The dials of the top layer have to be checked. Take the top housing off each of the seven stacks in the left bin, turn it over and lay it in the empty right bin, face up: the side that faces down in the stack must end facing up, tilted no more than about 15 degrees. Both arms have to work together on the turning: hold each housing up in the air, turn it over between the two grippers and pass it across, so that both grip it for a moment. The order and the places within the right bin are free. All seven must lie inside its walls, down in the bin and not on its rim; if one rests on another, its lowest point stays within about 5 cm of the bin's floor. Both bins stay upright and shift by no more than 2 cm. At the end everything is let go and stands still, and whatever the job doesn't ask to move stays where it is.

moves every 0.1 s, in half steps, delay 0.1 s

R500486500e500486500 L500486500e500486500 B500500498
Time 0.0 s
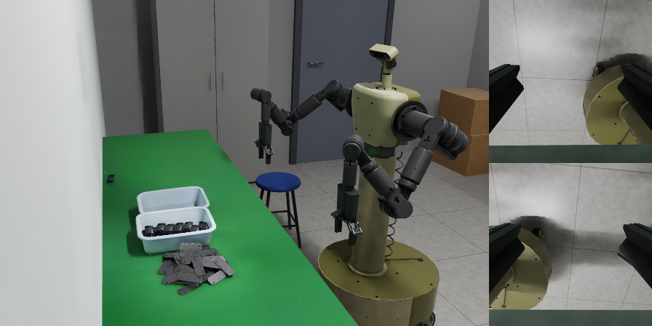C520 R528713816500600498463502593079e559676854 L594717622502600504465496594080e640681617 E500534

R499468497e498470499 L498470499e501470498
R499462497e503462499 L497464497e504462501
R501460498e505458498 L499460497e504458501
R499462497e507460498 L499462497e508458503
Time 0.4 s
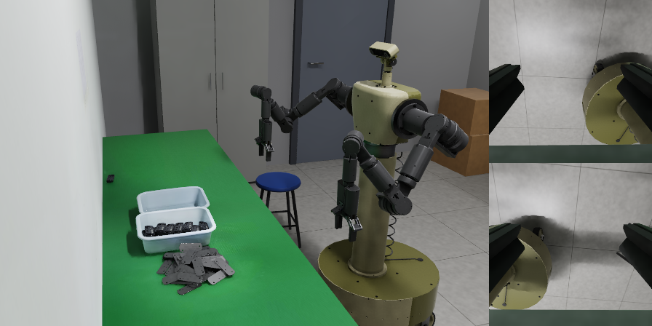C520 R529708816499600498463502593079e559672855 L594712622502600505465496594079e639677616 E500534

R499460497e507456498 L498460499e509456503
R499460497e505458497 L498462499e506458502
R499460497e508458496 L499464497e509458505
R501470498e510468497 L499472497e509468505
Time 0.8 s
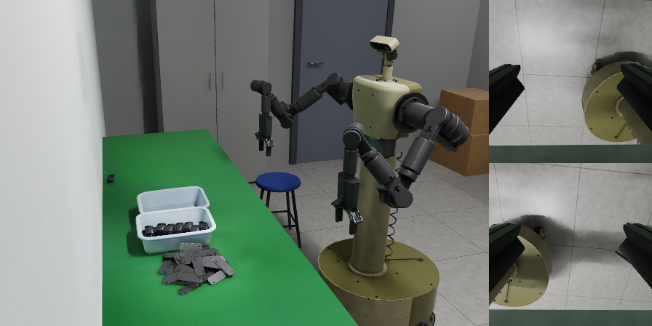C520 R529700816500600498463501593079e559666855 L594704622502600504465497594079e639671616 E500534

R501486498e507484498 L498486499e506482502
R499496497e505492497 L498496499e506492502
R499496497e505492497 Le508494503
R499494497e505492497 L499496497e508492503
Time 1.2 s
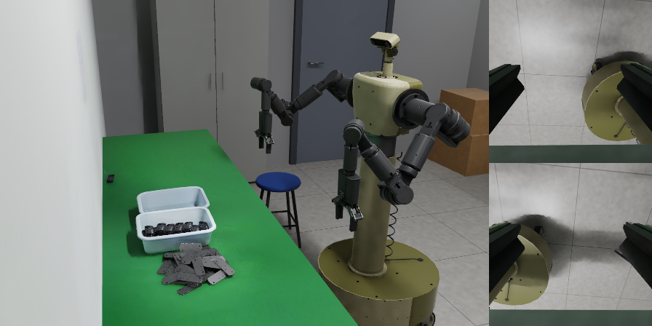C520 R528700816500600498464502593079e558664854 L594703621502600504465497594079e638669616 E500534

R499494497e505492497 L499496497e506492502
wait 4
B505501498
B510502497
B515503496
B518504496
B519505496
B519505496
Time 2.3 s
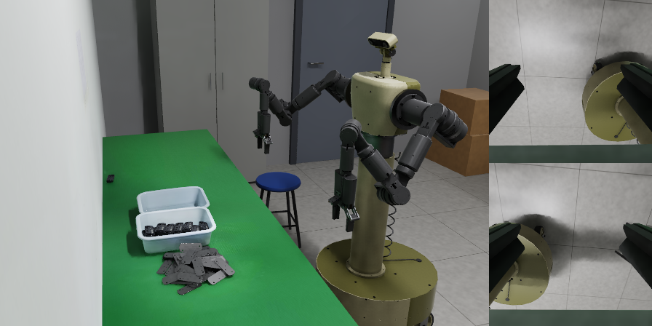C520 R525700815500600498464502593079e556664853 L589703620502600504466497594079e634669614 E500534

B519505496
B519505496
B519504496
B518504496
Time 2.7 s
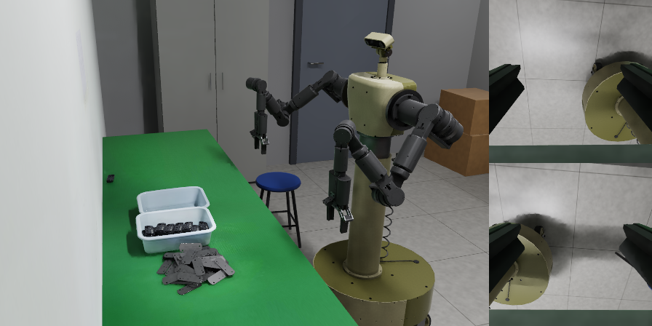C520 R521700814500600498465502594079e552664852 L583703618502600504466497594079e629669612 E500534

B518504496
B518505496
B519505496
B519505496
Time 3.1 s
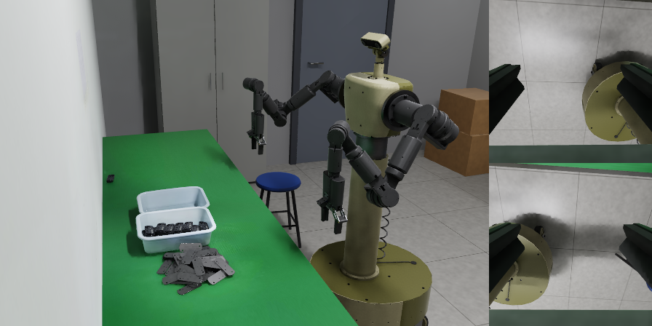C520 R517700812500600498466502594079e549664850 L578703616502600504467497594079e623669610 E500534

B519505496
B519505496
B519505496
B519505496
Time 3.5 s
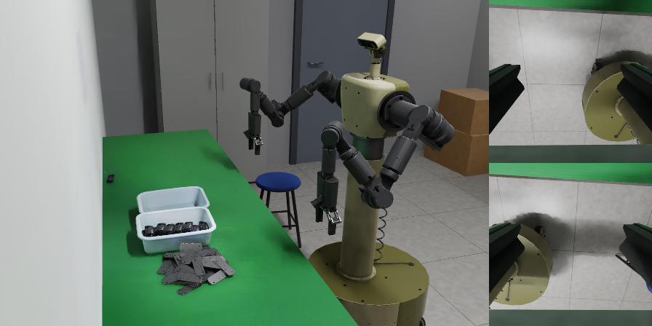C520 R513700811500600498466502594079e545664848 L573703614502600504468497595079e618669608 E500534

B519505496
B519504496
B519504496
B519504496
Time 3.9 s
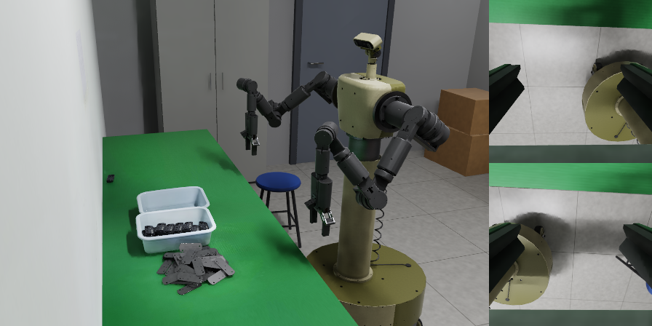C520 R510700810500600498467502594079e542664847 L568703613502600504469497595079e613669606 E500534

B518505496
B518505496
B518505496
B519505495
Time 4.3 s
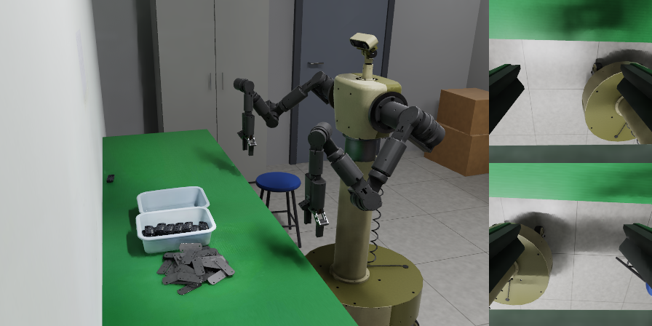C520 R506700808500600498468502595079e538664845 L563703611502600504469497595079e607669604 E500534

B519505495
B519505496
B519505496
B519504496
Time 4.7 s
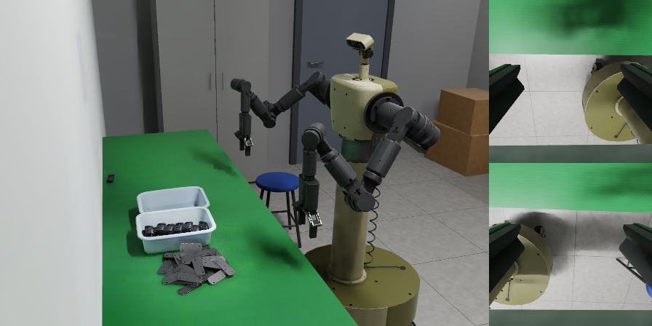C520 R502700807500600498469502595079e534664844 L557703609502600504470497595079e602669602 E500534

B519504496
B519504496
B519505496
B519505496
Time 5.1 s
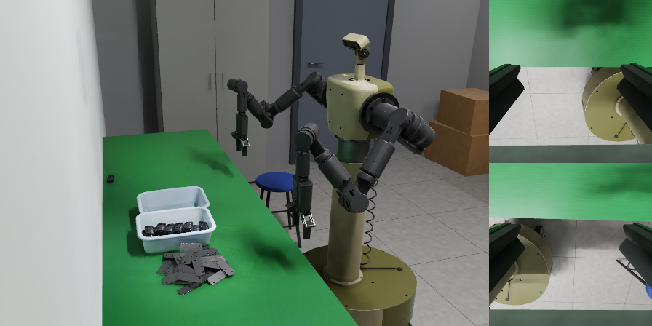C520 R497700806500600498469502595079e530664842 L551703607502600504471497596079e596669599 E500534

B519505496
B518505496
B518505496
B518505496
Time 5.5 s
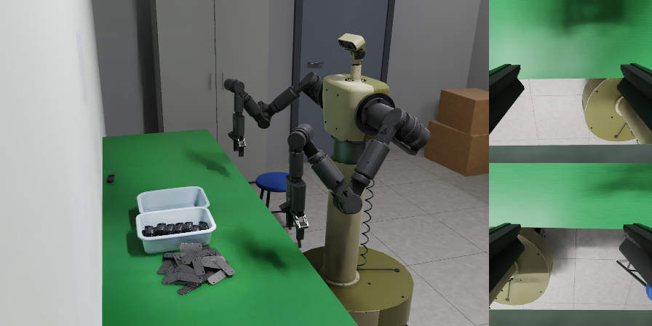C520 R494700805500600498470502595079e527664841 L546703606502600504472497596079e591669598 E500534

B519505496
B519504495
B519504495
B519504496
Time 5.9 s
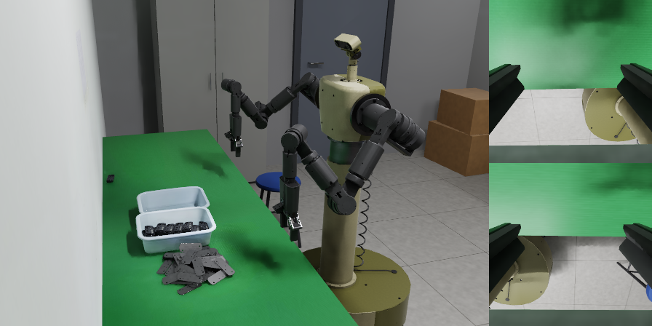C520 R490700804500600498471502596079e523664839 L540703604502600504472497596079e584669595 E500534

B519505496
B519505496
B519505496
B519505496
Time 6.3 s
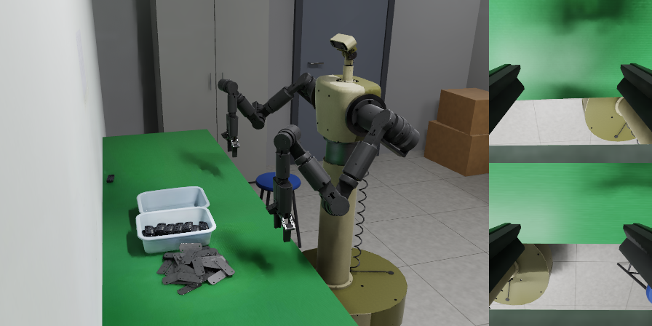C520 R486700802500600498472502596079e520664838 L535703603502600504473497596079e579669594 E500534

B518505496
B518505496
B518505496
B519505496
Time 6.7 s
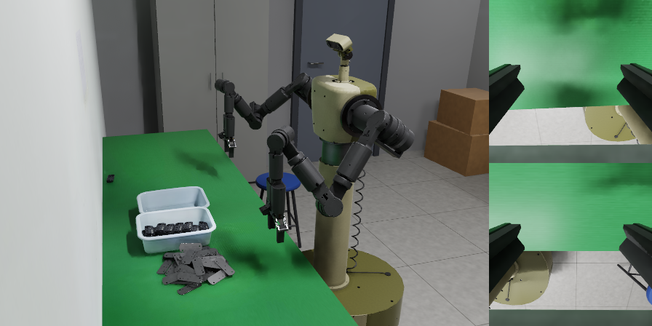C520 R482700801500600498472502596079e516664836 L529703601502600504474497596079e573669592 E500534

B519504496
B519504495
B519504496
B519505496
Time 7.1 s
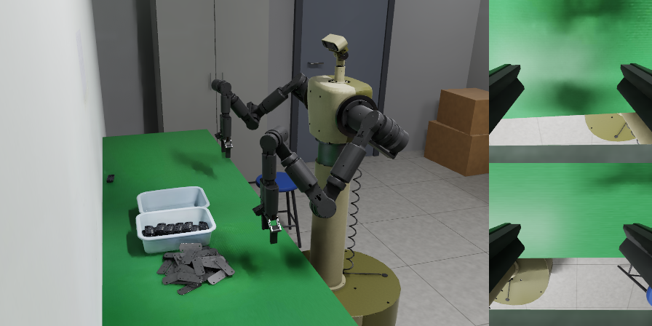C520 R478700800500600498473502596079e512664835 L524703600502600504475497597079e568669590 E500534

B519505496
B519505496
B519505496
B518505496
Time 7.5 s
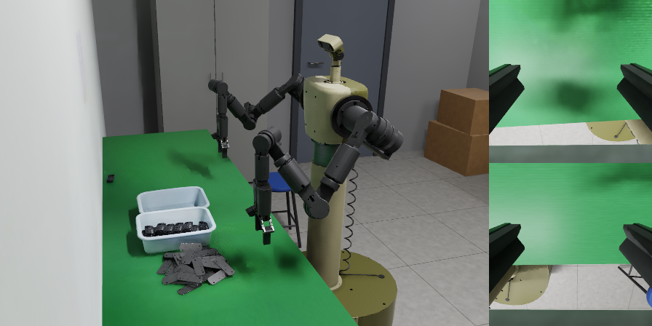C520 R474700799500600498474502597079e509664834 L518703598502600504475497597079e562669588 E500534

B518505496
B518505496
B519505495
B519505495
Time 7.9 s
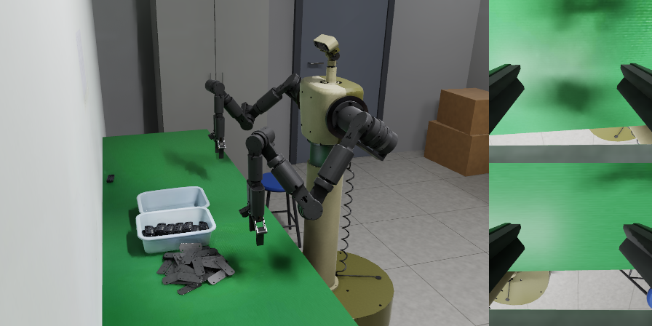C520 R470700798499600498475502597079e504664832 L512703597502600504476497597079e556669586 E500534

B519505496
B519504496
B519504496
B519504496
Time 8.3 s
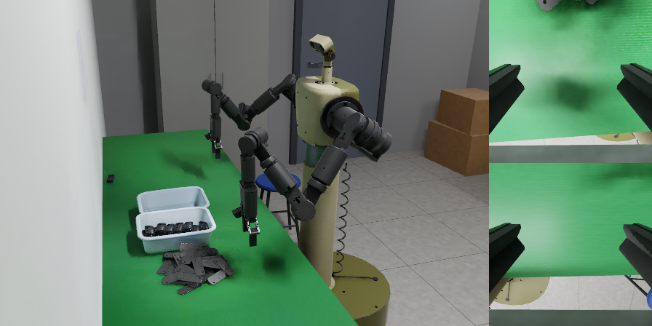C520 R466700797499600498476502597079e501664831 L506703596502600504477497597079e550669585 E500534

B519505496
B518505496
B518505496
B518505496
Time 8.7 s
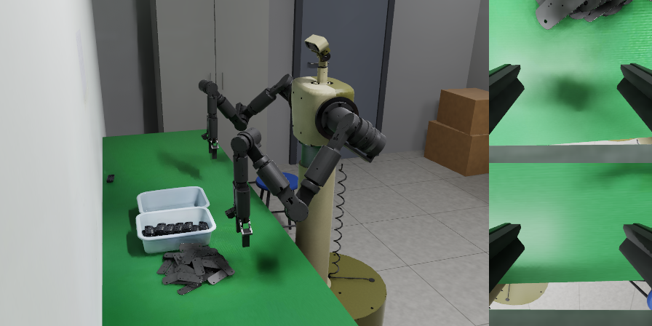C520 R462700796499600498476502597079e497664830 L501703594502600504478497597079e545669583 E500534

B519505496
B519505496
B519505495
B519505496
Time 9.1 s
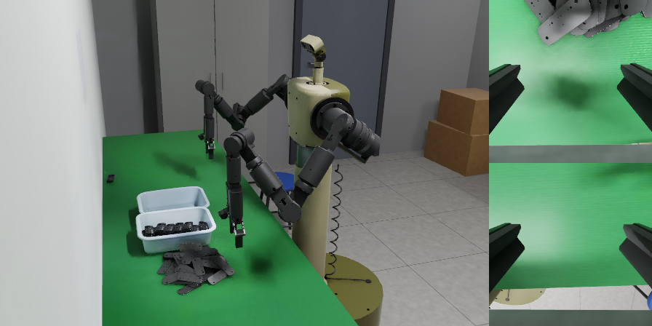C520 R458700795499600498477502597079e493664829 L495703593502600504479497598079e539669581 E500534

B519505496
B519505496
B518505496
B518504496
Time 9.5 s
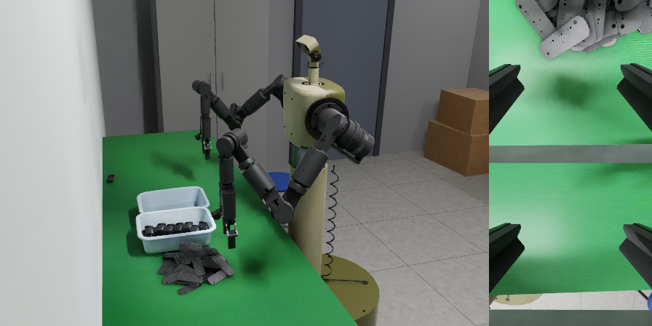C520 R454700794499600498478502598079e489664827 L489703592502600504479497598079e533669580 E500534

B518504496
B519504496
B519505495
B519505496
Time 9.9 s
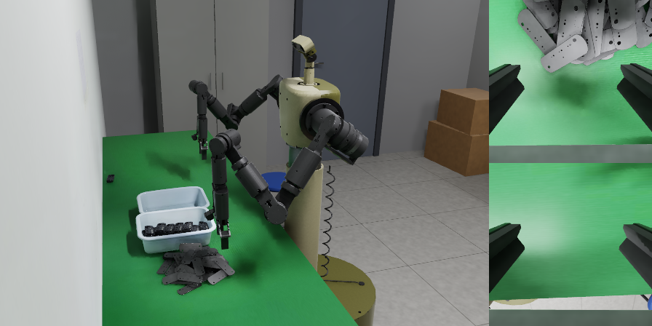C520 R450700794499600498479502598079e486664827 L484703591502600504480497598079e528669579 E500534

B519505496
B519505496
B519505496
B514504497
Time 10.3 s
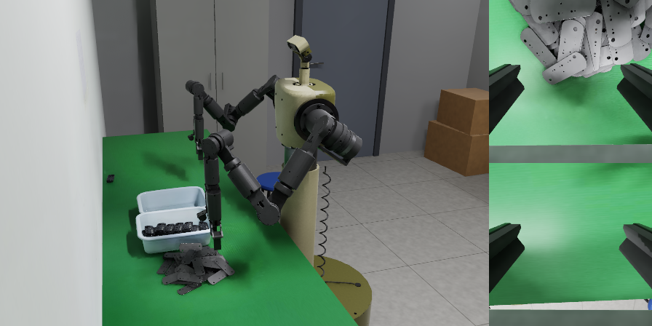C520 R445700792499600498479502598079e482664825 L478703589502600504481497598079e522669577 E500534

B509503498
hold
hold
hold
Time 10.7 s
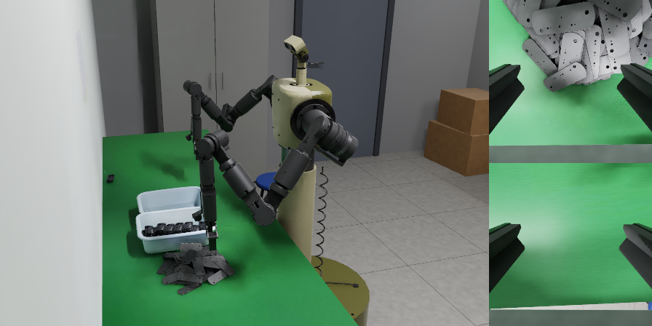C520 R444700792499600498480502598079e481664825 L476703589502600504481497598079e520669576 E500536

hold
E500591
E500591
E500549
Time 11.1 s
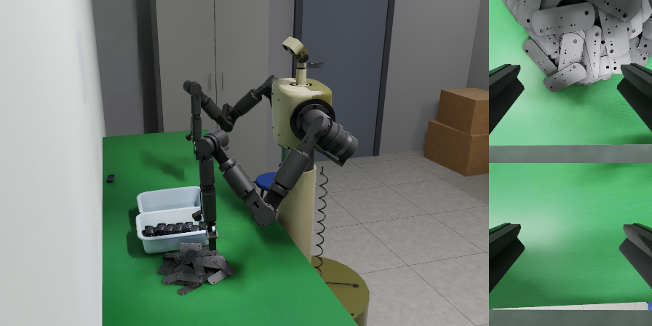C520 R444700792499600498480502598079e481664825 L476703589502600504481497598079e520669576 E500546

E500510
hold
hold
R498496488498494502500 L493494505502510502500
R496492475498486502500 L488488512503518505500
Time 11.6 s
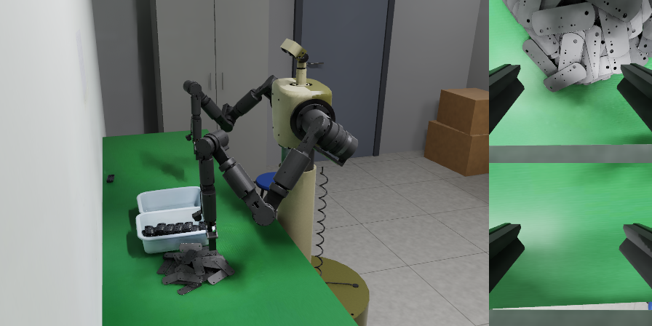C520 R444699791499600497477502597079e479662824 L475703590502600505486496599079e519667575 E500552

R490484450495472503500 L476476524505536509500
R485476429493462505500e475464490 L466468535508552513500e490462464
R481468406491452507500e468454483 L454458545509564518500e487452457
R477464393489442508500 L450454549511574520500
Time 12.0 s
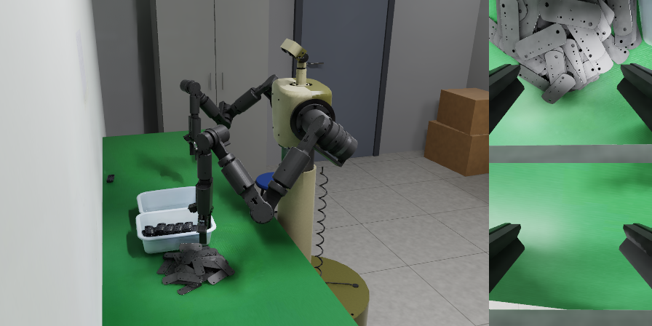C520 R440694774497600491448506585079e475657818 L467696598494599512529490595079e516661571 E500552

R473460376487436508500 L445450554513580520500
R472456370487432508500 L443448556513582520500
R471454364486430510500 L445446556511580520500
R472454360486428510500 L447448554511578520500
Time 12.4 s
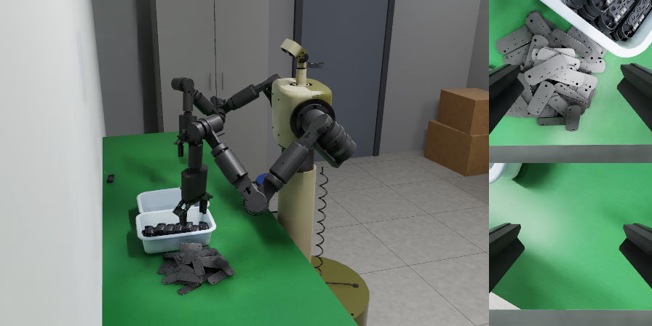C520 R434686746499598480412508546079e469646805 L456686610491596526581492558079e511651570 E500552

R471454362486430510500 L452454549511570518500
R473456364487432508500 L457458544512562516500
R477460375487436508500 L468476533508546511500
R478460385489442508500 L478492525505530509500
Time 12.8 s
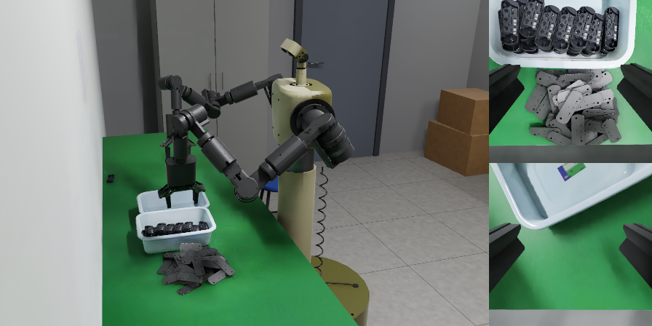C520 R429679722505596471400505502079e466634790 L449679617494593535597498523079e506644571 E500552

R481468404491452507500 L488506512503516505500
R487476419491462505500 L495512503
R490494448495476503500 L500508500
R495506469498486502500
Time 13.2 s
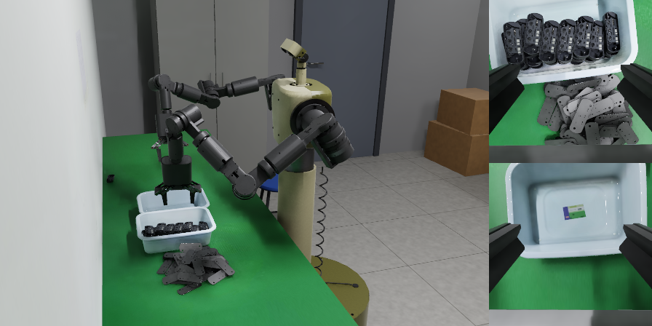C520 R426675705510594468404501471079e466621777 L448681619495593537599500515079e505642572 E500552

R498510486498492500500
R499508496
R500504500
hold
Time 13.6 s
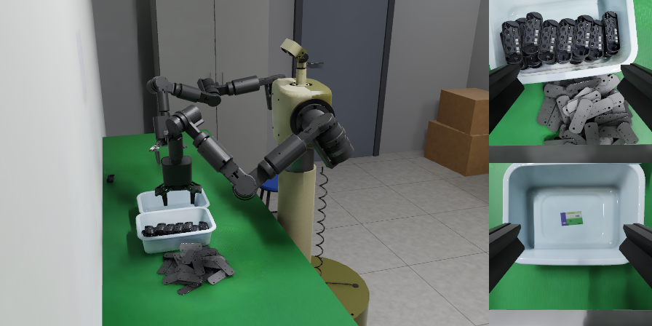C520 R426676704511594468405500469079e467619774 L448681619495593537599500515079e505643572 E500552

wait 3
L501510518500502500464
L504522537500504500464
L508538566500508500472
L509552586498510500492
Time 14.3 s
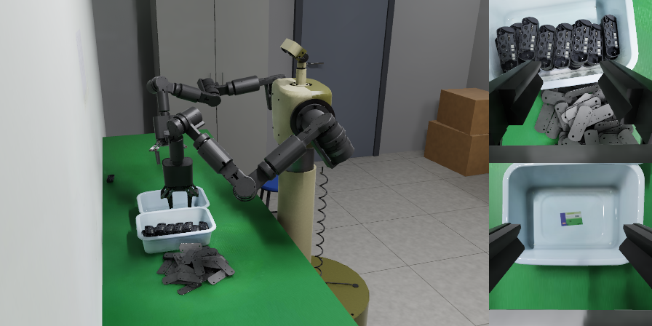C520 R426676703511594468405500469079e467619774 L448685626496593537599500513036e505646576 E500552

L511564595500512500507
L511570595500512500500
L508564574500510500500
L506552554500508500500
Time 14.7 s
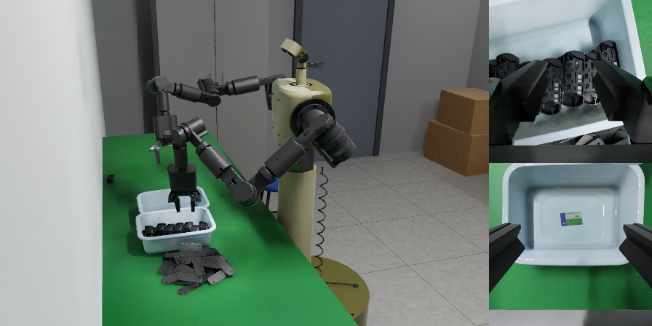C520 R426676703511594468405500469079e467619774 L450699645498593537600500504041e505654584 E500552

L504532525
L503514509
hold
hold
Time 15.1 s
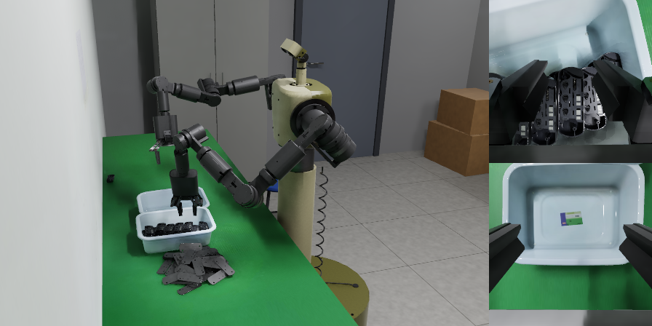C520 R426676704511594468405500469079e467619774 L451703649499593537600500503041e505657587 E500552

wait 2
L499508506
L500516512
L499528516
L499536518
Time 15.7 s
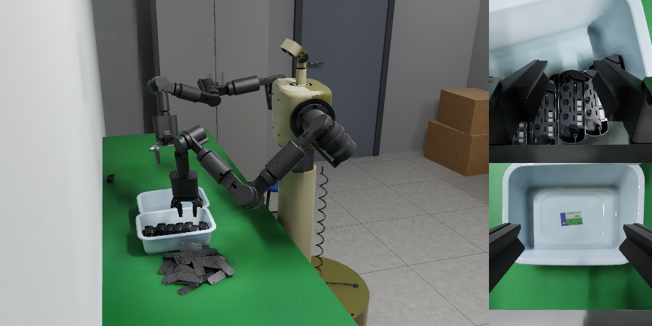C520 R426676704511594468405500469079e467619774 L451708651499593537600500503041e506659588 E500552

L500532512
L501526506
L500518500
L501512494
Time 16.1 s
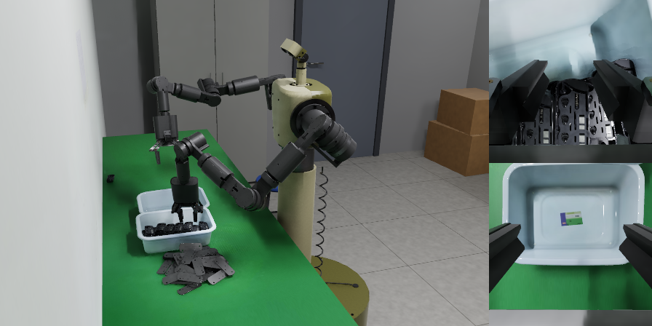C520 R426676704511594468405500469079e467619774 L451713652499593537600500502041e507661589 E500552

L500506486
L501502482
L500498488502500500482
L501498496500500500482
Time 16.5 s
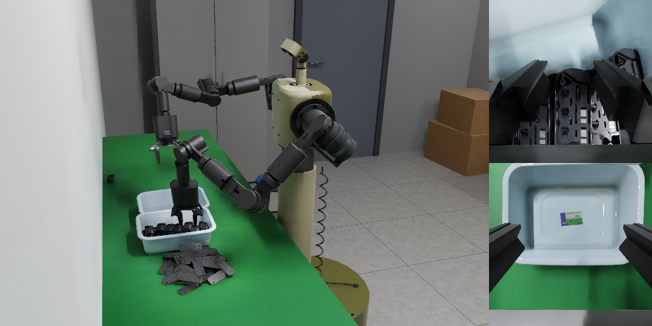C520 R426676704511594468405500469079e467619774 L450714649499593537600500503037e508661588 E500552

L500500498500500500487
L500500500500500498494
L500498500500500498494
L502498500500500500494
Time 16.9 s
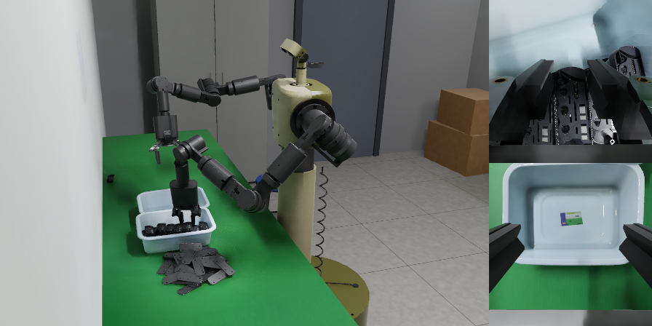C520 R426676703511594468405500469079e467619774 L450713649499593538600500502030e508661587 E500552

L502500500500500500504
hold
hold
hold
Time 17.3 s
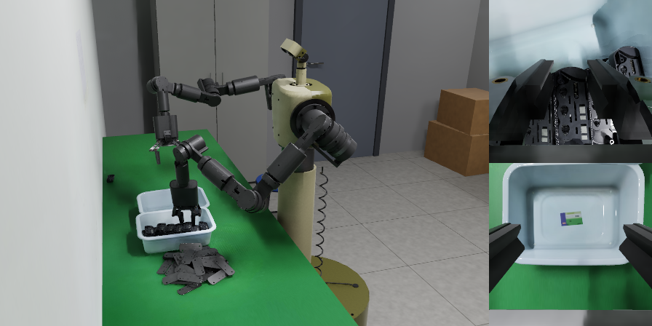C520 R426676703511594467405500469075e467620775 L450713649499593538600500502030e507661587 E500552

R500500498496504497473 L500484500
R501500496493508495473 L500470500
R504500490484514487480 L500452502502498500500
R504500486475518480500 L495436503504498501500
R504502485468524475506 L486434510517490495500
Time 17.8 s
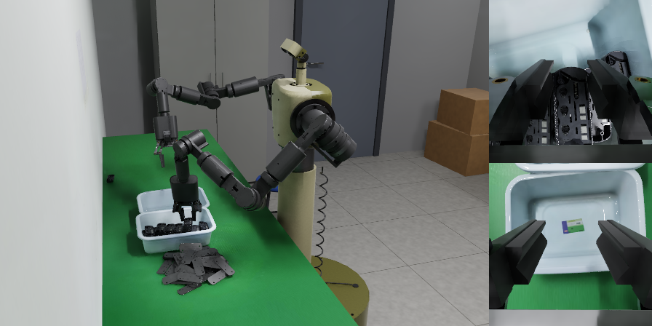C520 R426676702515589456403506478049e466627779 L451706649500592539600499503030e506659587 E500552

R507502481462528470500 L479436519530482491500
R507504479457532465500 L469444530545474487500
R508502477455534463500 L462450536555468482500
R508504477451536462500 L453448539564460478500
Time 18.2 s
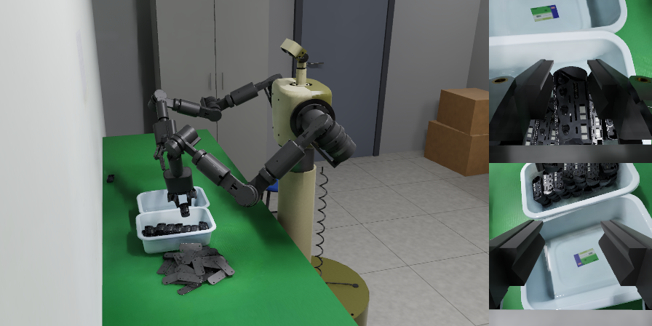C520 R428676696521566428404526496049e470646787 L444693655498576565597486519031e507659587 E500552

R508502475450538460500 L449444543569456476500
R508504477450538458500 L448442544572456477500
R508504475450540460500 L446440546575456475500
R508504477452538460500 L446444544575456475500
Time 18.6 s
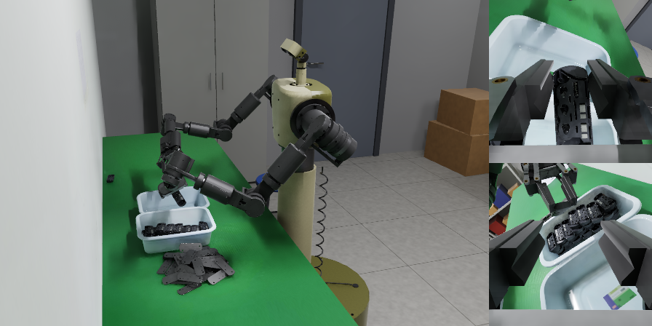C520 R429676690508524403419558508049e488673788 L431679666479529593580450534031e517672595 E500552

R510504477453536462500 L449446541572456477500
R507500479457532465500 L456452536562462479500
R507502481461528467500 L460456532555466482500
R502500476468524475500 L470464524543474487500
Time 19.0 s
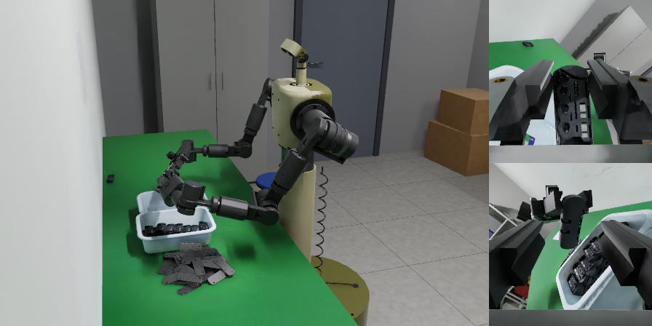C520 R430676686490497401435576505049e507686782 L422670672457496590564428527031e527683606 E500552

R501500470475520478500 L479478517532482489500e539524533
R495494465484514485500 L489486508517490495500e525516496
R494494461489508492500 L497496504506496499500
R494494463494502497500e497494493
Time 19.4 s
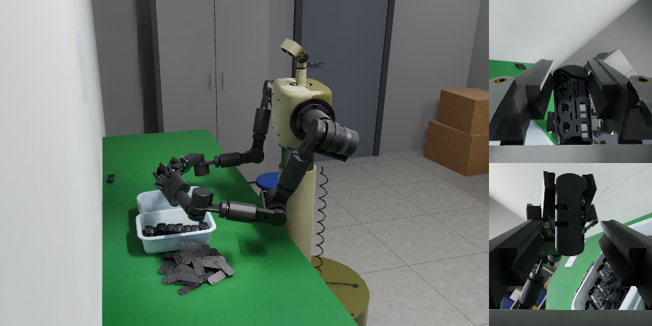C520 R430676678478485404445583500049e518689774 L419667674449485584558422522031e533687612 E500552

R493494465e487496506 Le502502474
R491494478 Le503502466
R496494485
R499498494
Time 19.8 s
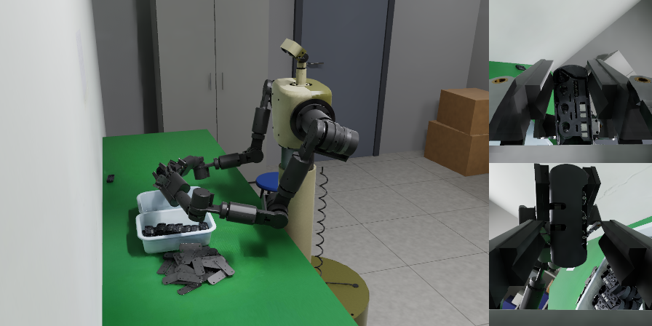C520 R428675675478485404445584500049e517688773 L419667674449484584558422521031e533687609 E500552

hold
hold
hold
hold
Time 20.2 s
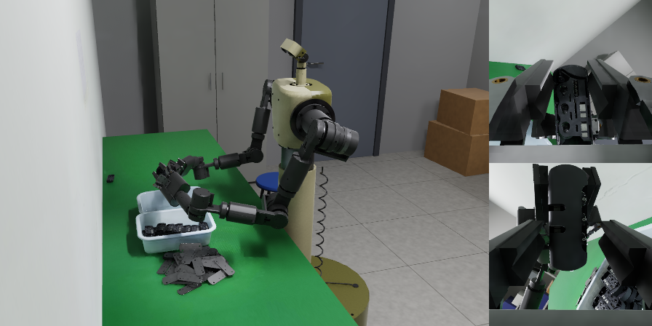C520 R428675674478485404445583500049e517688773 L419667674449485584558422521031e533687609 E500552

hold
hold
hold
R500498502498498500474
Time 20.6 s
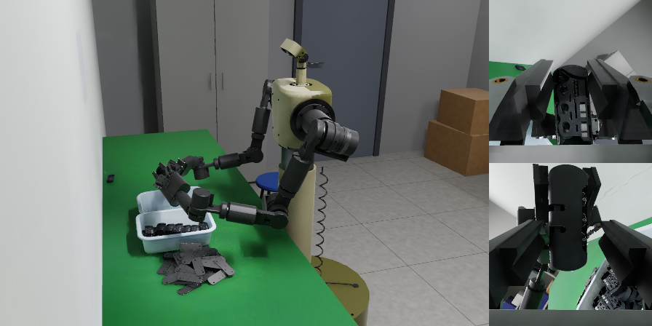C520 R428675674478485404445583500049e516688773 L419667674449485584558422521031e533687609 E500552

R499496504496494501474
R499494504496492501481
R499496506496492501494
R499496504496496501494e483498518
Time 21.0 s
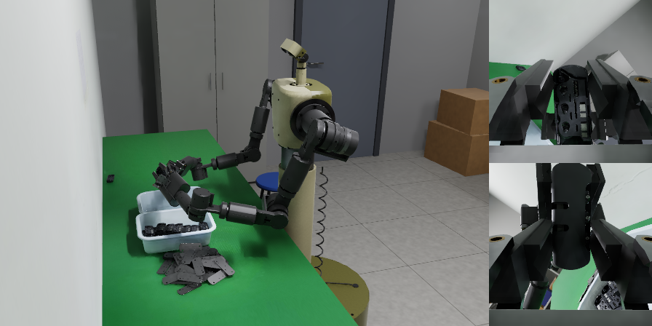C520 R429675674483482403444583494031e513687774 L419667674449485584559422522031e533687609 E500552

R498496502498500500494e494502515
R498500502500500498504
hold
R500498502500500500490
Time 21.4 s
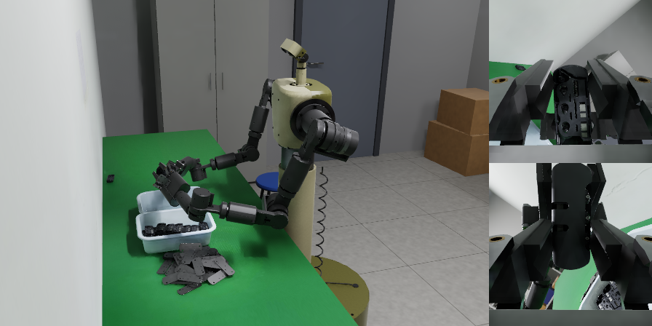C520 R429675674484482403444583494031e512687775 L419667674449485584559422521031e533687609 E500552

R500498502500500500504
hold
L500500500500500500515
L500498500500500500515
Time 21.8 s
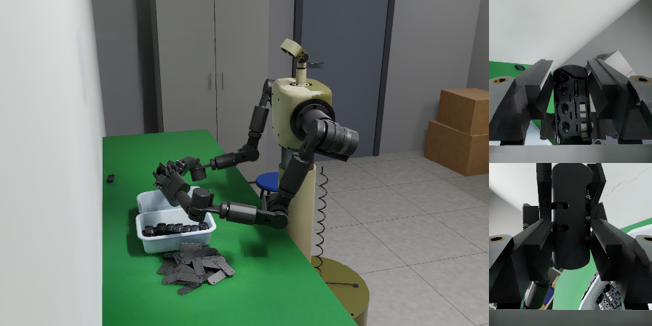C520 R429675675484482403444583494031e512687775 L419667674449485584558422521032e533687609 E500552

L500498500498500500513
hold
hold
hold
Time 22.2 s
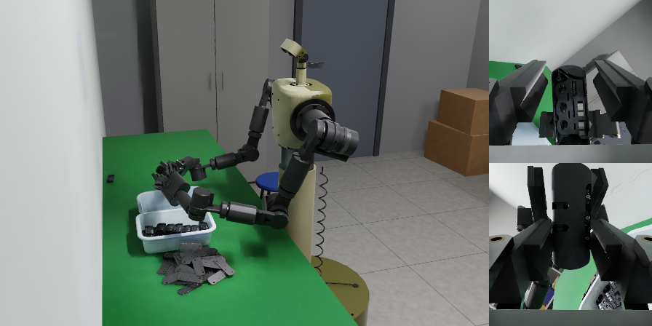C520 R429675675483482403444583494031e512687777 L420667674449485584558422522043e534687607 E500552

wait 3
R500502510 L506502491
R503504519 L511504481
R504516529519502497500 L517512468487508504500
R501528535535504493500 L521518457476514508500e477478426
R494542525556508493500 L513524457464522512500e449452411
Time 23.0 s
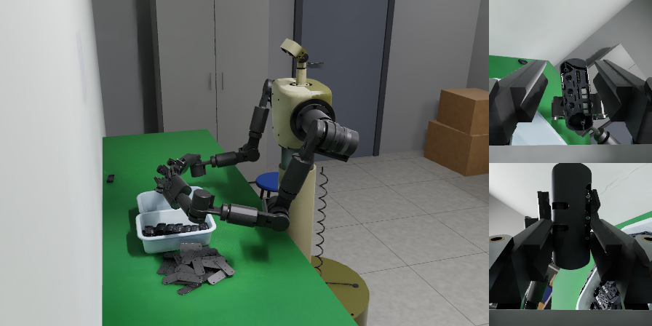C520 R428677681481494402447585505031e510688782 L423670668453491588562425525043e530684600 E500552

R490550513571510489500 L508532463451530515500
R485552508584510491500 L502534462438536519500
R481556505593510488500 L500538460432540522500
R477570504591510490500 L499538457428542523500
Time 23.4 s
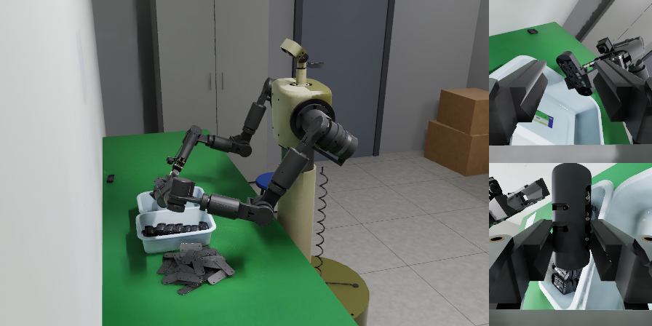C520 R426692682478559423462568563031e496677783 L425680660480532593581452534043e512662586 E500552

R477588503587510489500 L499540455425544525500
R482610497575508488500 L499540455426544523500
R485620494564506490500 L497538457428542523500
R491606494541504494500 L496538461434540522500
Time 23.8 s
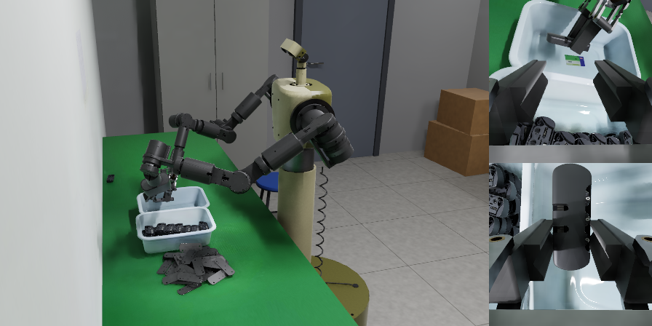C520 R423716682481591463471530591031e483658768 L425690651497574567596484522043e498638587 E500552

R495582491523502498500 L498540463438536519500
R497548495511500498500e495468481 L498540471451528514500
R501516496e492484501 L500540478462522512500
R500504498500500500514 L500534486479512507500
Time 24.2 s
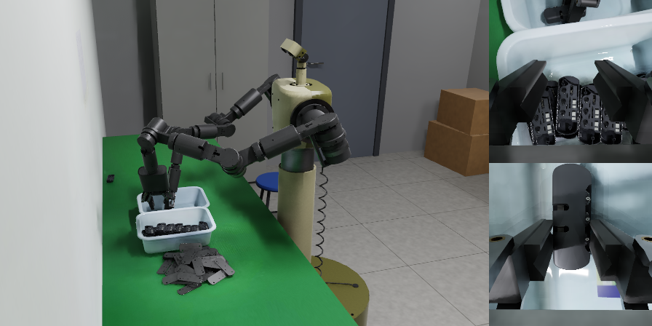C520 R422725681482594470471524593031e483651761 L425698645499592540600499506043e493630595 E500552

R500502500500500502510 L501524494491506503500e499516518
R500502502500500502508 L500516498e500514514
L500510502
Re493490503
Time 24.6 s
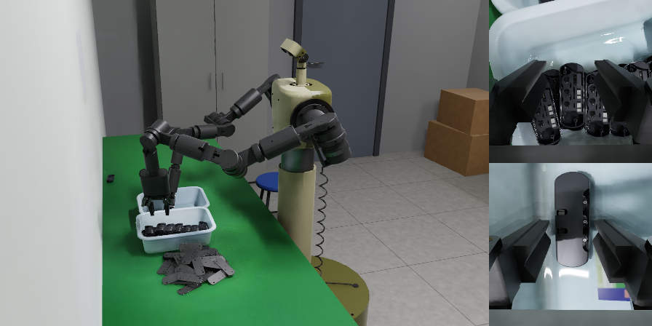C520 R422725681481594470471524593039e482651762 L425702644499593537600500504043e493631597 E500552

Re493488503
hold
hold
hold
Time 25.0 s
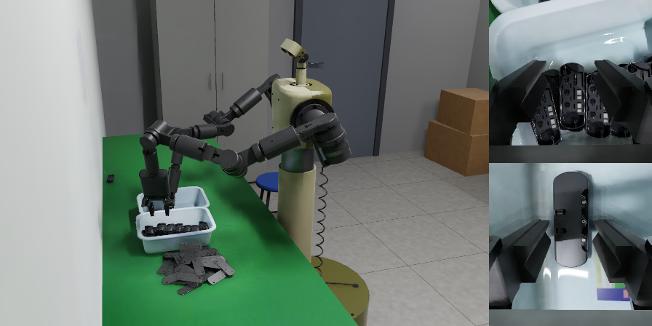C520 R422725682482594470471524593039e481650762 L425702645499593537600500504043e493632597 E500552

R500472500 L501510508
R502446502 L502522514
R503412505 L502536523
R505392507 L502546527
R501404504 L501540520
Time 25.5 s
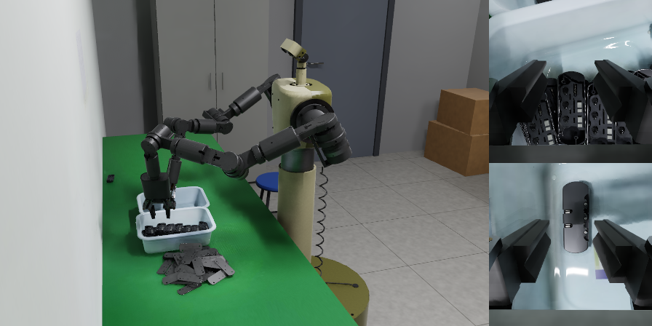C520 R423707683481594470471524593039e479646763 L425710649499593537600500504043e494635599 E500552

R501426504 L500532510500498500500
R502460502e485470508 L500520498
R500488500e489480508 L502514490
L501506482
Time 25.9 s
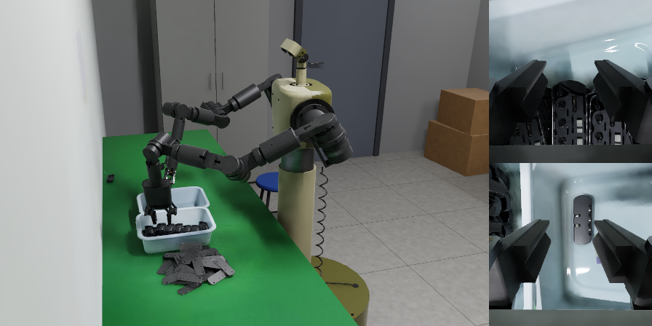C520 R423700683481594470471524593039e477641763 L426714649499593537600500505043e494638599 E500552

L502502476
L501500484500500500480
L499498494500500500480
L500498498500500500486
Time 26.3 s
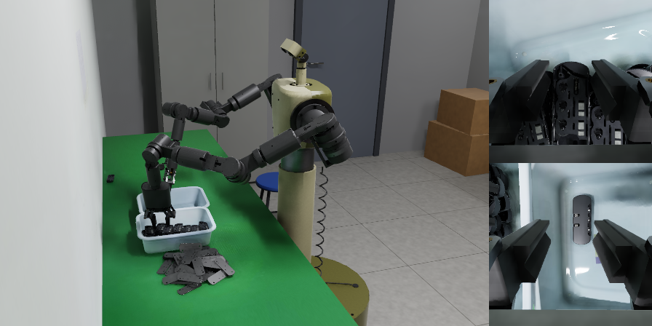C520 R423700683482594470471524593039e476641764 L425714646498593537600500505030e495638598 E500552

L500500500500500500494
L500500500500500500494
L500498500500500500494
L500498500500500500504
hold
L500486500
L500472500
L500452502502498498500
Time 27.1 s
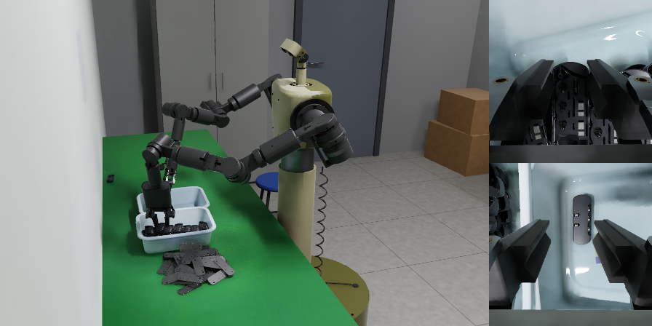C520 R423700683482594470471524593039e476641764 L426712646499593537600500505030e494637597 E500552

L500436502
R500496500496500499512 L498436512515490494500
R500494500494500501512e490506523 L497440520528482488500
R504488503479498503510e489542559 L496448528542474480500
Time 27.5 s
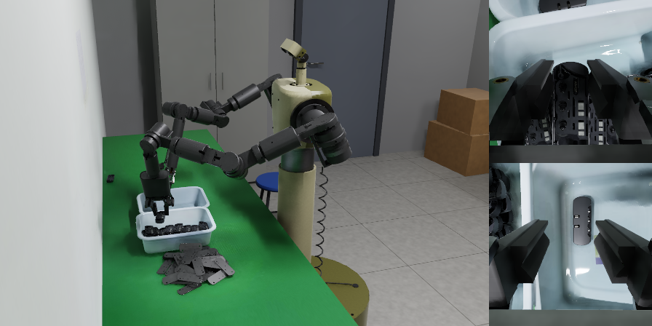C520 R423698682481592465470528591049e476646771 L426698649501586551599491514030e494632595 E500552

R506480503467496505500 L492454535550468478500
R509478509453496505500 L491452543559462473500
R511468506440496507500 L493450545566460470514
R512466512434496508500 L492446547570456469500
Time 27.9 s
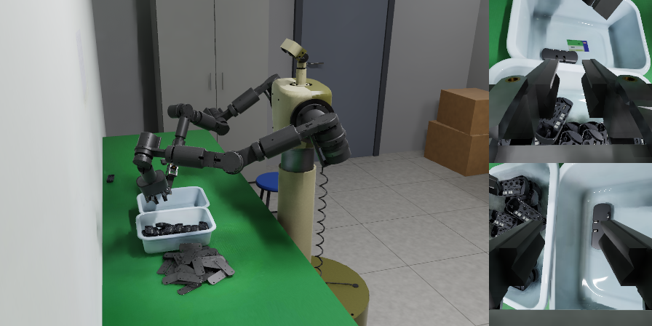C520 R425693682479575438466554577050e480661786 L424689657498561579589465529025e497638592 E500552

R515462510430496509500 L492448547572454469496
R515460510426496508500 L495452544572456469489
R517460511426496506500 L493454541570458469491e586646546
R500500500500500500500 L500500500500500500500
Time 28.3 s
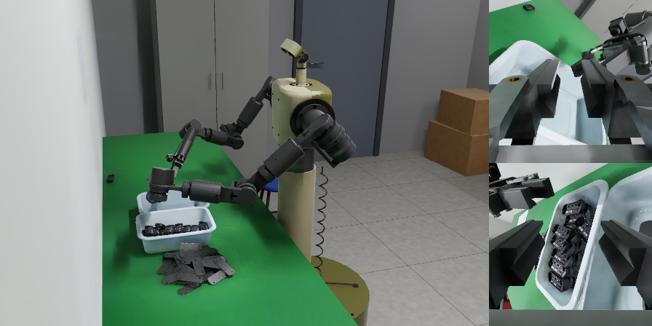C520 R429686684479535409459582541050e495681803 L422679667479519596568432529021e508661591 E500552

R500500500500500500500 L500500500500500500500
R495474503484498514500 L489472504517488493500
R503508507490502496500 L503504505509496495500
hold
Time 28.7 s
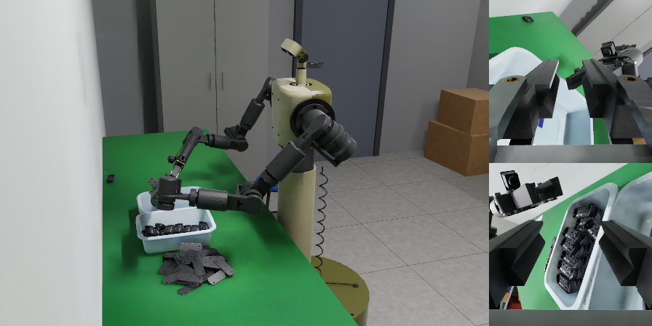C520 R428684684478531407456582537050e498684805 L421677667477516596566430528022e511666593 E500552

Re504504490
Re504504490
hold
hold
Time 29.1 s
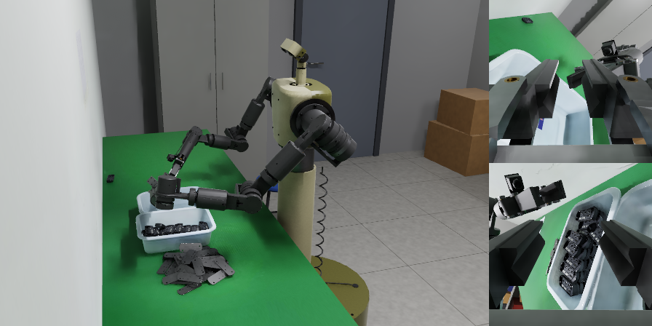C520 R428683684478530407456582537050e498684804 L421677667477516596566430528022e510665593 E500552

hold
R503490517 L504504499493504503522
R507480533 L507508495489510508522
R511470556 L512514490477522515516
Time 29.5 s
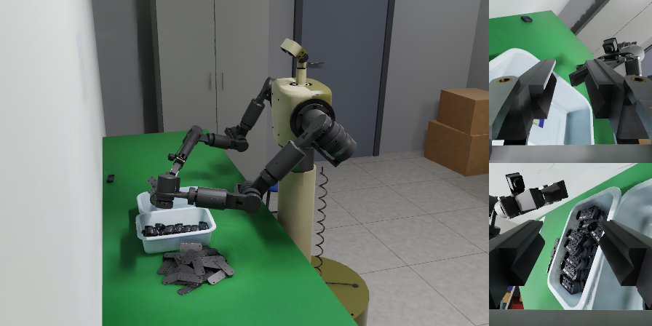C520 R429680688478530407456582537050e499683809 L422678666482521596571435528041e506658592 E500552

R517464570 L517518484467530519500
R513470561 L520522479457538526500
R509478546 L524528476451546531500
R504488525 L527528472446550534500
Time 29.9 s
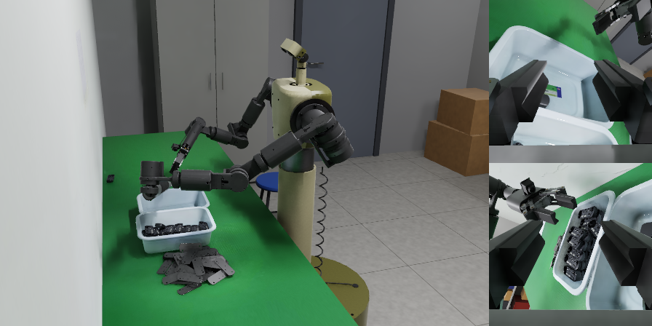C520 R432674699478530407456582537050e498684816 L427685663500546589587457522042e497640593 E500552

R501498508 L527528470442554535500
R500504500 L525538470439556537500
L527542468439558537500
L525538470442554535500
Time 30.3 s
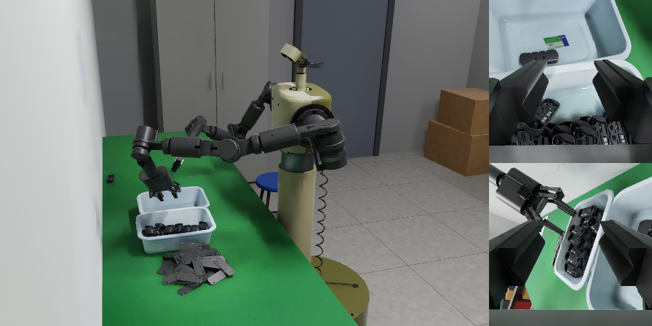C520 R432674700479530407457582537050e497686818 L433690657512581557599489495042e491626601 E500552

L529544470444552534500
L516542478451546531500
L502542484457540526500
L487540492469530519500
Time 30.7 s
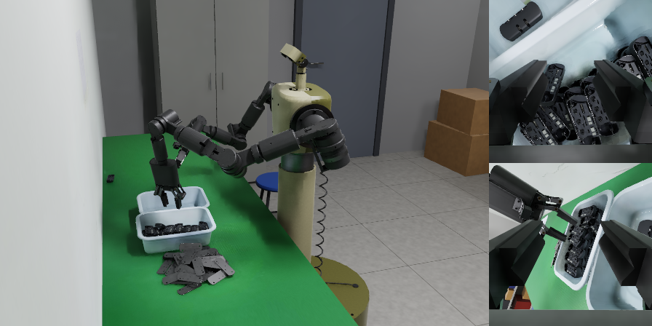C520 R432674700479530407457582537050e497686818 L436699651505598521593503462042e491633604 E500552

L478538501477522515500
L472530508487510508500
L470522513495502503500
L476512510
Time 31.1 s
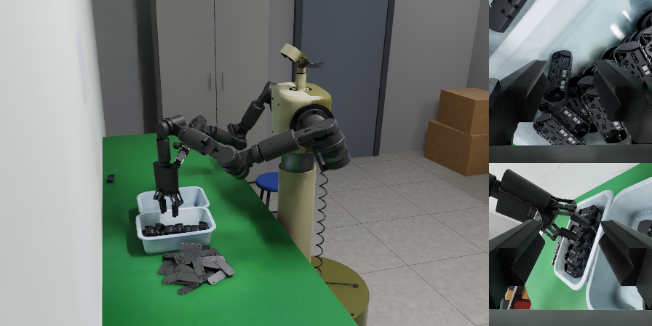C520 R432674700479530407457582537050e497686818 L431707652500600510588504453042e491633611 E500552

L485506506
L493504503
hold
hold
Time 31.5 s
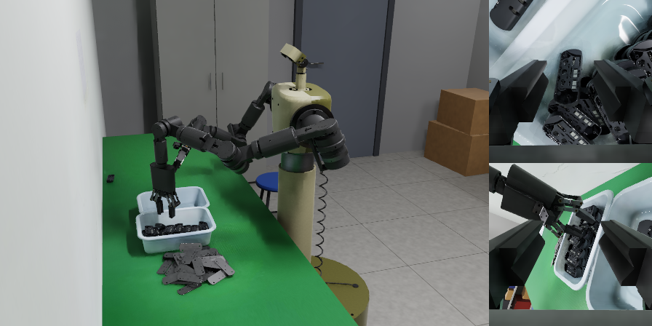C520 R432674700479530407457582537050e497686818 L429707653500600510588505453042e491630614 E500552

hold
L500502500
L500504500500498500500
L500506500500496500500
L498508500500494500500
L498506500
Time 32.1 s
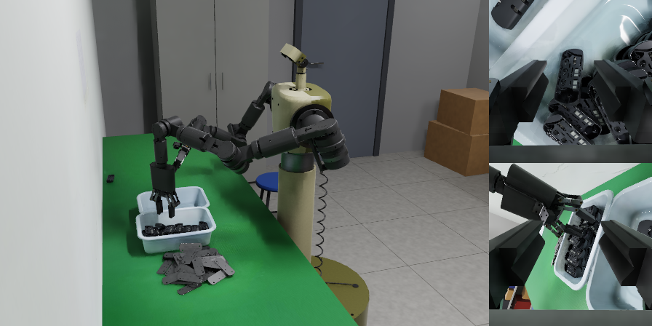C520 R432674700479530407457582537050e497686818 L429707653499600510589505455042e491631614 E500552

L500506500502496498500
L500506500
L500504500
L500506500500496500500
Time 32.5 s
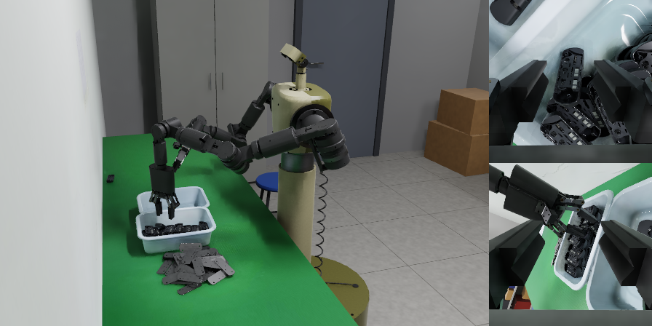C520 R432674700479530407457582537050e497686818 L429708653500599510590505457042e491631614 E500552

L498506500
L498506500500496500500
L500506500502494500500
L500506500
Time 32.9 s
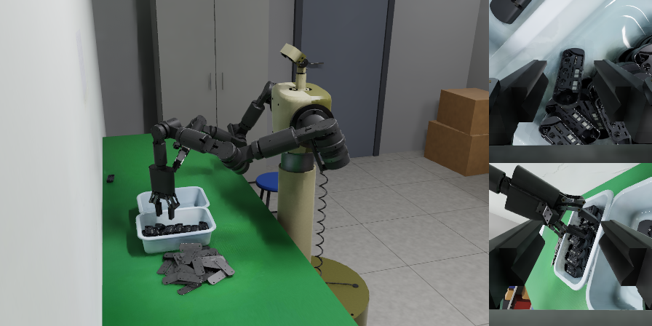C520 R432674700479530407457582537050e497686818 L428709653499599511592505460042e491631614 E500552

L500508498500496498500
L500508498
L500506500500496500500
L498506500502494500500
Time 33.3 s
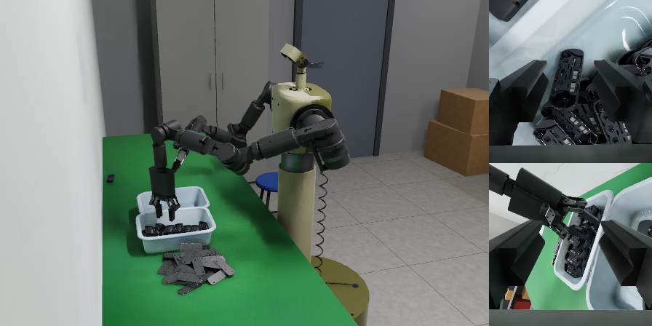C520 R432674700479530407457582537050e497686818 L428710653500599511593505463042e491632614 E500552

L498506498
L500508498500496500500
L500508500500494500500
L498506500
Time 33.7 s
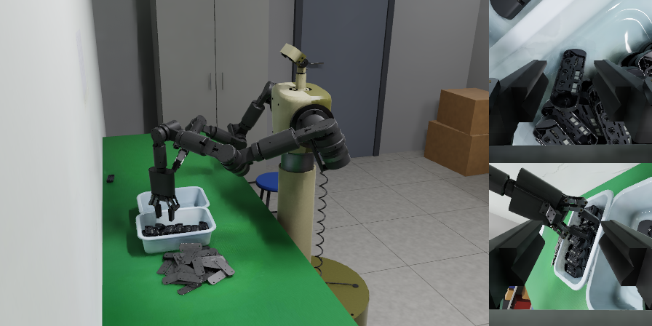C520 R432674700479530407457582537050e497686818 L428711653499599512594505466042e491633613 E500552

L498504500e498494498
L500504500500498498500
L500506500500496498500
L500506500
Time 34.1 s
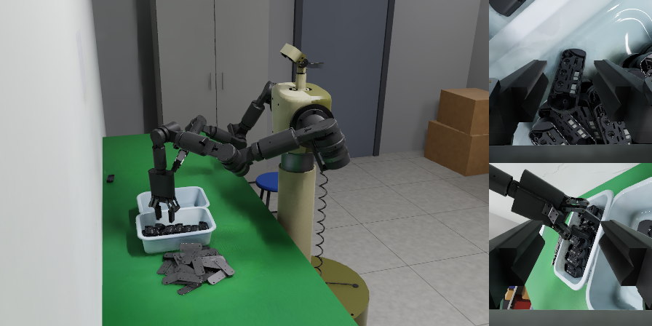C520 R432674700479530407457582537050e497686818 L428713653500599512595504468042e491632613 E500552

L500506500502498500500
L500506500
L500508500500496500500
L500508500
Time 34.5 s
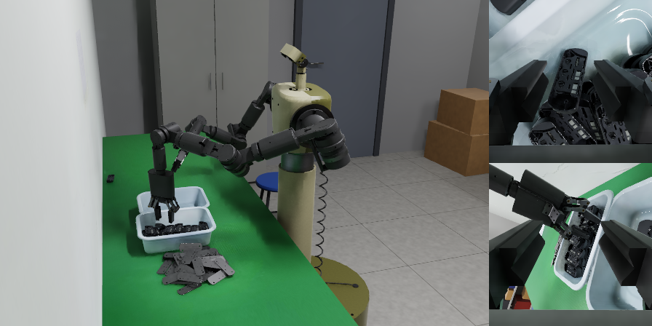C520 R432674700479530407457582537050e497686818 L428713653500599513595504469042e491633613 E500552

L500508500
L500506500500496500500
L500506500
L500506500
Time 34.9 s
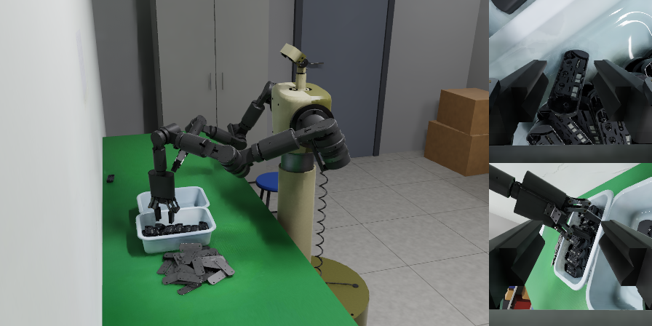C520 R432674700479530407457582537050e497686818 L428714653499599513596505471042e491634612 E500552

L500506500500498500500
L500506500
L500506500
L500506500
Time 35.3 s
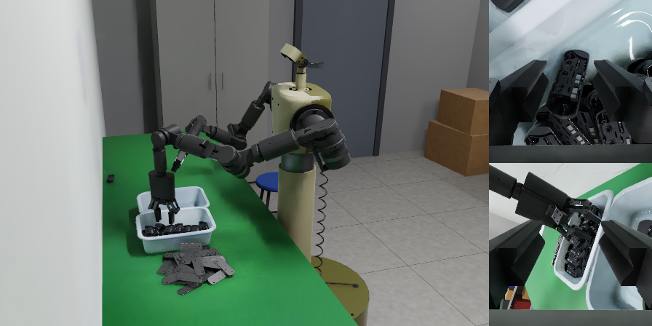C520 R432674700479530407457582537050e497686818 L428715653499599513596505472042e491634612 E500552

L500508500
L500508500
L500506500
L500506500
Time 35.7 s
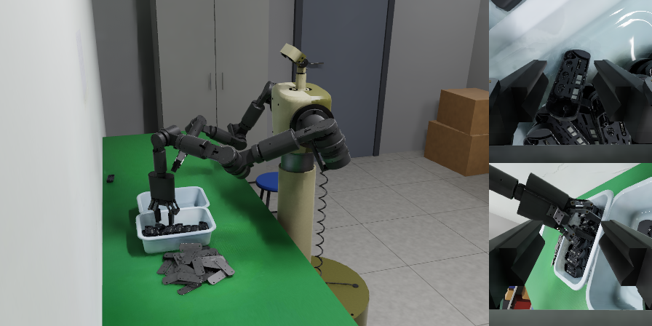C520 R432674700479530407457582537050e497686818 L428716653499599513596505472042e491635612 E500552

L500508500
L500506500
L500506502
L500508502
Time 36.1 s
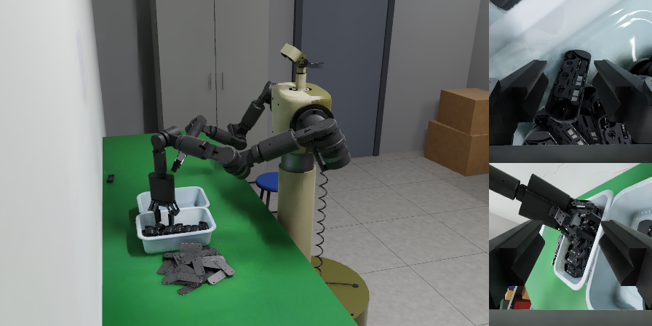C520 R432674700479530407457582537050e497686818 L427717653499599513596505472042e491635613 E500552

L500508500
L500506500
L500506500
L502506500
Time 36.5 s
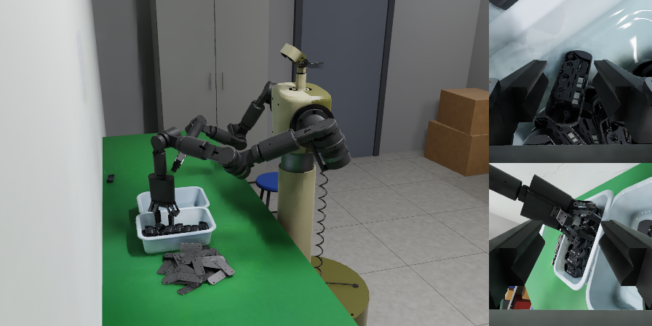C520 R432674700479530407457582537050e497686818 L427717653499599513596505472042e492635613 E500552

L502506500
L500506500
L500508500
L500508502
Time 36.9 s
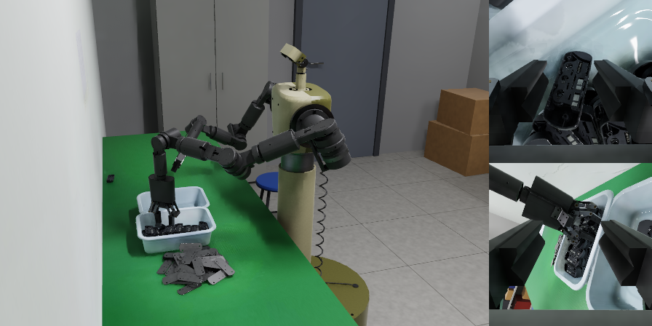C520 R432674700479530407457582537050e497686818 L427718653499599513596505472042e492636613 E500552

L500506502
L500506500
L500506500
L500508500
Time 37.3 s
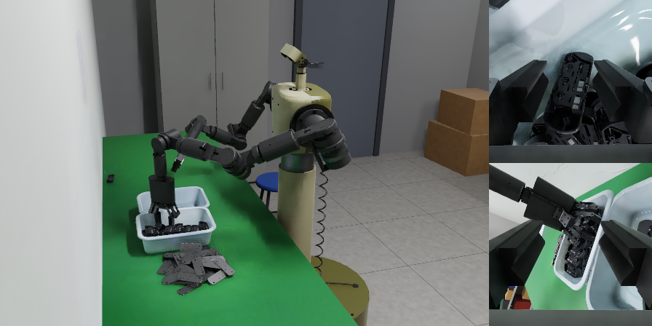C520 R432674700479530407457582537050e497686818 L427720654499599513596505472042e492636613 E500552

L500508500
L502506500
L502506502
L500506502
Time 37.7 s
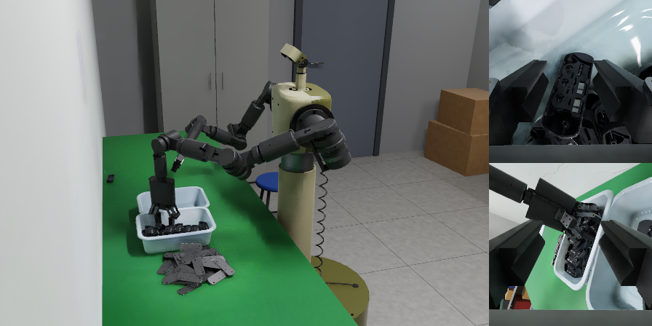C520 R432674700479530407457582537050e497686818 L428721654499599513596505472042e492636614 E500552

L500506500
L500506500
L500508498
L500506500
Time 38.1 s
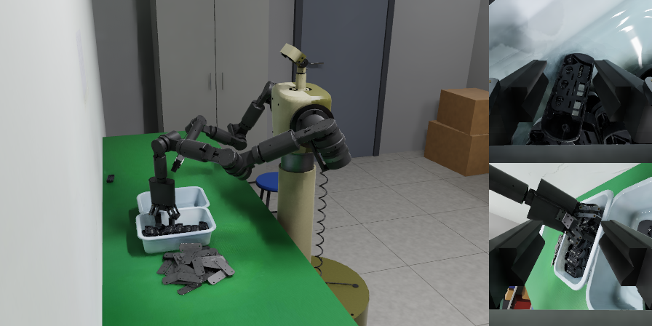C520 R432674700479530407457582537050e497686818 L427721654499599513596505472042e492637614 E500552

hold
hold
hold
hold
L502502500502500500481
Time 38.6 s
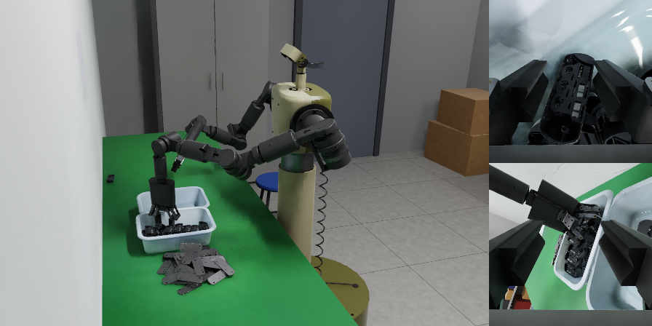C520 R432674700479530407457582537050e497686818 L428722654499599513596505472042e492637614 E500552

L502502498500500498481
L502502498500498498487e500500500
L502500500500498500492e501506492
L502502498500500500492
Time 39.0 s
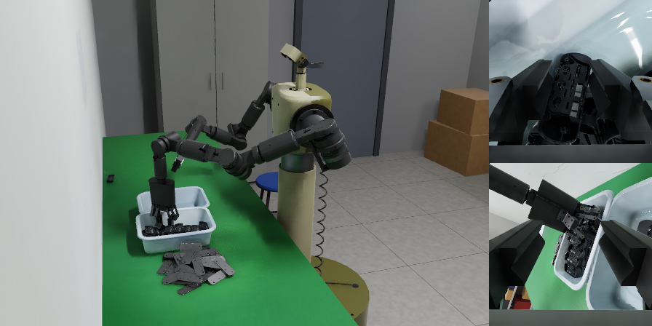C520 R432674700478530407457582537050e497686818 L428722654499599513596505473033e492637614 E500552

L500502498500500500491
hold
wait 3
L500490500
L502478500
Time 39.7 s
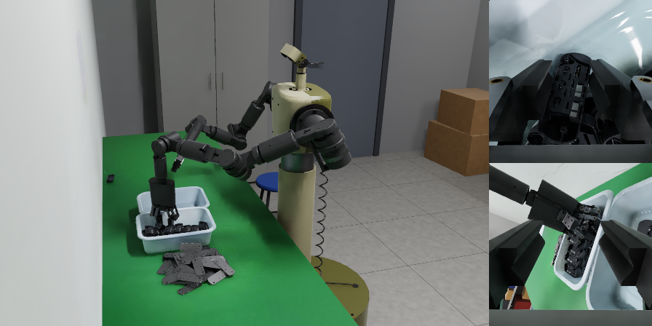C520 R432674700478530407457582537050e497686818 L428721654500599513596504472033e492636613 E500552

L500460500
L498446500
L498432500
L500426500
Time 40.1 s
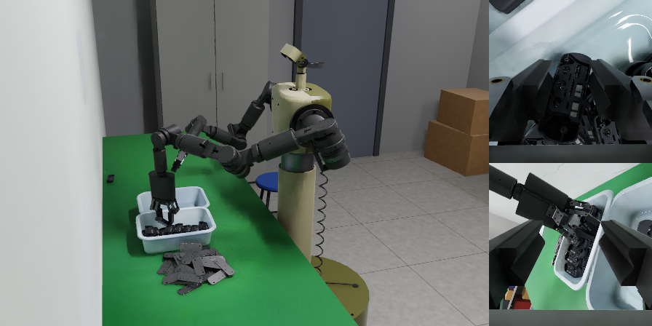C520 R432674700478530407457582537050e497686818 L428709653500599513596504473033e491631613 E500552

L498428502502500500490
L498434502504498499490
L497448506513490494490
L496458510520484491490
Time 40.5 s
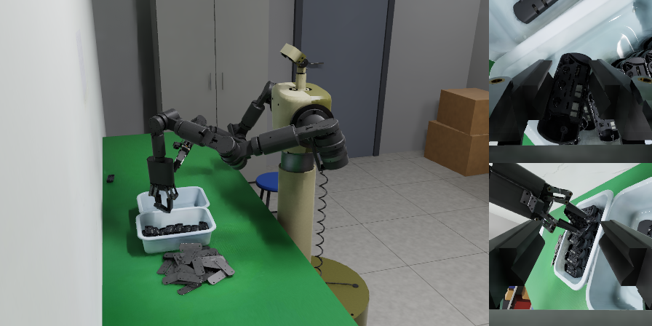C520 R432674700478530407457582537050e497685818 L428698654502598518597503476033e490623613 E500552

L496468514527478486490
L496478515531474483490
Re509474506 L497476520538468480490e501478478
Re511474506 L495472521544464477490e501478466
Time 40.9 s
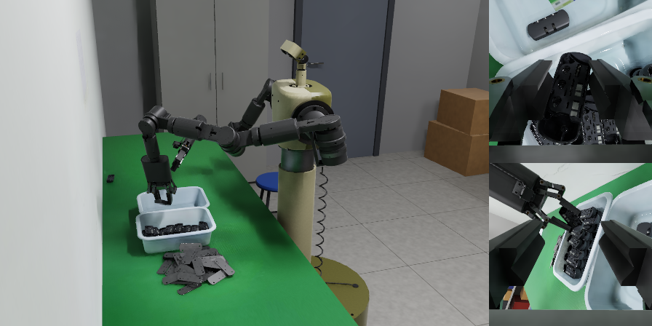C520 R432673700478530407456582537050e498683818 L428693658507591541600494495033e490617610 E500552

R500504500e495502503 L495470521548460477490e502514446
R500514500 L496482512528476486490
R500518500 L498498502509494497490
R500510500
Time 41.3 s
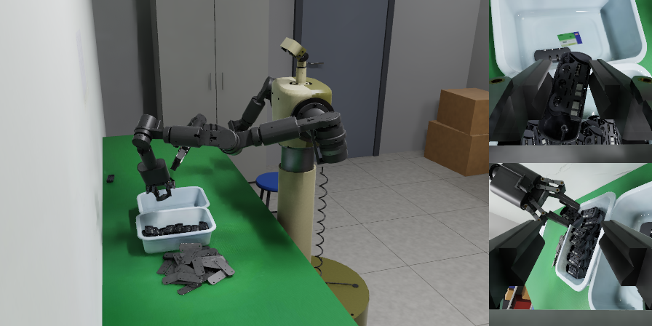C520 R432673700478530407456582537050e499681818 L427688660506580560598484511033e491617604 E500552

R500504502
Le499492506
Le499490508
R500496498e490506498
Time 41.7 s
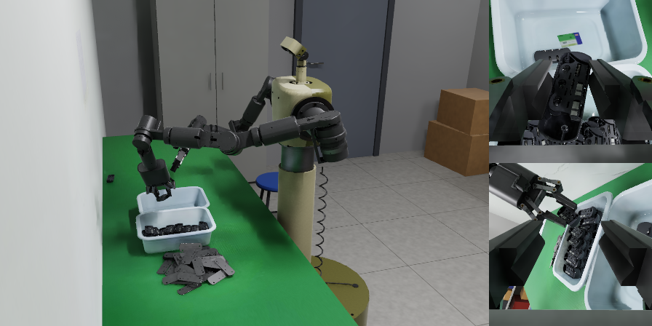C520 R432674700478530407456582537050e500681818 L427689660506580560598484511033e491618604 E500552

Re488514500
R500504500e490514500 L500504500
R500504502e490514500 L500504500
R500506500 L498508498e499492504
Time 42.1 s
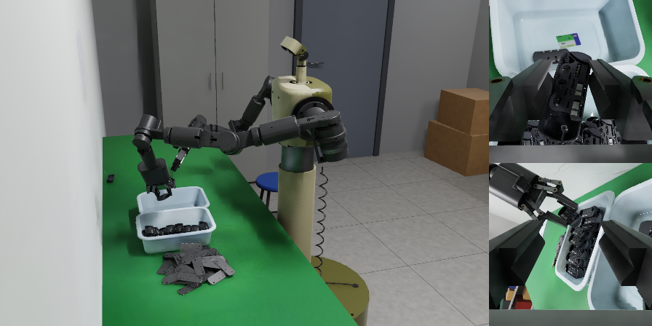C520 R432674700478530407456582537050e500681818 L427689660506580560598484511033e491618604 E500552

Le499482506
R500492500e488504500 L502492500
Re486512502 L500494502
R500506500 L498506500e498490502
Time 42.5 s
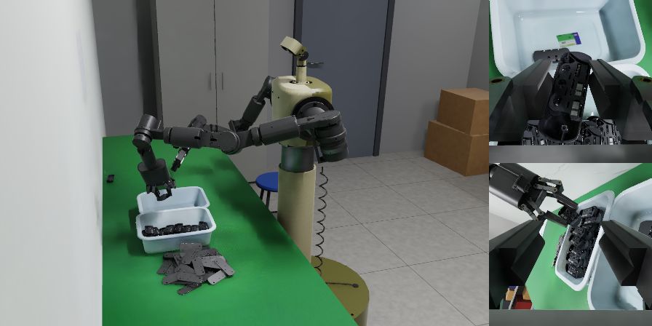C520 R432674700478530407457582537050e500681818 L427688660506580560598484511033e491618604 E500552

Le498482502
R500494500e490506500 L500494500
Re486512500
R500506500 L500506500e500496502
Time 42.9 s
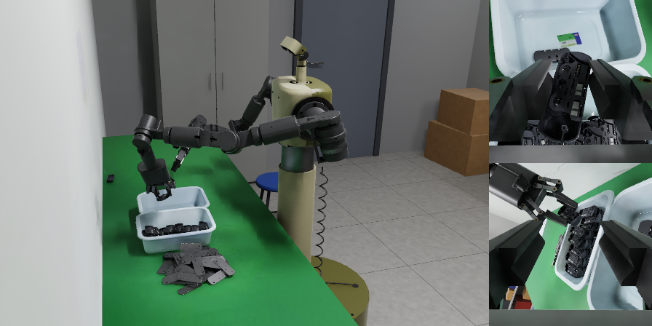C520 R432674700479530407457582537050e500681818 L427688660506580560598484511033e491617604 E500552

Le500490502
R500496500e492504499 L500496500
Re490508498
L500504500e499490504
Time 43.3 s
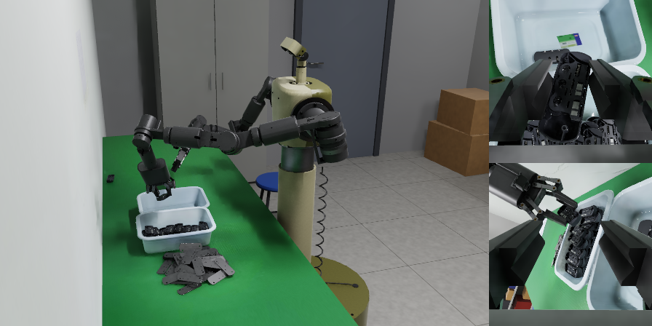C520 R432674700478530407456582537050e499681818 L427689660506580560598484511033e491618604 E500552

Le499482504
R502494500e492502501 L500492500
Re488510500
R498506500 L500508500e499490504
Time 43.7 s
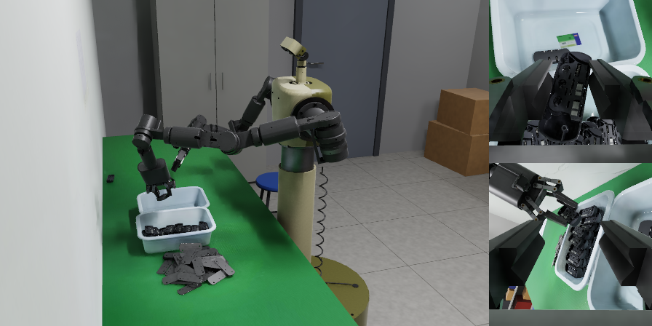C520 R432674700478530407456582537050e500681818 L427689660506580560598484511033e491618604 E500552

Le499484504
R502494500e492502499 L502494500
R502496500e488514500 L500496500
R498508500 L498508500e498496502
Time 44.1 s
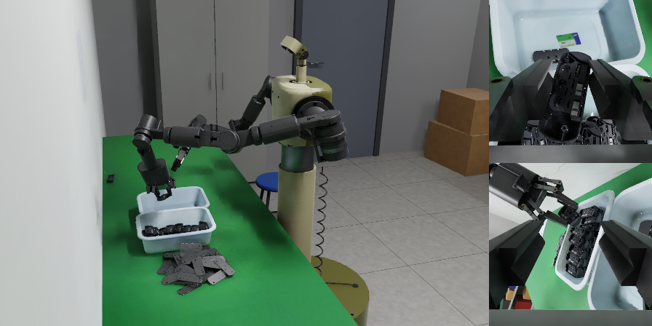C520 R432674700479530407456582537050e500681818 L427689660506580560598484511033e491617605 E500552

R500506500 L500504500e498488502
Re490508500 L500496500
Re488512500
R498504500 L500506500
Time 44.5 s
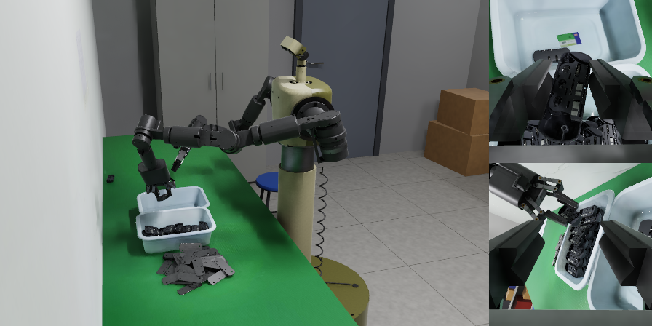C520 R432674700479530407456582537050e500681818 L427689660506580560598484511033e491617605 E500552

hold
hold
Le500488502
Le500488502
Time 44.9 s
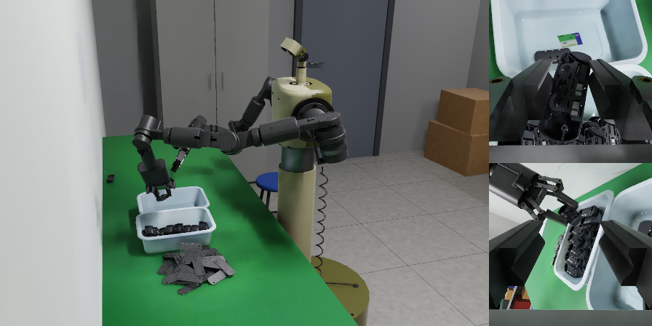C520 R432674700478530407456582537050e499682818 L427689660506580560598484511033e491618604 E500552

Re492506501 L500494500
hold
R500508500 L500508500
R500504500
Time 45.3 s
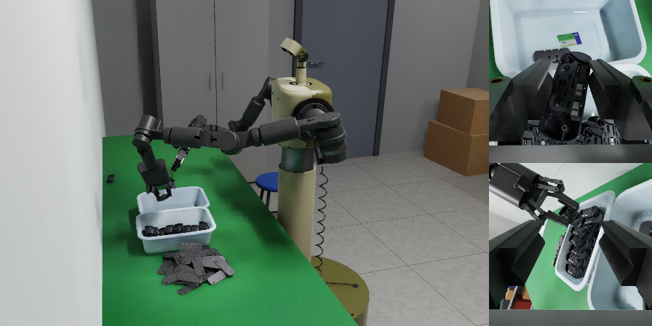C520 R432674700479530407456582537050e499682818 L427689660506580560598484511033e491618604 E500552

hold
hold
Le499492504
Le499492504
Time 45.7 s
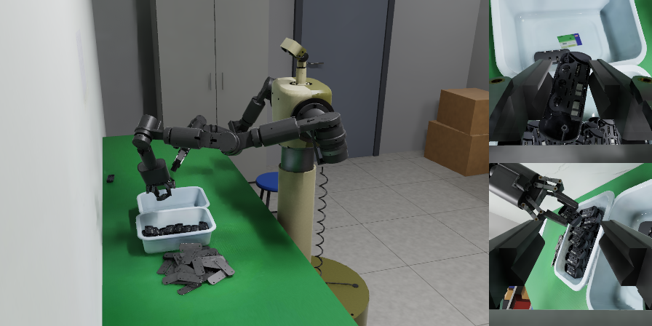C520 R432674700478530407456582537050e499682818 L427689660506580560598484511033e491619604 E500552

Re492504501 L500496500
Re490510500
R500508500 L500508500
R500504500
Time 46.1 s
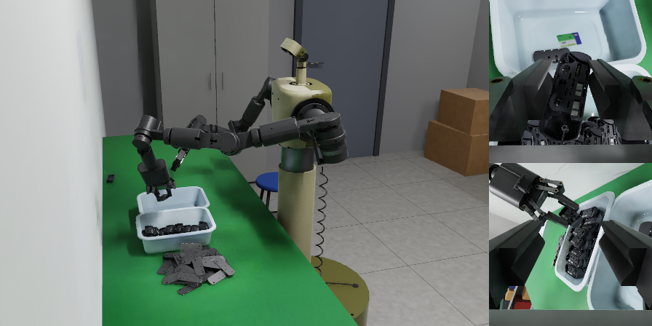C520 R432674700478530407456582537050e499681819 L427689660506580560598484511033e491619604 E500552

Le500488502
Le500484502
R502494500e492502499 L500494500
Re490512498
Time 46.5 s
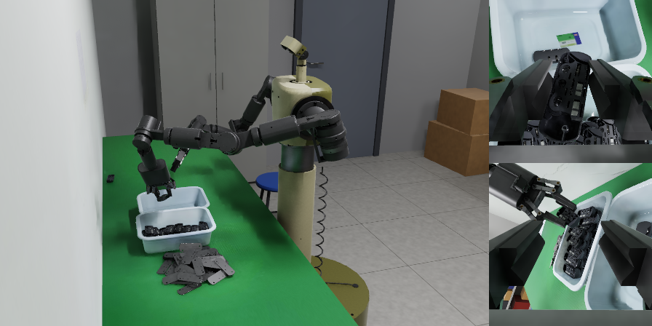C520 R432674700478530407457583537050e500680819 L427688660506580560598484511033e491618604 E500552

R498508500 L498508500e499492504
Le499486504
R502494500e492504501 L500492500
Re490510500
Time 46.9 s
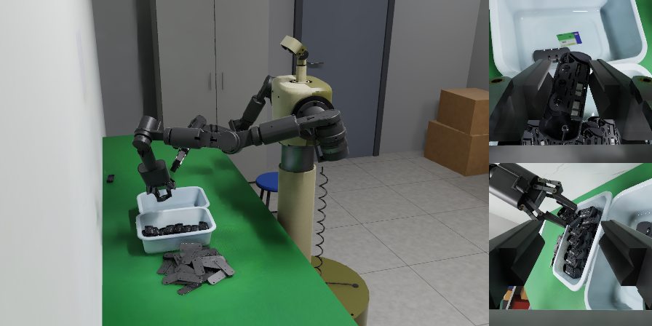C520 R432674700479530407457582537050e500681819 L427688660506580560598484511033e491618605 E500552

R498506500 L500508500
hold
hold
Le500488502
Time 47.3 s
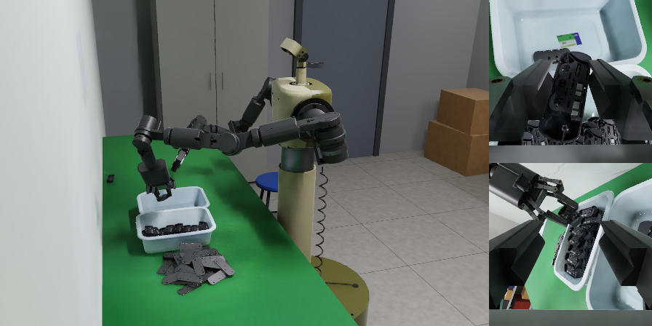C520 R432674700478530407456582537050e499681819 L427689660506580560598484511033e491619605 E500552

Le500488502
Re492504501 L500494500
Re490510500
R500508500 L500508500
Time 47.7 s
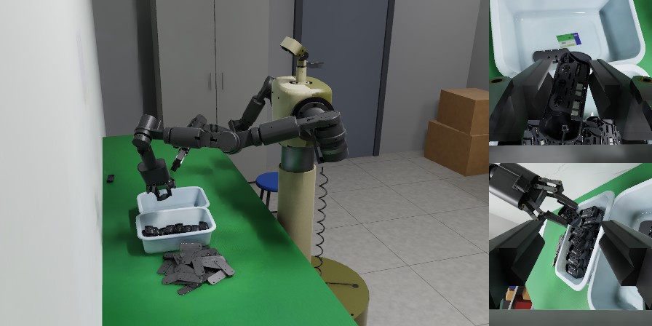C520 R432673700478530407456582537050e499681819 L427689660506580560598484511033e491618604 E500552

R500504502 L500500502505496497490
L499494504509492493490
L499486508520482489490
L498480514531476485490e516584450
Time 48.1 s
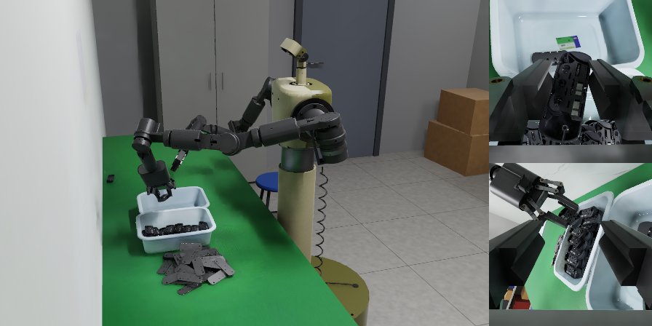C520 R432674700478530407456582537050e499682819 L426686662504572569595476518033e493627600 E500552

L498478514539468482490e530626438
Re500496502 L502484514546464479490
R500496500 L499474516550460476490
L499470518555458472490
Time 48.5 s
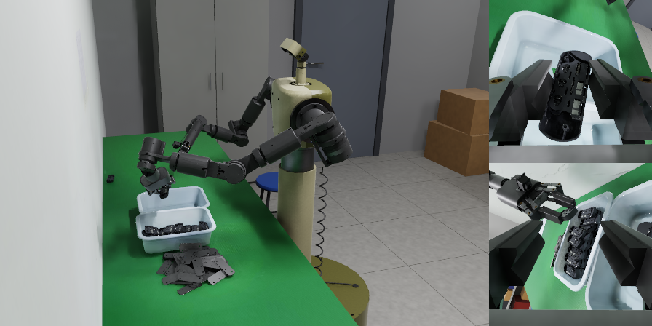C520 R432674700478530407456582537050e499682819 L425681666492544589582452532033e503651595 E500552

R501500496498500500500 L497470518557456473490
R499502492496502501500 L495470519559454473490
R498500475483506505500 L495470521557454473490
R496502459474510508500 L493472521555456472490
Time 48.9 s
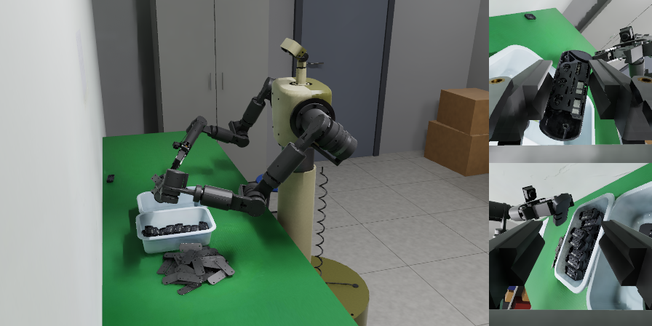C520 R431674696474522406454583532050e506686814 L423674670465509593557423529033e521676603 E500552

R498506447466512509500 L489474519552460476490
R497504441460514510500 L487476518548462477490
R499506443461514506500 L489478517540468480490e580544559
R498504447465512507500 L492482515533474483490e567534537
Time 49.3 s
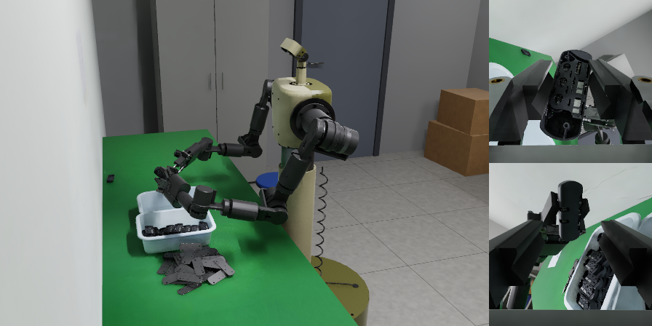C520 R431675686467497406448584516050e518693802 L420670673443489582539409516033e536687617 E500552

R498502463473508504500 L495488507522484489490
R500502476482506499500 L497490506513490494490
R500500490492502499500 L498492502507496497490e511508494
L500494500e503506480
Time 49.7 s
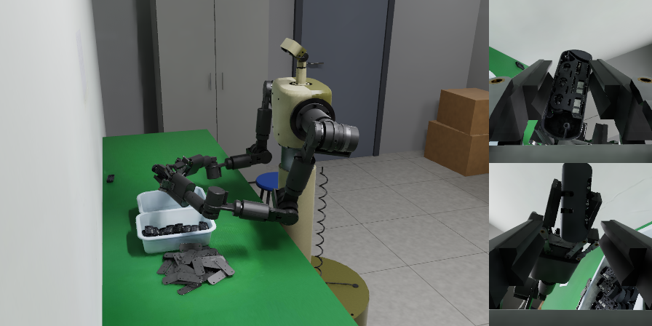C520 R431675680463484409447585506050e527694789 L419669674435484575533406508033e544691622 E500552

hold
L500496500
L500496502
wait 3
R497498493
R494496487
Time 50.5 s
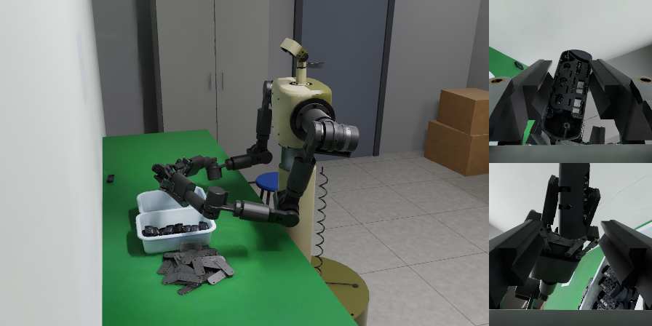C520 R430675680463484409448585506050e527694787 L419669674435484575533406508033e544691620 E500552

R489494480
R484492473498500500500
R486492472496498499474
R488492474496498499474
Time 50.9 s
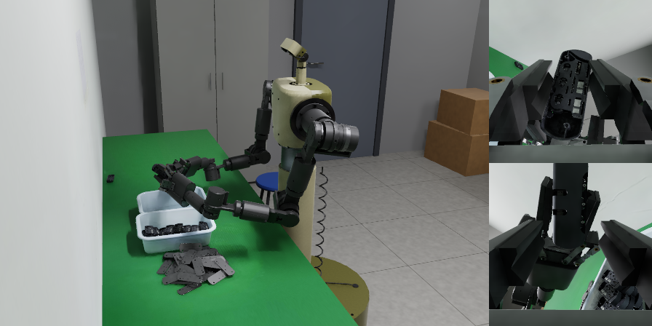C520 R428675675463483409448585505043e525693784 L419669674436484575533406508033e544691620 E500552

R492494485498500500481
R497496493500500500494
R498498498500500500494
R498498500500500500494
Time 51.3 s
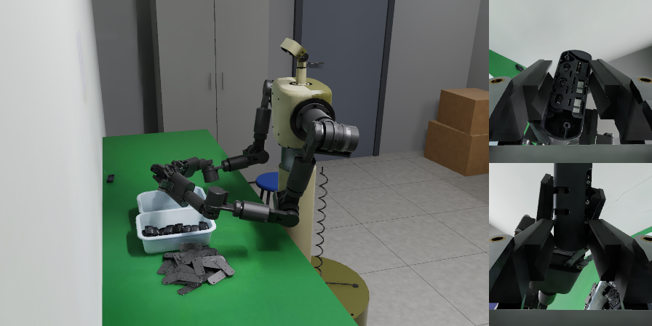C520 R427674673463482409448586504030e523692782 L418669673434484574533406509033e544691620 E500552

R500498500500500500504 L504498503
L504498503
L504500503
L503500505
L503500505
L502500502
L502498502
L503498505
L503500505
L503500505
L504500503500502500514
L504500503500502500513
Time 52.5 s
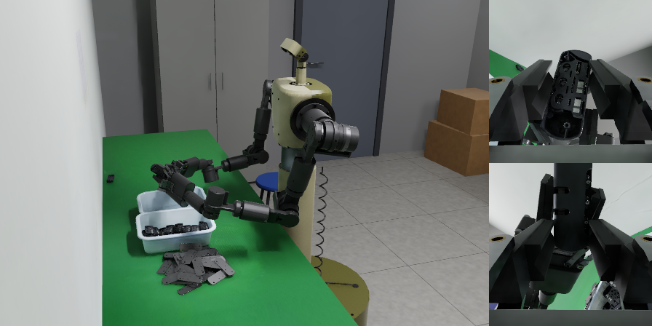C520 R427674673464482409449586504030e523692782 L418669672435484574533406509034e544691619 E500552

L503498505500502500511
hold
hold
hold
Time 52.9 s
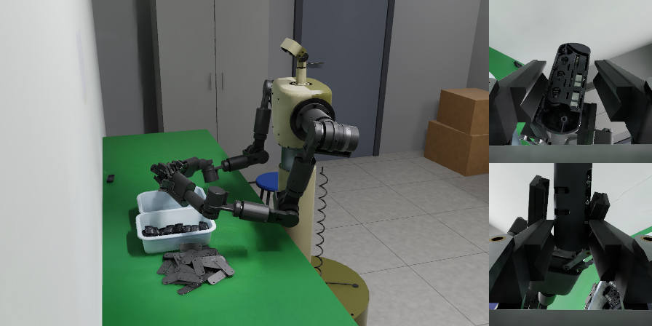C520 R427674673463482409448586504030e523692783 L419669674436484575533406508043e544692618 E500552

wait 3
R505502509 L506502491
R507504519502500498500 L513504484
R517516533519500495500 L525510472489506504500e509506433
R528530541536500491500 L532514465481512507500e499502403
R532536529546498491500 L528520464470522513500
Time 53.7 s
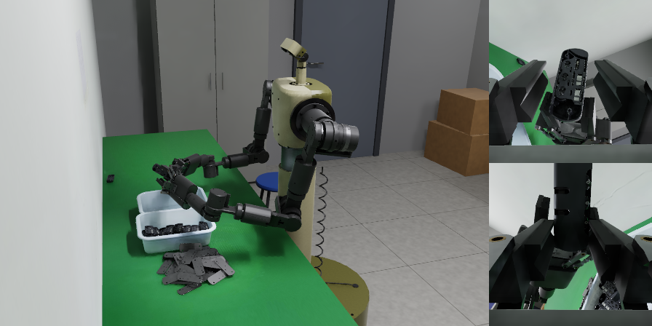C520 R430677679463495407454587514030e521693792 L424672668439488578535407513043e544692610 E500552

R519530519541500494500 L515510482478516511500
R517534521554500494500 L511510482476518510500
R528550525575498484500 L520524475456532519500
R528558529594498482500 L522526465443542525500
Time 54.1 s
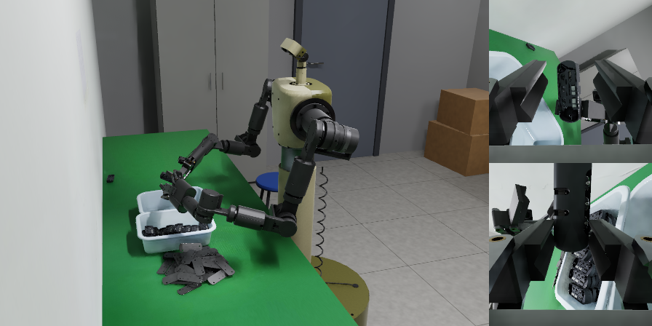C520 R438686683467538413463580548030e508687800 L428676664456502590550417527043e535685594 E500552

R528576529592498484500 L524528463437546529500
R537592522586496481500 L525530459435548530500
R538618518574498481500 L525534457433550530500
R533622511561498485500 L525534457431550530500
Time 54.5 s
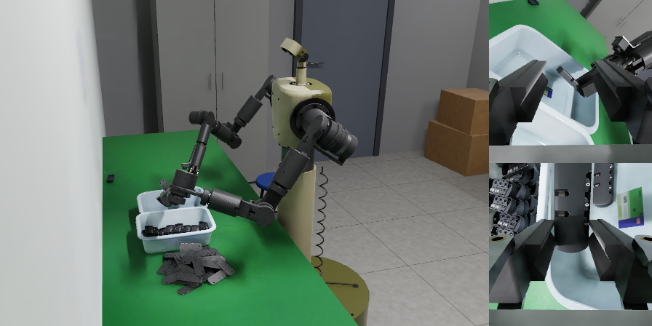C520 R444706688477585452470540586030e489673785 L434683657485540590577448536043e516665580 E500552

R525606508538498490500 L523532457433548530500
R516576501519498497500 L521530457434548530500
R508546501508500499500 L520530463439544527500
R504520499 L518530466443540525500
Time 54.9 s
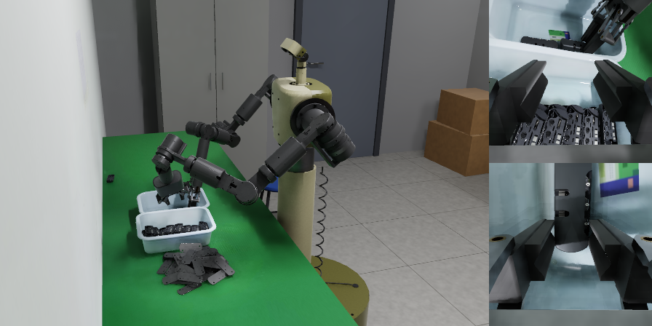C520 R448725690482594471471523593030e489668775 L439691648500577564596482522043e505648578 E500552

R500506500500500500514 L515532470454534521500
R500500500500500500511 L514534476463528518500
R500500500500500500509 L509532483474518512500e497508516
L506530491485510506500e500512514
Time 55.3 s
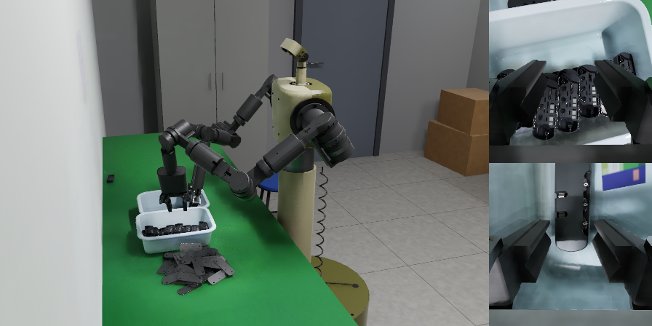C520 R448725689482594470471524593039e489669775 L442699643499592539600499504043e501644581 E500552

L503522496494506501500
L502514500
L500506500
Re493494507
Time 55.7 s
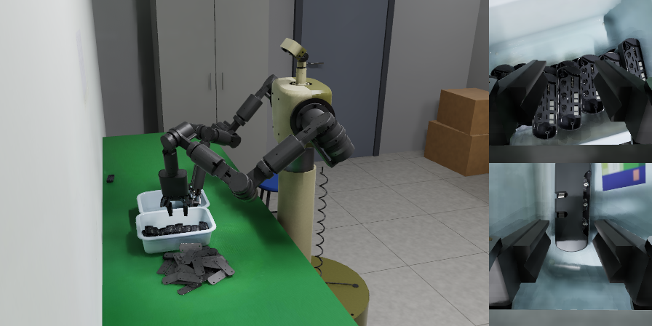C520 R448725689482594470471524593039e489669775 L443701643500593537600499502043e501645582 E500552

Re493494507
hold
hold
hold
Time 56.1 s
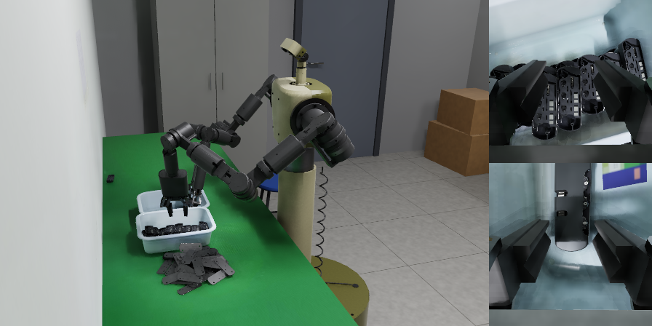C520 R448725689482594470471524593039e487667775 L443702643500593537600499502043e502646582 E500552

R498472502 L499512508
R496446501 L497522516500498502500
R492414501 L497534522
R492390501 L498544526
R492402499 L499540518
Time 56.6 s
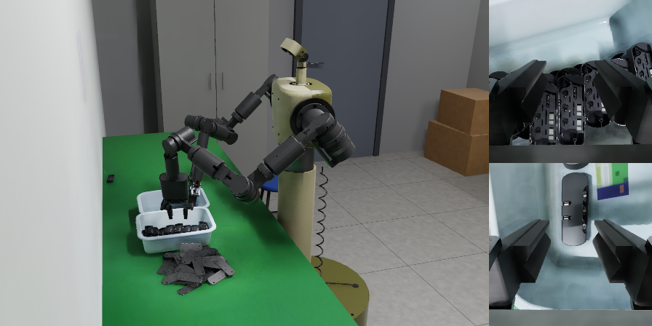C520 R447710690482594471471523593039e484662773 L442708647499593537600500503043e502649584 E500552

R494424499 L498530510
R496460501 L500520498
R498486500e487484508 L501514492
Re488488510 L501506480
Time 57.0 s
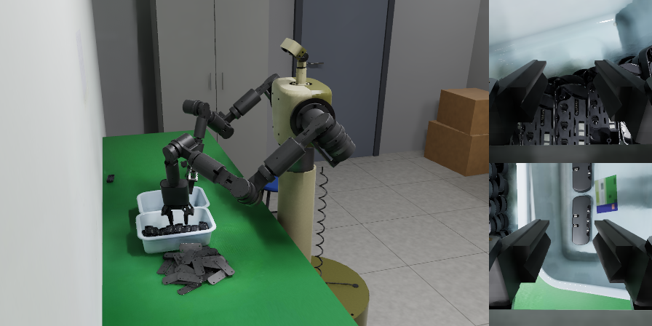C520 R446700690482594470471524593039e480656771 L442713647499593537600500502043e503651584 E500552

L500500472
L499500480500498500480
L501500492500498500480
L501498496500500500486
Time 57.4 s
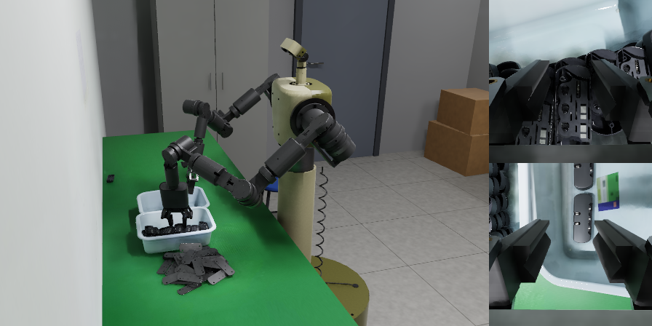C520 R446700690482594470471524593039e480655772 L442714644498593537600501503031e504651583 E500552

L500498498500500500494
L500498500500500500494
L500500500500500500494
L500500500500500500504
hold
L500484500
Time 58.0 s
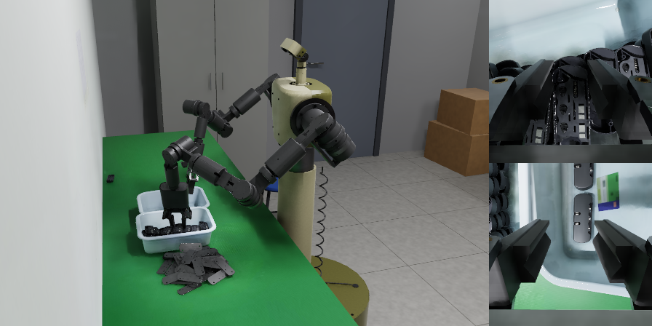C520 R446700690482594470471524593039e480655772 L442714644498593537600501503031e504651582 E500552

L500470500
L498452502502498498500
L497438504504498499500
R496496499492500501512 L490434513517490495500
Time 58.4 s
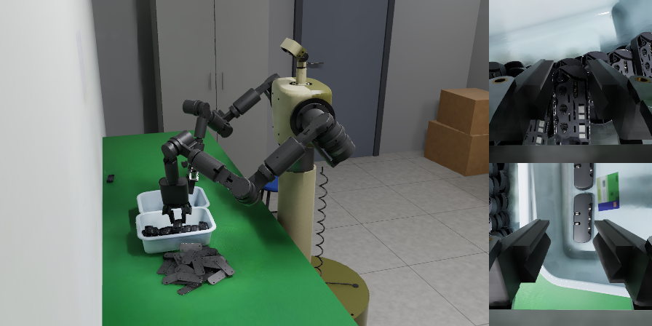C520 R446700690482594470471524593039e480656774 L442705643499592538600499504031e503649582 E500552

R494492497483498503512 L484438524530482491500
R486484498468496507509e503544573 L476448535545474485500
R482476497456494509500e513562597 L473454544556468481500
R476472498445492512500 L466450551564460478500
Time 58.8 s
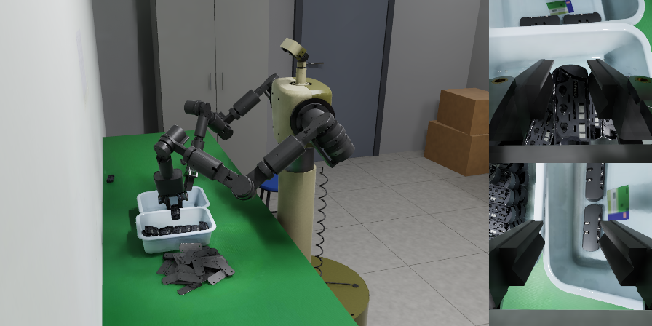C520 R443696688478584450466542584049e483665786 L437693651498576565597485520031e504650581 E500552

R472468496437492514500 L463448555571458475500
R472466500431492513500 L463448555573456473500
R472464500427492515500 L463446557575454474500
R470464499427494513500 L463448555573456475500
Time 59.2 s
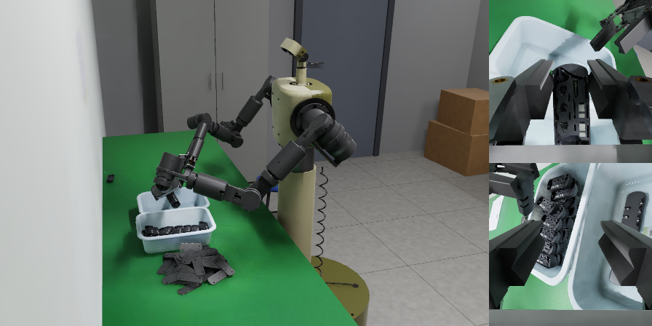C520 R437686686477539411450574545049e498682805 L427680664479529593579449534031e514666587 E500552

R472464500430494509500 L464452551571460477500
R472464496438494508500 L469458544562464480500e565582587
R473466490442494507500 L474462538554468480500e564568593
R479470476457496503500 L481472529539476486500
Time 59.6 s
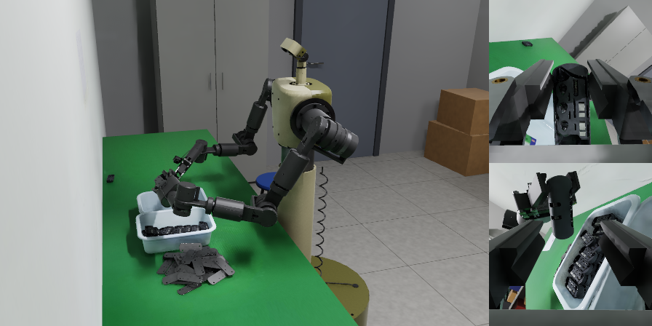C520 R431681684480497402442581510049e510689802 L421671673457494590562425524031e526681600 E500552

R485474465470496499500 L487482520528484490500
R490482462484498501500 L493492509513492494500
R492486462494500499500 L497496504
R495492469 Le503500480
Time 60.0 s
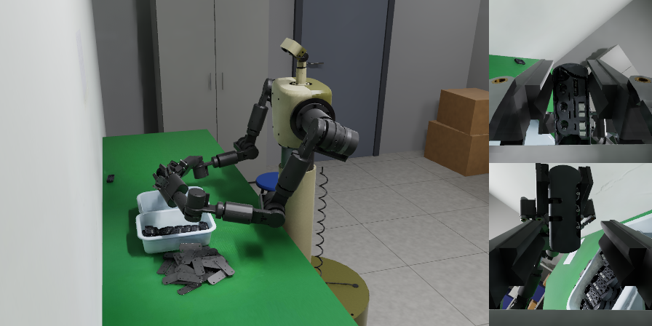C520 R429677677481487403442582500049e510689791 L419669674452487587558421521031e531685606 E500552

R496494477 Le504500476
R498496488
R499498496
hold
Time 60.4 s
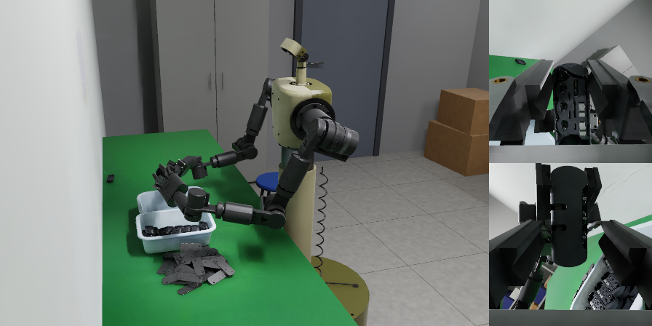C520 R428677675481487403443582500049e509688789 L419669674452487587558421521031e531685604 E500552

hold
hold
hold
hold
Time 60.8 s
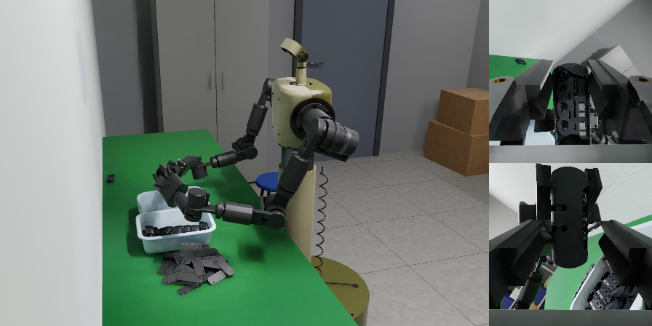C520 R428677675481487403443582500049e509688788 L419669674452488587558421521031e531685604 E500552

hold
R500498500498496502474
R500496500496494501474
R500494498496494499482
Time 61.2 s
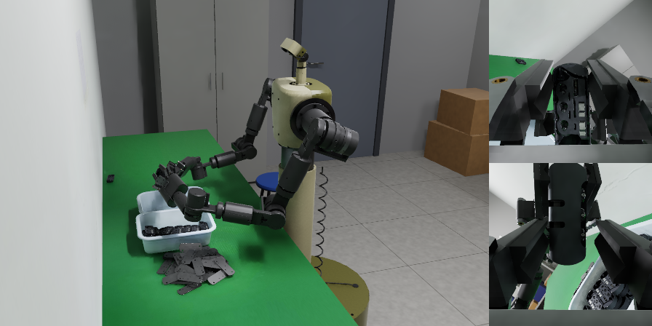C520 R429677675483486402442581498031e508687788 L419669674451488587558422522031e531685604 E500552

R496496499496494501494
R498496500496496501494
R498496500498498500494
R498498500500500500504
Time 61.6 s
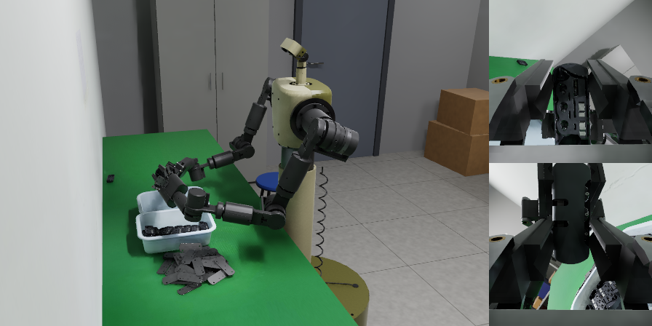C520 R429677674486484402442581495031e506686787 L419669674451488586558422522031e531685604 E500552

hold
hold
hold
hold
L500500500502500502515
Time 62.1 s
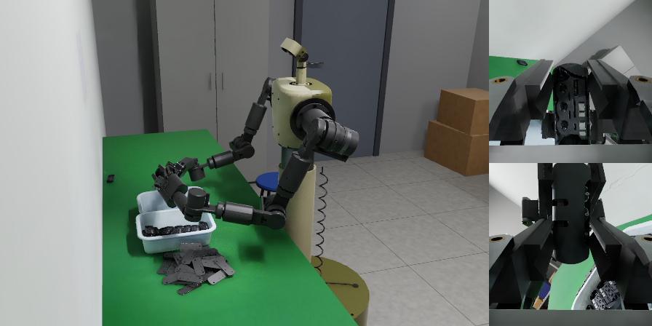C520 R429677674486485402442581495031e506686787 L419669674451488586558421522031e531685604 E500552

L500500500500500502515
L502498500500500500513
hold
hold
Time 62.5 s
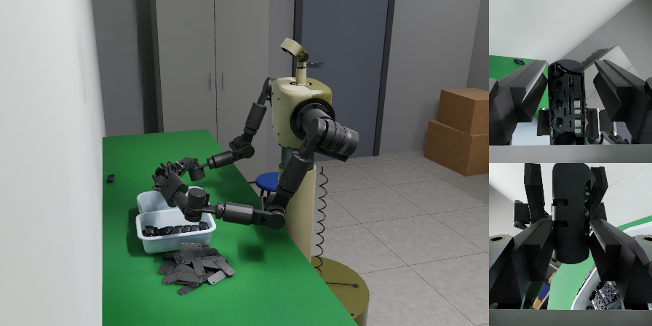C520 R428677674486484402442581496031e506686787 L420669674452487587558421520043e531685604 E500552

hold
hold
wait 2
R502500511 L506500491
R505502521 L509502481
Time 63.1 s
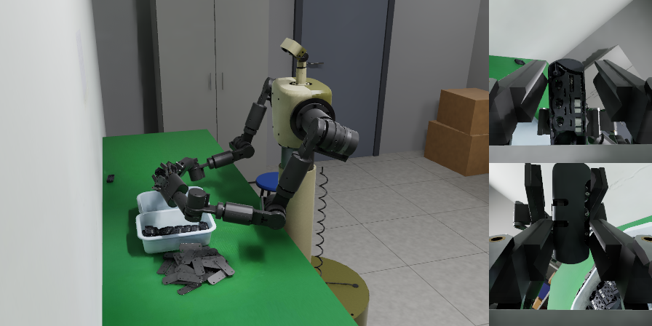C520 R428676675486484402441581495031e504685789 L420669673452487587558421521043e531685601 E500552

R508512538509490506500 L517510466487508504500
R513520549520482513500 L524518453476514508500
R513524547533474523500 L520524449461522514500
R518528537542466529500 L519530454450530518500
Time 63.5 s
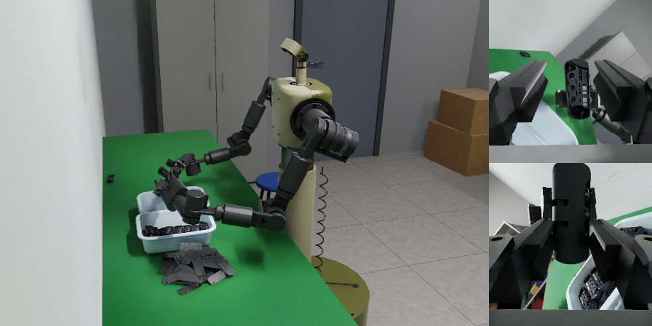C520 R431680683499496400435576498031e497680795 L424674665461499592565429527043e526679593 E500552

R518532537551458534500 L516532450440536523500
R520536540557452539500 L516536448433540524500
R517534543562448542500 L517538444429544525500
R519534546564446543500 L517540442425546525500
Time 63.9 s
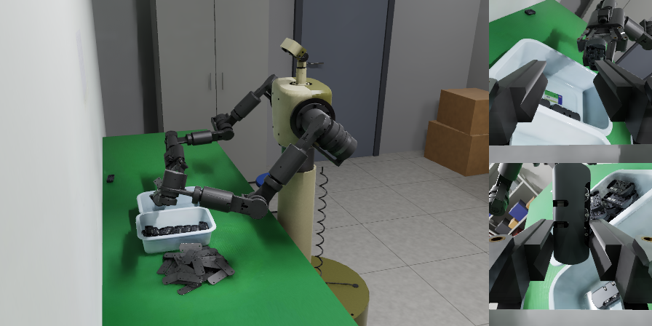C520 R436690693530546416415552498031e476656795 L430684654489545588587461531043e509656581 E500552

R519534544562448542500 L515538442427544525500
R518536541562448542500 L515538442429542525500
R518564539557452539500 L514540450435538524500
R521588536551458534500 L511542453440536521500
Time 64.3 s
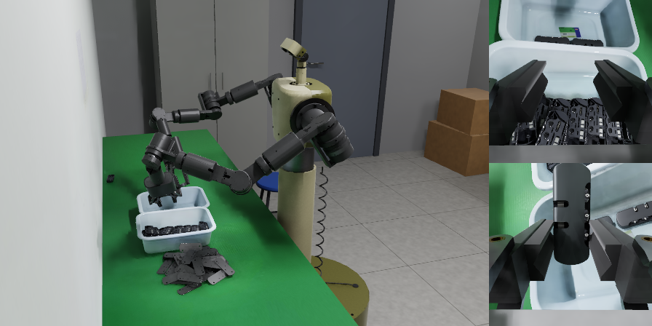C520 R440702702534584458406529481031e468636782 L433693643500582557599490514043e500641581 E500552

R519610533542466527500 L510542463453528517500
R516616527533474521500 L506538473466520513500e495508517
R512592516518486513500 L502530484481512507500e499516516
R509566507507494505500 L503524496493504503500
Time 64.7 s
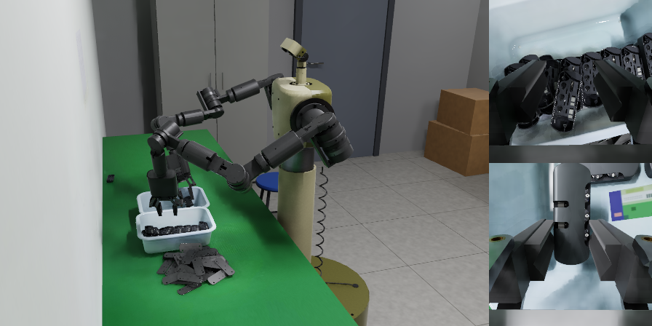C520 R443722706527594480406521471031e471634772 L434700638499592538600500502043e499639584 E500552

R501536504 L502514500
R500516500 L500508498
R500506500500500500514
R500502500500498500511
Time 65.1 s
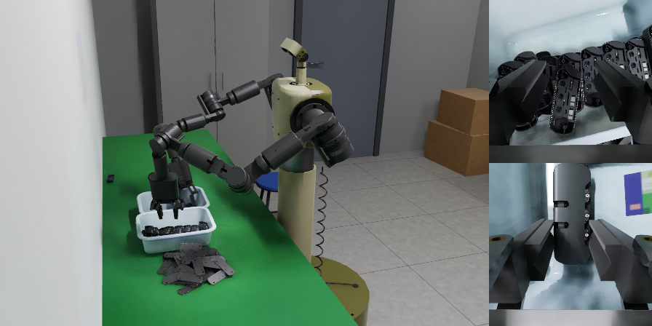C520 R444725707527594481407521471035e472635771 L434702638499592538600501502043e499641584 E500552

R498500500500500500509
hold
hold
hold
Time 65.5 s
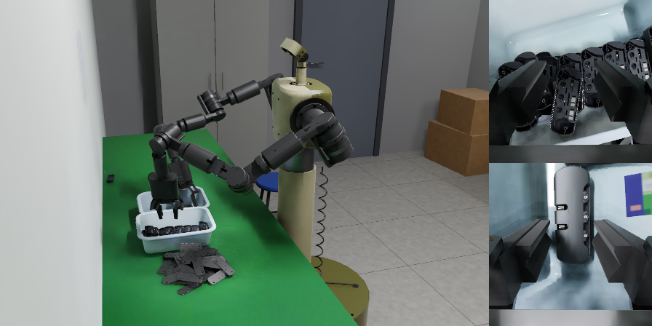C520 R444725707527594481407521471038e471634771 L434703638500593538600500501043e498641585 E500552

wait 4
R498474500 L500510500498506498500
R496448497 L500520498498512498500
R494416497 L498530498500516500500
R493390495 L496538497500520500500
R493402495 L498534500498514498500
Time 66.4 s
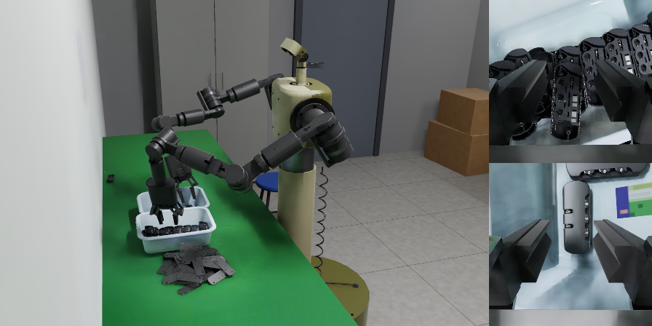C520 R443710706527595482407521471039e470630771 L435709637505593537599499489043e497640587 E500552

R495422495 L498526502
R498458498 L500518500
R500488500 L500512500
L500506500500502500480
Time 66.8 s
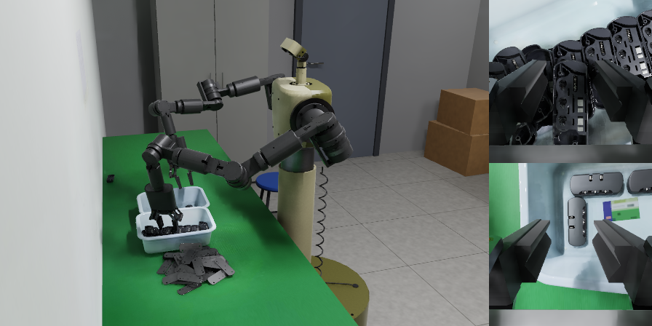C520 R441700705526595481406520471039e469623770 L434713637506593537599499487043e496639590 E500552

L500502500500502500480
L500500500500500500486
L500498500500498500494
L500498500500500500494
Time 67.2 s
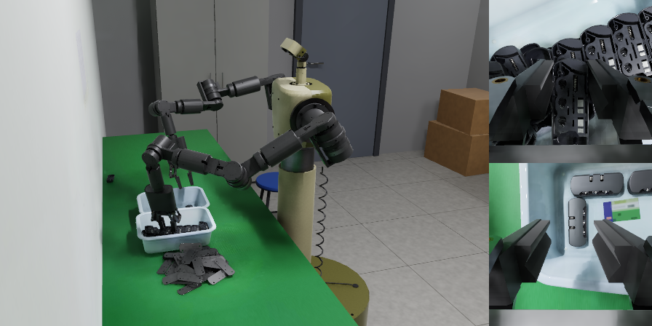C520 R442700705526595481406520471039e469623770 L434713637506593537599499487030e496639590 E500552

L500500500500500500494
L500500500500500500504
hold
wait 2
R500498498496502497513 L500484500
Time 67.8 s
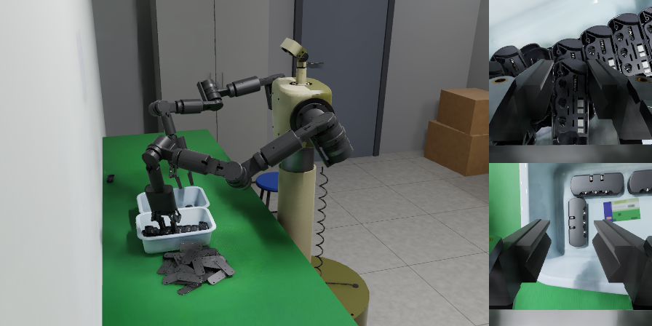C520 R442700705527594481406521471040e469624771 L434713637506593537599499487030e496638590 E500552

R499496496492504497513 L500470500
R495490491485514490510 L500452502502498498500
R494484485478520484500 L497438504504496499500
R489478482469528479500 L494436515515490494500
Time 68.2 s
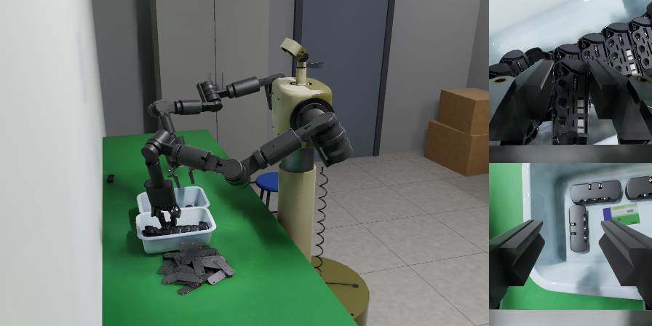C520 R441698704531590470406524477050e468628776 L434705637506592538599498488030e495635590 E500552

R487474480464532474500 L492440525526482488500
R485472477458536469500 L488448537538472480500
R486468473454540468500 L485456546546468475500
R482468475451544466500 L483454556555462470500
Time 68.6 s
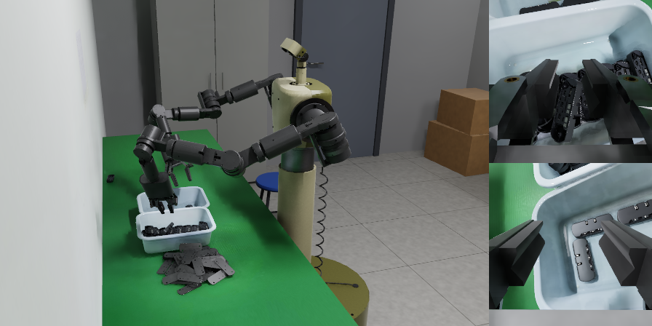C520 R438691697535565432410543494050e470646790 L432693646509575566598482507022e494630590 E500552

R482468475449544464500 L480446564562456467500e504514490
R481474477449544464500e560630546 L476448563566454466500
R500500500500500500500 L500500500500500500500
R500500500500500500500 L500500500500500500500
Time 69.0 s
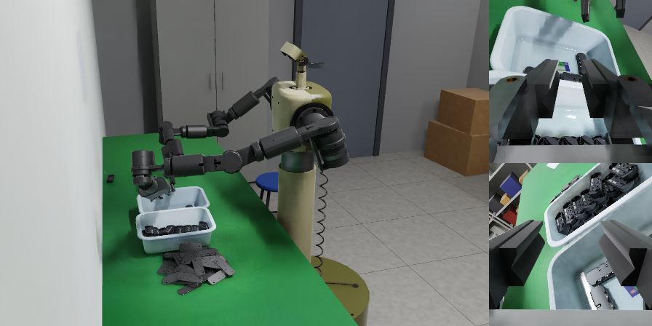C520 R437687694529545416416554500050e475662798 L429687653504555583593467518022e494629589 E500552

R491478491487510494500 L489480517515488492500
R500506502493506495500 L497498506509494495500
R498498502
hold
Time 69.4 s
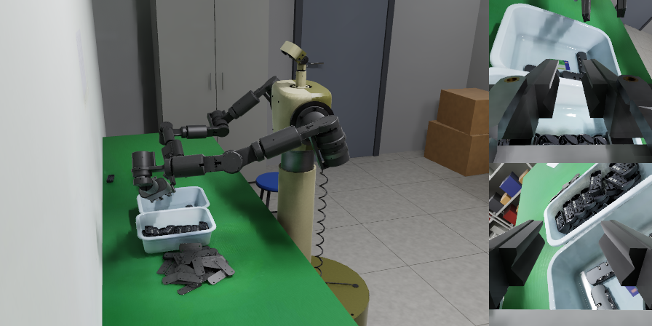C520 R436687693528541413417556500050e475662798 L429686654502551586591463520022e494629589 E500552

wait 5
B500500495
B500500490
B500500486
B500500483
B500500482
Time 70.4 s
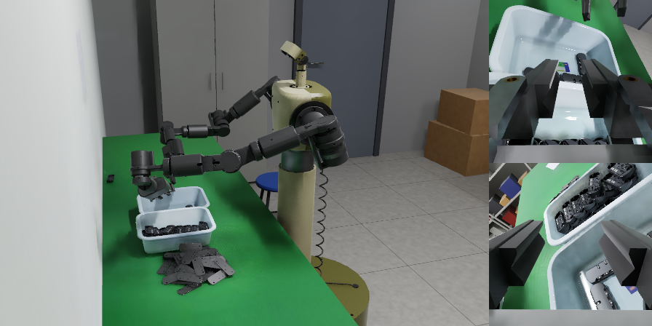C520 R436687696526541412417556502050e477662800 L428686657504551586591463518022e492629591 E500552

B500500487
B500500492
hold
hold
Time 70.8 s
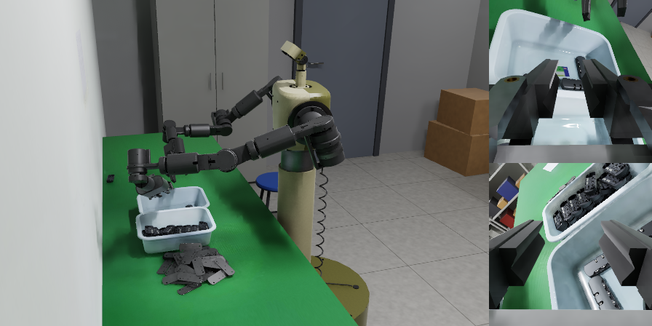C520 R436687699524541412417556504050e479662802 L426686660506551586591463516022e490629593 E500552

hold
hold
hold
L506508485489510507522
L511514471476520513522
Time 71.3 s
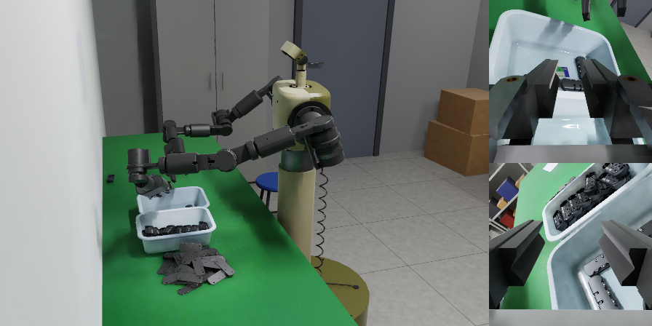C520 R436687699524541412417556504050e479663802 L427687659506553584593466515027e489629593 E500552

L516526447457534525516
R498504500e500492498 L520542430444546536500
Re500484498 L523548426442548536500e508538483
R500490500 L527556427444546532500
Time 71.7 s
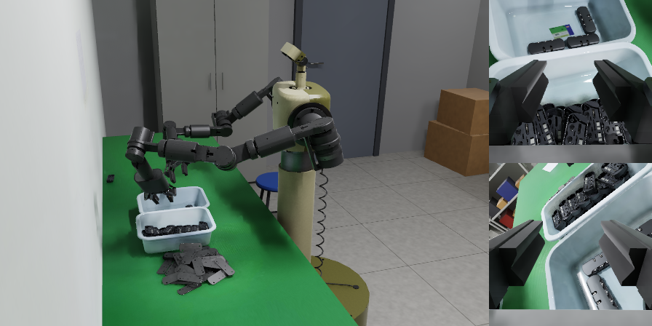C520 R435687699523540412417556504050e479663802 L431693647512582556599491493042e489629593 E500552

L518548448461530524500
L512538469476518513500
L506526485489508505500
L500512496
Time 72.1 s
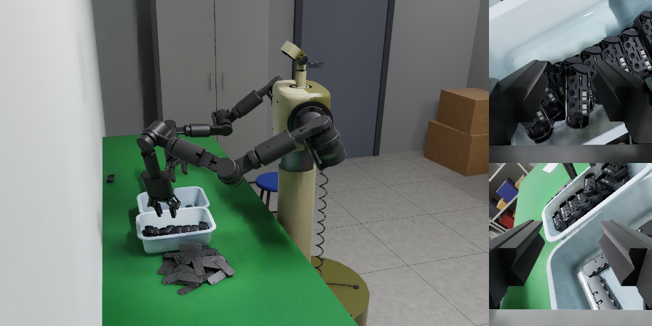C520 R435687699523540412417556504050e479662803 L433702639509593537598499478042e491636590 E500552

L500504500
Le501508508
Le501506508
hold
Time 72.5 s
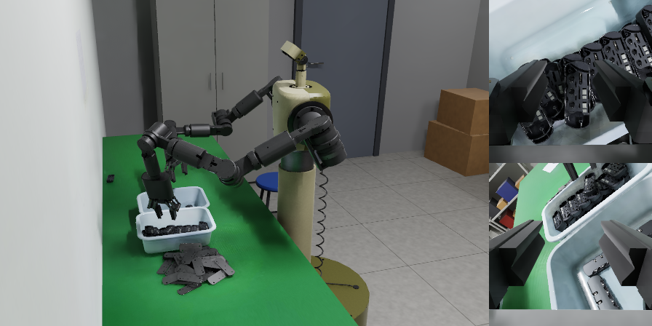C520 R435687699523540412417556504050e479662803 L433702639509593537598499478042e491638590 E500552

hold
hold
L504508500
L506518503
L510530503
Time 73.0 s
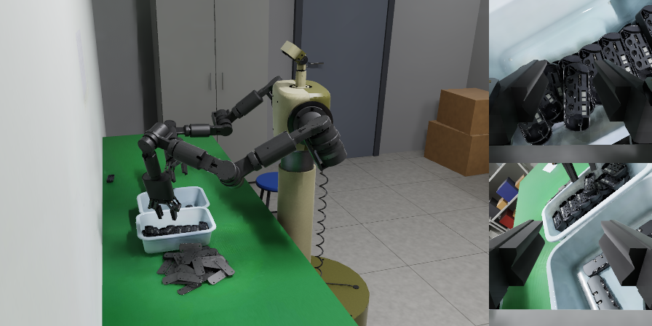C520 R435687699523540412417556504050e479662803 L434704639509593537597499478042e492640590 E500552

L512538503
L510536501
L504528500
L502518500
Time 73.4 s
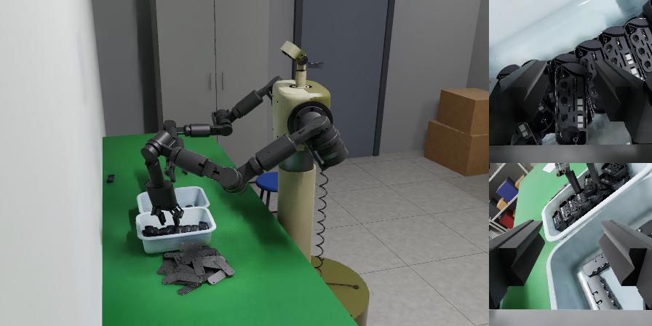C520 R435687699523540412417556504050e479662803 L435711640509593537598499478042e493644590 E500552

L500512500
L500506500500498500481
L500502500500498500481e504508504
L502500500500500500487
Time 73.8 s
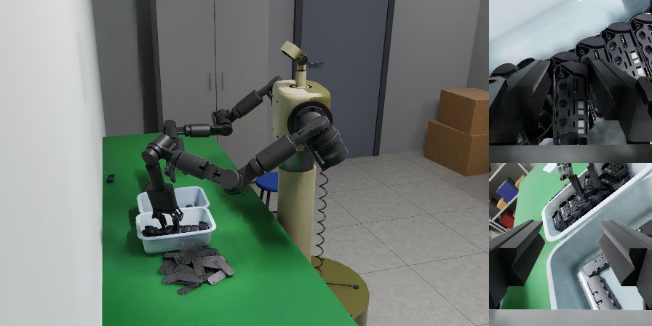C520 R435687699523540412417556504050e479662803 L435713640508593537598500479030e494646590 E500552

L500500500500500500494
L500500500500500500494
L500498500500500500494
L500498500500500500504
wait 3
L500486500
L500470498
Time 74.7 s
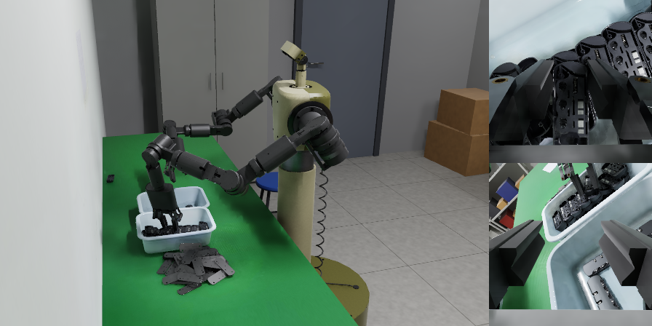C520 R435687699523540412417556504050e479662803 L436713639509593537598499479030e493645590 E500552

L502452502
L497436506502498498500
L494436515515488492500
L491438525526480487500
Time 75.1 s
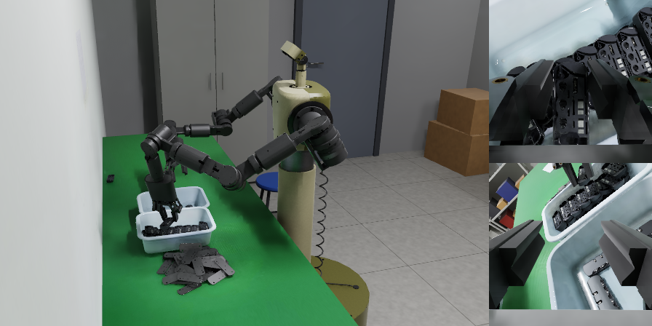C520 R435687699523540412417556504050e479662803 L435700642510589544599496484030e492641590 E500552

L486446537538472480500
L483452544549466477500
L480452552558460472500
L477448558562456467500e515534494
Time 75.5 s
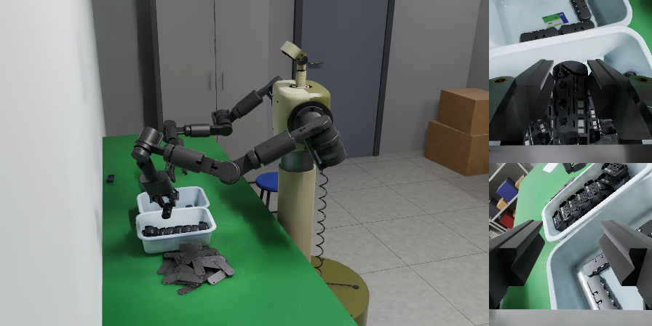C520 R435687699523540412417556504050e480663803 L431689652509565576598479507030e494643589 E500552

R500496496496504498500 L475444562566452465500
R499494494493506495500 L475444562568452466500
R494486481479520488500 L477448558568454466500
R489474471464532482500 L478448556566454467500
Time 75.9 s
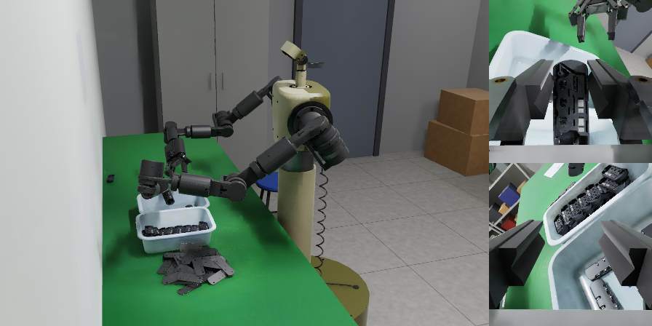C520 R434684696516528405421561505050e487671802 L425676664488521597582447521030e505663593 E500552

R488472464454540477500 L480454552560456471500
R485466458449546474500 L482460548556460472500
R485468452451542474500 L486466539547468477500
R486470446456538477500 L488474531538474480500
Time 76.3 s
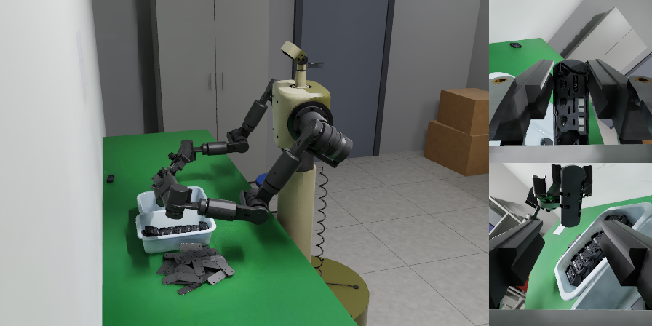C520 R431678688491497400434575504050e503686798 L421669673465492593566427518030e518681605 E500552

R488476448472526485500 L492482519521484488500
R489482452483514490500 L497492510511492495500
R488488460493506495500 L498496504504496498500e514510483
R492490465 Le510506469
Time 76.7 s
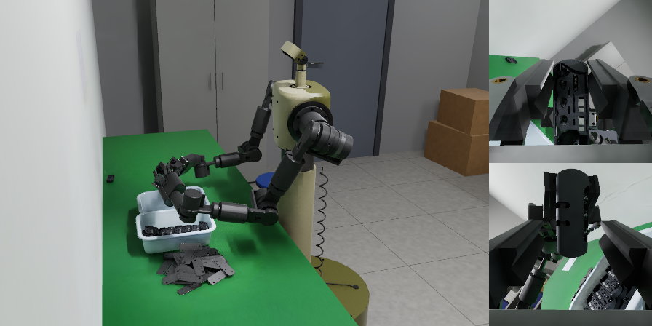C520 R429674677477484404440580501050e514691786 L420666675457484589560422515030e525687612 E500552

R494494479
R497496488
R498498496
Le501500488
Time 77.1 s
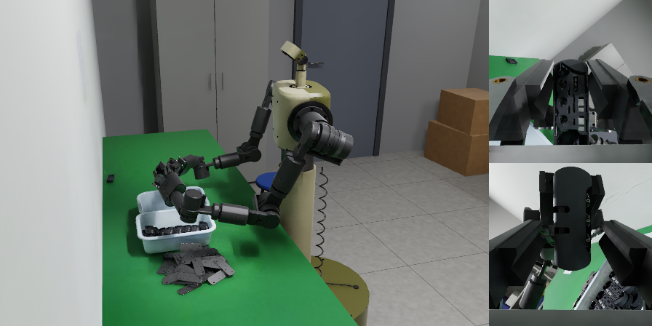C520 R428673675477483404440580501050e514690784 L420666675457484589560422515030e526688609 E500552

Le501500488
hold
hold
hold
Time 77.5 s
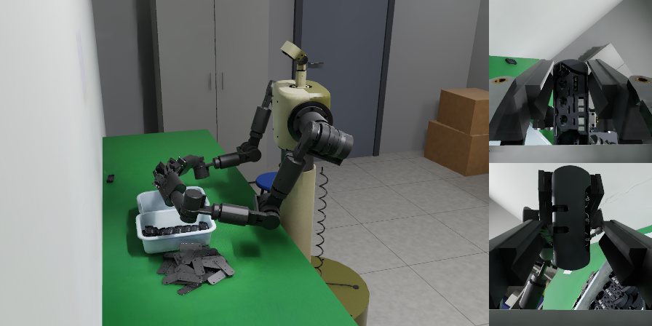C520 R428673675477483404440580501050e514690784 L420666675457484589560422515030e526688609 E500552

hold
R500500500502500502474
R498500502502500502474
R498500504502500500481
R498500504504500500494
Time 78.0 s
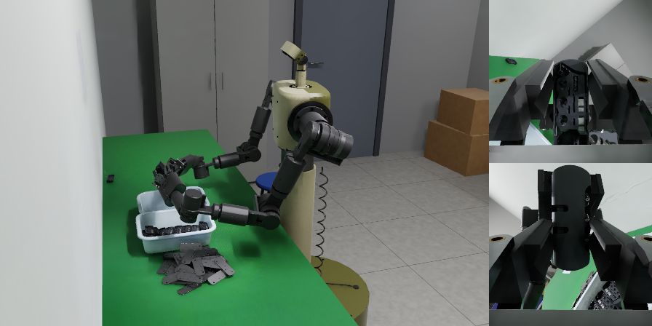C520 R428673675477484404440580501031e514690784 L420666675457484589560422515030e526688608 E500552

R498500502502500502494
R500500500500500502494
R500500500500500500504
hold
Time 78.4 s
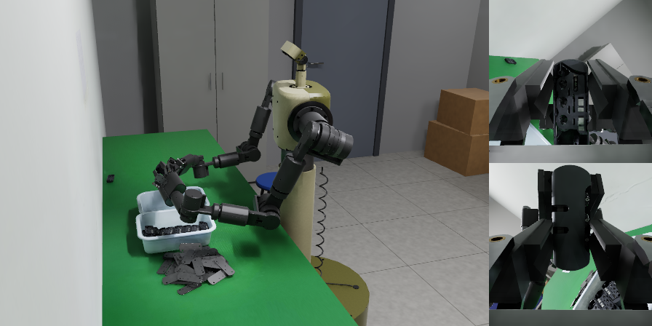C520 R428673675477485404440580502031e513690784 L420666675457484589560422515030e526688608 E500552

hold
L500498500500500500515
L500498500500500500515
L500498500500500500513
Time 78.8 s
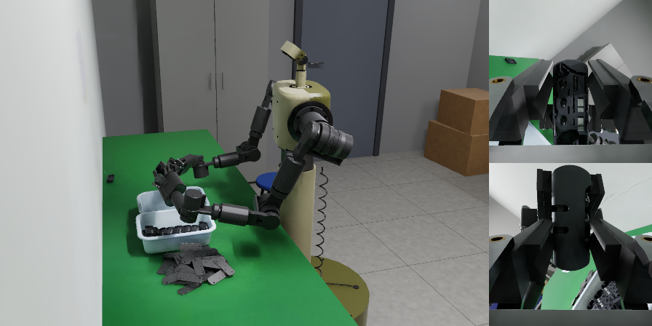C520 R428674675477485404439579502031e513690784 L420666675457484589560422515041e526688608 E500552

hold
hold
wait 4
R503500510 L505502491
R506502521502498502500 L510504481
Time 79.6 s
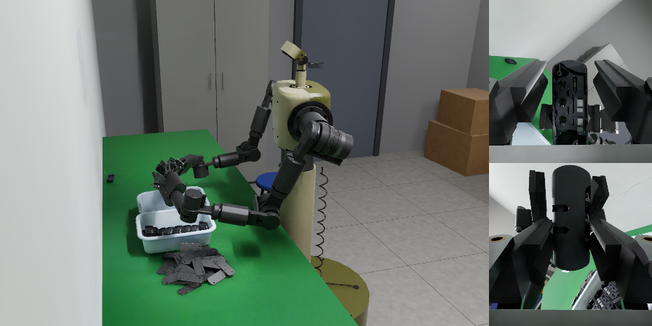C520 R428674677477485404439579502031e512690787 L420666674457484589560422515043e526687605 E500552

R508512533511492509500 L510514463486506502500
R512520540520486514500 L510524449473512505500e472474424
R508526533533476526500 L500530446456518511500
R507534525544468535500 L494538451444524514500
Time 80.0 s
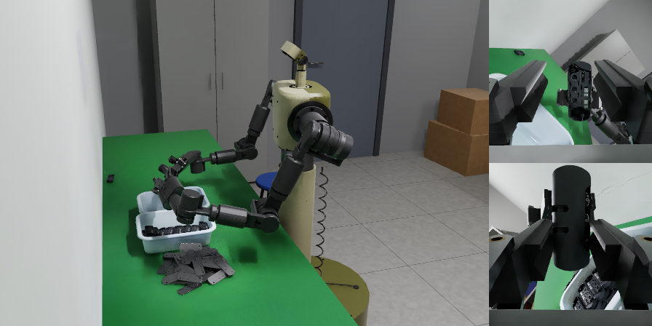C520 R430679683492501400428569506031e501683794 L422673665467504594566430526043e518678594 E500552

R503536523554462540500 L486540448431530518500
R501540522559458545500 L482544444423532519500
R501540522561454549500 L479544439419534519500
R501540522563452549500 L479546439419534521500
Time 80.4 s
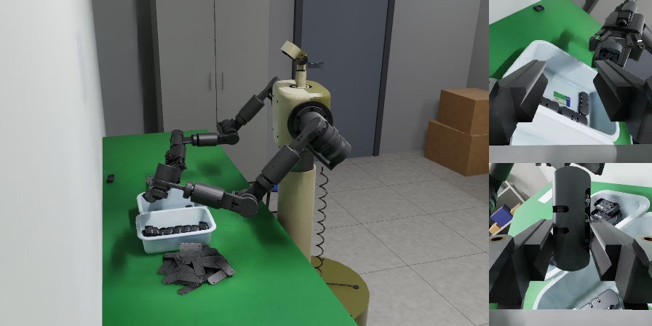C520 R431688688513539409409542505031e483666796 L420683655484546587581456538043e503658584 E500552

R501544522563454547500 L481542439421532521500
R504548521561456547500 L482546444426532518500
R506578519556460543500 L483546452436528515500
R506606519550464538500 L485544458444524514500
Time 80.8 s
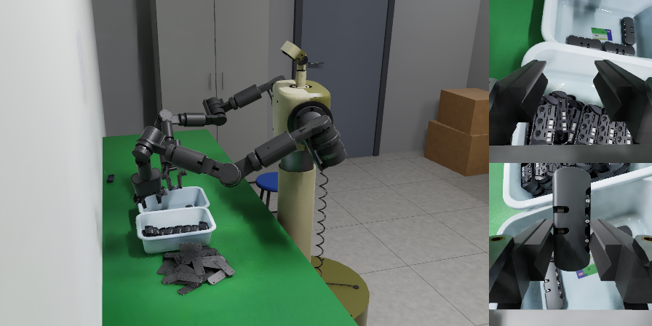C520 R432703693517582446402508482031e473644785 L416695643492586550595491531043e491636589 E500552

R508618517537474528500 L489540473461516510500
R509614513526480521500 L494534483477510505500
R505580509515490510500 L497526492490504503500e500514516
R506548503506496503500 L498516498e503518512
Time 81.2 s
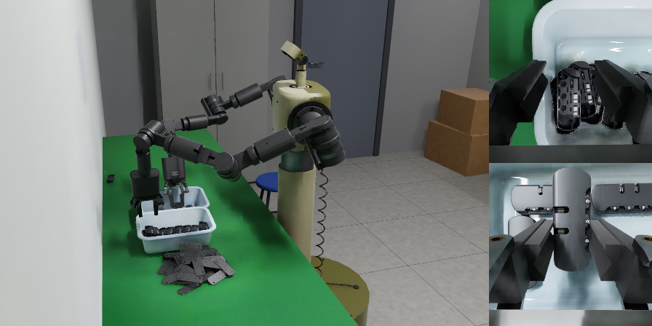C520 R434723695512592462404501471031e475642777 L414701639491593536596499526043e489633593 E500552

R502524500500500500514e507514495 L502508500
R498510498500500500511 L500502500
R500504500500500500508
hold
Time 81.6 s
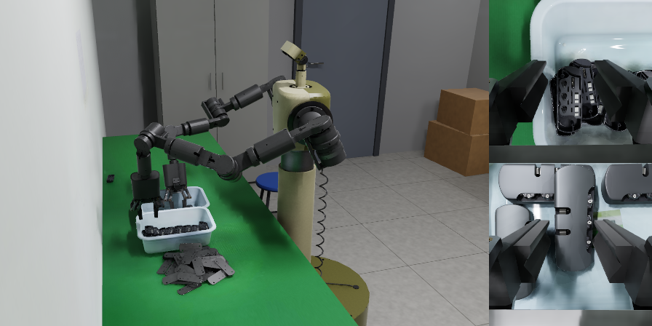C520 R434726695512592462404500471040e476643776 L415702639491593536596499526043e490635594 E500552

hold
hold
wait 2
R498474498 L501508512500502500500
R498448498 L501516524500504502500
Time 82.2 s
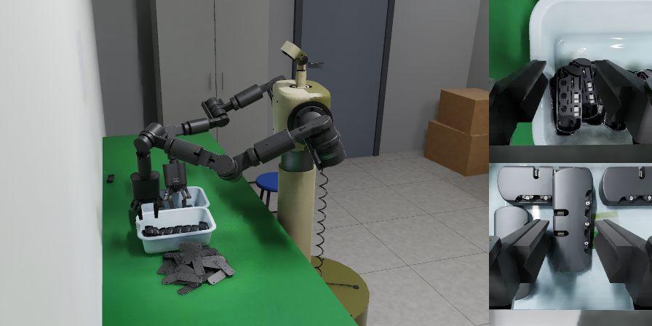C520 R434723695512592463404500471040e475641776 L415703641491593537597499525043e489636596 E500552

R494414495 L502528532500506502500
R493390495 L502538536500506500500
R493400495 L501538522
R494422495 L501534508
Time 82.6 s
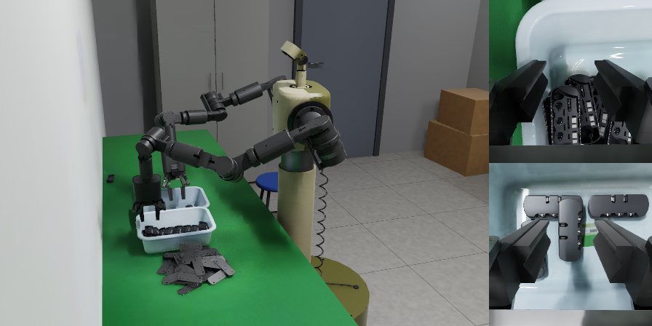C520 R432705695511592462404500471040e473635776 L415709647492593537598500522043e490638598 E500552

R498460498 L503524492
R500488500 L506514485
L509506475
L510500469
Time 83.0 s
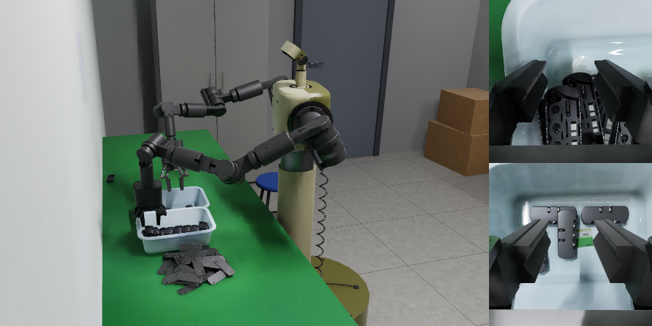C520 R432700694511592462404500471040e473631775 L416713643492593537598500522043e491641596 E500552

L513498471
L514498479
L516500482500504502500e512526487
L516500484500510504500e513526487
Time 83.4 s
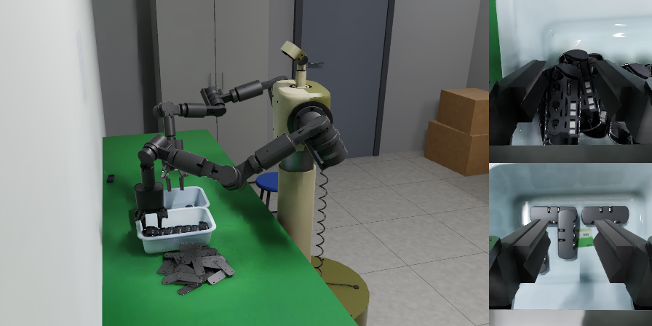C520 R432700694511592462404500471040e473631775 L419712639492593537598501519043e493645592 E500552

L514504483497516506500
L510502483497522510500
L505502489499516508500
L505502494500508504500
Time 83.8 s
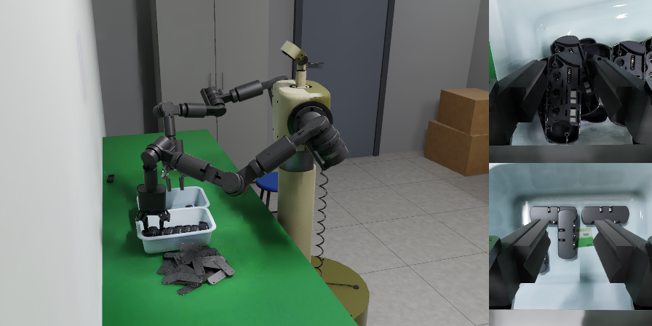C520 R432700694511592462404500471040e473631775 L420713636491593537599507508043e494647589 E500552

hold
hold
hold
hold
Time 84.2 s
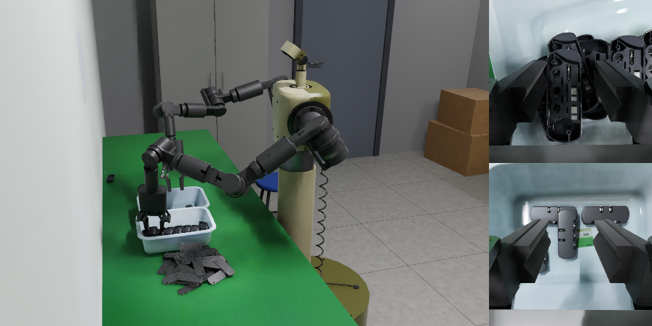C520 R432700694511592462404500471040e473631775 L421713636491593537600507507043e495648589 E500552

L498498500500500498500
L498500500500498496500
L498498500500498496480
L498498500500500498480
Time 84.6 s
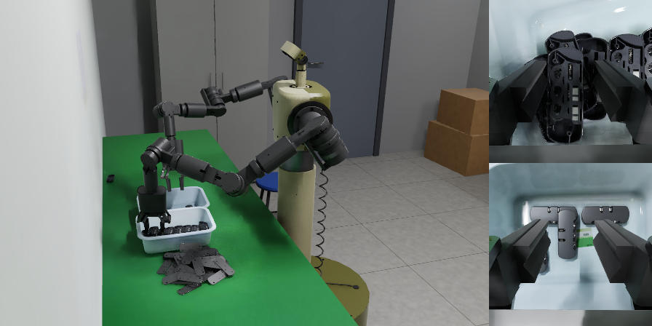C520 R432700694511592462404500471040e473631775 L421714635493593537600505507035e494647589 E500552

L498498500500500498486
L500500500500500498493
L500500500500500500493
L500498500500500500493
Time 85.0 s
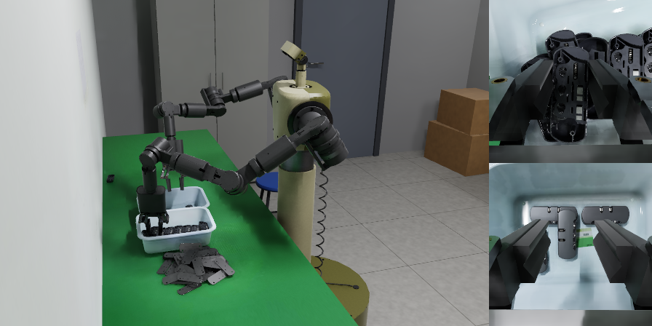C520 R432700694511592462404500471040e473631775 L421713636493593537600505507031e494646590 E500552

hold
hold
hold
hold
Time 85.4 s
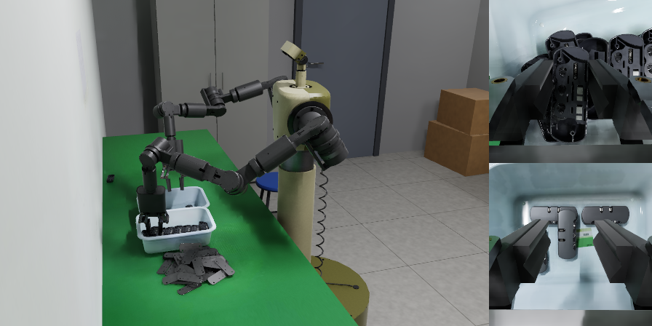C520 R432700694511592462404500471040e473631776 L421714635493593537600504507031e494646590 E500552

R500496498496502496512 L500486500
R498492496491506493512 L500472500
R498486496481514486509 L498450502502498498490
R499482494474518479500 L500436502504496498490
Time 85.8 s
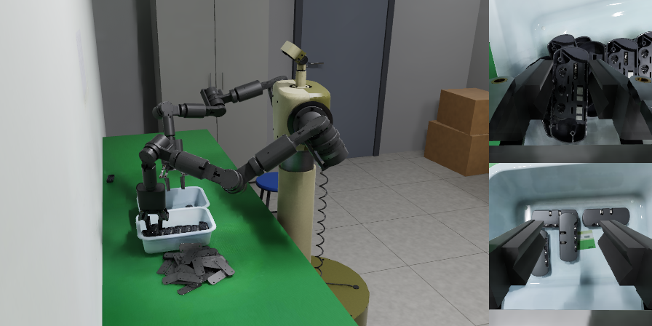C520 R432698693516587453403505477050e472636780 L421706636494592538600504508031e493643589 E500552

R497478494467524474500 L500434516519490494504
R495472489461530469500 L501440528530486487500
R495470491456532465500 L499446544544478481490
R495468489452534462500 L500452556555472478490
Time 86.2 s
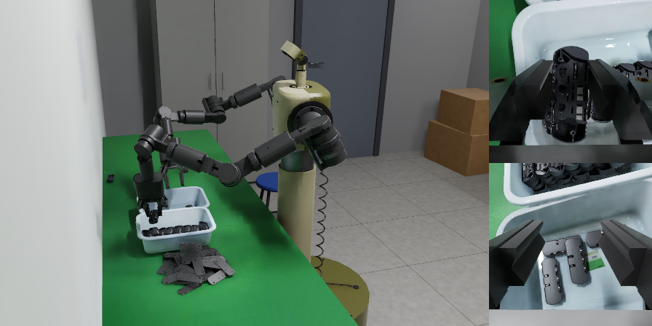C520 R432691690520563425403524495050e475650790 L421694643496580560597490520031e493641588 E500552

R493468491450536460500 L499452562563466473504
R493466489448538458500 L501448566570464470500
R495466489448538458500 L500446570574462468490
R495466491448536460500 L500446570576462468490
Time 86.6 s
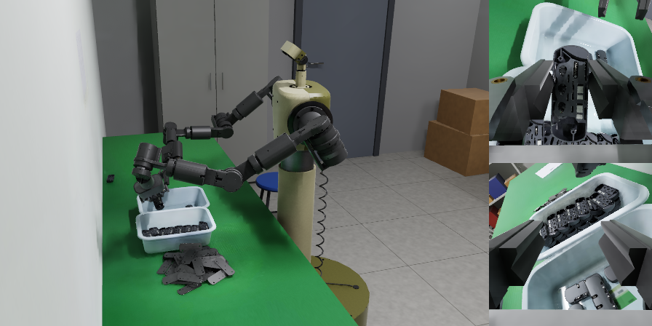C520 R430684688510525404415553505050e487671796 L420682657489541590583454531031e500655590 E500552

R495468491452534462500 L502448569574462468504
R495470491456532463500 L503452565572464470500
R495474489459528467500 L502458557563468475490e580610592
R495476487465526472500e588548450 L500462550557472476490e579588600
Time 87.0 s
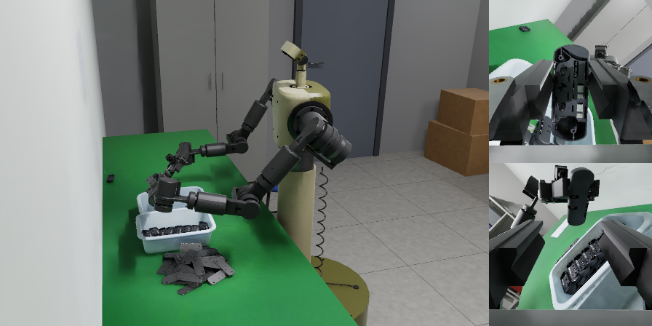C520 R429678686492497400430572503050e502685793 L420673669471503596565427522031e512675599 E500552

R495478477474520479500e567528445 L501470540544478481504
R493482469480514484500 L503480530532484485500
R492486463489508491500 L500488516517492492490
R492490463496504498500 L499496506506496497490e515510490
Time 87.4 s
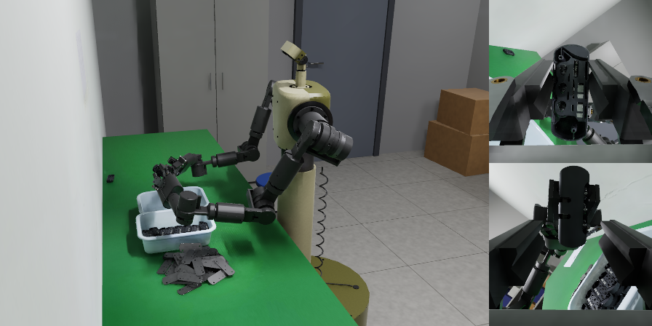C520 R427674680480483404440580499050e512689784 L420668675459484590555417510031e523685612 E500552

R494492467 L500498500502498500504e511508473
R493492471
R496496483
R499498494 L500500500500500500490
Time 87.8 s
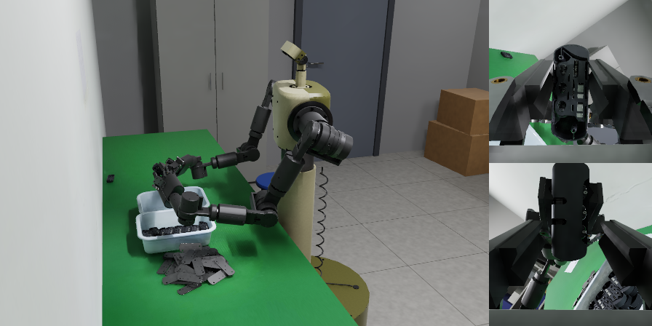C520 R426673675479483404440580499050e512688780 L419667675458483589555417510031e525687610 E500552

Le502502480
Re495498509 L500500500500500500504e502502482
Re495500509
hold
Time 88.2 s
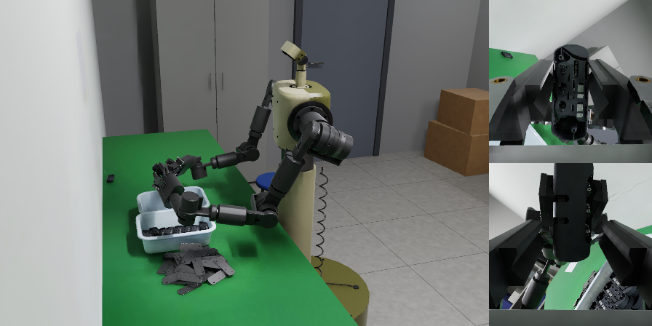C520 R427673674479483404440580499050e512688780 L419667675458483589555417510031e525687609 E500552

L500498500500500500490
hold
L500500500500500500504
hold
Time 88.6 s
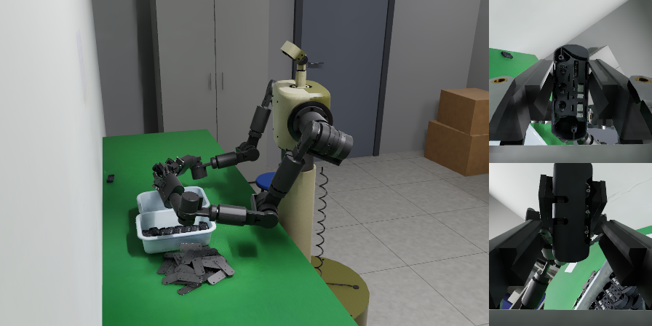C520 R426673674479483404440580499050e511688781 L419667675458483589555417510031e525687609 E500552

R498498500504500498474
R498498498510502497474 L500498500500500500490
R496498496512504499482
R496498496514504500494 L500500502500500500504
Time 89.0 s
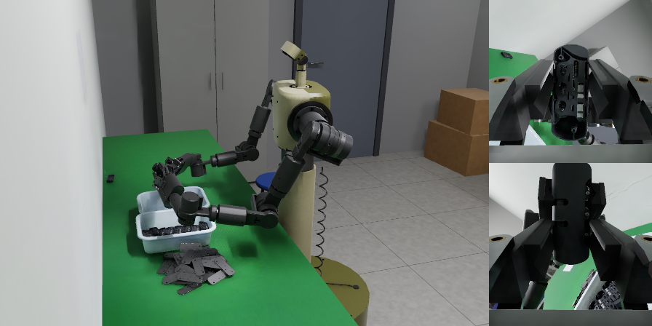C520 R426673674477490403442581505030e511688782 L419667674458482589554417510031e525687609 E500552

R498498498508502501494
R500502500504502502494
R500500500502500502504 L502500500498500500490
hold
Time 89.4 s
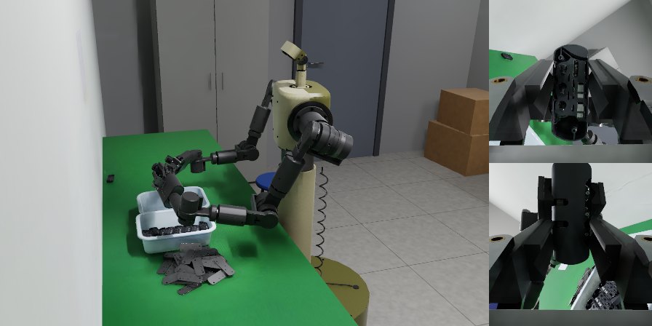C520 R426673674477492403442581507031e511688784 L419667675457483589555417510031e525687608 E500552

L502502500500502500504
L502500502
hold
L500498500500500500490
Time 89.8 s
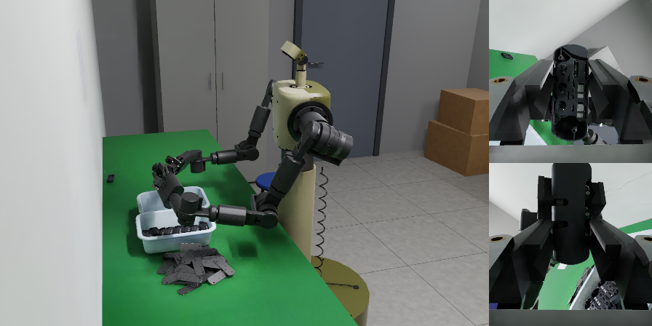C520 R426673674477492403442581507031e511688784 L419667674458483589555417510031e525687608 E500552

hold
L502500500500500500515
L502500500500500498515
L502498502500500498513
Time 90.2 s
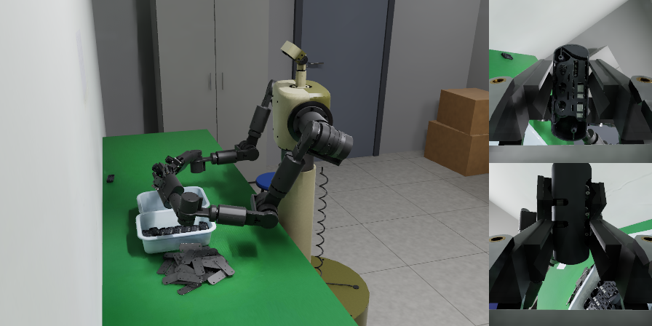C520 R426673674477492403441580508031e511688784 L419667675458483589555417510042e525687608 E500552

hold
hold
hold
hold
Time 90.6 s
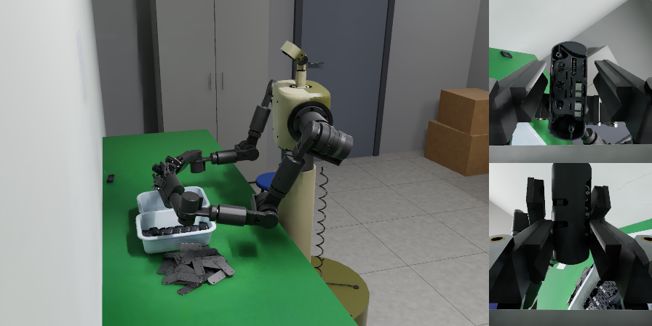C520 R426673674477492403441581508031e511689784 L420667675458483589555417510043e525687608 E500552

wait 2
R501500510 L503502490
R504502521 L508504481
R504510533509496509500 L522512468488506503500
R501516542518490516500 L531518459477512503500e495490435
R492522537533482526500 L535524460461518506512e479474419
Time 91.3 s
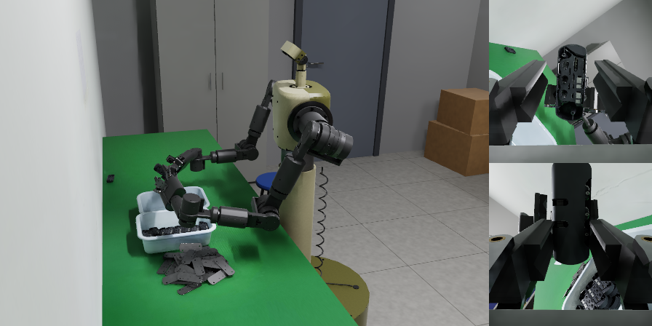C520 R427675680481497402437577511031e506687789 L424671669462490592556418514043e524685601 E500552

R483526528542478535500 L538528468451522509512
R475532525551474544500 L542532470438528511509
R473536525559470547500 L546536469430532512500
R469536527563466551500 L548538463424536514500
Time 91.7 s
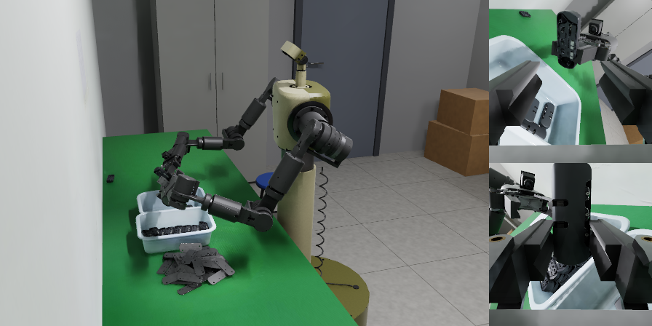C520 R422682685496530405414548519031e489673796 L433678663481529594566433534054e516675587 E500552

R467538528566464556500 L553540462420538513500
R465538528566466556500 L551540459418538513500
R465536526566466554500 L551540459418540513500
R467546524563466551500 L549538461422538513500
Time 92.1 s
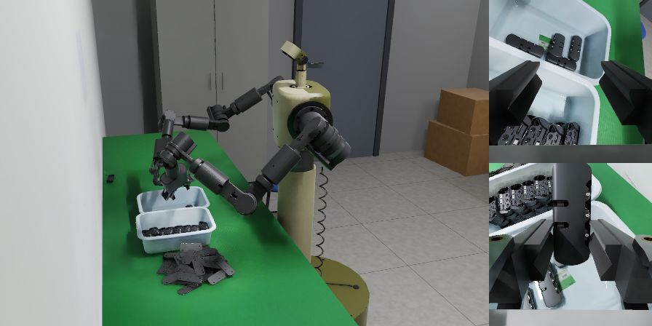C520 R414693692495575434400497503031e474649791 L446689655502581558585468543054e501656582 E500552

R469554525559468549500 L546534463426536514500
R469584523552474542500 L542536466432532512500
R470610519544476537500 L538536470438530511500
R476612513531484526500 L529536477453524507500
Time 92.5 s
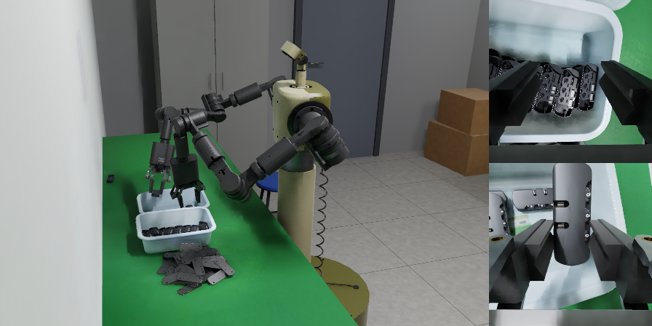C520 R408709696482590460406472480031e473641783 L455696648503598517594492532054e494647589 E500552

R485602508520490516500 L522534482463518506500e492512549
R494566503509494507500 L513530489479510504500e502524536
R500532500 L506526499492504501500
R502512498500500500514 L500514498
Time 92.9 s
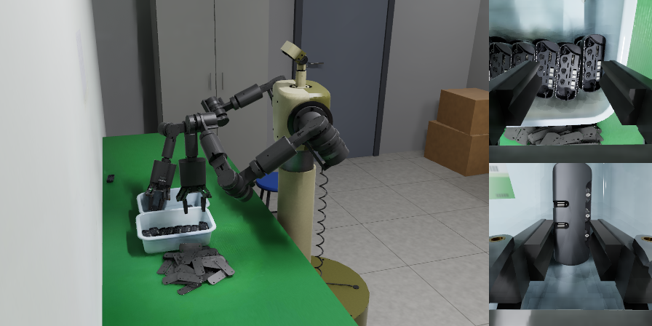C520 R406724698477592467409468473031e475644778 L457702646500600500597500525054e493648596 E500552

R500504498500500500511 L500508500
R500502500500500500508 Le505512511
Le503512510
hold
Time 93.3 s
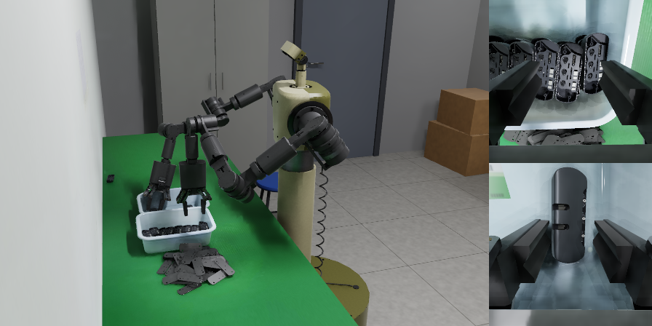C520 R406725698477592467409468473040e476644777 L457703646500600500597500525054e493650597 E500552

hold
hold
hold
R502472498 L498500514500500500460
R504446498 L495502528500498500460
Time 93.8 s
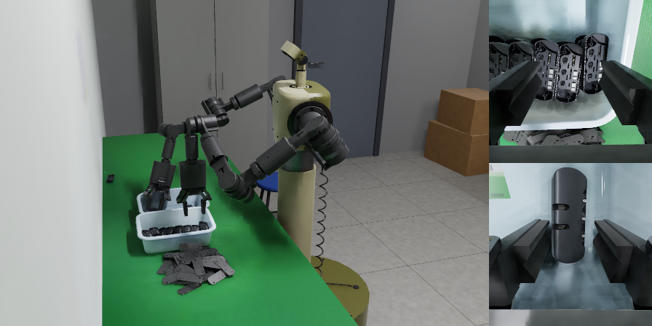C520 R407722697478592467409468473040e475642778 L457704648501600500597499525034e493650600 E500552

R506414499 L489504541500496500460
R508390499 L486506549500496500477
R504406498 L492518535e502512536
R502430498 L496530518e510526521
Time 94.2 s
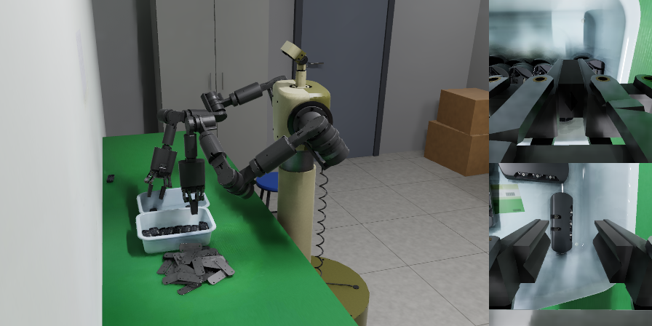C520 R408704697477592467409467473040e473637779 L455705656500600500596500527000e493651604 E500552

R502462500 L501544506
R500488500 L500548502
L500546498
L500538496
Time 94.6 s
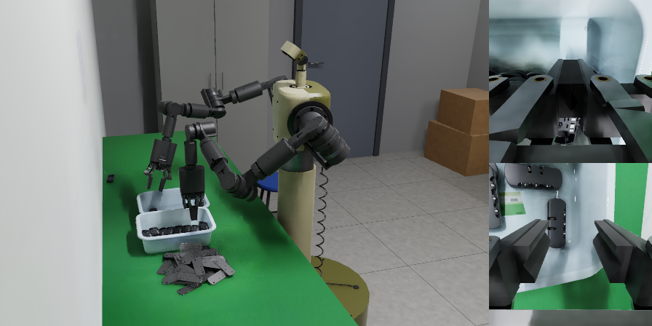C520 R409700697477592467409468473040e472634779 L455716656500600500596500527000e495656605 E500552

L504520486
L506506479e513522491
L507500473e515522492
L509498473
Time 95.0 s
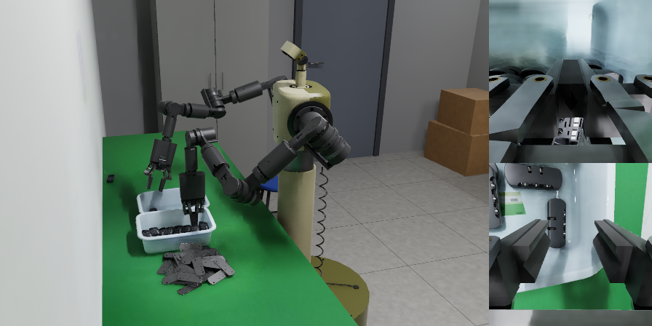C520 R409700697477592467409468473040e472634780 L456717652500600500596500527000e497659604 E500552

L506496479
L504494486
L501480492
L501470492
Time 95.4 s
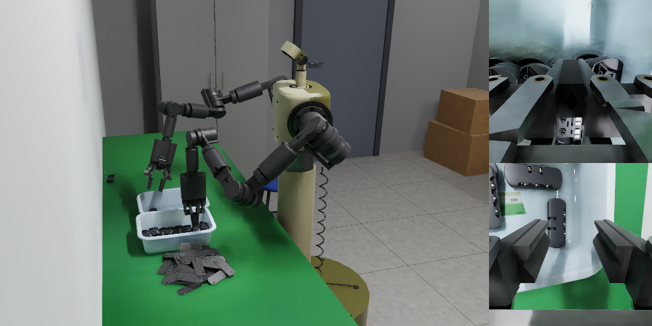C520 R409700697477592467409468473040e472634780 L457716650501600501597499526000e497660602 E500552

L507470495
L510476497
L520488498
L530496501
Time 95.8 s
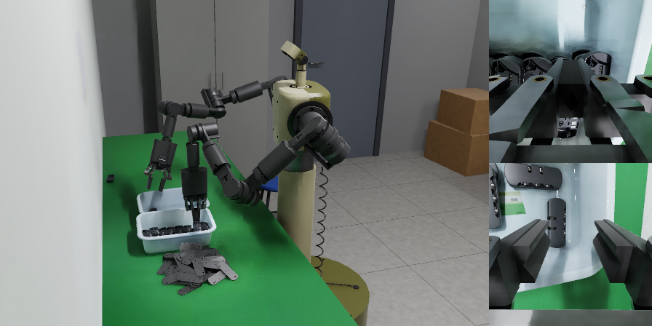C520 R409700697477592467409468473040e472634780 L459710650500600501596500527000e497659602 E500552

L530502501
L526504499e513524508
L516504502e511518509
L506504503
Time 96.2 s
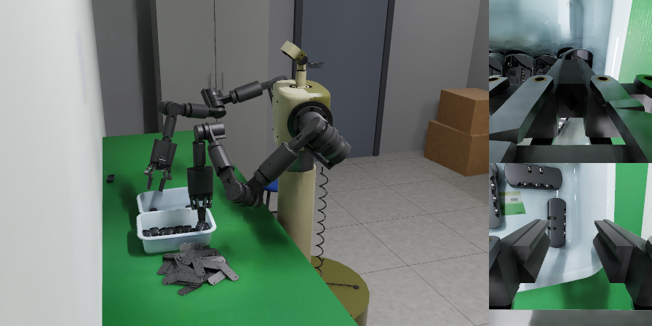C520 R409700697477592467409468473040e472634780 L464711650500600500596500526000e498662603 E500552

L499496508
L496486514
L495468506506510501500
L494454495512520501500
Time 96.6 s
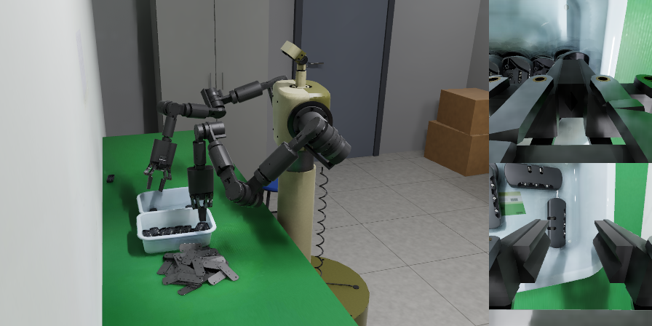C520 R409700697477592467409468473040e472634780 L464707651501600503598499522000e499661600 E500552

L494460479526542501540
L493468469538560500540
L493488469534552500537
L495504475526540501517
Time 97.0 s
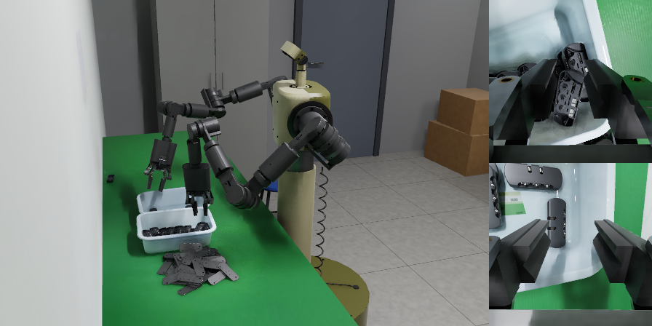C520 R409700697477592467409468473040e472634780 L462702646505597523599499486039e500660591 E500552

L497512488514520500500
L500514496
L500508500
hold
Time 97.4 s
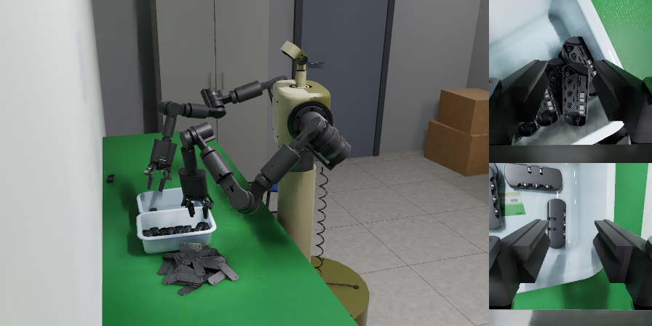C520 R409700697477592467409468473040e472634779 L462704645507596529597500477041e502661586 E500552

hold
hold
L502506498499498494500
L502514496498498486500
L503524494497496477500
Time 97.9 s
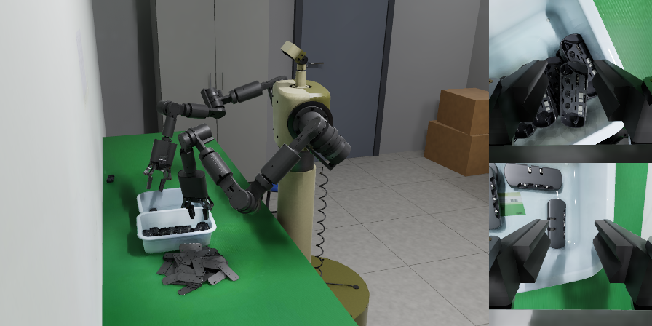C520 R409700697477592467409468473040e472634779 L463707644514595527597492479041e501660587 E500552

L503528492497496473500
L503526494498498484500
L500522498499498492500
L500518500
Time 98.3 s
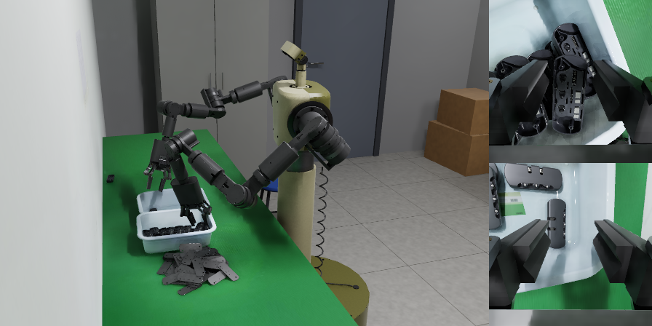C520 R409700697477592467409468473040e472634779 L463712643524593527596481480041e499658589 E500552

L500512500
L500506500500500500482
L500502500500500500482
L500500500500500500487
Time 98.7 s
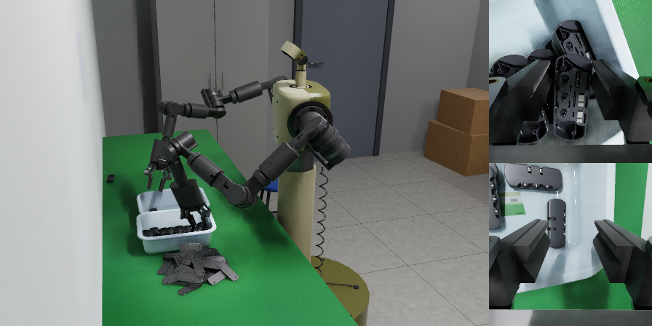C520 R409700697477592467409468473040e472634779 L463713643524593527596481480031e499658590 E500552

L500500500500500500494
L500500500500500500494
L500500500500500500494
L500500500500500500504
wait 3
R502496498496502496512 L500484500
R504494498491504493512 L500470500
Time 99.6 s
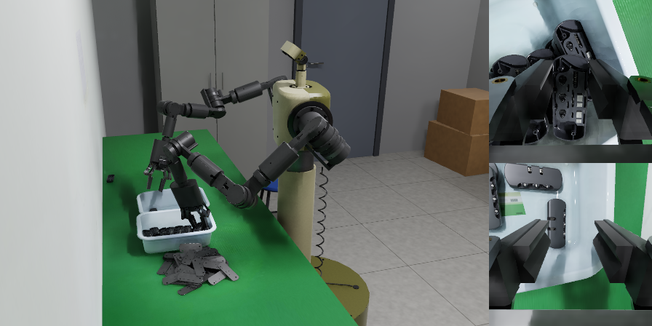C520 R409699697478591466409469474045e472635781 L463712643524593526596481481031e499657590 E500552

R511490495482508484509 L498452500502498500500
R513486493474510477500 L496438504504496498500
R517480490467514470500 L484436514515488494500
R521478490462516465500 L471438525525480489500
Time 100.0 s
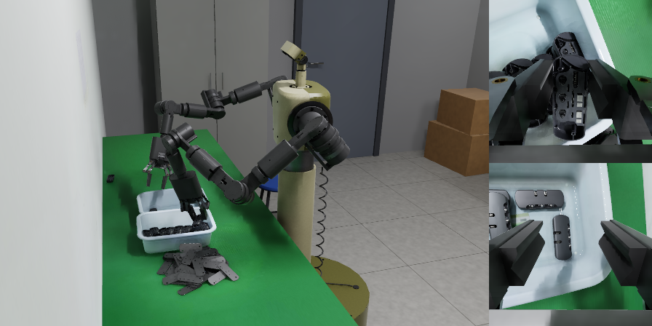C520 R412696694491585448402482487050e472639785 L461700645525590535597479485031e497653590 E500552

R523474489456518461500 L456446535538468480500
R523472489451520456500 L447452544549462475500
R526470487447522452500 L438450551557456472500
R528470487447522452500 L431444557562450471500
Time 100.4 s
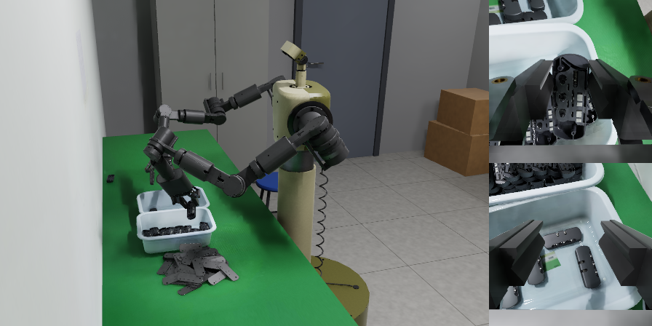C520 R417690692504565424400509502050e474649791 L451691653525569567594465500031e496651589 E500552

R526470487447522452500 L427440558564448469500
R526470487445524452500 L427440558566448467500
R526470487447522452500 L427444556566448467500
R525472489449520454500 L430446552564450469500
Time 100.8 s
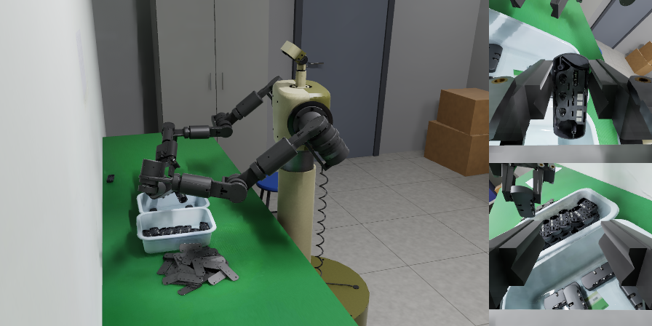C520 R423683689506523403413550507050e485668794 L433677667500520598577438513031e503662593 E500552

R521472490454520459500 L438452547557456474500
R521476490458518461500 L445458542551460476500
R518478486463514468500 L458470532538470480500
R514482479469512472500e559538454 L469478523530478487500
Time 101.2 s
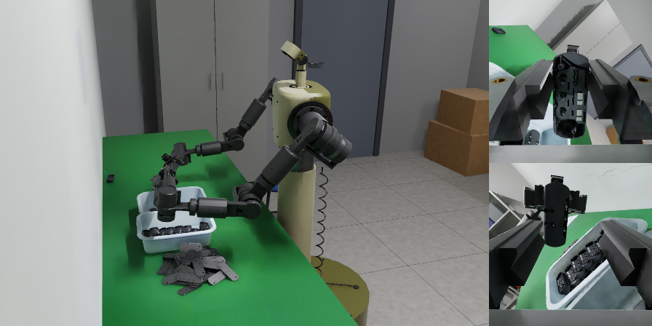C520 R427679686497497400428570499050e496680791 L423670674476491597564424509031e511675602 E500552

R507484471478508481500e541520454 L485486512515488494500
R504486462485506488500 L495494506506496497500
R500490460494504495500
R498490464
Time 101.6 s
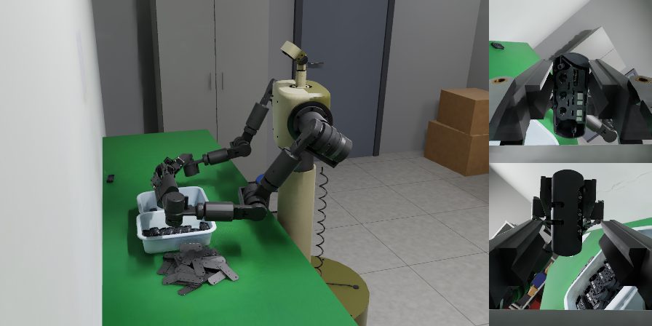C520 R427675679491485401435576495050e502683783 L421668676471485594561421507031e515679606 E500552

R499494472 Le504502484
R498494480 Le504502482
R499498490
R500498496
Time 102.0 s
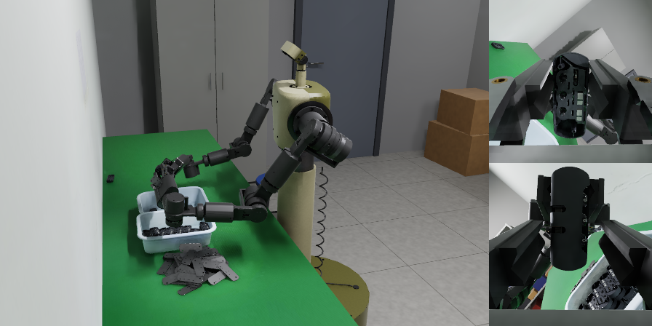C520 R427675675491485402435576495050e502682780 L420668676470484594561421506031e515679605 E500552

hold
hold
hold
hold
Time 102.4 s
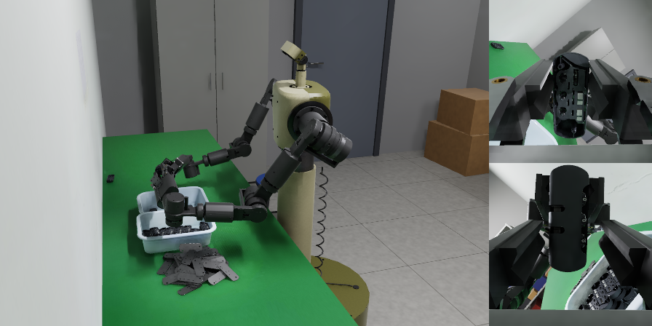C520 R427675675491485401435576495050e502682780 L421668676471485594561421506031e515679605 E500552

hold
hold
R498500502500500498474
R498498504502502498474
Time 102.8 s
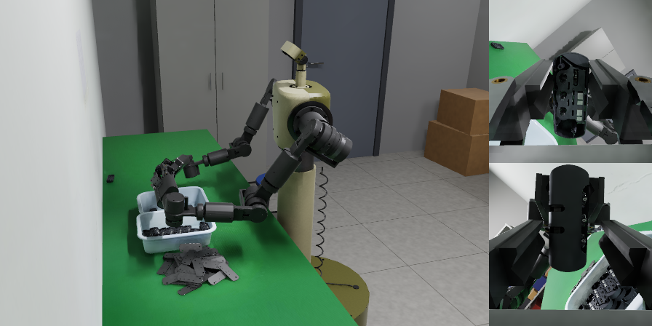C520 R427674675491486401436577495037e503682781 L420668675470484594561421506031e515679605 E500552

R500498504502502500482
R499498506502502500494
R498500504502502500494
R498500502502500502494
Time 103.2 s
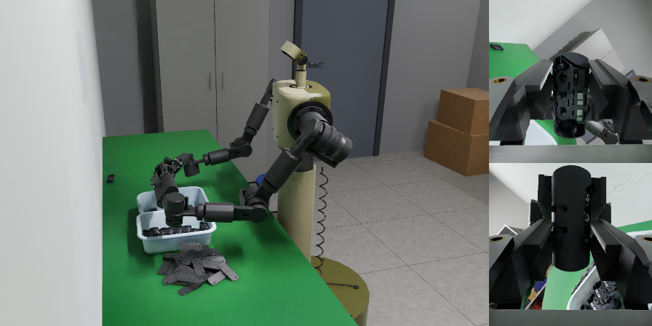C520 R427674676490487401436577496031e503683781 L420667676470484594562421506031e515679605 E500552

R498500502500500500504
hold
hold
hold
L500500500500500500515
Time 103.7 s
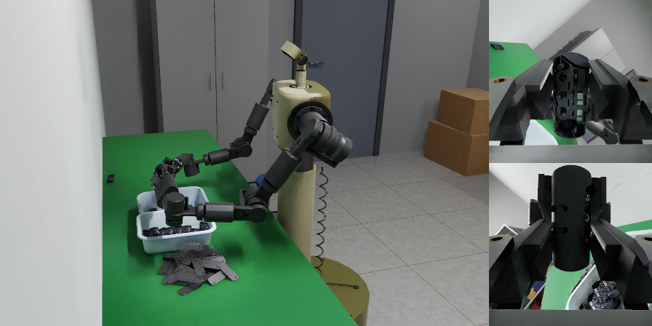C520 R427674676490487401436577496031e503683781 L420668676470485594562422506031e515679605 E500552

L500500500500500500515
L500498500500500500513
hold
hold
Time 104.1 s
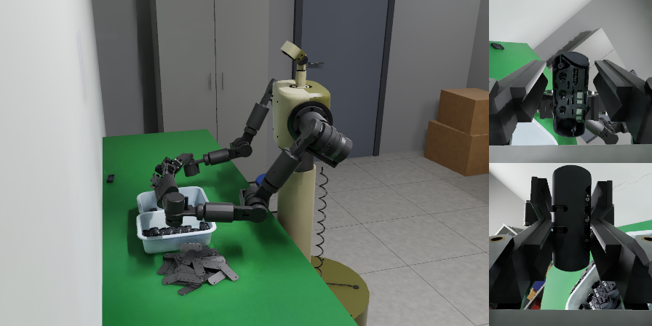C520 R427674676490487401436577496031e503683782 L420668676470485594561421506044e515679604 E500552

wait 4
R503500510 L503502488
R504502521502500502500 L506504479498500500500
R502512532511494511500 L518510466486506502500
R501520540520488518500 L531518457475510505500
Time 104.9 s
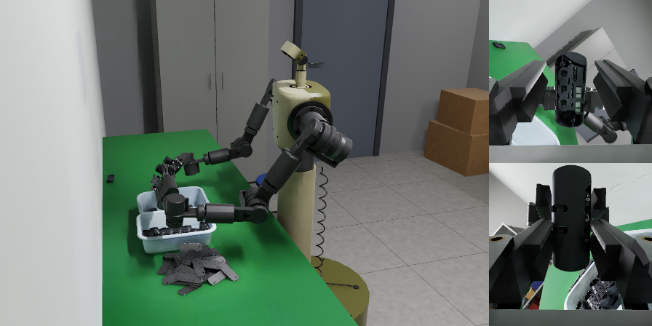C520 R427677681493492401432574499031e499681786 L424670670473490596562422510044e515678599 E500552

R498528532535482530500 L539526460461516508512
R496532522544476541500 L544530469449520508512
R492536517553472550500 L550534469436526513509
R490540517560468553500 L556540468428530514500
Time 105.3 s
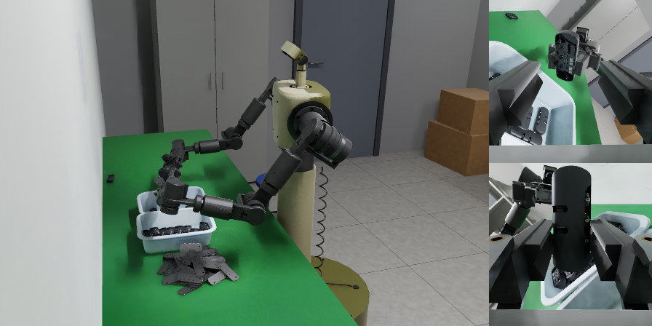C520 R427683685507521402415553505031e488671791 L432676665487522597569432525054e511672590 E500552

R490542517564466557500 L558542464420532515500
R488542517564466559500 L561544461418532517500
R486554517562466557500 L561544459418534517500
R486562515560468555500 L561544461416534517500
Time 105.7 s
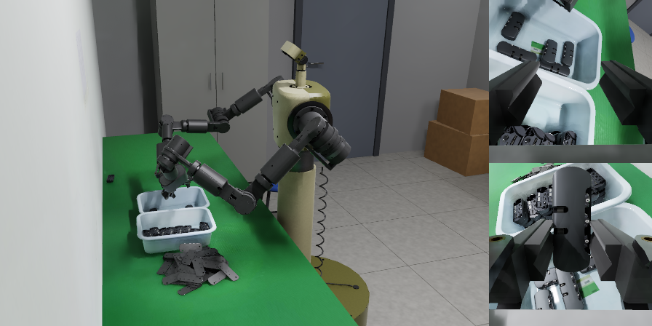C520 R424694689510566426401511496031e476653789 L446686657502573569583460539054e502660585 E500552

R487592513553472546500 L556540464422532515500
R485616510546474541500 L552536466428530514500
R487616509533482530500 L546538469436526511500
R490604503522490519500 L539538474445522510500
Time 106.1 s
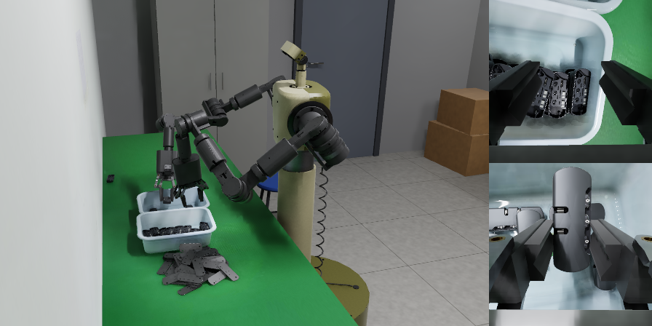C520 R422715691498588453404485477031e475645780 L458695650504598521594489533054e495651590 E500552

R496566500511496509500 L528536481461516508500
R502530498 L517532488475512505500
R500512500500500500514 L509526495488506503500
R500506500500500500511 L502518500e508526517
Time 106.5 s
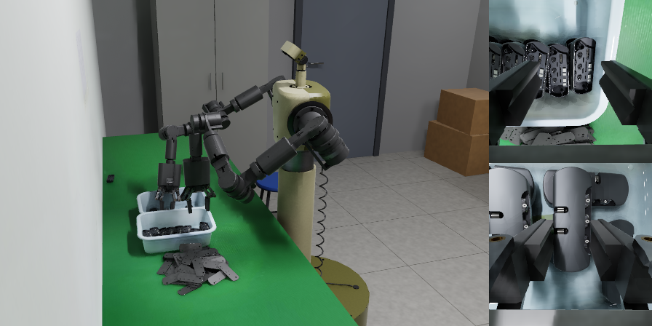C520 R421725691495590457405483475032e477647777 L462702647500600499597500525054e493650596 E500552

R500502500500500500508 L500508500e508524515
L502504500
hold
hold
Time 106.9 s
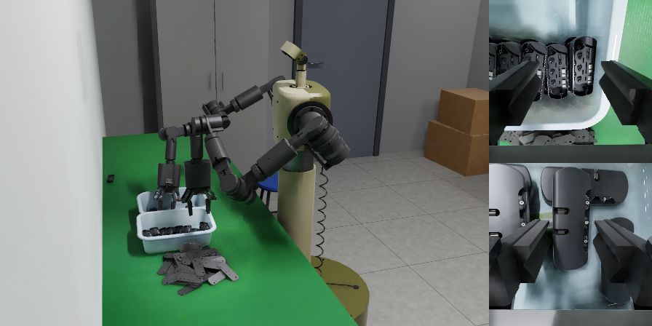C520 R421725691495590457405483475040e477647777 L462703647500600499597500525054e494653598 E500552

hold
hold
R502474500 L498500514500500500460
R504448500 L497500526500500500460
R506414501 L495502542502498500460
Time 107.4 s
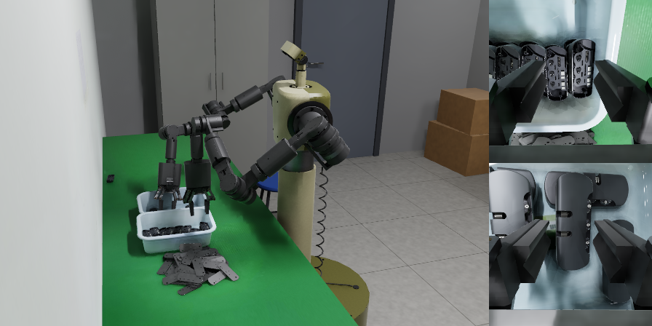C520 R422718691495590458405483475040e475644778 L462704651501600499597499525014e494653602 E500552

R508390503 L494504552502498500477
R506404503 L497510546e501506542
R504428502 L498514536e504512535
R502462500 L504530519
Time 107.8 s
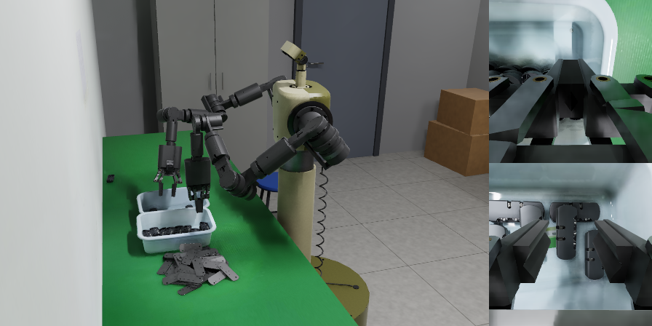C520 R423702692495591458405483474040e473640780 L461705659500600500597500526000e494654607 E500552

R502490500 L505542507
L508546501
L508544501
L507528489
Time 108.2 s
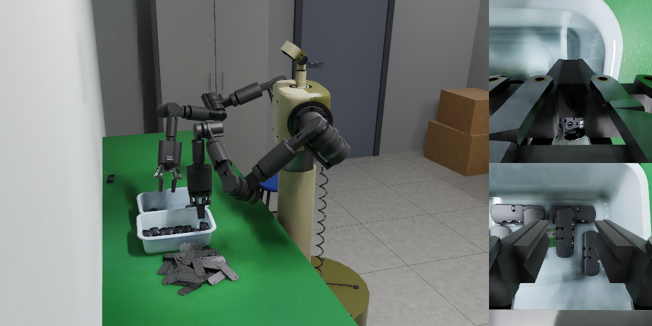C520 R423700691495590458405482474040e473638780 L462715659500600500597500526000e497659607 E500552

L508512479e517526494
L501502472e513520491
L495500471
L487498472
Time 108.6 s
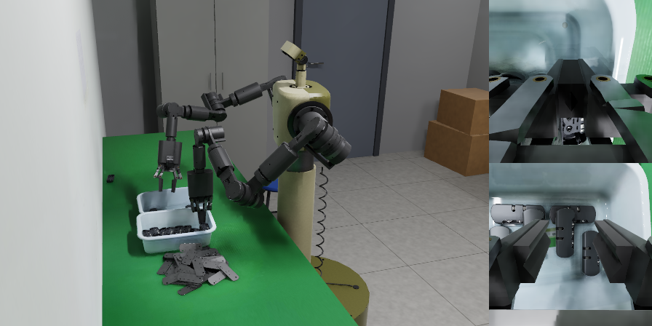C520 R423700691495590458405483475040e473638780 L462716654500600500597500526000e498662605 E500552

L484498478
L482496484
L479496488
L484496496e499498508
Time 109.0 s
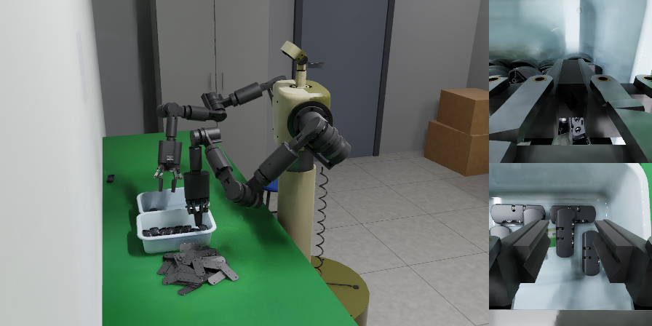C520 R423700691495590458405483475040e473638780 L458716651500600500597500526000e498661604 E500552

L490496503e501500512
L495484509
L496472514
L502454502508492503500
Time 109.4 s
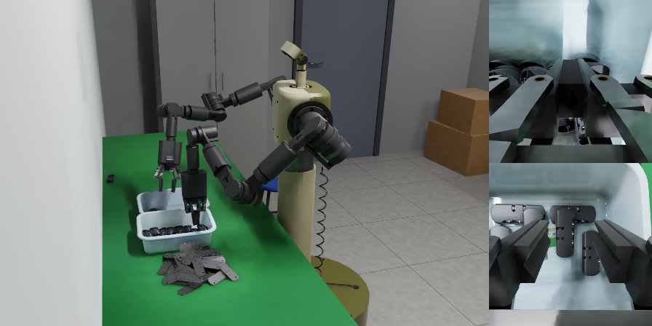C520 R423700691495590458405483475040e473638780 L457713652500600500597500526000e498661603 E500552

L510440487515486506500
L517452472525478511540
L522468466533472512540
L517496474523480507537
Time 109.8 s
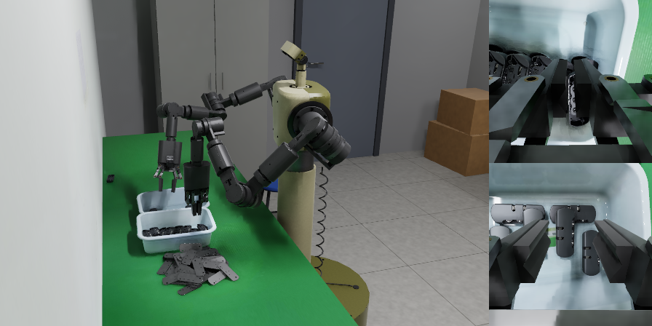C520 R423700692495590458405483475040e473638780 L460702648492598517591500541026e501664598 E500552

L510514485511488505517
L505514494504494502500
L502510498
L500504500
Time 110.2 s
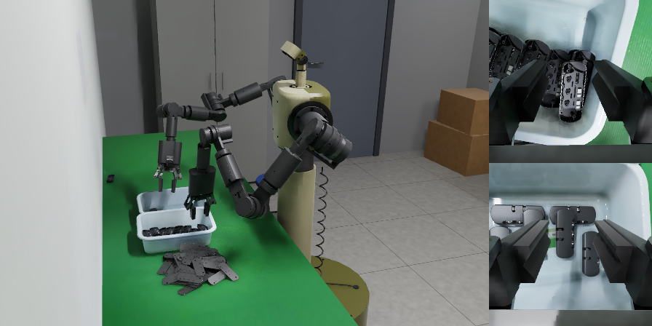C520 R423700691495590458405483474040e473638780 L461705646489597521589500546041e507670593 E500552

hold
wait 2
L497506508500502500495
L494512515500506502495
L491520523502508504500
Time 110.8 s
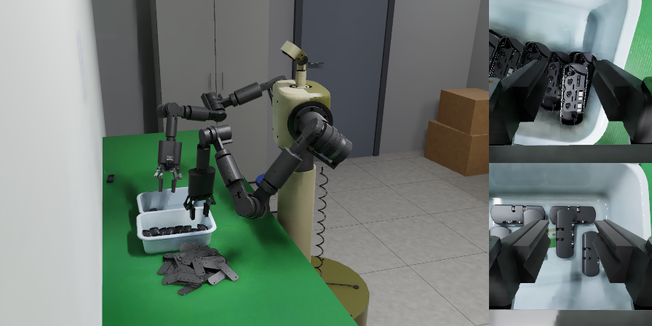C520 R423700691495590458405483474040e473638780 L461706648489597522590501544037e507670593 E500552

L491526529501508506500
L496530520
L499534510
L502532502
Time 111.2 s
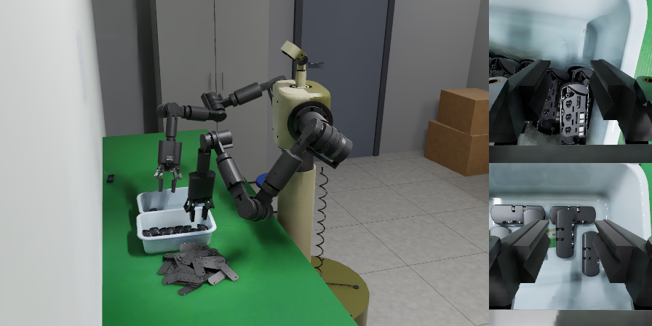C520 R423700691495590458405483474040e473638780 L459712652487596523591503540036e509673593 E500552

L504526498
L506514487
L506504479
L507502475
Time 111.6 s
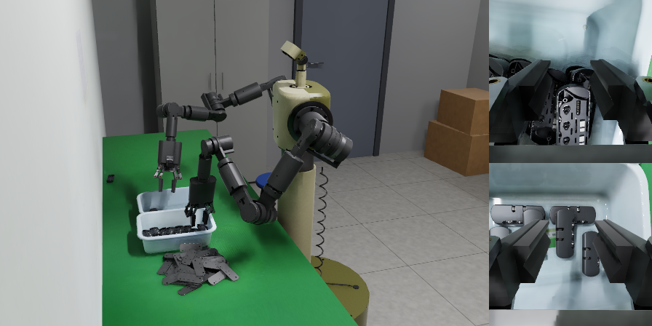C520 R423700691495590458405483474040e473638780 L461716650487596523592503540036e512675591 E500552

L505502476
L502500484
L501500490
L501500494
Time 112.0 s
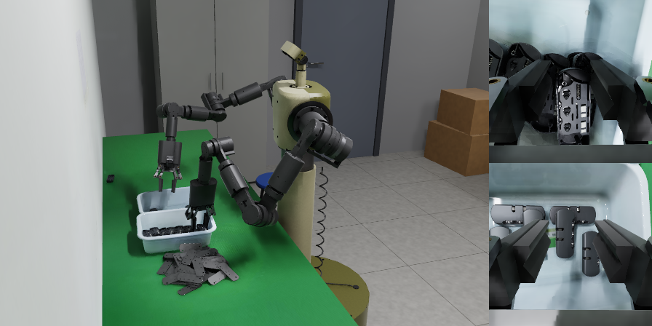C520 R423700691495590458405483474040e473638780 L461716647487596523592503540036e513675589 E500552

hold
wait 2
L500500496500500500488
L501498494500500500488
L500498496500500500491
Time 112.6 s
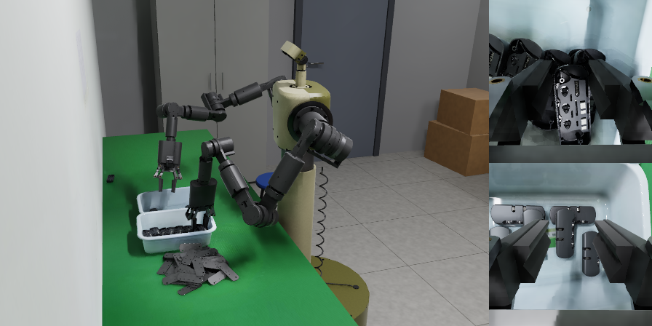C520 R423700691495590458405483475040e473638780 L461716647487596523592503540031e513675589 E500552

L502500498500500500493
L502500498500500500493
L500498498500500500493
hold
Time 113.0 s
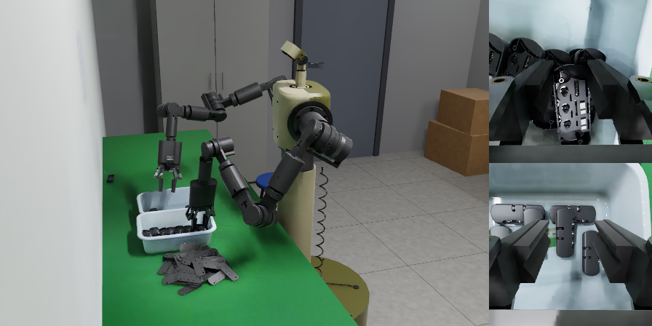C520 R423700692495590458405483475040e473638780 L461716646487596523592503540031e512675589 E500552

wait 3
R500498500496502496512 L500486500
R502496498495504491512 L500472500
R504490498490508483509 L498452502
R506486497483514474500 L496436504504500498490
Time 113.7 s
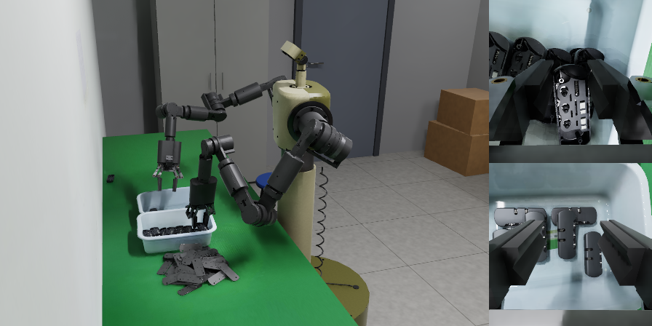C520 R424699691501588452402490480050e473638780 L461709646488597523591502540031e510672590 E500552

R507482495478518465500 L484436514517494492490
R509478495476522461500 L473440523528486487504
R511474495471526456500 L462450532542480481500
R511472493467526452500 L453458539555476476500
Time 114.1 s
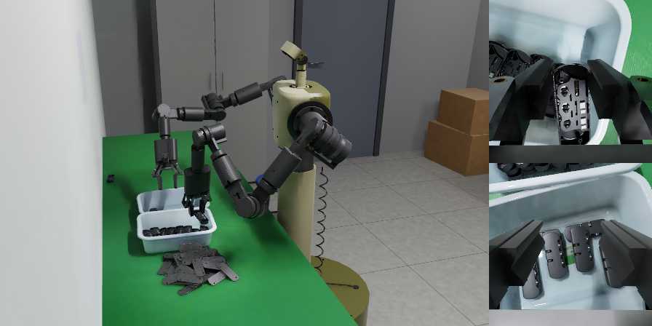C520 R425694690514576437401514494050e472639782 L456699650494591540587485547031e507669591 E500552

R511474495466528446500 L445454546564470471490
R511470493464530444500 L438450549570468468490
R511470495464532442500 L434446553574466466504
R511470495462532441500 L431444555576466464500
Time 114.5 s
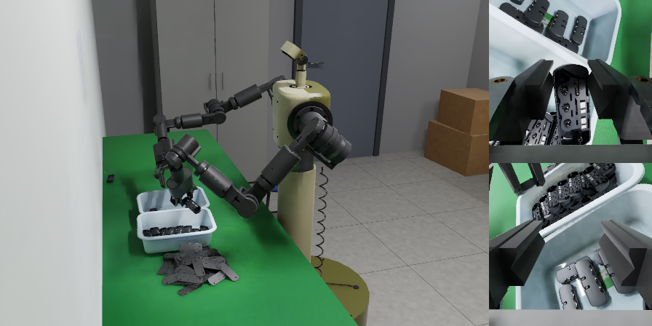C520 R428689689524549416416553507050e474647786 L444690659498562579566442547031e507670594 E500552

R513470495462532443500 L432444553576466464490
R513472495462530443500 L432444549574466466490
R510474497464530446500 L437448545568468467504
R508474497466528448500 L441454542564470469500
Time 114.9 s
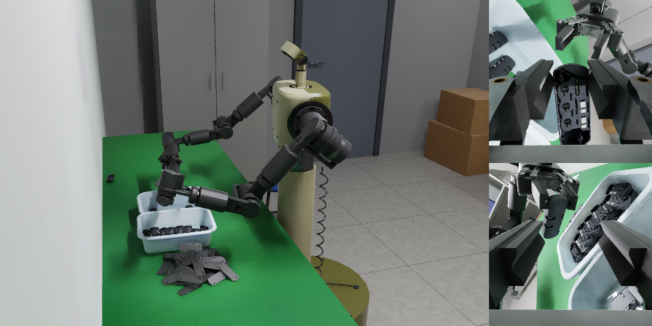C520 R430682687516514402447585504050e484667789 L430678669486515598538410519031e510673601 E500552

R508478497469526454500 L452462533553476476500
R508480497473524457500 L461468528545480479490
R507482493476520463500 L472478519530486485490
R505484489479518469500e572542464 L485488510517492492504
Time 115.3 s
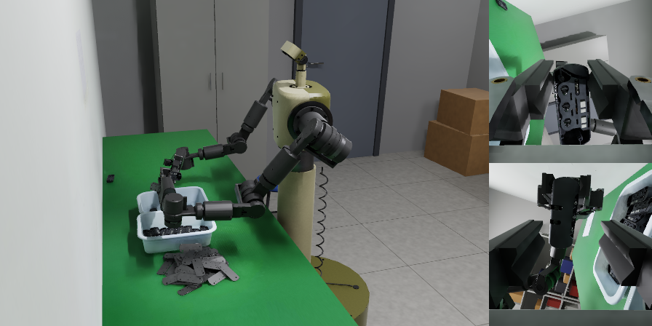C520 R432677686499491400476597492050e500682787 L421672676471486595523403493031e514678609 E500552

R503486476484514478500e553524462 L494494503506496497500e509508491
R500488468490510485500 Le508506483
R498488466495504491500 L498500498500500500490
R498492464
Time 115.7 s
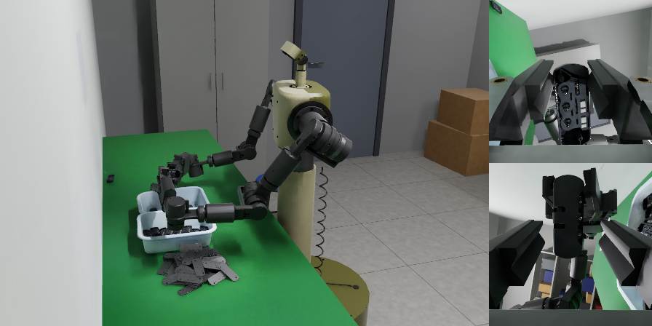C520 R432675681490483402488598485050e508687781 L421672676470484594521403490031e515679609 E500552

R498494468 L498498500500500500504
R497494473
R499496488 Le506504485
R500498496 L500498500500500500490e506504483
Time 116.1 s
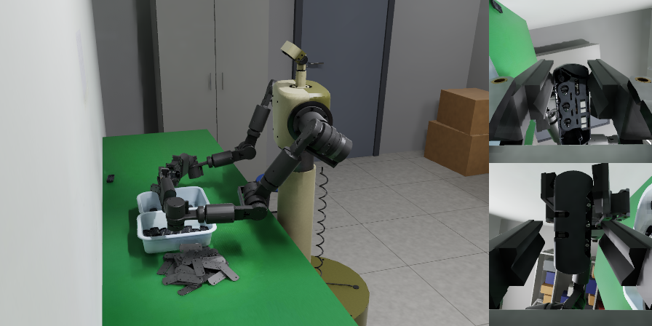C520 R431674676490483402488598484050e508685778 L420671676470484594521403490031e515679609 E500552

hold
Re497500510 L500502500500500500504
Re497500510
hold
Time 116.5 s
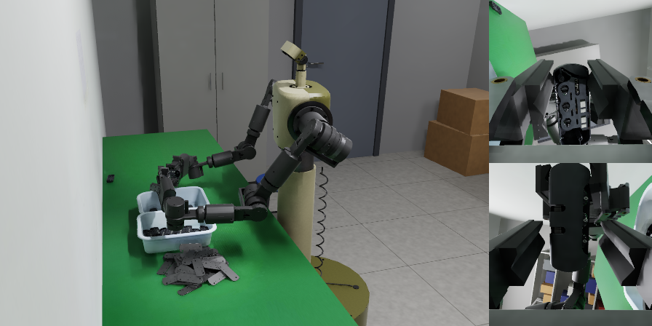C520 R432674675490483402488598485050e508685778 L420671676470484594521403490031e515679607 E500552

L500498502500500500490
hold
L500500500500500500504
hold
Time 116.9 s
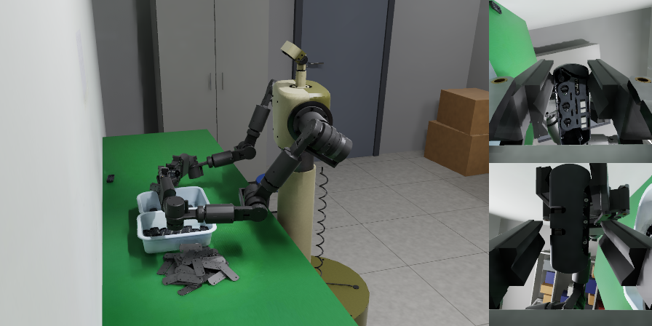C520 R431674675490483402488598485050e508685779 L420671676470484594522403490031e515679607 E500552

R498498504502502500500
R497500506506504501500 L500498500500500500490
R499500508508504501474
R499502506506504503474 L500500500500500500504
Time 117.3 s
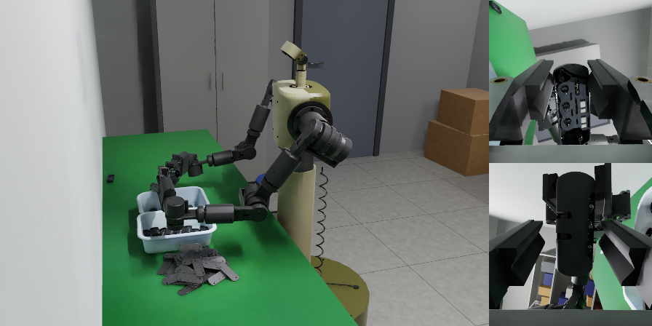C520 R431673676488487402487598488037e509686780 L420671676470484594521403490031e515679607 E500552

R500500504504502502482
R500500500502500500494
R500500500500500500494 L500500500500500500490
R500500500500500500494
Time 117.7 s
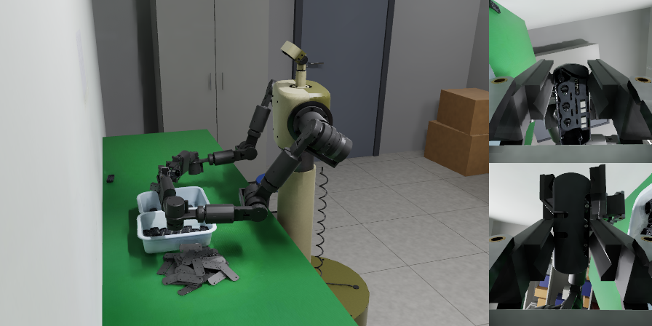C520 R431673677487488402487599489031e509687781 L420671676470484594521403490031e515679607 E500552

R500500500500500500504 L500498500500500500504
hold
hold
L500500500500500500490
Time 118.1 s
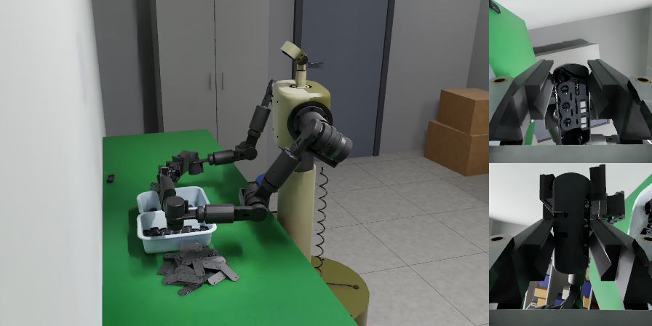C520 R431673677487488402486599489031e509687781 L420671676470484594522403490031e515679607 E500552

L500500500500500500515
L500498500500500500515
L500498500500500500513
hold
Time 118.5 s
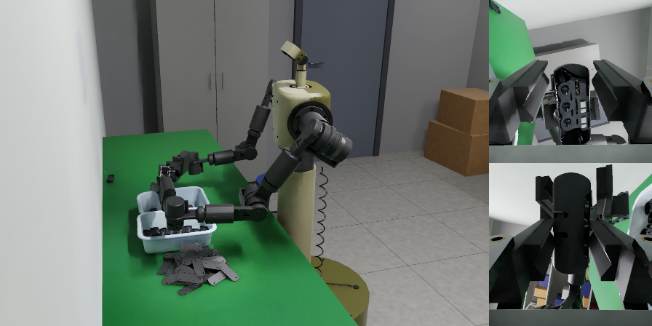C520 R431673677487488402486598489031e509687781 L420671676470484594522403490043e515679607 E500552

hold
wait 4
R503500510 L503502488
R504502521 L506504479
R502514532518500502500 L521508454490504499500
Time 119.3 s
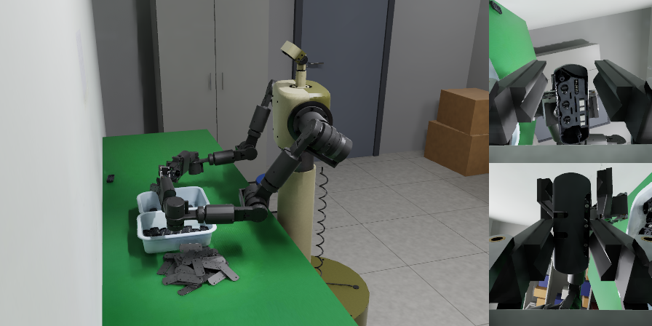C520 R431675679488490401487599492031e508687785 L422672672470485594521403491043e516679602 E500552

R501526542534500506500 L536512434480510500500
R498540536555498510500 L549518421464518500500
R495546526571498510500 L558522416454524497500
R489548523583498515500 L567522403442530500500
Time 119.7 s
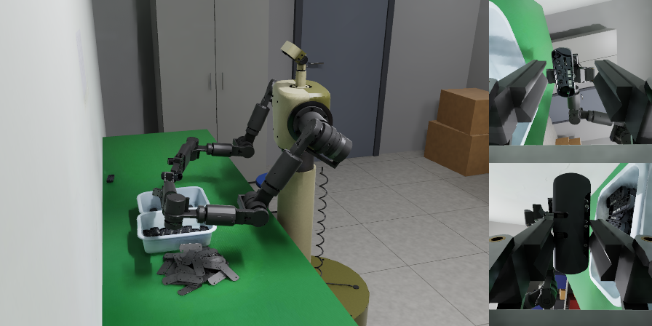C520 R431683686488532406483593534031e498681793 L433676656485513598520403515043e513672588 E500552

R490554521591498516500 L575526392434534499500
R488562521593498518500 L582524378428538498500
R487570523591496516500 L587526371422540497500
R494600521581498513500 L590526363420542497460
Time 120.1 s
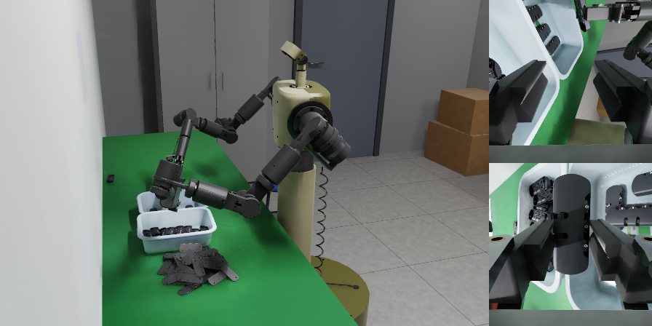C520 R429699691484582445474550583031e484664787 L451683631513562577529423557038e506656573 E500552

R498622520573498512500 L592526361420542497460
R502612516555498508500 L590526363420540495468
R499580508538498506500 L587524367422540495488
R500546502518498502500 L584528377428538496500
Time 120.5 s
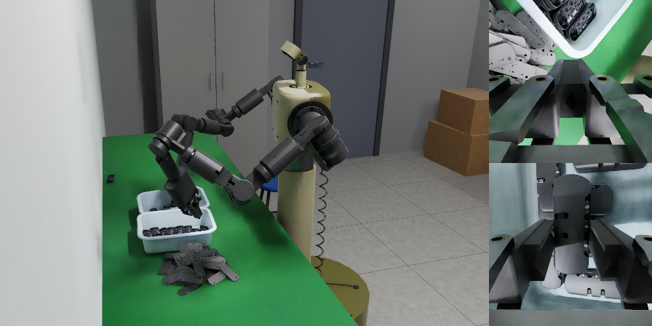C520 R429720694480595478471516594031e481654774 L471689603531592524549463579000e504646567 E500552

R502518498 L584536385432536496500
R500506500500500500514 L584554399442532497500
R500502498500500500511 L581566409450528496500e542518452
R500500498500500500509 L572570432464518496500e544510447
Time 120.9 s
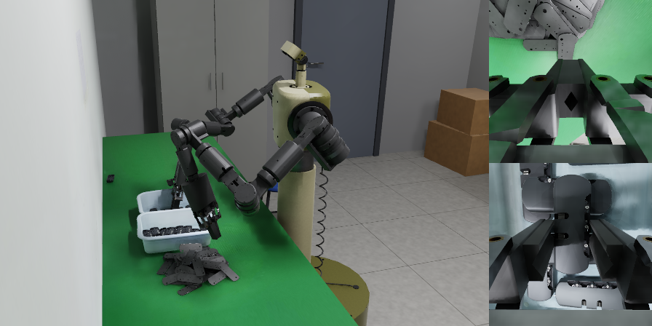C520 R429722694479595478471515594039e482653771 L486699584533593482565492576000e508648563 E500552

L560570450474512499500
L543564473486508498500
L531554489
L517534496e518504484
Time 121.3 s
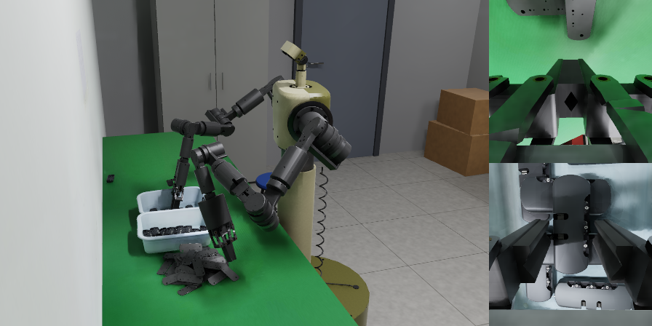C520 R429722694480595478471515594040e482653772 L496713577532590470569500572000e515652556 E500552

Re493492509 L508518497e510496487
Re493492509 L502506498
L502500500
hold
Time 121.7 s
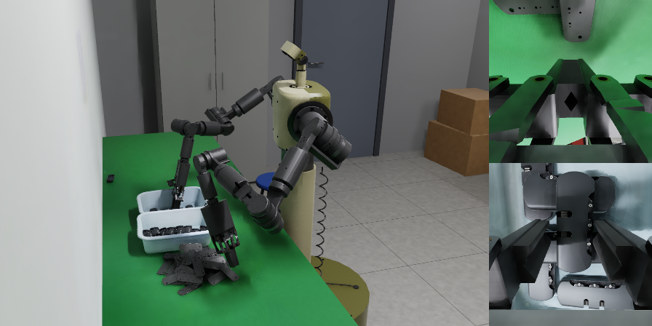C520 R429722693480595478471515594040e481652772 L496714577532590470569500572000e517653555 E500552

hold
hold
R498470500 L506508497
R496440500 L515516494
R497386508 L521526490500498502500
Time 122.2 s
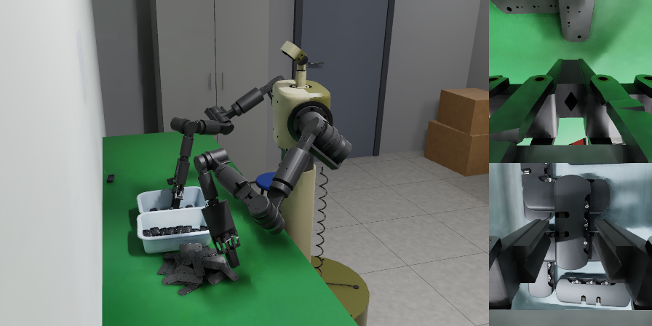C520 R429717694480596479471515595040e480649772 L498716576532590470569500572000e518653554 E500552

R500346516 L525534491
R503358525 L517534494
R505384531 L509530495
R503426527 L504524498
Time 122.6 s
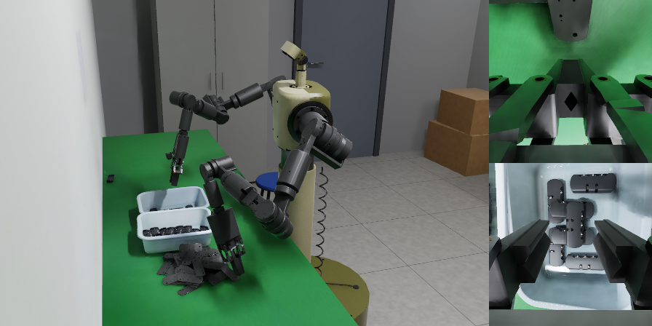C520 R430686699480595478471515594040e475638773 L501723575532590470568500573000e523657553 E500552

R502458518 L502520500e511524509
R501482508 L500510500e509524509
R502496502
hold
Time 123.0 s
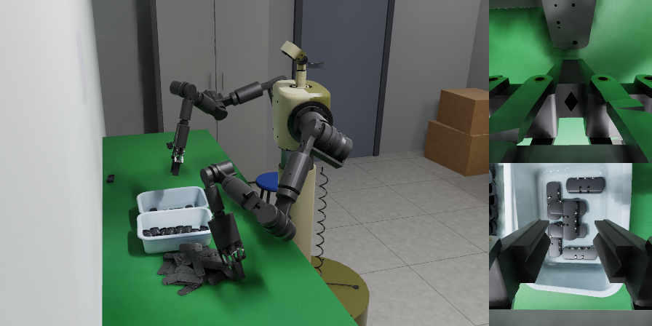C520 R430683701480595478471515594040e474635774 L501725575532590470568500573000e524659553 E500552

Re495494507
Re495494507
hold
L500502500
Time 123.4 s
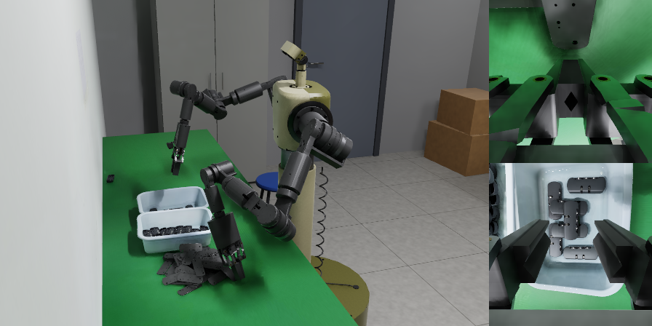C520 R430683701480595478471515594040e473634775 L501725575532590470568500573000e524659553 E500552

L500504500
hold
L500502500
L500504500
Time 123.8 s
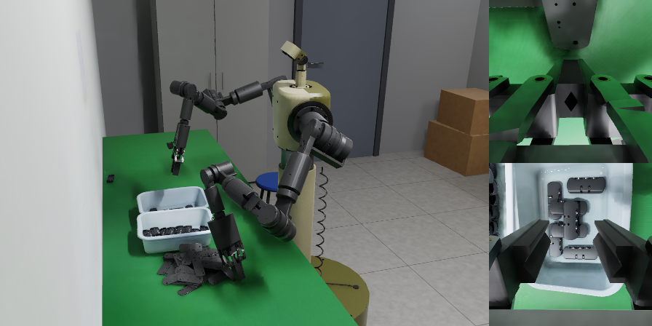C520 R430683701480595478471515594040e473634775 L501726575532590470568500573000e524660553 E500552

L500504500
L500504500
Le506510505
L500504500e506512505
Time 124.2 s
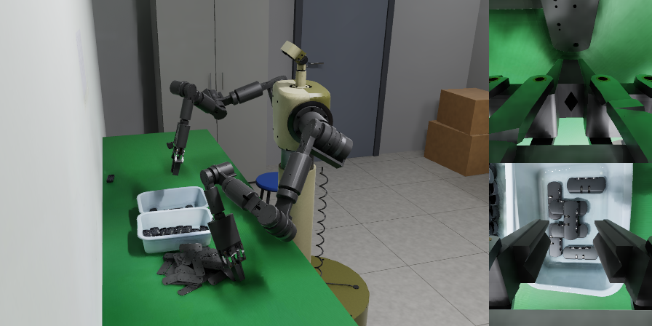C520 R430683701480595478471515594040e473634775 L501727575532590470568500573000e524660554 E500552

L500504500
hold
L500502500
L500504500
hold
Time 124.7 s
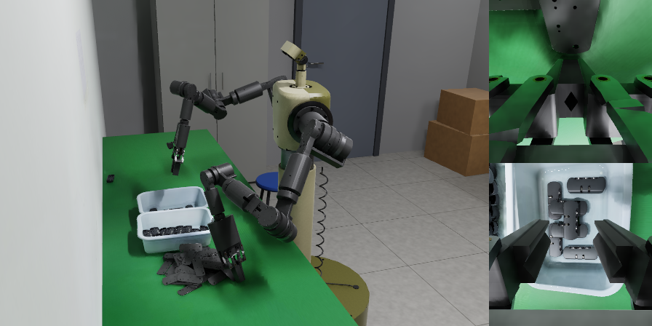C520 R430683701480595478471515594040e473634775 L501727575532590470569500573000e525661554 E500552

L500504500
L500500500
L500500500
L500500500
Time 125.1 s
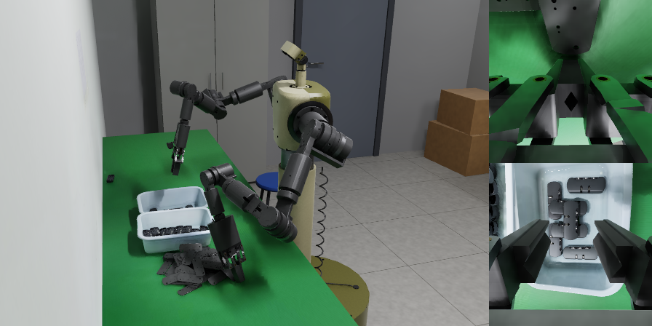C520 R430683701480595478471515594040e473634775 L501727575532590470569500573000e525661554 E500552

L500498502
L500496502
hold
L498498502
L496502504
L495502506
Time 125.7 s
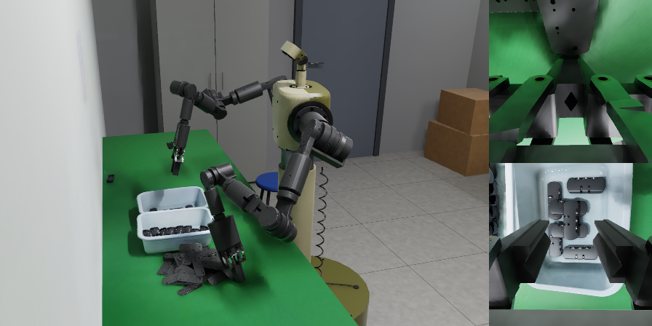C520 R430683701480595478471515594040e473634775 L501727575532590470569500573000e524662555 E500552

L498502504
L495502506
L495500506
L495500506
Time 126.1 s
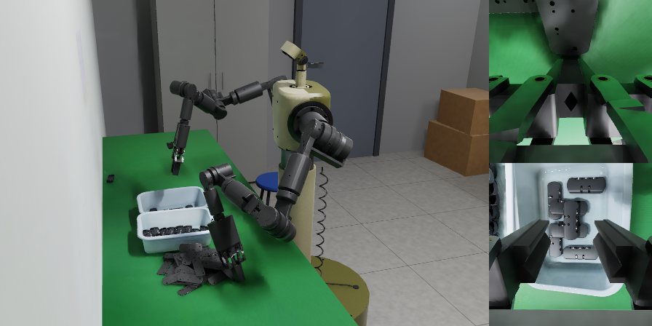C520 R430683700480595478471515594040e473634775 L501727575533589469568500573000e524662555 E500552

L495500507
L495500506
L495500506
L495500506
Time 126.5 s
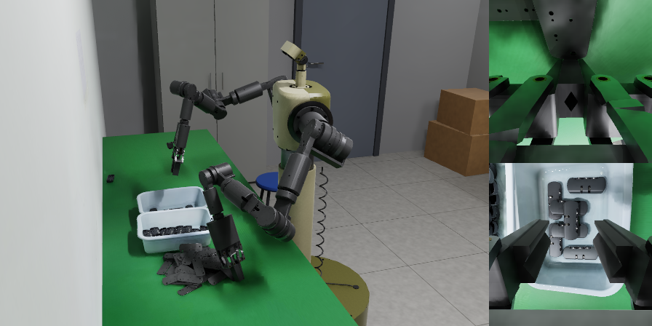C520 R430683700480595478471515594040e473634775 L501727576532590469568500573000e523662556 E500552

L495500506
L496502504
L495502506
L495502506
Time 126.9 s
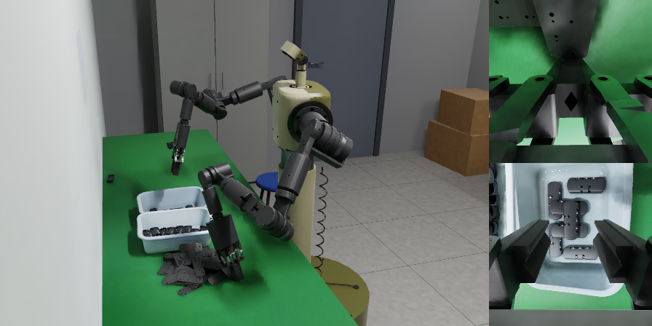C520 R430683700480595478471515594040e473634775 L500727577533589469569500573000e523662557 E500552

L496502504
L498500504
L498500504e501508506
hold
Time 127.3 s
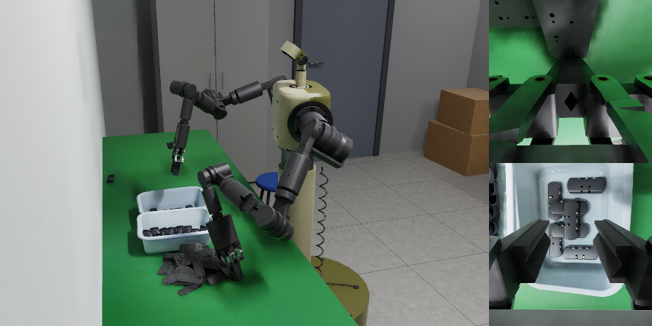C520 R430683700480595478471515594040e473634775 L499727578532590470568500573000e522662557 E500552

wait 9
L500500502
L498500504
L498500504
L498500504
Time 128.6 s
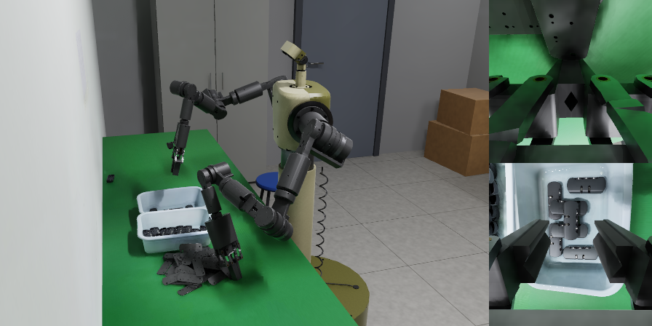C520 R430683701480595478471515594040e473634775 L499727578532590469568501573000e522663558 E500552

L498498504
L497498506
L495500506
L497500506
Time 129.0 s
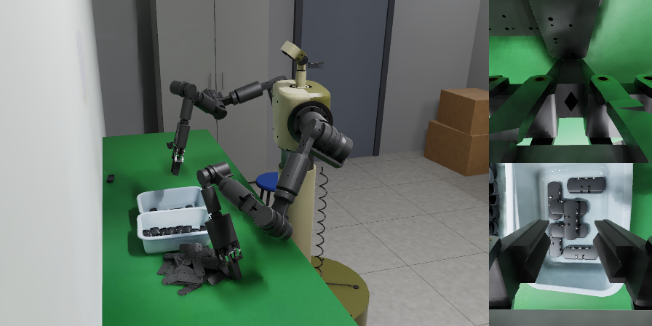C520 R430683700480595478471515594040e473634775 L499727578532589469568501573000e521663559 E500552

L497500506
L495500506
L495500506
L497500506
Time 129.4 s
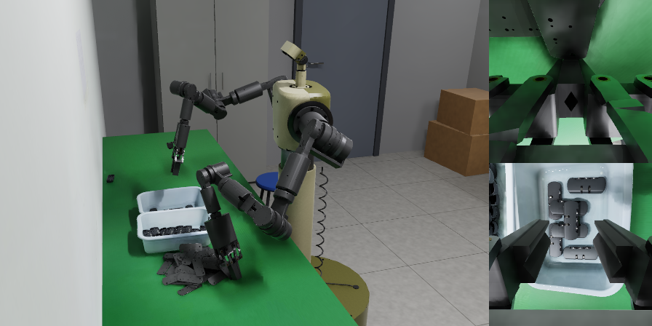C520 R430683700480595478471515594040e473634775 L499727578533589469568501573000e521663559 E500552

L497500506
L498500504
hold
hold
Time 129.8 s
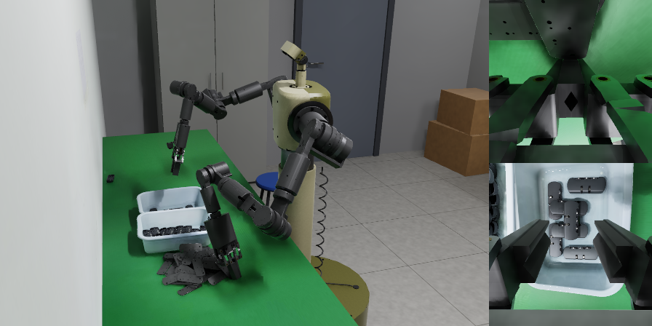C520 R430683700480595478471515594040e473634775 L498727579532589469568500573000e521663559 E500552

L500500500
hold
L500498500
L500496500
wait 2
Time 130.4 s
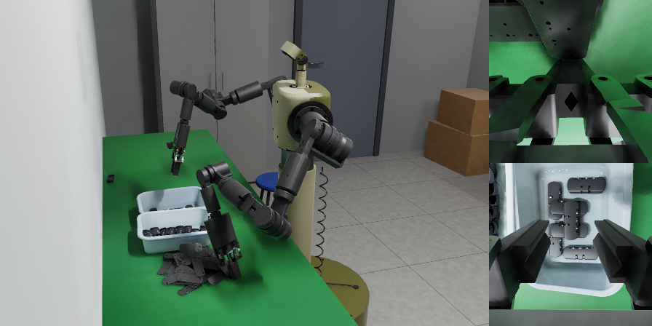C520 R430683700480595478471515594040e473634775 L498727579532590470568500573000e521663559 E500552

hold
hold
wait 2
L502494498
L505490494
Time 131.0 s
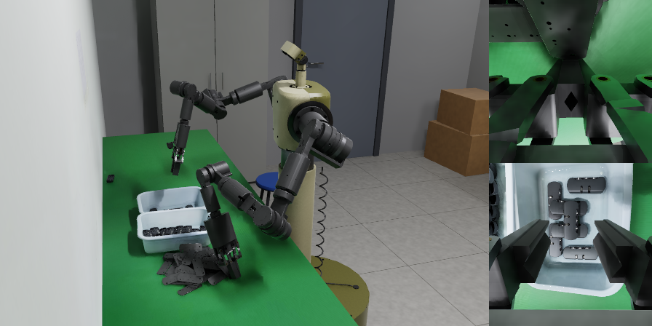C520 R430683701480595478471515594040e473634775 L498726579532590470568500573000e521663558 E500552

L504482486
L502476480
L498462464
L494448449
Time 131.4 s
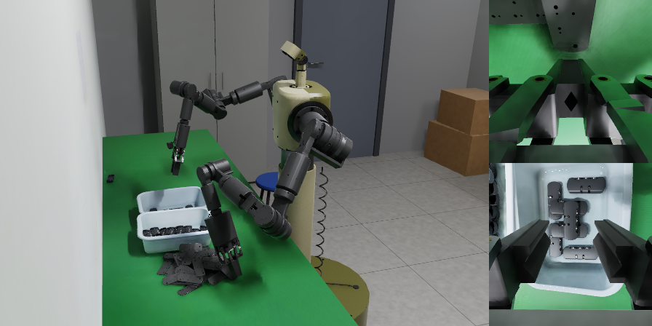C520 R430683701480595478471515594040e473634775 L498720573532590470568500573000e522658554 E500552

L491436437498500500540
L492428431498500500540e506426450
L492428431500500500540e510418451
L490430432500500500540
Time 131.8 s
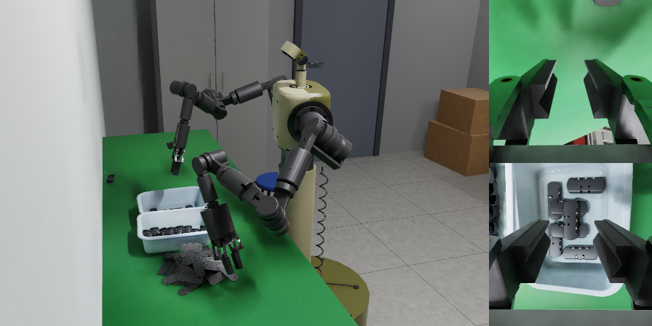C520 R430683701480595478471515594040e473634775 L497706559532589469569500572045e523647547 E500552

L492444447500498502538
L495456457500498502528
L497476477500500500512e506464485
L499490492e501470490
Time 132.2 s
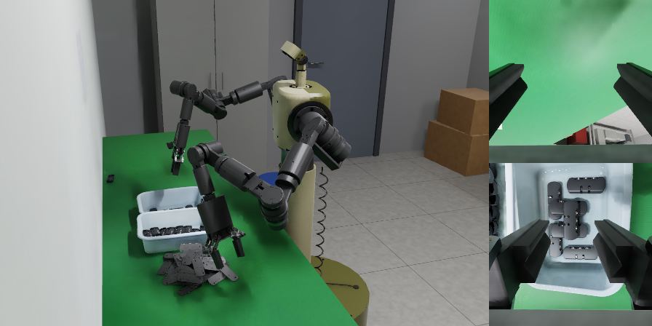C520 R430683701480595478471515594040e473634775 L496699552532590469569500573077e525640543 E500552

hold
hold
hold
hold
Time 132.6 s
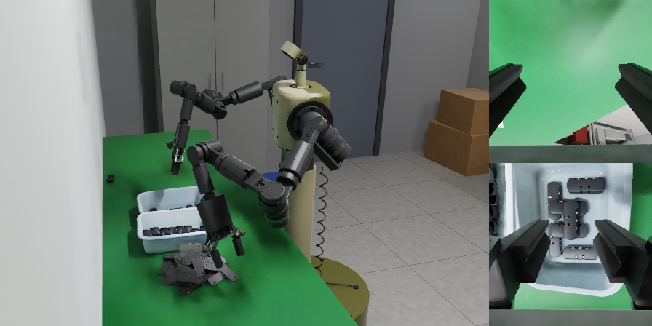C520 R430683701480595478471515594040e473634775 L496699552532590469569500572077e525638542 E500552

L501508512500500500460
L501514526500500500460
L504526549500500500460
L507536565500500500460
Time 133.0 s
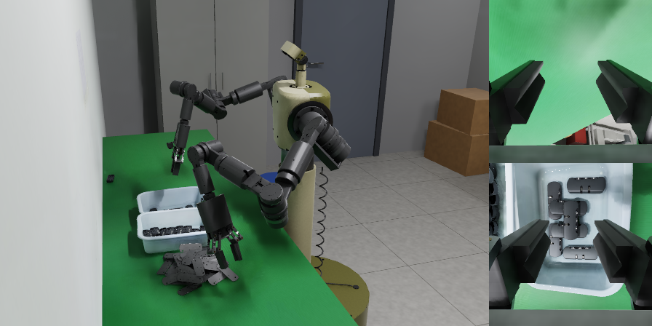C520 R430683701480595478471515594040e473634775 L496701557532590469568501573028e523640544 E500552

L508542573500502498472
L507546577502502498486e474538535
L506548569
L505546559
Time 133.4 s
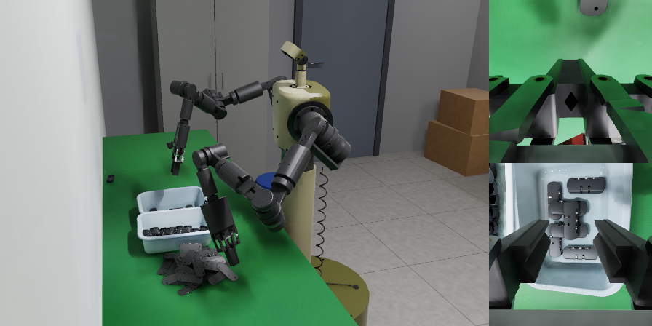C520 R430683701480595478471515594040e473634775 L497712574532590470568500573000e518648551 E500552

L504536535
L502526516
L502514504e503524512
L502508502e503520510
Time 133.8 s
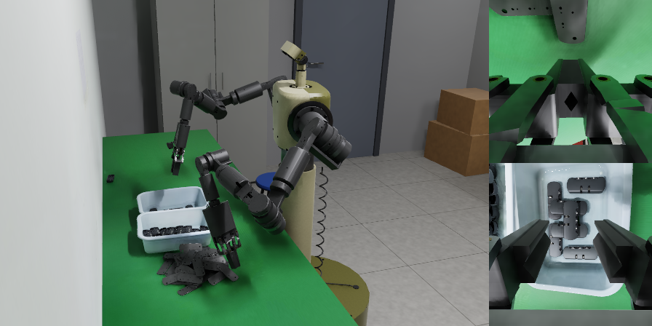C520 R430683701480595478471515594040e473634775 L497717577532590470569500573000e517652554 E500552

hold
hold
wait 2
L504508496
L507516491
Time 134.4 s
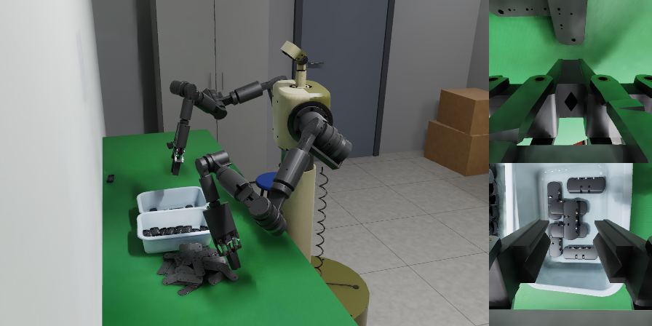C520 R430683701480595478471515594040e473634775 L498718577532590470569500573000e519655554 E500552

L512526487
L516532486
L513526491e520524500
L507520495e513526508
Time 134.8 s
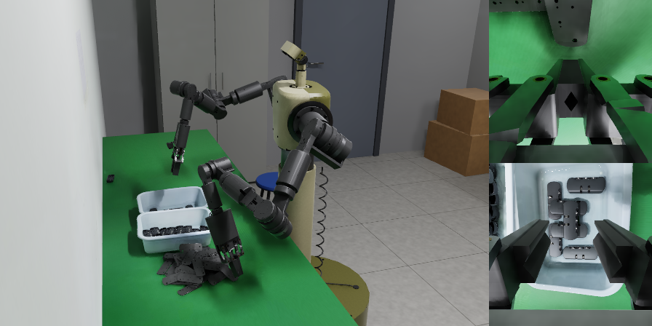C520 R430683701480595478471515594040e473634775 L500723575532590470569500573000e522657553 E500552

L502516498
L502514500
L500510500
L500508500
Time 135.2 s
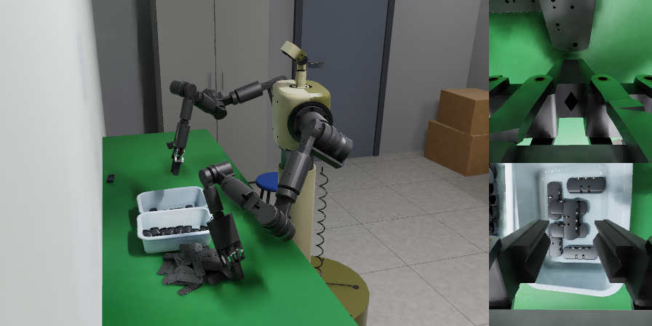C520 R430683701480595478471515594040e473634775 L501727575532590470569500573000e524660554 E500552

L498504502e501514510
L498500504e499514512
L495500507
L493500507
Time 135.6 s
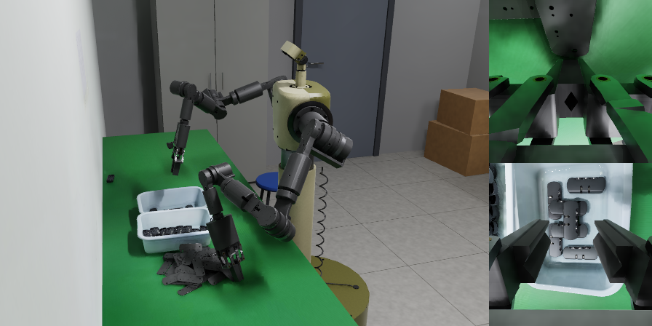C520 R430683701480595478471515594040e473634775 L500727576532590470569499573000e523662555 E500552

L491500507
L491500509
L491498509
L491498509
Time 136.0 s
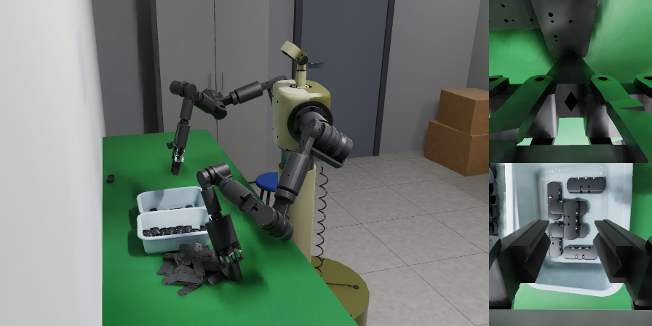C520 R430683701480595478471515594040e473634775 L499727577533590470569499573000e522662557 E500552

L493500507
L496500504
hold
hold
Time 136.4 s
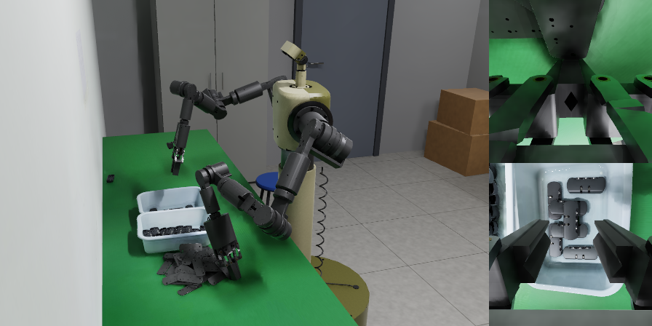C520 R430683701480595478471515594040e473634775 L498727578533590470569499573000e521662558 E500552

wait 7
L502498500
L502498498
hold
L502500498
hold
hold
hold
hold
hold
hold
L502500498
hold
L502498498
hold
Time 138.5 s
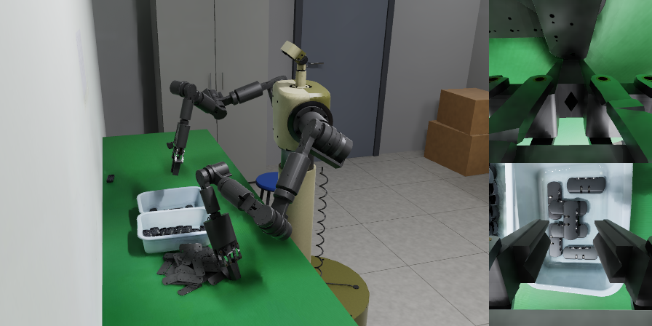C520 R430683701480595478471515594040e473634775 L498727578532590470569500573000e521662558 E500552

L502500498
L502500498
L504500496
L504498496
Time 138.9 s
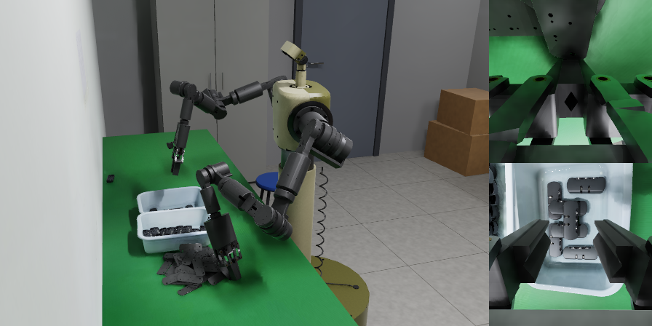C520 R430683701480595478471515594040e473634775 L498727577532590470569500573000e522662557 E500552

hold
L502500498
hold
hold
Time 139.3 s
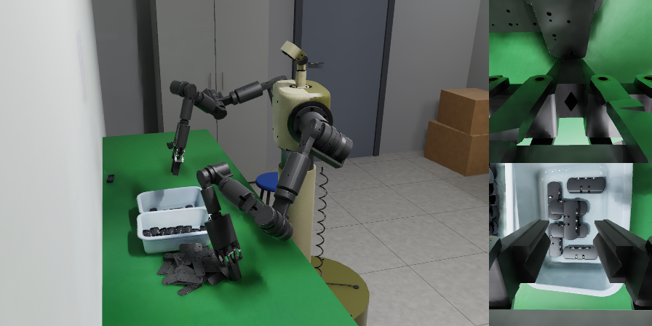C520 R430683701480595478471515594040e473634775 L499727577532590470569500573000e522662557 E500552

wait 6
L502498498
hold
L502500498
L502500498
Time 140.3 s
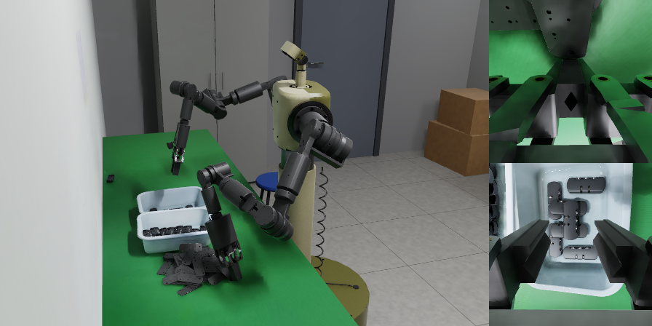C520 R430683701480595478471515594040e473634775 L499727576532590470569500573000e522662557 E500552

L502500496
L504498496
L504498496
L504500496
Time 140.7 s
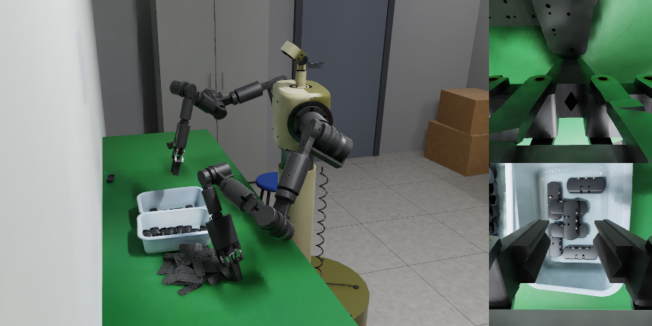C520 R430683701480595478471515594040e473634775 L500727576532590470569500573000e523662556 E500552

L502500496
L502498496
L502498496
L504498496
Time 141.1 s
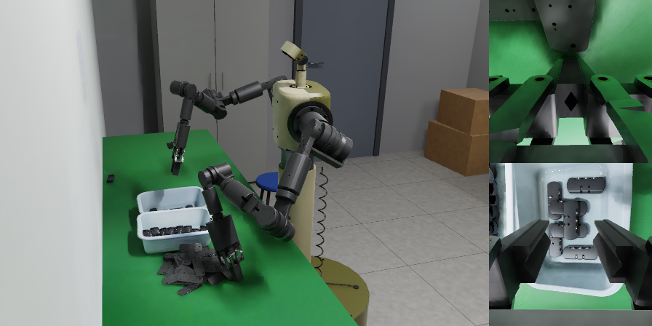C520 R430683701480595478471515594040e473634775 L500727575532590470569500573000e524662555 E500552

L504496496
L504488496
L504482496
L504474484
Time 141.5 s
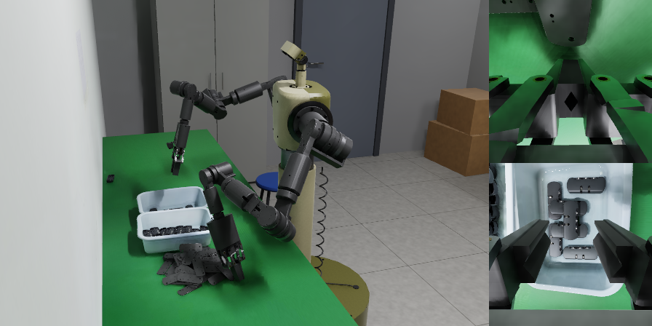C520 R430683701480595478471515594040e473634775 L502725574532590470569500573000e524660553 E500552

L501466474
L497452457
L492442443
L492434433498500500540
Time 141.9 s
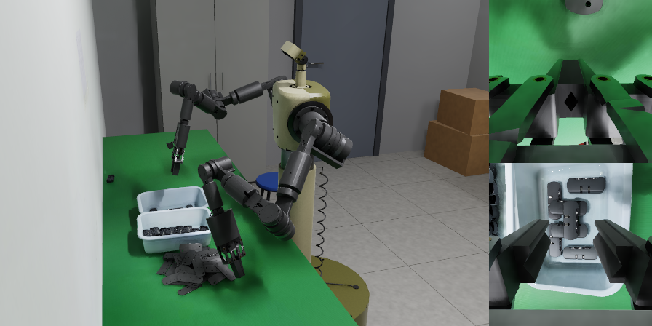C520 R430683701480595478471515594040e473634775 L501716566532590470569499572000e525654549 E500552

L492430429498500500540e511424455
L492432433500500502540e513422455
L491436437500500502540
L493454453500500500538
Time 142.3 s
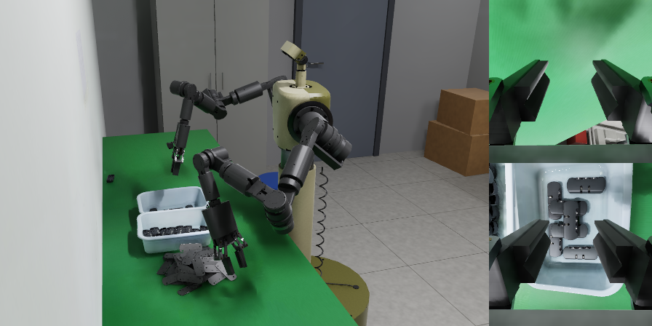C520 R430683701480595478471515594040e473634775 L499702551532590469569500572057e528642542 E500552

L496468467500500500528
L500484486500500500512
L500494496e503484494
Le500486496
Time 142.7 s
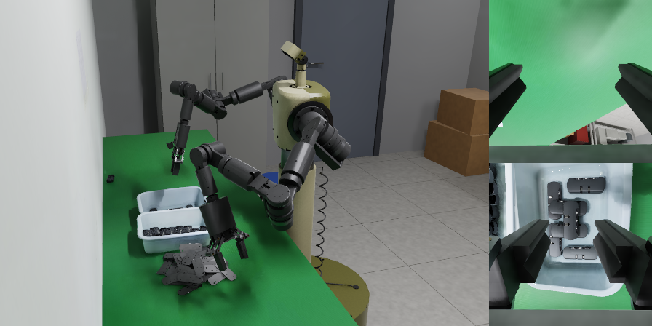C520 R430683701480595478471515594040e473634775 L498699548532590469569500572077e528638540 E500552

hold
hold
hold
L499502510500500500460
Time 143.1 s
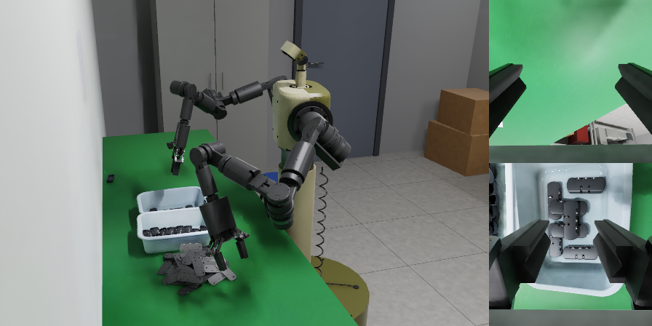C520 R430683701480595478471515594040e473634775 L498699548532590469569500572077e528637540 E500552

L496506522500500500460
L489514545500500500460
L485518561500500500460
L481522574500502500472e458516535
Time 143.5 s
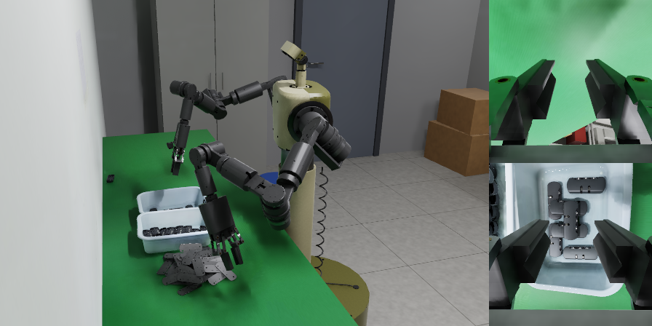C520 R430683701480595478471515594040e473634775 L497701557532590470569500573014e523640544 E500552

L481526582500502500486e453518543
L481528582
L483528581
L484530571
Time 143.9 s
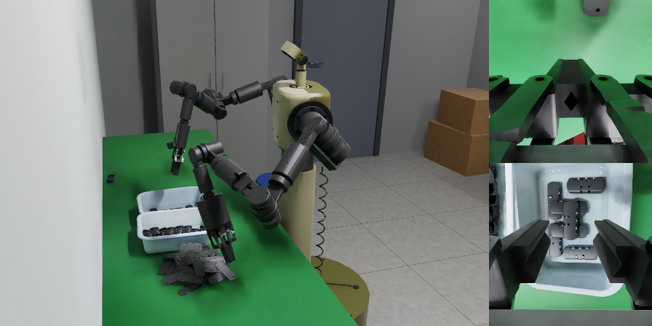C520 R430683701480595478471515594040e473634775 L493707574532590469569500572000e515645553 E500552

L485534559
L492530537
L496526520e498530522
L499518506e504526515
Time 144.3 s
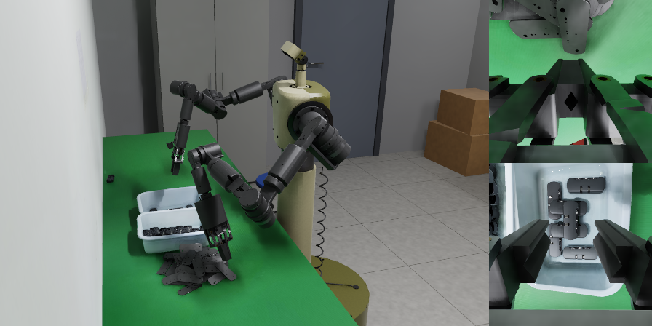C520 R430683701480595478471515594040e473634775 L490713582531590469569500572000e511650560 E500552

L502512502
L500504500
hold
hold
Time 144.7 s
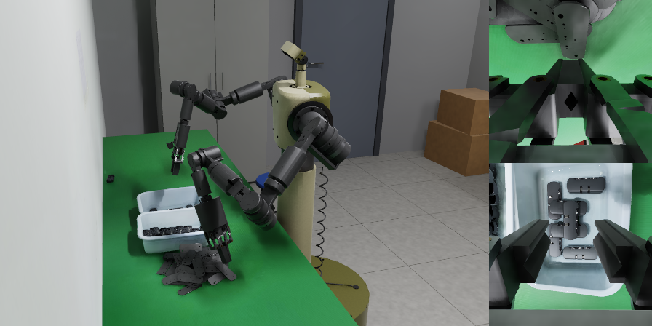C520 R430683701480595478471515594040e473634775 L490715582532590469569500572000e511653561 E500552

hold
L500504500
L498510502
L496518504
L496522504502498500500
L496522504
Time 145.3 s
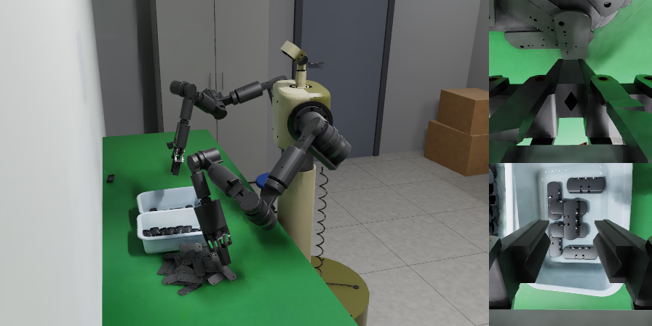C520 R430683701480595478471515594040e473634775 L490718583532590470569500572000e511654562 E500552

L496520504e504524517
L498512502e504524517
L502506502
hold
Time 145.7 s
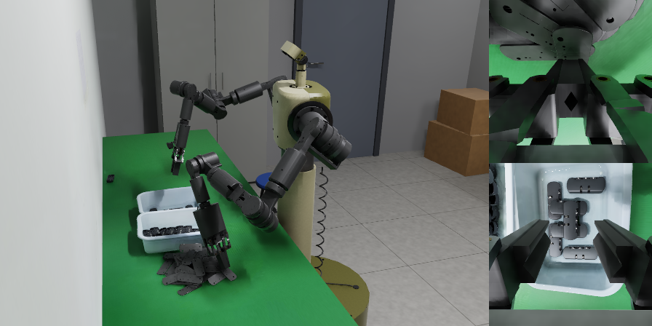C520 R430683701480595478471515594040e473634775 L489721584532590470569500573000e512658564 E500552

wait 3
L500502500
hold
L500504500
L500504500
L500504500
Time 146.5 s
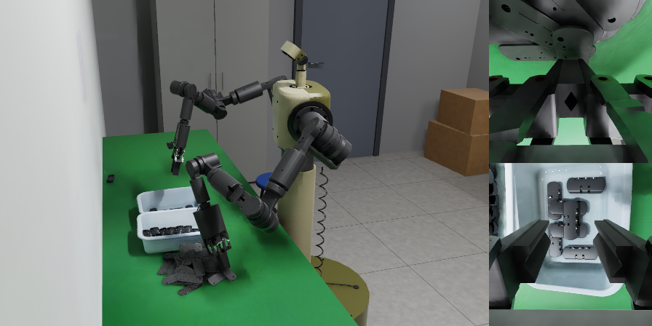C520 R430683701480595478471515594040e473634775 L489721583532590470569500573000e512658564 E500552

L500504500
L500504500e501512508
L500504500e503512510
L500506500
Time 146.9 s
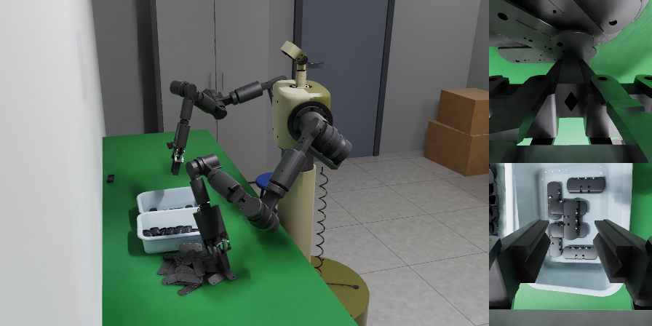C520 R430683701480595478471515594040e473634775 L489722583532590470569500572000e513659564 E500552

L500506500
L500500500
L500500500
L500500500
L500498500
L500496502
L500496500
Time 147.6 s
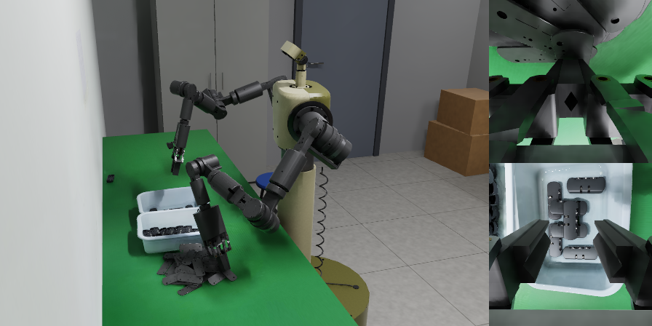C520 R430683701480595478471515594040e473634775 L489722583532590470569500573000e513660565 E500552

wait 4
L500500500
L502500502
hold
L504500504
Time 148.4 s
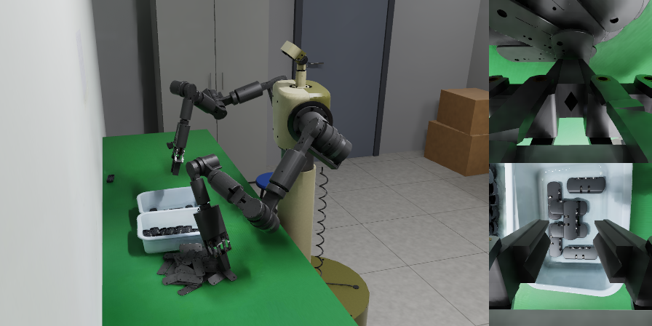C520 R430683701480595478471515594040e473634775 L489722583532590470569500573000e513660565 E500552

L504500504
L506500505
L505500507
L505500507
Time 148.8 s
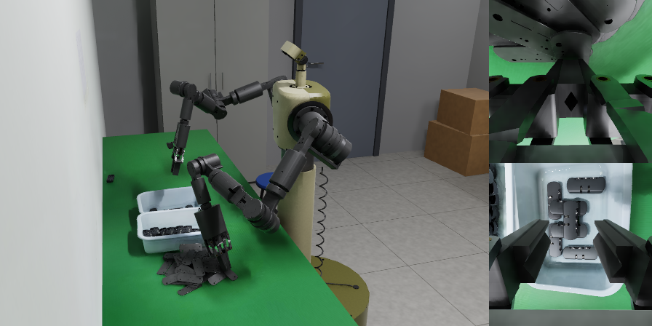C520 R430683701480595478471515594040e473634775 L490722584532590470568500573000e513660565 E500552

L504500504
L502500502
L502498502
hold
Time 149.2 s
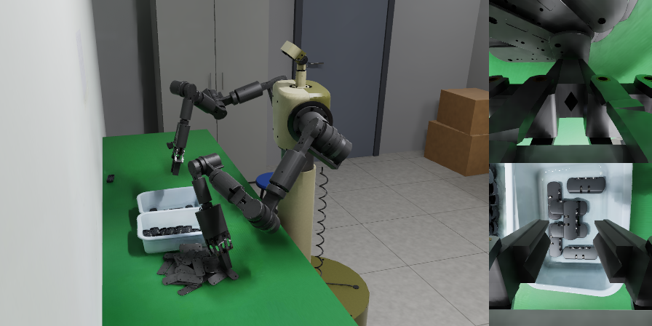C520 R430683701480595478471515594040e473634775 L491722585532590470569500573000e513661565 E500552

hold
hold
hold
L500494500
L500488500
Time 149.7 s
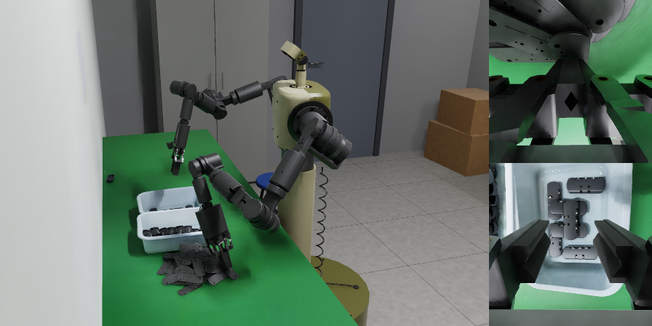C520 R430683701480595478471515594040e473634775 L491722585532590470569500573000e513660565 E500552

L501480492
L502474486
L506468464
L510464445
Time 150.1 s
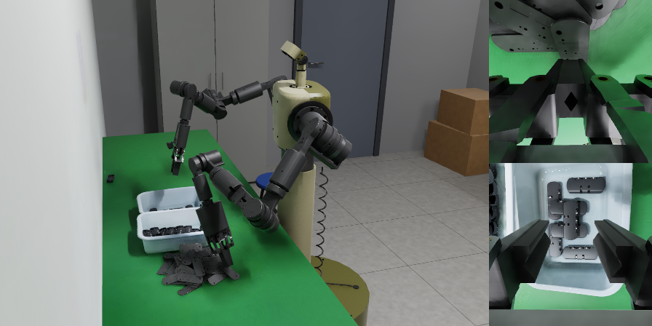C520 R430683701480595478471515594040e473634775 L492717582532590470569500573000e514657561 E500552

L512456425500500500540e523446436
L513450417500500500540e530434429
L514448413498500500540
L516450413500500500540
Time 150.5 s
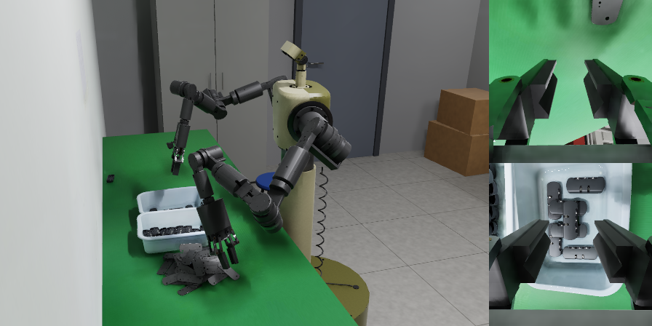C520 R430683701480595478471515594040e473634775 L495706563532590470569499572045e520646549 E500552

L513456423500498500538
L512460433500498500528e533446457
L509474457500500500512e524454468
L503484474
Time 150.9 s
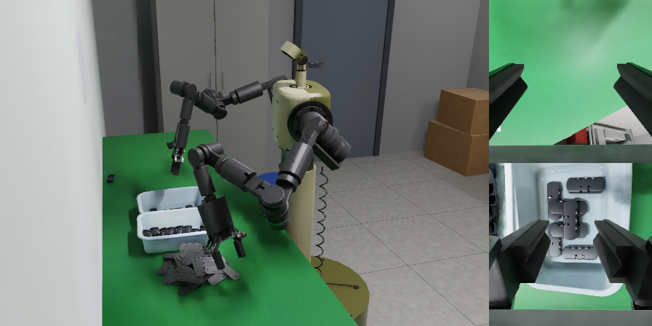C520 R430683701480595478471515594040e473634775 L497699551532590470569499572077e526639542 E500552

L501492490
L500496498
hold
hold
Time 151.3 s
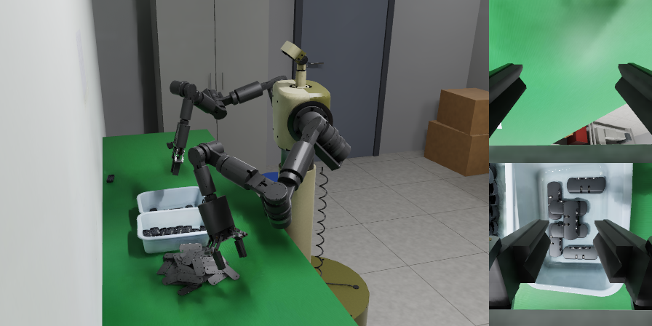C520 R430683701480595478471515594040e473634775 L497699550532590470569499572077e527637540 E500552

L491506509504508502460
L484512520507516505460
L471524539513528508460
L460532552517540510460
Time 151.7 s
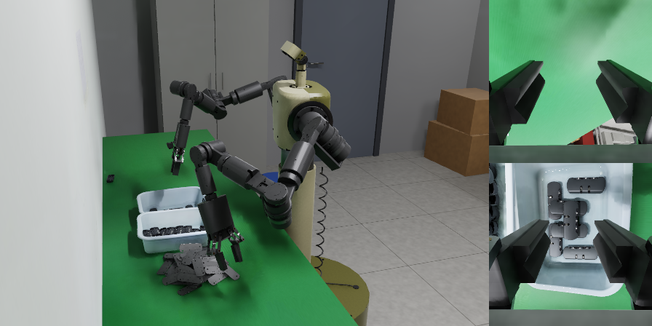C520 R430683701480595478471515594040e473634775 L494701555526593472577498563028e527638541 E500552

L451538561521546512472
L448542567525550513486
L452544565523546513500
L455544559521542512500
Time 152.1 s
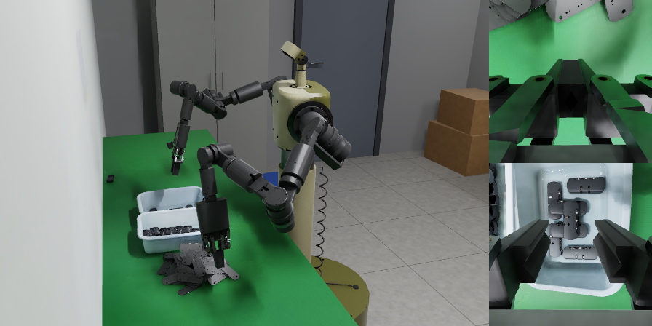C520 R430683701480595478471515594040e473634775 L482711570507598484596498528000e528642541 E500552

L467540543515532508500e508506497
L478538530509520505500e506502497
L490528513504510502500
L498520502
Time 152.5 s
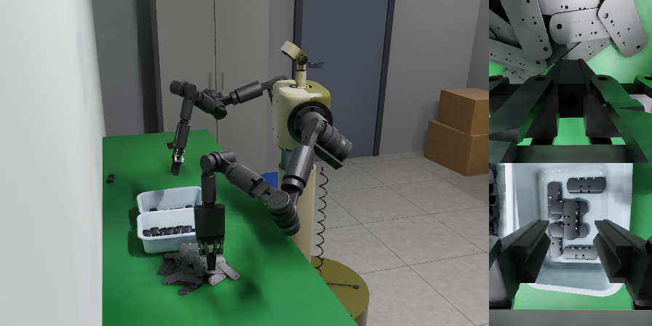C520 R430683701480595478471515594040e473634775 L478718575501599489599500515000e530644541 E500552

L500510500
L500506500
hold
hold
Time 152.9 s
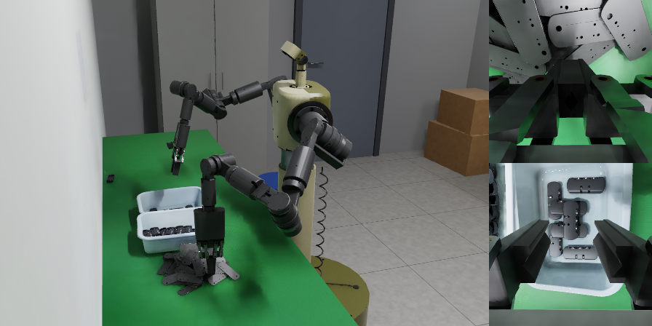C520 R430683701480595478471515594040e473634775 L478719575501599489599500515000e530644541 E500552

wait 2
L502502500
L502504500
L502510502
L504514502
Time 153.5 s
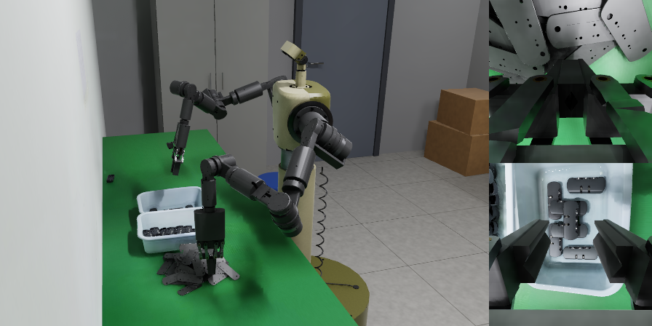C520 R430683701480595478471515594040e473634775 L478721575502599489599500515000e531645541 E500552

L504516502
L504514502
L502510502
L502508502
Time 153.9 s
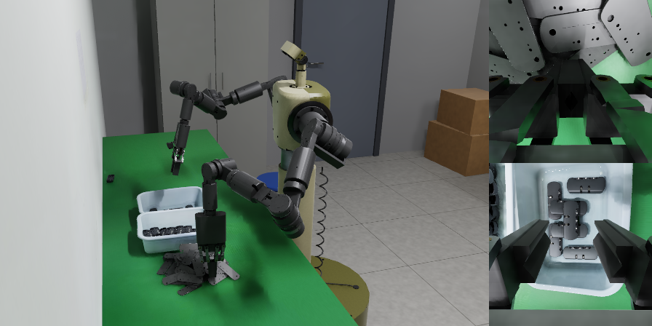C520 R430683701480595478471515594040e473634775 L479723576502599489599500514000e531646541 E500552

L499504506
L497500510
L497498510
L497498510
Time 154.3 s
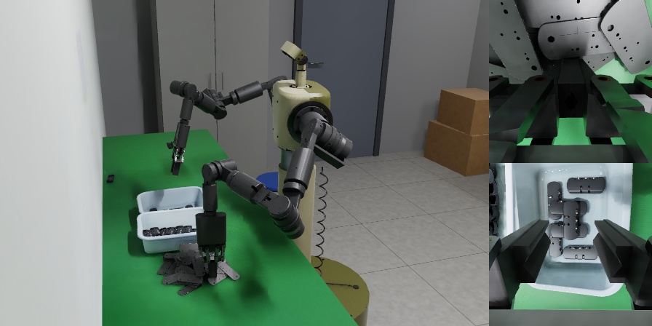C520 R430683701480595478471515594040e473634775 L479724577502599489599500514000e530647542 E500552

L495496509
L495496511
L497496512
L497496512
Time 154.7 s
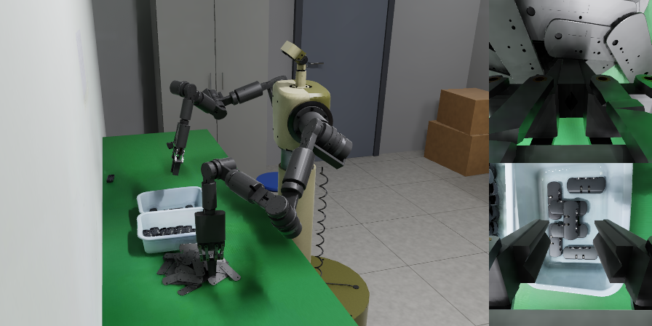C520 R430683701480595478471515594040e473634775 L478724580502599489599500514000e528648543 E500552

L495494509
L495494509
L497496508
L497498506
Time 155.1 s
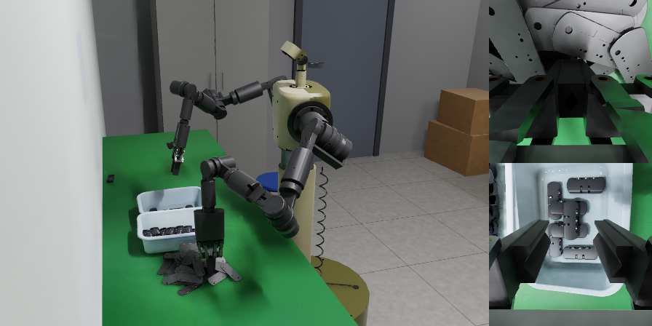C520 R430683701480595478471515594040e473634775 L477723582502599489599500514000e527648545 E500552

hold
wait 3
L500498496
L501498494
L501494494
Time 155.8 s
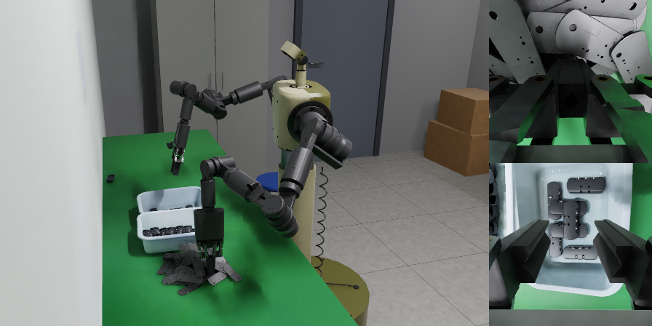C520 R430683701480595478471515594040e473634775 L477723581502599489599500515000e527648545 E500552

L501488494
L500480496
L500476498
L512480499494488497500
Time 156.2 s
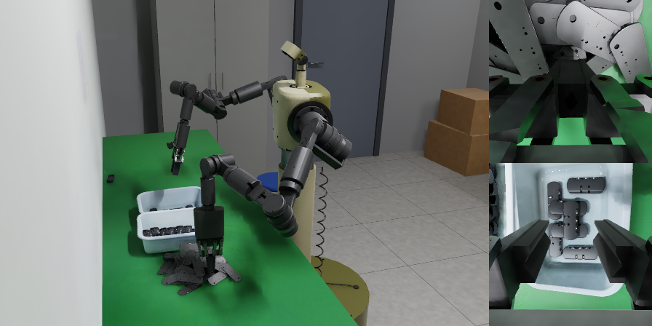C520 R430683701480595478471515594040e473634775 L478719580502599488599500517000e526647545 E500552

L524484501491478495500
L536492502487468492500
L546498499481460490500
L552500502479458490540e475538539
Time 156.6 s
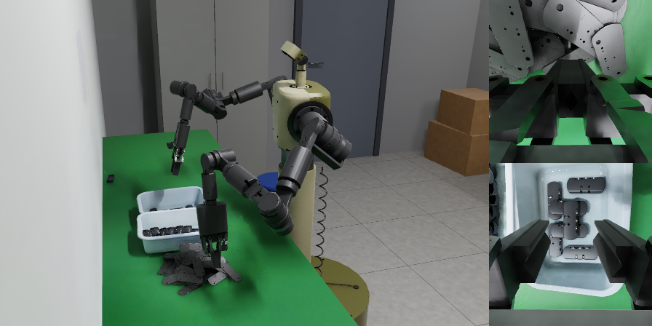C520 R430683701480595478471515594040e473634775 L486717580512597479590498543003e522650549 E500552

L554500502479454490540e479542542
L550502502481458490538
L544502501483464490518
L530508501491478493500
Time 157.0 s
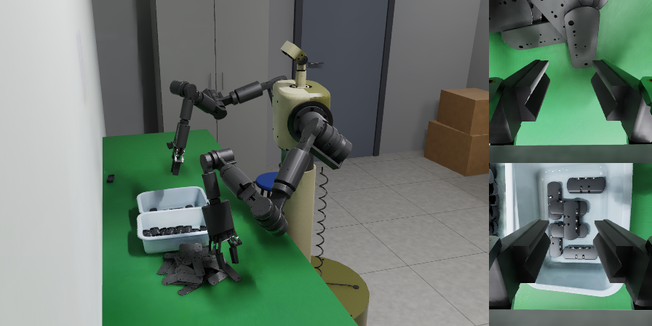C520 R430683701480595478471515594040e473634775 L495717580526592472574500567042e519655555 E500552

L516512502494488495500
L506514501496494498500
L502512502
L500506500
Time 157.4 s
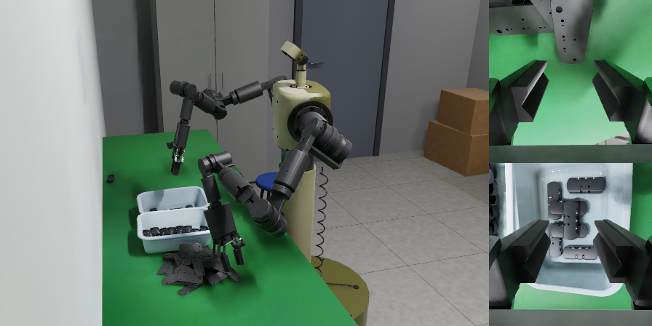C520 R430683701480595478471515594040e473634775 L497720580529591471571500570042e518657556 E500552

hold
Le504510504
Le504510504
hold
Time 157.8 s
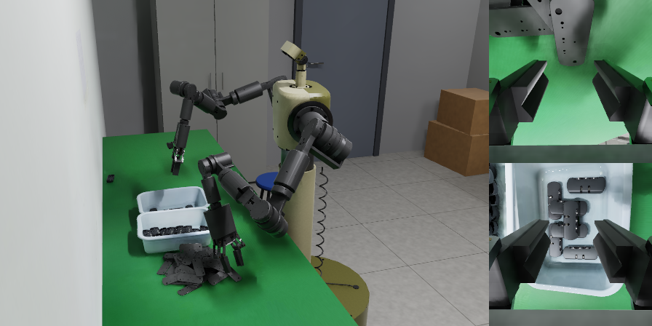C520 R430683701480595478471515594040e473634775 L497720580529591471571500570042e519658557 E500552

hold
hold
L500504500
L500510500
L500516502
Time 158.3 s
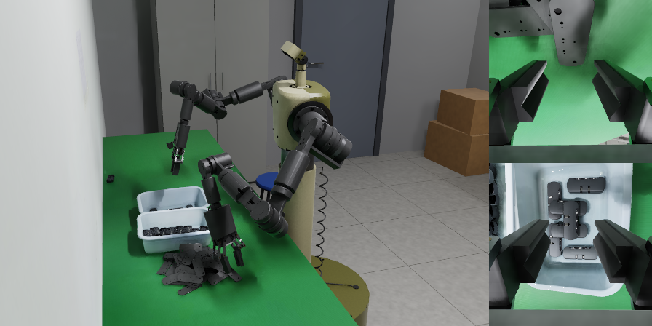C520 R430683701480595478471515594040e473634775 L497722580529591471571500570042e519659557 E500552

L500520502
L500520500
L500520500
L500514500e511520507
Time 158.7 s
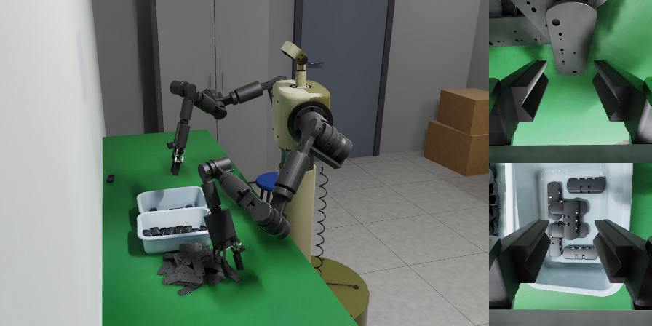C520 R430683701480595478471515594040e473634775 L496726581529591471571500570042e520661557 E500552

L500510500502500500500e511520507
L502508502
L502506500
L500502500500500500484
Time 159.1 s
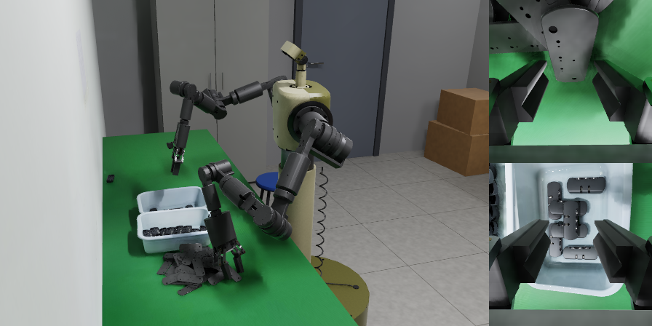C520 R430683701480595478471515594040e473634775 L497727581529591471571499570040e521662558 E500552

L500500500500500500484
L500498500500500500489
hold
hold
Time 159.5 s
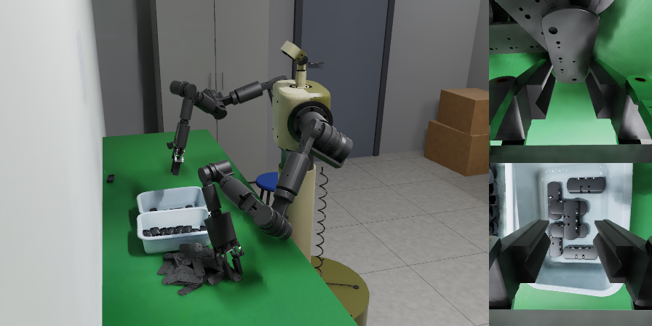C520 R430683701480595478471515594040e473634775 L497727581529591471571500570029e521663558 E500552

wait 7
L500498500500500500495
L500498500500500500495
L500496500
L498494502500500500506
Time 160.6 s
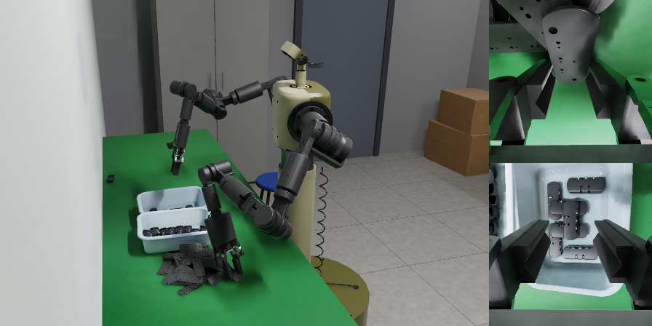C520 R430683701480595478471515594040e473634775 L497727581529591471571500570029e521663558 E500552

L498496504
L497498506
L493496507
L493494509
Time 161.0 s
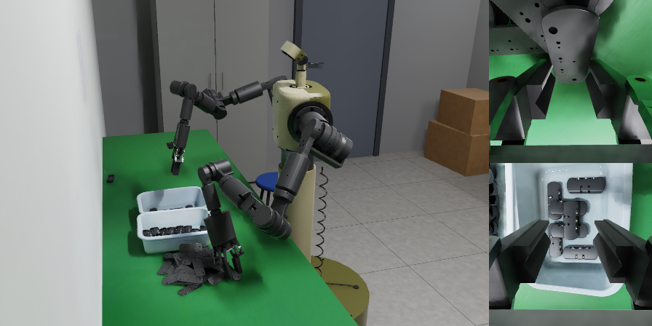C520 R430683701480595478471515594040e473634775 L496726582529591472571499570029e520663559 E500552

L493494509
L493496509
L491496511
L491494511
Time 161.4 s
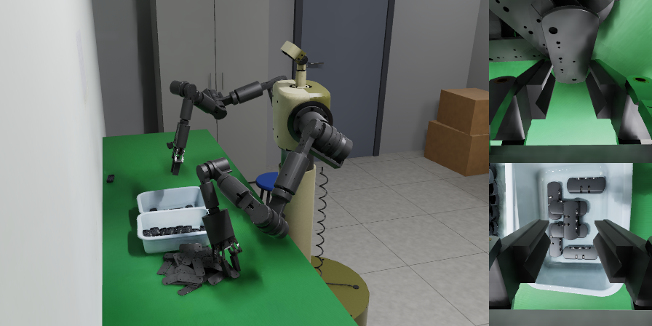C520 R430683701480595478471515594040e473634775 L494726584529591471571499570029e518663561 E500552

L491494511
L493496511
L493496507
L495496506
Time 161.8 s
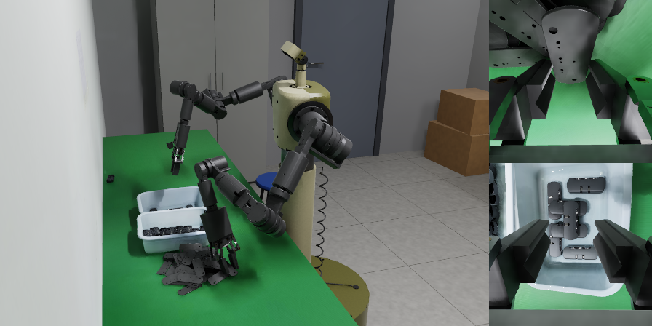C520 R430683701480595478471515594040e473634775 L493725586529591471571499570029e516662563 E500552

L498498504
L498498504
hold
hold
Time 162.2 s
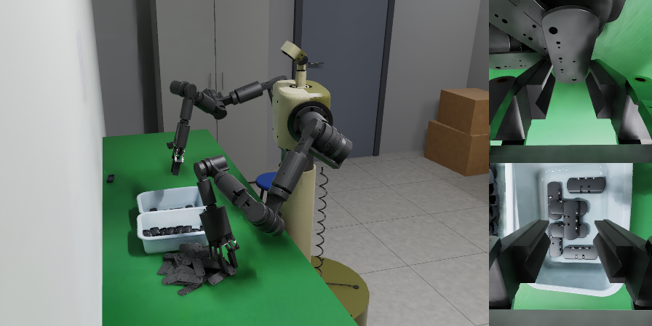C520 R430683701480595478471515594040e473634775 L492725586529591471571499570029e516662564 E500552

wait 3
L498498500
L496496500
L492496499
L492496499
L492496499
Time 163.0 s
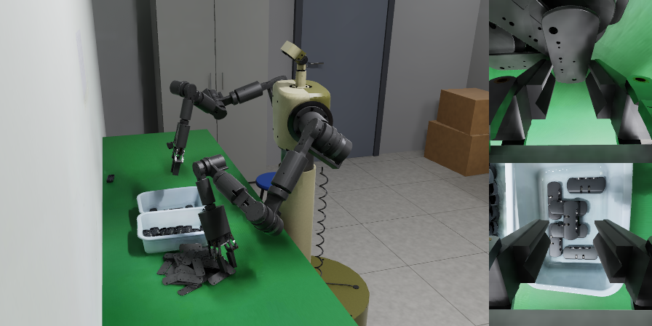C520 R430683701480595478471515594040e473634775 L491724586529591471571500570029e515662564 E500552

L492498501
L492498501
L496500500
hold
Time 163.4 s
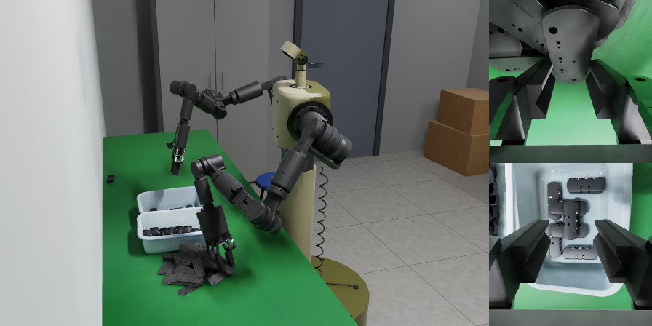C520 R430683701480595478471515594040e473634775 L490724586529591471571499570029e514661564 E500552

hold
hold
L500500500500500500514
hold
hold
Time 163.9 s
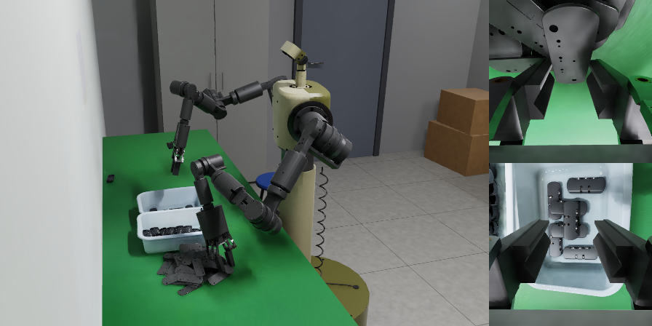C520 R430683701480595478471515594040e473634775 L490724586529591471571499570040e514661564 E500552

L500498500500500500492
L500498500500500500490
L500500500500500500492
hold
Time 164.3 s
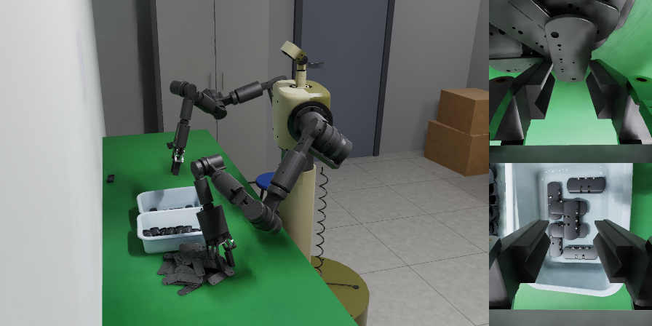C520 R430683701480595478471515594040e473634775 L490724586529591471571499570030e514661564 E500552

hold
hold
L500498500500500500505
L500500500500500500505
L498500500
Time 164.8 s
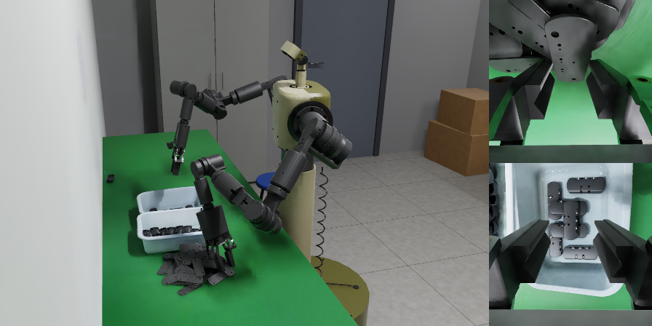C520 R430683701480595478471515594040e473634775 L490724586529591471571499570033e514661564 E500552

hold
hold
hold
L500500500500500500507
L500498500500500500507
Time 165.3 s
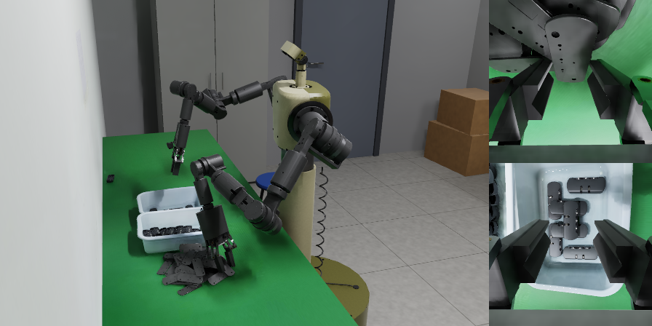C520 R430683701480595478471515594040e473634775 L490724586529591471571499570036e514661564 E500552

L500498500500500500505
hold
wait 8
L500494500500500500508
L500488500500500500508
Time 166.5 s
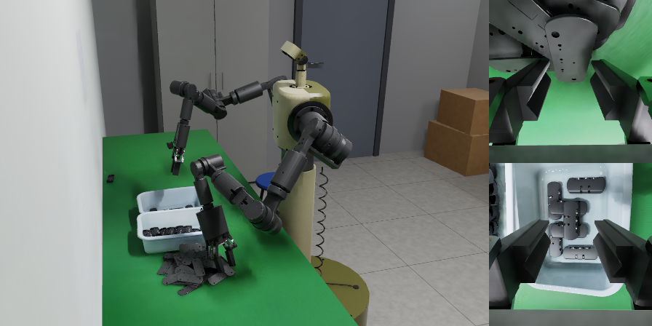C520 R430683701480595478471515594040e473634775 L490724586529591471571499570039e514661564 E500552

L500480500500500500506
L500472500
L499462494
L497456488
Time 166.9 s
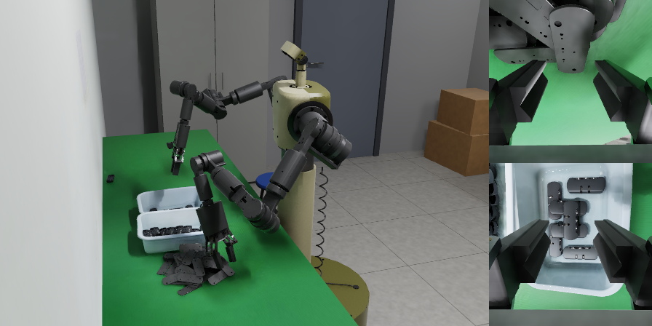C520 R430683701480595478471515594040e473634775 L490718586529591471571499570044e513659564 E500552

L495450477500500500534
L493444469500500500534
L492442463500500502526e494438463
L492442461500500502508e497430459
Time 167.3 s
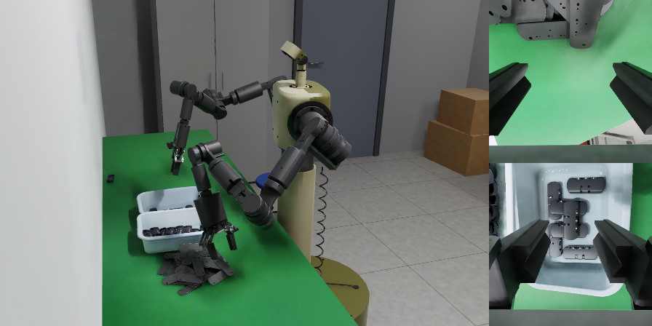C520 R430683701480595478471515594040e473634775 L488705579528592471571500570077e512651560 E500552

L494448465
L493456471
L496472481
L499486492e500468486
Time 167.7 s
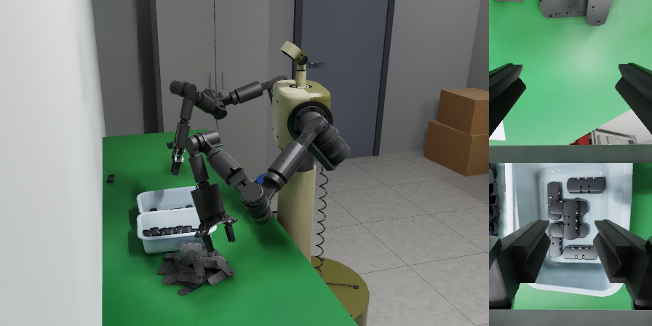C520 R430683701480595478471515594040e473634775 L487698574528592471571500570077e511643555 E500552

L500496498e499474488
hold
hold
hold
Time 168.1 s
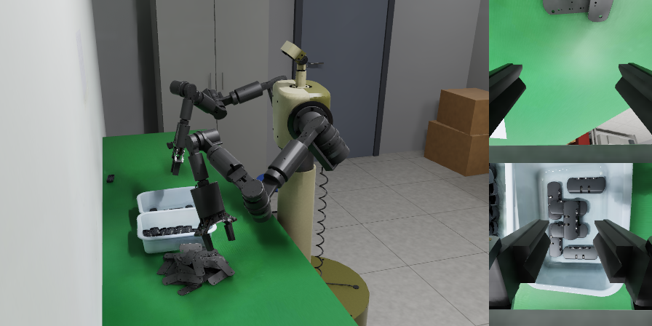C520 R430683701480595478471515594040e473634775 L487698574528592471572500570077e512640554 E500552

hold
hold
hold
hold
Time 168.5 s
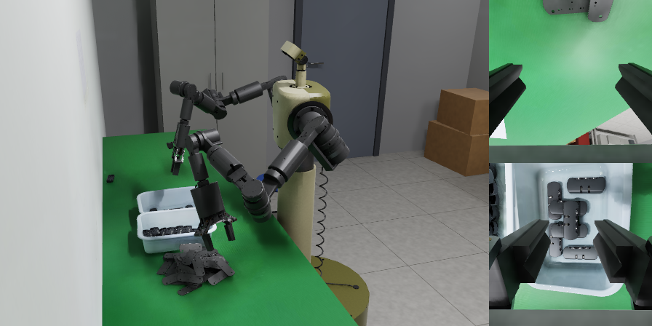C520 R430683701480595478471515594040e473634775 L487698574528592471572500570077e512640554 E500552

hold
hold
hold
hold
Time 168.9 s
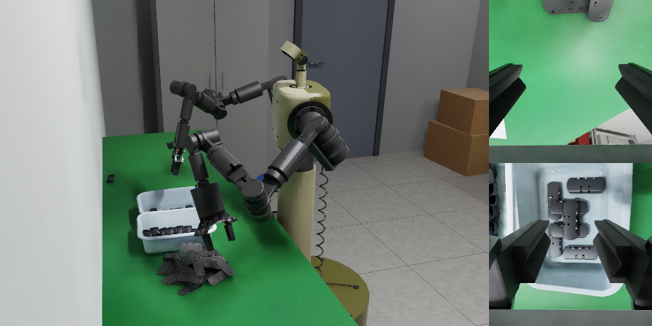C520 R430683701480595478471515594040e473634775 L487698574528592471572500570077e512640554 E500552

hold
hold
hold
hold
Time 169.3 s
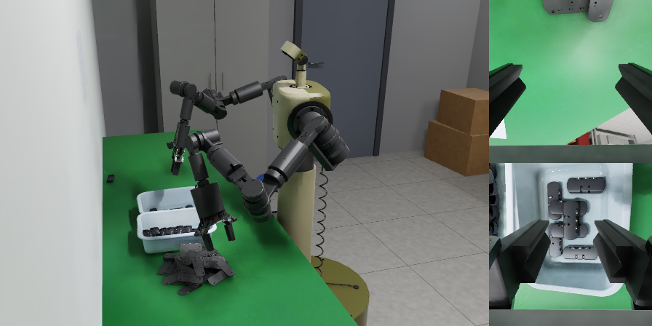C520 R430683701480595478471515594040e473634775 L487698574528592471572500570077e512640554 E500552

done
